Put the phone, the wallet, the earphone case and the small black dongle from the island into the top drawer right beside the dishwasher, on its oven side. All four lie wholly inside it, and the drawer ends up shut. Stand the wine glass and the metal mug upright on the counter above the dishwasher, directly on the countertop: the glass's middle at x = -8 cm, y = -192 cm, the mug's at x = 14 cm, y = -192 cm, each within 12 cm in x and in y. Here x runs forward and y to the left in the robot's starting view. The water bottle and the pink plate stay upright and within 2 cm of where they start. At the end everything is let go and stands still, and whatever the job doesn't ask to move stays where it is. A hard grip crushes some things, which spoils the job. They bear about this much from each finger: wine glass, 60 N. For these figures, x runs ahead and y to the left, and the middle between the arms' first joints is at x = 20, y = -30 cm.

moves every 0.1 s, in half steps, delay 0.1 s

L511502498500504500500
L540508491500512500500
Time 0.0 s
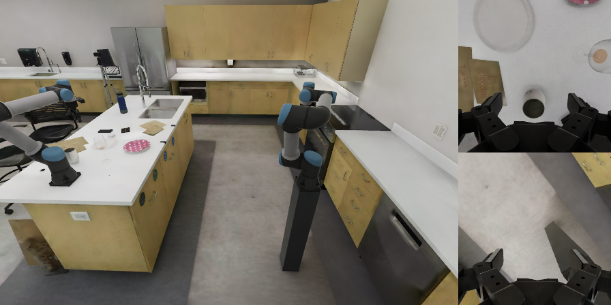C531 R641671636500600500574500433085 L217671650501600501575500434085

L582516478500526500500
L625526460498540501500
L660536440498554501500
L680542420498562501500
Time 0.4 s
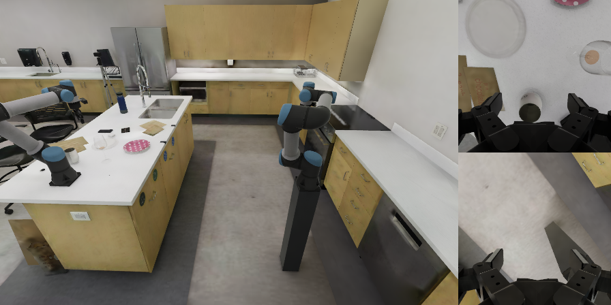C531 R641671636500600500574500433085 L230673646501600500564500423085

L682546401500568503500
L669546392500566503500
L643542396500558503500
L605534413500546503500
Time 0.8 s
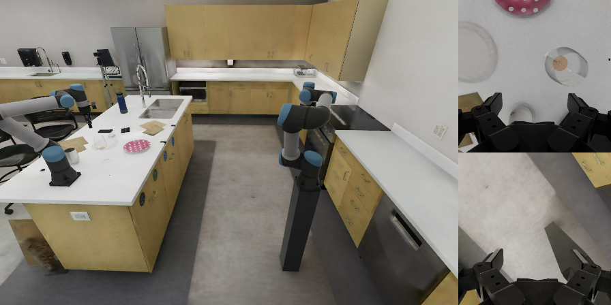C531 R641671636500600500574500433085 L249677636501600500544500410085

L566524439498530501500
L536514463500518500500
L518510479500510500500
L508506491
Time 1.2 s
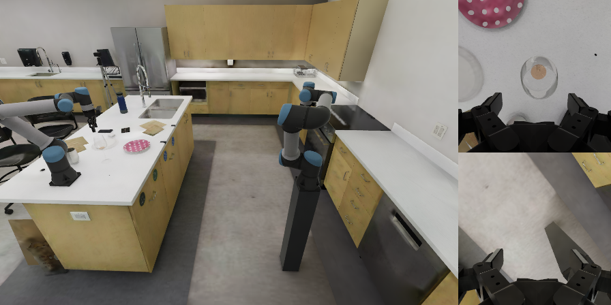C531 R641671636500600500574500433085 L257680629500600500533500406085

L503506495
L500504497
L500504497
hold
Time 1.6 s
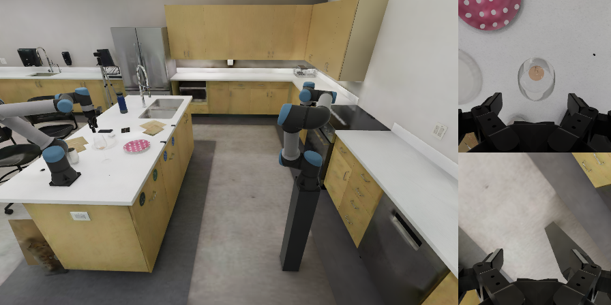C531 R641671636500600500574500433085 L258680629500600500532500405085

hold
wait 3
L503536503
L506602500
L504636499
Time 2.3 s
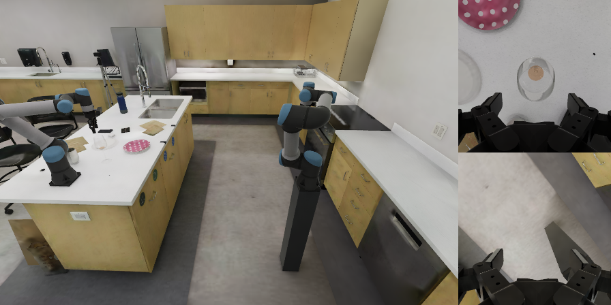C531 R641671636500600500574500433085 L258682628500600500532500405085

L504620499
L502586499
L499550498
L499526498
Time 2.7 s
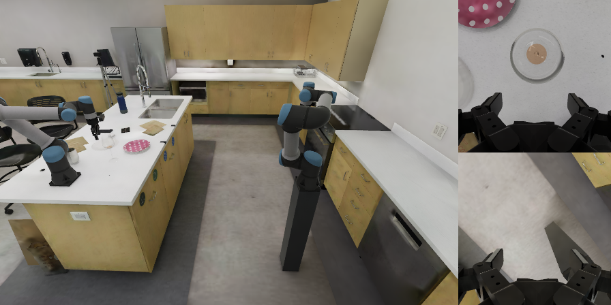C531 R641671636500600500574500433085 L258696628500600500532500405085

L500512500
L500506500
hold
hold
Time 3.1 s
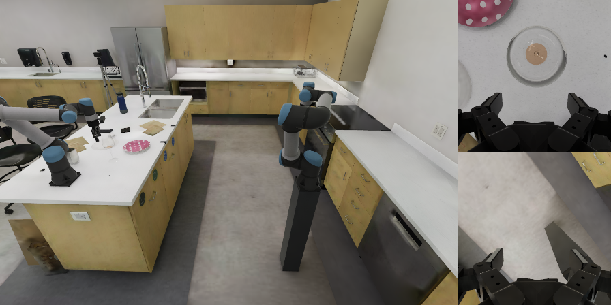C531 R641671636500600500574500433085 L258698628500600500532500405085

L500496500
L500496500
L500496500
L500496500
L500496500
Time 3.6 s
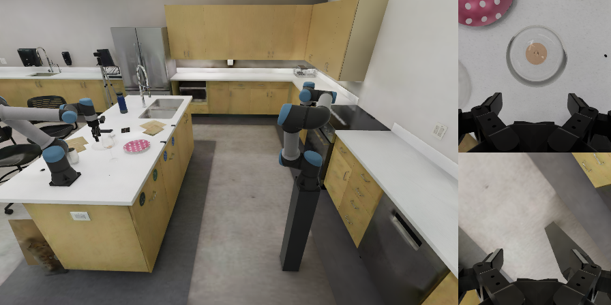C531 R641671636500600500574500433085 L258698628500600500532500405085

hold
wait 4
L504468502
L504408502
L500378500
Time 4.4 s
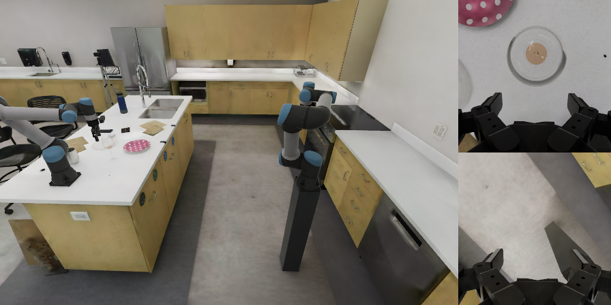C531 R641671636500600500574500433085 L259696628500600500532500405085

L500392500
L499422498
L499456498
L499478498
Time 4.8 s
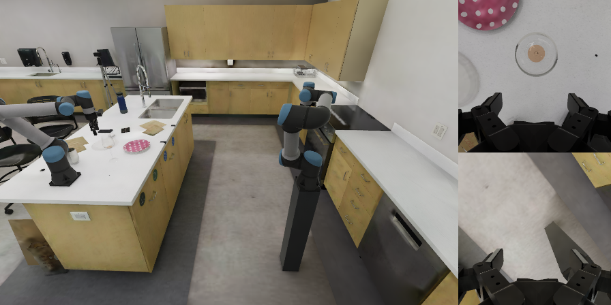C531 R641671636500600500574500433085 L259683628500600500532500405085

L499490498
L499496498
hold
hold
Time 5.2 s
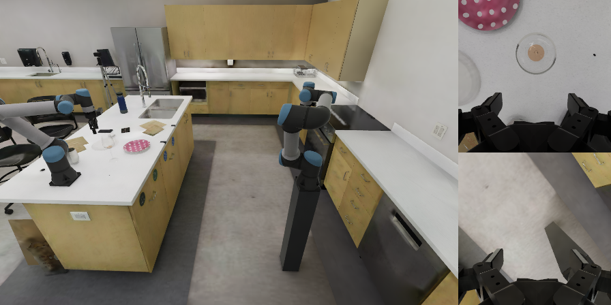C531 R641671636500600500574500433085 L258682628500600500532500405085

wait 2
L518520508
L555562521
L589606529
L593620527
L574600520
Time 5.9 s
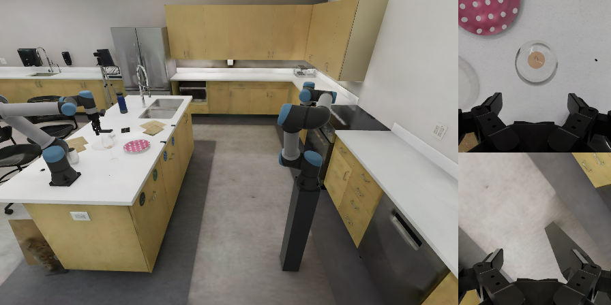C531 R641671636500600500574500433085 L265689631501600500532500405085

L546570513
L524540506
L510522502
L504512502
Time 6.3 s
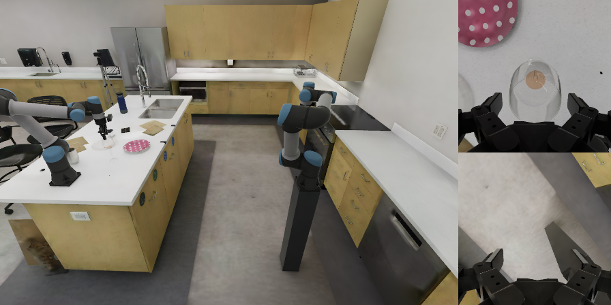C531 R641671636500600500574500433085 L271697632501600500532500405085

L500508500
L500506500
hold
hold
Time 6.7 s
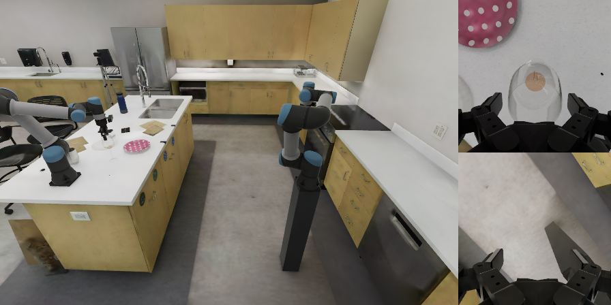C531 R641671636500600500574500433085 L271698632500600500532500405085

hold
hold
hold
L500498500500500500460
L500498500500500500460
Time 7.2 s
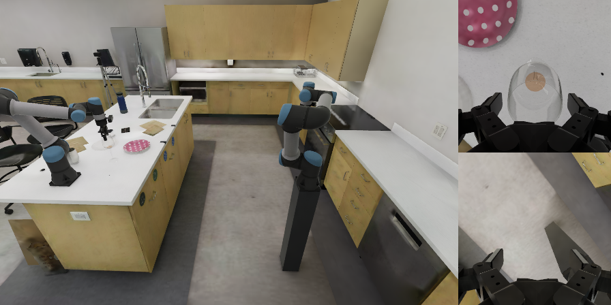C531 R641671636500600500574500433085 L271698632500600500532500405085

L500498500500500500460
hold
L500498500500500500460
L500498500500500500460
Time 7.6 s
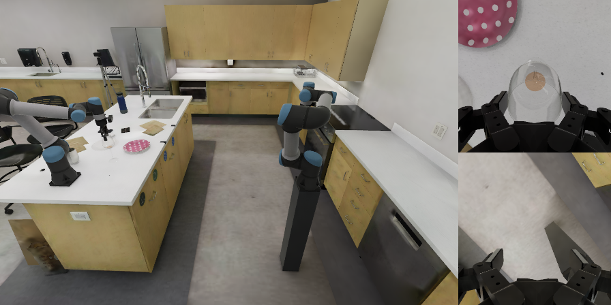C531 R641671636500600500574500433085 L271698632500600500532500405069

L500498500500500500460
L500498500500500500460
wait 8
L500494500
L500486500
L500466500
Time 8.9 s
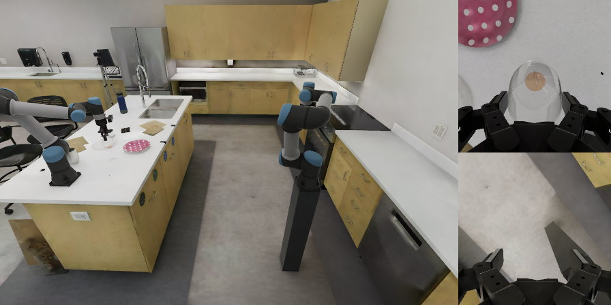C531 R641671636500600500574500433085 L271697632500600500532500405069

L500448500
L500434500
L500426500
L500434500
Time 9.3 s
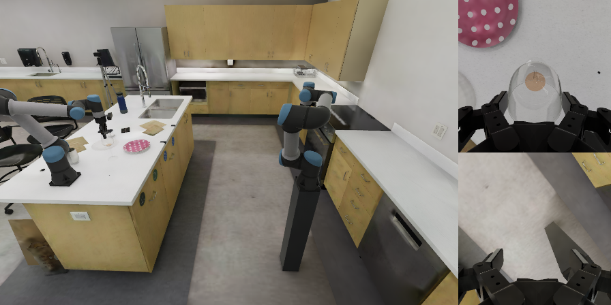C531 R641671636500600500574500433085 L271691632500600500532500405069

L500444500
L499462498
L499478498
L499488498
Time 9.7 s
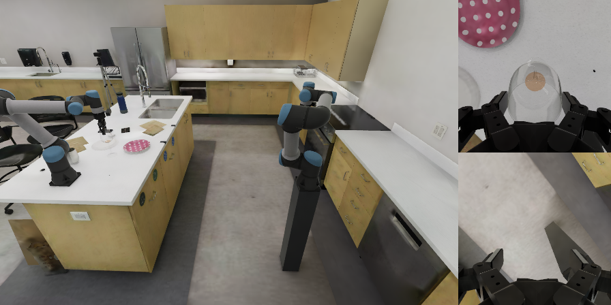C531 R641671636500600500574500433085 L271685632500600500532500405069

L500494500
hold
hold
hold
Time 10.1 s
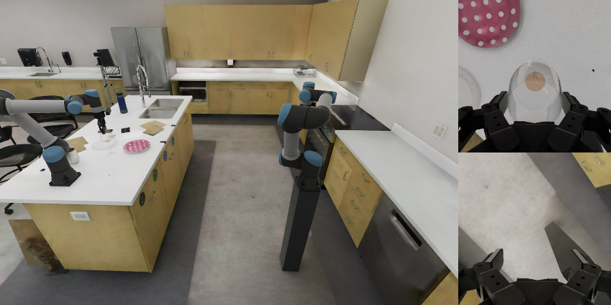C531 R641671636500600500574500433085 L271684632500600500532500405069

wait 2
L504498502
L522488507500494500490
L553474515500488500490
L588456524500480500490
L627442532500472500490
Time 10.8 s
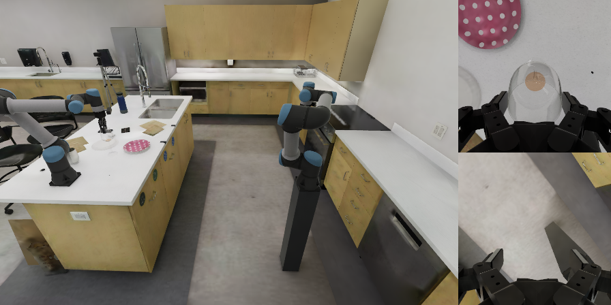C531 R641671636500600500574500433085 L277681634500600500536500407069

L667430539500466500490
L703426543500458500490
L735428544500452500490
L762436541500448500490
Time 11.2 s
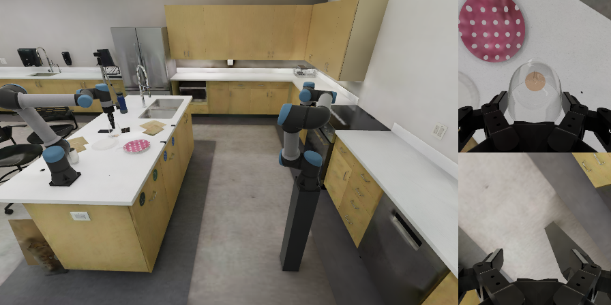C531 R641671636500600500574500433085 L295673638500600500548500412069

L708456531500458500490
L722466526500456500490
L737480518500454500490
L764492513500448500490
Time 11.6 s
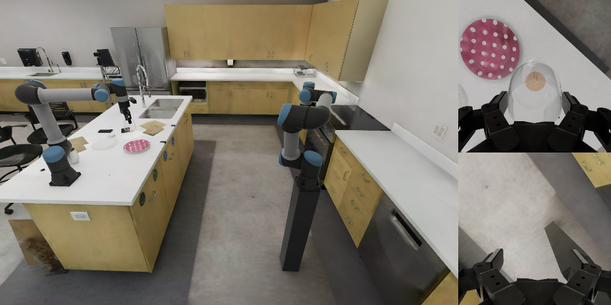C531 R641671636500600500574500433085 L323667642500600500564500423069

L714500507500458500490
L723514499500456500490
L726530491500454500490
L738544483500452500490
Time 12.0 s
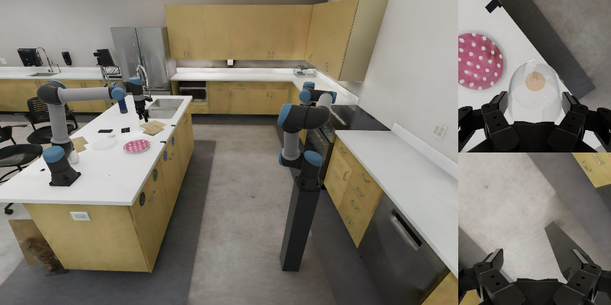C531 R641671636500600500574500433085 L355667643500600500579500439069

L740558476500450500490
L727566468498452501490
L704572465498456501490
L674570465498462501490
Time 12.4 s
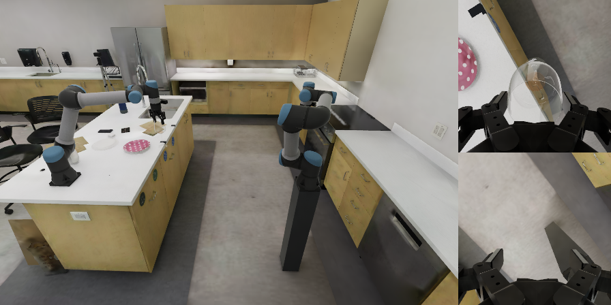C531 R641671636500600500574500433085 L380673641500600500589500454069

L637564468500468500490
L598550475500478500490
L562534483500486500490
L536522490500492500490
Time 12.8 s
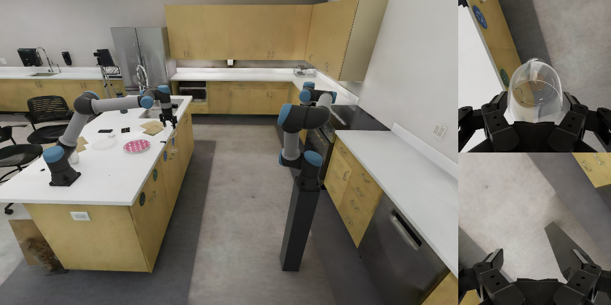C531 R641671636500600500574500433085 L395680637500600500594500466069

L519512494
L507508496
L503506497
L502506499
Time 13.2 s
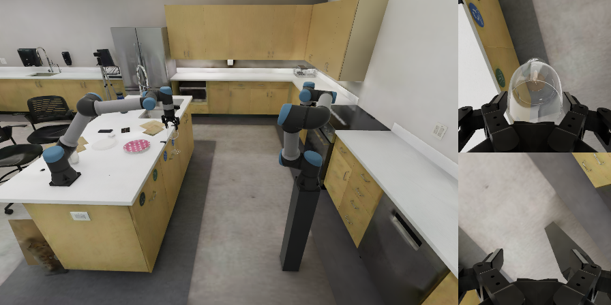C531 R641671636500600500574500433085 L397681636500600500595500467069

L502504499
L502504499
hold
hold
hold
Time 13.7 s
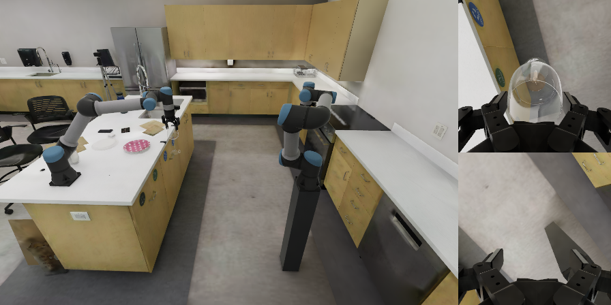C531 R641672636499600500574500433085 L398681636500600500595500467069

hold
R500500506
R497496521504494499500
R493492546509488498500
R482486580513480497500
R470480614519472494500
R453476650524464495500
R430474681532456494500
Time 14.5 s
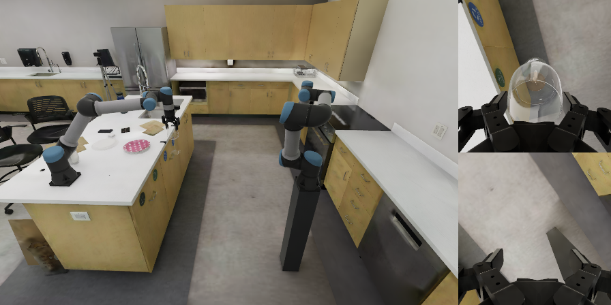C531 R638670648501600506581503441085 L398682636500600500595500467069

R401472712537450494500
R366474732542442493500
R386480685533454495500
R351484694537450497500
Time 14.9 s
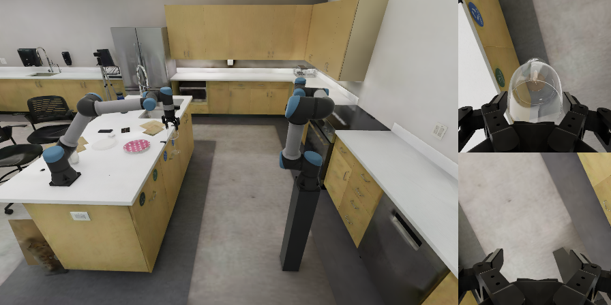C531 R628667670501598520590508458085 L398682636500600500595500467069

R311488700540444497500
R339492660533454498500
R292496672538446501500
R337498624528460502500
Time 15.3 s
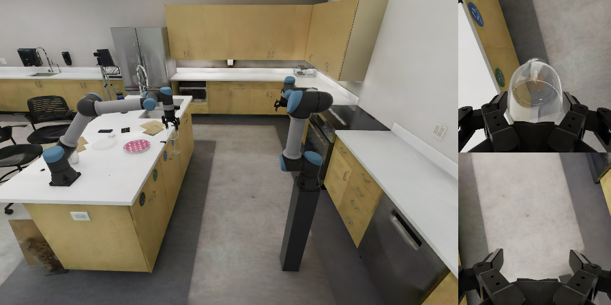C531 R606666694496594535597512481085 L398682636500600500595500467069

R283504635534452502500
R222512638541442504500
R263512609535452504500
R201522602542442506500
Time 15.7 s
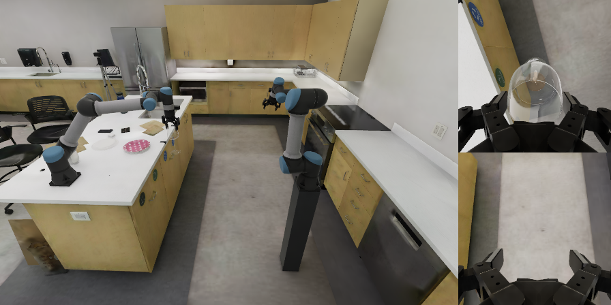C531 R582667708487588545599514500085 L398682636500600500595500467069

R272518567531458505500
R211528556536448508500
R275522535528460507500
R208536519535450509500
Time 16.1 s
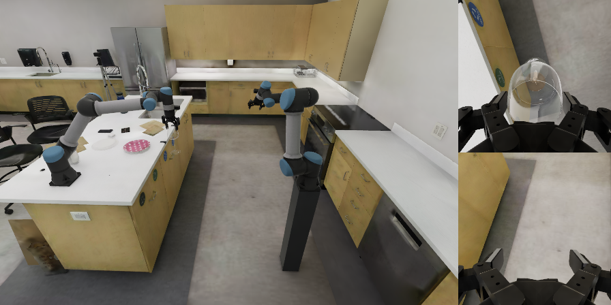C531 R548671717474580554596515524085 L398682636500600500595500467069

R273528508528462507500
R205542482533450511500
R272534479526462509500
R209550447533452514500
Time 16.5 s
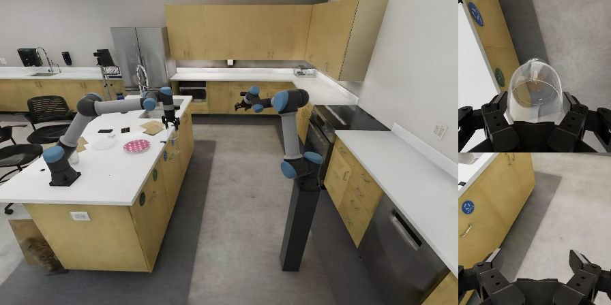C531 R517675717461572558589514543085 L398682636500600500595500467069

R275540450525462510500
R218556412532452515500
R284544423523464511500
R234560382530454516500
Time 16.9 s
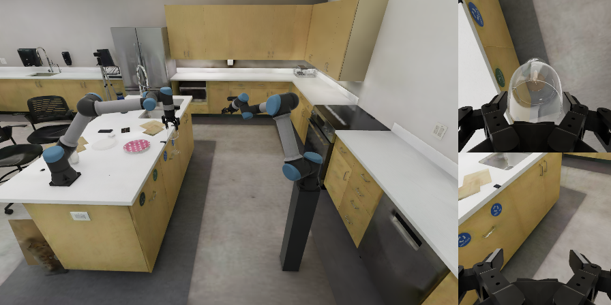C531 R491680711449564558581513557085 L398682636500600500595500467069

R298546403522466513500
R256562358529458517500
R315548386522468513500
R281564341526460517500
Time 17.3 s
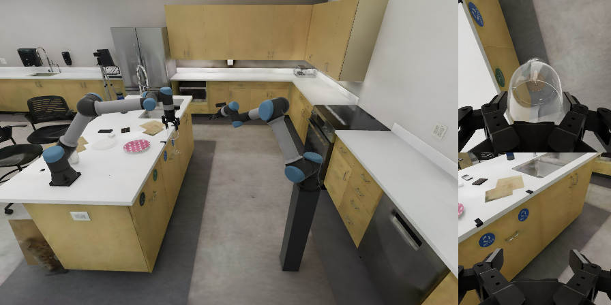C531 R461687696435553554569510572085 L398682636500600500595500467069

R334550371519468513500
R309564327523462517500
R357550364518470514500
R339562325520466517500
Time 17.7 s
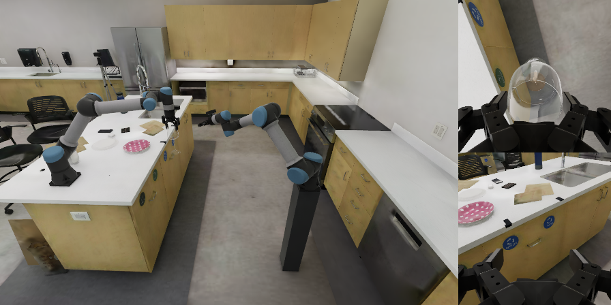C531 R442693680426546549559508581085 L398682636500600500595500467069

R332572296523462520500
R367560330519468515500
R368564310520468517500
R382564311517468517500
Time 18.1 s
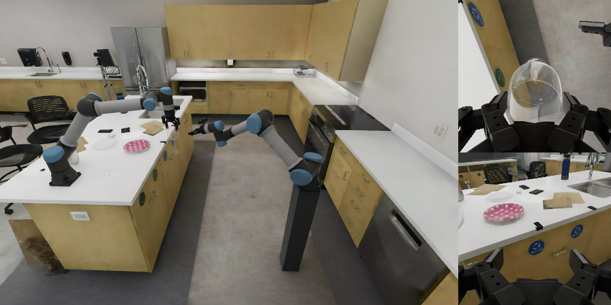C531 R425701660417537542547504588085 L398682636500600500595500467069

R393562312517470517500
R411556328513474515500
R434544367511480512500
R458530409507486508500
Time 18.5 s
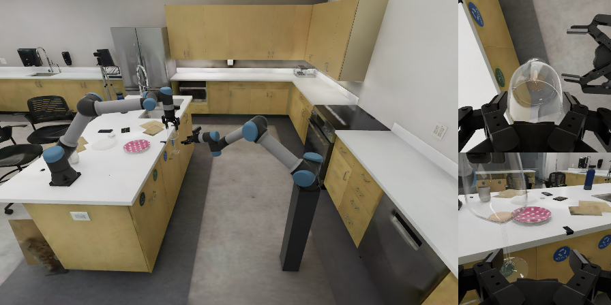C531 R413708639411529534536501593085 L398682636500600500595500467069

R475518445504492505500
R486510469503496503500
R493504483
R495502491
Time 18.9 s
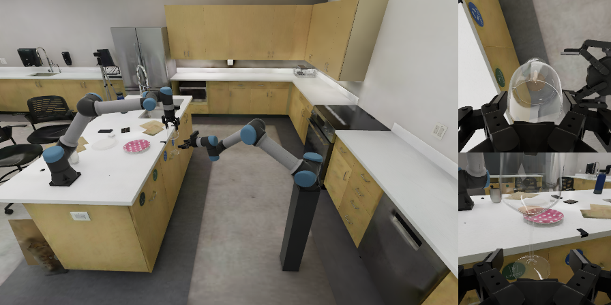C531 R410710633409527532533500594085 L398681636500600500595500467069

R496502493
R496502495
hold
hold
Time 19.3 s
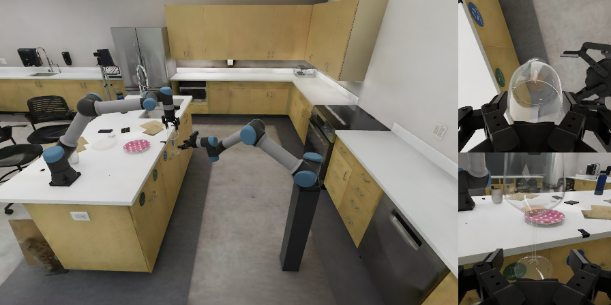C531 R410710632409526532533500594085 L398681636500600500595500467069

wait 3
R491500505
R468502512
R441504520
R417508527
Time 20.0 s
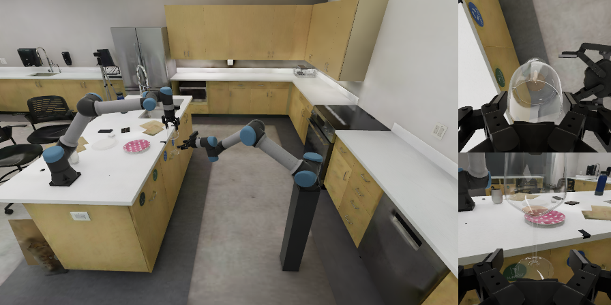C531 R406710633409526532533500594085 L398681636500600500595500467069

R409508527
R421508522
R445506513
R467504508
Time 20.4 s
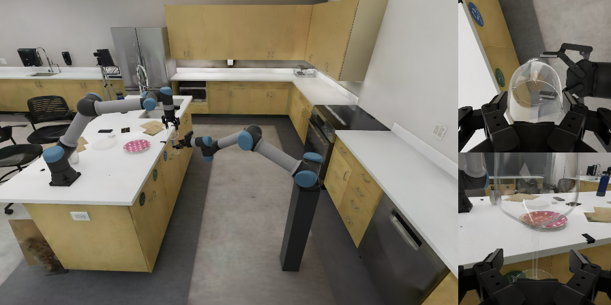C531 R397711636409526532533500594085 L398681636500600500595500467069

R483504505
R491502502
R496502501
hold
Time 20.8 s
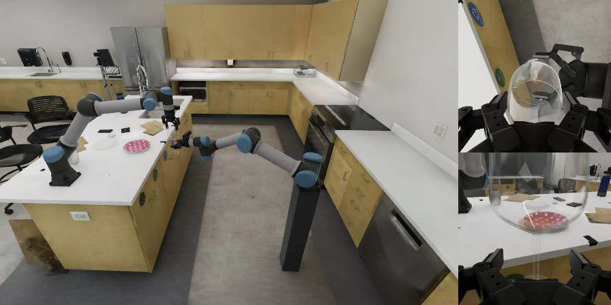C531 R395711636409526532533500594085 L398681636500600500595500467069

hold
R500502500500500500460
R502502499500500500460
R502500499500500500460
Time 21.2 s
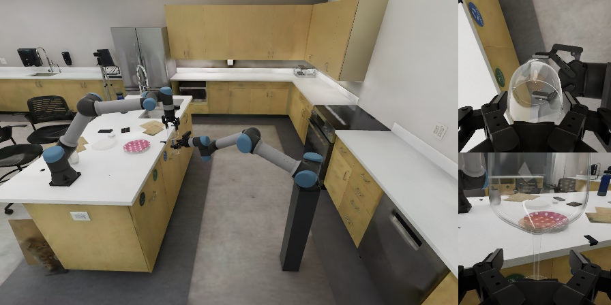C531 R395711636409526532533500594078 L398681636500600500595500467069

hold
R502500499500500500460
R500498500500500500460
R500498500500500500460
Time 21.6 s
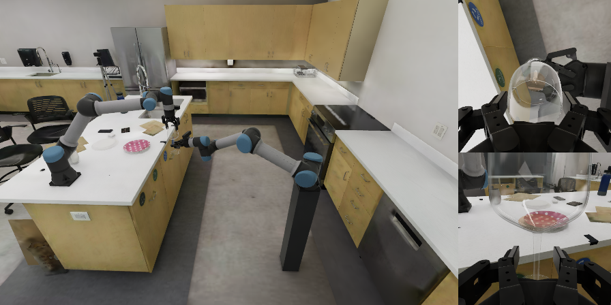C531 R395712636409526532533500594039 L398681636500600500595500467069

R500496500500500500460
R500496500500500500467
R500496500500500500480
R500496500500500500491
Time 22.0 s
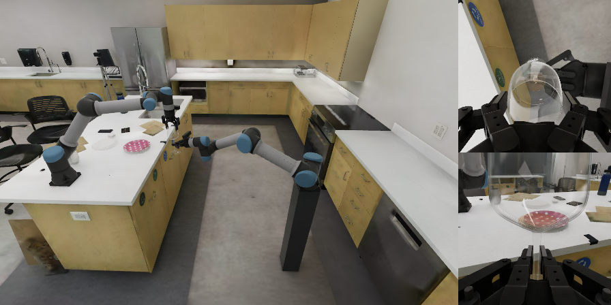C531 R395712636409526532533500594009 L398681636500600500595500467069

R500496500500500500491
R500496500500500500491
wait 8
L500500500500500500515
L500500500500500500515
L500500500500500500515
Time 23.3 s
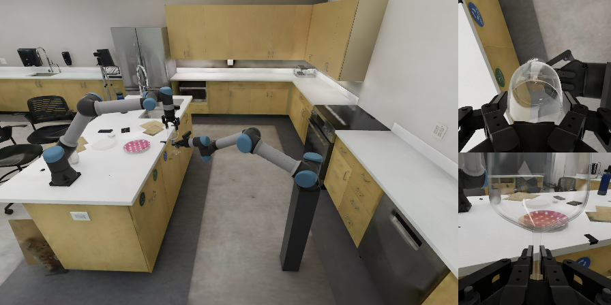C531 R395711636409527532533500594009 L398681636500600500595500467069

L500500500500500500515
L500500500500500500514
hold
hold
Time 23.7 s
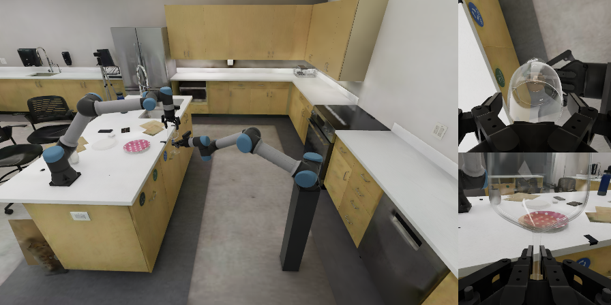C531 R395711636409526532533500594009 L398681636500600500595500467084

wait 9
L501474502
L501426502
L500402500
L500416500
L498444501
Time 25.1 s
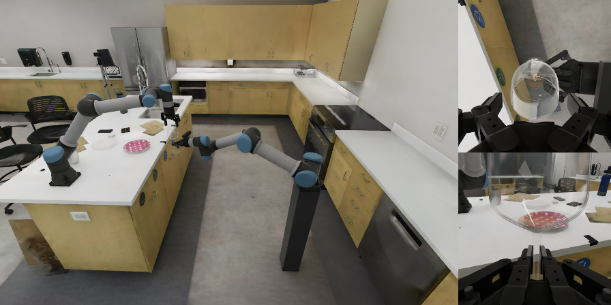C531 R395711636409526532533500594009 L398671636501600500595499467084

L498472501
L500490500
hold
L500504500
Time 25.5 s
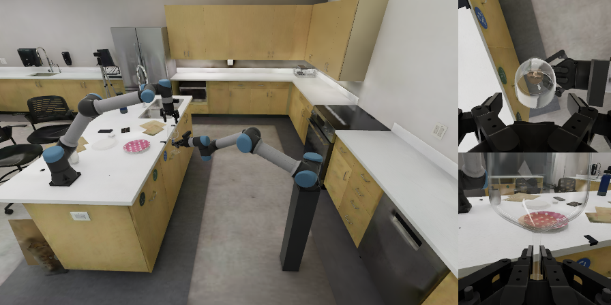C531 R395711636409526532533500594009 L398668636501600500595499467084

L500506500
L500506500
L500506500
hold
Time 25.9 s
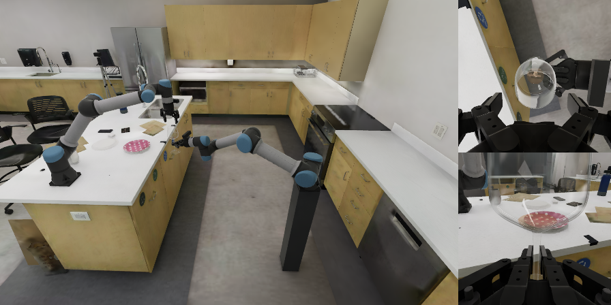C531 R395711636409526532533500594009 L398669636500600500595500467084

hold
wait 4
R508502515
R529504552500506500491
R567506609500512500491
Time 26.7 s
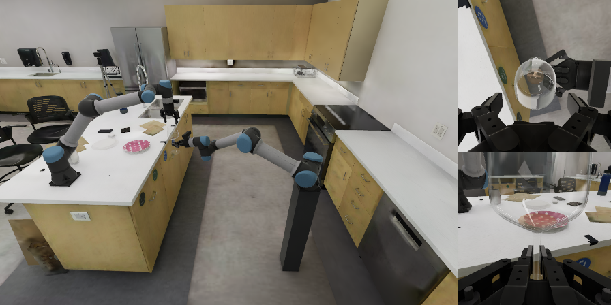C531 R395711637409526532533500594009 L398669636500600500595500467084

R617508679500522500491
R677506747501532502491
R653500711501526502491
R705498749501534502491
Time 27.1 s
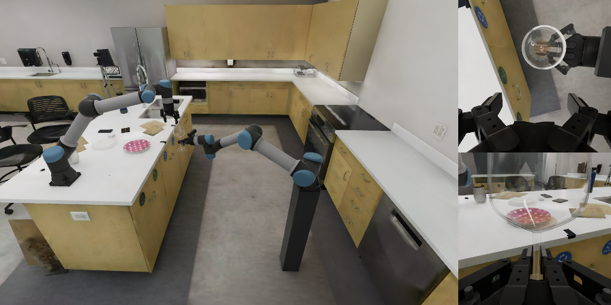C531 R410714658412527540542500591009 L398669636500600500595500467084

R659494685501526502491
R722494726501534502491
R677492672501526502491
R751494713503536500491
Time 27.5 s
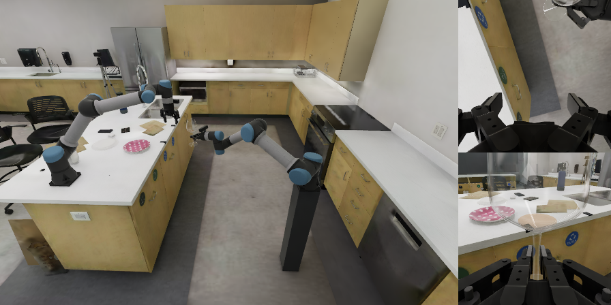C531 R432716683418527550552501585009 L398669636500600500595500467084

R702490663503528500491
R782492697503538500491
R724490649501530502491
R671488610501522502491
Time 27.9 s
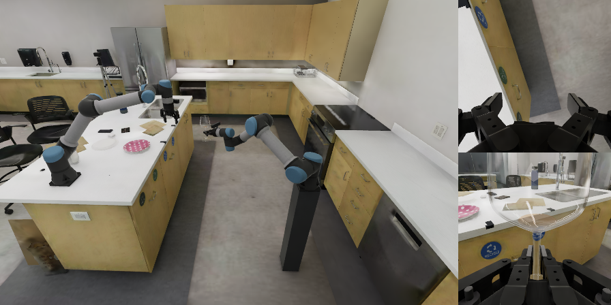C531 R459716705425527561563500577009 L398669636500600500595500467084

R742488628501532502491
R692488598501524502491
R798488624501538502491
R740486595503530500491
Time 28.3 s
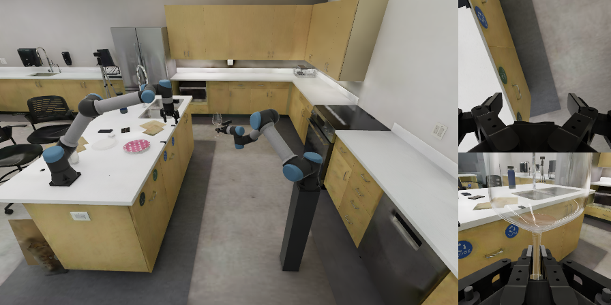C531 R484717718433527569572501570009 L398669636500600500595500467084

R826484602502542499491
R755484572502532499491
R829482566502542499491
R754482544501532502491
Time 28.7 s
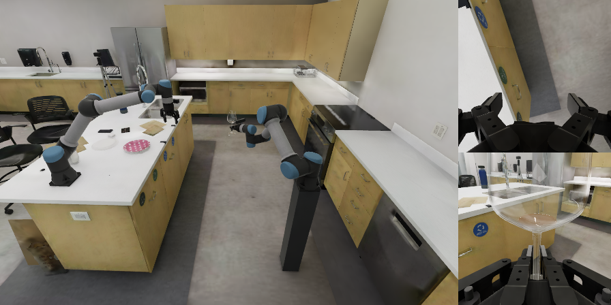C531 R522716730446527579582500557009 L398669636500600500595500467084

R818480529501542502491
R744482515501532502491
R798478497503540500491
R726480491503530500491
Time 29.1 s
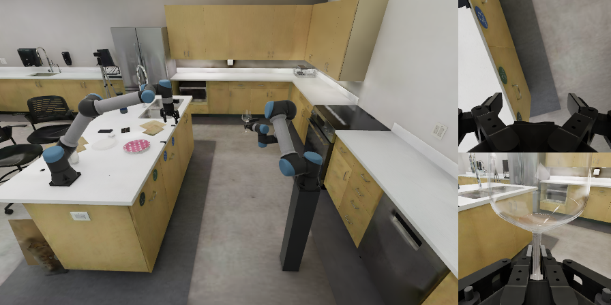C531 R551716733456527586589501545009 L398669636500600500595500467084

R768476469503538500491
R702478472502528499491
R737476452502534499491
R750472433502538499491
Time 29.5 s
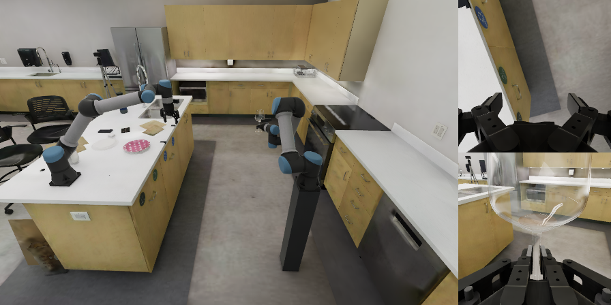C531 R580714730468527591595500533009 L398669636500600500595500467084

R701476441502530499491
R700474428503532500491
R679474425501530502491
R659474427501528502491
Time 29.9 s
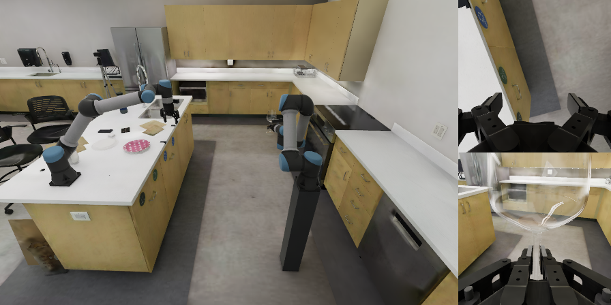C531 R605712723481527595598500519009 L398669636500600500595500467084

R624476439500522500491
R585480457502516499491
R551484474502510499491
R528488486
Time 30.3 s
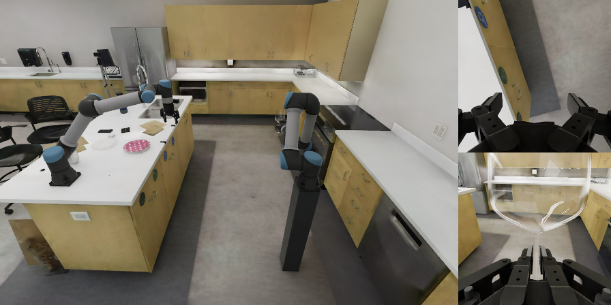C531 R619710716490527596599500511009 L398669636500600500595500467084

R515490492
R509492495
R507492496
R506492498
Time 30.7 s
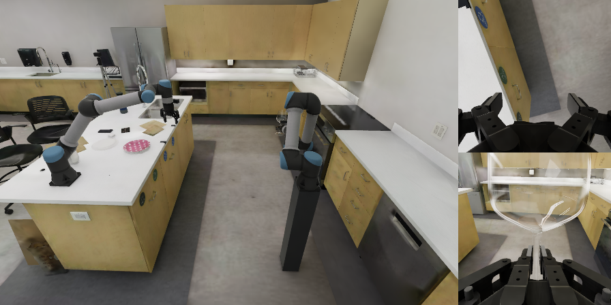C531 R620710715490527596600500510009 L398669636500600500595500467084

R504494499
R503496500
hold
hold
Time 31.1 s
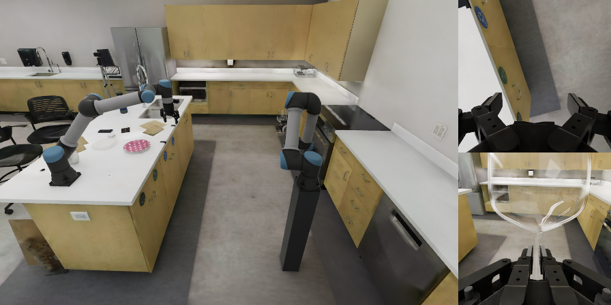C531 R621709715491526596600500509009 L398669636500600500595500467084

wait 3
R505502503
R532504509500504500491
R574508518500512500491
R629512525500522500491
R686518531498532501491
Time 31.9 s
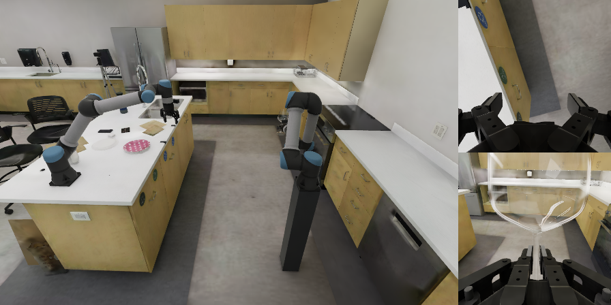C531 R629709717495526597600500505009 L398669636500600500595500467084

R747524530498542501491
R707522523498536501491
R750524512498544501491
R795528494498552501491
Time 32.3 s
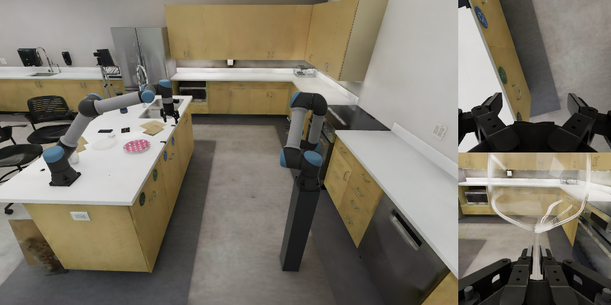C531 R656711720511526596599500489009 L398669636500600500595500467084

R744524491498542501491
R800530469498552501491
R724524471498538501491
R786530441498548501491
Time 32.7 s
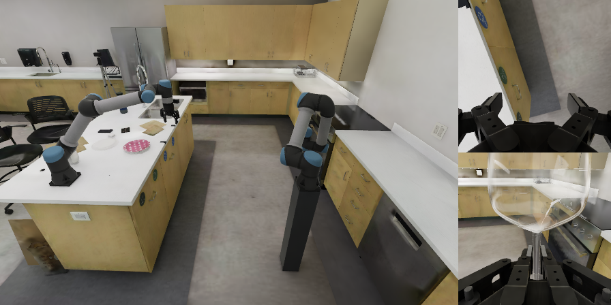C531 R688713718529526592595500470009 L398669636500600500595500467084

R722524449498538501491
R789530411500550500491
R725526425500540500491
R794532378500552500491
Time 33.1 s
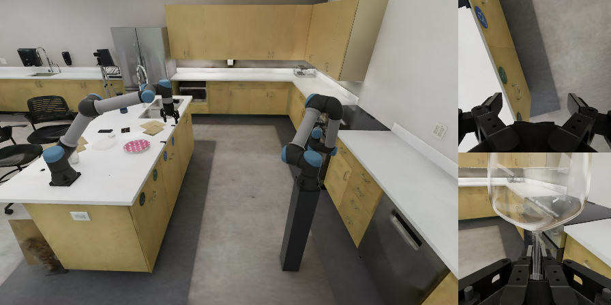C531 R715715711543526586589500455009 L398669636500600500595500467084

R728528399498542501491
R794534341500554503491
R727528370500542503491
R786534305500556503491
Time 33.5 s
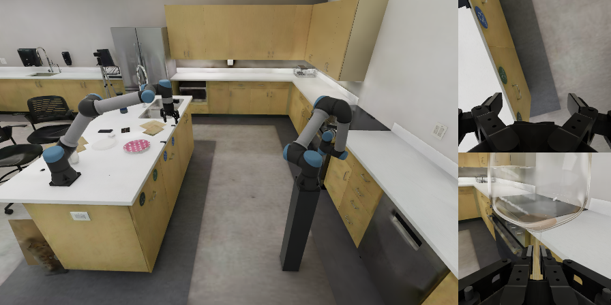C531 R750718694561526575577500437009 L398669636500600500595500467084

R719528343500544503491
R661524377498532501491
R703530316498544501491
R657526352500534500491
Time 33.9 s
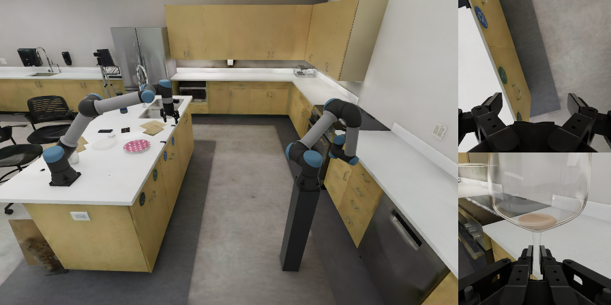C531 R772720678572526565567500426009 L398669636500600500595500467084

R723534260500552500491
R676530303501542502491
R631524346501532502491
R662530275500544503491
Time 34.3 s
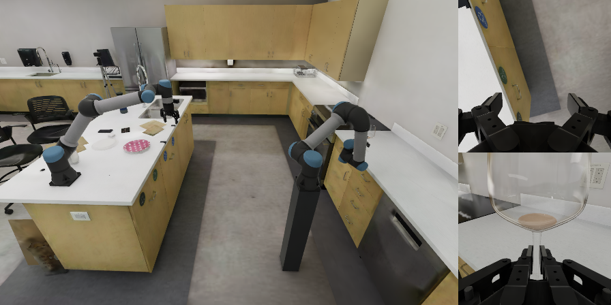C531 R795723655582525551553500415009 L398669636500600500595500467084

R624526320500534503491
R667534220500552503491
R630530272500542503491
R650536185500554500491
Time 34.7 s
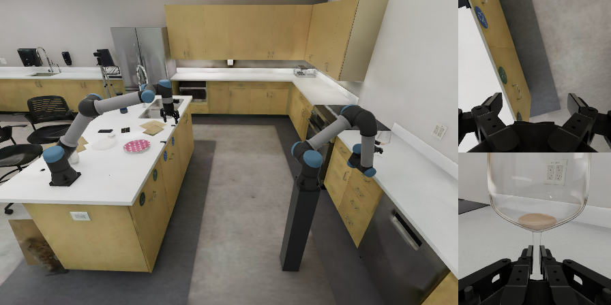C531 R812725629590526536538500407009 L398669636500600500595500467084

R611530251500542500491
R578524312500532500491
R585530245501542502491
R561526300501532502491
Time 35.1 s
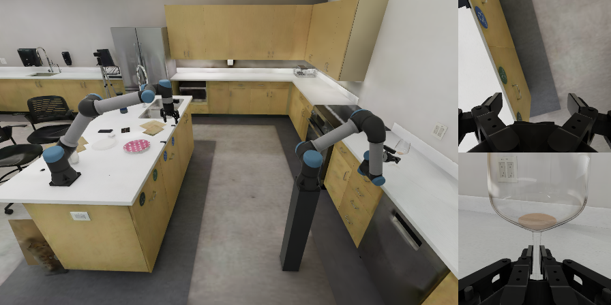C531 R825728600595525521522500402009 L398669636500600500595500467084

R572534203501546502491
R552528263501536502491
R549534189501548502491
R533528258501536502491
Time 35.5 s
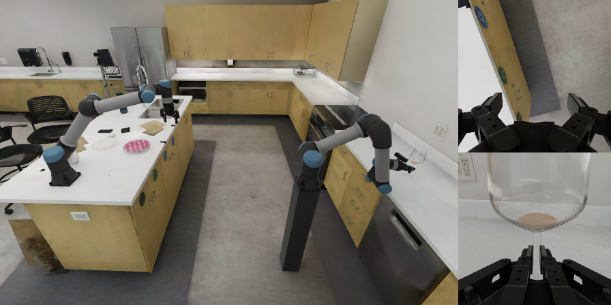C531 R833730570597525505505500400009 L398669636500600500595500467084

R521534200501546502491
R511528270501536502491
R497532218501542502491
R493528286501532502491
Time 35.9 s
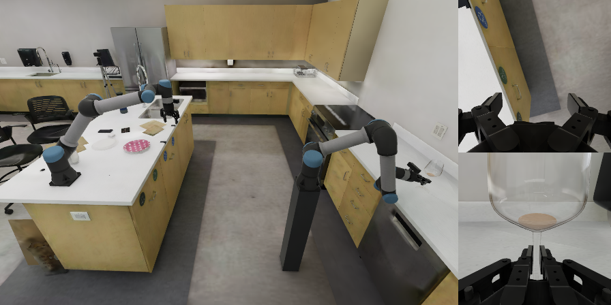C531 R836733538596525489488500401009 L398669636500600500595500467084

R478530245501538502491
R464532226501542502491
R468528278501534502491
R458528273501534502491
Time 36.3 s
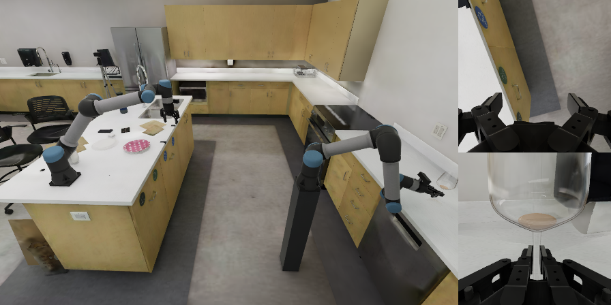C531 R833736504593525472471500404009 L398669636500600500595500467084

R453528291501532502491
R451526311501528502491
R457522351501522502491
R470518399501516502491
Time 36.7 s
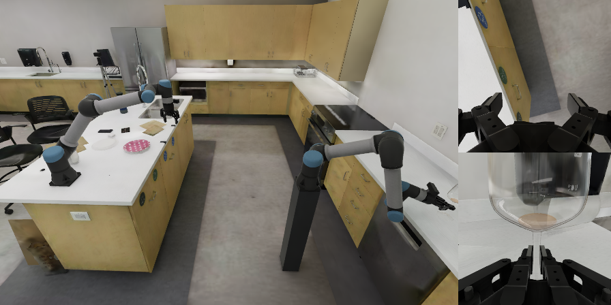C531 R829737483589526462461500408009 L398669636500600500595500467084

R480514441500510500491
R489512470
R495510486
R496510493
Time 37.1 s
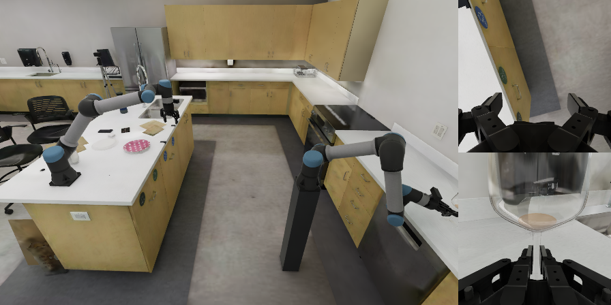C531 R827738476588525459458500409009 L398669636500600500595500467084

R497510497
R499508498
R499506498
hold
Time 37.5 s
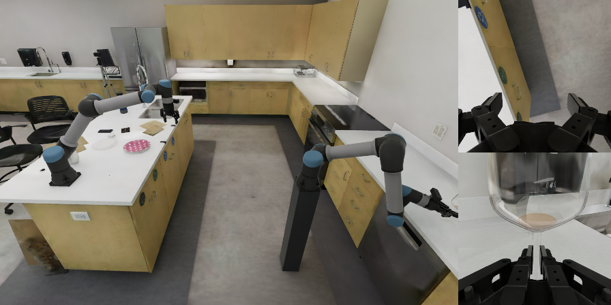C531 R826739476587526459457500410009 L398669636500600500595500467084

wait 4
R501500502
R501502502
R501504502
R501506502
R501508502
R501508502
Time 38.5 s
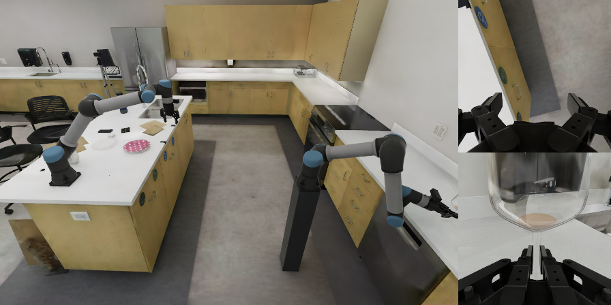C531 R826740476587526458457500410009 L398669636500600500595500467084

R500508503
R500510503
R500510503
R501510502
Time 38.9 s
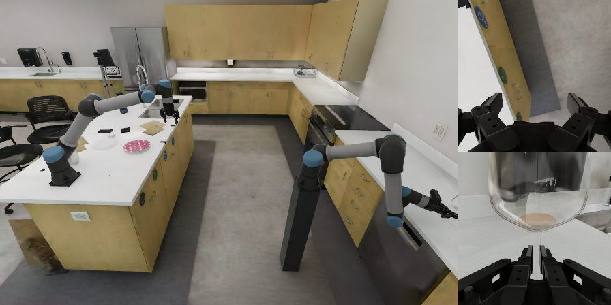C531 R826741476587526458457500410009 L398669636500600500595500467084

R501510502
R501510502
R501510502
R500510503
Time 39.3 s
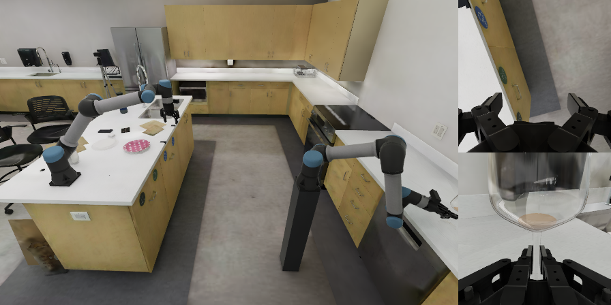C531 R826742476587526458457500410009 L398669636500600500595500467084

R500508503
R500508503
R501508502
R501510502
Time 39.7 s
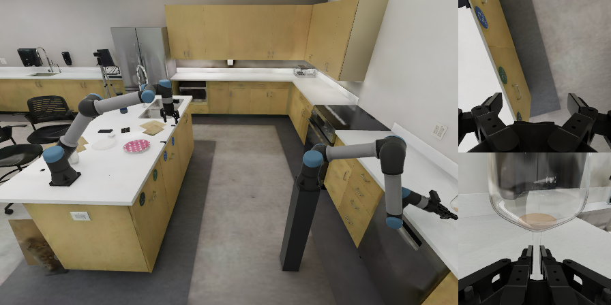C531 R826743476587526458457500410009 L398669636500600500595500467084

R501510502
R501510502
R500510503
R500510503
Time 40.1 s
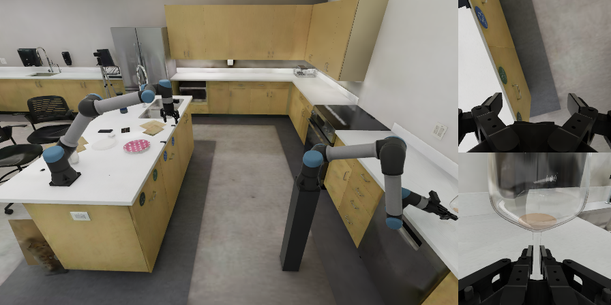C531 R826744476587526458457500410009 L398669636500600500595500467084

R500510503
R501510502
R501510502
R501510502
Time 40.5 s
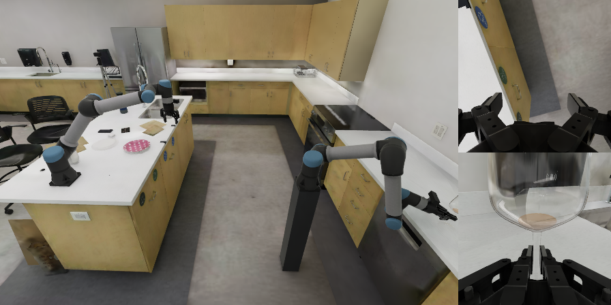C531 R826745476587526458457500410009 L398669636500600500595500467084

R501510502
R500510503
R500500500
hold
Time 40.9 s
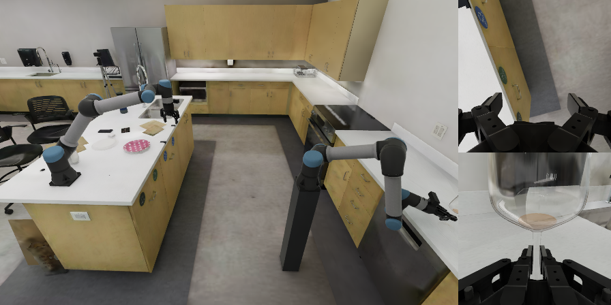C531 R826745476587525458457500410009 L398669636500600500595500467084

hold
hold
R500500500500500500540
R500500500500500500540
R500500500500500500540
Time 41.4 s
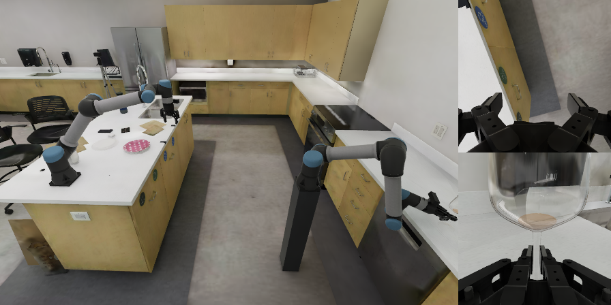C531 R826745476587525458457500410009 L398669636500600500595500467084

R500500500500500500540
R500500500500500500540
R500500500500500500540
R500500500500500500538
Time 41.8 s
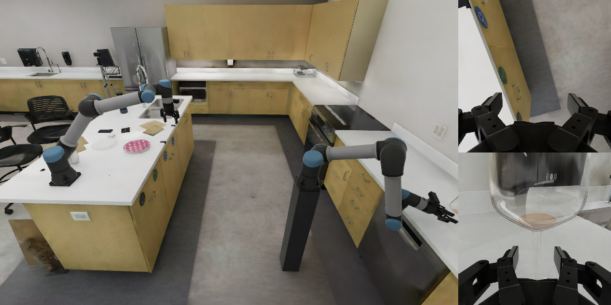C531 R826745476587525458457500410049 L398669636500600500595500467084

R500500500500500500536
R500500500500500500527
R500500500500500500513
hold
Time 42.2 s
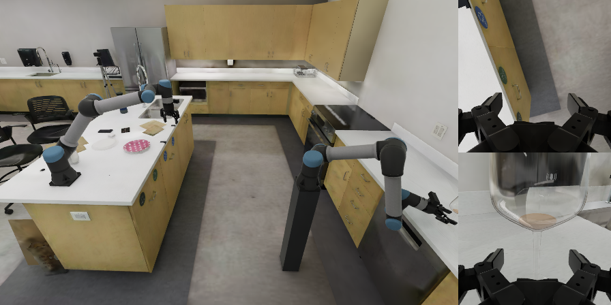C531 R826745476587525458457500410085 L398669636500600500595500467084

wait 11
R487498506
R455490518
R414476538
R379462556
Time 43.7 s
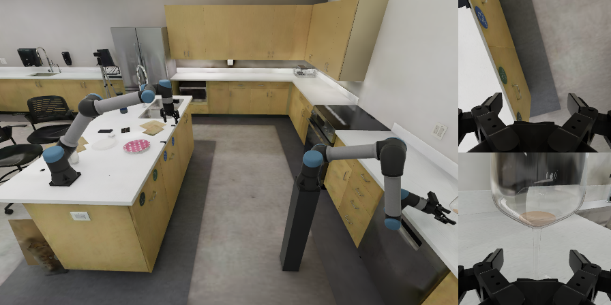C531 R823745477587526459457500410085 L398669636500600500595500467084

R363452565500500500500
R377454560
R411464544
R444474528
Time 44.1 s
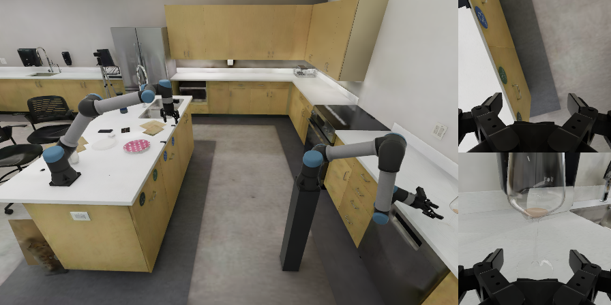C531 R808741484587526459457500410085 L398669636500600500595500467084

R471482515
R485488508
R494492502
R500496500
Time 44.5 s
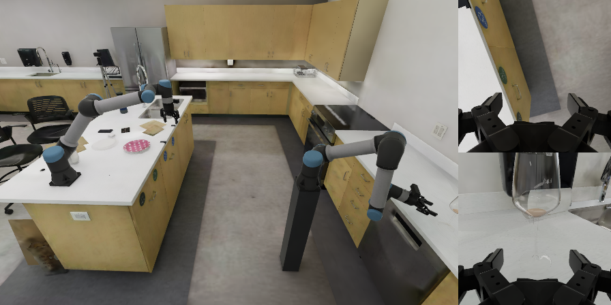C531 R804739486587526459457500410085 L398669636500600500595500467084

R504498499
R506502498
R506502498
R506502498
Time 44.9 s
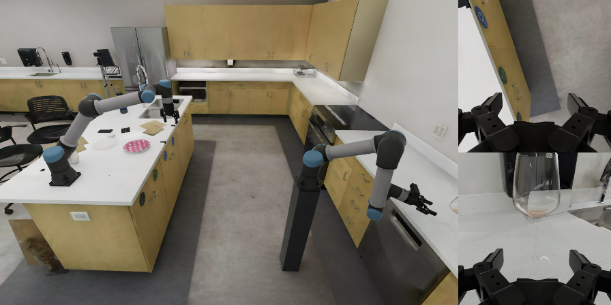C531 R804738486587525458457500410085 L398669636500600500595500467084

R504504499
R503506500
R501506502
R500506503
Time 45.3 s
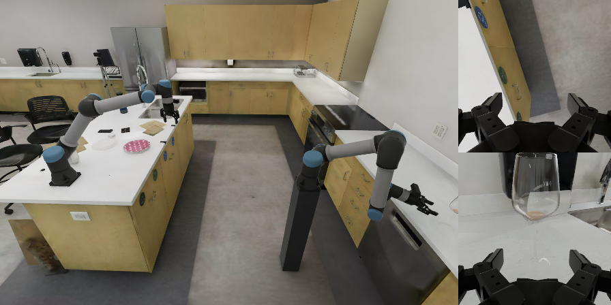C531 R805738486587525458457500410085 L398669636500600500595500467084

R500506503
R498504504
hold
hold
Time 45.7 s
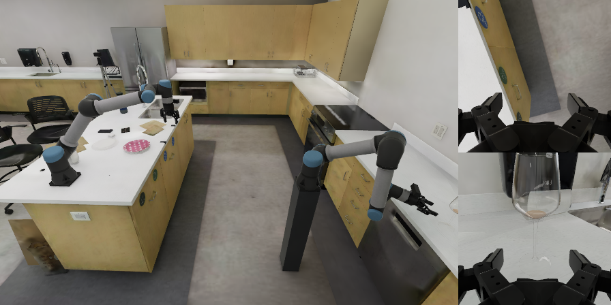C531 R805739486587525458457500410085 L398669636500600500595500467084

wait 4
L495498507
L480494523500496500500
L454486548500492500500
L418476577500486500500
L378466607500482500500
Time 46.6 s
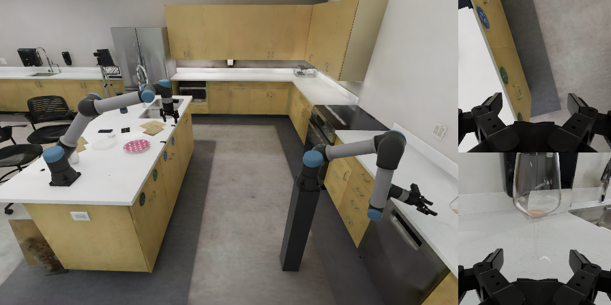C531 R804739486587526459457500410085 L393668641500600500595500470084

L337460632500476500500
L295456651500470500500
L329464621500476500500
L298466624502472499500
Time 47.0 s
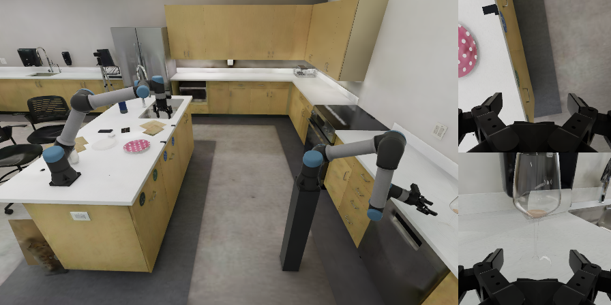C531 R804739486587526459457500410085 L372664657499600500598501480084

L262468623502470499500
L302476596502474499500
L258480598502470499500
L219486589502466499500
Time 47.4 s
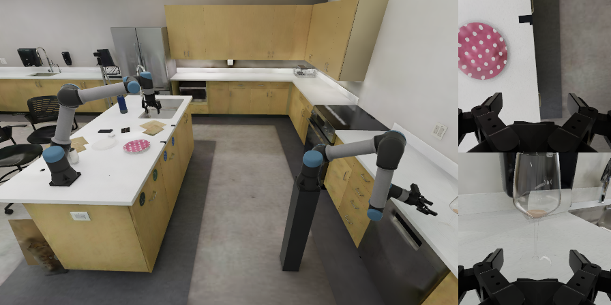C531 R804739486587526459457500410085 L350662669499600500600501490084

L269490567500472500500
L226500557500466500500
L295502536500476500500
L249512526502470499500
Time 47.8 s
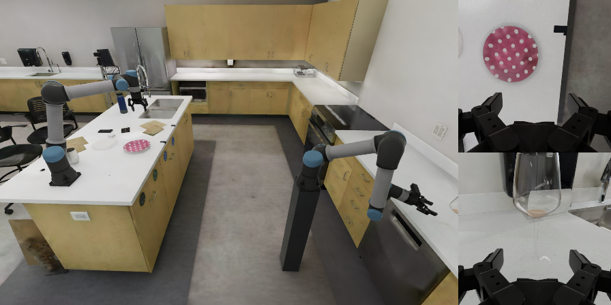C531 R804739486587526459457500410085 L320661677499600500600501503084

L205526509502464499500
L255524502502470499500
L216540480502464499500
L292532478502474499500
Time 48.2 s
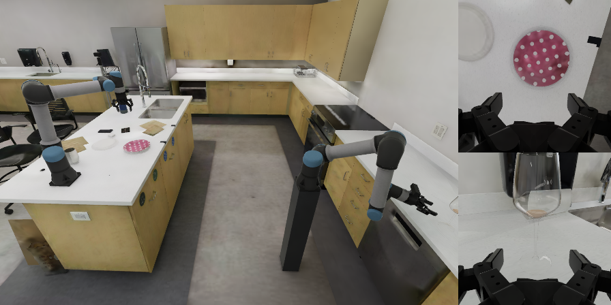C531 R804739486587526459457500410085 L285665679499600500598501518084

L258550454502468499500
L230568428500464500500
L279558436500470500500
L259576411500466500500
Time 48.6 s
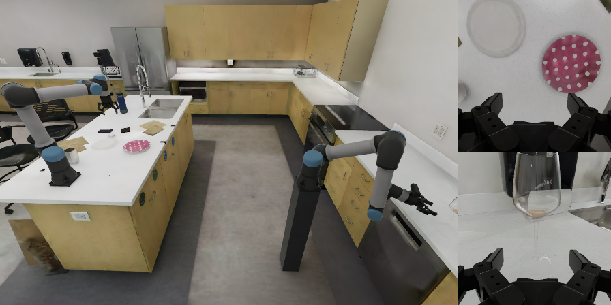C531 R804739486587526459457500410085 L256671672499600500595501531084

L255592388502464499500
L308578405502470499500
L301594385502468499500
L306606370502466499500
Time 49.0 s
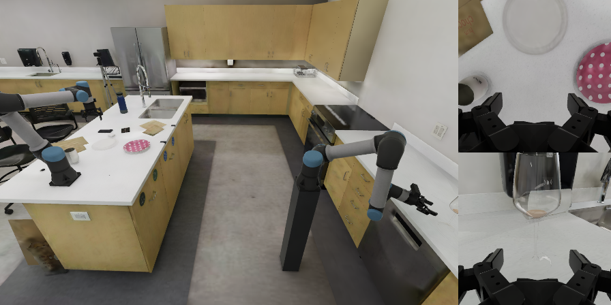C531 R804739486587526459457500410085 L230681660500600500590500544084

L350588392500474500500
L351600378500472500500
L361606372500472500500
L366614365500472500500
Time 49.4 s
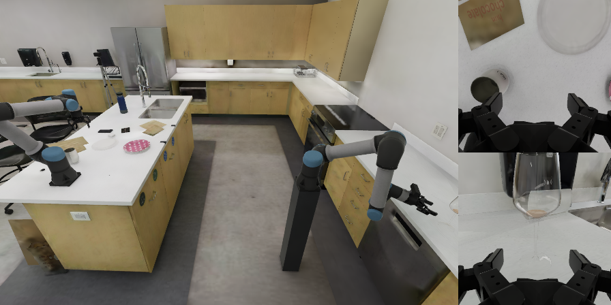C531 R804739486587526459457500410085 L211693646500600500584501554084

L377614366502472499500
L398606377502474499500
L422590398502478499500
L445566426500484500500
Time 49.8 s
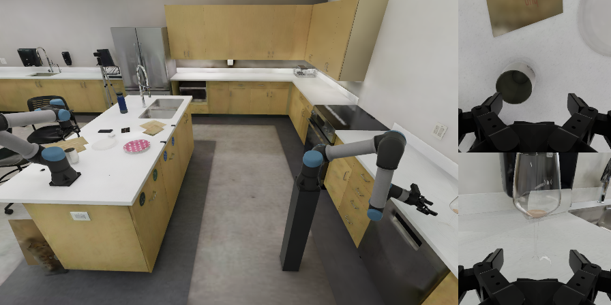C531 R804739486587526459457500410085 L199705632500600500578500562084

L466544452500490500500
L482524473
L491512487
L495506494
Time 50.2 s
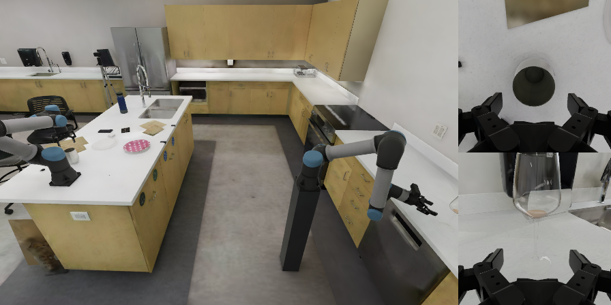C531 R804739486587526459457500410085 L195710627500600500576500565084

L497502497
hold
hold
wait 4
L500516503
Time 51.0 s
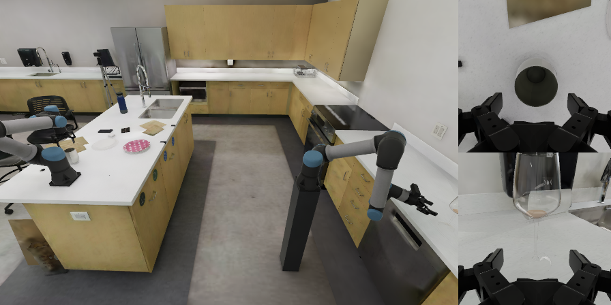C531 R804739486587526459457500410085 L195711626500600500575500566084

L502554506
L501590504
L500598503
L500580500
L499552498
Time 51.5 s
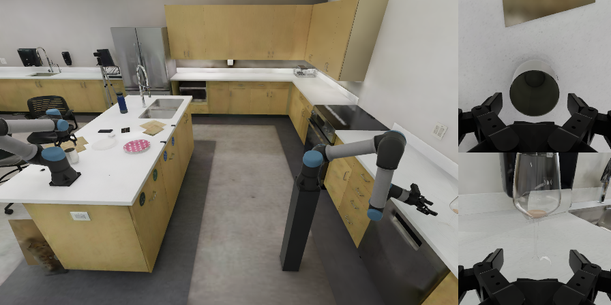C531 R804739486587526459457500410085 L195720627500600500575500566084

L500530497
L499514498
L499508498
L500504500
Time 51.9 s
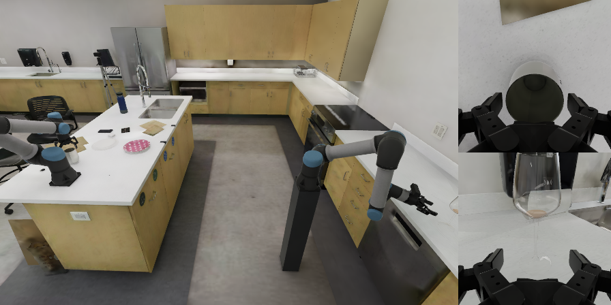C531 R804739486587526459457500410085 L195723627500600500575500566084

hold
hold
hold
hold
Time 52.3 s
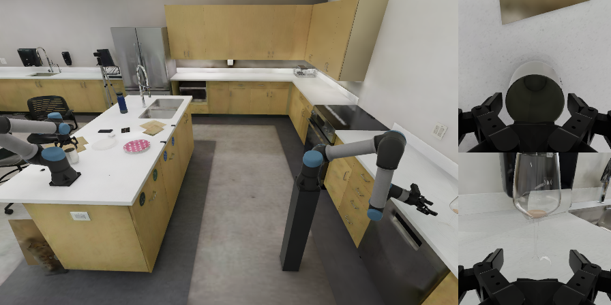C531 R804739486587526459457500410085 L195724627500600500575500566084

hold
L500498500500500500460
L500498500500500500460
L500498500500500500460
hold
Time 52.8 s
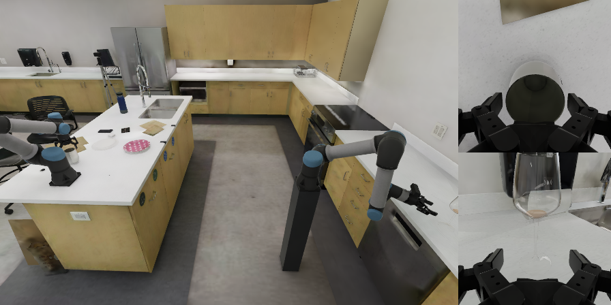C531 R804739486587526459457500410085 L195724627500600500575500566073

L500498500500500500460
L500496500500500500460
L501488502502500499460
L501482502
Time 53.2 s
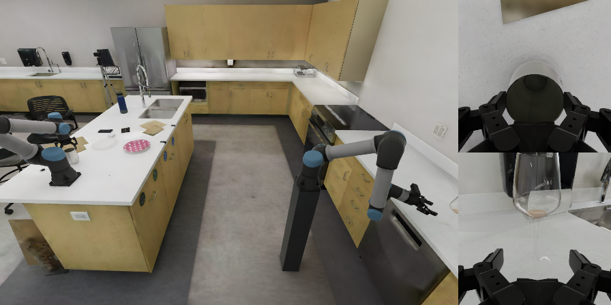C531 R804739486587526459457500410085 L195723626500600499575501566073

L501462502
L501446502
L501432502
L501422502
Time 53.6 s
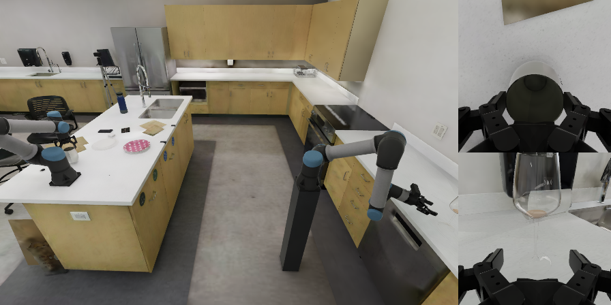C531 R804739486587526459457500410085 L195719626500600500575500566073

L500430500
L500440500
L500458500
L500474500
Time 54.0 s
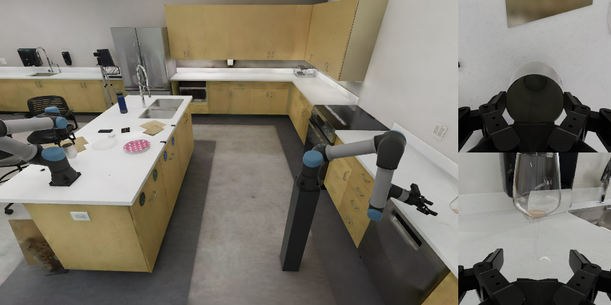C531 R804739486587526459457500410085 L195711626500600500575500566073

L501486502
L501492502
L501494502
L501496502
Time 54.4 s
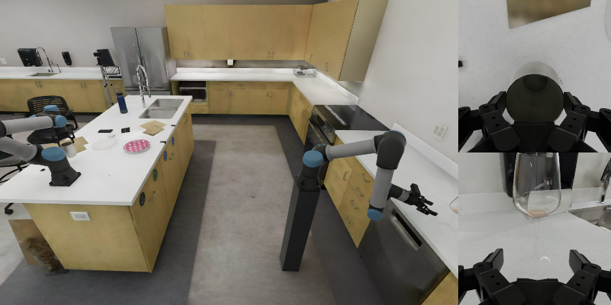C531 R804739486587526459457500410085 L195710626500600500575500566073

hold
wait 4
L502496506
L514484522500504500490
L534466548500510500490
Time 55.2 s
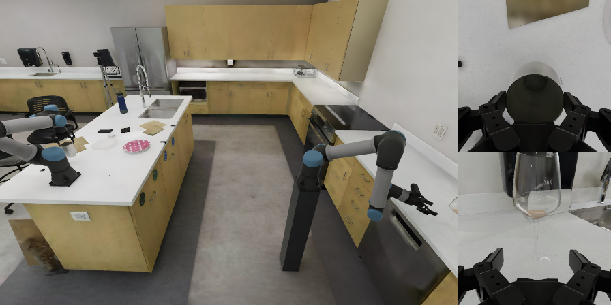C531 R804739486587526459457500410085 L195709627500600500575500566073

L561444579498518501490
L595422611498526501490
L632404642498532501490
L675392666498538501490
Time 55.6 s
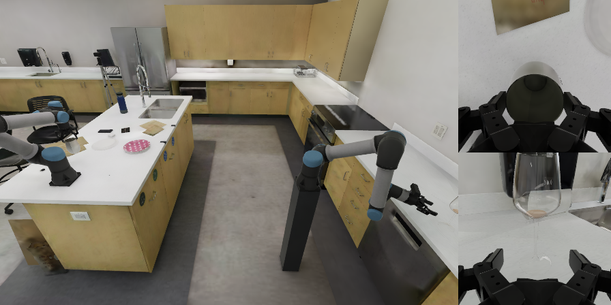C531 R804739486587526459457500410085 L203701637500600500580500559073

L647416632500532500490
L685414641500536500490
L727414647500540500490
L689434616498532501490
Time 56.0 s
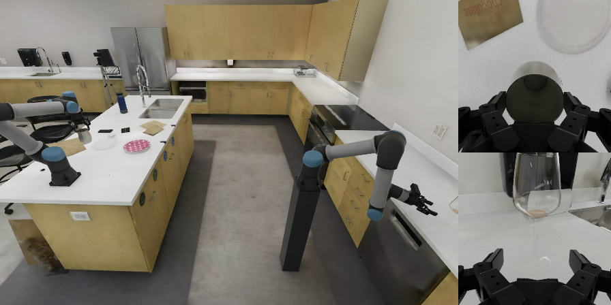C531 R804739486587526459457500410085 L223690655500600500588499547073

L743434622498538501490
L686456584498528501490
L745456588498536501490
L691470564500528500490
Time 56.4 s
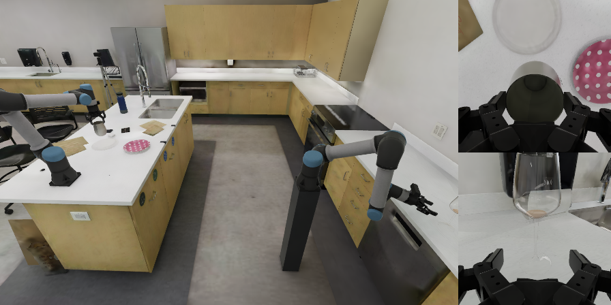C531 R804739486587526459457500410085 L249682669500600500594500534073

L758470564500536500490
L704482545500528500490
L774486536500536500490
L714494523498528501490
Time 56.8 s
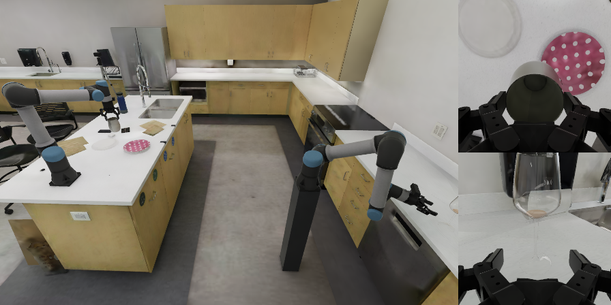C531 R804739486587526459457500410085 L276678676501600500598499521073

L783500507498534501490
L720504499498526501490
L782516476498534501490
L719516473501526502490
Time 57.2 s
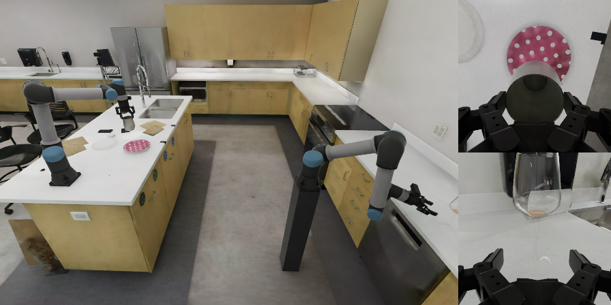C531 R804739486587526459457500410085 L305677678500600500600500509073

L776530447501534502490
L711526453501526502490
L759540422500532500490
L697534434498524501490
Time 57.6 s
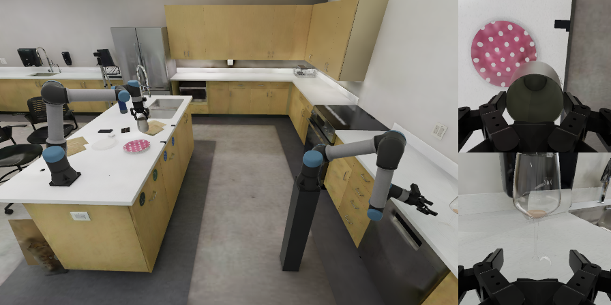C531 R804739486587526459457500410085 L335680673500600500600500496073

L739548402498530501490
L680540420498522501490
L713554391500528503490
L726564366501530502490
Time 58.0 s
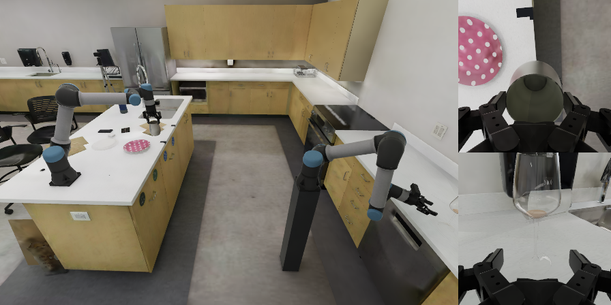C531 R804739486587526459457500410085 L360684663500600500599499486073

L682554386501524502490
L683560372500526500490
L664560372500524500490
L645558378498522501490
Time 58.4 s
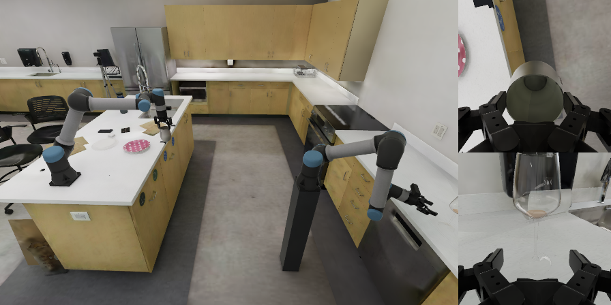C531 R804739486587526459457500410085 L383690649501600500597499475073

L614550397500518503490
L577538427500512503490
L545526455500506503490
L523518475
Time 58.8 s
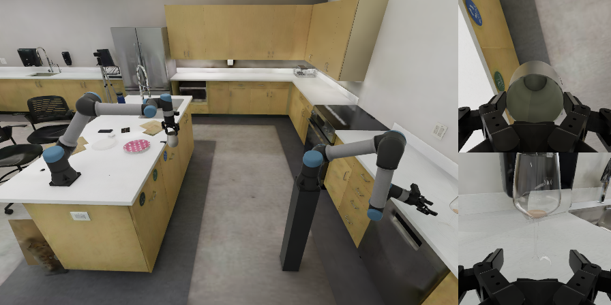C531 R804739486587526459457500410085 L396695638500600500595500468073

L511512485
L506510492
L503508495
L502506496
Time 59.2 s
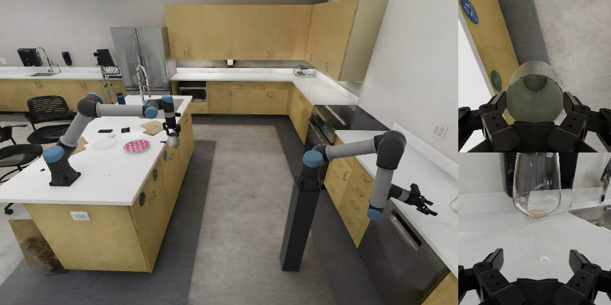C531 R804739486587526459457500410085 L397696637500600500595500468073

L500504497
hold
hold
hold
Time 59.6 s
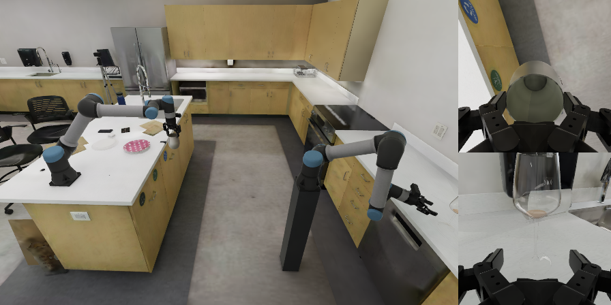C531 R805739486587526459457500410085 L398696636499600500595501468073

hold
R502500506
R507502529501496502500
R513502566503494503500
R521504615505490503500
R525504665507486505500
R524504713508484506500
R517504759508480506500
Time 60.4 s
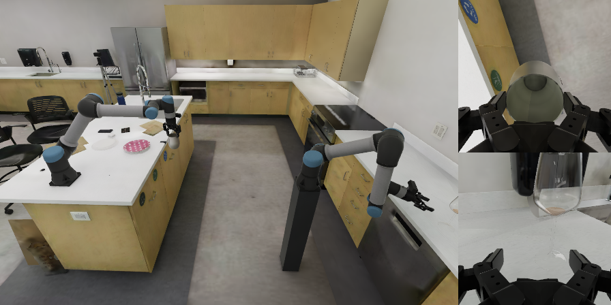C531 R807739501589528463461501408085 L398697636499600500595501468073

R510504712507484505500
R496504741508482506500
R477502768507478508500
R477502717505482506500
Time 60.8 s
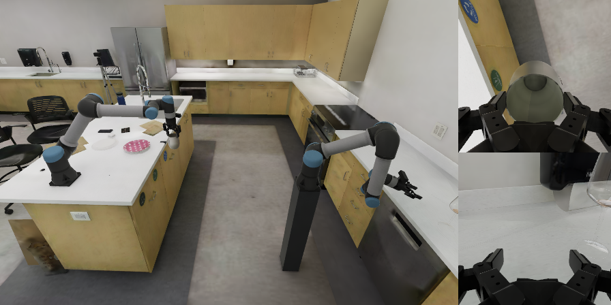C531 R808740533590532472469504405085 L398697636499600500595501468073

R455500752505478506500
R429500780504476507500
R437498728505480506500
R409496758504478507500
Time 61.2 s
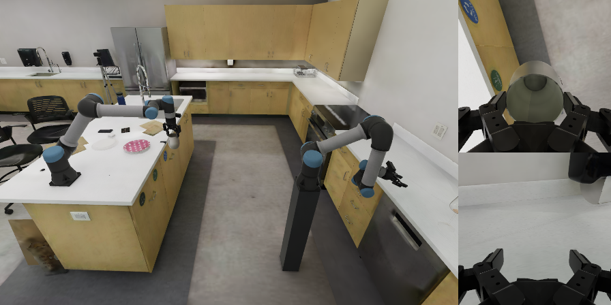C531 R801740563592535481478505403085 L398696636499600500595501468073

R427496689502484506500
R395494720502480506500
R359494746501476507500
R379494702501478504500
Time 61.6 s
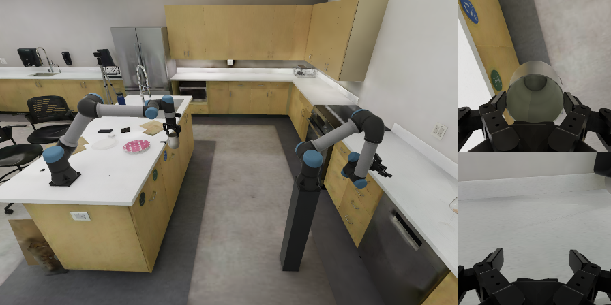C531 R792740586592537487484505401085 L398696636499600500595501468073

R344492719500476506500
R314488722498472504500
R346488673500478503500
R315484678497476503500
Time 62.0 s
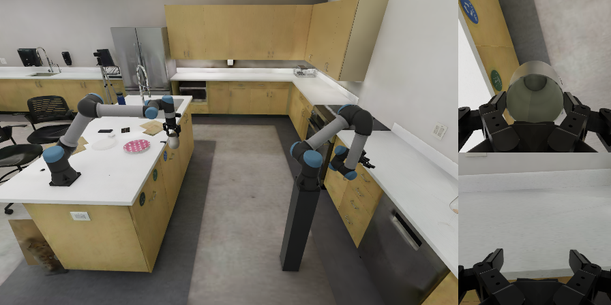C531 R771739615592540498496504400085 L398696636499600500595501468073

R293480671497474503500
R331484632498478501500
R309480628497476500500
R295478616497474500500
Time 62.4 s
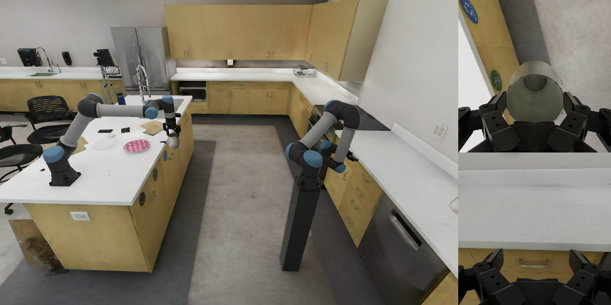C531 R749737633591540506505503400085 L398696636499600500595501468073

R276474609496472498500
R267470595497472497500
R271468576496472495500
R288468556498474494500
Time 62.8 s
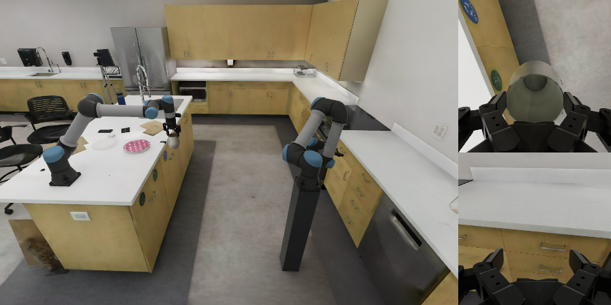C531 R722734645590540516517501401085 L398696636499600500595501468073

R313470539498476494500
R341472525499480496500
R374478514499484496500
R409482508500488497500
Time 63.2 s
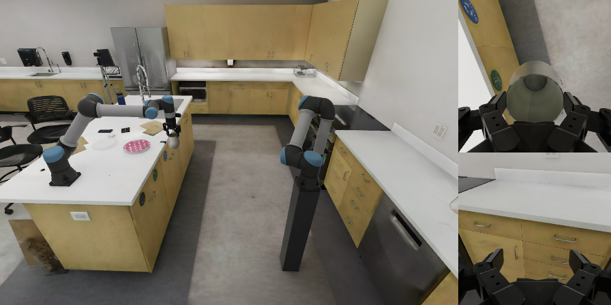C531 R704731649590538523525500403085 L398696636499600500595501468073

R443488505499492498500
R467492502
R483496502
R490498501
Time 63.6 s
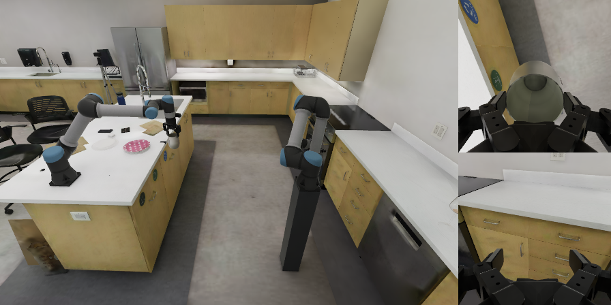C531 R697730649589538525528500404085 L398696636499600500595501468073

R496500501
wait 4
R494502511502498499500
R477506547503488500500
R448514601504472502500
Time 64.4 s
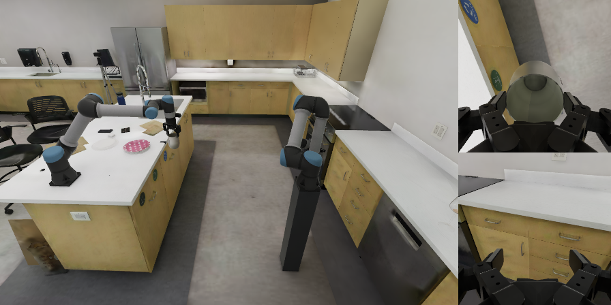C531 R696730650589537526529500404085 L398696636499600500595501468073

R404524667507452502500
R347530730508432503500
R365526695507442502500
R306526731508428503500
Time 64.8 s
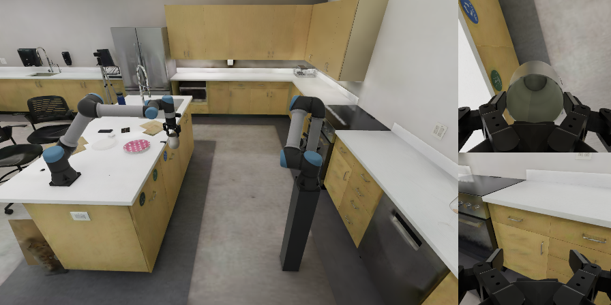C531 R682732673580537548550504413085 L398696636499600500595501468073

R344518671505444503500
R269516710507426502500
R315512659506442500500
R219508696508422501500
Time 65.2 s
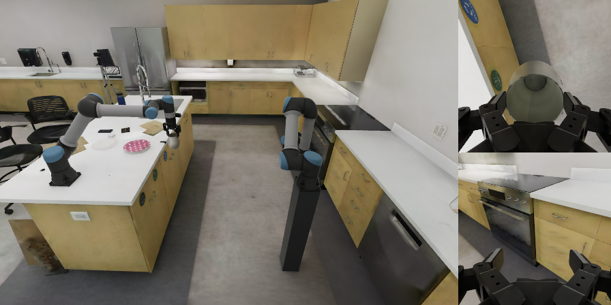C531 R662734694566536566569507428085 L398696636499600500595501468073

R273506648507438502500
R326504608506454500500
R232496626508434501500
R284498594506448500500
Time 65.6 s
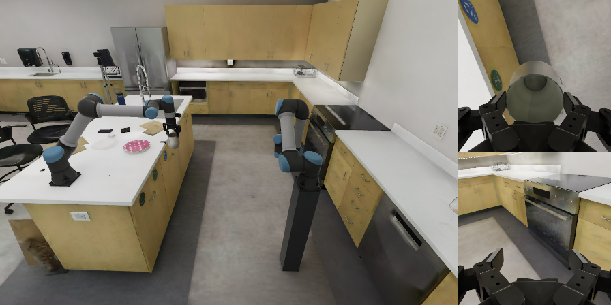C531 R636733711547534581584509447085 L398696636499600500595501468073

R148484614510420499500
R210488584508436501500
R275492559506450500500
R169478548510430499500
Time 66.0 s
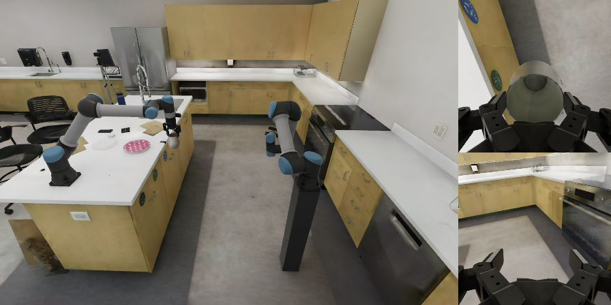C531 R601731724523530593596511473085 L398696636499600500595501468073

R237482531507444499500
R289486520506456500500
R170468494510432499500
R234476488508446501500
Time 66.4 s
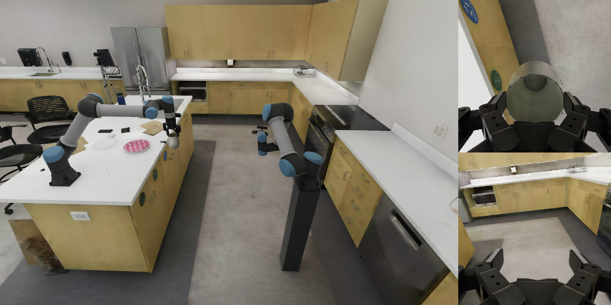C531 R566728728498527596599512499085 L398696636499600500595501468073

R284482487507456499500
R171462446511434501500
R235470450510448499500
R286478456507456499500
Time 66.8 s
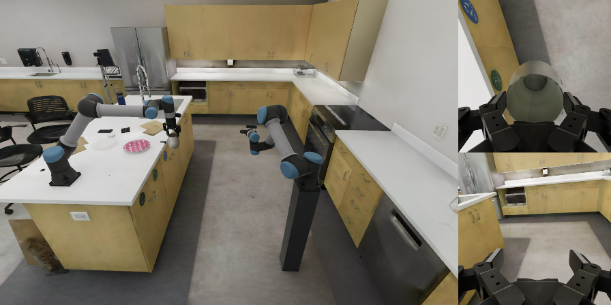C531 R532723724476523594597512522085 L398696636499600500595501468073

R182456398513436499500
R248466413510448499500
R297474426508458501500
R207454357513438502500
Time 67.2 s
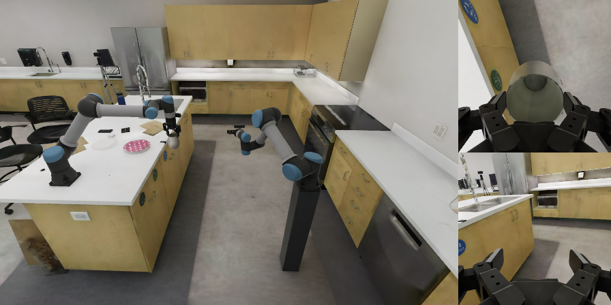C531 R505719715458519589591511541085 L398696636499600500595501468073

R268464381510450502500
R315472401508460501500
R242452330513442502500
R298464361511454501500
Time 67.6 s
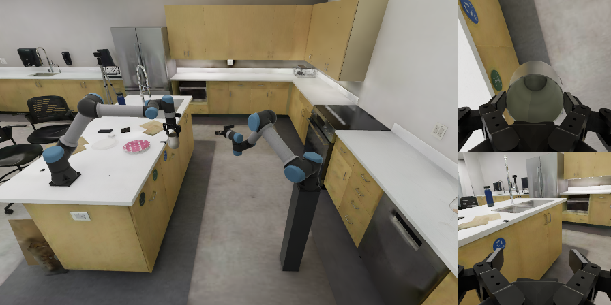C531 R478713702441515579581509558085 L398696636499600500595501468073

R220440275515434502500
R280454315513448502500
R338468358510462502500
R309454303511452504500
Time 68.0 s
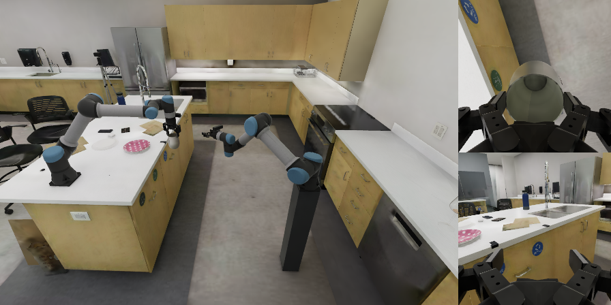C531 R447706678423509563564506577085 L398696636499600500595500468073

R357468346510464502500
R319452284512450505500
R362464328510460502500
R352456295511456504500
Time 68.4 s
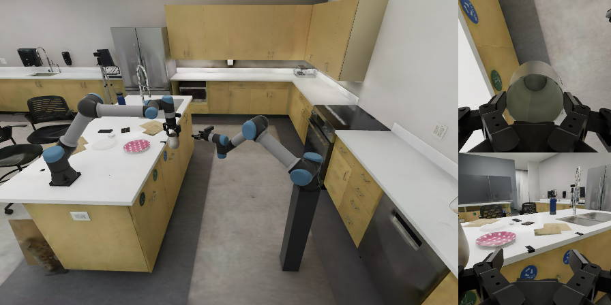C531 R430700658414506551551504586085 L398696636499600500595501468073

R365458297511458504500
R388464324511464504500
R422478372507474502500
R451490420504484502500
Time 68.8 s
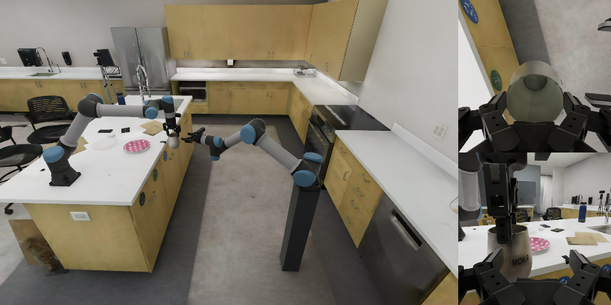C531 R415695636407502536536501593085 L398696636499600500595500468073

R474500459503490500500
R489506481
R493510492
R497510497
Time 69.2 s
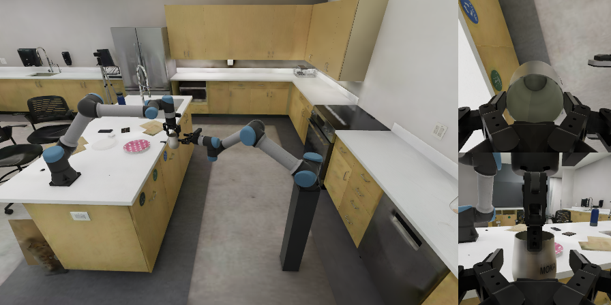C531 R412693631405502532532500595085 L398696636499600500595501468073

R497510500
R498508501
R501504502
hold
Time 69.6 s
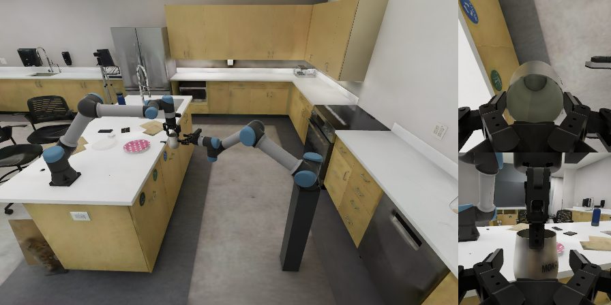C531 R411695630405502532532500595085 L398696636499600500595501468073

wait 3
R491500505
R469500514
R442502525
R416506531
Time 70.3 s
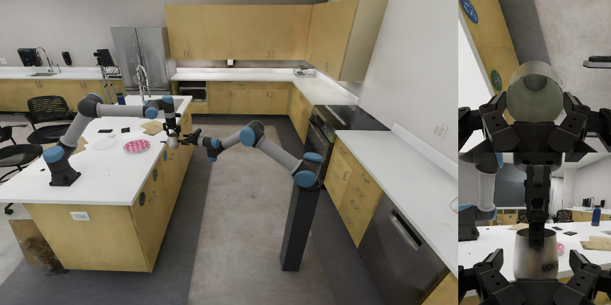C531 R410695632405502532532500595085 L398696636499600500595501468073

R403508532
R405508528
R422506520
R447504512
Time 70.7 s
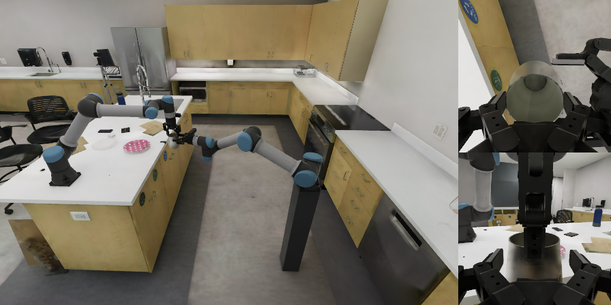C531 R399696636405502532532500595085 L398696636499600500595501468073

R468502506
R483502502
R490502501
R496502498
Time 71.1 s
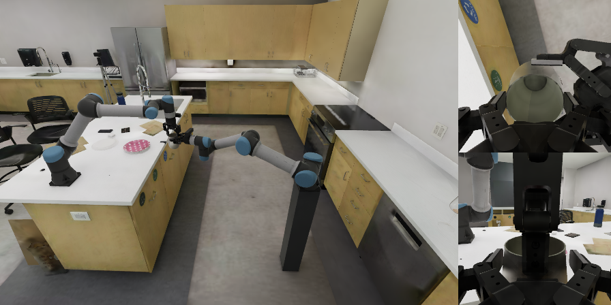C531 R395696637405502532532500595085 L398696636499600500595501468073

R497502497
hold
hold
hold
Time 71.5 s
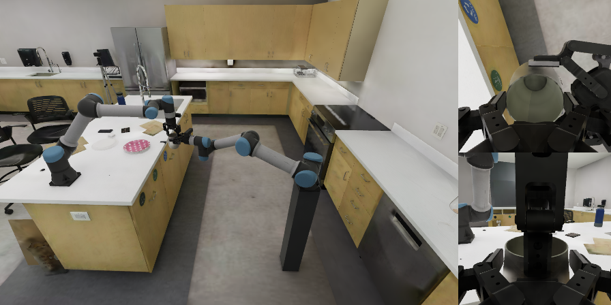C531 R394696636405502532532500595085 L398696636499600500595501468073

hold
R503498500500500500460
R503496500500500500460
R501494502500500500460
R501492502
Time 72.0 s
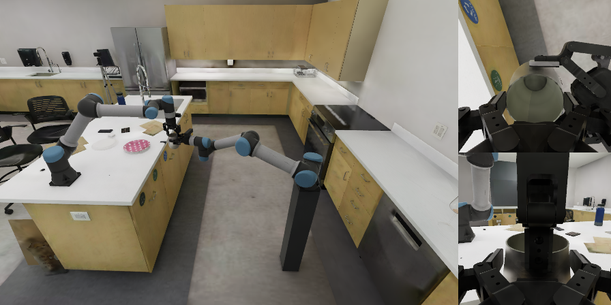C531 R395697636405502532532500595079 L397696636499600500595501468073

R500490500501500502460
R500490500501500502460
R500490500501500502460
R500490500
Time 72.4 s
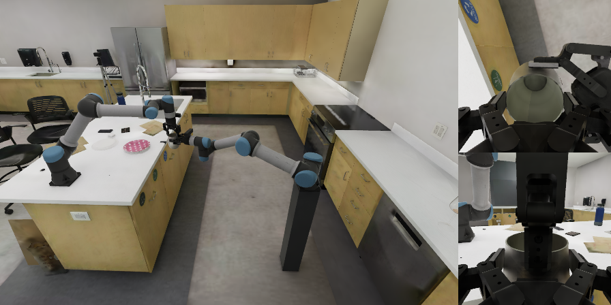C531 R395697636405503532532500595079 L397696636499600500595501468073

R500492500
R500492500
R500492500
R500492500
R500492500
R500492500
R500492500
R500492500
R500492500
R500492500
R500492500
R500492500 L500502500500502500514
R500492500 L500502500500502500507
R500492500 L500500500500502500507
R500492500 L500500500500500500507
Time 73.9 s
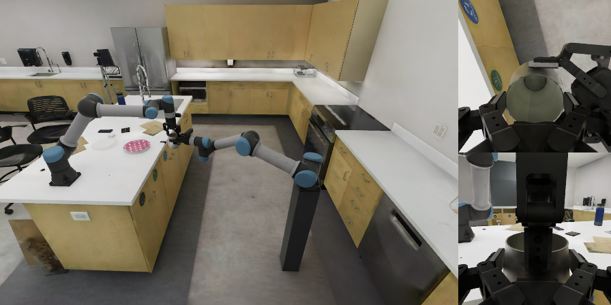C531 R395697636405502532532500595079 L397696636499600500595501468078

R500492500 L500502500500500500505
hold
hold
hold
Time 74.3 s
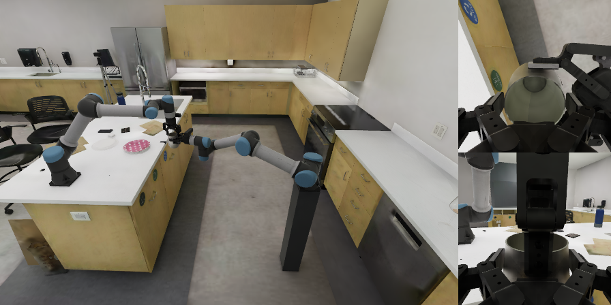C531 R395696636405501532532500595079 L398696636500600500595500467080

R498504501
R498504501
R498504501
R500506500
R500508500
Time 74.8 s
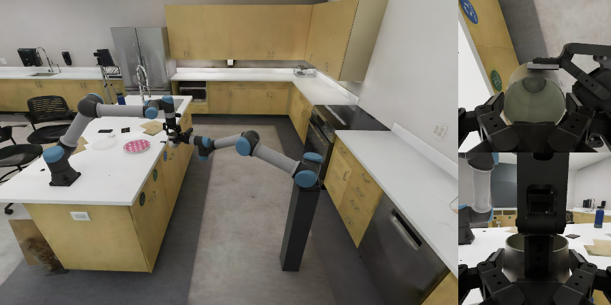C531 R394695636405501532532500595079 L397697636499600500595500468080

R500508500
R500508500
R500508500
R500508500
R500506500
R500506500
R500506500
R500504500
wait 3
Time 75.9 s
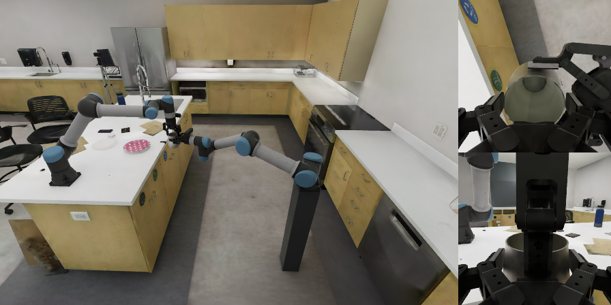C531 R395696636405502532532500595079 L397696636499600500595501468080

hold
L501474502
L501426502
L500400500
L500410500
L500434500
L500458500
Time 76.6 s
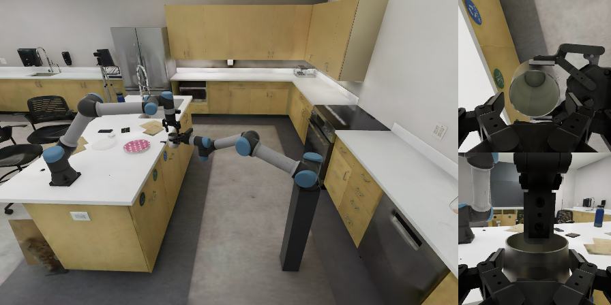C531 R394696636405502532532500595079 L398687636499600500595501468080

L500474500
L500482500
L500488500
L500492500
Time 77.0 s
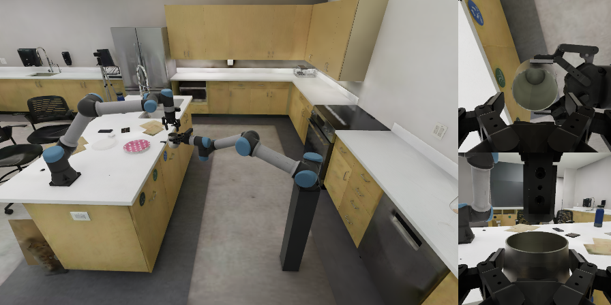C531 R395696636405502532532500595079 L398685636499600500595501468080

L500496500
hold
hold
hold
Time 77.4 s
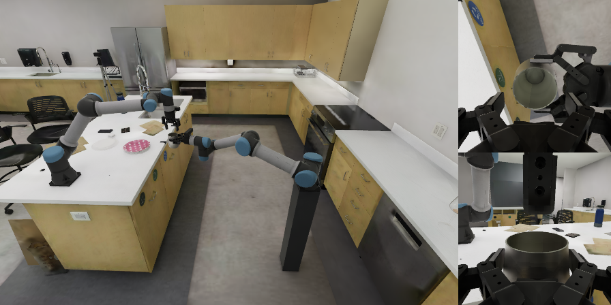C531 R395696636405502532532500595079 L398684636500600500595500468080

hold
L500504500
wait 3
R508502512500502500490
R528510547500506500490
R561524600500514500490
R610536665500522500490
R664546726500530500490
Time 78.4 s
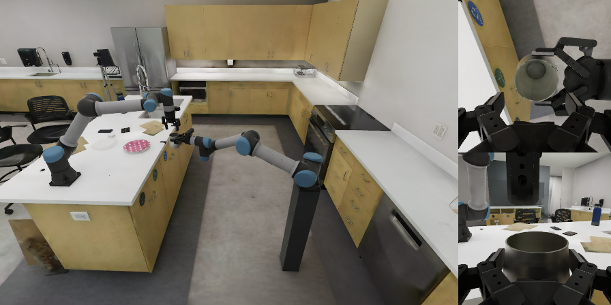C531 R399699643406502535535500594079 L398684636500600500595500468080

R643534694501526502490
R691542727501532502490
R648528668501524502490
R705538706501532502490
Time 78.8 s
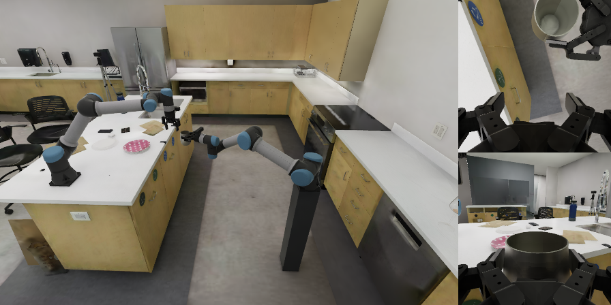C531 R420706671412503547547500588079 L398684636500600500595500468080

R664524657501526502490
R732536695501534502490
R686524648501528502490
R760534681501536502490
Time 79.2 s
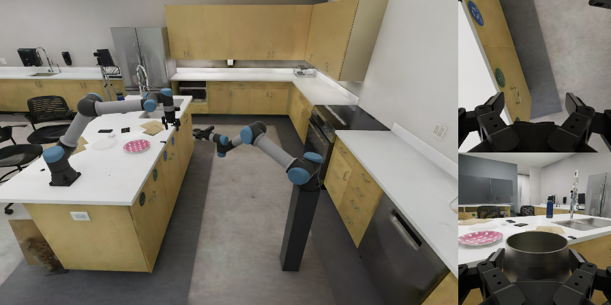C531 R441711690418503557557500582079 L397684636499600500595501468080

R708522637501528502490
R783530659501538502490
R723520618501530502490
R800526630501540502490
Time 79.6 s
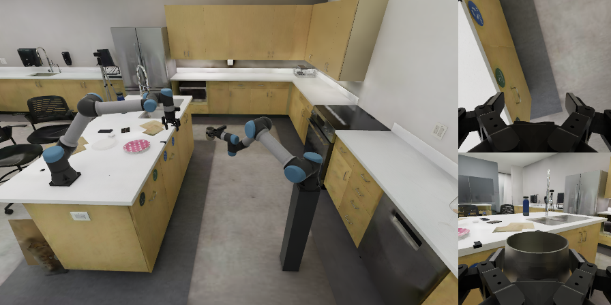C531 R469716708426503567567500574079 L398684636499600500595501468080

R735516595501532502490
R808520597501540502490
R739510567501532502490
R805512563503540500490
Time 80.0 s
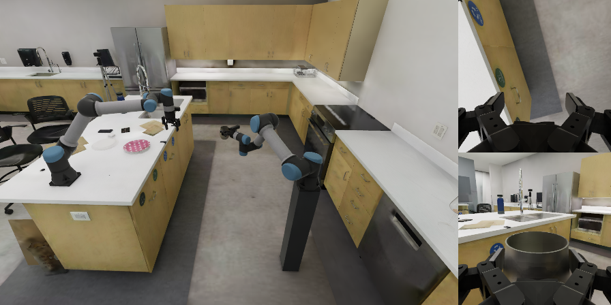C531 R505720722438503579579500562079 L398684636499600500595501468080

R735504541503530500490
R794502529503538500490
R726498518503530500490
R775496501503538500490
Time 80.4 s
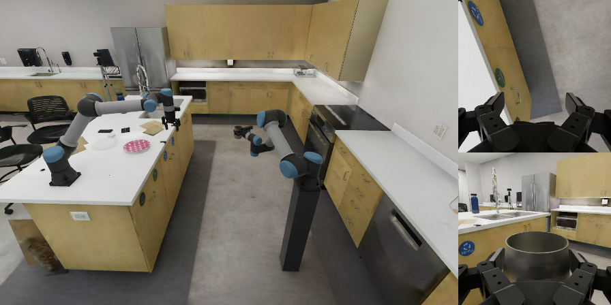C531 R537722726450503587587500550079 L398684636499600500595501468080

R709492495503530500490
R751488477503536500490
R774482457502540499490
R721482461502532499490
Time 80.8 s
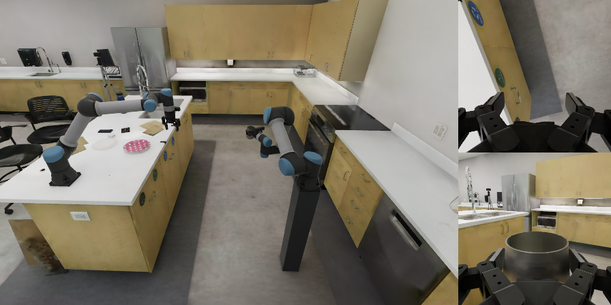C531 R562722725461502592592500539079 L398684636499600500595501468080

R729478446502534499490
R714474435502534499490
R703472428503534500490
R676472431503530500490
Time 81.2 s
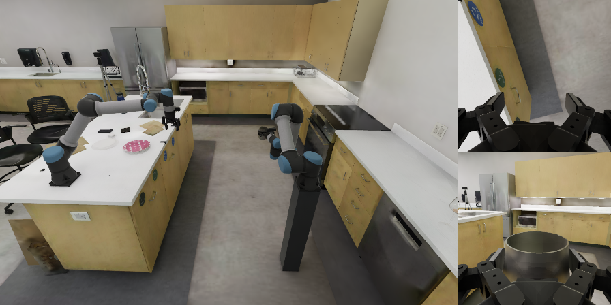C531 R592720717476503597597500524079 L398684636499600500595501468080

R633474442503524500490
R588480460503516500490
R551484476502510499490
R526488488
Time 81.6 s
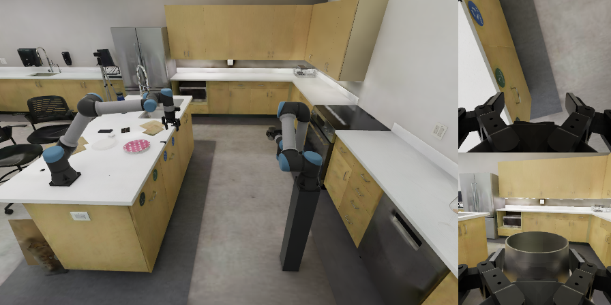C531 R604718712484502599599500516079 L398684636499600500595501468080

R513490494
R509490498
R506492500
R504492499
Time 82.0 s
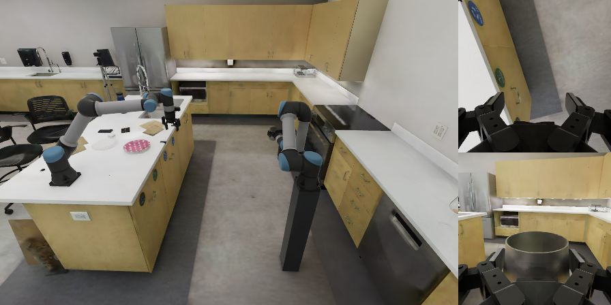C531 R605718711485502599599500515079 L398684636499600500595501468080

R503494500
hold
hold
hold
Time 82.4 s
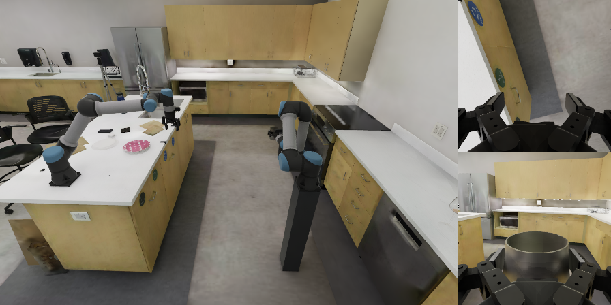C531 R606717711485502599599499515079 L398684636499600500595501468080

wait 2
R508502503
R537504512498506501490
R581508525498514501490
R639512537498526501490
R701518547500538500490
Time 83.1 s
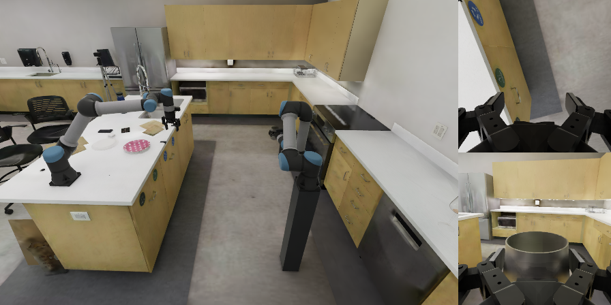C531 R612717713489502599599499511079 L398684636499600500595501468080

R765524547500550500490
R723522536498542501490
R768526526498550501490
R816530508498558501490
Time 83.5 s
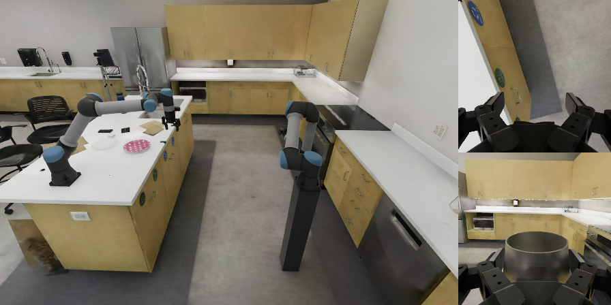C531 R644718718510501600600499490079 L398684636499600500595501468080

R761526503498546501490
R817530480498556501490
R739526479498542501490
R802530448498554501490
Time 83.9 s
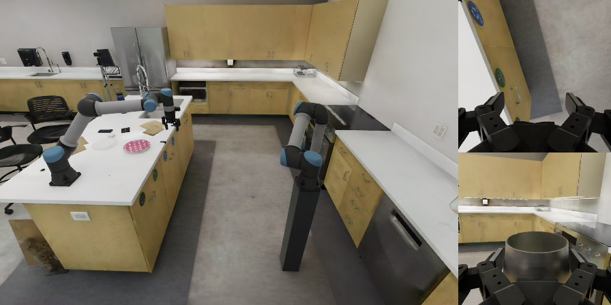C531 R674720718529501596596499471079 L398684636499600500595501468080

R733526453498542501490
R805530414500556503490
R736526429500544503490
R807532380500558503490
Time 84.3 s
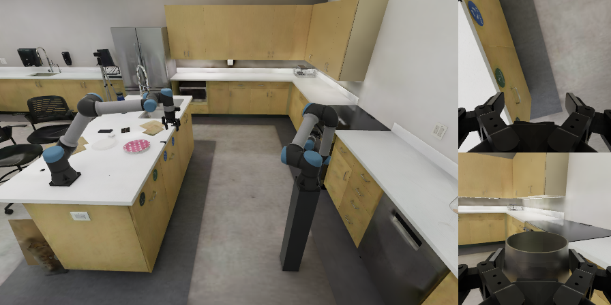C531 R711723710550501587587499450079 L398684636499600500595501468080

R735526401498546501490
R802532344498560501490
R731528372498546501490
R789532308498560501490
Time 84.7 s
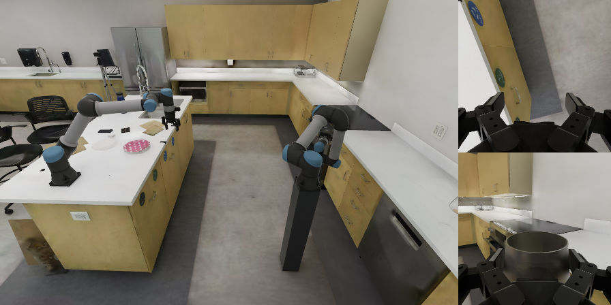C531 R739725697565501576576500435079 L398684636499600500595501468080

R720528344498546501490
R770532277500560503490
R705528321500546503490
R649522364500534503490
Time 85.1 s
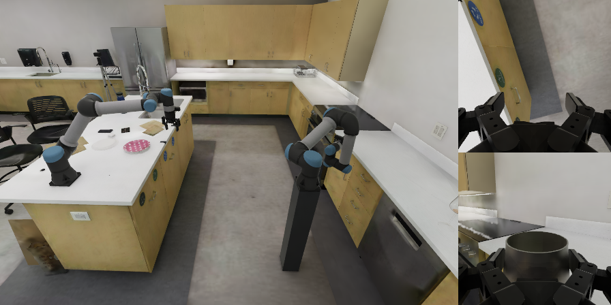C531 R769727675581501559559500419079 L398684636499600500595501468080

R685528301500546503490
R641524342500536503490
R692530252498552501490
R649526297500542500490
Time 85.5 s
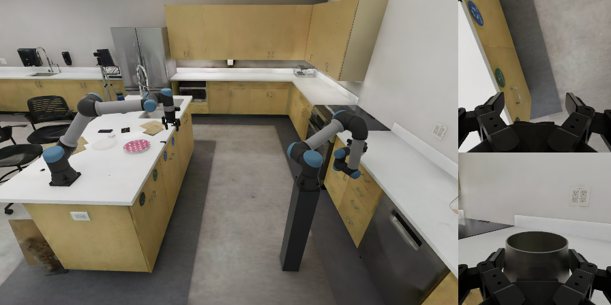C531 R789729655589501545545500411079 L398684636499600500595501468080

R677530220500556500490
R631526279501544502490
R645530210500554503490
R607526276500542503490
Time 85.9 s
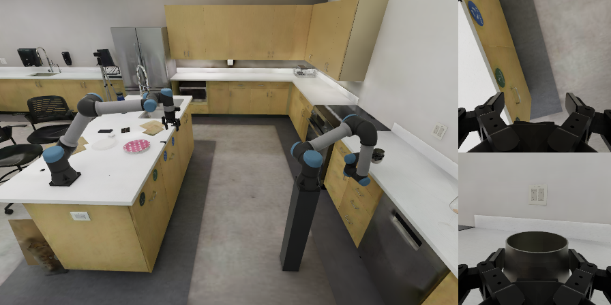C531 R810731621597501523523500403079 L398684636499600500595501468080

R614530214500550503490
R581526280500538503490
R583528225501548502490
R558524290501536502490
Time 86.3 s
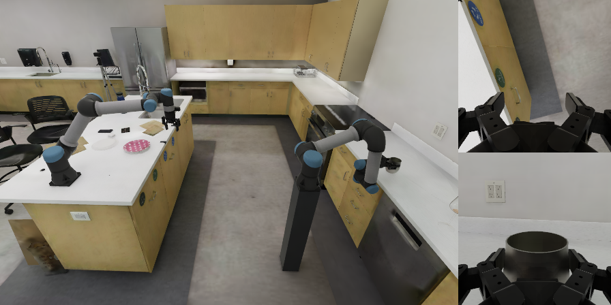C531 R821733595600501507507500400079 L398684636499600500595501468080

R555526244501544502490
R545528218501546502490
R532524270501538502490
R523524262501538502490
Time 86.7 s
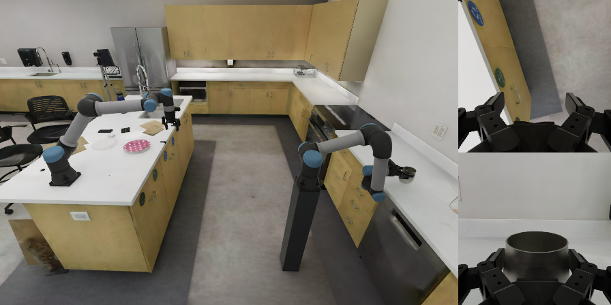C531 R828735564599501489489500401079 L398684636499600500595501468080

R512524277501536502490
R505522296500532503490
R501520337500526503490
R499518389500518503490
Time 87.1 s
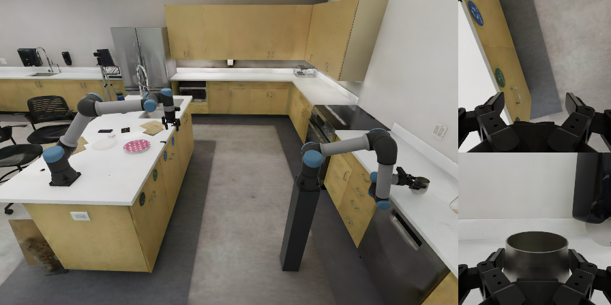C531 R829736537597501474474500403079 L398684636499600500595501468080

R499516435501510502490
R498514467501506502490
R500512484
R499512493
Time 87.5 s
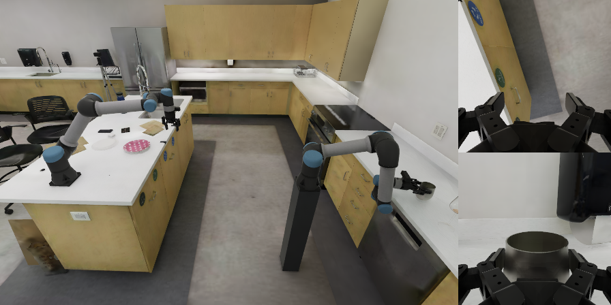C531 R829737531596501471471500404079 L398684636499600500595501468080

R500512497
R500510500
R500508500
R500504500
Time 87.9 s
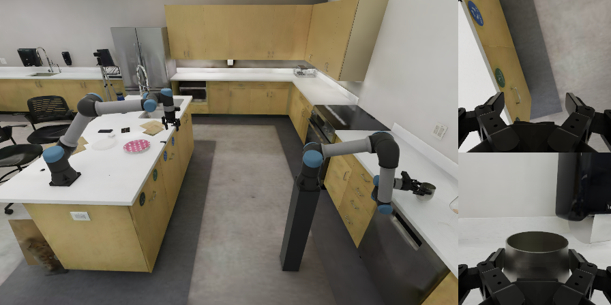C531 R829738531596502471471500404079 L398684636499600500595501468080

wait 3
R498500501
R498502501
R498504501
R500506500
R501506502
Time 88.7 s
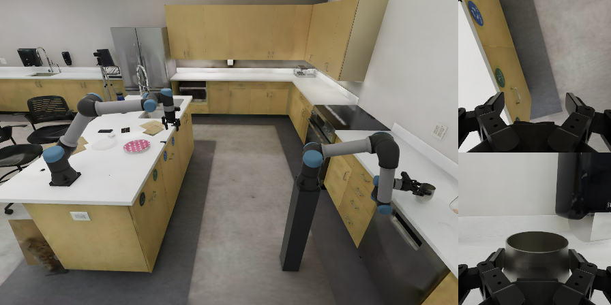C531 R829739531596502471470500404079 L398684636499600500595501468080

R501506502
R500506500
R498506501
R498506501
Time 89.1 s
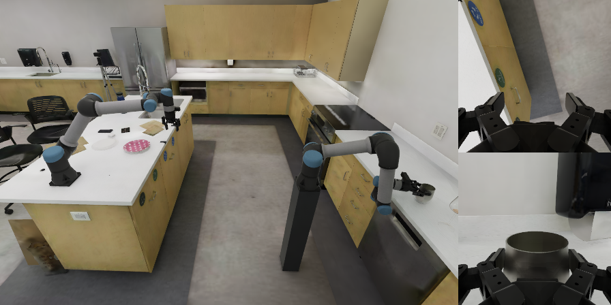C531 R829740531596502471471500404079 L398684636499600500595501468080

R498506501
R498506501
R500506500
R501506502
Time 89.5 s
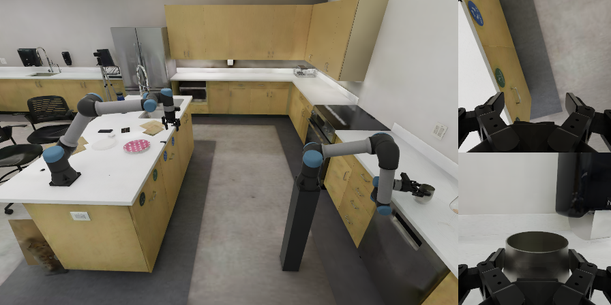C531 R829741531596502471471500404079 L398684636499600500595501468080

R501506502
R500506500
R498506501
R498506501
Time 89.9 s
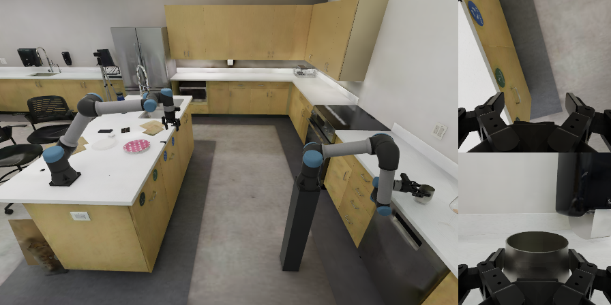C531 R829742531596502471471500404079 L398684636499600500595501468080

R498508501
R500500500
hold
R500498500
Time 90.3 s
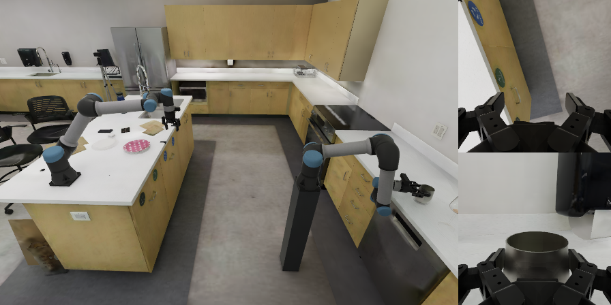C531 R829742531596502471471500404079 L398684636499600500595501468080

R500496500
R500494500
R500492500
R500490500
R500490500
R500490500
R500490500
R500490500499500498514 L500500500500500500505
R502490499499500498506 L500500500500500500505
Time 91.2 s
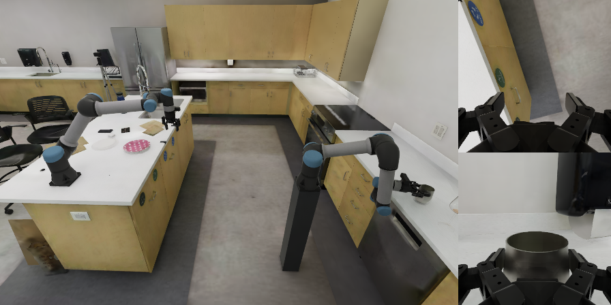C531 R829741531596502471471500404079 L398684636499600500595501468080

R502492499499500498506 L500500500500500500505
R500494500500500500506 L500500500500500500505
R500496500
hold
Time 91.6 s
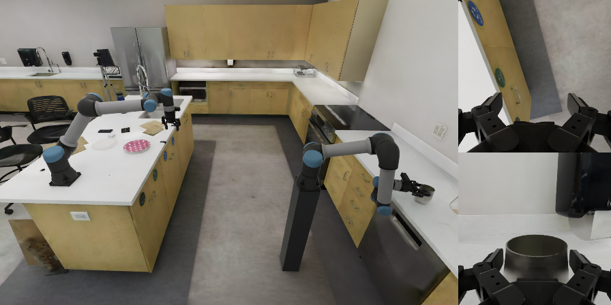C531 R829740531596502471471500404085 L398684636499600500595501468084

hold
R500504500
R500504500
R500504500
R500504500
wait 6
R494502502
R477496507497500505500
R451488517492500512500
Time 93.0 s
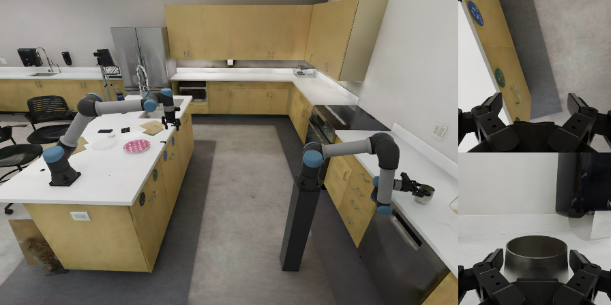C531 R828741531596503471471500404085 L398684636499600500595501468084

R419478526487500519500
R384464535481498524500
R354452546478496530500
R326442554475496535500
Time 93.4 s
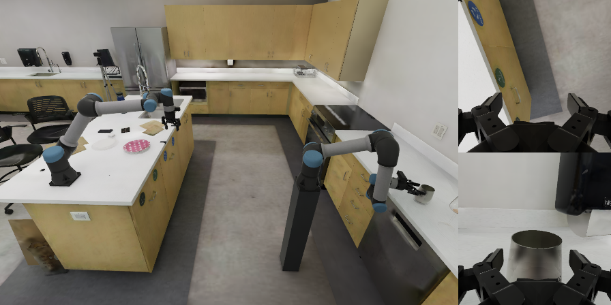C531 R818739534595509471471493405085 L398684636499600500595501468084

R308436560475494538500
R297432563473494539500
R297432563474492537500
R310436560477492534500
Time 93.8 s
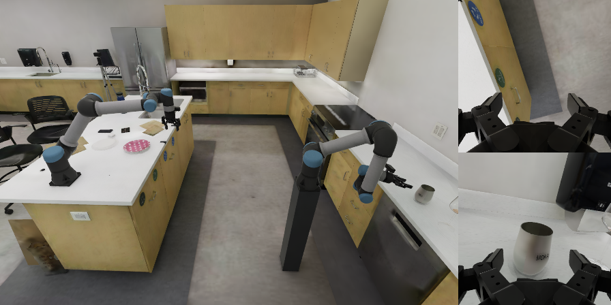C531 R792732542593523471477477406085 L398684636499600500595501468084

R337442550481492527500
R375454540486494520500
R419468526489496512500
R452478515494498505500
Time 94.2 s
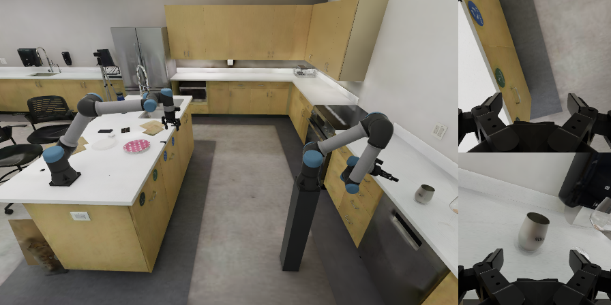C531 R777727547591530472482469407085 L398684636499600500595501468084

R475484508
R488488505
R494490502
R497492503
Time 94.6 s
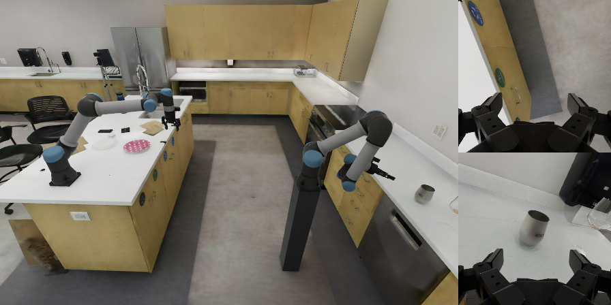C531 R774726547591531472482468407085 L398684636499600500595501468084

R498492501
R498494501
hold
hold
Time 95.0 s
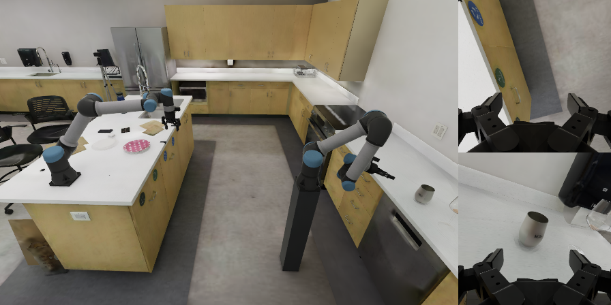C531 R774725547591531472482468407085 L398684636499600500595501468084

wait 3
R504508507497498503500
R514522528490492506500
R524546561475484511500
R536574602459474517500
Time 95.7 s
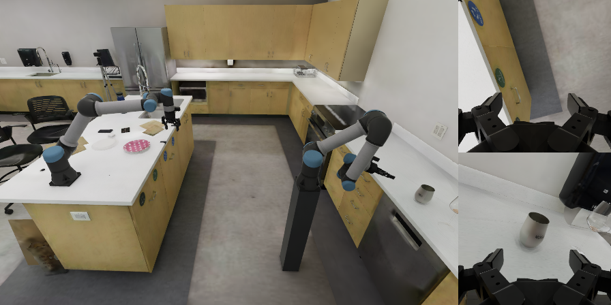C531 R774726549591531473484465408085 L398684636499600500595501468084

R540602646442466522500
R537630688428456524500
R526652727415450527500
R515624684432460520500
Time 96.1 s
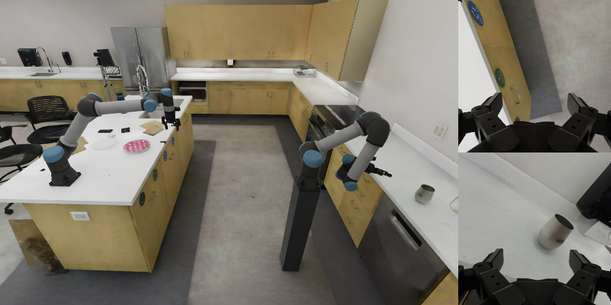C531 R779737567592532479501442418085 L398684636499600500595501468084

R496636705425456521500
R476644718419452517500
R476616676435462514500
R456628693428458512500
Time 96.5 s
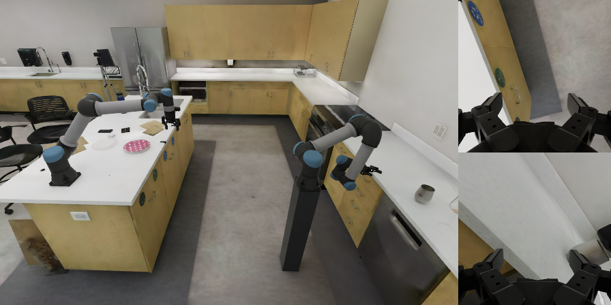C531 R779755595593534486522419446085 L398684636499600500595501468084

R436632697424456511500
R417640703421454510500
R429612658437464507500
R423604642443466505500
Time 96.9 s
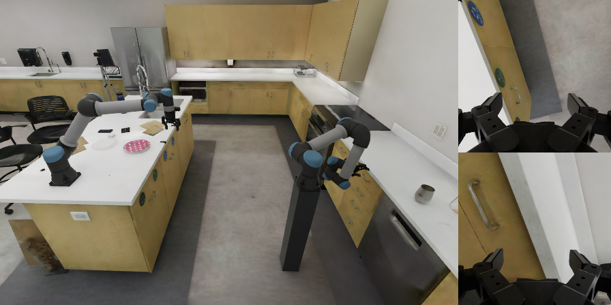C531 R772767616594534492531409473085 L398684636499600500595501468084

R427590617452472502500
R439572591460478503500
R455554564473484502500
R472536538483490502500
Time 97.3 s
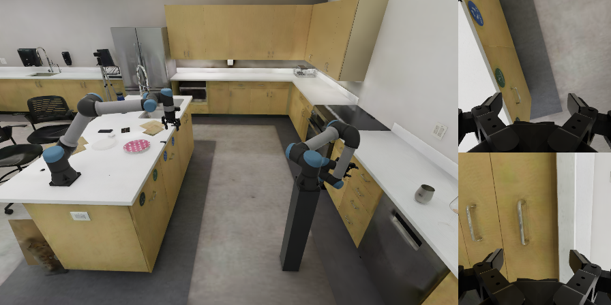C531 R764776629594534496534406494085 L398684636499600500595501468084

R485522519490494501500
R491516508
R496512501
R497510500
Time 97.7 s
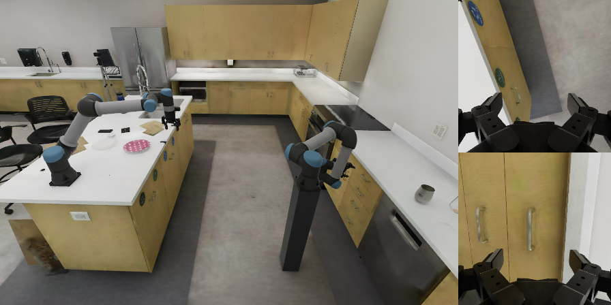C531 R763778632594534497534406499085 L398684636499600500595501468084

R499508498
R499504498
hold
hold
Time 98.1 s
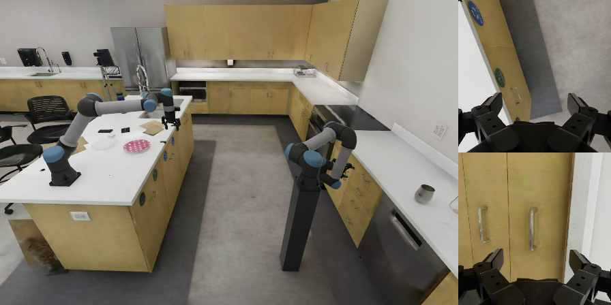C531 R762779632594534497534406499085 L398684636499600500595501468084

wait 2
R517508501
R559528504
R613556505500500497500
R661576502500500494500
R682584495500500494500
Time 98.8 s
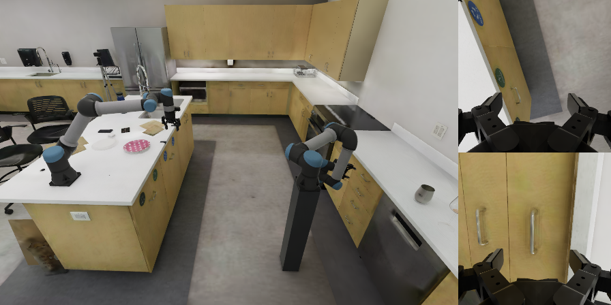C531 R771783632594533497533406499085 L398684636499600500595501468084

R662572491
R618550489
R574532491
R540516494
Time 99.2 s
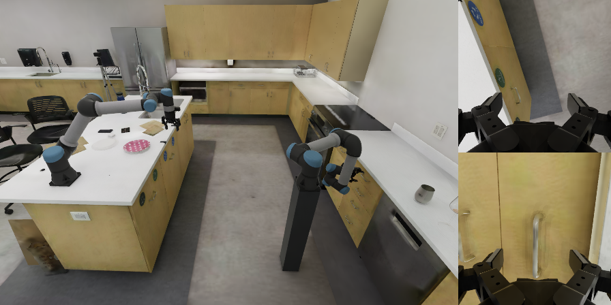C531 R788791632595531497531405499085 L398684636499600500595501468084

R520510496
R510506496
R506504498
R503502497
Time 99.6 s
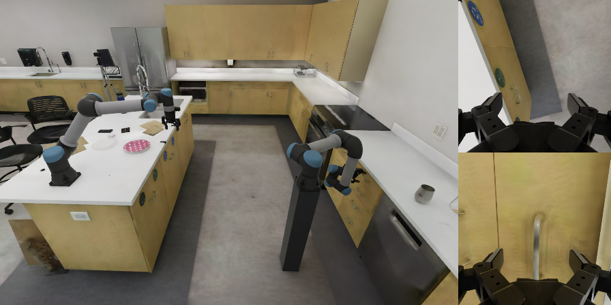C531 R791792631595531497531405499085 L398684636499600500595501468084

hold
hold
hold
hold
R500500500499500498460
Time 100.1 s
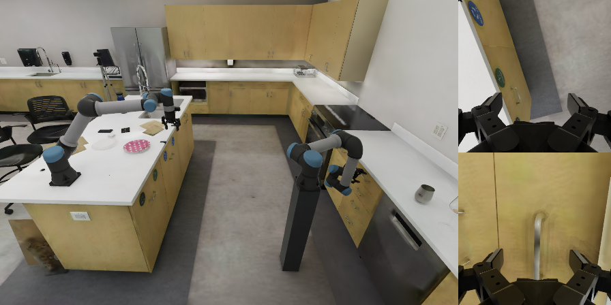C531 R791792631595531497531405499085 L398684636499600500595501468084

R500500500499500498460
R500500500499500498460
R498498501
R498498501500500500460
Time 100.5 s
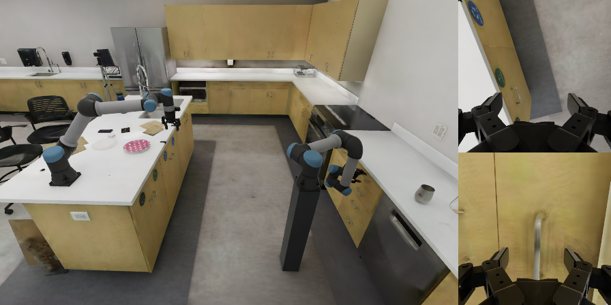C531 R791793631595531497531405500058 L398684636499600500595501468084

R498498501500500500460
R498500501500500500460
R498500501500500500460
R498500501500500500466
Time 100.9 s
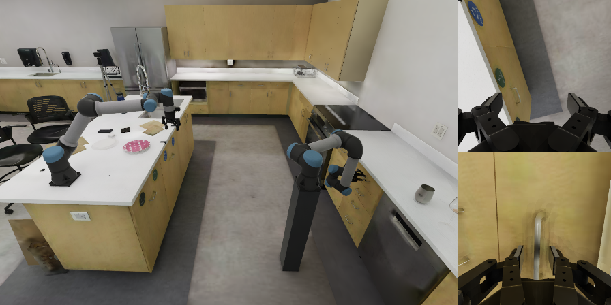C531 R791792631595531497531405500020 L398684636499600500595501468084

R498500501500500500480
R498500501500500500492
R500500500501500502492
R500500500501500502492
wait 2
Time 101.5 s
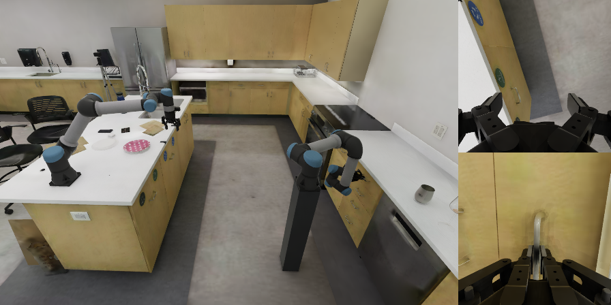C531 R791792631595531497531405499008 L398684636499600500595501468084

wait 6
R490500501
R479500503
R467500502
R460500503
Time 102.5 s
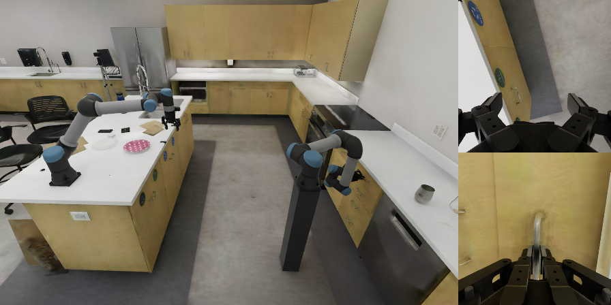C531 R789792631595531497531405499008 L398684636499600500595501468084

R454500503
R452500502
R452500502
R452500502
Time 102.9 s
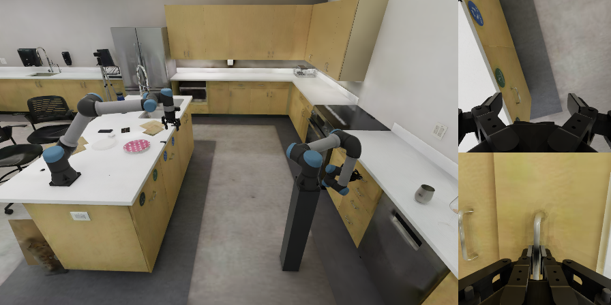C531 R784792631595531497531405499008 L398684636499600500595501468084

R452500502
R452500502
R452500502
R450500504
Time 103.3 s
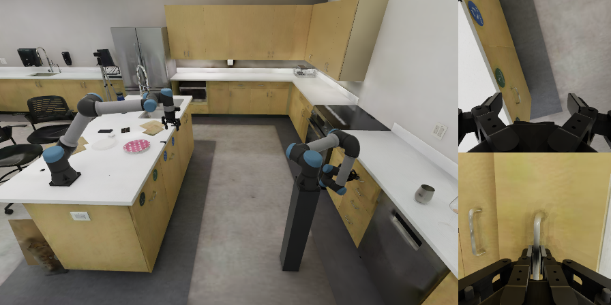C531 R778792631595531497531405499008 L398684636499600500595501468084

R450500504
R450500504
R450500504
R450500504
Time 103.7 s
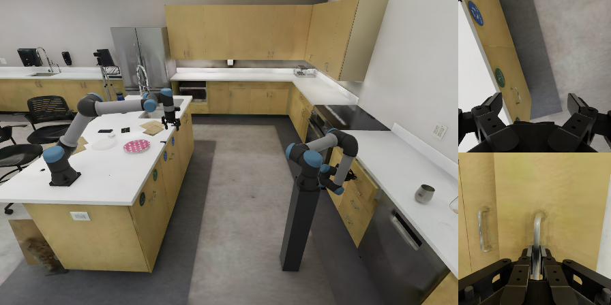C531 R772792632595532496532405499008 L398684636499600500595501468084

R450500504
R450500504
R450500504
R450500504
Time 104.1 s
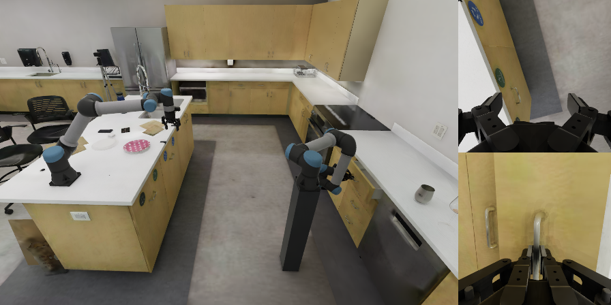C531 R767792632595532496532405499008 L398684636499600500595501468084

R450500504
R449502502
R449502502
R450500504
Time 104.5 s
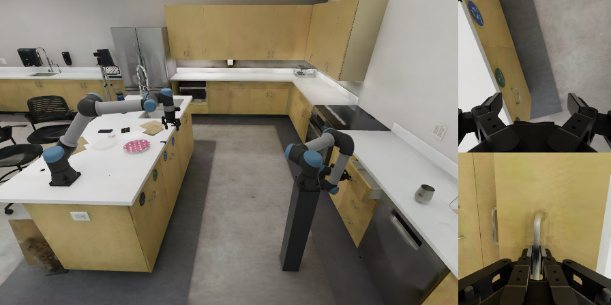C531 R761792632595531496531405499008 L398684636499600500595501468084

R450500504
R450500504
R450502504
R450502504
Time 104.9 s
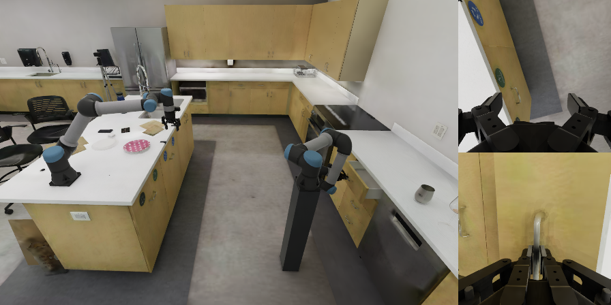C531 R755792632595531496531405499008 L398684636499600500595501468084

R450502504
R450502504
R447502504
R447502504
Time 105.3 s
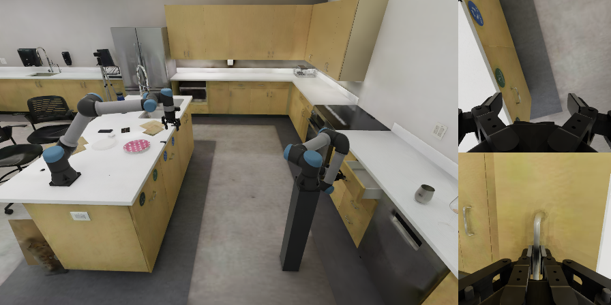C531 R749792632595531496531405499008 L398684636499600500595501468084

R447502504
R450502504
R450502504
R450502504
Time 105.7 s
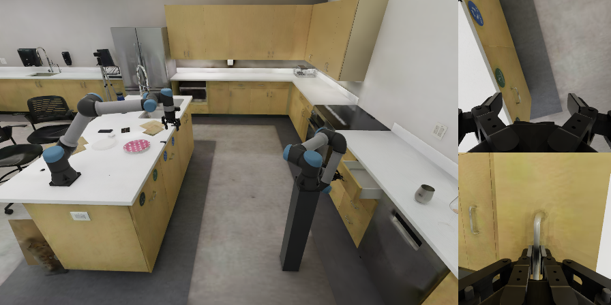C531 R743792632595531496531405499008 L398684636499600500595501468084

R450502504
R450502504
R450502504
R450502504
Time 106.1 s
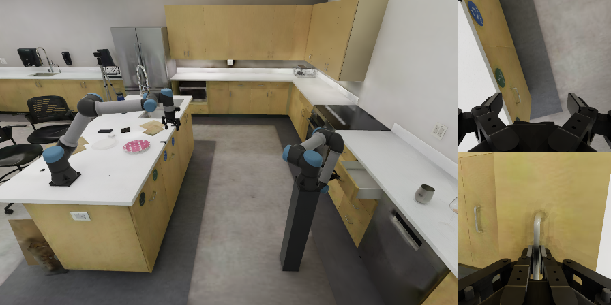C531 R737792633595531496531405499008 L398684636499600500595501468084

R460502503
R463502503
R466502503
R469502504
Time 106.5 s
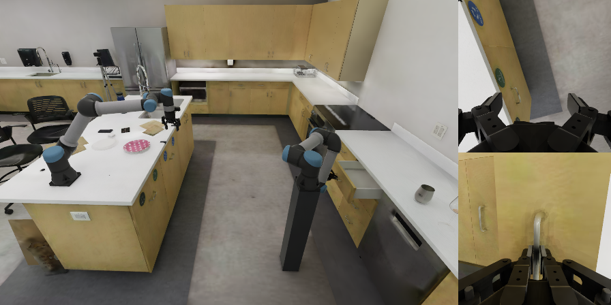C531 R733792633595531496531405499008 L398684636499600500595501468084

R469502504
R469502504
R471502504
R474502504
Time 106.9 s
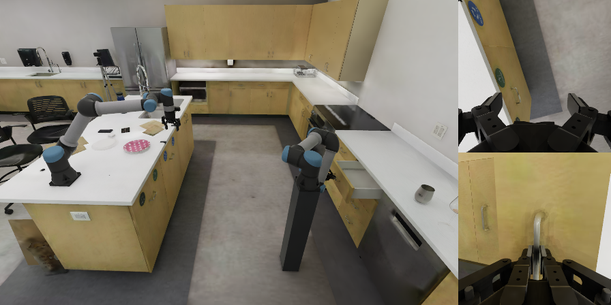C531 R729792633595531496531405499008 L398684636499600500595501468084

R476502503
R479502503
R480502504
R481502503
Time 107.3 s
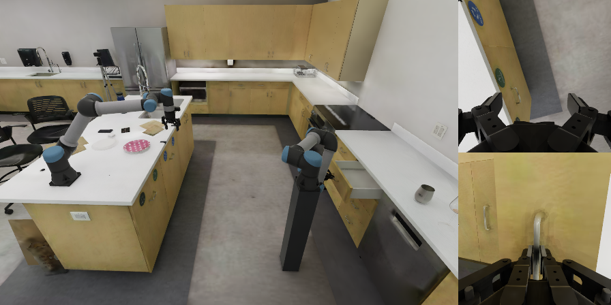C531 R726792633595531496531405499008 L398684636499600500595501468084

R484502503
R484502503
R487502503
R487502503
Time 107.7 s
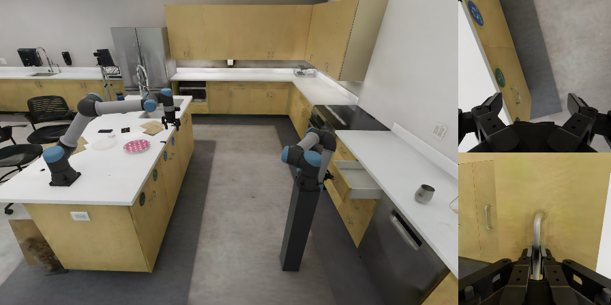C531 R724792633595531496531405499008 L398684636499600500595501468084

R490502504
R490502504
R490502504
R490502504
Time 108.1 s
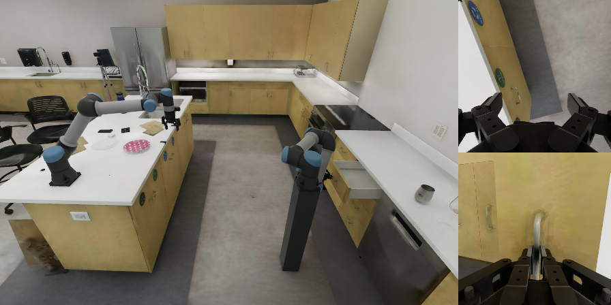C531 R723792633595531496531405499008 L398684636499600500595501468084

R490502504
R490502504
R490502504
R490502504
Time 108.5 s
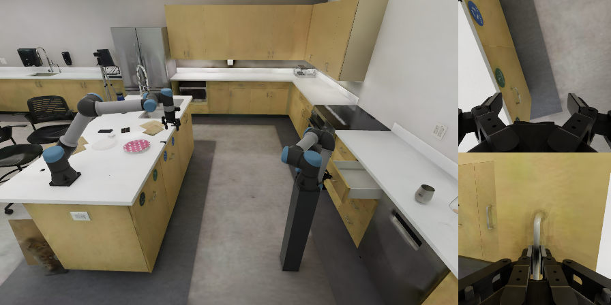C531 R722792633595531496531405499008 L398684636499600500595501468084

R491502502
R491502502
R493502504
R494502502
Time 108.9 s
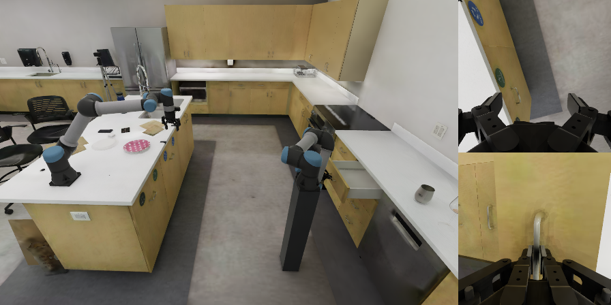C531 R721792633595531496531405499008 L398684636499600500595501468084

R495502504
R497502503
R497502503
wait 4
R500502503500500500540
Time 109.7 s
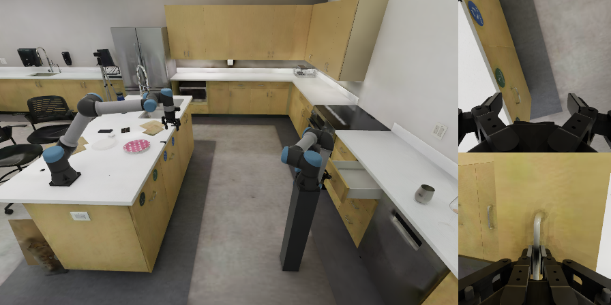C531 R721792633595531496531405499008 L398684636499600500595501468084

R500502503500500500540
R500502503500500500540
R500502503500500500540
R500502503500500500540
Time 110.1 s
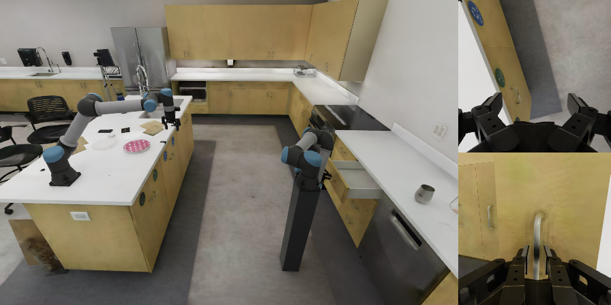C531 R721792633595531496531405499040 L398684636499600500595501468084

R501500502500500500540
R500500500500500500538
R500500500500500500537
R500500500500500500527
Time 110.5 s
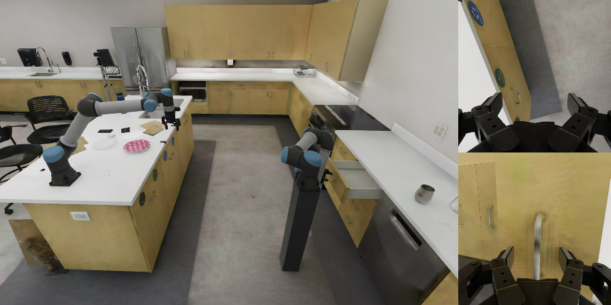C531 R721792634595531496531405499071 L398684636499600500595501468084

R500500500500500500514
hold
hold
hold
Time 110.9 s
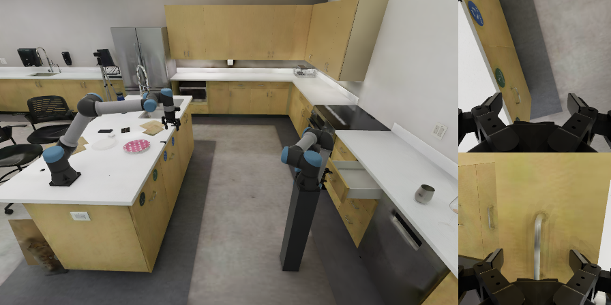C531 R721792634595531496531405499085 L398684636499600500595501468084

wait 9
R495486507504498502500
R481450524514496507500
R459402544529494515500
R433356557544492523500
R409328554552494529500
R395328538552494532500
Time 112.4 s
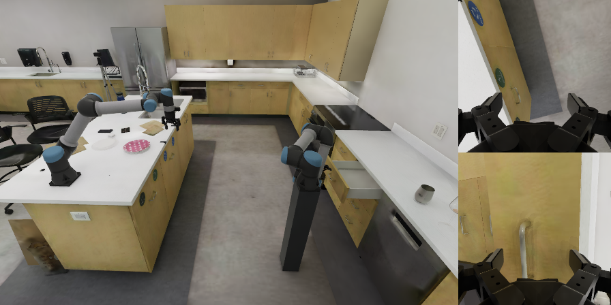C531 R715781639593537503537408488085 L398684636499600500595501468084

R405356522543498528500
R429400509528498520500
R454438503518500514500
R476466503509500508500
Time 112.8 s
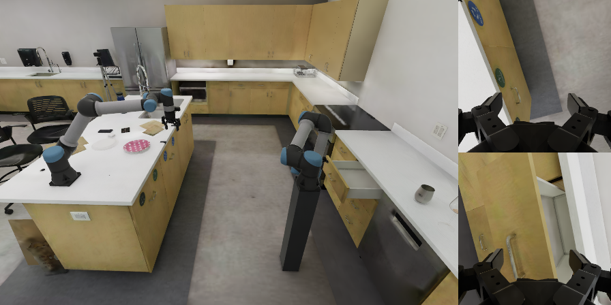C531 R705765641588546511547416474085 L398684636499600500595501468084

R489482502
R494490502
R498494501
R500494503
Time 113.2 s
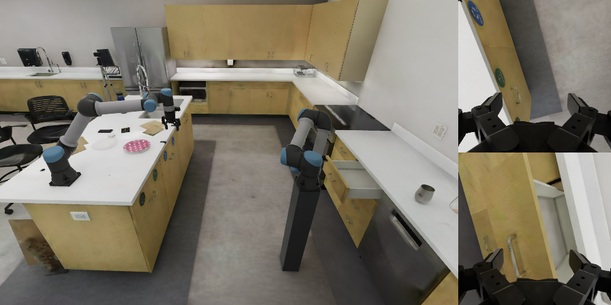C531 R703763641587547512549417472085 L398684636499600500595501468084

hold
hold
hold
hold
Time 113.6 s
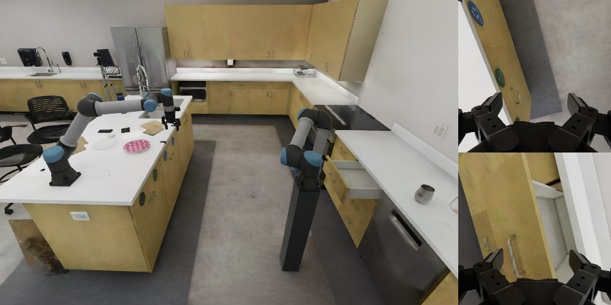C531 R703762642587547512549417472085 L398684636499600500595501468084

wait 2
L495504518
L477518568500494500500
L448538644500486500500
L407564733500476500500
L414560708500478500500
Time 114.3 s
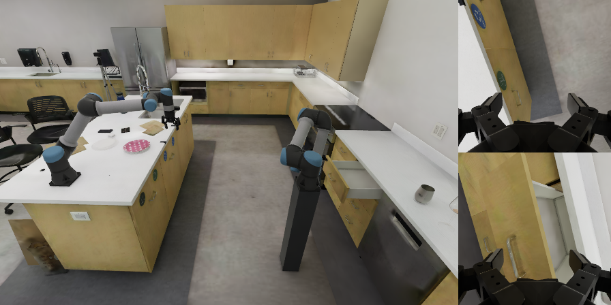C531 R704762642587547512549417472085 L394686646500600500596500471084

L369580772500470500500
L393564708500476500500
L336586771500470500500
L366568711500476500500
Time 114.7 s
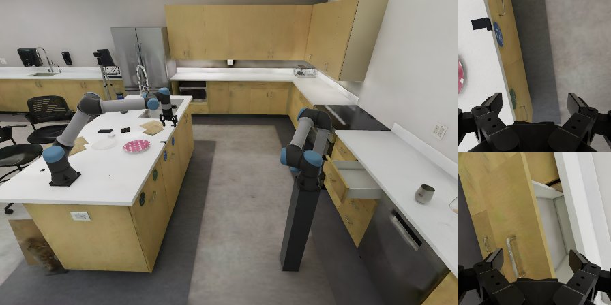C531 R704762642587547512549417472085 L381693675500600500598500482084

L295592776500468500500
L333574713498474501500
L371558659498480501500
L302578705498474501500
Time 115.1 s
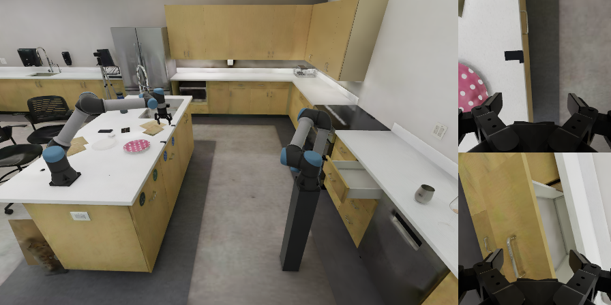C531 R704762642587547512549417472085 L361702704500600500600500493084

L341562658498478501500
L243590723498468501500
L286574674498474501500
L334560629500480500500
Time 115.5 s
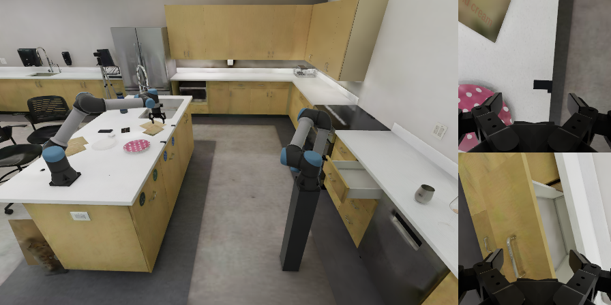C531 R704762642587547512549417472085 L335711729500600500600500505084

L261578659500474500500
L312562619500480500500
L215586657498470501500
L270570620498476501500
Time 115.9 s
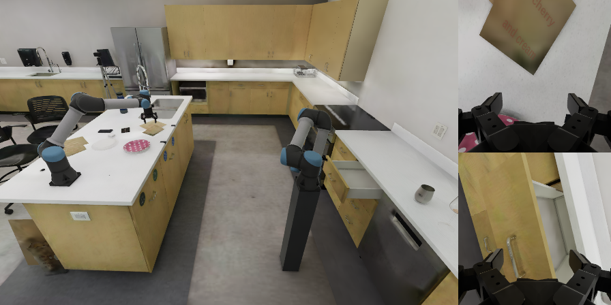C531 R704762642587547512549417472085 L314717743500600500599499513084

L323556586498482501500
L267568595498476501500
L318556569498482501500
L249572584498476501500
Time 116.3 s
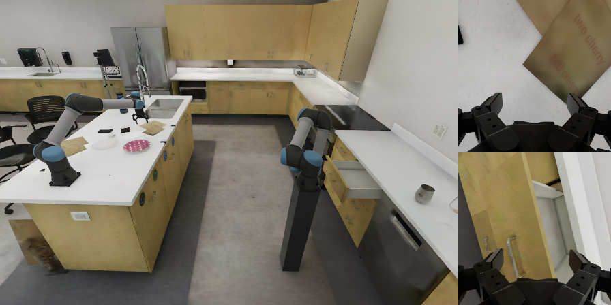C531 R704762642587547512549417472085 L288724756500600500598500522084

L302558562500480500500
L266566561500478500500
L268564551500478500500
L298556539498482501500
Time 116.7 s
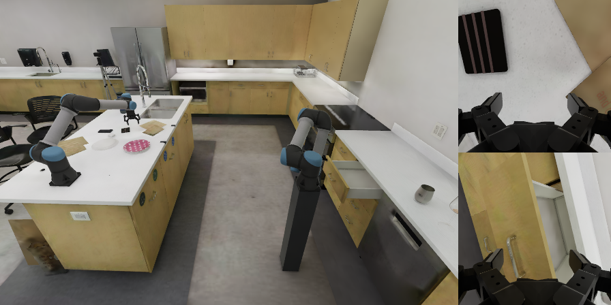C531 R704762642587547512549417472085 L258731765500600501595500532084

L352544526498486501500
L407530512498492501500
L449520505
L474514501
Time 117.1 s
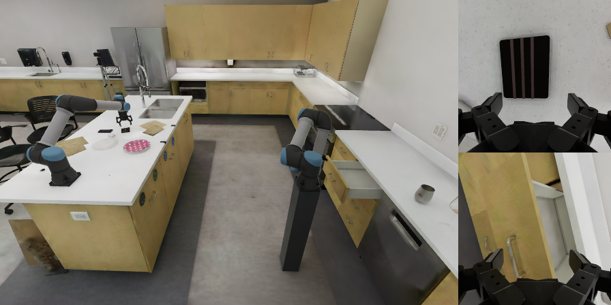C531 R704762642587547512549417472085 L245734767500600500593500536084

L486512499
L492510499
L494508500
L497506500
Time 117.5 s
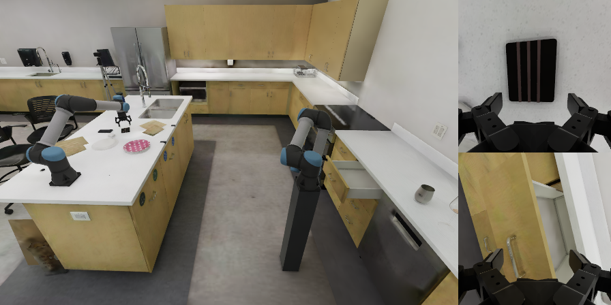C531 R704762642587547512549417472085 L243735767500600500593500536084

hold
hold
hold
hold
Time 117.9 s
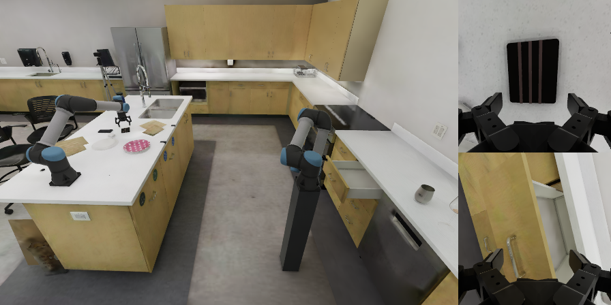C531 R703762642587547512549417472085 L243736767500600500593500536084

hold
L498524504
L491572511
L486598512
L488588511
L490564506
L494538502
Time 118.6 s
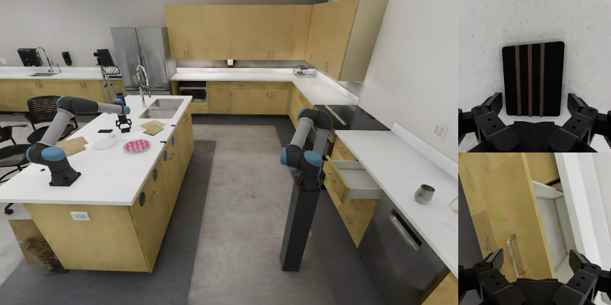C531 R703762642587547512549417472085 L242746769500600500593500536084

L496520501
L497510500
L497504500
hold
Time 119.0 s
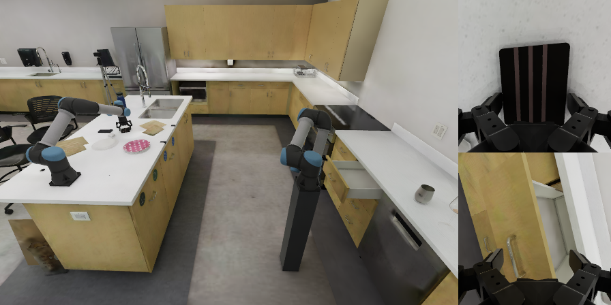C531 R703762642587547512549417472085 L241749769500600500593500536084

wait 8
L501496502
L501496502
L501496502
L501496502
L501496502
hold
hold
hold
hold
hold
L501500502500498500460
L500500500500498500460
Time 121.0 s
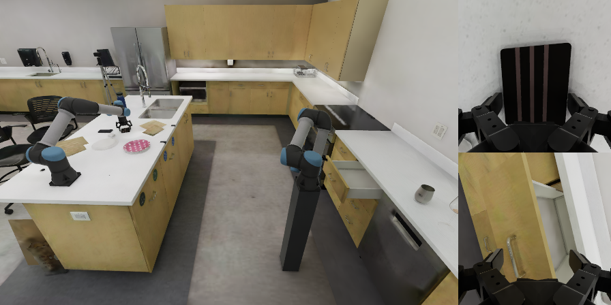C531 R703762642587547512549417472085 L241748769500600500593500536084

L500500500500498500460
hold
L500494497500500500460
L500486497500500500460
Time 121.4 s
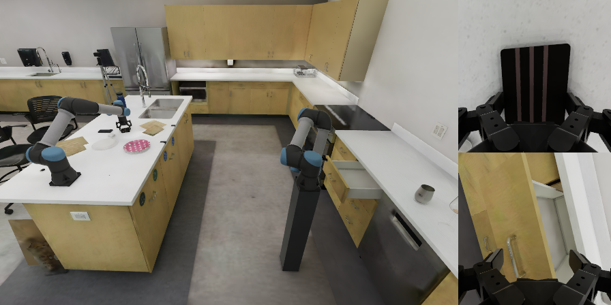C531 R703762642587547512549417472085 L241748769500600500593500537077

L500466497500500500460
L499450496
L499436496
L500426497
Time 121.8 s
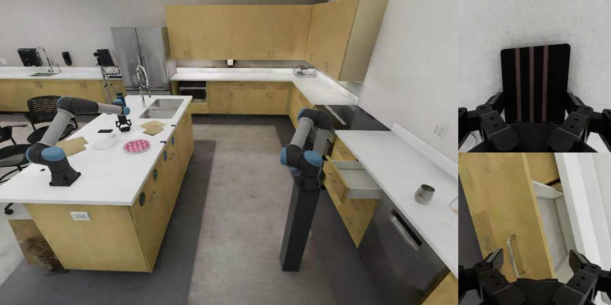C531 R703762642587547512549417472085 L241742769500600500593500537077

L500434497
L502444499
L502462499
L500476500
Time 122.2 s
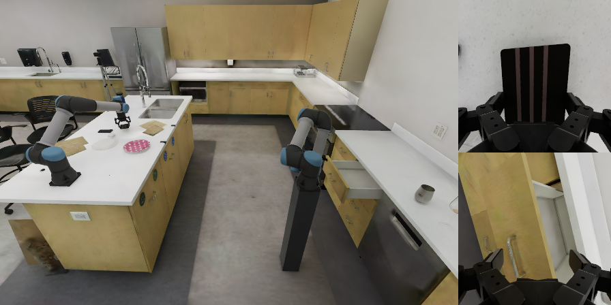C531 R703762642587547512549417472085 L241736769500600500593500537077

L500488500
L500494500
hold
hold
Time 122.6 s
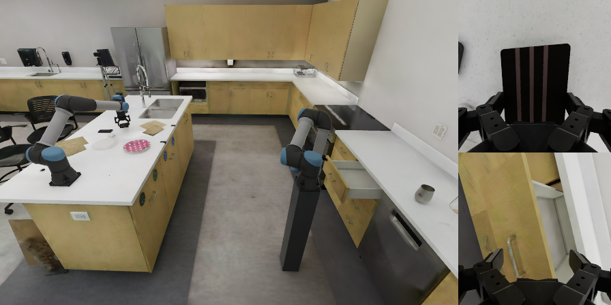C531 R703762642587547512549417472085 L241734769500600500593500537077

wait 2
L507500502
L526502509505504496490
L557502516510510494490
L596506528518516490490
L638508536525524486490
L679510540532532482490
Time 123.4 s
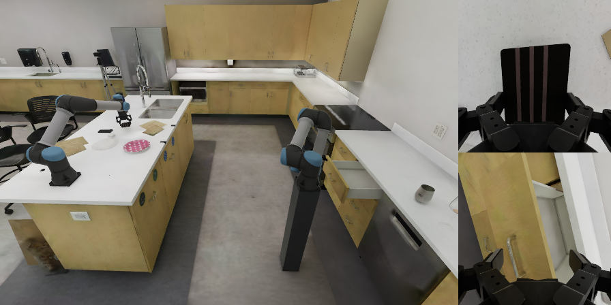C531 R703762642587547512549417472085 L251733772504600507595494531077

L716508540540538479490
L750504533547544475490
L779498521552548471490
L722500510541538477490
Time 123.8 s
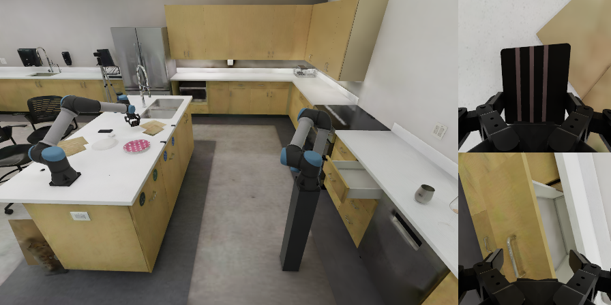C531 R703762642587547512549417472085 L279732777517596524597480512077

L738492496543540476490
L755484478546544473490
L704490478537536478490
L731480460541542474490
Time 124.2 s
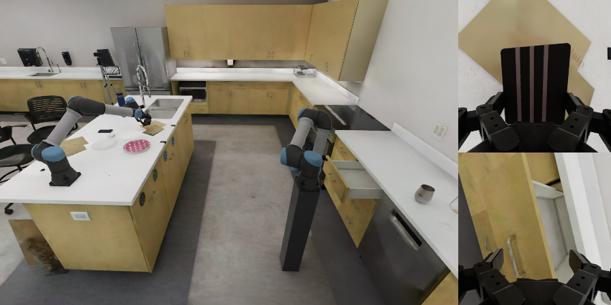C531 R703762642587547512549417472085 L304729777530588536595470494077

L749470438546546470490
L699478445536536477490
L719468422540540473490
L729462400543544470490
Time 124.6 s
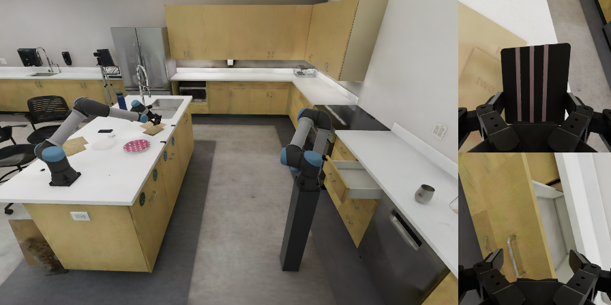C531 R703762642587547512549417472085 L331724771546577544589463472077

L683472414534536475490
L696464392539540471490
L697458375540540470490
L702450355545544466490
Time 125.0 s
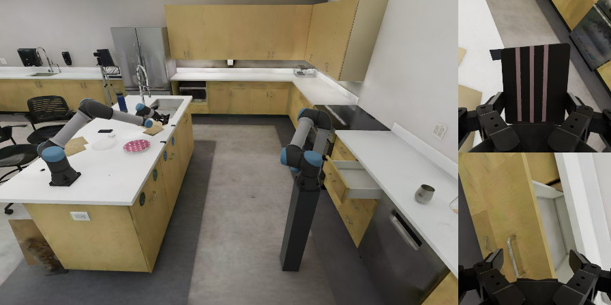C531 R703762642587547512549417472085 L355717760562563547578459452077

L699446339546544465490
L681448333545542466490
L657454339539538469490
L627464354534532472490
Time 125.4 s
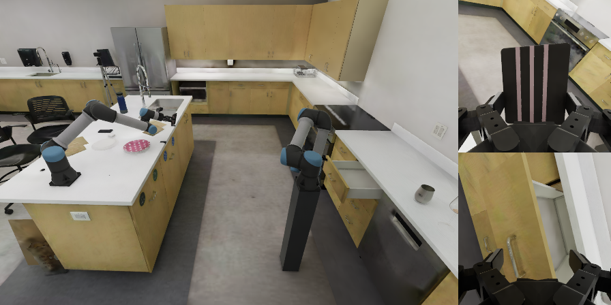C531 R703762642587547512549417472085 L381708740580541545559461430077

L599474379526526478490
L568486408518518484490
L542498439511512491490
L524506463506508495490
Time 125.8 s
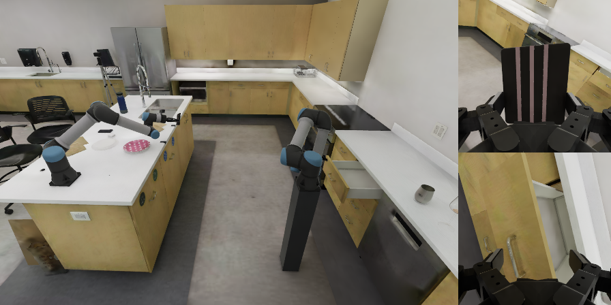C531 R703762642587547512549417472085 L390704728586531541550463422077

L511512479
L505516490
L502518493
L502518496
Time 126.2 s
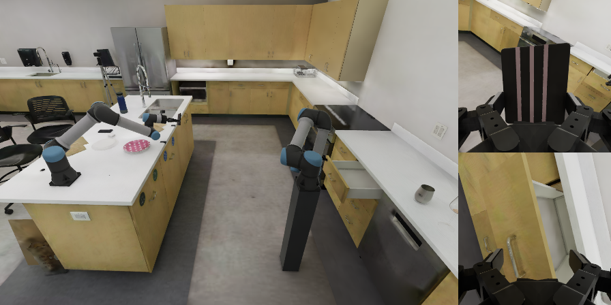C531 R703762642587547512549417472085 L391703726587529540548464420077

L500516497
L500514497
L500510500
L500504500
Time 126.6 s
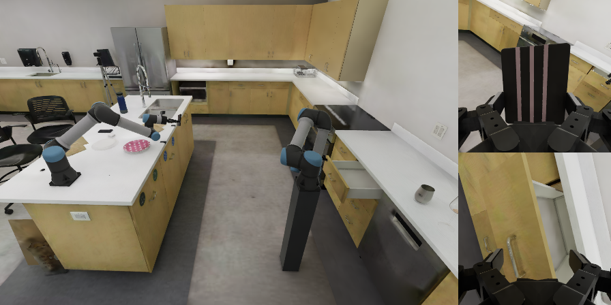C531 R703762642587547512549417472085 L392705726587529539548464420077

hold
hold
L500496500
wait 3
L500496500
L500496500
L500496500
L500496500
L500496500
L500496500
hold
hold
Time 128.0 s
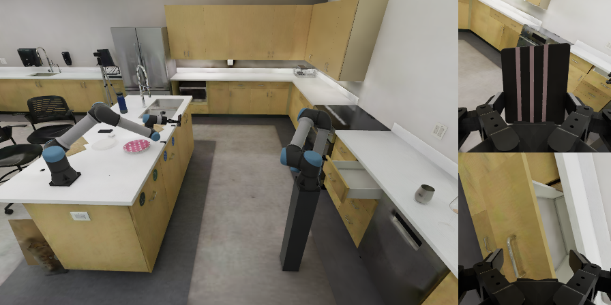C531 R703762642587547512549417472085 L392705726587529539548464420077

L521492487505504496490
L574474448515514487490
L643452388533528471490
L708432310550542454490
L680444329544538459490
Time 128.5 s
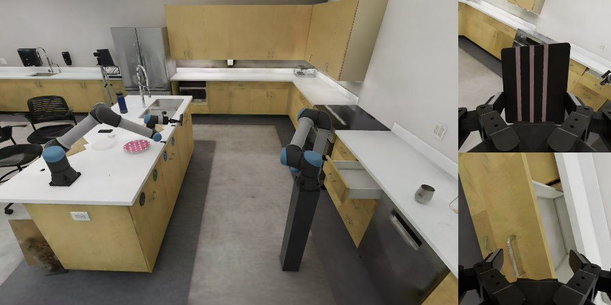C531 R703762642587547512549417472085 L402701718592520535540467414077

L694438266552546447490
L637460319538534461490
L640458265544540450490
L598474318534530463490
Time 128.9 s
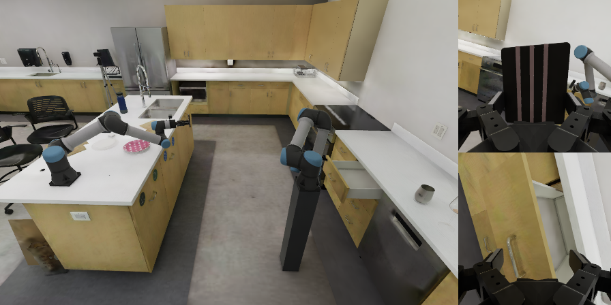C531 R703762642587547512549417472085 L424692694598495520519479404077

L596472275539534453490
L578478267540534452490
L561484290534528457490
L539494344525520468490
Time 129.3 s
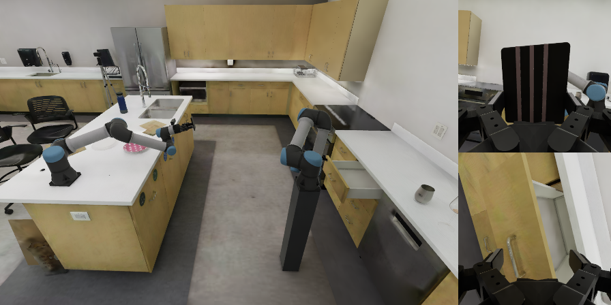C531 R703762642587547512549417472085 L436687664596472503501495400077

L522502401517512480490
L511508445509508489490
L504510475505504496490
L502512487
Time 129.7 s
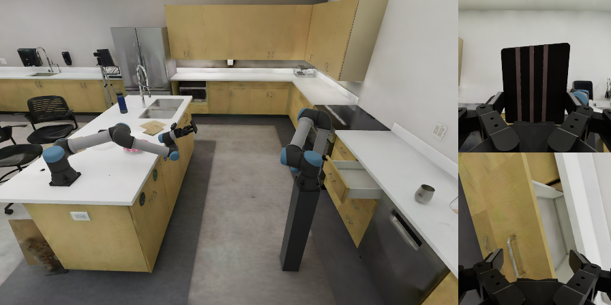C531 R703762642587547512549417472085 L438687656594466497497500400077

L500512494
L500512497
L500508500
L501506502
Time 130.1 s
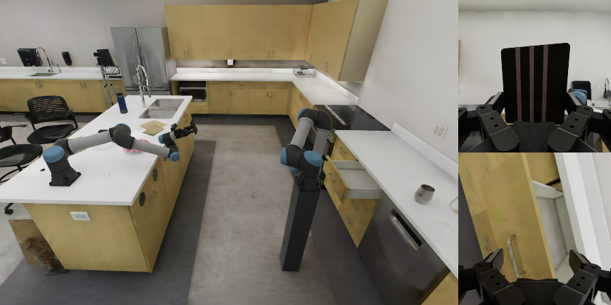C531 R703762642587547512549417472085 L438688655594466497496500400077

hold
hold
hold
hold
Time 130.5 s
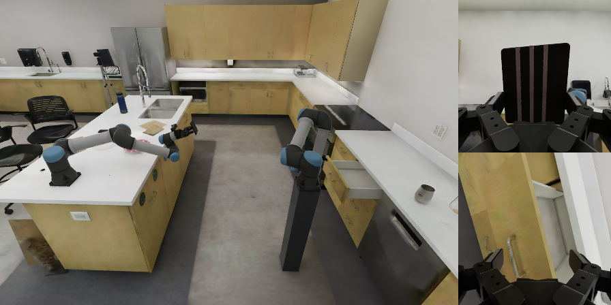C531 R703762642587547512549417472085 L438688655594466497497500400077

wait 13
R495502510500498500500
R485508540504490502500
R465516587509478508500
R434522646516462512500
R393526706523446520500
R341524759527432527500
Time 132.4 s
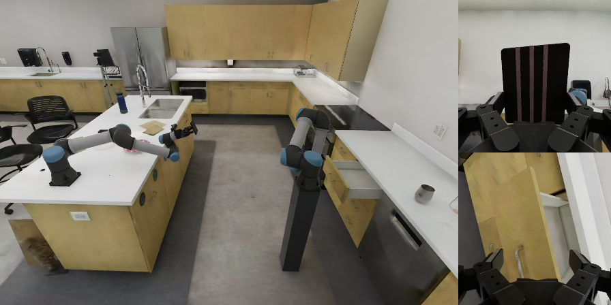C531 R697765657582550527556421475085 L438688655594466497497500400077

R363518713521444524500
R311510743524432530500
R352504677517450522500
R288492713519436528500
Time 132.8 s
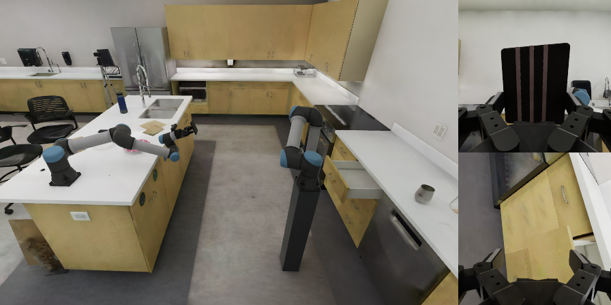C531 R678767684567555551570430484085 L438688655594466497497500400077

R328490662514450522500
R248476697518432532500
R296478650514448525500
R203458678515428535500
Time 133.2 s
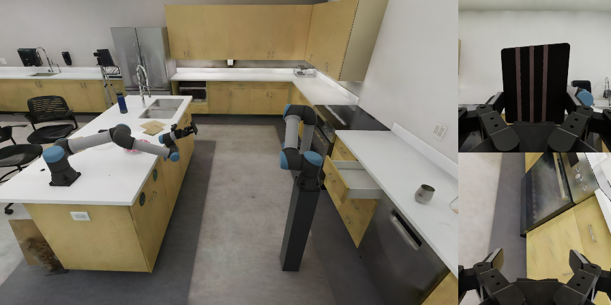C531 R657765704548557567578438496085 L438688655594466497497500400077

R262462632511444528500
R317470594507458520500
R231446603509442529500
R285456577507454523500
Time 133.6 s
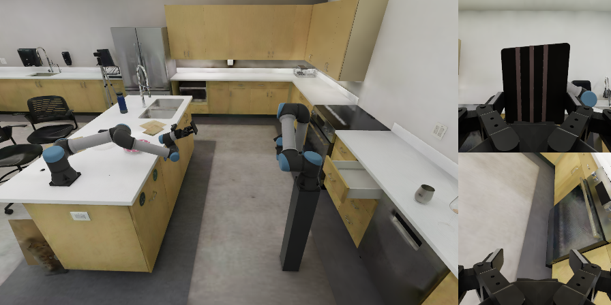C531 R626760721523557579584448514085 L438688655594466497497500400077

R161420587508430536500
R225432563505444527500
R286446541503456521500
R199414527502440530500
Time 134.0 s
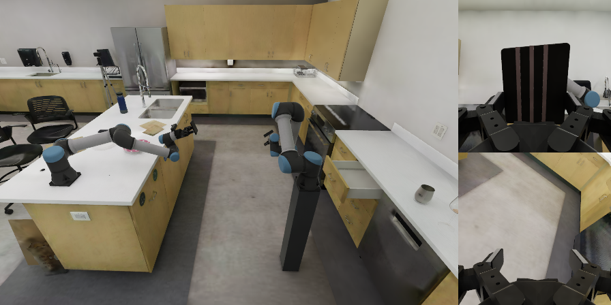C531 R597754729499557582585456530085 L438688655594466497497500400077

R260430514501452523500
R141384488499430535500
R211404482500444527500
R277426480500456521500
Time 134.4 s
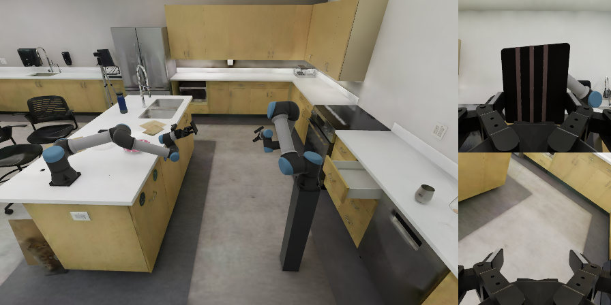C531 R559742730471554579579467552085 L438688655594466497497500400077

R205390442498440528500
R268412448497454521500
R316428454497462518500
R237386406494446524500
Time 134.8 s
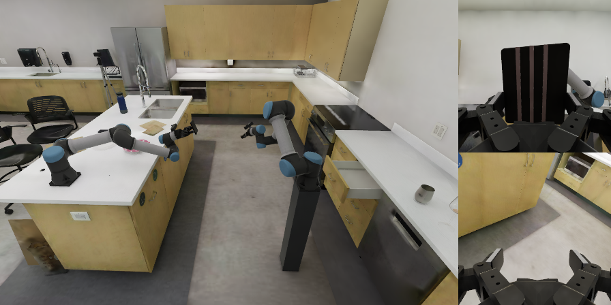C531 R534733726454552572571473565085 L438688655594466497497500400077

R291408420496456520500
R202356357490436528500
R264384380493448522500
R322410403493460517500
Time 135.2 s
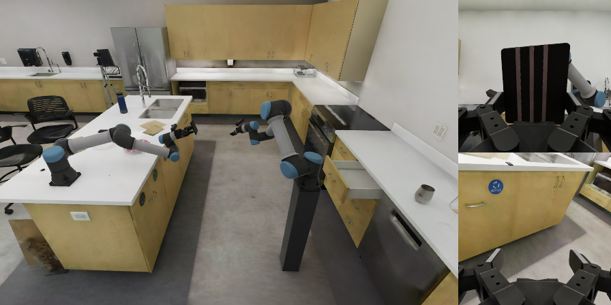C531 R502719713433548557556482581085 L438688655594466497497500400077

R281378354492448521500
R332404381493460517500
R278360320489444521500
R327388351490456516500
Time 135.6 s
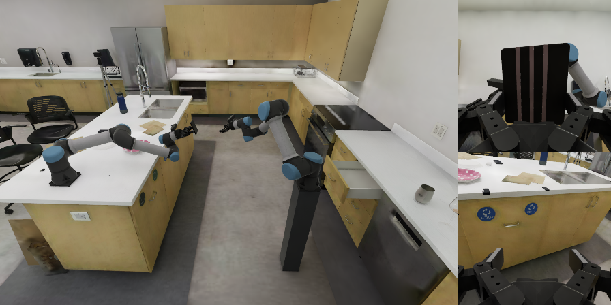C531 R483708700422544544543488589085 L438688655594466497497500400077

R302360304487444519500
R351392346492458515500
R341374312490450516500
R385404356492464512500
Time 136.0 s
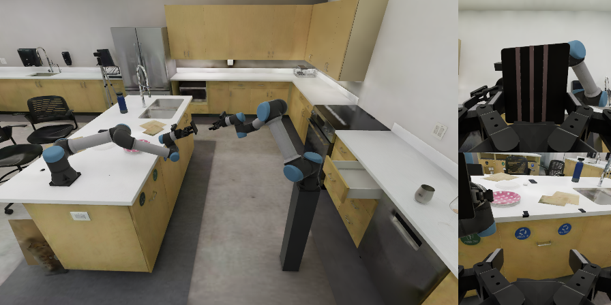C531 R461693680412540525525494597085 L438688655594466497497500400077

R383394339492460512500
R397398343491462511500
R415412364492468509500
R439436400494476505500
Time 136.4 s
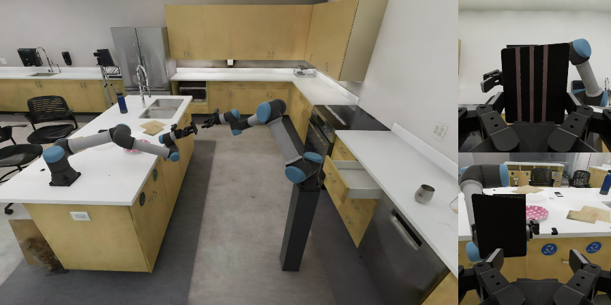C531 R447680661407536508508499600085 L438688655594466497497500400077

R462460435495486504500
R478478463497492503500
R487488479
R494492487
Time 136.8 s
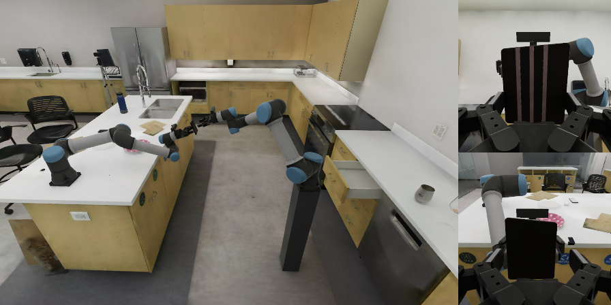C531 R444677655406535504504500600085 L438688655594466497497500400077

R495494491
R498496494
R497498497
hold
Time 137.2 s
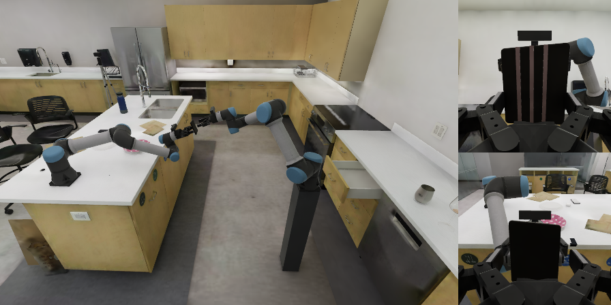C531 R443676654406534503503500600085 L438688655594466497497500400077

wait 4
R480510502
R439526503
R418536500
R426536501
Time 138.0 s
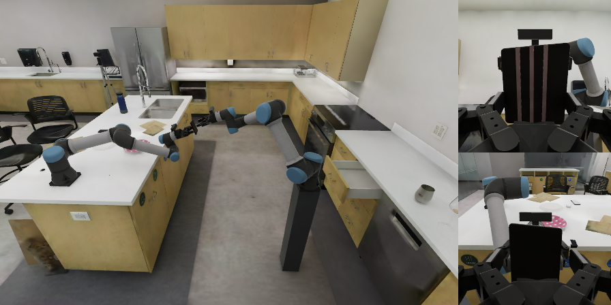C531 R439677654406534503503500600085 L438688655594466497497500400077

R446530499
R469522498
R484518500
R493514501
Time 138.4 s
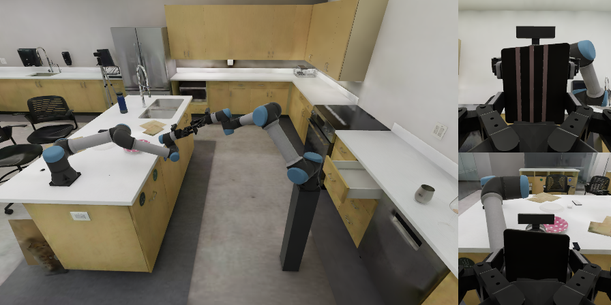C531 R433679654406534503503500600085 L438688655594466497497500400077

R497512500
R500508500
R501504502
R503502500
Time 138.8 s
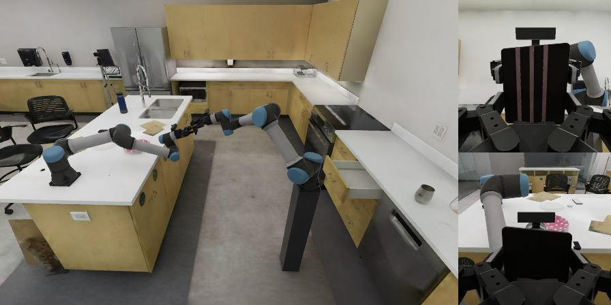C531 R432680654406534503503500600085 L438688655594466497497500400077

hold
hold
hold
R501498502503500500460
R501496502503500500460
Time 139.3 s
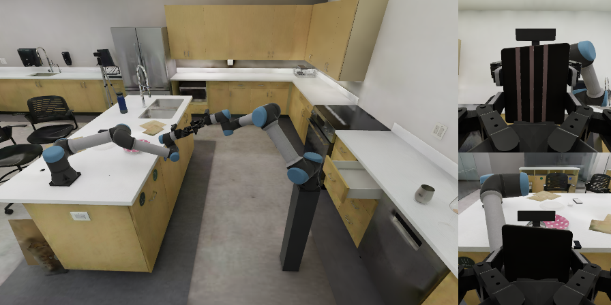C531 R432681654406534503503500600085 L438688655594466497497500400077

R501494502503500500460
R501494502
R504494499500500500460
R503494497500500500460
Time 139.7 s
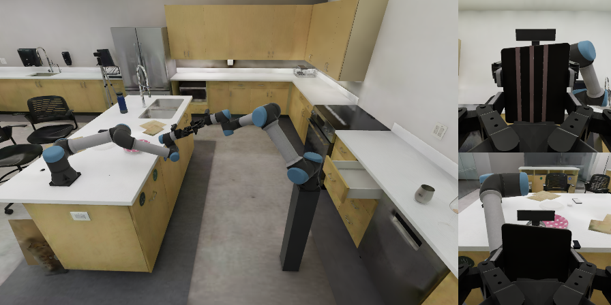C531 R433681654406535503504500600078 L438688655594466497497500400077

R502494499500500500460
R502494499
R502494499
R502494499
R500494500
R500494500
R500492500
R500492500
R500494500
R500494500
R500494500
R500494500
R500494500
R500494500 L497498500499500498514
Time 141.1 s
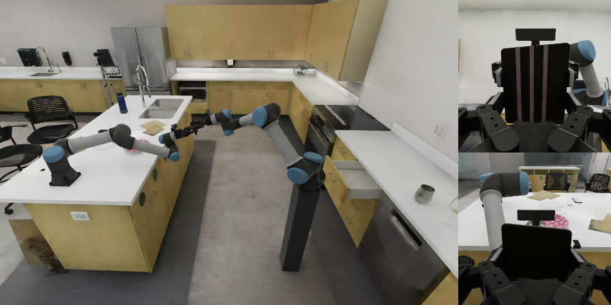C531 R433681654406535503504500600078 L438688655594466497496500400077

R500494500 L497498500499500498507
R500494500 L498498501499500498507
R500494500 L498498501500500500507
R500494500 L498498501502500499507
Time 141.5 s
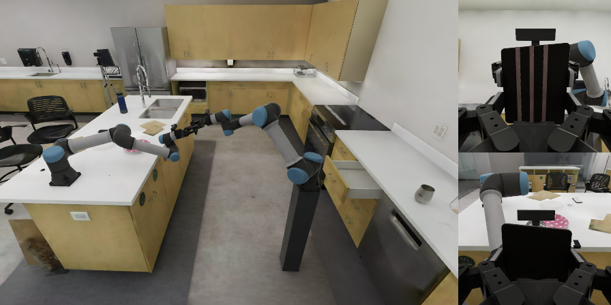C531 R433681654406535503504500600078 L438688655594466497496500400085

R500494500
R500494500
R500496500
hold
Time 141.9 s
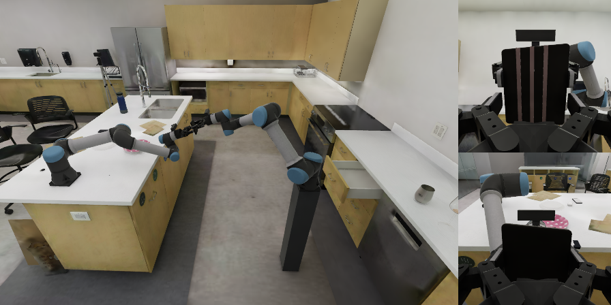C531 R433680654406535503504500600078 L438687655594466497496500400085

L500506500
L500506500
L500506500
hold
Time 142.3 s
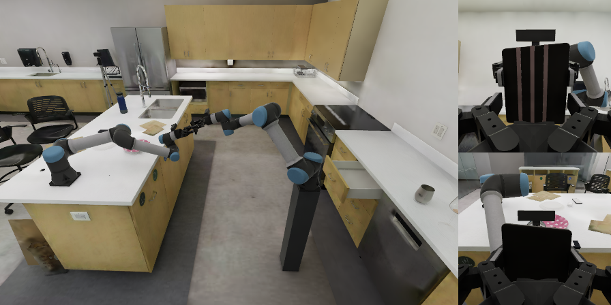C531 R433680654406535503504500600078 L438688655594466496496501400085

hold
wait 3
R507498502
R524494503496508495490
R552488505494516490490
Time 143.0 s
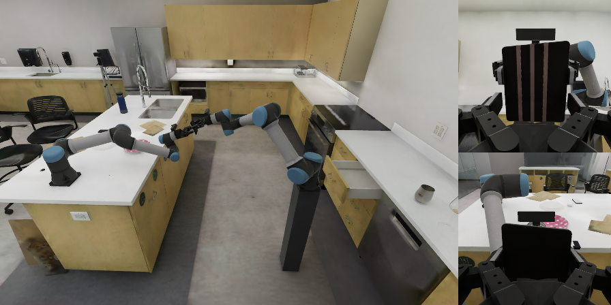C531 R433680654406535504504500600078 L438688655594466496496501400085

R586486504488526484490
R628486500485538476490
R669490493481546469490
R708498480480556465490
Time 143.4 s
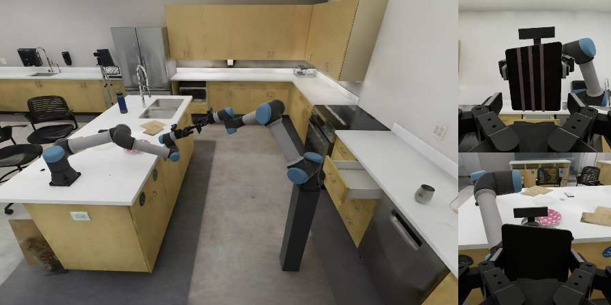C531 R444678654410542513515504599078 L438688655594466496496501400085

R745510464479560460490
R699514466484548469490
R720528451482550468490
R738542438484552466490
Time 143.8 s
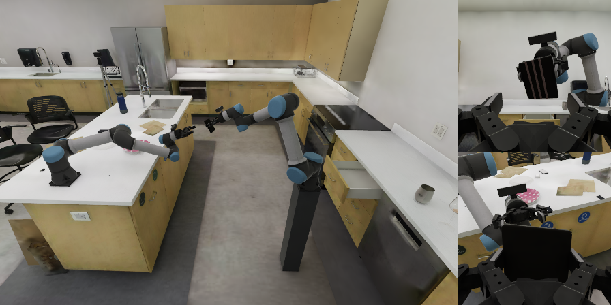C531 R470678651422555528538507592078 L438688655594466496496501400085

R692540446486542472490
R714552432486544469490
R725562423486546469490
R738572414488546468490
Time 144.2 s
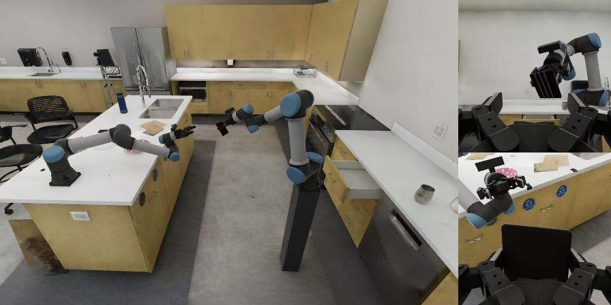C531 R495682644435566538555506583078 L438688655594466496496500400085

R689560430492536475490
R676560431493534477490
R649556439494528481490
R620548448494522484490
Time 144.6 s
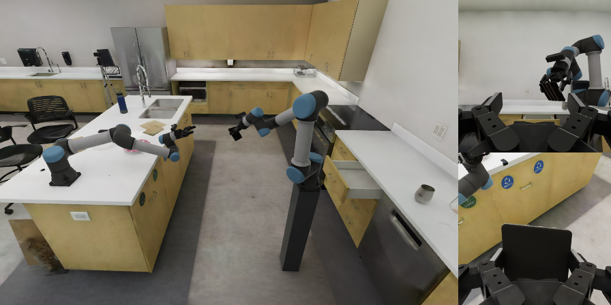C531 R518689635449573545568502573078 L438688655594466496496500400085

R585536463495516488490
R552524478496510493490
R529516488499506496490
R516512494
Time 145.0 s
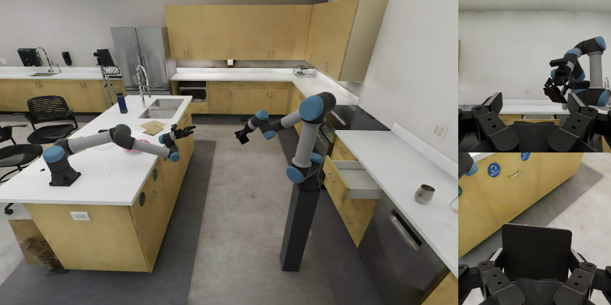C531 R528692631455576547573500569078 L438688655594466496496500400085

R507508496
R506508498
R503506497
R502504499
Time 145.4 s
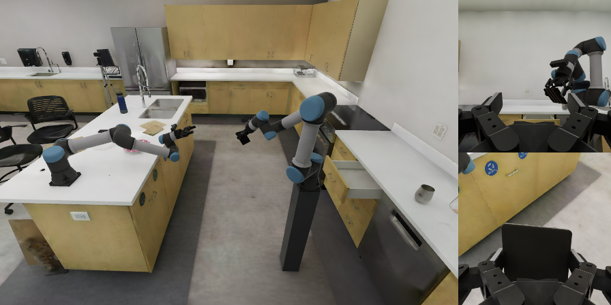C531 R529693631456576547573500568078 L438688655594466496496500400085

hold
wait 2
R502500506497502500490
R513506524497506500490
R529512552494514500490
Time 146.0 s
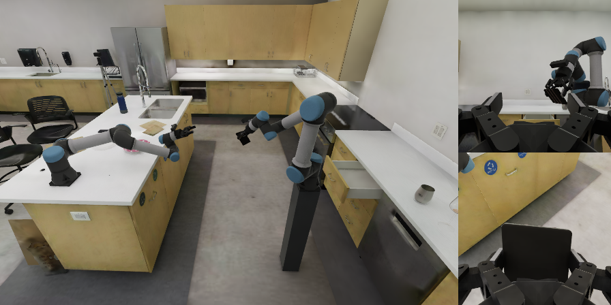C531 R530694631457577547574500567078 L438688655594466496496500400085

R552522587492524497490
R580532624489534496490
R612544658485546495490
R647554685482556495490
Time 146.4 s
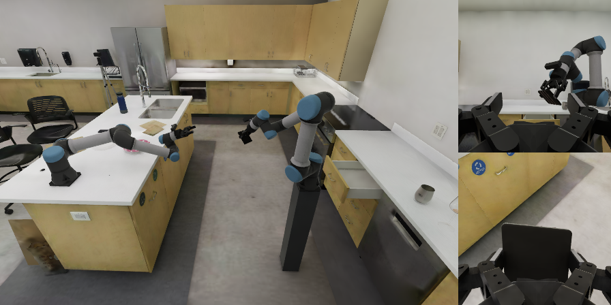C531 R536696642462579549580501560078 L438688655594466496496500400085

R686564706478566496490
R654552663482554497490
R686560670480560499490
R721568673477566499490
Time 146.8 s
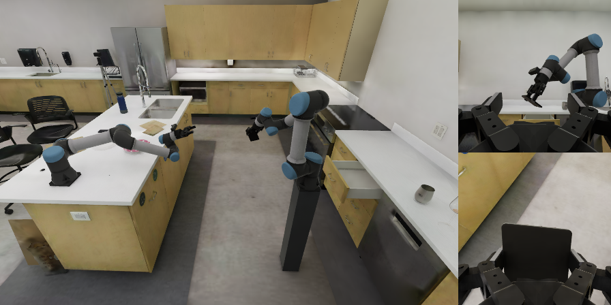C531 R555703664476583550592504538078 L438688655594466496496500400085

R684556637483554499490
R730566644479564500490
R675550602484548500490
R728562609480560502490
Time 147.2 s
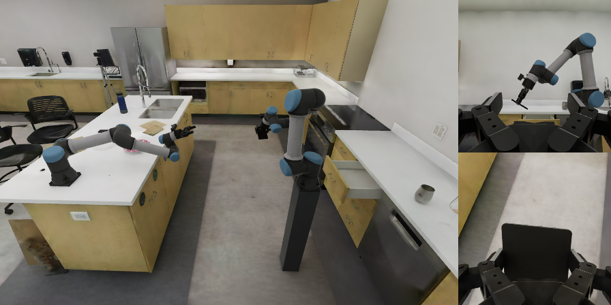C531 R580710681488587548599506514078 L438688655594466496496500400085

R782576609477572504490
R740564585481560503490
R792576579478570506490
R721556551484552503490
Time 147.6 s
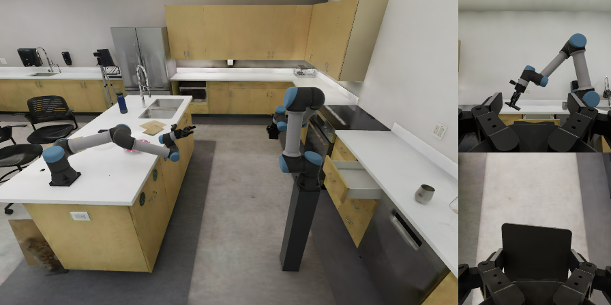C531 R609718693499591542599507487078 L438688655594466496496500400085

R772570541481564506490
R708554525486550505490
R769568509481564509490
R707554502484550506490
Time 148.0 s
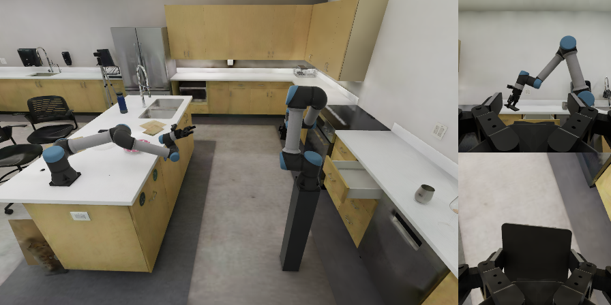C531 R642726698507594534592507461078 L438688655594466496496500400085

R766568482481562509490
R707554481485548508490
R761568455482562510490
R700554461488548508490
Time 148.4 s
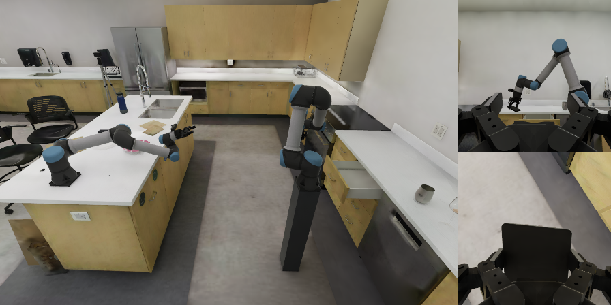C531 R666732696511596527582507443078 L438688655594466496496500400085

R748568431485562510490
R690554440489548509490
R733568408486560512490
R762578374483568515490
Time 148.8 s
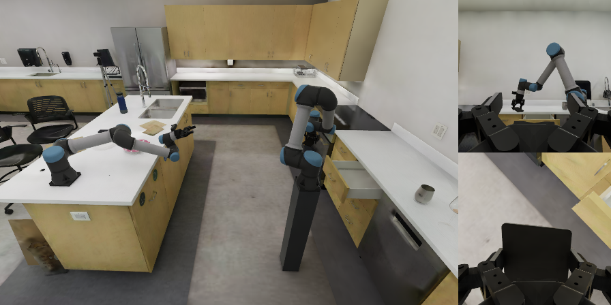C531 R692739689512597519566506425078 L438688655594466496496500400085

R714564392486556512490
R730572362486564515490
R664554393489546512490
R679562367491554514490
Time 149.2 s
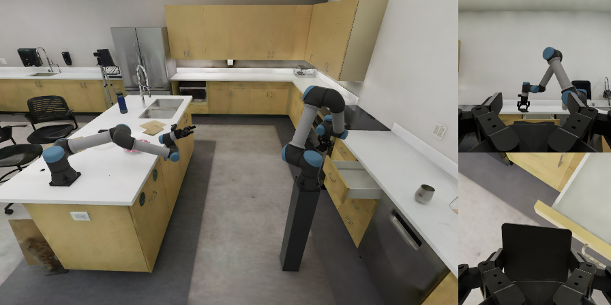C531 R722748673510599510543505410078 L438688655594466496496500400085

R685568343489558515490
R649554369492546512490
R650558353491550514490
R641558345492550515490
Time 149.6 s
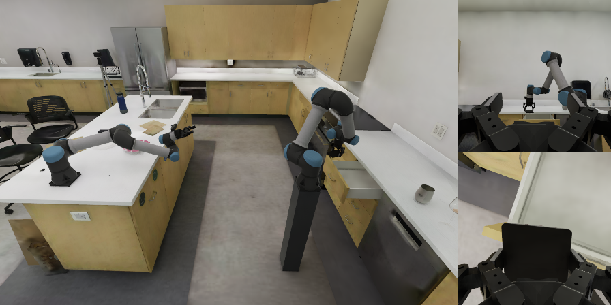C531 R740754659507600505525503403078 L438688655594466496496500400085

R634558340492550515490
R619556345493548514490
R597548365494540511490
R570536398497530508490
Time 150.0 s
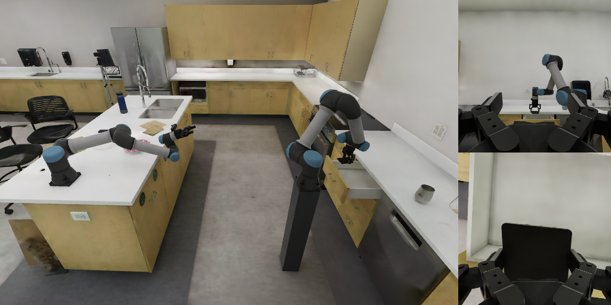C531 R755760641502600501505501400078 L438688655594466496496500400085

R544524432497518505490
R524516460498510504490
R513510478500506503490
R506506489
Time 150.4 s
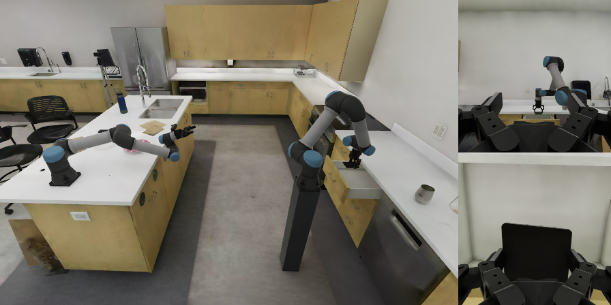C531 R760763633500600500497500400078 L438688655594466496496500400085

R503504495
R503504497
hold
hold
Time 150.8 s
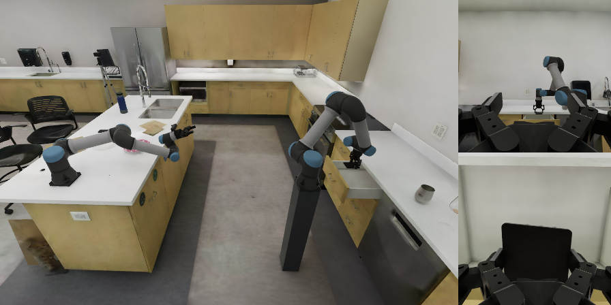C531 R760763632500600500496500400078 L438688655594466496496500400085

hold
hold
R503520503
R510574505
R515646505
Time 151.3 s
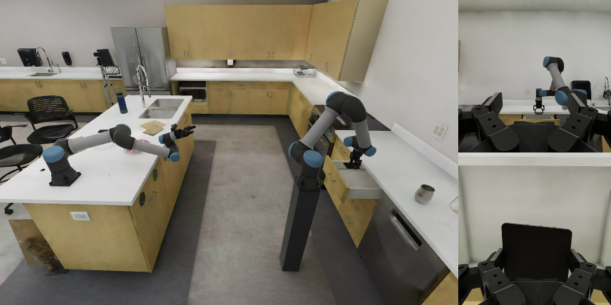C531 R761767632499600500496500400078 L438688655594466496496500400085

R513708502
R506736500
R497712497
R495652497
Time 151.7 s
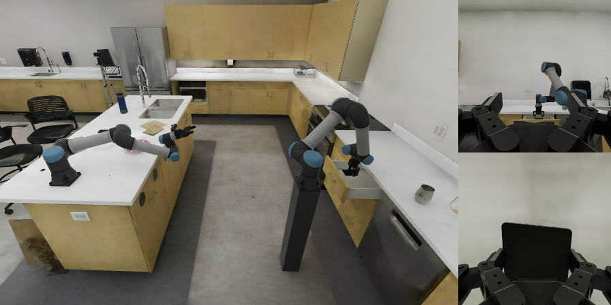C531 R762792632499600500496500400078 L438688655594466496496500400085

R493594498
R496548498
R497522500
R500510500
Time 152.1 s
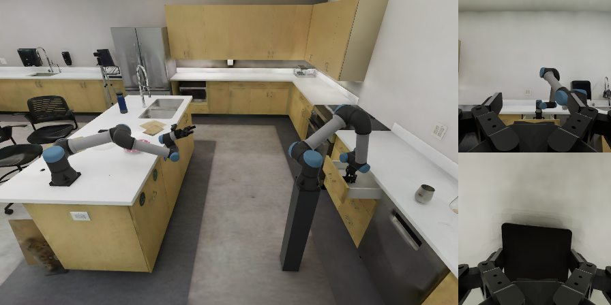C531 R761800632499600500496500400078 L438688655594466496496500400085

hold
hold
R500496500
R500496500
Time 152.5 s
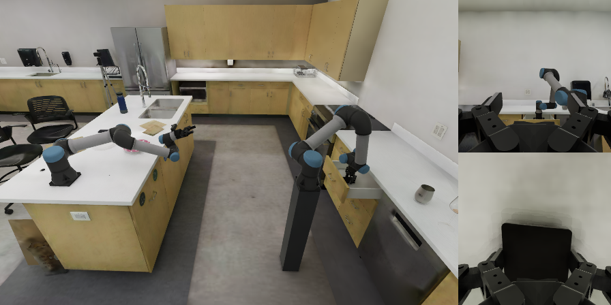C531 R761801632500600500496500400078 L438688655594466496496500400085

R500496500
R500496500
R500496500
R500496500
R500496500
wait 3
R500502500
R500504500
R500506500
R500508500
R500508500
R500510500
R500512500
R500514500
R500514500
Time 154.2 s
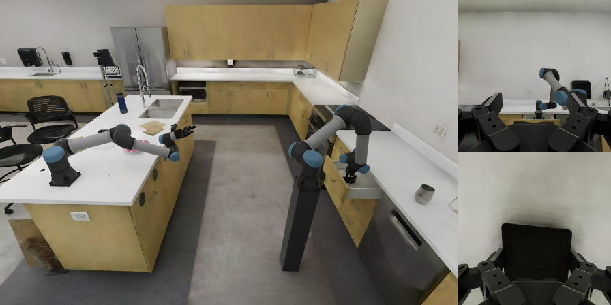C531 R761801632500600500496500400078 L438688655594466496496501400085

R500512500
R500514500
R500514500
R500514500
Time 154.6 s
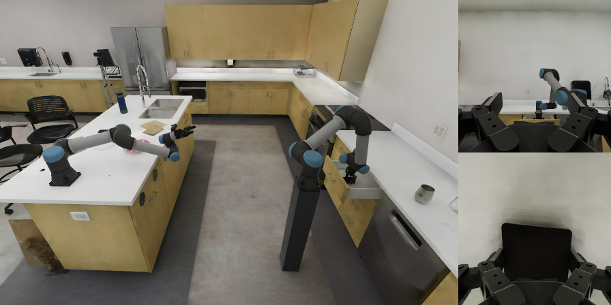C531 R761802632500600500496500400078 L438688655594466496496501400085

R500514500
R500510500
R500510500
R499510498
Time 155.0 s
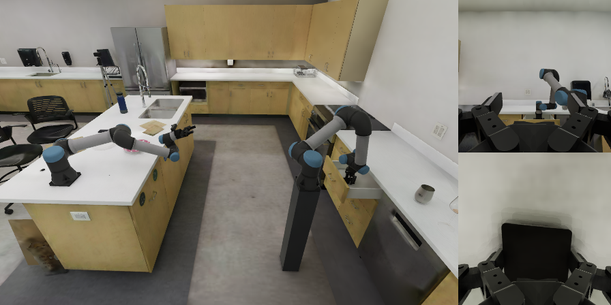C531 R762803632500600500496500400078 L438688655594466496496501400085

R499512498
R499512498
R500510500
R500510500
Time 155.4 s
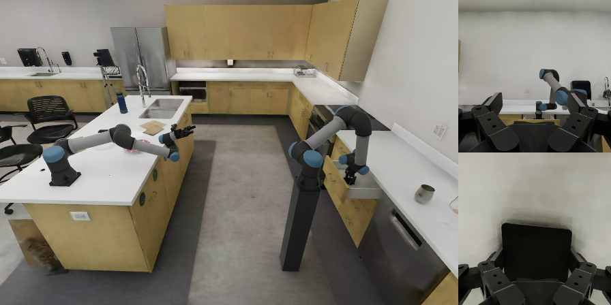C531 R761804632500600500496500400078 L438688655594466496496501400085

R500510500
R500512500
R500500500
hold
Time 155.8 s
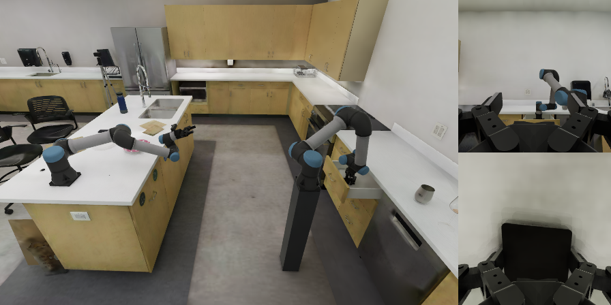C531 R762804632500600500496500400078 L438688655594466496496501400085

R499498498
R499496498
R500496500
R500496500
R500496500
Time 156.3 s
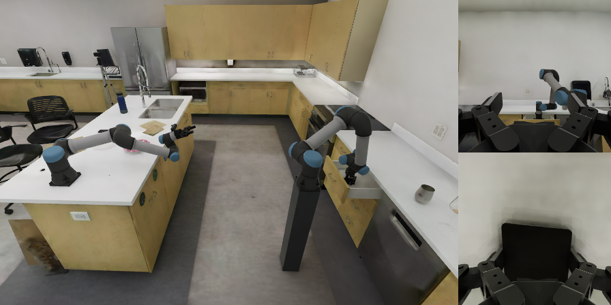C531 R762804632500600500496500400078 L438688655594466496496501400085

R501496502500500500514
R503496500500500500507
R503496500500500500507
R501498502500500500507
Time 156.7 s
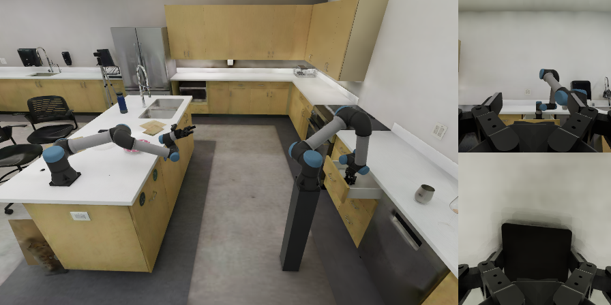C531 R762804632500600500496500400079 L438688655594466496496501400085

R503498500502500499506
hold
hold
hold
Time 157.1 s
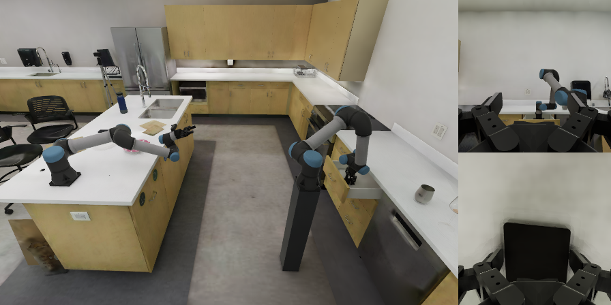C531 R762803632500600501496501400085 L438688655594466496496501400085

hold
hold
hold
hold
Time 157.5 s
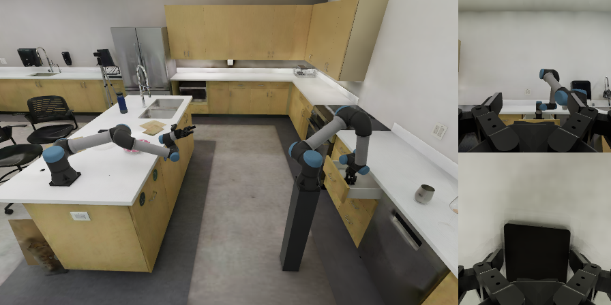C531 R762803632500600501496501400085 L438688655594466496496501400085

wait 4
R496486501
R491446505
R478390508
R462332512
R441286512
R420264509
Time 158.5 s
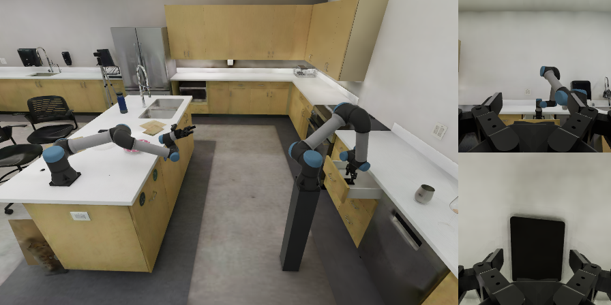C531 R760789633500600501496501400085 L438688655594466496496501400085

R405266504
R402292498498500501500
R414340496
R438394496
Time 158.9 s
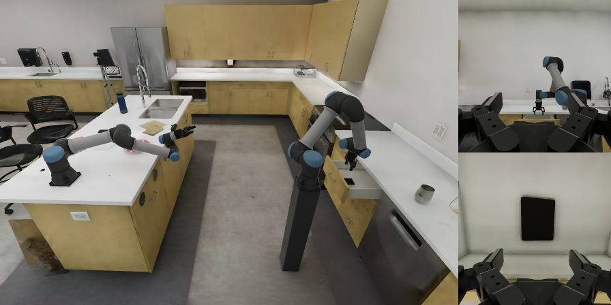C531 R748760633500600501496501400085 L438688655594466496496501400085

R460440497
R479470500
R489486502
R494494502
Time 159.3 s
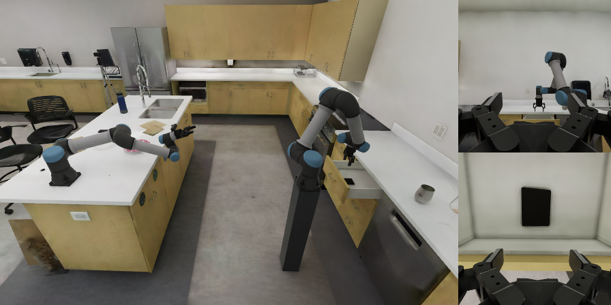C531 R745755632500600500496500400085 L438688655594466496496501400085

R494496502
R496498501
hold
hold
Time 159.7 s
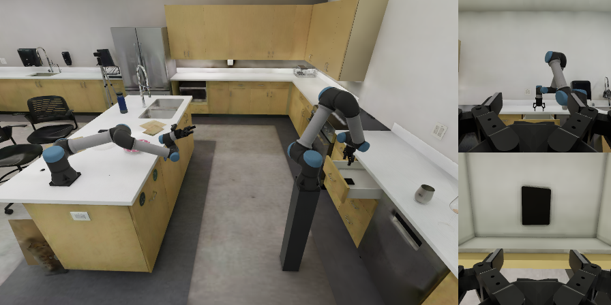C531 R744754633500600500496500400085 L438688655594466496496501400085

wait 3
L499500508498498501500
L497502530494496505500
L493504565485494510500
L487508610476490518500
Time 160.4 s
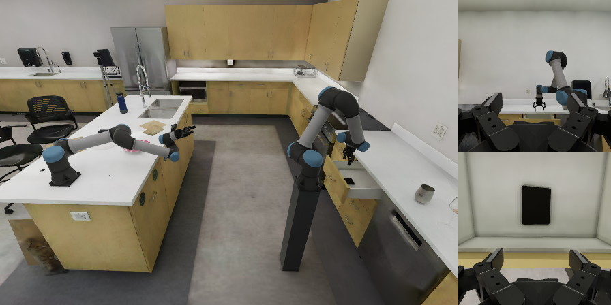C531 R744754633500600500496500400085 L438689658595468498498498400084

L475512660466484525500
L460520706455478531500
L440526750445472537500
L445522705454476530500
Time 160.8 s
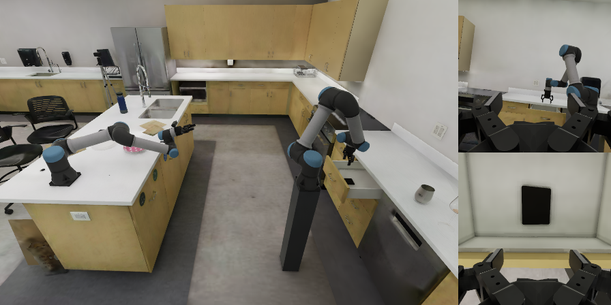C531 R744754633500600500496500400085 L435690676597478508505484401084

L424530732448472532500
L395538760440464534500
L410532712450470528500
L373544747439462530500
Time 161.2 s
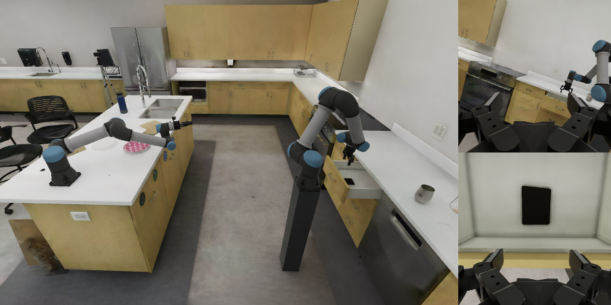C531 R744754633500600500496500400085 L425695708597497525522462410084

L400532683453470522500
L358546720442462525500
L386534667455470518500
L333550710440458523500
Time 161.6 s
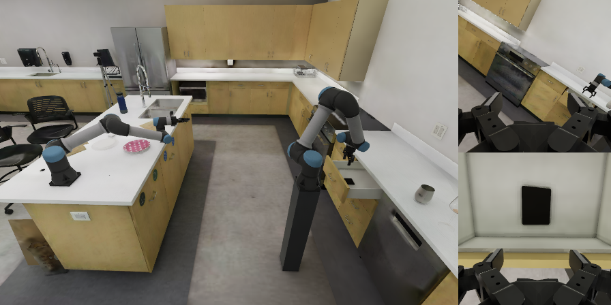C531 R744754633500600500496500400085 L412699729593512536536448422084

L366538663454466517500
L307554701438454520500
L345542654452462515500
L282556686436450519500
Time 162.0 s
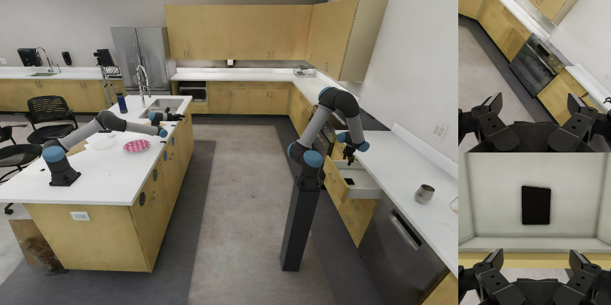C531 R744754633500600500496500400085 L394705751584528545552437443084

L326544642451460514500
L260558666438446517500
L309544625452456512500
L240560643438442514500
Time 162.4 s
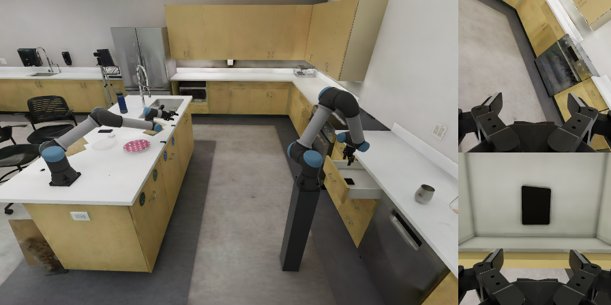C531 R744754633500600500496500400085 L367712772571547552566430473084

L295546606451454511500
L224558617438438512500
L283544584453452510500
L214556586441436512500
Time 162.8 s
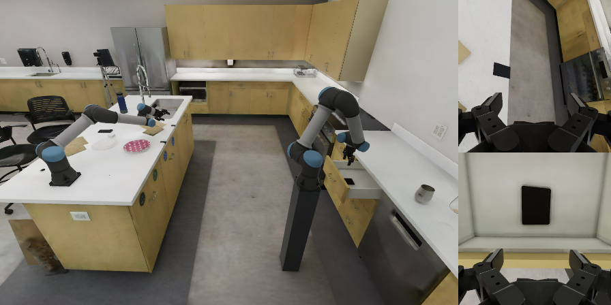C531 R744754633500600500496500400085 L342718784558561554572430501084

L276542560454450508500
L211552556443436510500
L275538538456450507500
L213546528444436509500
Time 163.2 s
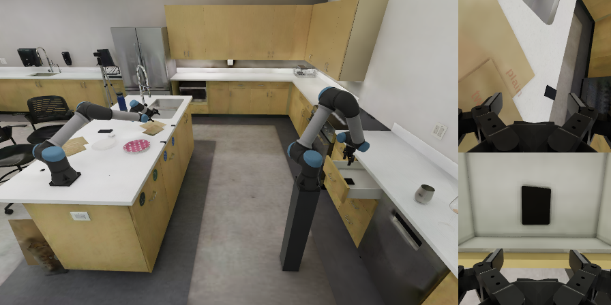C531 R744754633500600500496500400085 L312724792543575551571437532084

L278534517458450507500
L221538500448436508500
L285528494461450507500
L234532475453438510500
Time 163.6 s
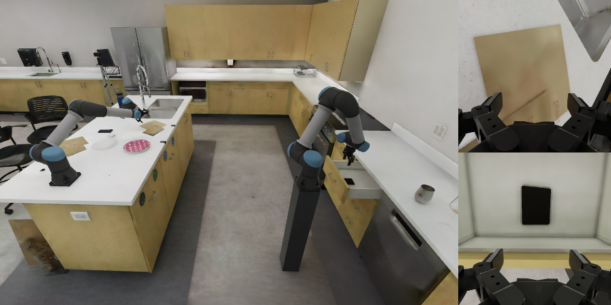C531 R744754633500600500496500400085 L279729794528586542560450562084

L296524477464452508500
L251526455457440509500
L221526433450432509500
L272520440458444507500
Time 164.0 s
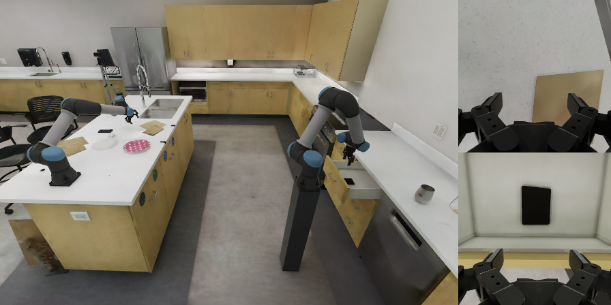C531 R744754633500600500496500400085 L254732790517593533547463580084

L254518420457438509500
L257512407455438510500
L310508422466450506500
L309506412464450508500
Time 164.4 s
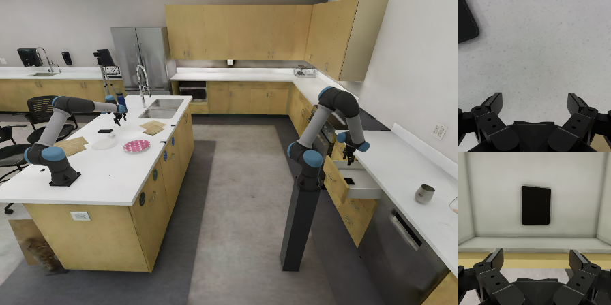C531 R744754633500600500496500400085 L225734781507598518525480595084

L322502409467452508500
L332502408468454506500
L354500415471460507500
L389498435478470506500
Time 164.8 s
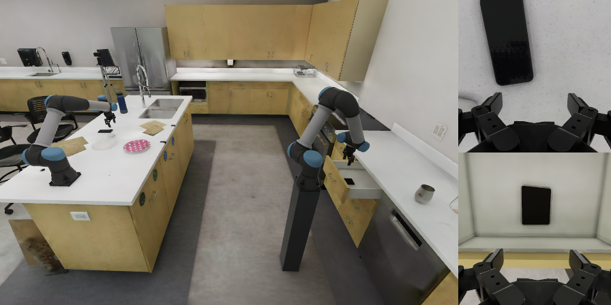C531 R744754633500600500496500400085 L205735771502600506507494600084

L428498454486480505500
L458498473491488502500
L477498486496494501500
L488498492
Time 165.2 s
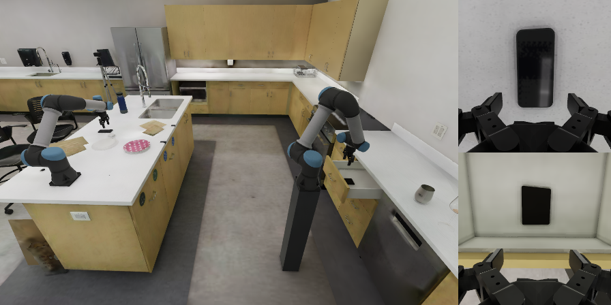C531 R744754633500600500496500400085 L197735766500600500499500600084

L492498497
L495498497
L496500498
hold
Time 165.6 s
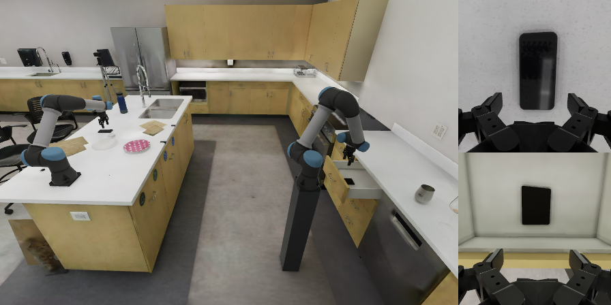C531 R744754633500600500496500400085 L196735765500600500498500600084

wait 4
L498526504
L494574508
L492598509
L492592507
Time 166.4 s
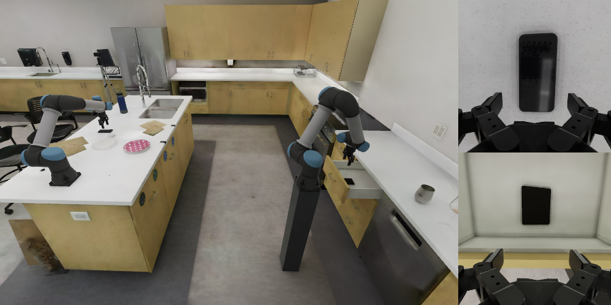C531 R744754633500600500496500400085 L196738766500600500498500600084

L494570502
L496546501
L497528500
L499520498
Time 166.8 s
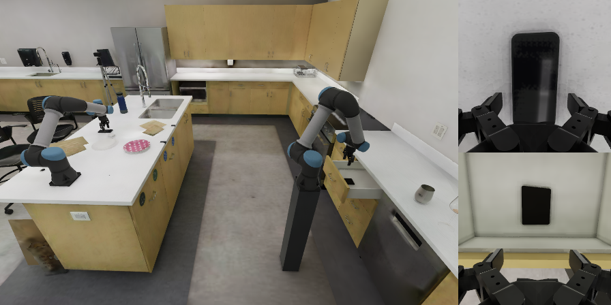C531 R744754633500600500496500400085 L195745766500600500498500600084

L499514498
L499512498
L499508498
L500504500
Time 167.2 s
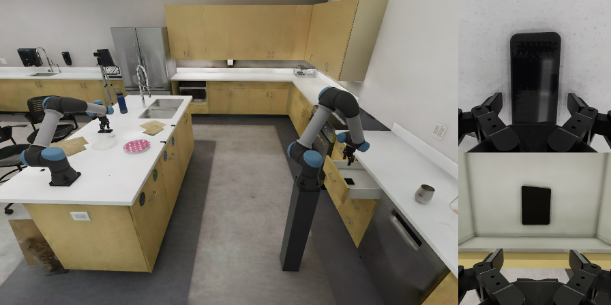C531 R744754633500600500496500400085 L195747766500600500498500600084

hold
hold
hold
L501496502
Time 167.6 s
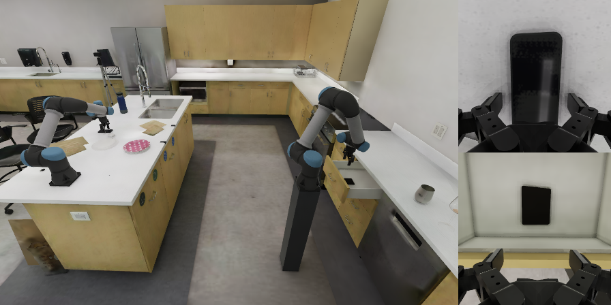C531 R744754633500600500496500400085 L195747766500600499498501600084

L501496502
L501496502
L501496502
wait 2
L500498500500502500460
L500498500500502500460
L500498500500502500460
hold
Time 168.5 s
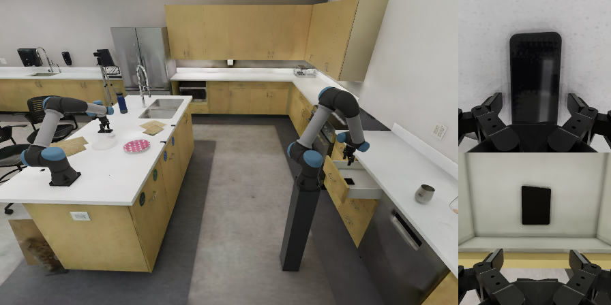C531 R744754633500600500496500400085 L195747766500600499499501600072

L500498500501500502460
L500498500500500500460
L500492500500500500460
L502484499500500500460
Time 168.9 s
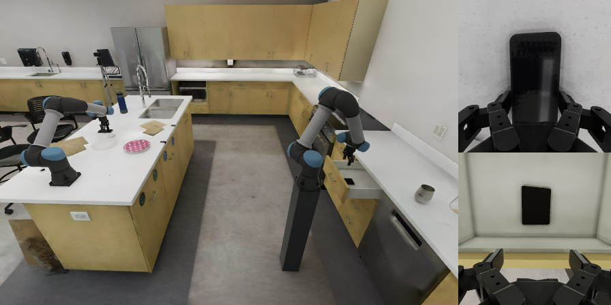C531 R744754633500600500496500400085 L194747766500600499499501600060

L503464500
L503446500
L501430502
L501422502
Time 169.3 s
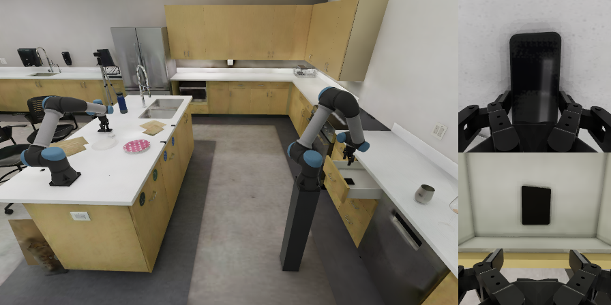C531 R744754633500600500496500400085 L194743766500600499499501600060

L501428502
L501438502
L501456502
L501472502
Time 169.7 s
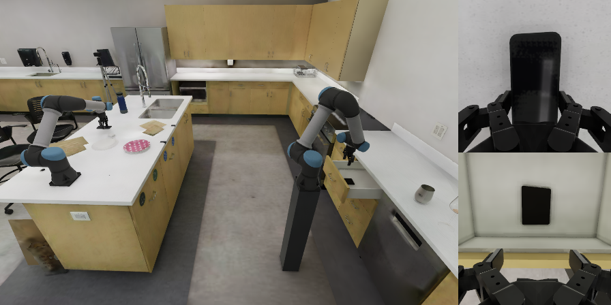C531 R744754633500600500496500400085 L194735766500600499499501600060

L501484502
L501490502
L501494502
L501496502
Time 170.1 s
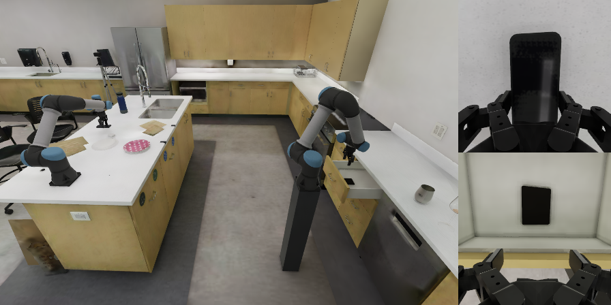C531 R744754633500600500496500400085 L194733766500600499499501600060

hold
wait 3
L507504502502500499490
L522504510504506499490
L548506522511514498490
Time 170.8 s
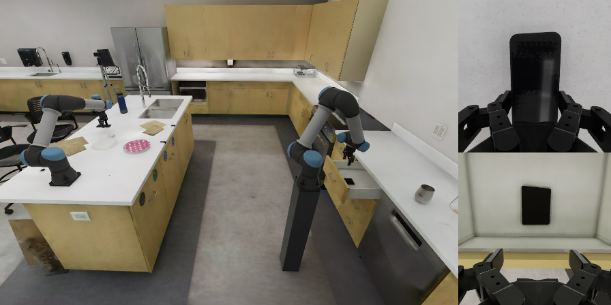C531 R744754633500600500496500400085 L195733766500600500499500600060

L581508532516524497490
L617510546523534496490
L654508554529544493490
L690508559536552492490
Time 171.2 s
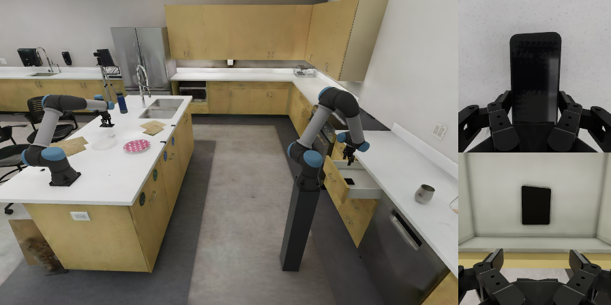C531 R744754633500600500496500400085 L205733771502600508510492599060

L724506559543562491490
L753504552547570490490
L703504535539556493490
L722500526542560493490
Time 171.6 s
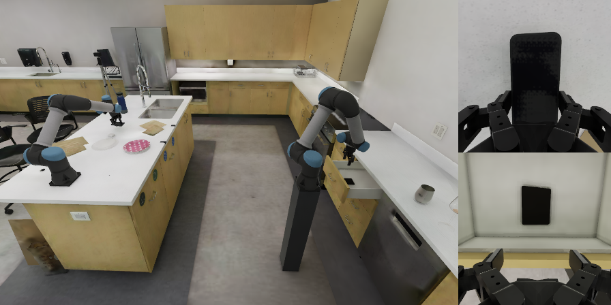C531 R744754633500600500496500400085 L232732779510596524534474590060

L743496513546564492490
L779486500553574491490
L726492494544560493490
L745484476547564493490
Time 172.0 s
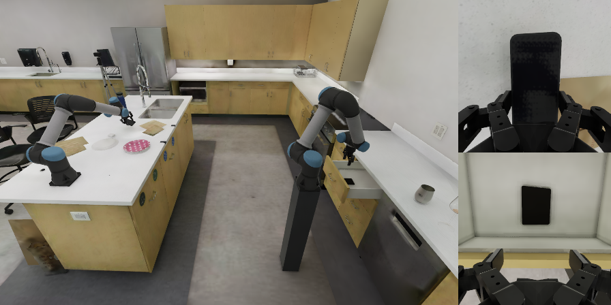C531 R744754633500600500496500400085 L262730781522589539554456571060

L759476456552568492490
L705482458542554493490
L728474438547560493490
L742468418554564492490
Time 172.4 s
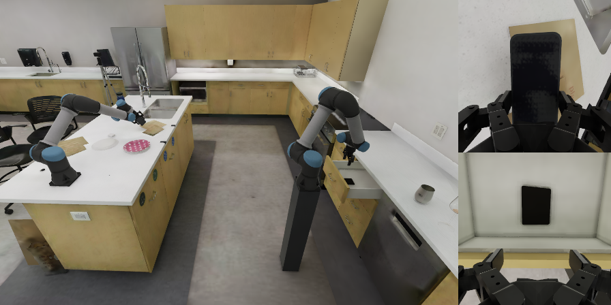C531 R744754633500600500496500400085 L289725777535580549567442546060

L693476429543552494490
L709468407550556493490
L714462387553560491490
L727452362560564490490
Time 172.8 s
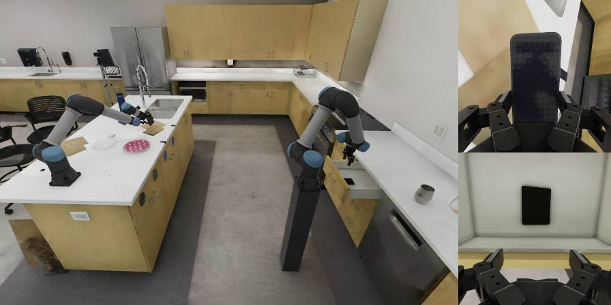C531 R744754633500600500496500400085 L315720768550567554573433516060

L678464384547550490490
L674462371550550491490
L662460363549548489490
L660458352552548489490
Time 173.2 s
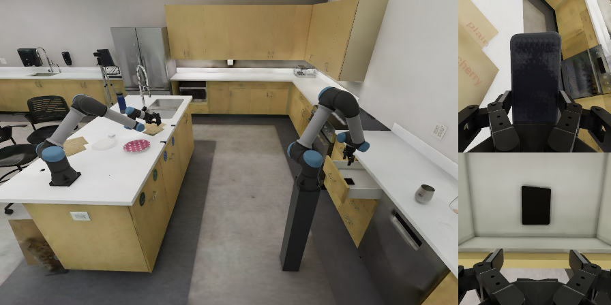C531 R744754633500600500496500400085 L339713753565552555569430484060

L651456344550548488490
L632460350548542488490
L610468364542536490490
L584476386533530492490
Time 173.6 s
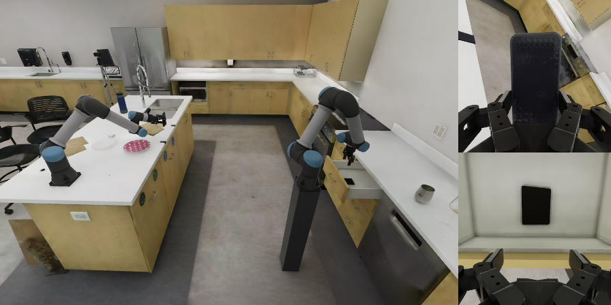C531 R744754633500600500496500400085 L357706735578537550560433457060

L559488416524522495490
L535498446516514497490
L519506467507508499490
L508510482
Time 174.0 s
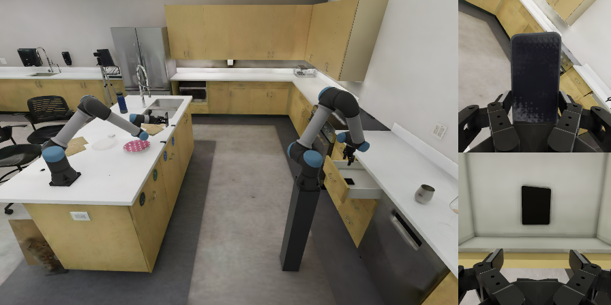C531 R744754633500600500496500400085 L364703726583530547554436445060

L503512492
L499514496
L499512498
L499512498
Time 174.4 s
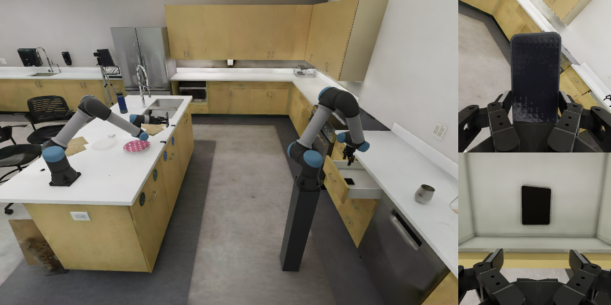C531 R744754633500600500496500400085 L364703725583530546553436444060

L499510498
L500508500
L500504500
hold
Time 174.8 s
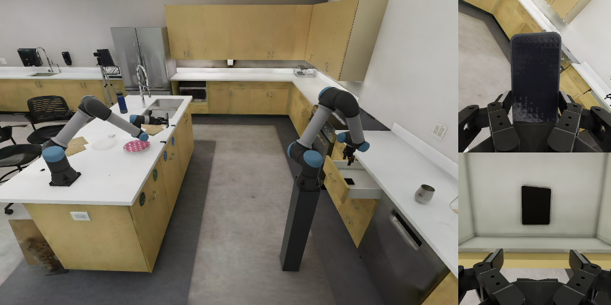C531 R744754633500600500496500400085 L364705725583530546554436445060

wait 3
L514494498504502499490
L555484484514510495490
L614472464528520489490
L680456432544532483490
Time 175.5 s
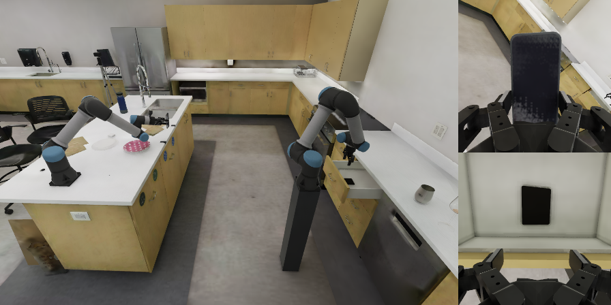C531 R744754633500600500496500400085 L368704724585528545552438442060

L737444391560542477490
L699452403551536479490
L721448364560540474490
L731446327567542468490
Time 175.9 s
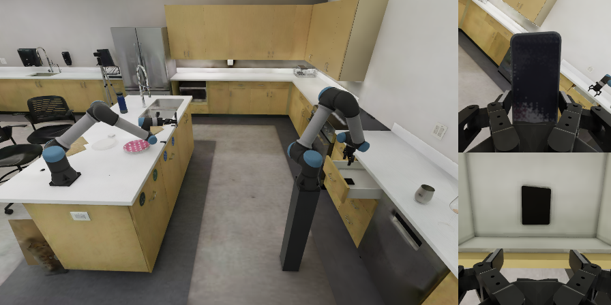C531 R744754633500600500496500400085 L393698713593512536536449422060

L684456352556534472490
L691456314563536466490
L681458285565536462490
L638468323552530468490
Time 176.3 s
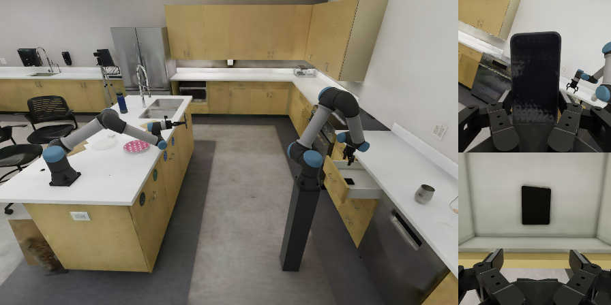C531 R744754633500600500496500400085 L420692690598489519515471406060

L629470302555528465490
L608474299552526465490
L591478306549524465490
L567484337540518470490
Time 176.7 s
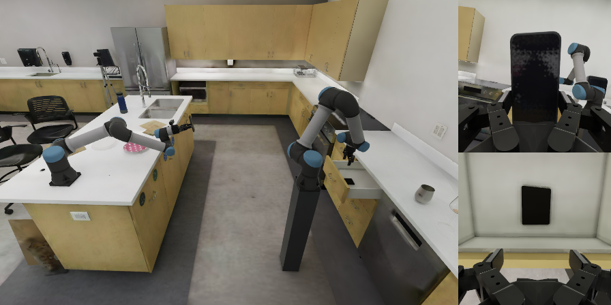C531 R744754633500600500496500400085 L433689669597475506503488401060

L543488388527512479490
L523494432515508487490
L512496465508504493490
L505498482
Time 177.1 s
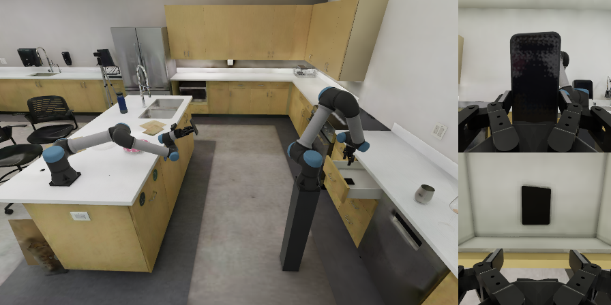C531 R744754633500600500496500400085 L438688656594467497497499400060

L503498492
L502498496
hold
hold
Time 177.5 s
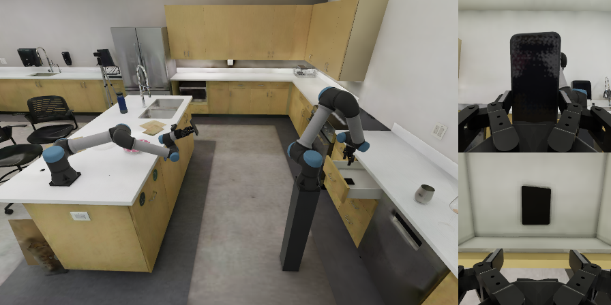C531 R744754633500600500496500400085 L438688655594466497497500400060

hold
R499498508500498500500
R495496531503492497500
R486492566506482495500
R473484612512470492500
R454478660518458490500
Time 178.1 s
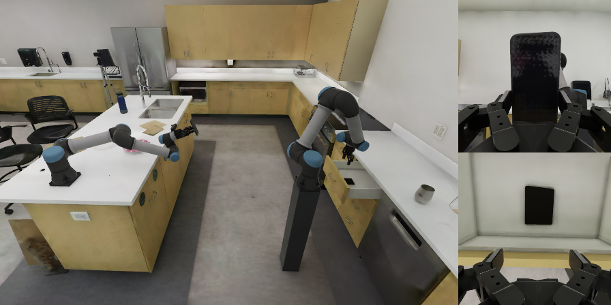C531 R743753639501600502502502400085 L438688655594466497497500400060

R428470706524444487500
R397460750529432485500
R410468704524444487500
R377460730528436486500
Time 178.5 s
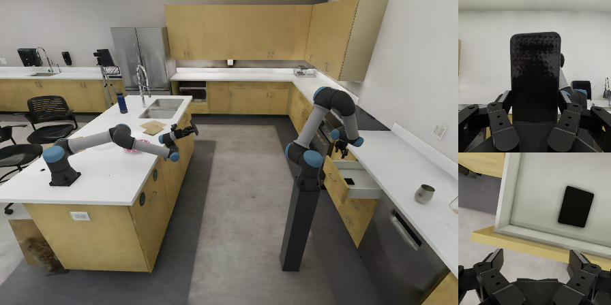C531 R735750662505599512524511403085 L438688655594466497497500400060

R335450754532426485500
R357458707528438489500
R304446738532426488500
R347460674525444492500
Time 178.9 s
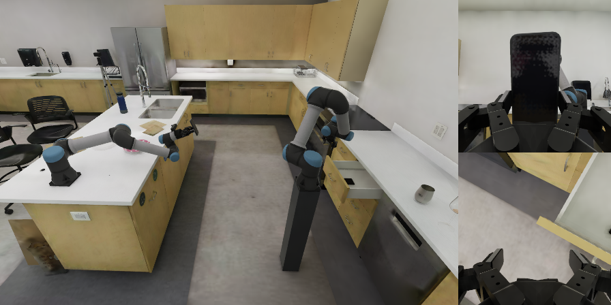C531 R718744689505597525549520415085 L438688655594466497497500400060

R285446707530430489500
R330458655523446493500
R254442687532428491500
R302454641524444495500
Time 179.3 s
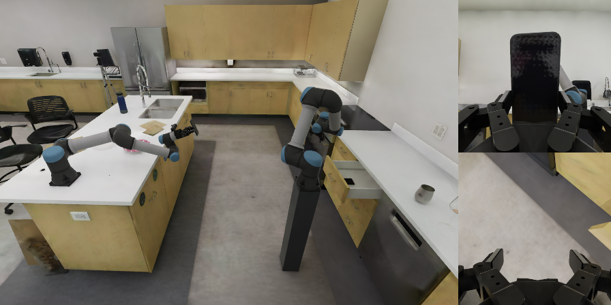C531 R696738711501593537570526433085 L438688655594466497497500400060

R218436667534426494500
R276450624526442496500
R188430638536424495500
R251446601529440496500
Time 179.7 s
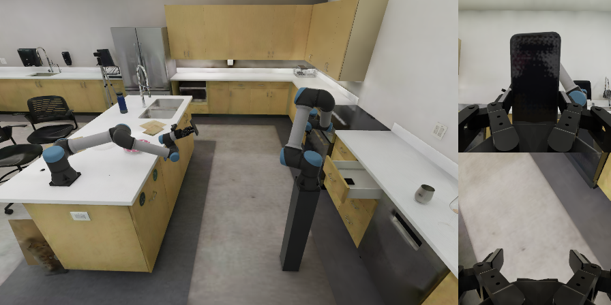C531 R667731729491588547585531458085 L438688655594466497497500400060

R311460573521456497500
R232442573527440498500
R288456553521452497500
R172430554533428498500
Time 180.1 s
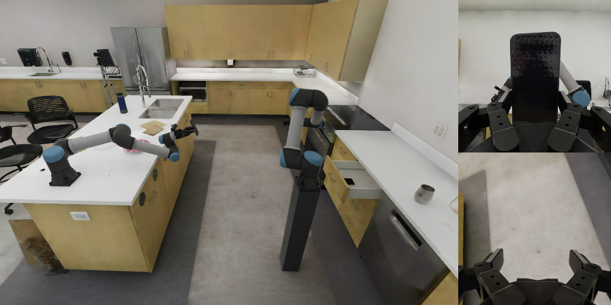C531 R638725739481582553593533483085 L438688655594466497497500400060

R234444536527442500500
R296458525521456500500
R213440507528440502500
R275452501523454501500
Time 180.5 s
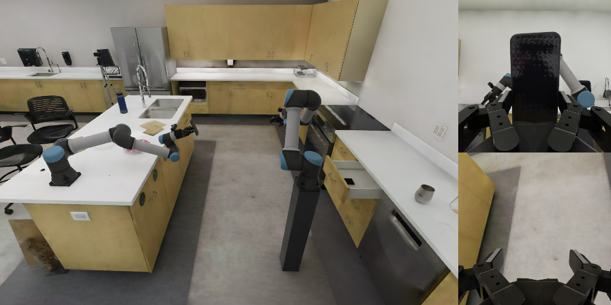C531 R604717744467576556594533511085 L438688655594466497497500400060

R162426475534430502500
R227442474528444502500
R292456475521456503500
R221438439528442505500
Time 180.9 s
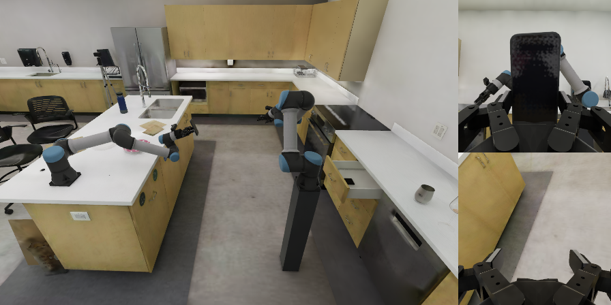C531 R571709741453569555588531536085 L438688655594466497497500400060

R282452449522454504500
R183428400532434506500
R248444415527448506500
R309458431520460504500
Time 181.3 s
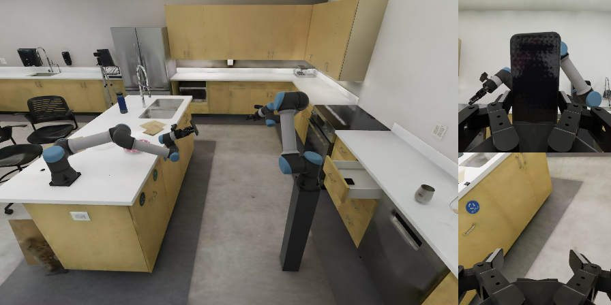C531 R543703734441562551578528556085 L438688655594466497497500400060

R252442387527446506500
R309456407521458506500
R231434348529440509500
R287450373524452509500
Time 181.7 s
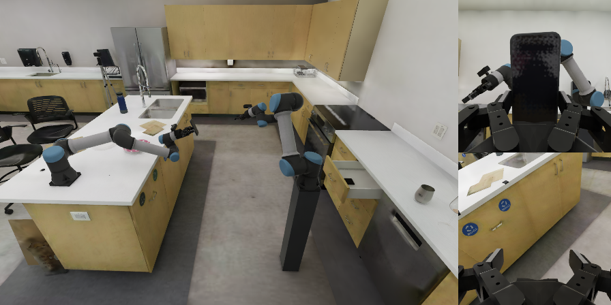C531 R518697723430556544565523572085 L438688655594466497497500400060

R238434320529438512500
R301450355522452510500
R269438309527442513500
R327454351522456510500
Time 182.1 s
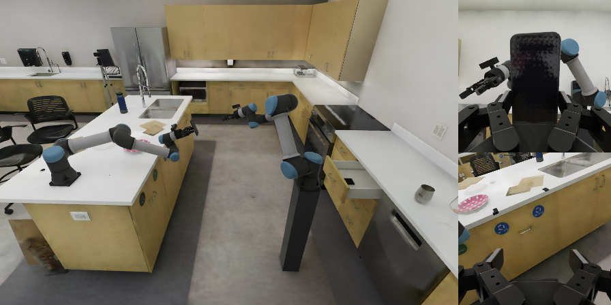C531 R490689704419549533546517587085 L438688655594466497497500400060

R304444310525448513500
R355460353519462510500
R339452319521456511500
R339450301522454513500
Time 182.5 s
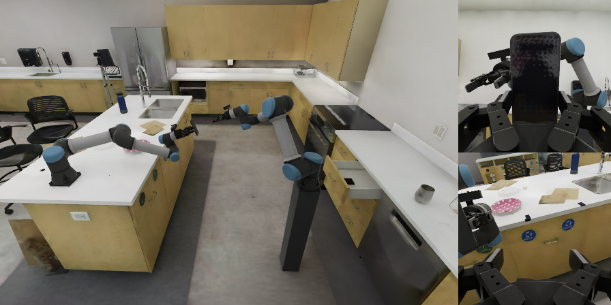C531 R469683684412542521528510595085 L438688655594466497497500400060

R372462339518462511500
R380462336518462511500
R400468356515468511500
R423476382512474508500
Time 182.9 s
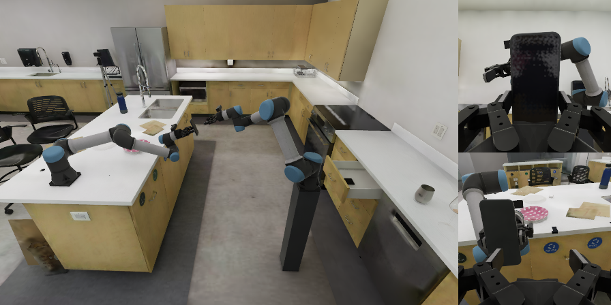C531 R453677664407537509511504599085 L438688655594466497497500400060

R446484417508482506500
R468492448505488503500
R482498473503494500500
R491500487
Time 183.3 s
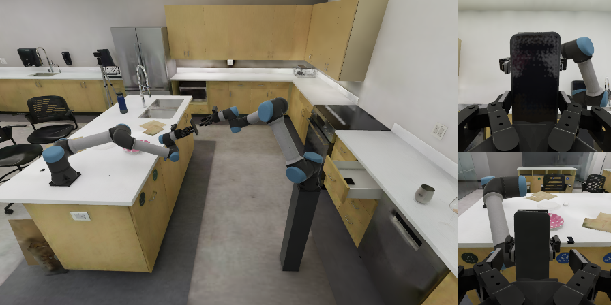C531 R447675654406534504504500600085 L438688655594466497497500400060

R493502492
R496502495
R497502497
hold
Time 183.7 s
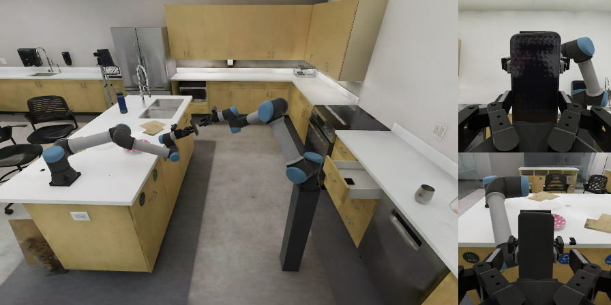C531 R447675653406535503504500600085 L438688655594466497497500400060

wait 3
R474510504
R430526505
R408534504
R418530503
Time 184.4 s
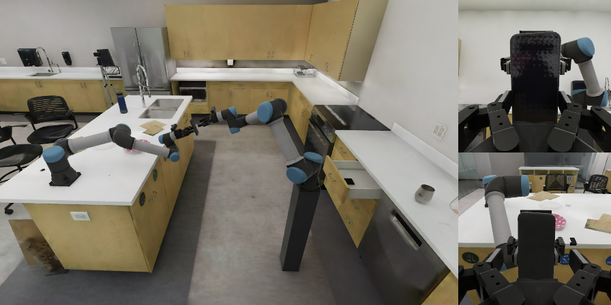C531 R440677654406535503504500600085 L438688655594466497497500400060

R442522500
R466514501
R484508500
R493504501
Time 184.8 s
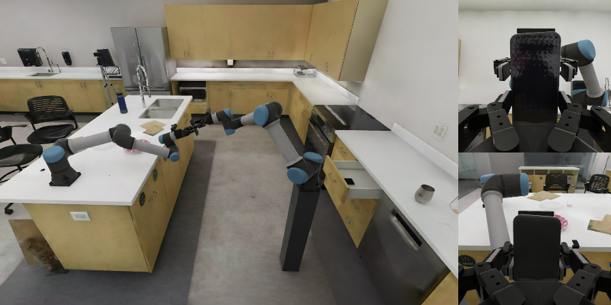C531 R435679654406535503504500600085 L438688655594466497497500400060

hold
hold
hold
hold
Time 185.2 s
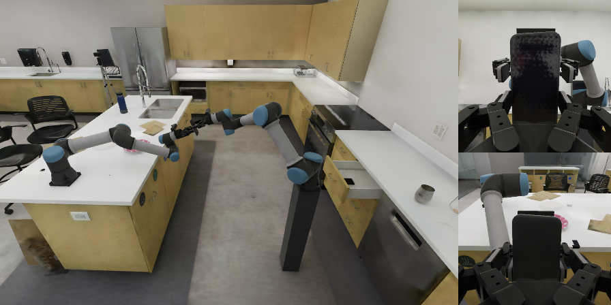C531 R435680654406535503504500600085 L438688655594466497497500400060

R502500499501500502460
R502500499501500502460
R502500499501500502460
hold
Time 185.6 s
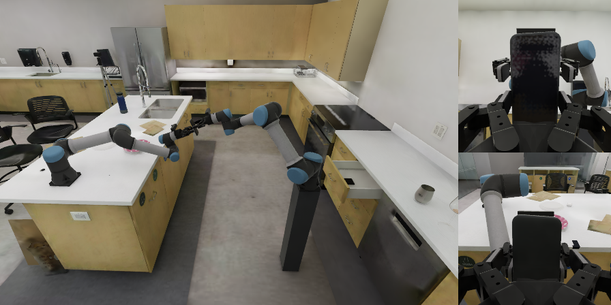C531 R435679654406534504504500600072 L438688655594466497497500400060

R500502500500500500460
R500502500500500500460
R500502500500500500460
R500502500500500500460
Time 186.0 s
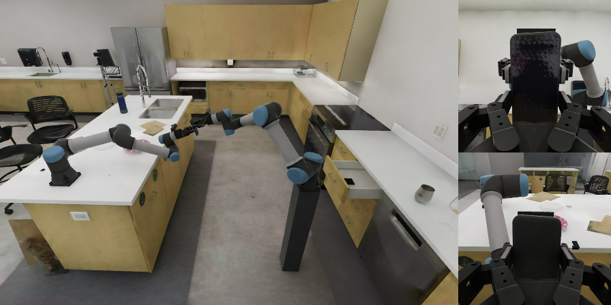C531 R435679654406534504504499600059 L438688655594466497497500400060

hold
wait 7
L500500500500500500525
L500500500500500500525
L500500500500500500525
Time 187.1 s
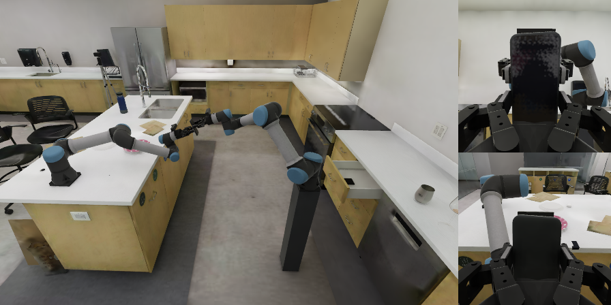C531 R435679654406534504504499600059 L438688655594466497497500400060

L500500500500500500525
L500500500500500500522
L500500500500500500507
hold
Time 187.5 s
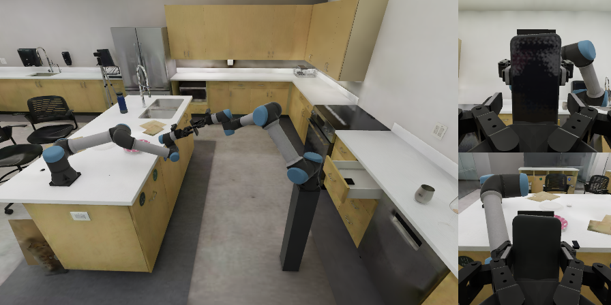C531 R435680654406534504504500600059 L438688655594466497497500400084

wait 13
R506496500499502498490
R523492501496506495490
R551486503494516490490
R585482503488526484490
R626482501485538476490
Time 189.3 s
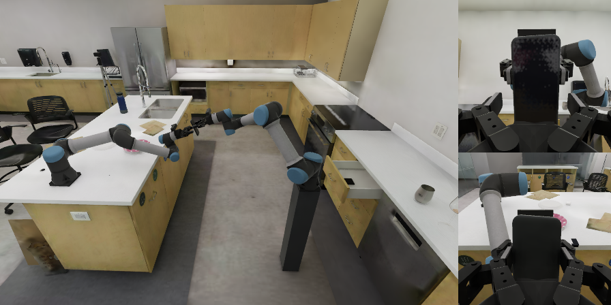C531 R438679654407537506507501600059 L438688655594466497497500400085

R668486494481548469490
R707496481480556465490
R743508465477560462490
R771524448479564460490
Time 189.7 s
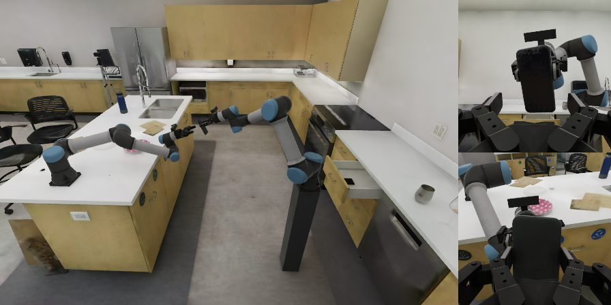C531 R458677653416549521527506596059 L438688655594466497497500400085

R718524455484550469490
R731538441485552468490
R740550431487552467490
R689544443490540474490
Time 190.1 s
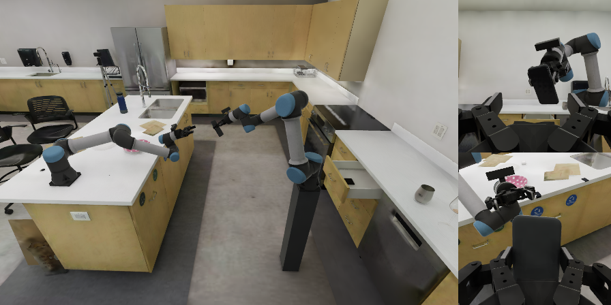C531 R489681645432564536551507585059 L438688655594466497497500400085

R704552433489542472490
R706560428492540473490
R706564423492540473490
R689562427493536474490
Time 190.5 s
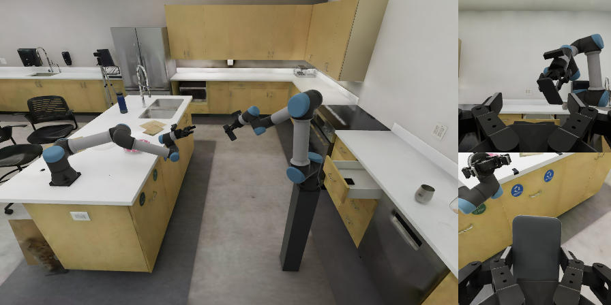C531 R510687638444571542564504577059 L438688655594466497497500400085

R648552442494528481490
R602536461497520487490
R561522478496512493490
R533512489499508496490
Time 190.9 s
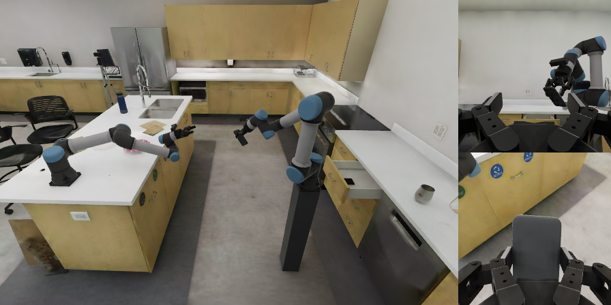C531 R527692631455576546572500570059 L438688655594466497497500400085

R517508495
R510506499
R507504499
R504502499
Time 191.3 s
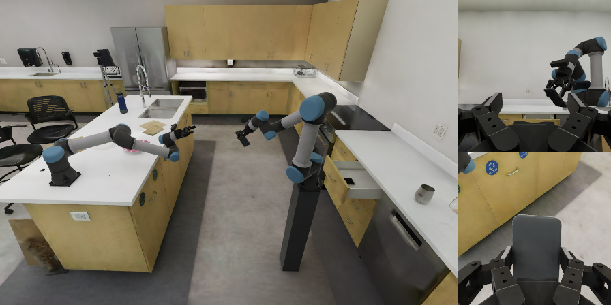C531 R529693630456577547573500568059 L438688655594466497497500400085

hold
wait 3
R502502509
R514506531497508500490
R530514564494516500490
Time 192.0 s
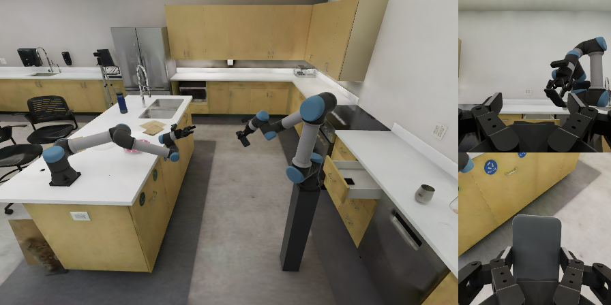C531 R530693631457577547574500567059 L438688655594466497497500400085

R555526606490530498490
R585538649485542498490
R622550688480554496490
R664560721476566497490
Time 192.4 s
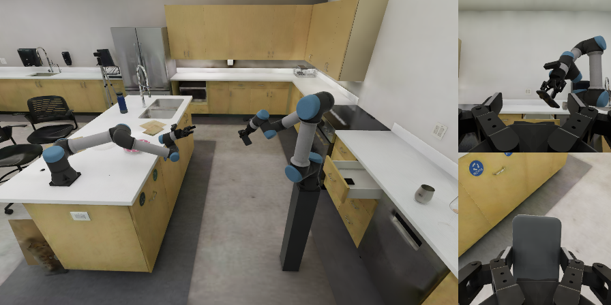C531 R537696644463579549582502558059 L438688655594466497497500400085

R637550678480554499490
R673558691477562499490
R714568701476572500490
R679558662479558500490
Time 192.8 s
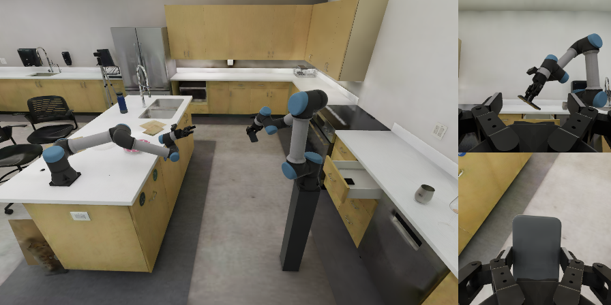C531 R559704671479584549595506531059 L438688655594466497497500400085

R731570675477570501490
R677554626483552502490
R736568639479566503490
R685552601483550502490
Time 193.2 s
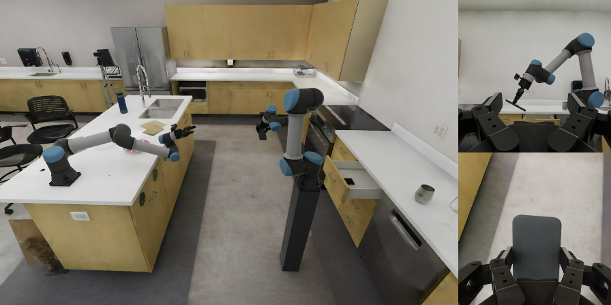C531 R584711688491588546600508505059 L438688655594466497497500400085

R752570614477566504490
R699556584483552505490
R770574590478568506490
R713558564484554506490
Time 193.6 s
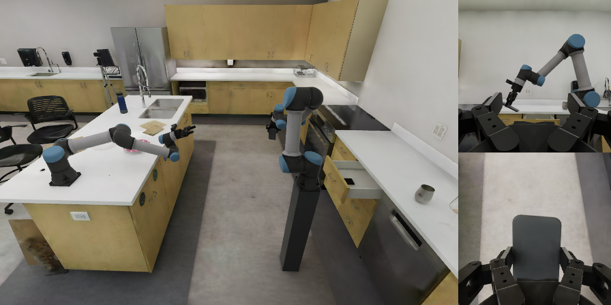C531 R607717699499591541598509483059 L438688655594466497497500400085

R784576560478570508490
R721560540484554506490
R791578529480570510490
R727562516485554508490
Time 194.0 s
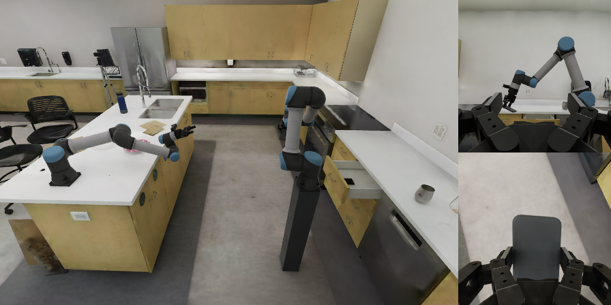C531 R636725706506594534590510458059 L438688655594466497497500400085

R792580497481568511490
R726562491484552509490
R786580465481568511490
R720562466485552510490
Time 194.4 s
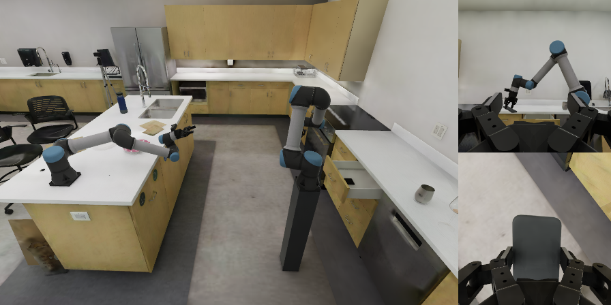C531 R667733706509596525576509436059 L438688655594466497497500400085

R773578436484566512490
R708562446488550511490
R754576413485562513490
R692560428488548511490
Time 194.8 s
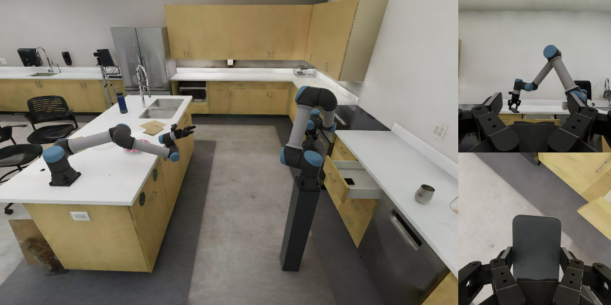C531 R696741699510598517558508419059 L438688655594466497497500400085

R731574396485560513490
R674558416489546509490
R705570384488556513490
R719578358488560513490
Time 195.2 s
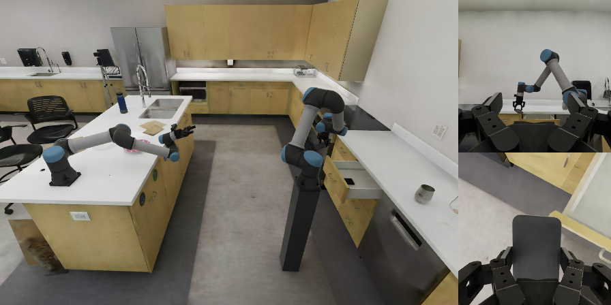C531 R724749687508599509536505407059 L438688655594466497497500400085

R677564380489550512490
R679568362491552514490
R667566356491552514490
R655566356491550514490
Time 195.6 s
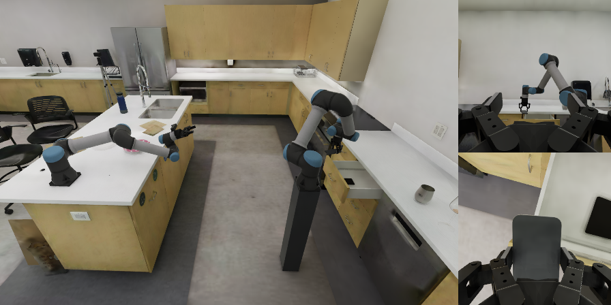C531 R744755673505600504517503401059 L438688655594466497497500400085

R633560367492544512490
R600546396495534510490
R564532431495522507490
R538522459498512504490
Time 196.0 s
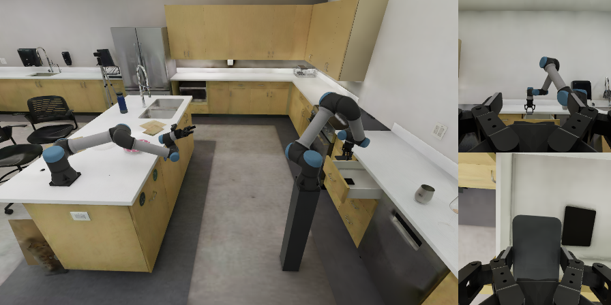C531 R759761658501600501499501400059 L438688655594466497497500400085

R518514479497506503490
R509510489
R505508493
R503506497
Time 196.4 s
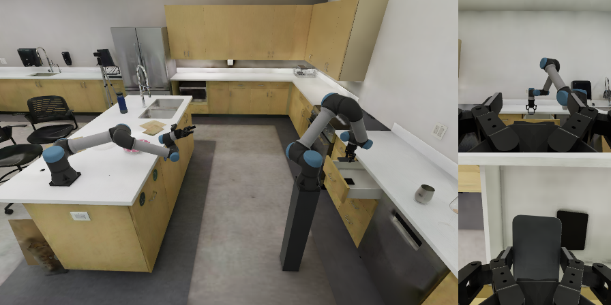C531 R761763656500600500497500400059 L438688655594466497497500400085

R502506499
R502504499
hold
hold
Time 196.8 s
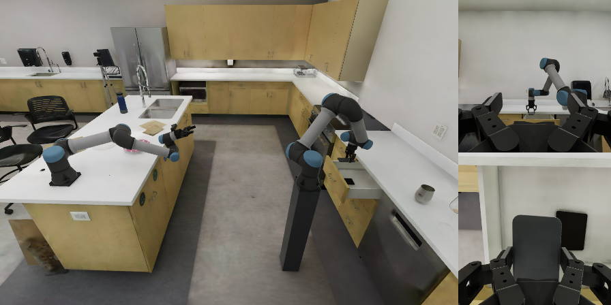C531 R761763656500600499497499400059 L438688655594466497497500400085

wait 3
R503520503
R510578505
R514650507
R511714504
R504744499
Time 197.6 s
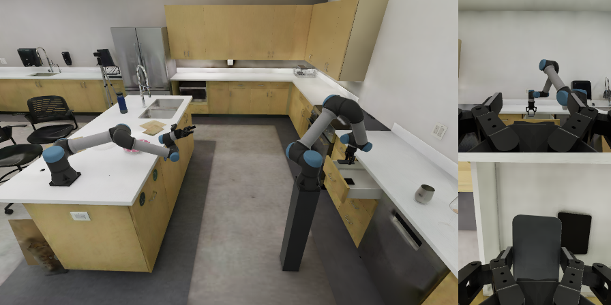C531 R762774656500600499497499400059 L438688655594466497497500400085

R497718497
R496658495
R495598497
R497552497
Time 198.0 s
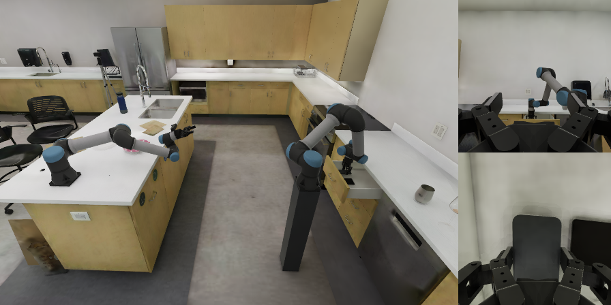C531 R762799656500600499497499400059 L438688655594466497497500400085

R499524498
R500512500
R501504502
hold
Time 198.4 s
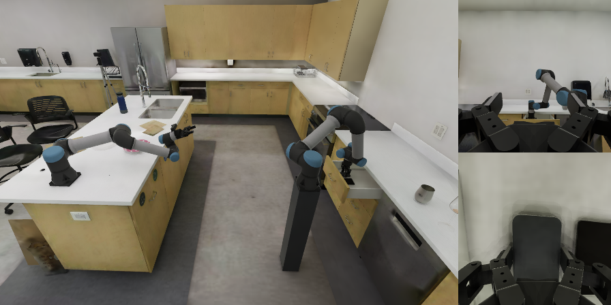C531 R762802656500600499497499400059 L438688655594466497497500400085

hold
hold
R500498500500500500516
R500498500500500500516
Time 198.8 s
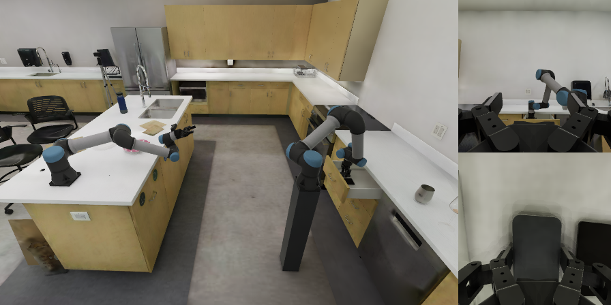C531 R762802656500600499497499400059 L438688655594466497497500400085

R500498500500500500516
R500498500500500500516
R500498500500500500513
hold
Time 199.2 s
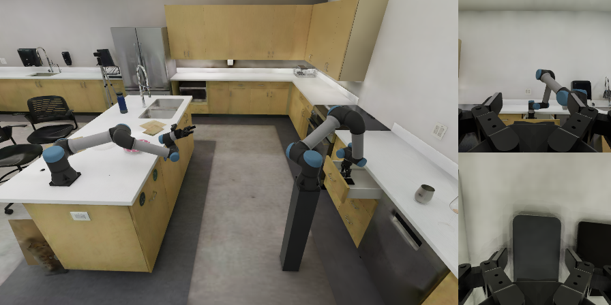C531 R762802656500600499497499400075 L438688655594466497497500400085

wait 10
R494478502
R483420507
R461344513
R434274513
R438304512
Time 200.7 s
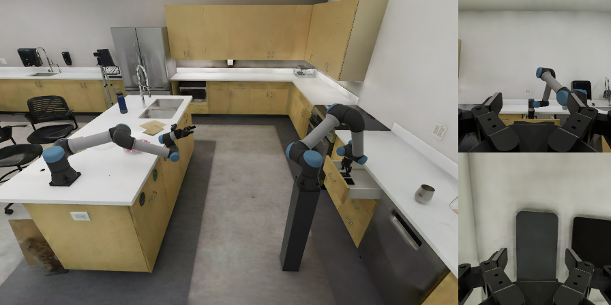C531 R759786657500600499497499400075 L438688655594466497497500400085

R419284505
R409296497
R414326493
R434374494
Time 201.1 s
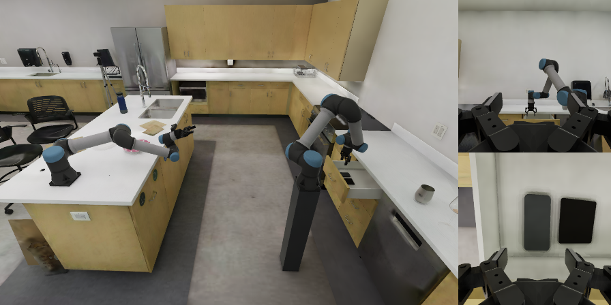C531 R750762656500600499497499400075 L438688655594466497497500400085

R455422497
R473460500
R486482502
R491492502
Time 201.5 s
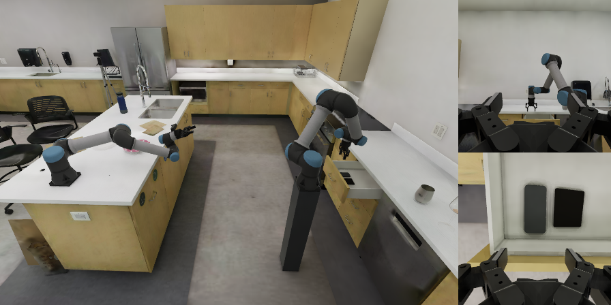C531 R746755656500600499497499400075 L438688655594466497497500400085

R496498501
hold
hold
R501504502
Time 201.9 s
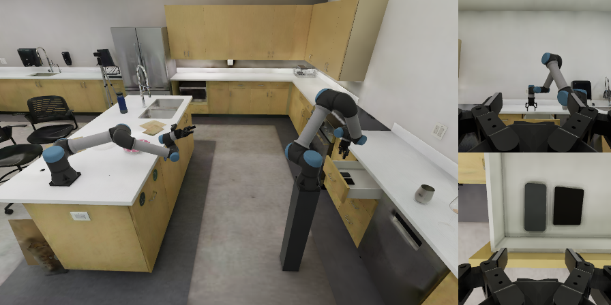C531 R745754656500600499497499400075 L438688655594466497497500400085

R503504500
R503504500
R503504500
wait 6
L499500508
L496502532494498505500
L493504570485494513500
L482510616474488522500
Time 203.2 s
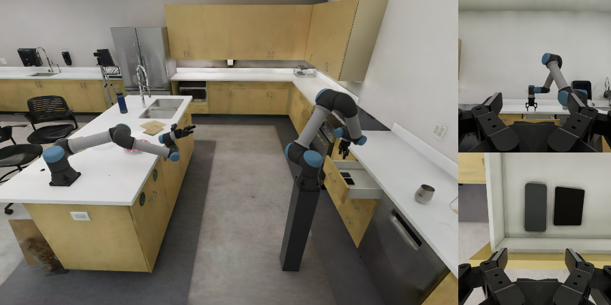C531 R745755656500600499497499400075 L438688658595468498498498400085

L471514667463482530500
L452518715451476538500
L426528759440468544500
L434522710451474535500
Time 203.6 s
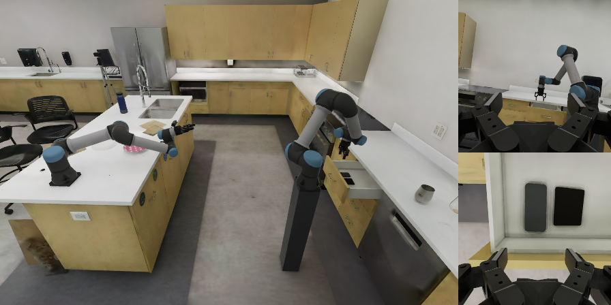C531 R745755656500600499497499400075 L434690678598481509506483402085

L407532733444468539500
L373542755435460541500
L391536707447466533500
L348548737434458537500
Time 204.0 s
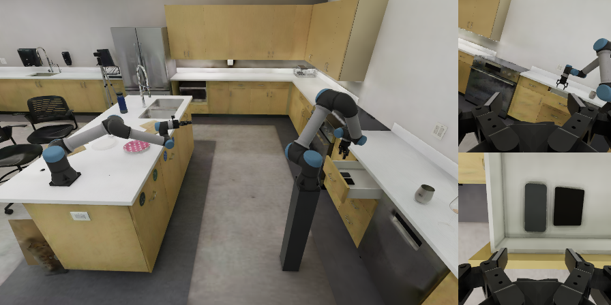C531 R745755656500600499497499400075 L421695710596504527526460412085

L381536674451468527500
L331550704439456530500
L365538653453466522500
L306554686437452528500
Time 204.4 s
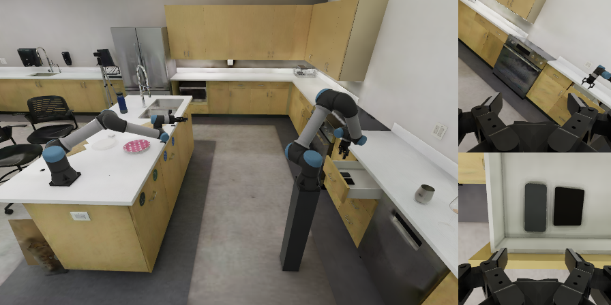C531 R745755656500600499497499400075 L406700730590521537542447427085

L343542640452462521500
L279558667436450527500
L325544625451460519500
L255562643436446524500
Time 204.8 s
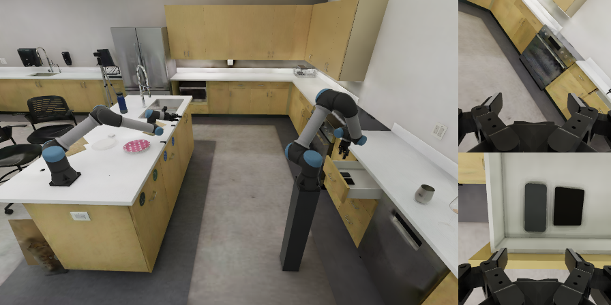C531 R745755656500600499497499400075 L382707751578542546561437453085

L306546603451456519500
L236562614438442523500
L292548581452454518500
L221560582439440522500
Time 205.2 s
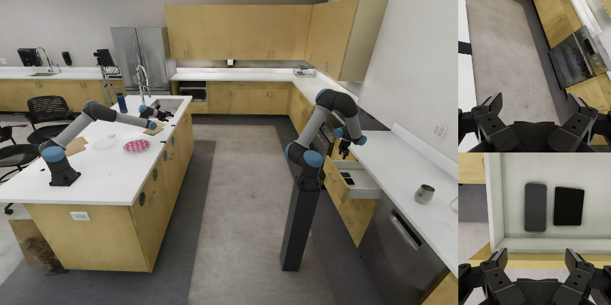C531 R745755656500600499497499400075 L358713763566557549573435479085

L282546558454452517500
L216558549441438520500
L280544531455452515500
L217554517442438519500
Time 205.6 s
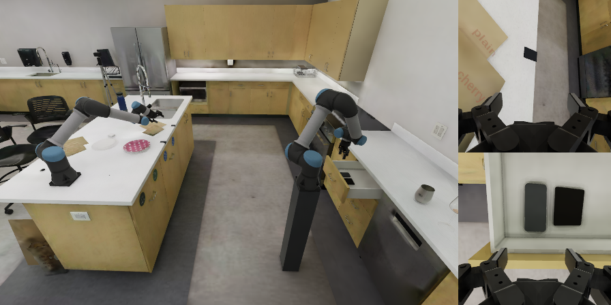C531 R745755656500600499497499400075 L325720771547574547579441514085

L280540507457452514500
L223546487446438518500
L286534483458452513500
L236540460449440518500
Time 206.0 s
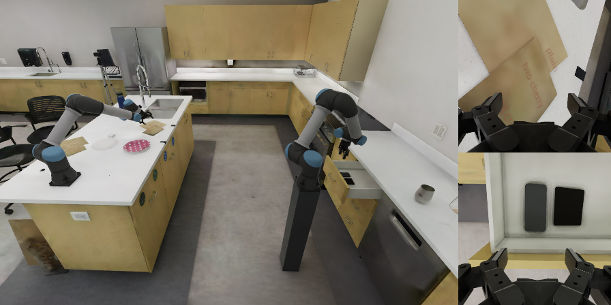C531 R745755656500600499497499400075 L299725771534585541577450540085

L298528464461454513500
L255532439454442517500
L228532414449436518500
L277524424458446516500
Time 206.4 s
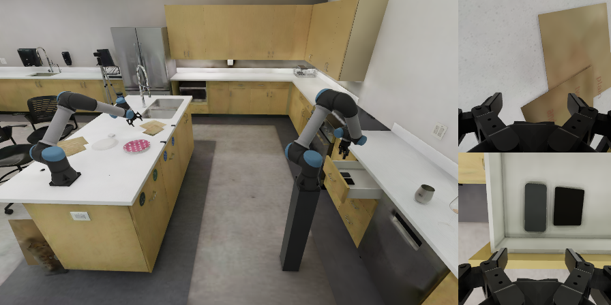C531 R745755656500600499497499400075 L271729766520593530568465564085

L264522404455442515500
L270518393456442517500
L274516382456442517500
L293512379459446517500
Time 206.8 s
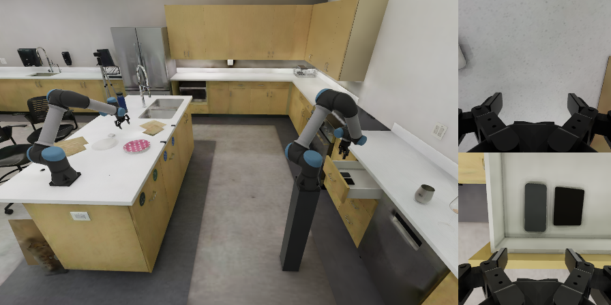C531 R745755656500600499497499400075 L239732752507599513549485586085

L327508391465456515500
L372504415474466510500
L419502444483478507500
L453500467490488504500
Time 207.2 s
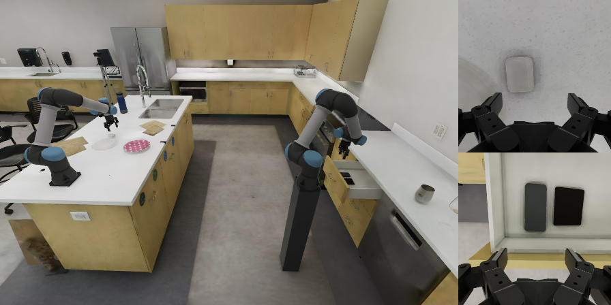C531 R745755656500600499497499400075 L223733742501600502537498593085

L476500481494494502500
L489500491
L493500495
L497500497
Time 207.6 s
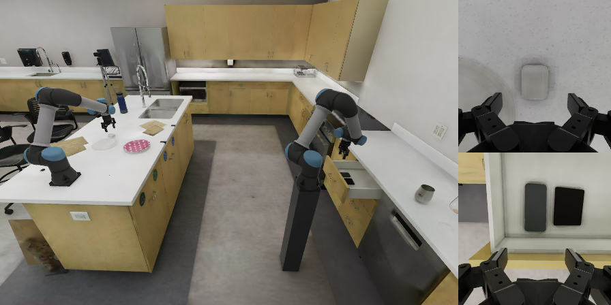C531 R745755656500600499497499400075 L220733740500600500534500594085

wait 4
L497526503
L494574505500502500500
L492598507
L493590504
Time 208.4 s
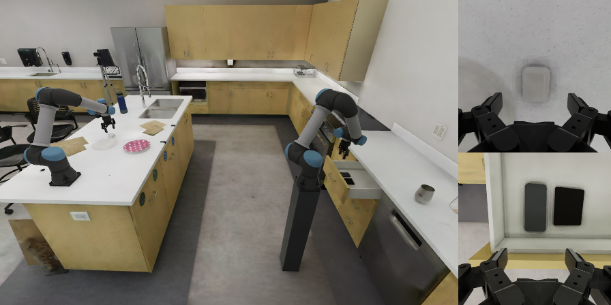C531 R745755656500600499497499400075 L219737740500600500534500594085

L494568502
L496542501
L497526500
L500516500
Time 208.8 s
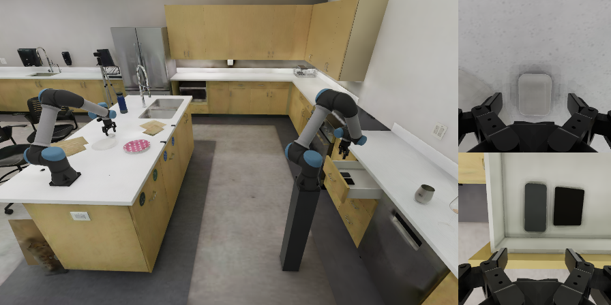C531 R745755656500600499497499400075 L219744741500600500535500594085

L500512500
L500510500
L500506500
hold
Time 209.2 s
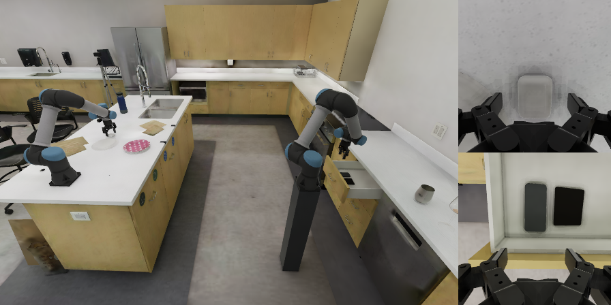C531 R745755656500600499497499400075 L219746741500600499535501594085

hold
hold
hold
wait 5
L501498502502502499460
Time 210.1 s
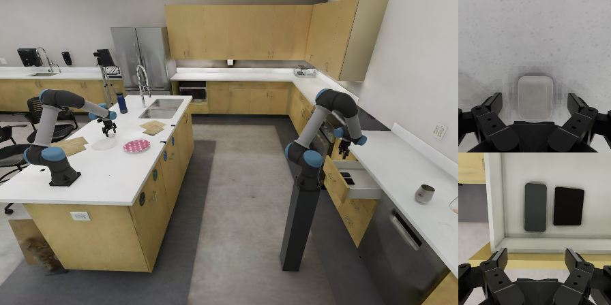C531 R745755656500600499497499400075 L219746741500600499535501594085

L500498500502502499460
L500498500502502499460
hold
L500498500500500500460
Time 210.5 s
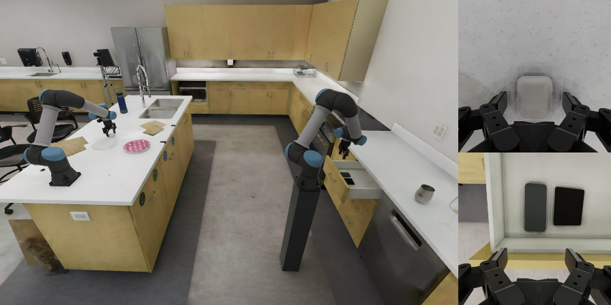C531 R745755656500600499497499400075 L219746741500600500536500593057

L500500500500500500460
L502500499500500500460
L502500499500500500460
L502500499500500500460
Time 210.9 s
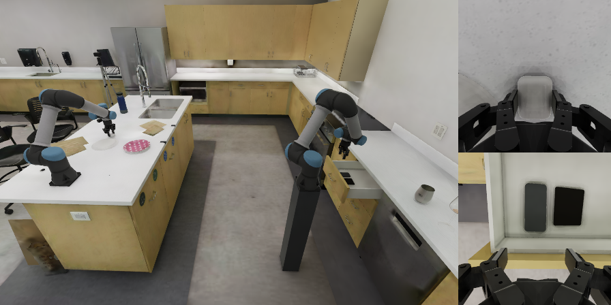C531 R745755656500600499497499400075 L219745741500600500536500593042

L500500500500500500460
L500500500500500500460
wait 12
L500492500
L500486500
L500466500
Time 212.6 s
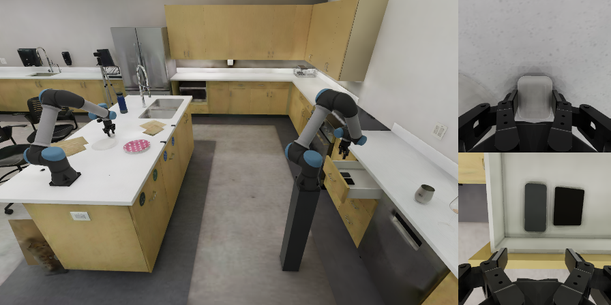C531 R745755656500600499497499400075 L219745741500600500536500593042

L500448500
L501432502
L501424502
L501430502
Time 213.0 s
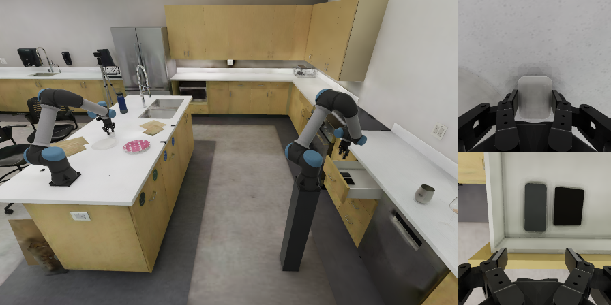C531 R745755656500600499497499400075 L219739740500600500536500593042

L501440502
L501458502
L501474502
L501484502
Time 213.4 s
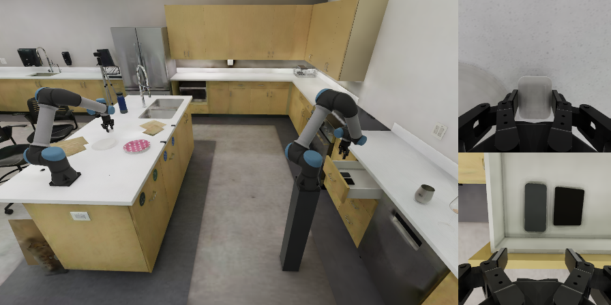C531 R745755656500600499497499400075 L219733740500600500536500593042

L501492502
L501494502
L501496502
hold
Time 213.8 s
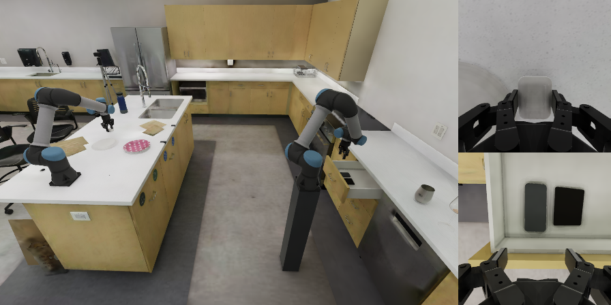C531 R745755656500600499497499400075 L219732741500600500536500593042

hold
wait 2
L507500505
L528500520506502498490
L562500544512506495490
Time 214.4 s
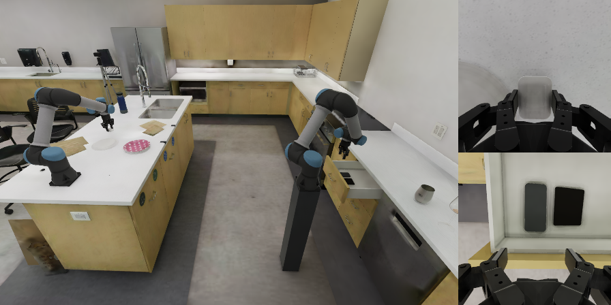C531 R745755656500600499497499400075 L220731742501600501536499593042

L609500572522510492490
L659498600531514486490
L712494620539518481490
L678496597532514482490
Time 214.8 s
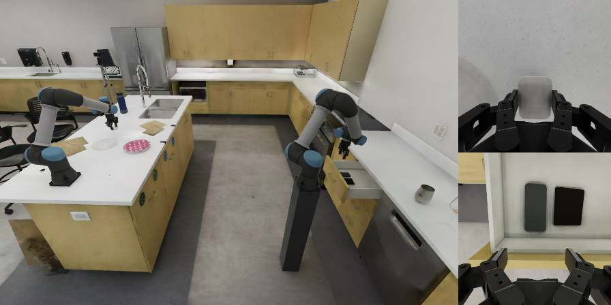C531 R745755656500600499497499400075 L233730751505599510540489591042

L719492604538518477490
L761484604544522472490
L717488581536520477490
L770478580543524470490
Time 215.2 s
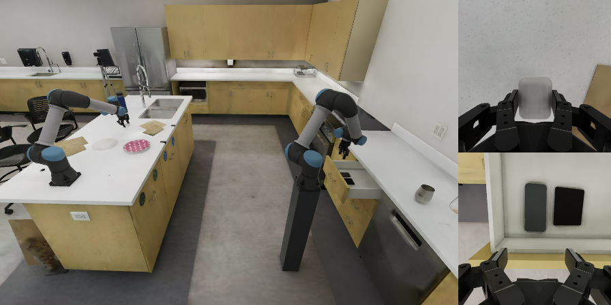C531 R745755656500600499497499400075 L260728764516595526544469584042

L705484555531518478490
L765472550537524470490
L703480532527518476490
L772468522536526466490
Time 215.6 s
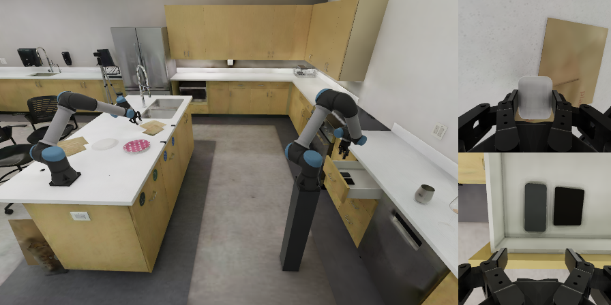C531 R745755656500600499497499400075 L292723771531587539547450573042

L712476511527520473490
L781462493536528463490
L719472489527522471490
L783456462537530460490
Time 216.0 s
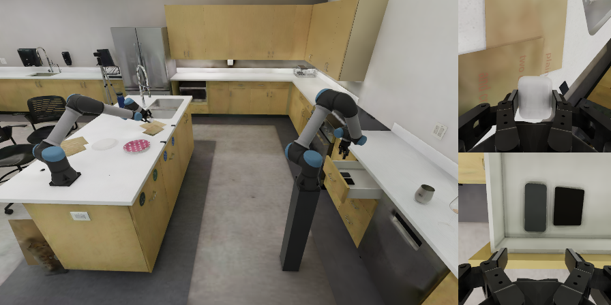C531 R745755656500600499497499400075 L321718772546575547546435560042

L718468463528524468490
L780452428535532458490
L715466436526524466490
L770450396533532455490
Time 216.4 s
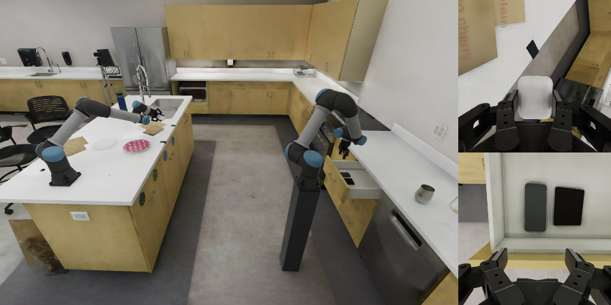C531 R745755656500600499497499400075 L351712766562560550540421545042

L706464413523526466490
L753450366530534455490
L691466391522528465490
L732454339527536455490
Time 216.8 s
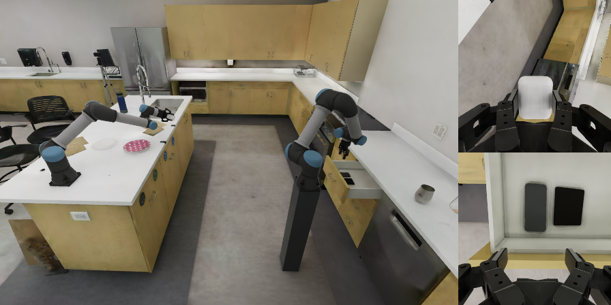C531 R745755656500600499497499400075 L376705755576545548532411532042

L674468371521528466490
L706456319524534455490
L654470357518526466490
L676462306521534455490
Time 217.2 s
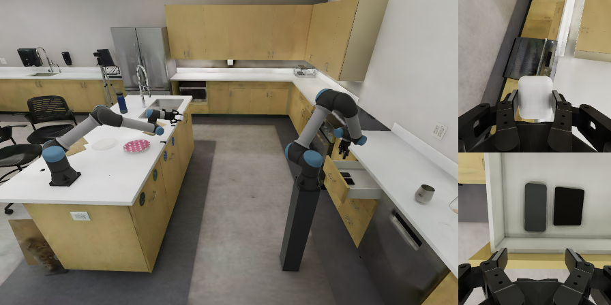C531 R745755656500600499497499400075 L402698735589524540518403519042

L683458260523540448490
L645470298520534456490
L643468263522538452490
L629472243520540450490
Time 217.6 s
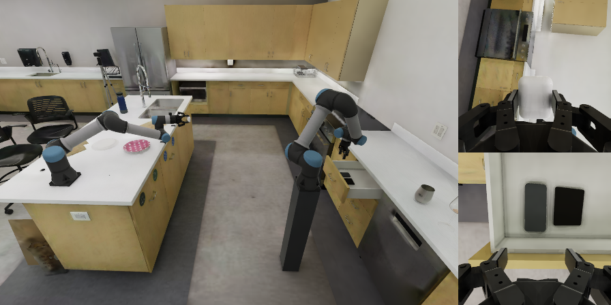C531 R745755656500600499497499400075 L422692709596502527500400508042

L596482294515532460490
L585484279514534458490
L571488278514534458490
L559492276514534458490
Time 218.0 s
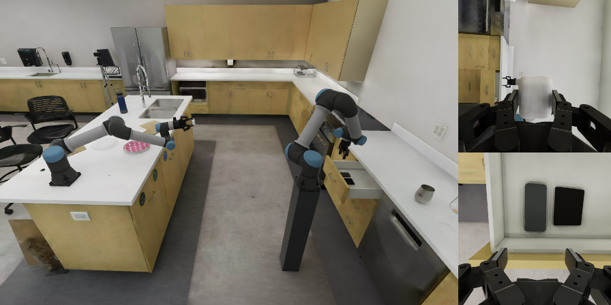C531 R745755656500600499497499400075 L432689686598485514485401503042

L547496286511532461490
L532502318511528467490
L519506364506522476490
L510510411505514485490
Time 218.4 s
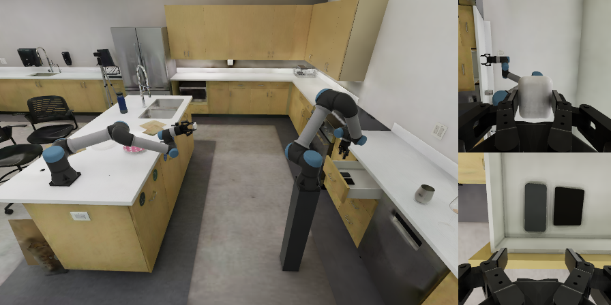C531 R745755656500600499497499400075 L437686661595469500469405501042

L506514449502508493490
L503514473
L502514487
L500514494
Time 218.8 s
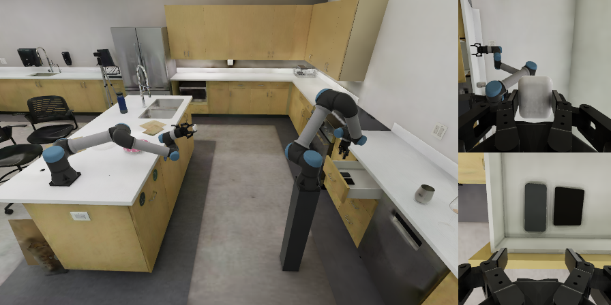C531 R745755656500600499497499400075 L438686655594466497466406501042

L500516497
L499516498
L500514500
L500510500
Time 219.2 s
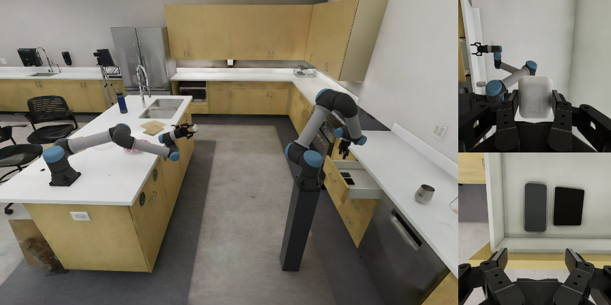C531 R745755656500600499497499400075 L438687655594466497466406501042

L500504500
hold
hold
hold
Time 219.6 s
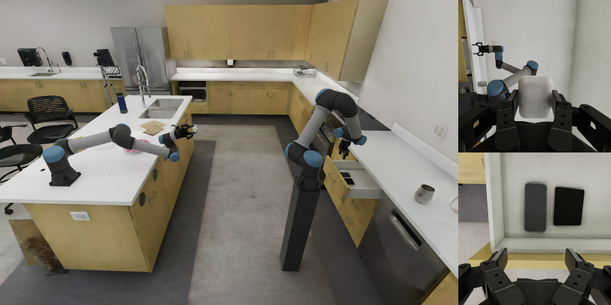C531 R745755656500600499497499400075 L438688655594467497467406501042

L500496500
L500496500
L500496500
L500496500
L500496500
L500496500
L500496500
L500496500
L500496500
L500496500
L500496500
L500496500
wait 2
R495498510503498500500
R485496534506490498500
R465490576510480496500
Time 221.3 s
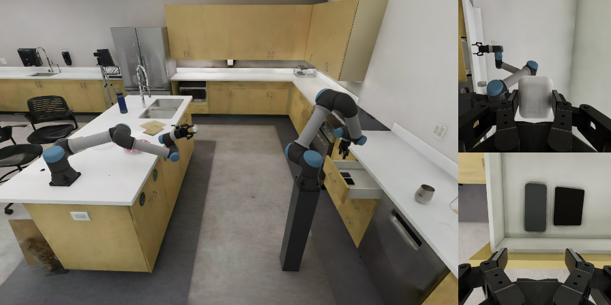C531 R745754657500600500497500400075 L438688655594466497466406501042

R435482626516464494500
R399474679523450490500
R356466727530434489500
R376472689526444490500
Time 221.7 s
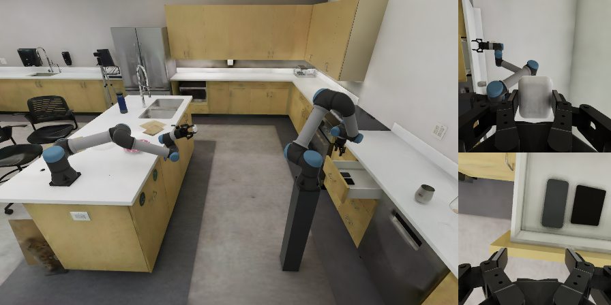C531 R735751676503600509516509402075 L438688655594466497466406501042

R336464716530432489500
R371474659523448493500
R317462695529434491500
R353470648523450493500
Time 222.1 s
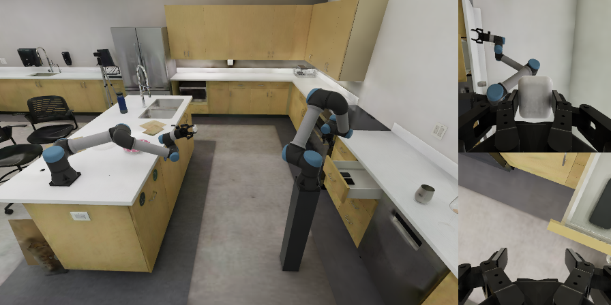C531 R720748696503598520537517409075 L438688655594466497466406501042

R284456687530430492500
R325466643524446495500
R243450677534426494500
R294460635527442495500
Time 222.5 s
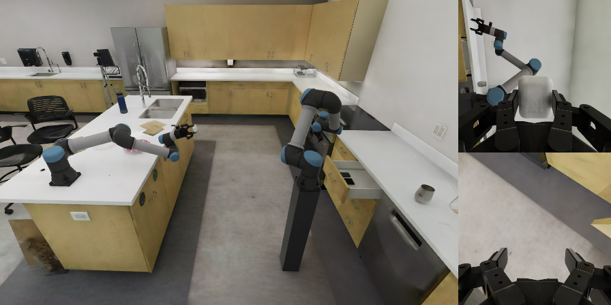C531 R697743716500595531559525424075 L438688655594466497466406501042

R206442659537422494500
R266454618529438496500
R171434631539418495500
R239450593529436496500
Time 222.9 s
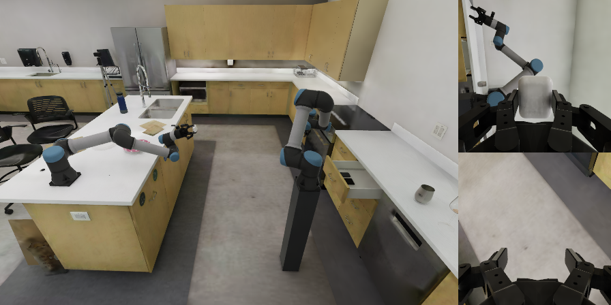C531 R662735735490589544581533452075 L438688655594466497466406501042

R302462565521452497500
R218446564531434496500
R276458545524448497500
R154432542538422498500
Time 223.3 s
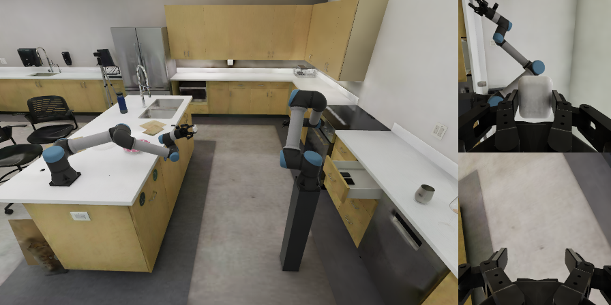C531 R637730743481585550589536473075 L438688655594466497466406501042

R220446527531438499500
R285458516524452500500
R200440494533434501500
R263454490525448502500
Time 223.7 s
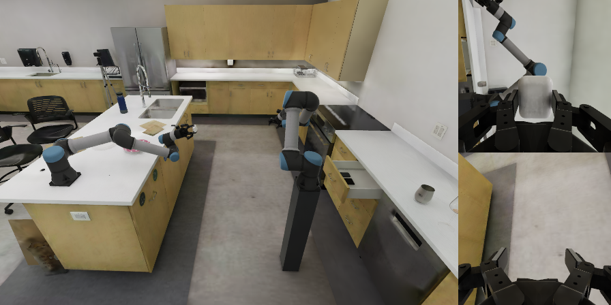C531 R605723746468578554593537501075 L438688655594466497466406501042

R147426456540422503500
R215442457531438502500
R283456462524452503500
R210438421532436504500
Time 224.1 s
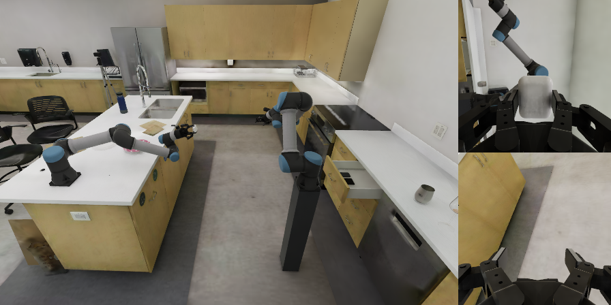C531 R569715743453570553588536531075 L438688655594466497466406501042

R275454431527450503500
R175428375538428507500
R242444394531442505500
R306458415522456504500
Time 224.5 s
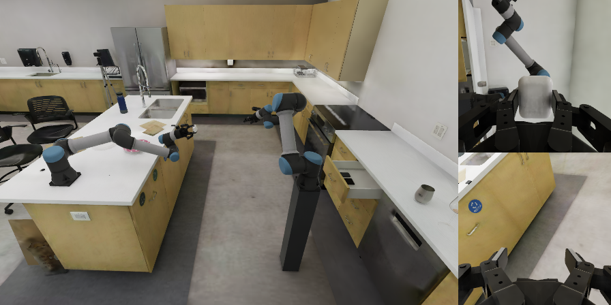C531 R537708733439563549577532556075 L438688655594466497466406501042

R252444366531442508500
R309456391524456506500
R235436325533436511500
R291450356526448509500
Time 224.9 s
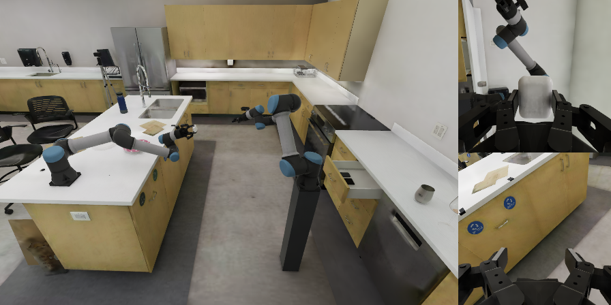C531 R512701719428556541563526573075 L438688655594466497466406501042

R247436299535434512500
R309452340528450510500
R281440293533440514500
R338456339525456510500
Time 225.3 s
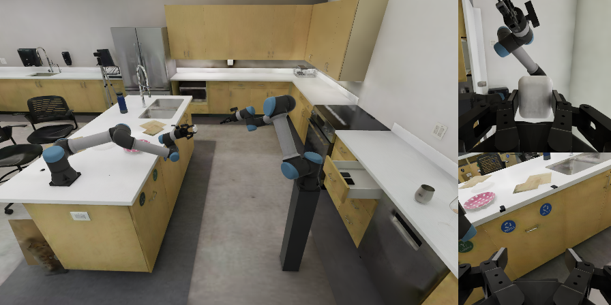C531 R485694699417548530542518589075 L438688655594466497466406501042

R320448301527448513500
R368464347521460511500
R360458319523456511500
R366458311525454513500
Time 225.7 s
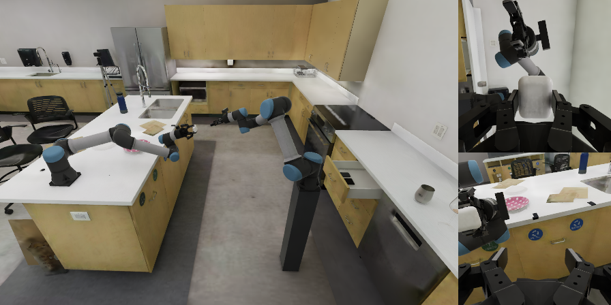C531 R465688678410541518523510597075 L438688655594466497466406501042

R376460316522458513500
R401468348518464511500
R433480394512476508500
R460490436507486505500
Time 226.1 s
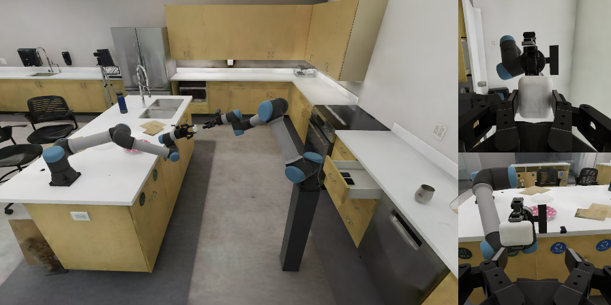C531 R452683658407535506507502600075 L438688655594466497466406501042

R480498465504492502500
R490502482
R495504491
R496504495
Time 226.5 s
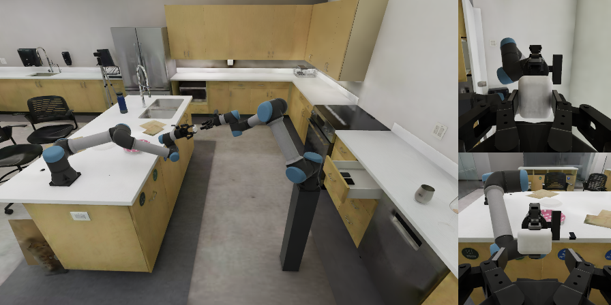C531 R450682654406534504504500600075 L438688655594466497466406501042

R497504497
R499504498
hold
hold
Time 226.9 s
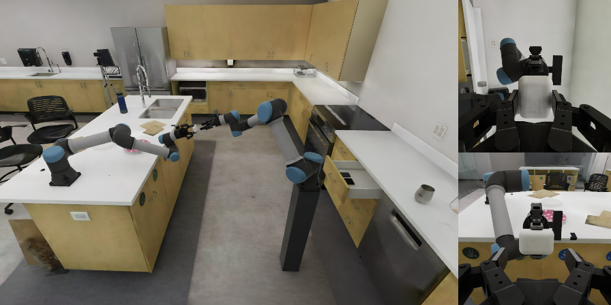C531 R449683653406534503503500600075 L438688655594466497466406501042

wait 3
R476506503
R430522505
R408530504
R419528502
R442520500
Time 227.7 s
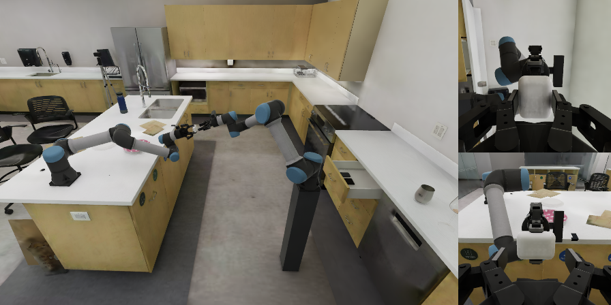C531 R442685654406535503503500600075 L438688655594466497466406501042

R467512499
R484506500
R493502501
hold
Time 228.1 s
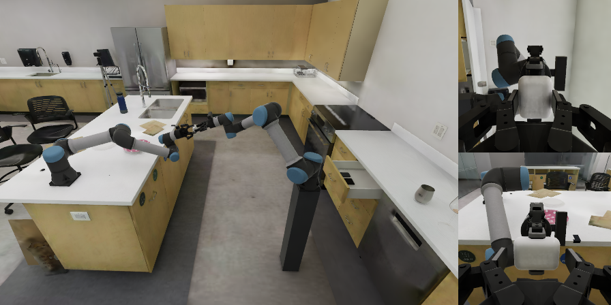C531 R438687654406534503503500600075 L438688655594466497466406501042

hold
hold
hold
R500500500500500500460
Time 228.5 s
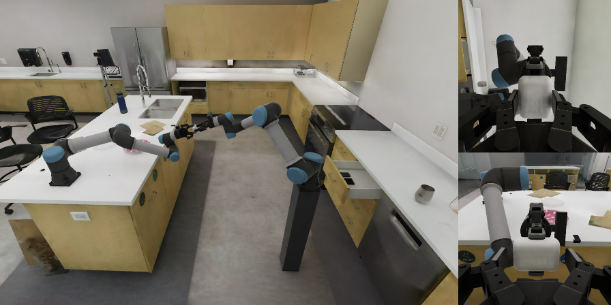C531 R438687654406535503503500600075 L438688655594466497466406501042

R500500500500500500460
R500500500500500500460
hold
R500500500500500500460
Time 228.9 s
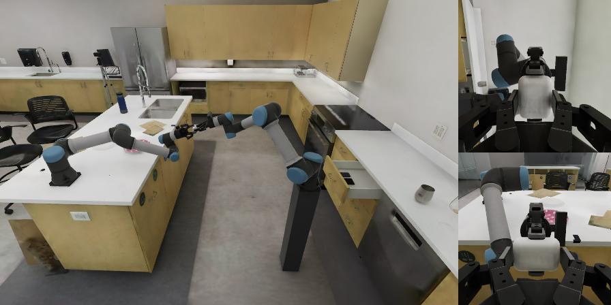C531 R438687654406534503503500600056 L438688655594466497466406501042

R503500500500500500460
R503500500500500500460
R503500500500500500460
hold
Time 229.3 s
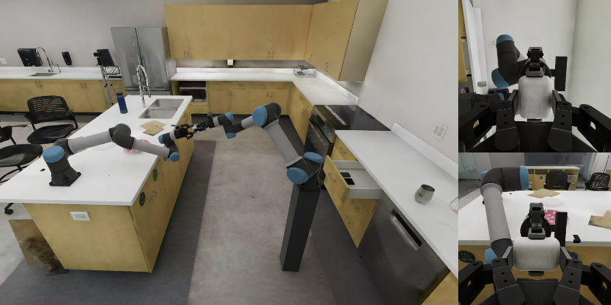C531 R438687654406534503503500600056 L438688655594466497466406501042

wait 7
L500500500500500500540
L500500500500500500540
L500500500500500500540
L500500500500500500540
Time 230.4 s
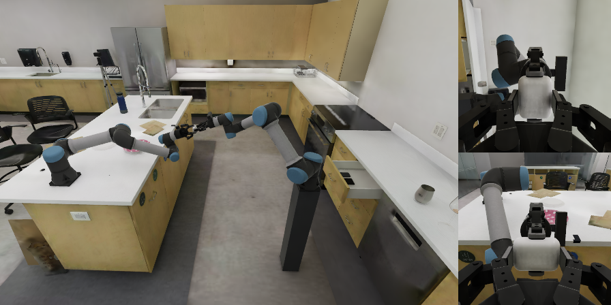C531 R438687654406534503503500600056 L438688655594466497466406501046

L500500500500500500539
L500500500500500500523
L500500500500500500509
hold
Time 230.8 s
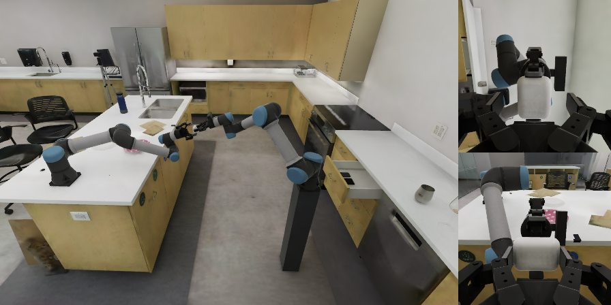C531 R438687654406535503503500600056 L438688655594466497466406501084

R501496502
R501496502
R500496500
R500496500
R500496500
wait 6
R506498500499502498490
R524490503496508495490
R552482502492518488490
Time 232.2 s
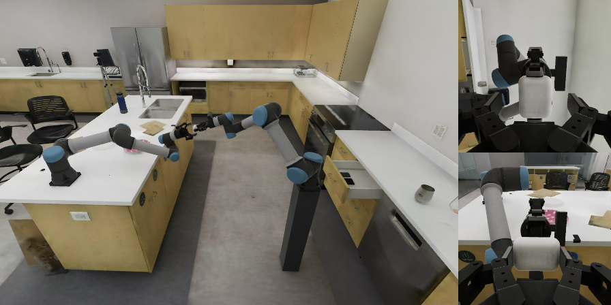C531 R438686654406535504504500600056 L438688655594466497466406501085

R591474500487530482490
R634472495482542473490
R678474485479552467490
R719484470477560462490
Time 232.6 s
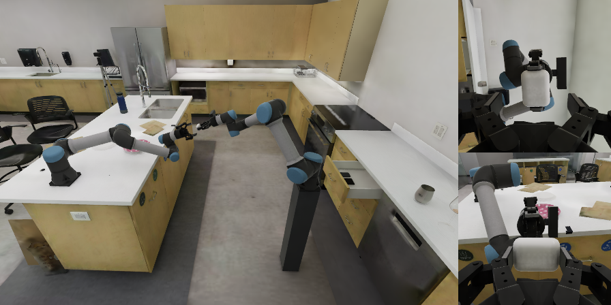C531 R450683654411543514517505598056 L438688655594466497466406501085

R755498452476566457490
R707506457481552466490
R728520441482554465490
R743534428484554464490
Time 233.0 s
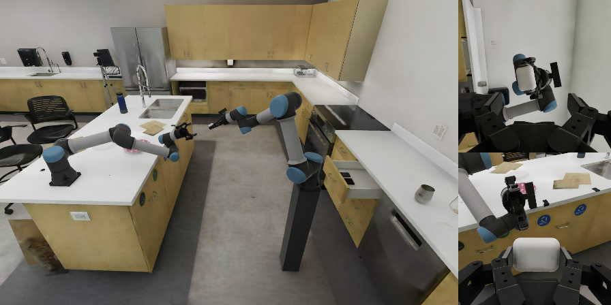C531 R477682649424558530542508591056 L438688655594466497466406501085

R694532439488542471490
R713544428489544470490
R715552421489544470490
R718560415489544470490
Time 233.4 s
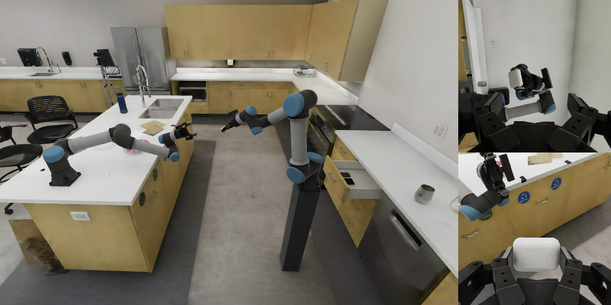C531 R502685641439568540559506581056 L438688655594466497466406501085

R701560420492540473490
R659552435493532477490
R606538455495520486490
R563524474496512490490
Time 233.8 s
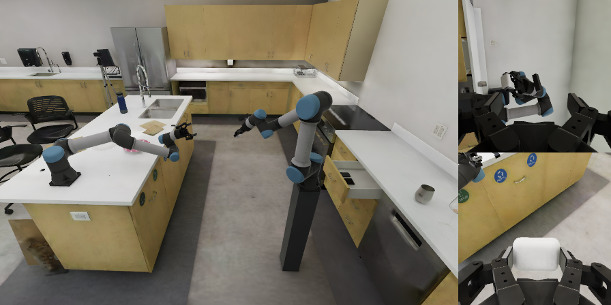C531 R526692632454576547572501570056 L438688655594466497466406501085

R532514485498506494490
R516510494
R507506496
R503506497
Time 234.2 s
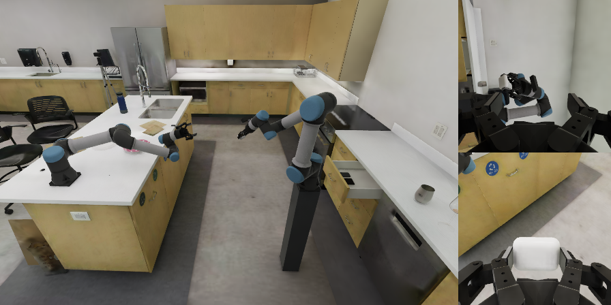C531 R529693631456576547573500569056 L438688655594466497466406501085

R502504499
hold
hold
hold
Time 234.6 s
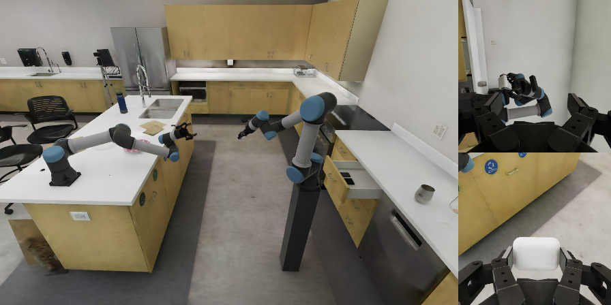C531 R529693630457577547573500568056 L438688655594466497466406501085

hold
R502502506500502500490
R514508522498506501490
R532516549497514500490
R560526580493524498490
R589538614490534495490
R622550643488544495490
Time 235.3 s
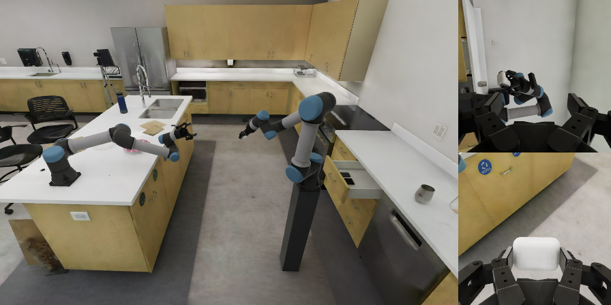C531 R535696639461578549579501562056 L438688655594466497466406501085

R658560668485554495490
R695570683482562495490
R661556644485550495490
R690562647483556496490
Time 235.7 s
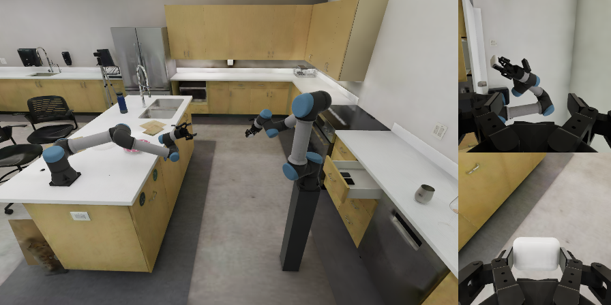C531 R555703658475582551591502542056 L438688655594466497466406501085

R724570647480564496490
R687556616485552498490
R730568620480562499490
R772576613479570500490
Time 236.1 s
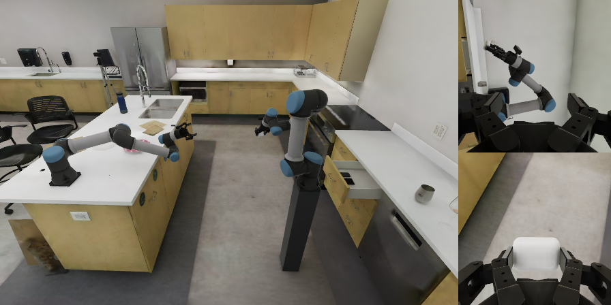C531 R576710672486586549597503522056 L438688655594466497466406501085

R724562586483556502490
R768574579480566502490
R702554552486550502490
R751566543481562503490
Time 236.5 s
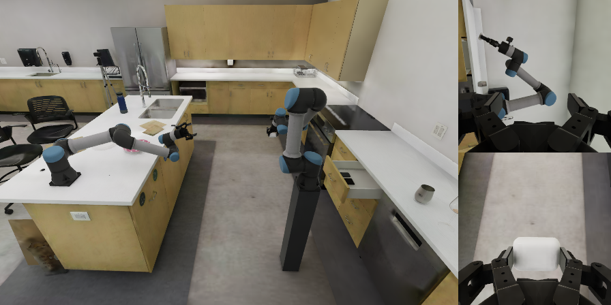C531 R606718683498590544600504496056 L438688655594466497466406501085

R796578525478572506490
R747566515483560505490
R788576492480570507490
R715556487486552505490
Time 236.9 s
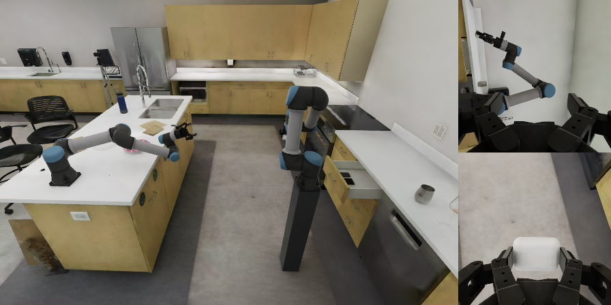C531 R637726686507593536595505469056 L438688655594466497466406501085

R756568462483564507490
R694552466487548506490
R738564438485562510490
R770576404482572513490
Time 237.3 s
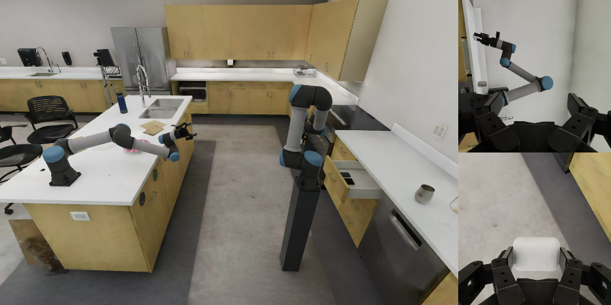C531 R668734681513596527583504445056 L438688655594466497466406501085

R721562415485560510490
R743572383485568513490
R678552408489550509490
R696560378488560513490
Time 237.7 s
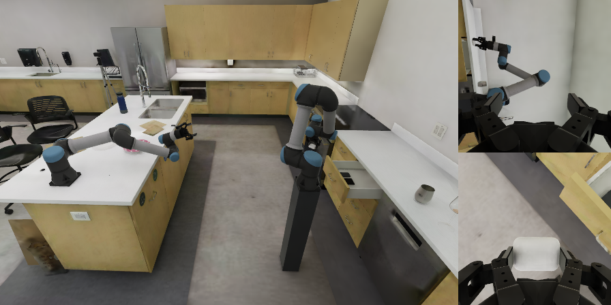C531 R693742671514597518567504426056 L438688655594466497466406501085

R708568346486566515490
R667556369489554512490
R673562343489560515490
R666564325490564516490
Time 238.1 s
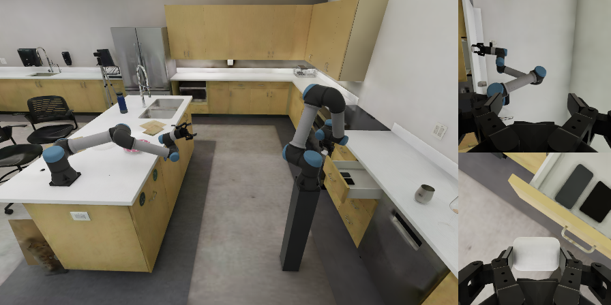C531 R715748655512599510548503412056 L438688655594466497466406501085

R664568305489568518490
R626554344492554515490
R613552340493552514490
R597548343493550514490
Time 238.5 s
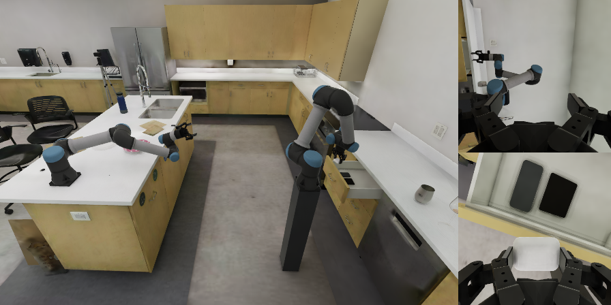C531 R734756632506600503521502402056 L438688655594466497466406501085

R587546344495548512490
R575544355495544512490
R559536376496538511490
R541528408498528507490
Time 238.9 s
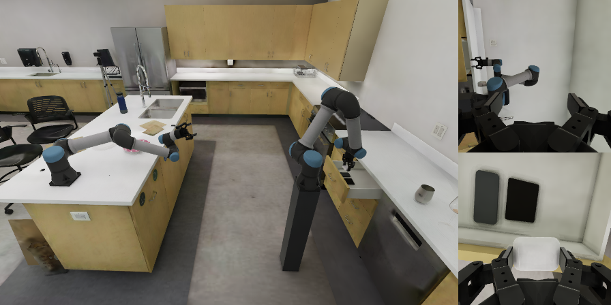C531 R743761615502600500503500400056 L438688655594466497466406501085

R525518441498518504490
R515512466500510503490
R508506482
R505504490
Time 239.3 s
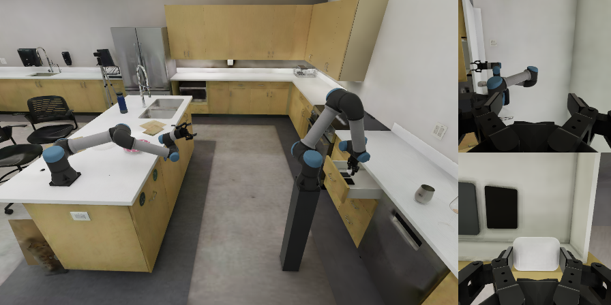C531 R745763609500600500497500400056 L438688655594466497466406501085

R502504496
R502504499
hold
hold
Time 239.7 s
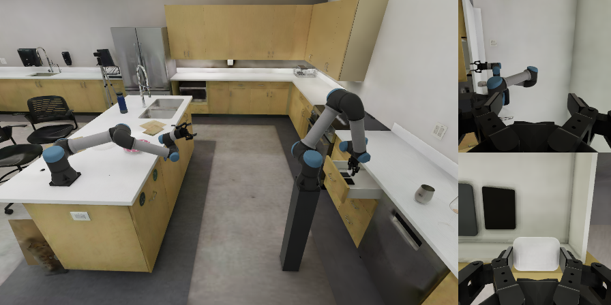C531 R745763609500600500496500400056 L438688655594466497466406501085

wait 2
R506514500
R513554502
R518610503
R518666503
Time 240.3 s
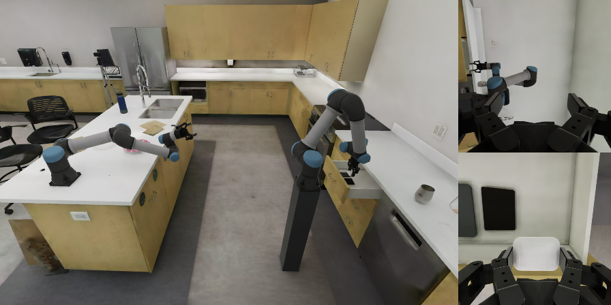C531 R746767609500600500497500400056 L438688655594466497466406501085

R508704501
R499712498
R490680498
R489626496
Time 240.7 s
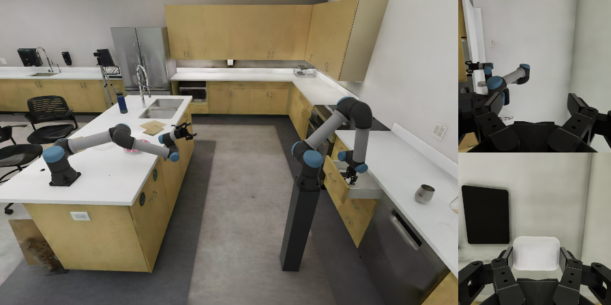C531 R748790609500600500497500400056 L438688655594466497466406501085

R490576498
R493540498
R496518498
R499508498
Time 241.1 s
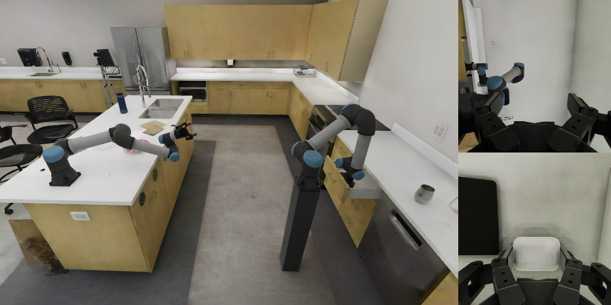C531 R747800609500600500497500400056 L438688655594466497466406501085

hold
hold
hold
hold
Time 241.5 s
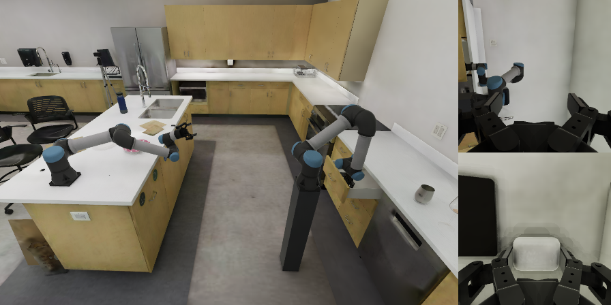C531 R747800609500600500497500400056 L438688655594466497466406501085

hold
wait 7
R500500500500500500514
R498500501500500500512
R498500501500500500512
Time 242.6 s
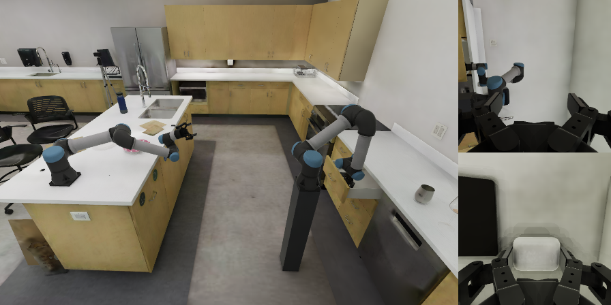C531 R747800609500600500497500400056 L438688655594466497466406501085

R498500501500500500512
R498500501500500500509
hold
hold
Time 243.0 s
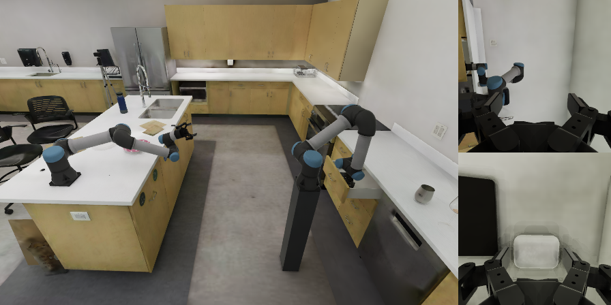C531 R747800609500600500497500400068 L438688655594466497466406501085

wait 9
R503488500
R508454509
R512406516
R511354528
R503310534
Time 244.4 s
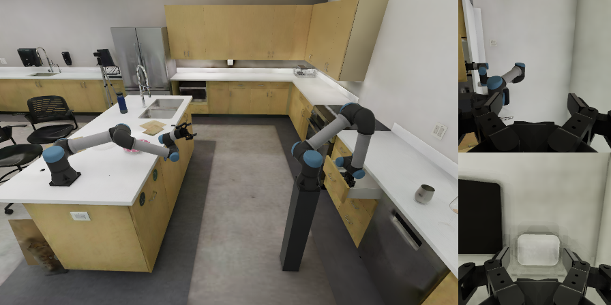C531 R748790611500600500497500400068 L438688655594466497466406501085

R491284535
R477280534
R467300526
R466342519
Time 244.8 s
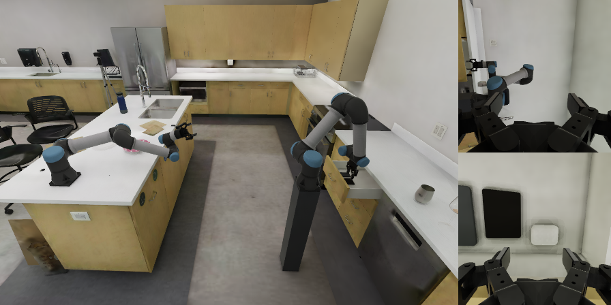C531 R747765615500600500497500400068 L438688655594466497466406501085

R472394511
R481438506
R489470502
R493486501
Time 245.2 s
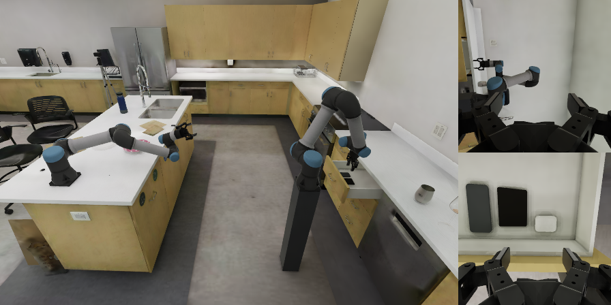C531 R744755616500600500497500400068 L438688655594466497466406501085

R496496501
hold
R500506500
R502506499
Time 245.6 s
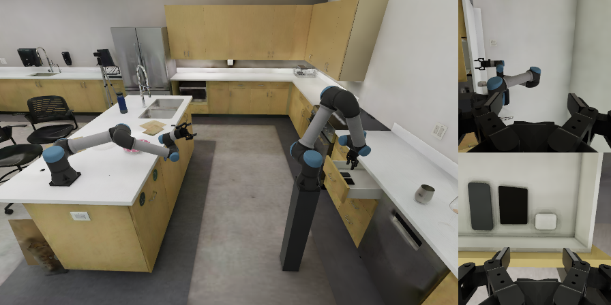C531 R744754616500600500497500400068 L438688655594466497466406501085

R502506499
R502506499
R502506499
R502504499
hold
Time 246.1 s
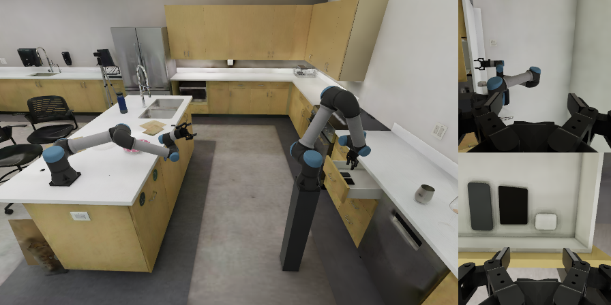C531 R744754616500600500497500400068 L438688655594466497466406501085

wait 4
L498496507
L493490522498496501500
L481480546497494505500
L468464576494488508500
L449448606492484512500
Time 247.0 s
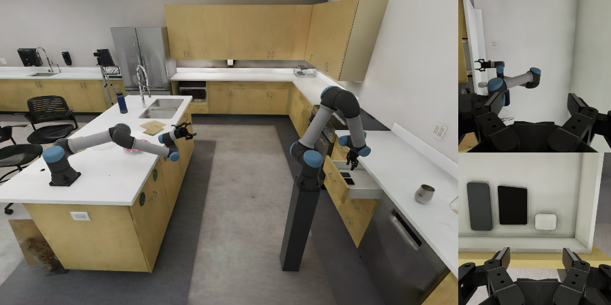C531 R744755616500600500497500400068 L437687658595468499468405501085

L428434633489478518500
L402422658486474520500
L372414676484470524500
L340410688481466527500
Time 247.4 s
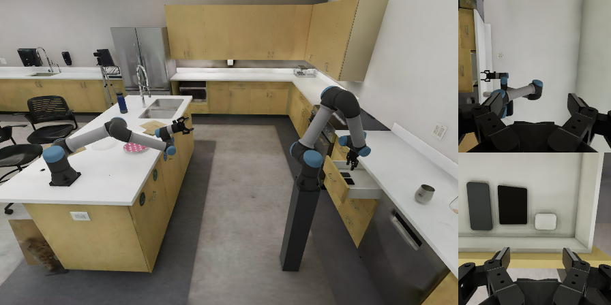C531 R744755616500600500497500400068 L428680674596475509475403503085

L367428646484472522500
L342428647482470521500
L310430645480466523500
L342444614485472519500
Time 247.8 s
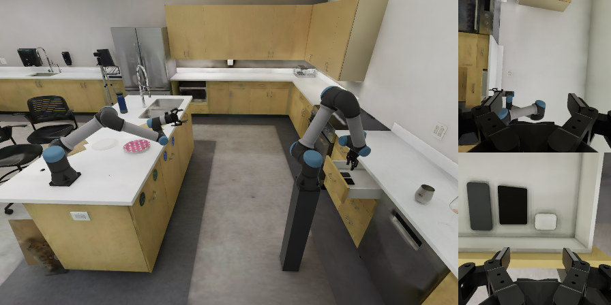C531 R744754616500600500497500400068 L411671693596486522484402508085

L304444616482468521500
L267448614479466524500
L306458588482472519500
L266462582479468521500
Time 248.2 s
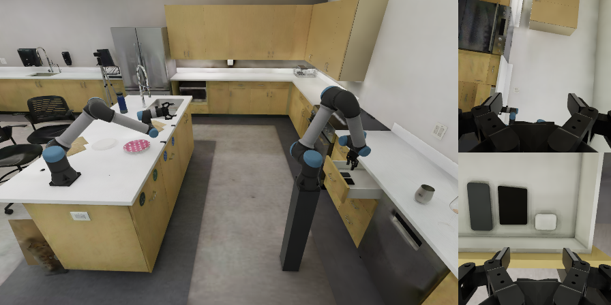C531 R744754616500600500497500400068 L387665707593497536492401514085

L232470570476464524500
L280478552482470519500
L242484540479466521500
L215496521476462521500
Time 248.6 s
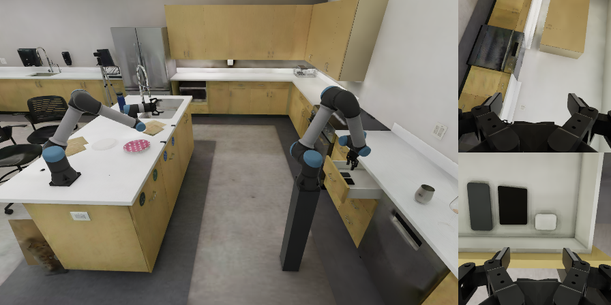C531 R744754616500600500497500400068 L359662715588509547498402522085

L270498510480470517500
L240510494477466520500
L222522475476464521500
L276520475480472517500
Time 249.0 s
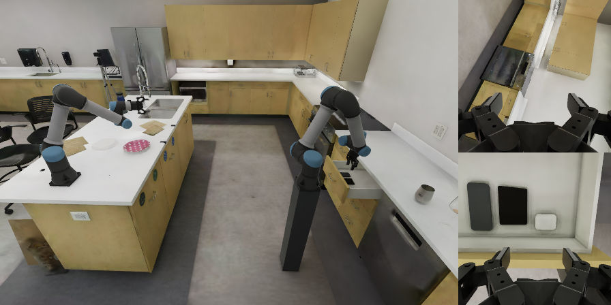C531 R744754616500600500497500400068 L324663716578522559503405532085

L256532456478470517500
L247542439478468517500
L299536447482474513500
L289546432481472514500
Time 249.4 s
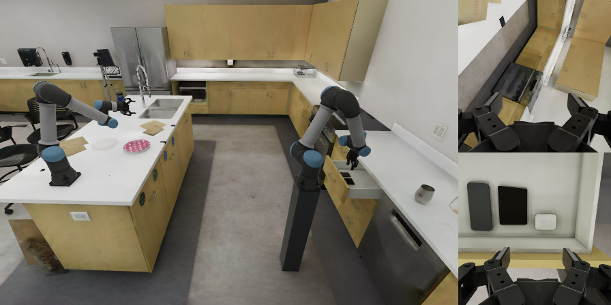C531 R744754616500600500497500400068 L297667710568533565505409541085

L291554423481472514500
L289560411481472514500
L295564406479474513500
L319562409482476510500
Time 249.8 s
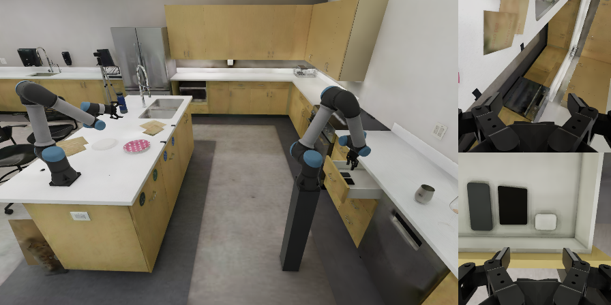C531 R744754616500600500497500400068 L272674701559542569505413549085

L354554421485480508500
L393542439490484506500
L432526462493490504500
L459516477497494503500
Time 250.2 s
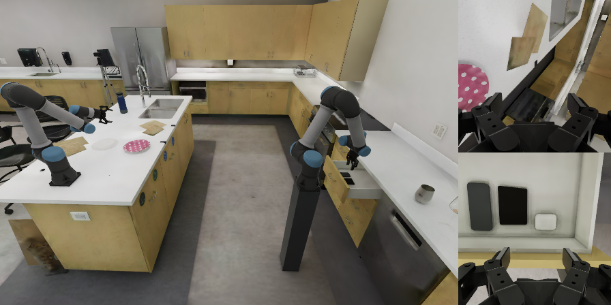C531 R744754616500600500497500400068 L258679693553547571504415553085

L478508487
L489504494
L495500497
L496500498
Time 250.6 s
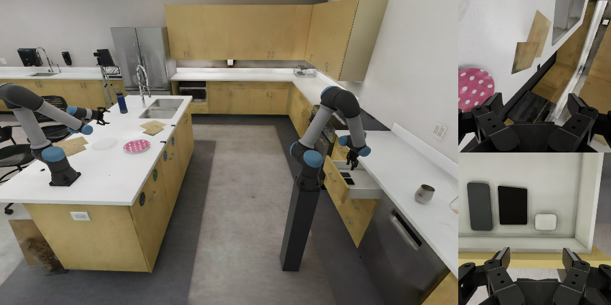C531 R744754616500600500497500400068 L256680692552548571504416554085

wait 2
L489504502498498501500
L459516504493492504500
L413534507485482508500
L357558503475470514500
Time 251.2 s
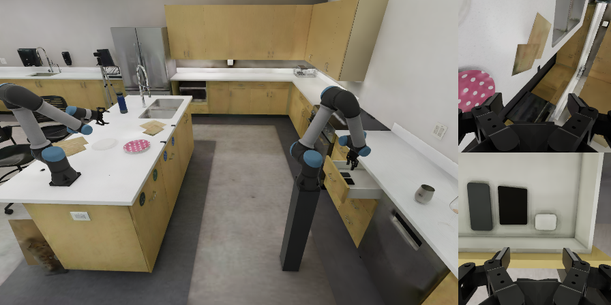C531 R744754616500600500497500400068 L253681692550549572504416555085

L299582492465458518500
L247604469453446520500
L292586469462454515500
L262598440455448515500
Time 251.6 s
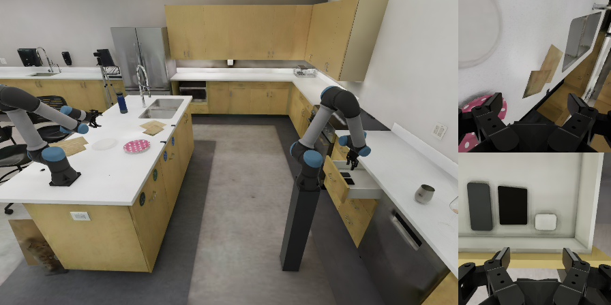C531 R744754616500600500497500400068 L229691691533563571498425567085

L240608404448440514500
L289588414457452511500
L266602373450444509500
L331576398463458506500
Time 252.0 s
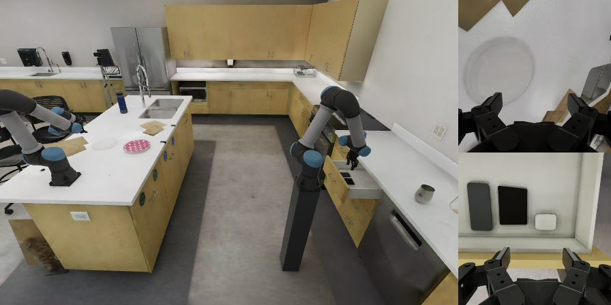C531 R744754616500600500497500400068 L201702682514576563486439578085

L307590353453448504500
L296600307445440501500
L335582333453450498500
L335590291446442496500
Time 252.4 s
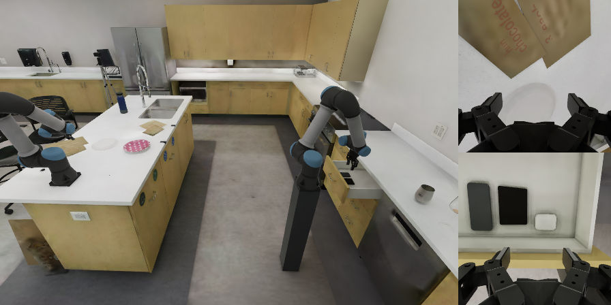C531 R744754616500600500497500400068 L177713664500588548469454583085

L389564340461458495500
L390572301454450493500
L400574271451446490500
L425560311460456490500
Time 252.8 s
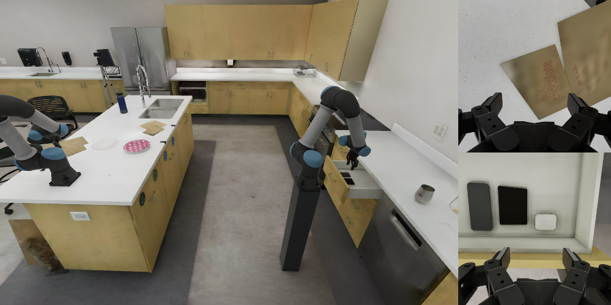C531 R744754616500600500497500400068 L162722641494595530451471582085

L439560290457452487500
L458554292460454485500
L475550293461454483500
L488542314464460483500
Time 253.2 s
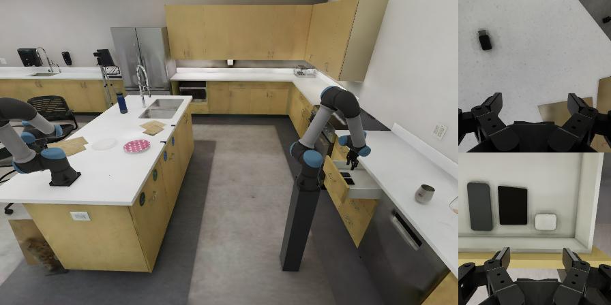C531 R744754616500600500497500400068 L154729616495599512435488575085

L498532355473468487500
L502520405482478492500
L502512445489488494500
L502506472495494497500
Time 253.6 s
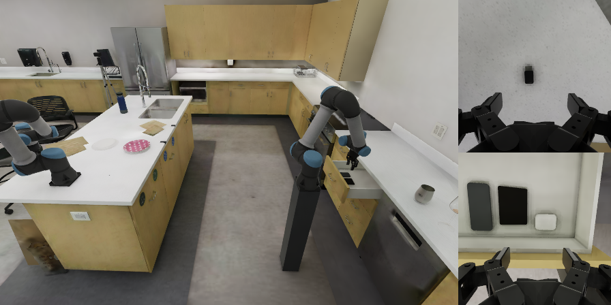C531 R744754616500600500497500400068 L153732600499600501425499567085

L501504486
L502502493
hold
hold
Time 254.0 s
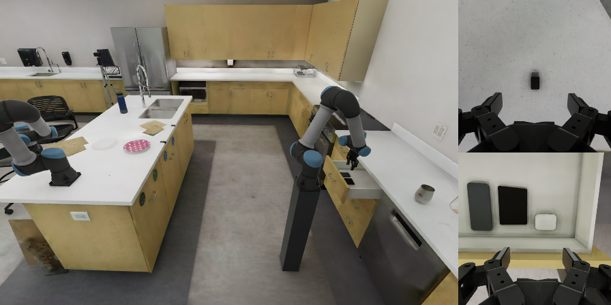C531 R744754616500600500497500400068 L153733598500600500425500566085

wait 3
L497516503
L492552499500498500500
L488584495
L489592491
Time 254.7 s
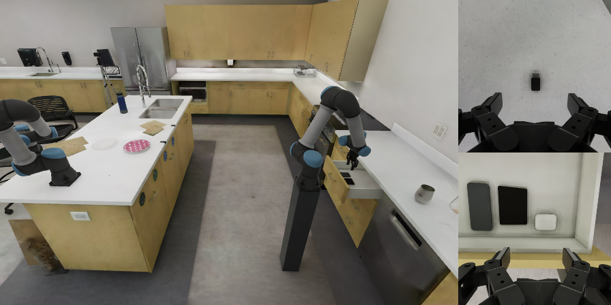C531 R744754616500600500497500400068 L153738598500600500424500565085

L492574491
L495548491
L498526494
L499512496
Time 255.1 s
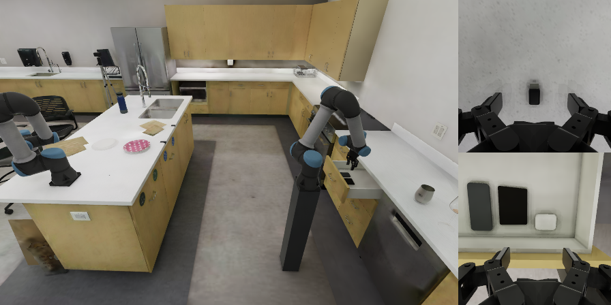C531 R744754616500600500497500400068 L152745597500600500424500565085

L499506498
hold
hold
hold
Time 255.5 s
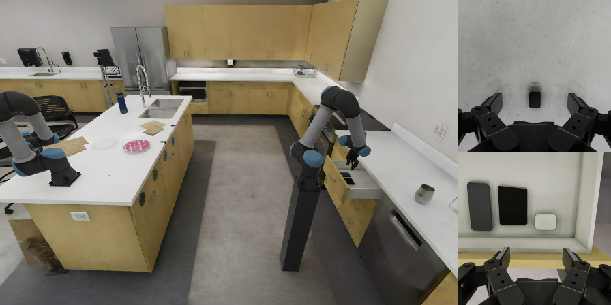C531 R744754616500600500497500400068 L152745597500600500424500565085

hold
hold
hold
L500500500500498500460
L500500500500498500460
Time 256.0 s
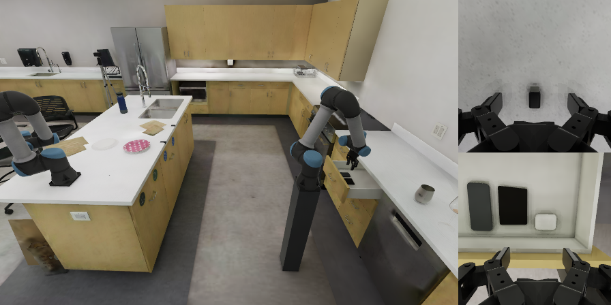C531 R744754616500600500497500400068 L152745597500600500424500565085

L500500500500498500460
hold
L500500500500500500460
L500500500500500500460
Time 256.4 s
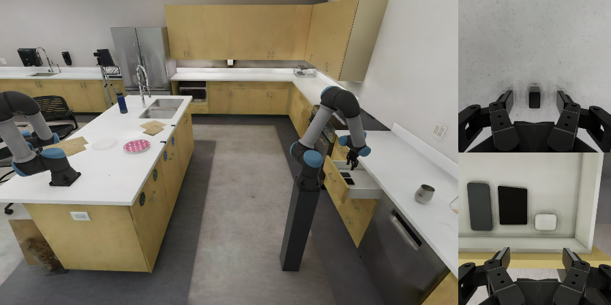C531 R744754616500600500497500400068 L152745597500600500423500564045

L500500500500500500460
L500500500500500500460
L500500500500500500465
L500500500500500500479
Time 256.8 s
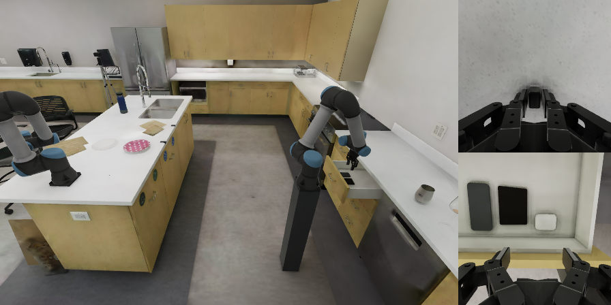C531 R744754616500600500497500400068 L152745597500600500423500564014

L500500500500500500486
L500500500500500500486
L500500500500500500486
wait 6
L500498500
hold
hold
hold
hold
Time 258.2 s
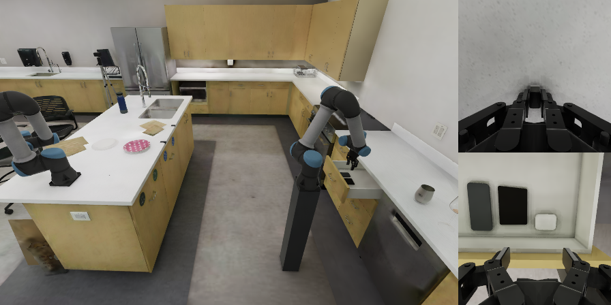C531 R744754616500600500497500400068 L152745597500600500423500564014

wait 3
L500492503
L501486502
L500466500
L500450500
L500436500
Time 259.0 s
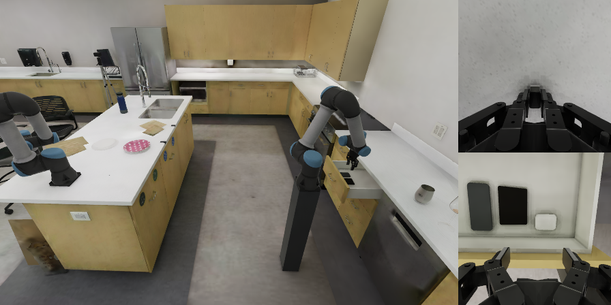C531 R744754616500600500497500400068 L152743597500600500423500564014

L500426500
L500434500
L500444500
L500462500
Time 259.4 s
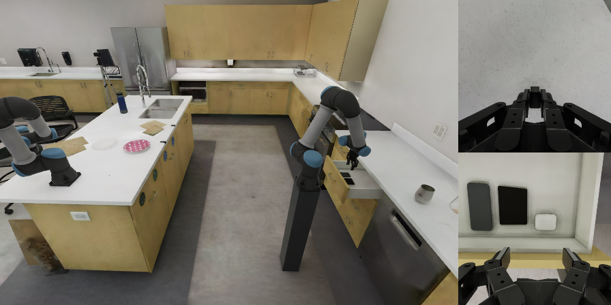C531 R744754616500600500497500400068 L152735597500600500423500564014

L500476500
L500488500
L502494499
hold
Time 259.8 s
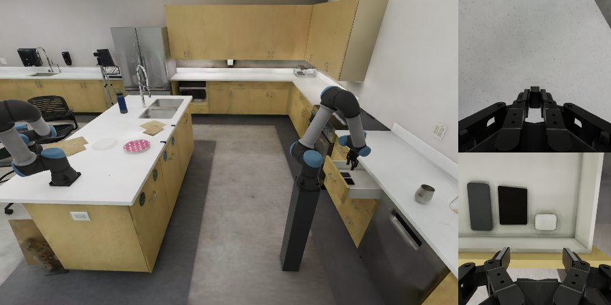C531 R744754616500600500497500400068 L152732597500600500423500564014

hold
hold
hold
hold
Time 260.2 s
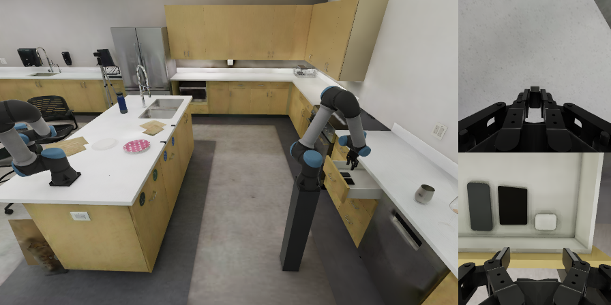C531 R744754616500600500497500400068 L152732597500600500423500564014

L499500508501502502490
L497496530505506503490
L494488566511514506490
L494480609519522510490
L498470656527532513490
L512460702534542515490
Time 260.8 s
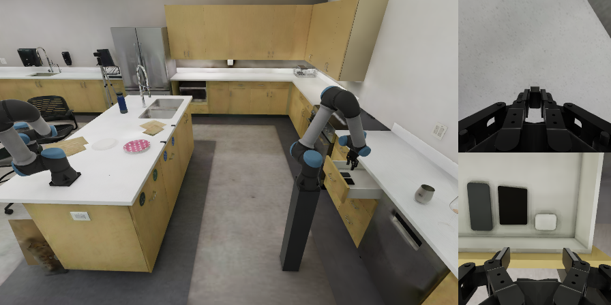C531 R744754616500600500497500400068 L151730605497600505428494569014

L532448743543550516490
L532456698535542512490
L559446722542546511490
L590436743547552512490
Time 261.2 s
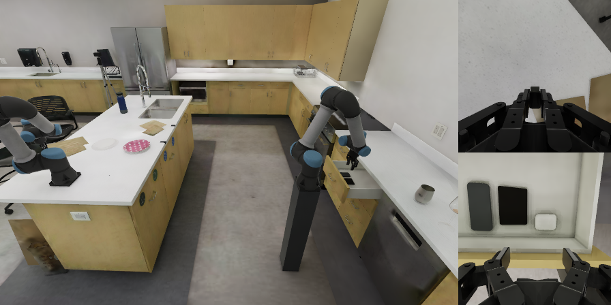C531 R744754616500600500497500400068 L154724631493597522442478579014

L582448697539544508490
L620434722546552507490
L663422737552558505490
L639436689542548503490
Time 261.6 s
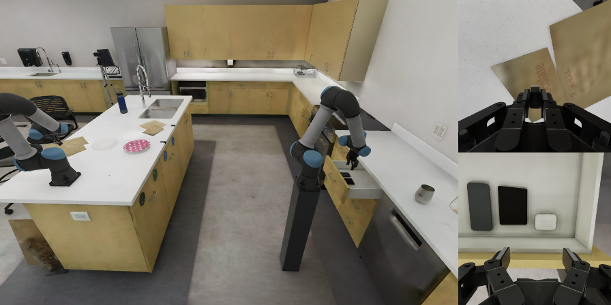C531 R744754616500600500497500400068 L168716661497590543463459583014

L685422702550556499490
L645442644537542500490
L694428657544550496490
L743414659553558494490
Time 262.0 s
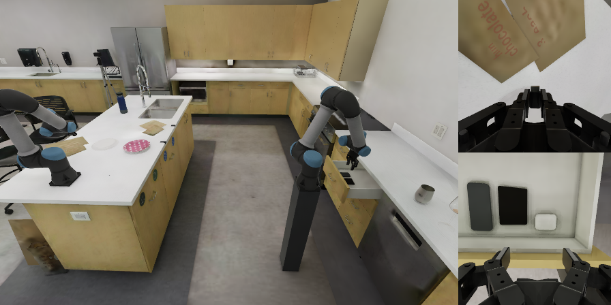C531 R744754616500600500497500400068 L184708680506582557478446581014

L706430625543548494490
L750418618547556490490
L689440579535542491490
L731428572540548488490
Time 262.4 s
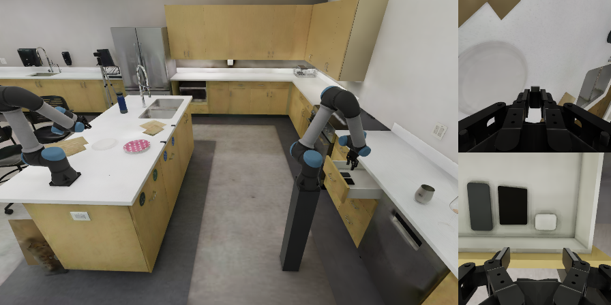C531 R744754616500600500497500400068 L214698697524568569494430571014

L763418557545554485490
L718434540536544487490
L744428523539548484490
L752426502539550481490
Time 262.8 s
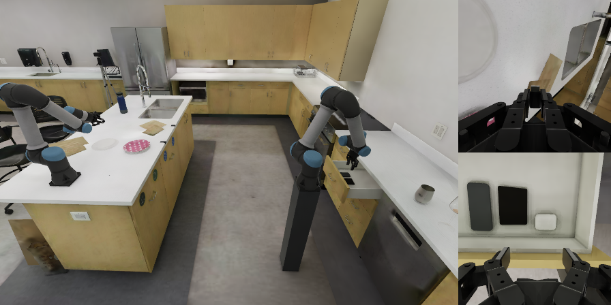C531 R744754616500600500497500400068 L239690702539556573502420560014

L700442498531540484490
L707440481531542481490
L696444469530540482490
L688446460528540481490
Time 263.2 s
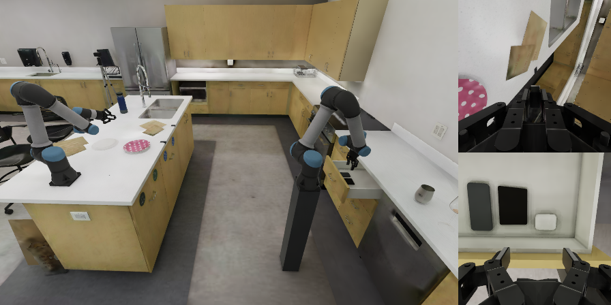C531 R744754616500600500497500400068 L264682702556542571505412548014

L667454457525534483490
L627466463518526487490
L584478474512518492490
L549488483506510495490
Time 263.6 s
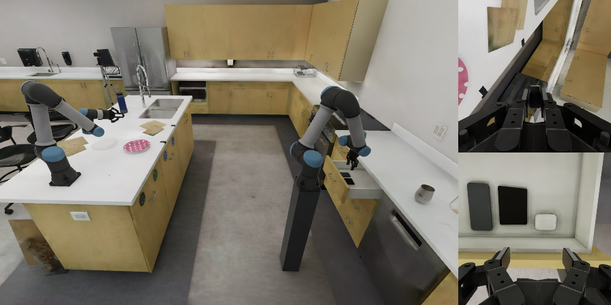C531 R744754616500600500497500400068 L284677697568531566505408538014

L526496490503506497490
L514500495
L509502498
L506502498
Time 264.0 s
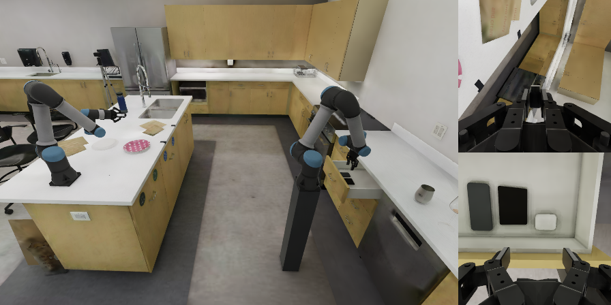C531 R744754616500600500497500400068 L286676696569530566505407537014

L504502499
hold
hold
hold
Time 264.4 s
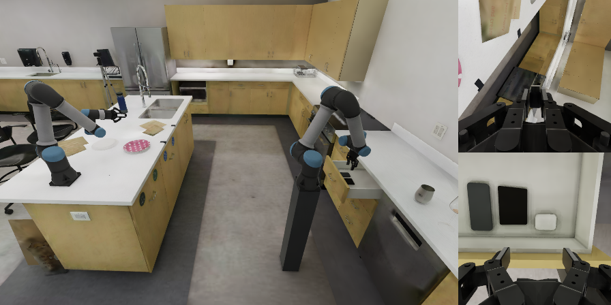C531 R744754616500600500497500400068 L287676696570530565505407537014

L505498503
L522494510502502499490
L550488520505506496490
L583482534506510495490
L620474543509514492490
L657470551512518489490
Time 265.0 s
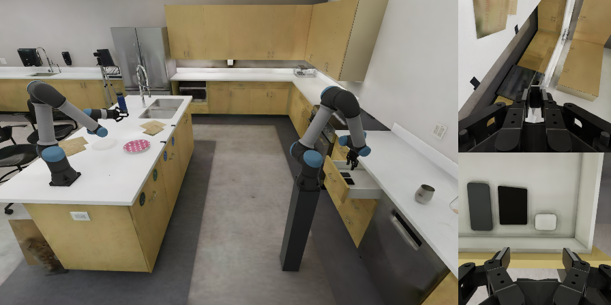C531 R744754616500600500497500400068 L296674700573527563505406534014

L693466554515524487490
L725466553518526484490
L753470546521530482490
L702478533517524485490
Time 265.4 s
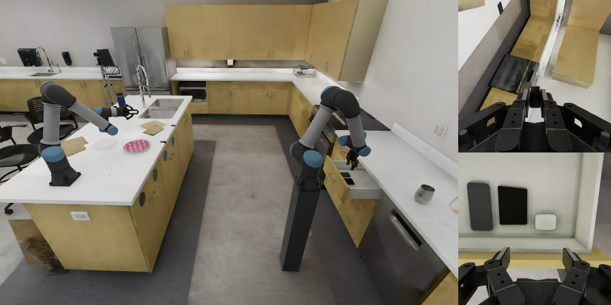C531 R744754616500600500497500400068 L317671706579519558502404529014

L717484523518526484490
L735490510520528483490
L767494495520532480490
L715498490517526483490
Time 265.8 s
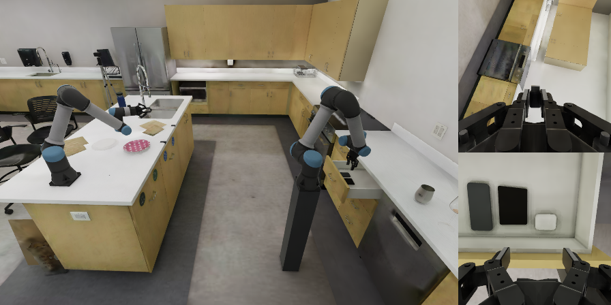C531 R744754616500600500497500400068 L345669708586509549498402521014

L730504474517528483490
L738514456518530481490
L758522433520534477490
L704520441517528483490
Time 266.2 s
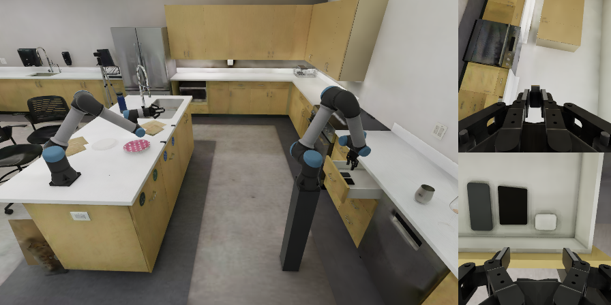C531 R744754616500600500497500400068 L374669705592499539493401514014

L708528422517528480490
L705536403518530479490
L712546381519532476490
L710554361520534474490
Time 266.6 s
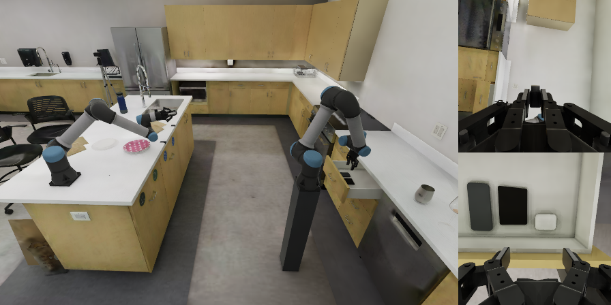C531 R744754616500600500497500400068 L400673695596488526485401508014

L697558349519534476490
L675562341517532474490
L651562341516530476490
L625560348513528478490
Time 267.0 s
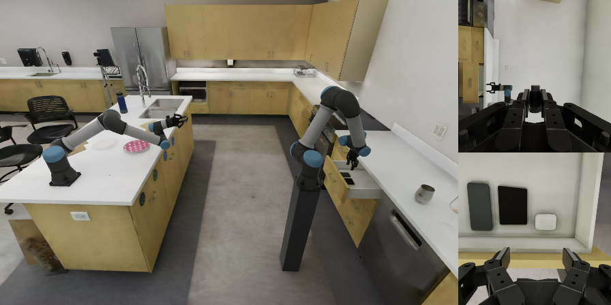C531 R744754616500600500497500400068 L423679677596476511476403504014

L601556361513524481490
L579548378510520484490
L558540399508516488490
L539530426506512492490
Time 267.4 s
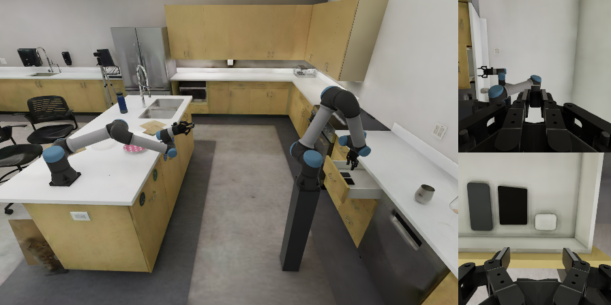C531 R744754616500600500497500400068 L435686661595468500468405502014

L523520453503506495490
L513512475
L506506489
L503504495
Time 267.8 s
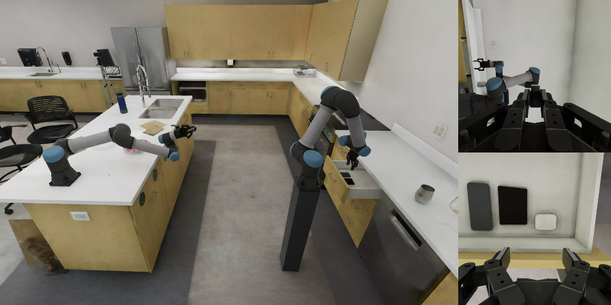C531 R744754616500600500497500400068 L438688655594466497466406502014

hold
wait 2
R499500508
R498496528503492497500
R496492562506484495500
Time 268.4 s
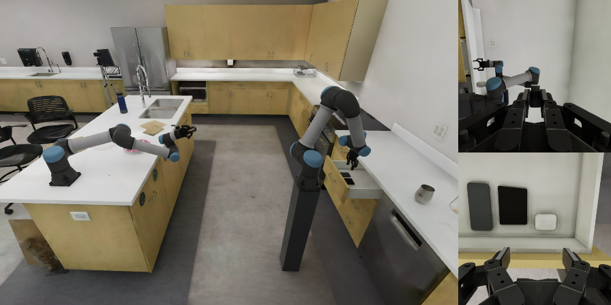C531 R744754616500600500497500400068 L438688655594466497466406501014

R489486606511472491500
R479480652515460487500
R461474699521448484500
R437464744525436483500
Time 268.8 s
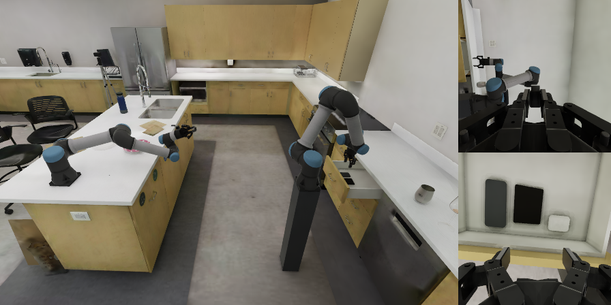C531 R742753630503600505509505401068 L438688655594466497466406501014

R444470700522448486500
R417464730525440486500
R381454759529430485500
R397462710524442487500
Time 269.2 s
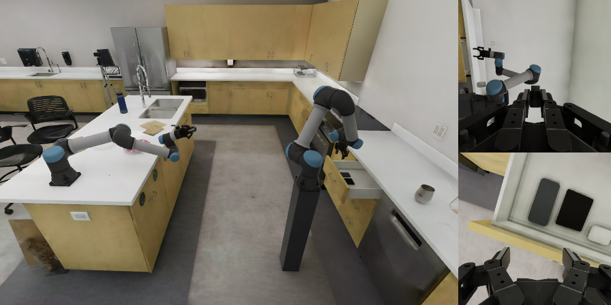C531 R732748661507598518537514408068 L438688655594466497466406501014

R352452747529430485500
R382462684522448489500
R327450721529434488500
R362460667523450490500
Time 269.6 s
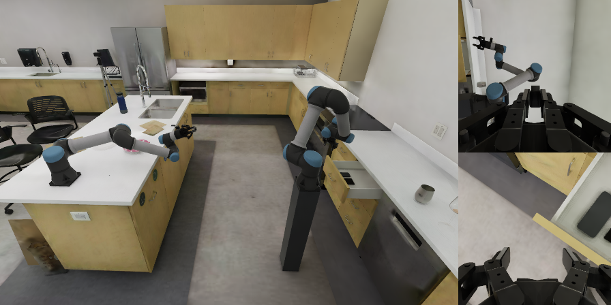C531 R716743686506595530560521422068 L438688655594466497466406501014

R294446708530432489500
R334458659525446492500
R258440694533428492500
R306452646526444493500
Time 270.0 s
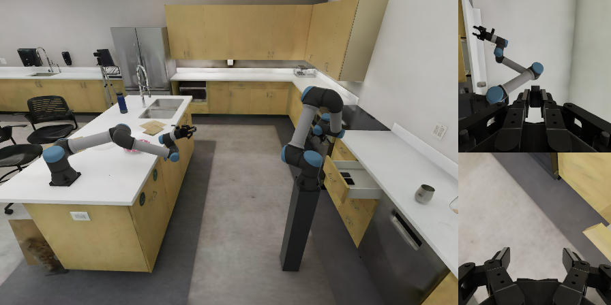C531 R697738705501592540575525439068 L438688655594466497466406501014

R222436672534426494500
R278448629527444495500
R190432644536426495500
R255446606529442496500
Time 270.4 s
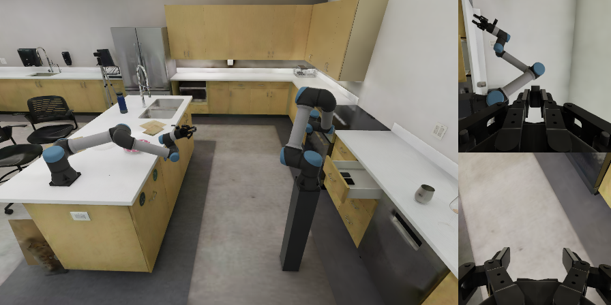C531 R668732724491586550589529465068 L438688655594466497466406501014

R314458576521456497500
R237442576529440496500
R291454556521454497500
R177432557533430498500
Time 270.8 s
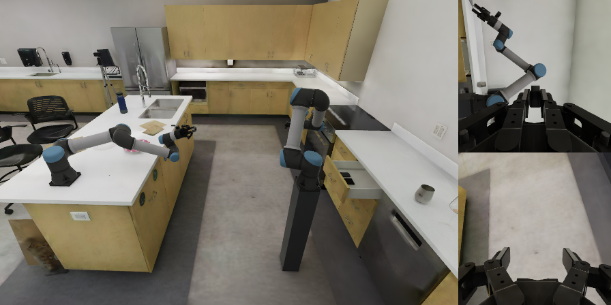C531 R636725735479580556595530493068 L438688655594466497466406501014

R237444539527444500500
R297456526521458500500
R219440510528442502500
R277452504523454501500
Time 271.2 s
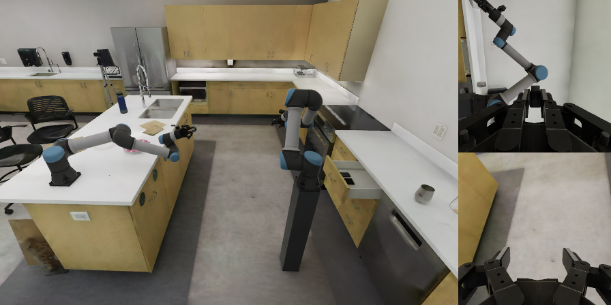C531 R610719739468575558594530514068 L438688655594466497466406501014

R167430478532432504500
R232444477527444503500
R296456477521458503500
R224440444528444505500
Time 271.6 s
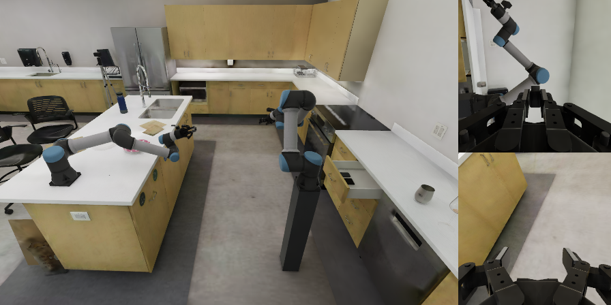C531 R577712737453568556588528539068 L438688655594466497466406501014

R285452452522456504500
R189432406531436508500
R253446419524448506500
R312458434518460505500
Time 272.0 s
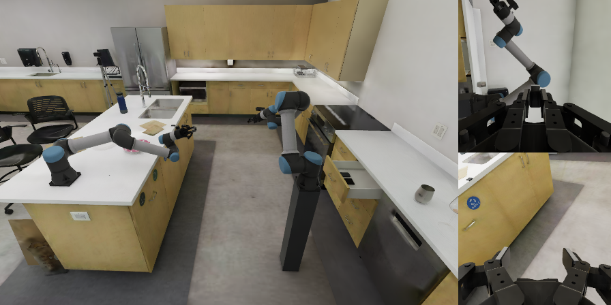C531 R547706730440561552576525559068 L438688655594466497466406501014

R258444391525448507500
R313456411519460507500
R236438354528442510500
R293450379521454508500
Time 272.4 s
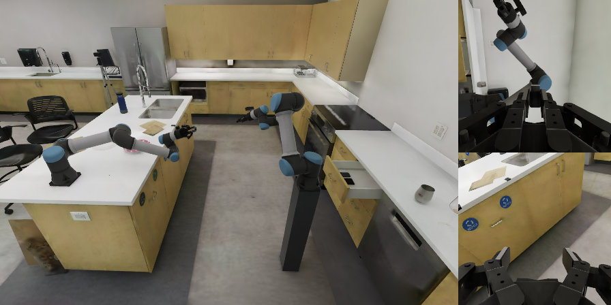C531 R518699717428554543561520577068 L438688655594466497466406501014

R243438329529440512500
R305452362522454510500
R274442318526444512500
R331456356519458510500
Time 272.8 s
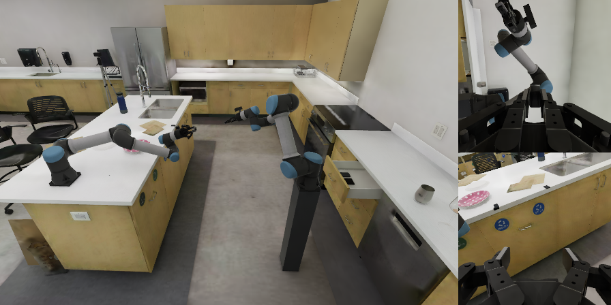C531 R491693699418547531542514589068 L438688655594466497466406501014

R308448317522450513500
R358460359516462510500
R341454328519456513500
R342452311520454514500
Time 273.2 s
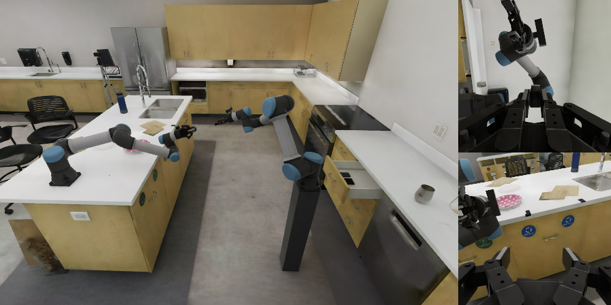C531 R471688680411542519525509596068 L438688655594466497466406501014

R346452303520454514500
R365456315519458513500
R399466354515468511500
R434478404509478508500
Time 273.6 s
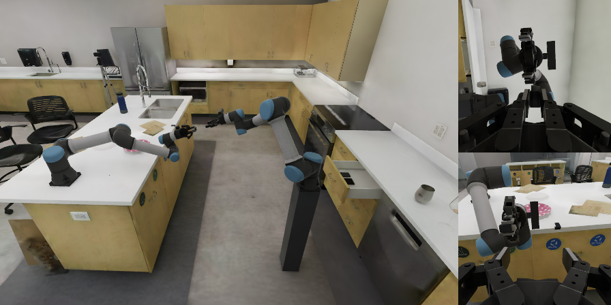C531 R456683660407536507509503600068 L438688655594466497466406501014

R461486444507488505500
R479492470503494503500
R490496485
R493498492
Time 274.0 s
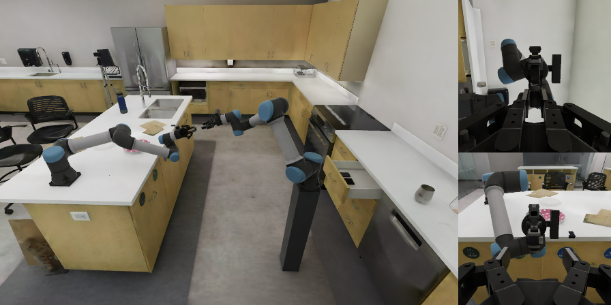C531 R452681654406535504504501600068 L438688655594466497466406501014

R496498495
R497498497
hold
hold
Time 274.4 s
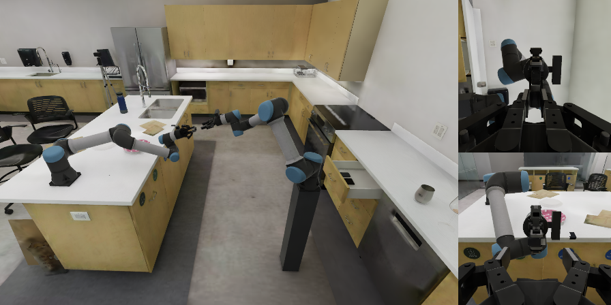C531 R451681653406534503504501600068 L438688655594466497466406501014

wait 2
R476510503
R430528505
R408538504
R418534503
R442526500
R467516499
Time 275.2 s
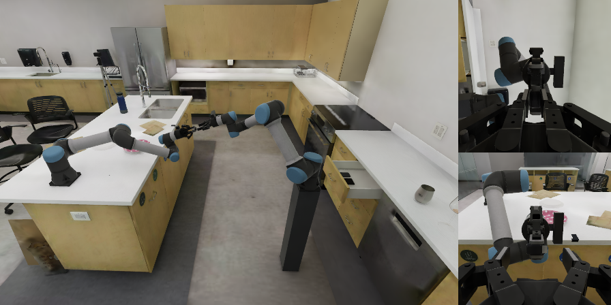C531 R442685653406534503504501600068 L438688655594466497466406501014

R484510500
R493506501
R497504503
hold
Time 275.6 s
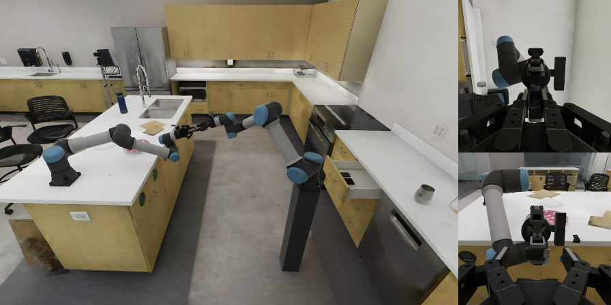C531 R440686653406534503504501600068 L438688655594466497466406501014

hold
hold
hold
R502498499502500499460
R502498499502500499460
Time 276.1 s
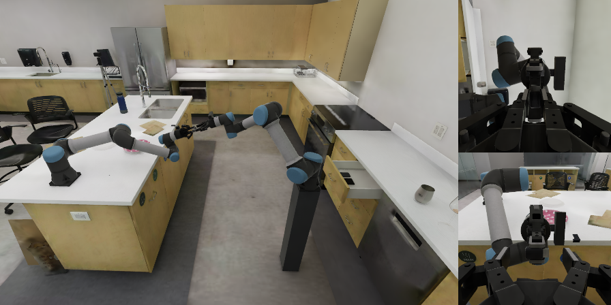C531 R440686654406534503504501600068 L438688655594466497466406501014

R502498499502500499460
hold
R502494499501498502460
R502494499501498502460
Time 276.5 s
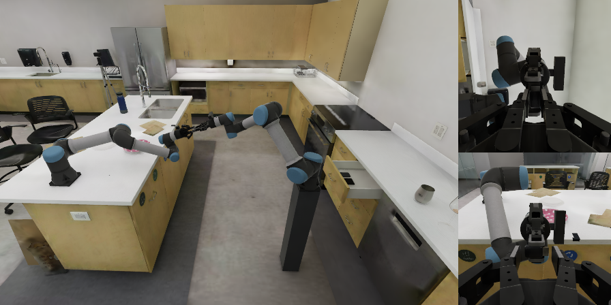C531 R440687654406535504504500600029 L438688655594466497466406501014

R500494497501498502471
R502494499501500502471
R500496500500500500471
R500496500
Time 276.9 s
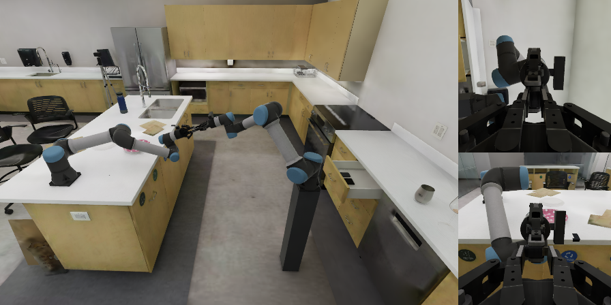C531 R440687654406535503504500600029 L438688655594466497466406501014

R500494500
R500494500
R500496500
R500496500
R500496500
R500494500
R500496500
R500496500
R500496500
R500496500
R500496500
R500496500 L500500503500500500540
R500496500 L500500503500500500540
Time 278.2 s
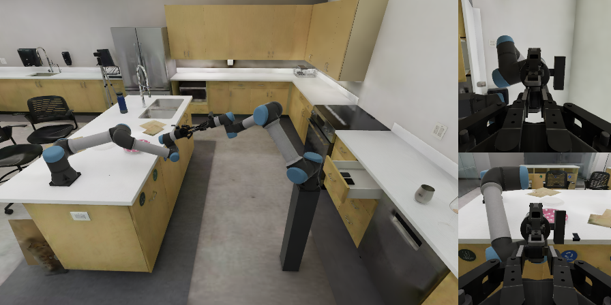C531 R440686654406535503504500600029 L438688655594466497466406501014

R500496500 L500500503500500500540
L500502503500500500540
L500504503500500500540
L500504500500500500540
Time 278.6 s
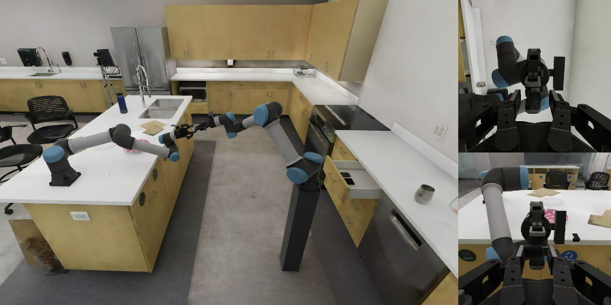C531 R440686654406535503504500600029 L438687655594466497466406501053

L500506500501500502532
L502506499501500502531
L502506499501500502523
L502506499500500500510
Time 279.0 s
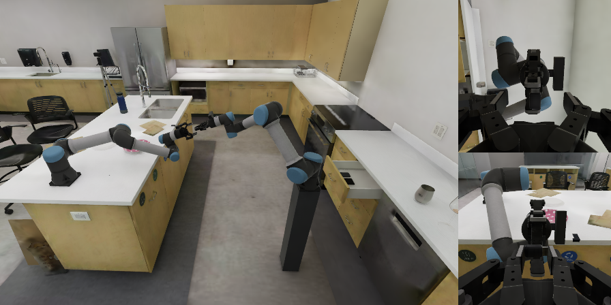C531 R440686654406535503504500600029 L438687655594466497466406501083

L502504499
hold
hold
hold
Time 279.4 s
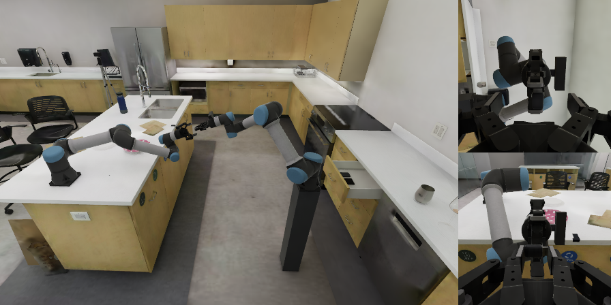C531 R440686654406535503504500600029 L438688655594466497466406501085

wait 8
R506498500500502500490
R524492500496508495490
R552484502491518489490
R589476499487530482490
R632472493483542475490
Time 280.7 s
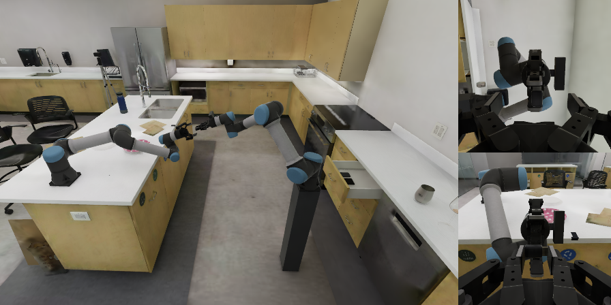C531 R443685654407537507508502600029 L438688655594466497466406501085

R675474485479552467490
R717484469477560462490
R754498453476566457490
R705504458482552465490
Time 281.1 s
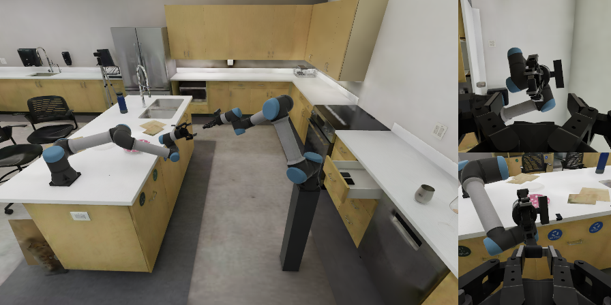C531 R468682651419553525534508594029 L438688655594466497466406501085

R723520442484552464490
R738534429485554465490
R692530440489542472490
R710542430489544470490
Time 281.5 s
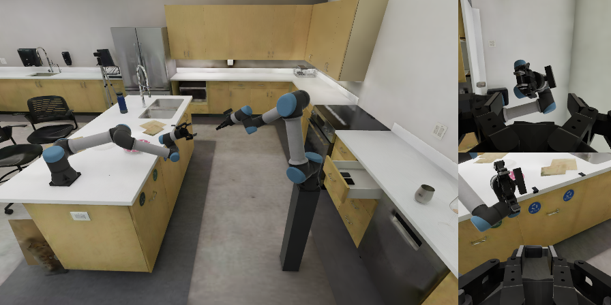C531 R491684645432564536552508585029 L438688655594466497466406501085

R715550423489544470490
R716556419492544470490
R699556421492540473490
R657548437494532478490
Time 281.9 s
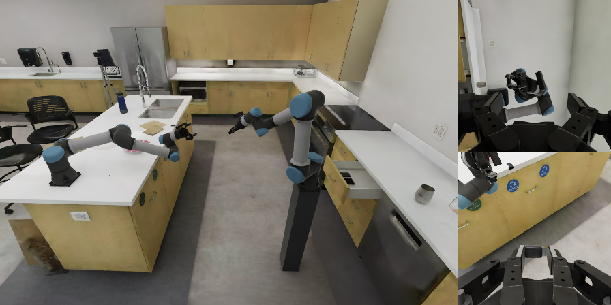C531 R515689636447573544566503575029 L438688655594466497466406501085

R608534456495520486490
R564522473498512491490
R535514485499506496490
R517508493
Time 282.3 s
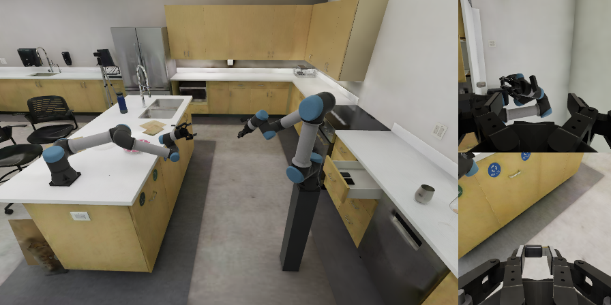C531 R528693631455576547572500569029 L438688655594466497466406501085

R510506496
R506504498
R504502499
hold
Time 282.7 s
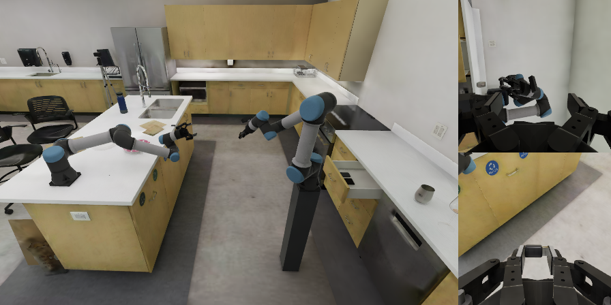C531 R529693630456577547573500568029 L438688655594466497466406501085

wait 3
R502502506499502498490
R511506522499506498490
R528512547496512498490
R549520577495520497490
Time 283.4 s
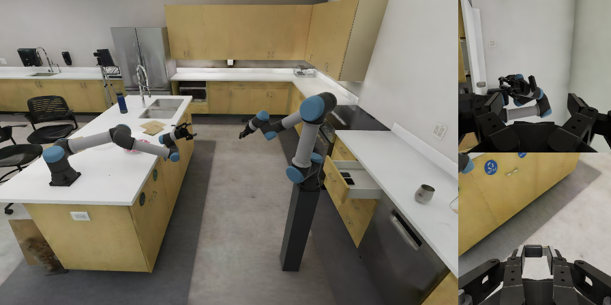C531 R531694633457577548575500567029 L438688655594466497466406501085

R575530607492530497490
R603540636489540494490
R634550662486548493490
R668560680483556493490
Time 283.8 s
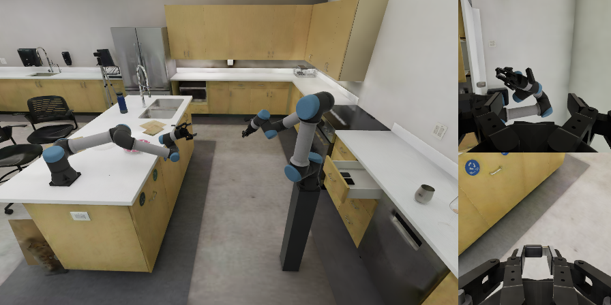C531 R540697645465579550582501557029 L438688655594466497466406501085

R639550644486544496490
R667556651483550496490
R700562655482556497490
R665550621485546498490
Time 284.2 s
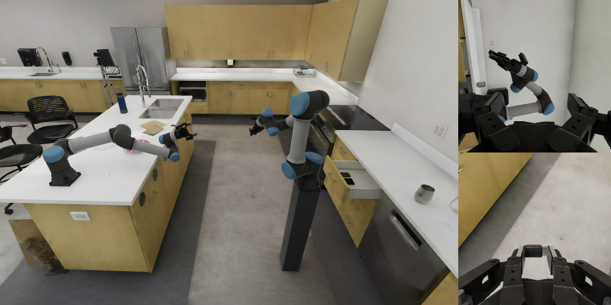C531 R559704664477583551592502538029 L438688655594466497466406501085

R705560631482556497490
R745568631480564499490
R703556601483552499490
R748566601482562500490
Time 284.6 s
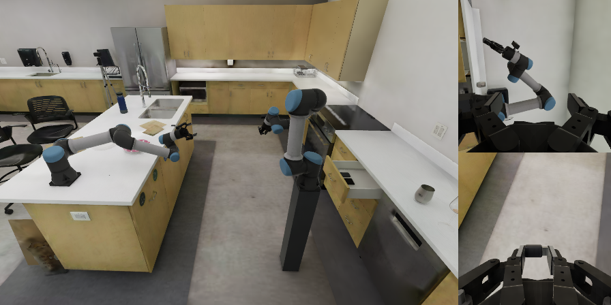C531 R585711680490587549599503515029 L438688655594466497466406501085

R688550569484546500490
R737562567483556502490
R787574557479566503490
R741562541481556503490
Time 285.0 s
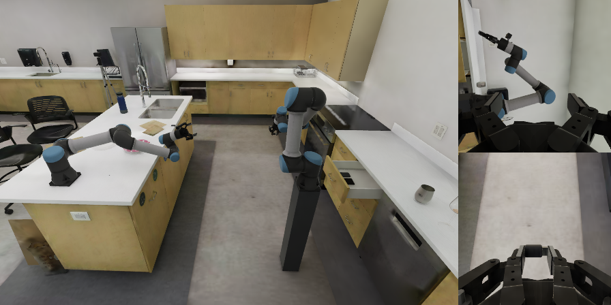C531 R616718690501590543599504488029 L438688655594466497466406501085

R786572526480566504490
R713554513486548505490
R758566494483558507490
R696552490487544506490
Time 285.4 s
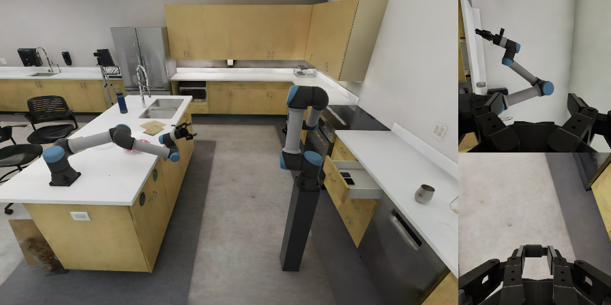C531 R642725692508593536595504468029 L438688655594466497466406501085

R749564468484558509490
R789576438481568511490
R740564443484556509490
R769572413484566512490
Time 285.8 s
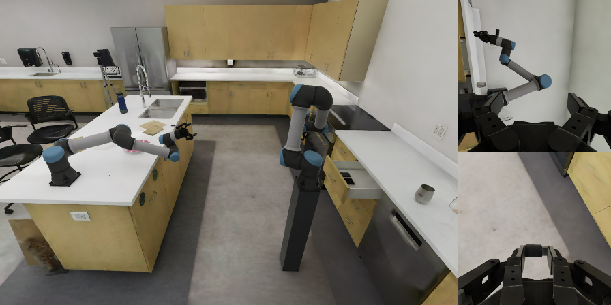C531 R676733687513596526582504443029 L438688655594466497466406501085

R697554428487548509490
R725564399486558512490
R746574364485566513490
R699562384488554511490
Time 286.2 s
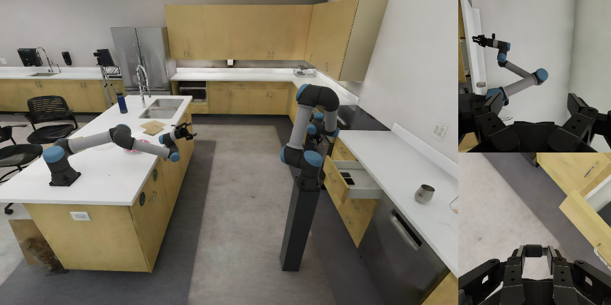C531 R704740675514597517566504425029 L438688655594466497466406501085

R714568352488560513490
R714572328488564516490
R668558358491552514490
R670562335490556516490
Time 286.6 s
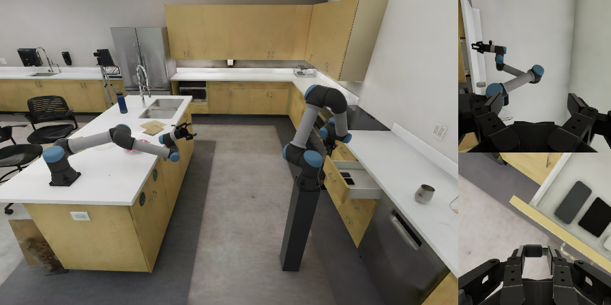C531 R726747660512599510547503412029 L438688655594466497466406501085

R661564319490558516490
R659568299490560516490
R620554339493548514490
R609554336493546514490
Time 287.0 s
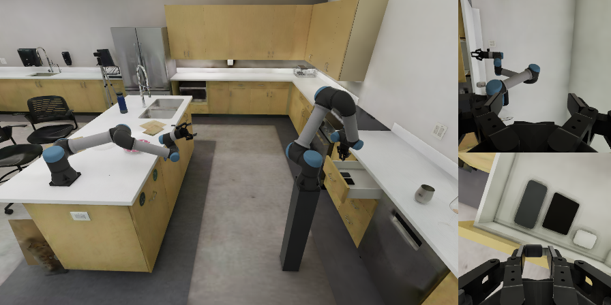C531 R746755636507600504523502403029 L438688655594466497466406501085

R593550342495544512490
R584548344495542512490
R572544354496540511490
R556538376496534511490
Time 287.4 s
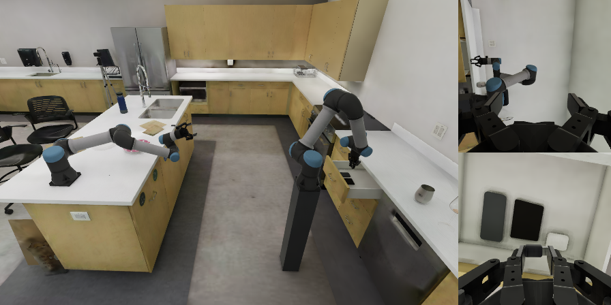C531 R757760618503600501505501400029 L438688655594466497466406501085

R539530408498524510490
R524522439500516506490
R514514467500508503490
R507510483
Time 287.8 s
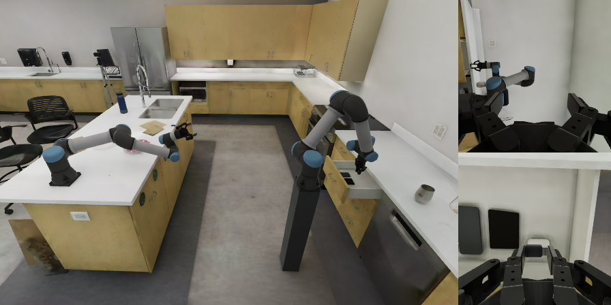C531 R760762609501600500497500400029 L438688655594466497466406501085

R505506493
R502506496
R500506500
R500504500
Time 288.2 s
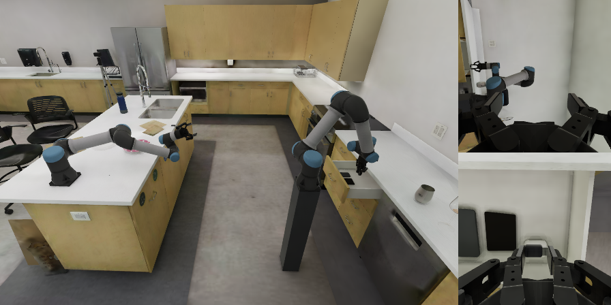C531 R761763608501600500497500400029 L438688655594466497466406501085

hold
hold
hold
hold
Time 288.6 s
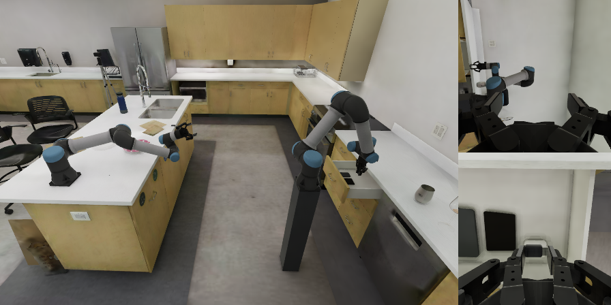C531 R761763608500600500497500400029 L438688655594466497466406501085

hold
R504520502
R513574502
R517646504
R514708501
R504738499
R495714497
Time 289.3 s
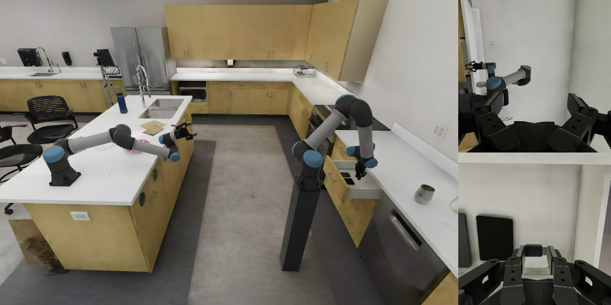C531 R763781609500600500497500400029 L438688655594466497466406501085

R490654498
R490596498
R493550498
R497524500
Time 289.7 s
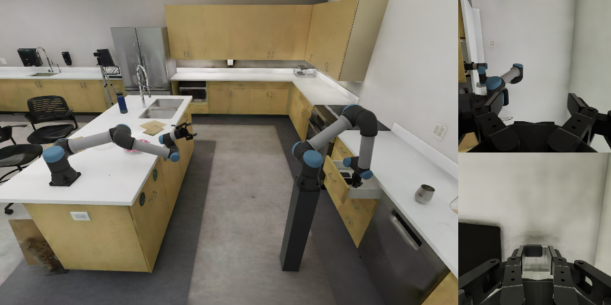C531 R762800608500600500497500400029 L438688655594466497466406501085

R499510498
R500504500
hold
hold
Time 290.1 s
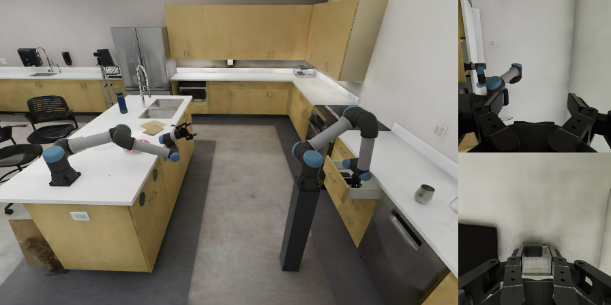C531 R761801608500600500497500400029 L438688655594466497466406501085

hold
hold
hold
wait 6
R500500500500500500539
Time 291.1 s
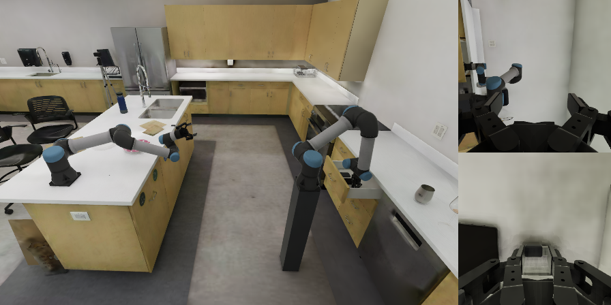C531 R762801608500600500497500400029 L438688655594466497466406501085

R500500500498500501539
R499500498498500501539
R500500500500500500539
R500500500500500500532
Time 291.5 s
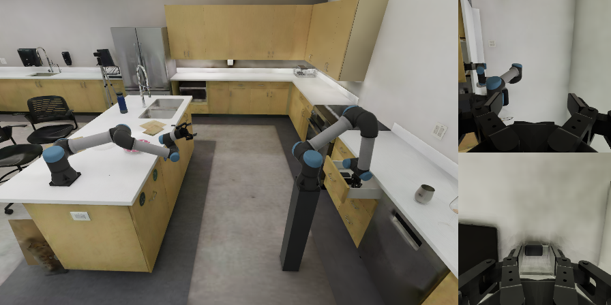C531 R761801608500600500497500400050 L438688655594466497466406501085

R501500502500500500518
hold
hold
hold
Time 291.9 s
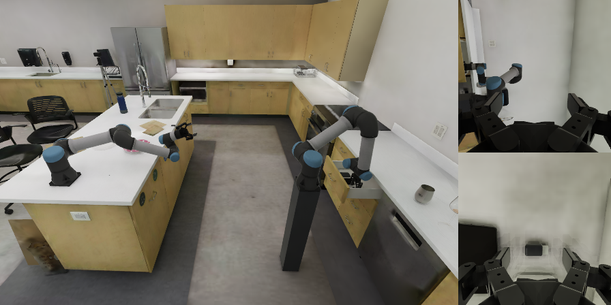C531 R762800608500600500497500400068 L438688655594466497466406501085

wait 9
R494490502
R484460512500500497500
R466418525499500493500
R442368537498500489500
R413326547498500486500
R383296552497500484500
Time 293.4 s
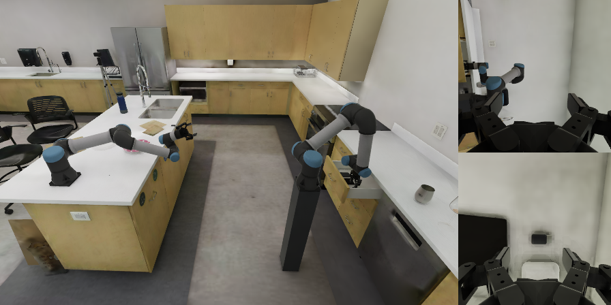C531 R756786613504600499497499400068 L438688655594466497466406501085

R352282550497500481500
R376332537498500486500
R358338529498500483500
R347350520501500483500
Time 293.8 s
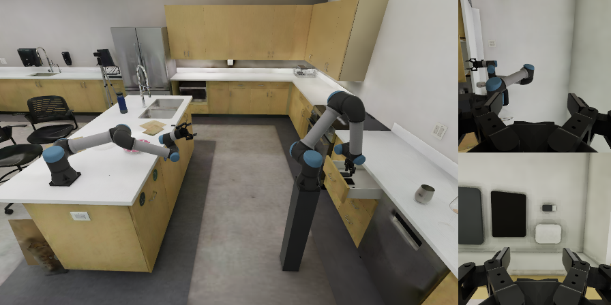C531 R740763618511599498497499400068 L438688655594466497466406501085

R334356510500500482500
R333372503501500483500
R349396494502500485500
R381428492502500487500
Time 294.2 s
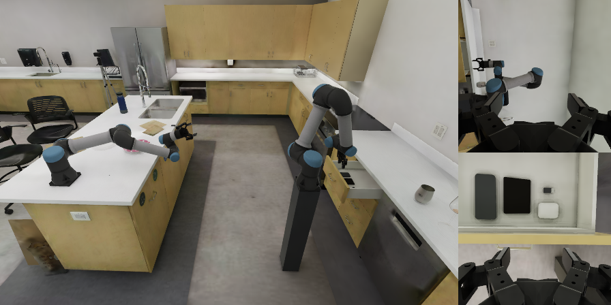C531 R723749619517598499497499400068 L438688655594466497466406501085

R421456492502500493500
R452476494
R475490496
R487496498
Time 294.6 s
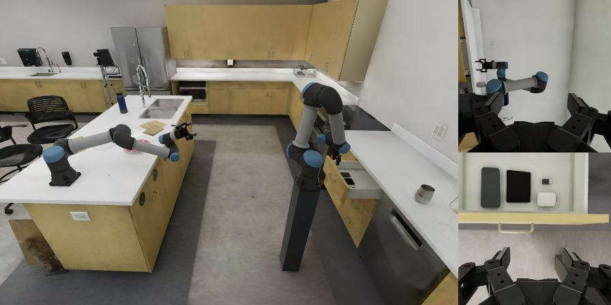C531 R714743619521598500497500400068 L438688655594466497466406501085

R493500498
R496500498
R496500498
hold
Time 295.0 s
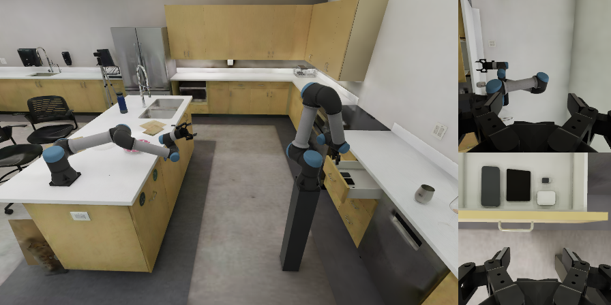C531 R713743618520598499497500400068 L438688655594466497466406501085

hold
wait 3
R504508502
R515530505
R528560507
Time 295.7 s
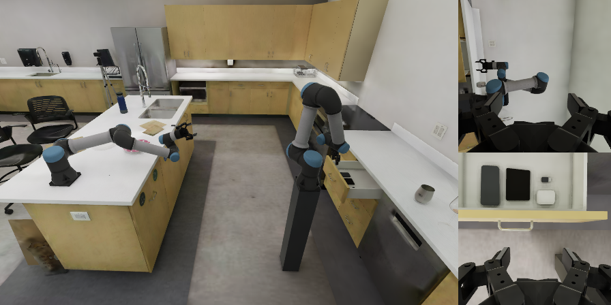C531 R713743618520598499497500400068 L438688655594466497466406501085

R540598510
R548632509
R545658506
R538674501
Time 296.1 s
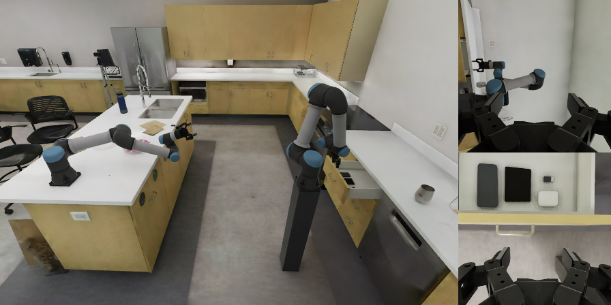C531 R718758620520598499497500400068 L438688655594466497466406501085

R526674496
R515656492
R508624491
R503584492
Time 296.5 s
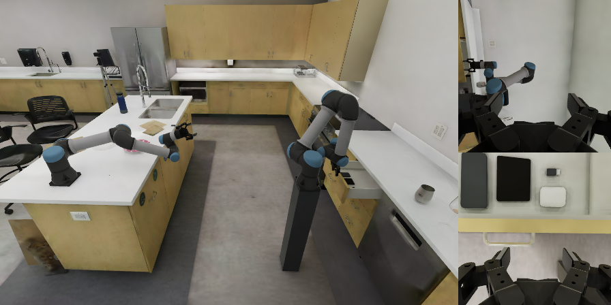C531 R721775619520598499497500400068 L438688655594466497466406501085

R502550493
R502528496
R503514497
R502508499
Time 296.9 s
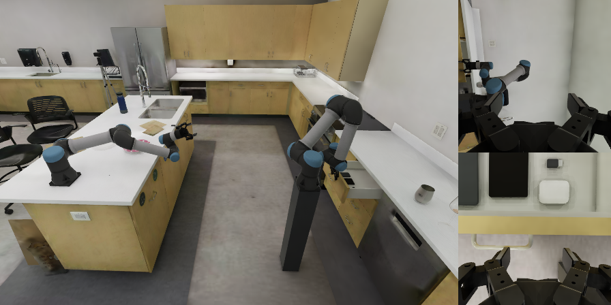C531 R720781619520598499497500400068 L438688655594466497466406501085

R503504500
R503502500
hold
hold
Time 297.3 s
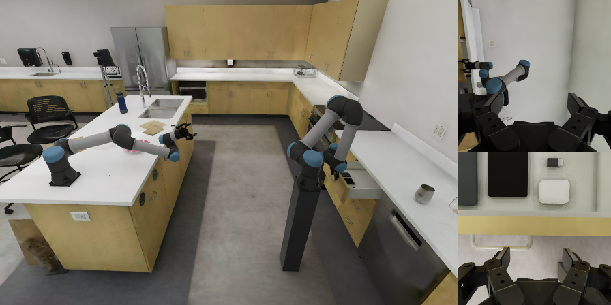C531 R721781619521598500497500400068 L438688655594466497466406501085

hold
R506500500500500497500
R511500501
R524502503499500493500
R534502505499500490500
R541502507499500487500
R543502507498500486500
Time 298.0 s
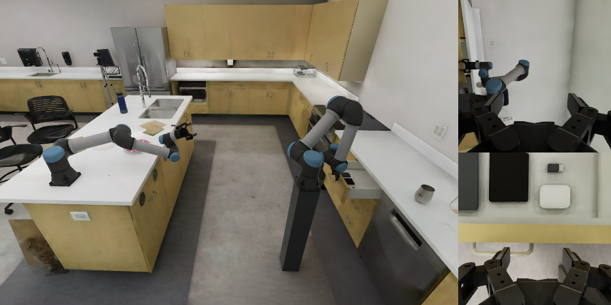C531 R724782619523597499496500400068 L438688655594466497466406501085

R546502507498500486500
R548502509498500486500
R549502510500500484500
R549500510500500484500
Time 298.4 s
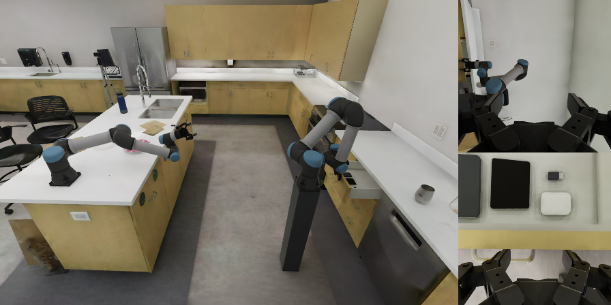C531 R730782620529596499496500400068 L438688655594466497466406501085

R549500510500500484500
R550500512500498484500
R550500512500498484500
R550500512500498484500
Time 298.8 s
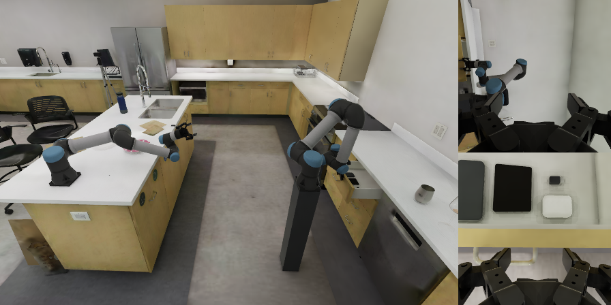C531 R736782621536593499496500400068 L438688655594466497466406501085

R550502512500500484500
R549502510500500484500
R547502512500500484500
R547500512500500484500
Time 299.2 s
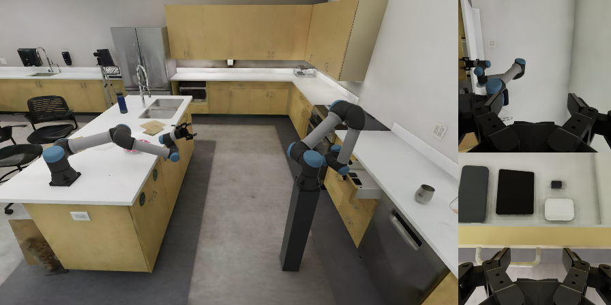C531 R742783621541591498496500400068 L438688655594466497466406501085

R547500512500500484500
R547500512500498484500
R549500513500498484500
R549500513498498486500
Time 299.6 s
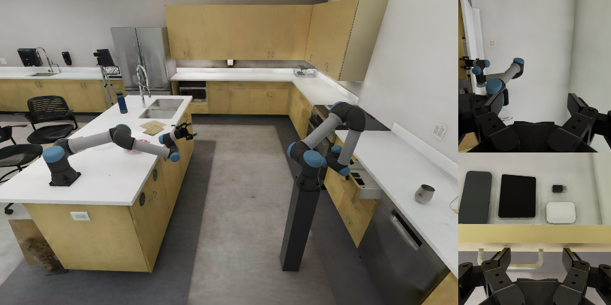C531 R748783623547588498496500400068 L438688655594466497466406501085

R550502512498500486500
R550502512498500486500
R547502512500500484500
R547500512500500484500
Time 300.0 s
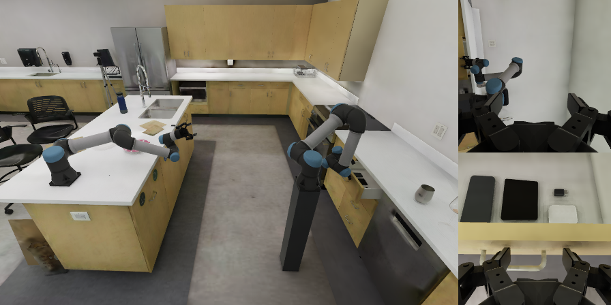C531 R754783623551586498496500400068 L438688655594466497466406501085

R547500512500498484500
R547500512500498484500
R547500512500498484500
R547502512500500484500
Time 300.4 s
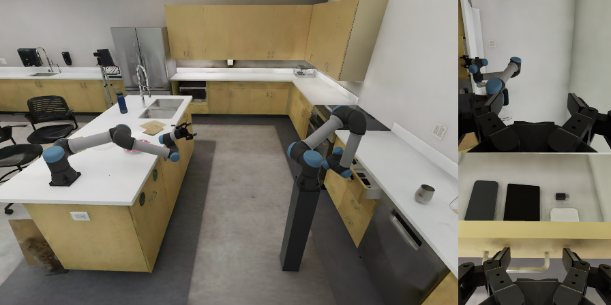C531 R759783625557582498497500400068 L438688655594466497466406501085

R549502510500500484500
R549502510500500484500
R549500510500500484500
R549500510498500486500
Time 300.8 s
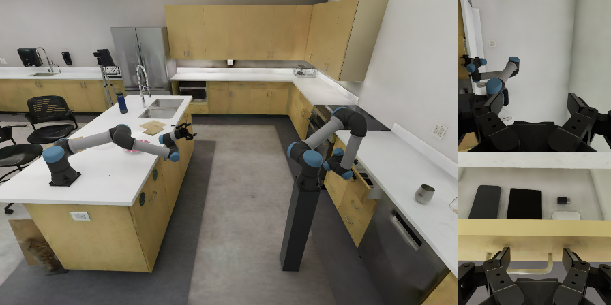C531 R765784626562578498497500400068 L438688655594466497466406501085

R549500510498500486500
R549500510499500487500
R549502510501500486500
R549502510501500486500
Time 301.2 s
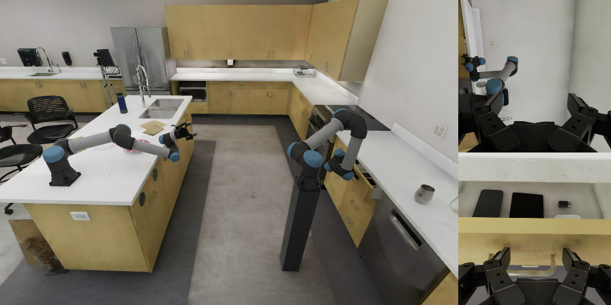C531 R771784627566575497496500400068 L438688655594466497466406501085

R549502510500500484500
R549500510500500484500
R549500510500500484500
R549500510500500484500
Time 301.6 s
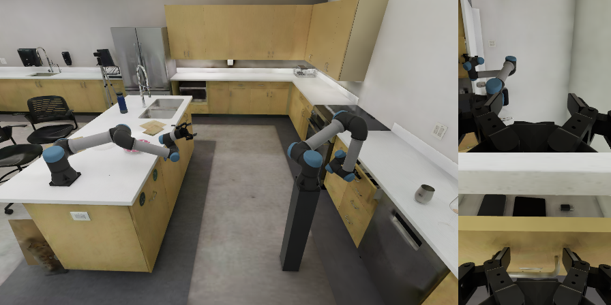C531 R777784628571571498496500400068 L438688655594466497466406501085

R538500507498500489500
R535500507499500490500
R535500507499500490500
R529500506501500492500
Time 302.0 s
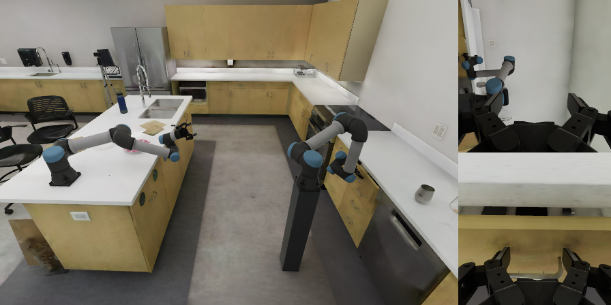C531 R783784629575567497497500400068 L438688655594466497466406501085

R531500505499500490500
R531500505499500490500
R531500505499500490500
R524500503499500493500
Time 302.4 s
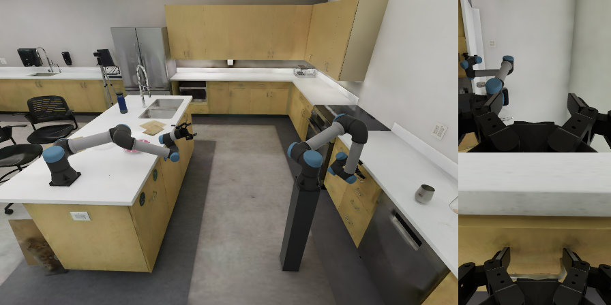C531 R786784629577564497497500400068 L438688655594466497466406501085

R522500504499500493500
R520500504500500494500
R520500504500500494500
R520500504500500494500
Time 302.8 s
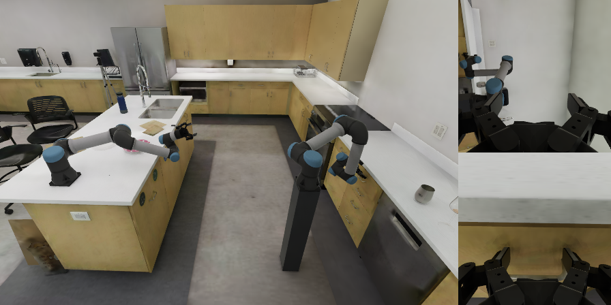C531 R789784630579562497497500400068 L438688655594466497466406501085

R520500504
R517500504500500494500
R515500502
R514500504
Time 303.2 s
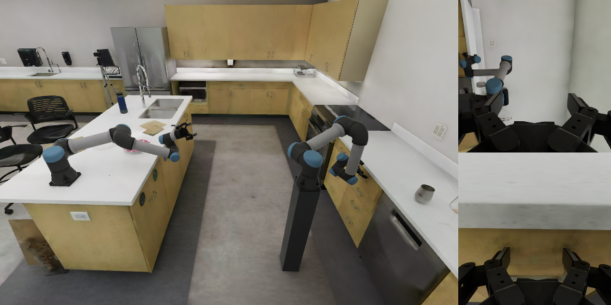C531 R791785630580560497497500400068 L438688655594466497466406501085

R513500502499500496500
R511500504
R510500502
R510500502499500496500
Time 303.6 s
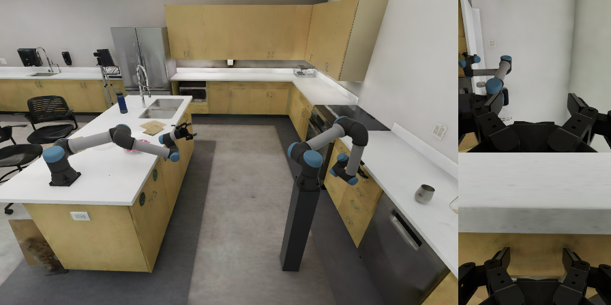C531 R792785630581559497497500400068 L438688655594466497466406501085

R508500503
R508500503
R507500502
R507500502
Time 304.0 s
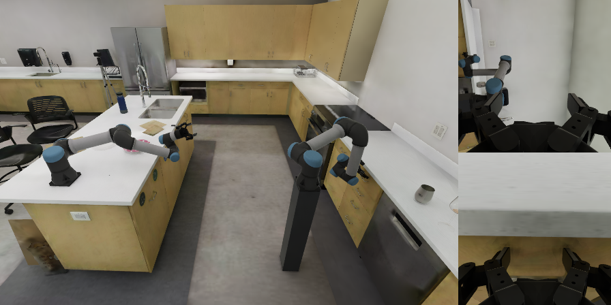C531 R793785630581558497497500400068 L438688655594466497466406501085

R507500502500500497500
R507500502
R508500503
R508500503
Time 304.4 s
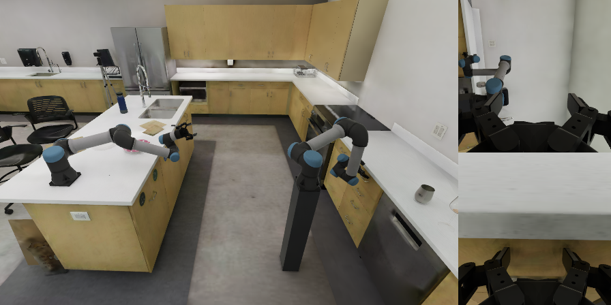C531 R794785631582557497497500400068 L438688655594466497466406501085

R508500503500500497500
R505500503
hold
hold
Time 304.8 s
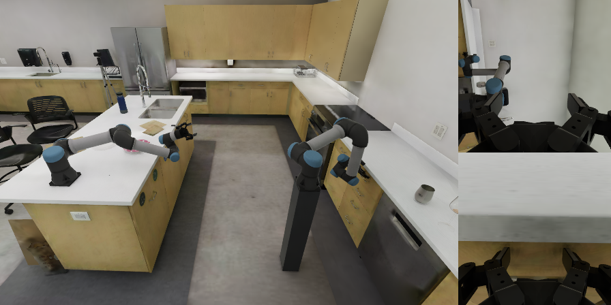C531 R795785631583556497497500400068 L438688655594466497466406501085

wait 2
R501500502
R503500500
R506500500
R506500500
R507500499
R507500499
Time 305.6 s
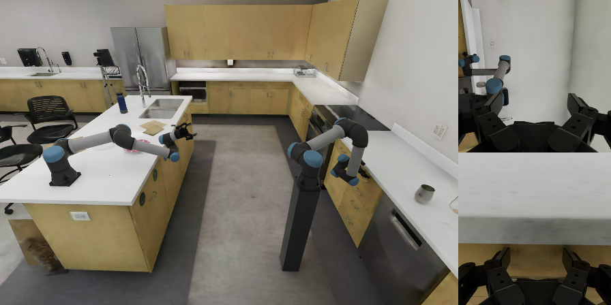C531 R796785631583556497497500400068 L438688655594466497466406501085

R509500498
R510500499
R500500500
hold
R497500500
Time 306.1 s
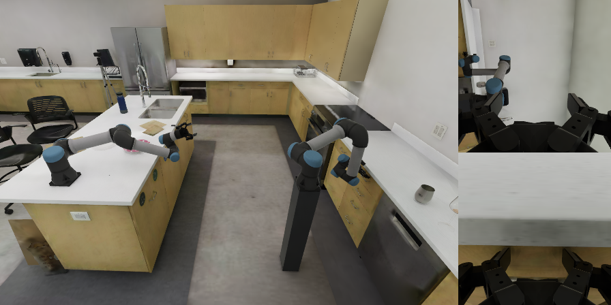C531 R796785631583556497497500400068 L438688655594466497466406501085

R496498498
R496498498
R496498498
hold
R480488502500502500500
R433458506500508500500
R369416506500516500500
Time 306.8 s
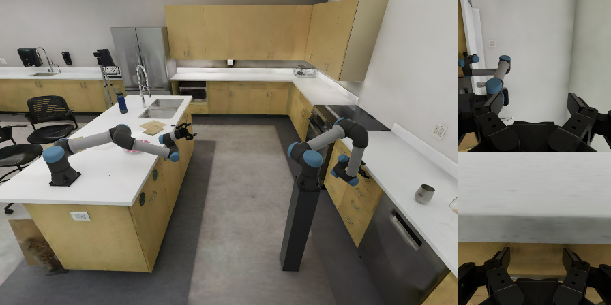C531 R794785631583556497496499400068 L438688655594466497466406501085

R306372500500524497500
R331386499500522497500
R305366484500524494500
R306366473501522492500
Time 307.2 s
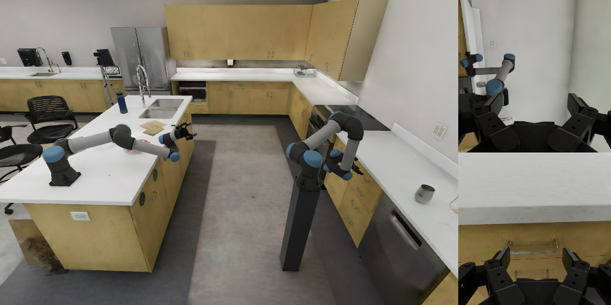C531 R774772631582556489487499401068 L438688655594466497466406501085

R329380469501518492500
R374410475499514493500
R422440484500508494500
R458466492
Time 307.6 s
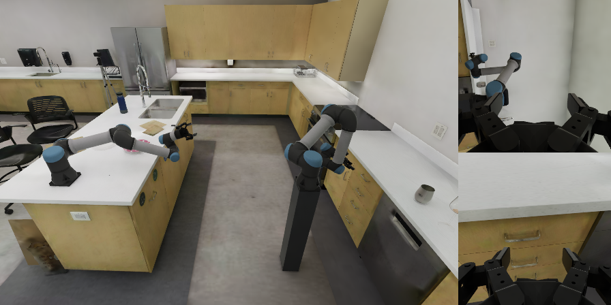C531 R755759627583554483480499402068 L438688655594466497466406501085

R480480496
R492488499
R497492500
R500494503
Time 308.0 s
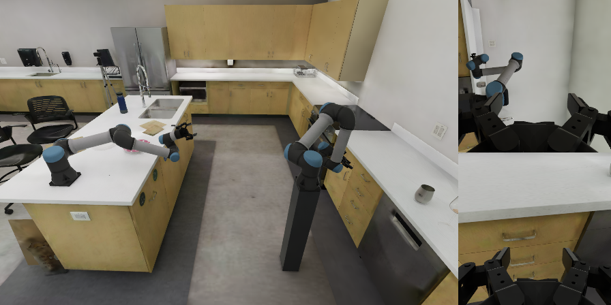C531 R753757627583553482479500402068 L438688655594466497466406501085

R501496502
hold
hold
hold
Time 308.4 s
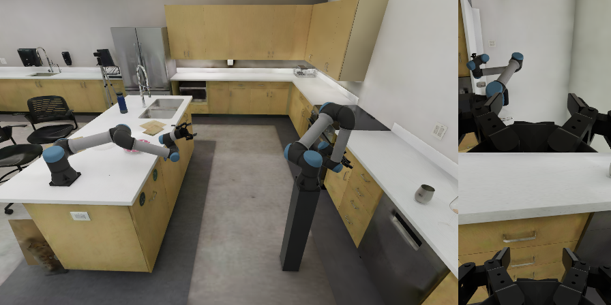C531 R753757627583553482479500402068 L438688655594466497466406501085

hold
hold
hold
hold
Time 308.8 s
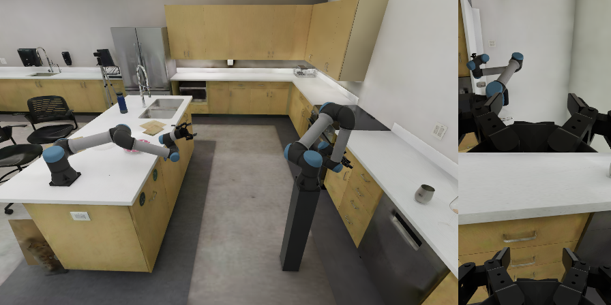C531 R753757627583553482479500402068 L438688655594466497466406501085

hold
hold
hold
hold
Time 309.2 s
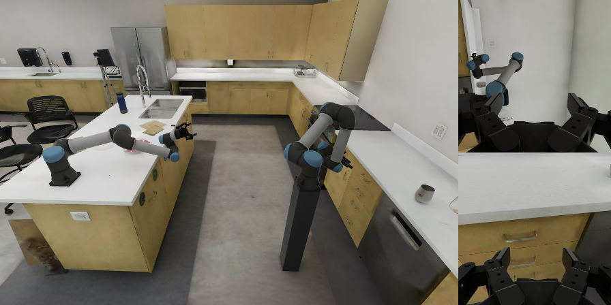C531 R753757627583553483479500402068 L438688655594466497466406501085

hold
hold
hold
hold
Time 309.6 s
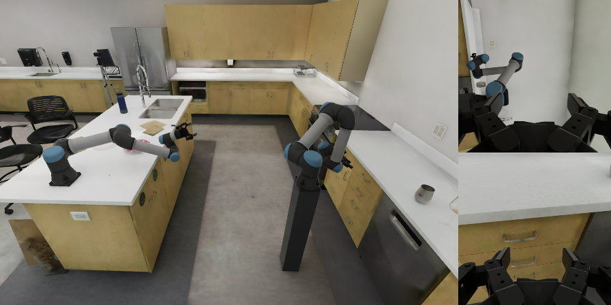C531 R753757627583553483479500402068 L438688655594466497466406501085

done
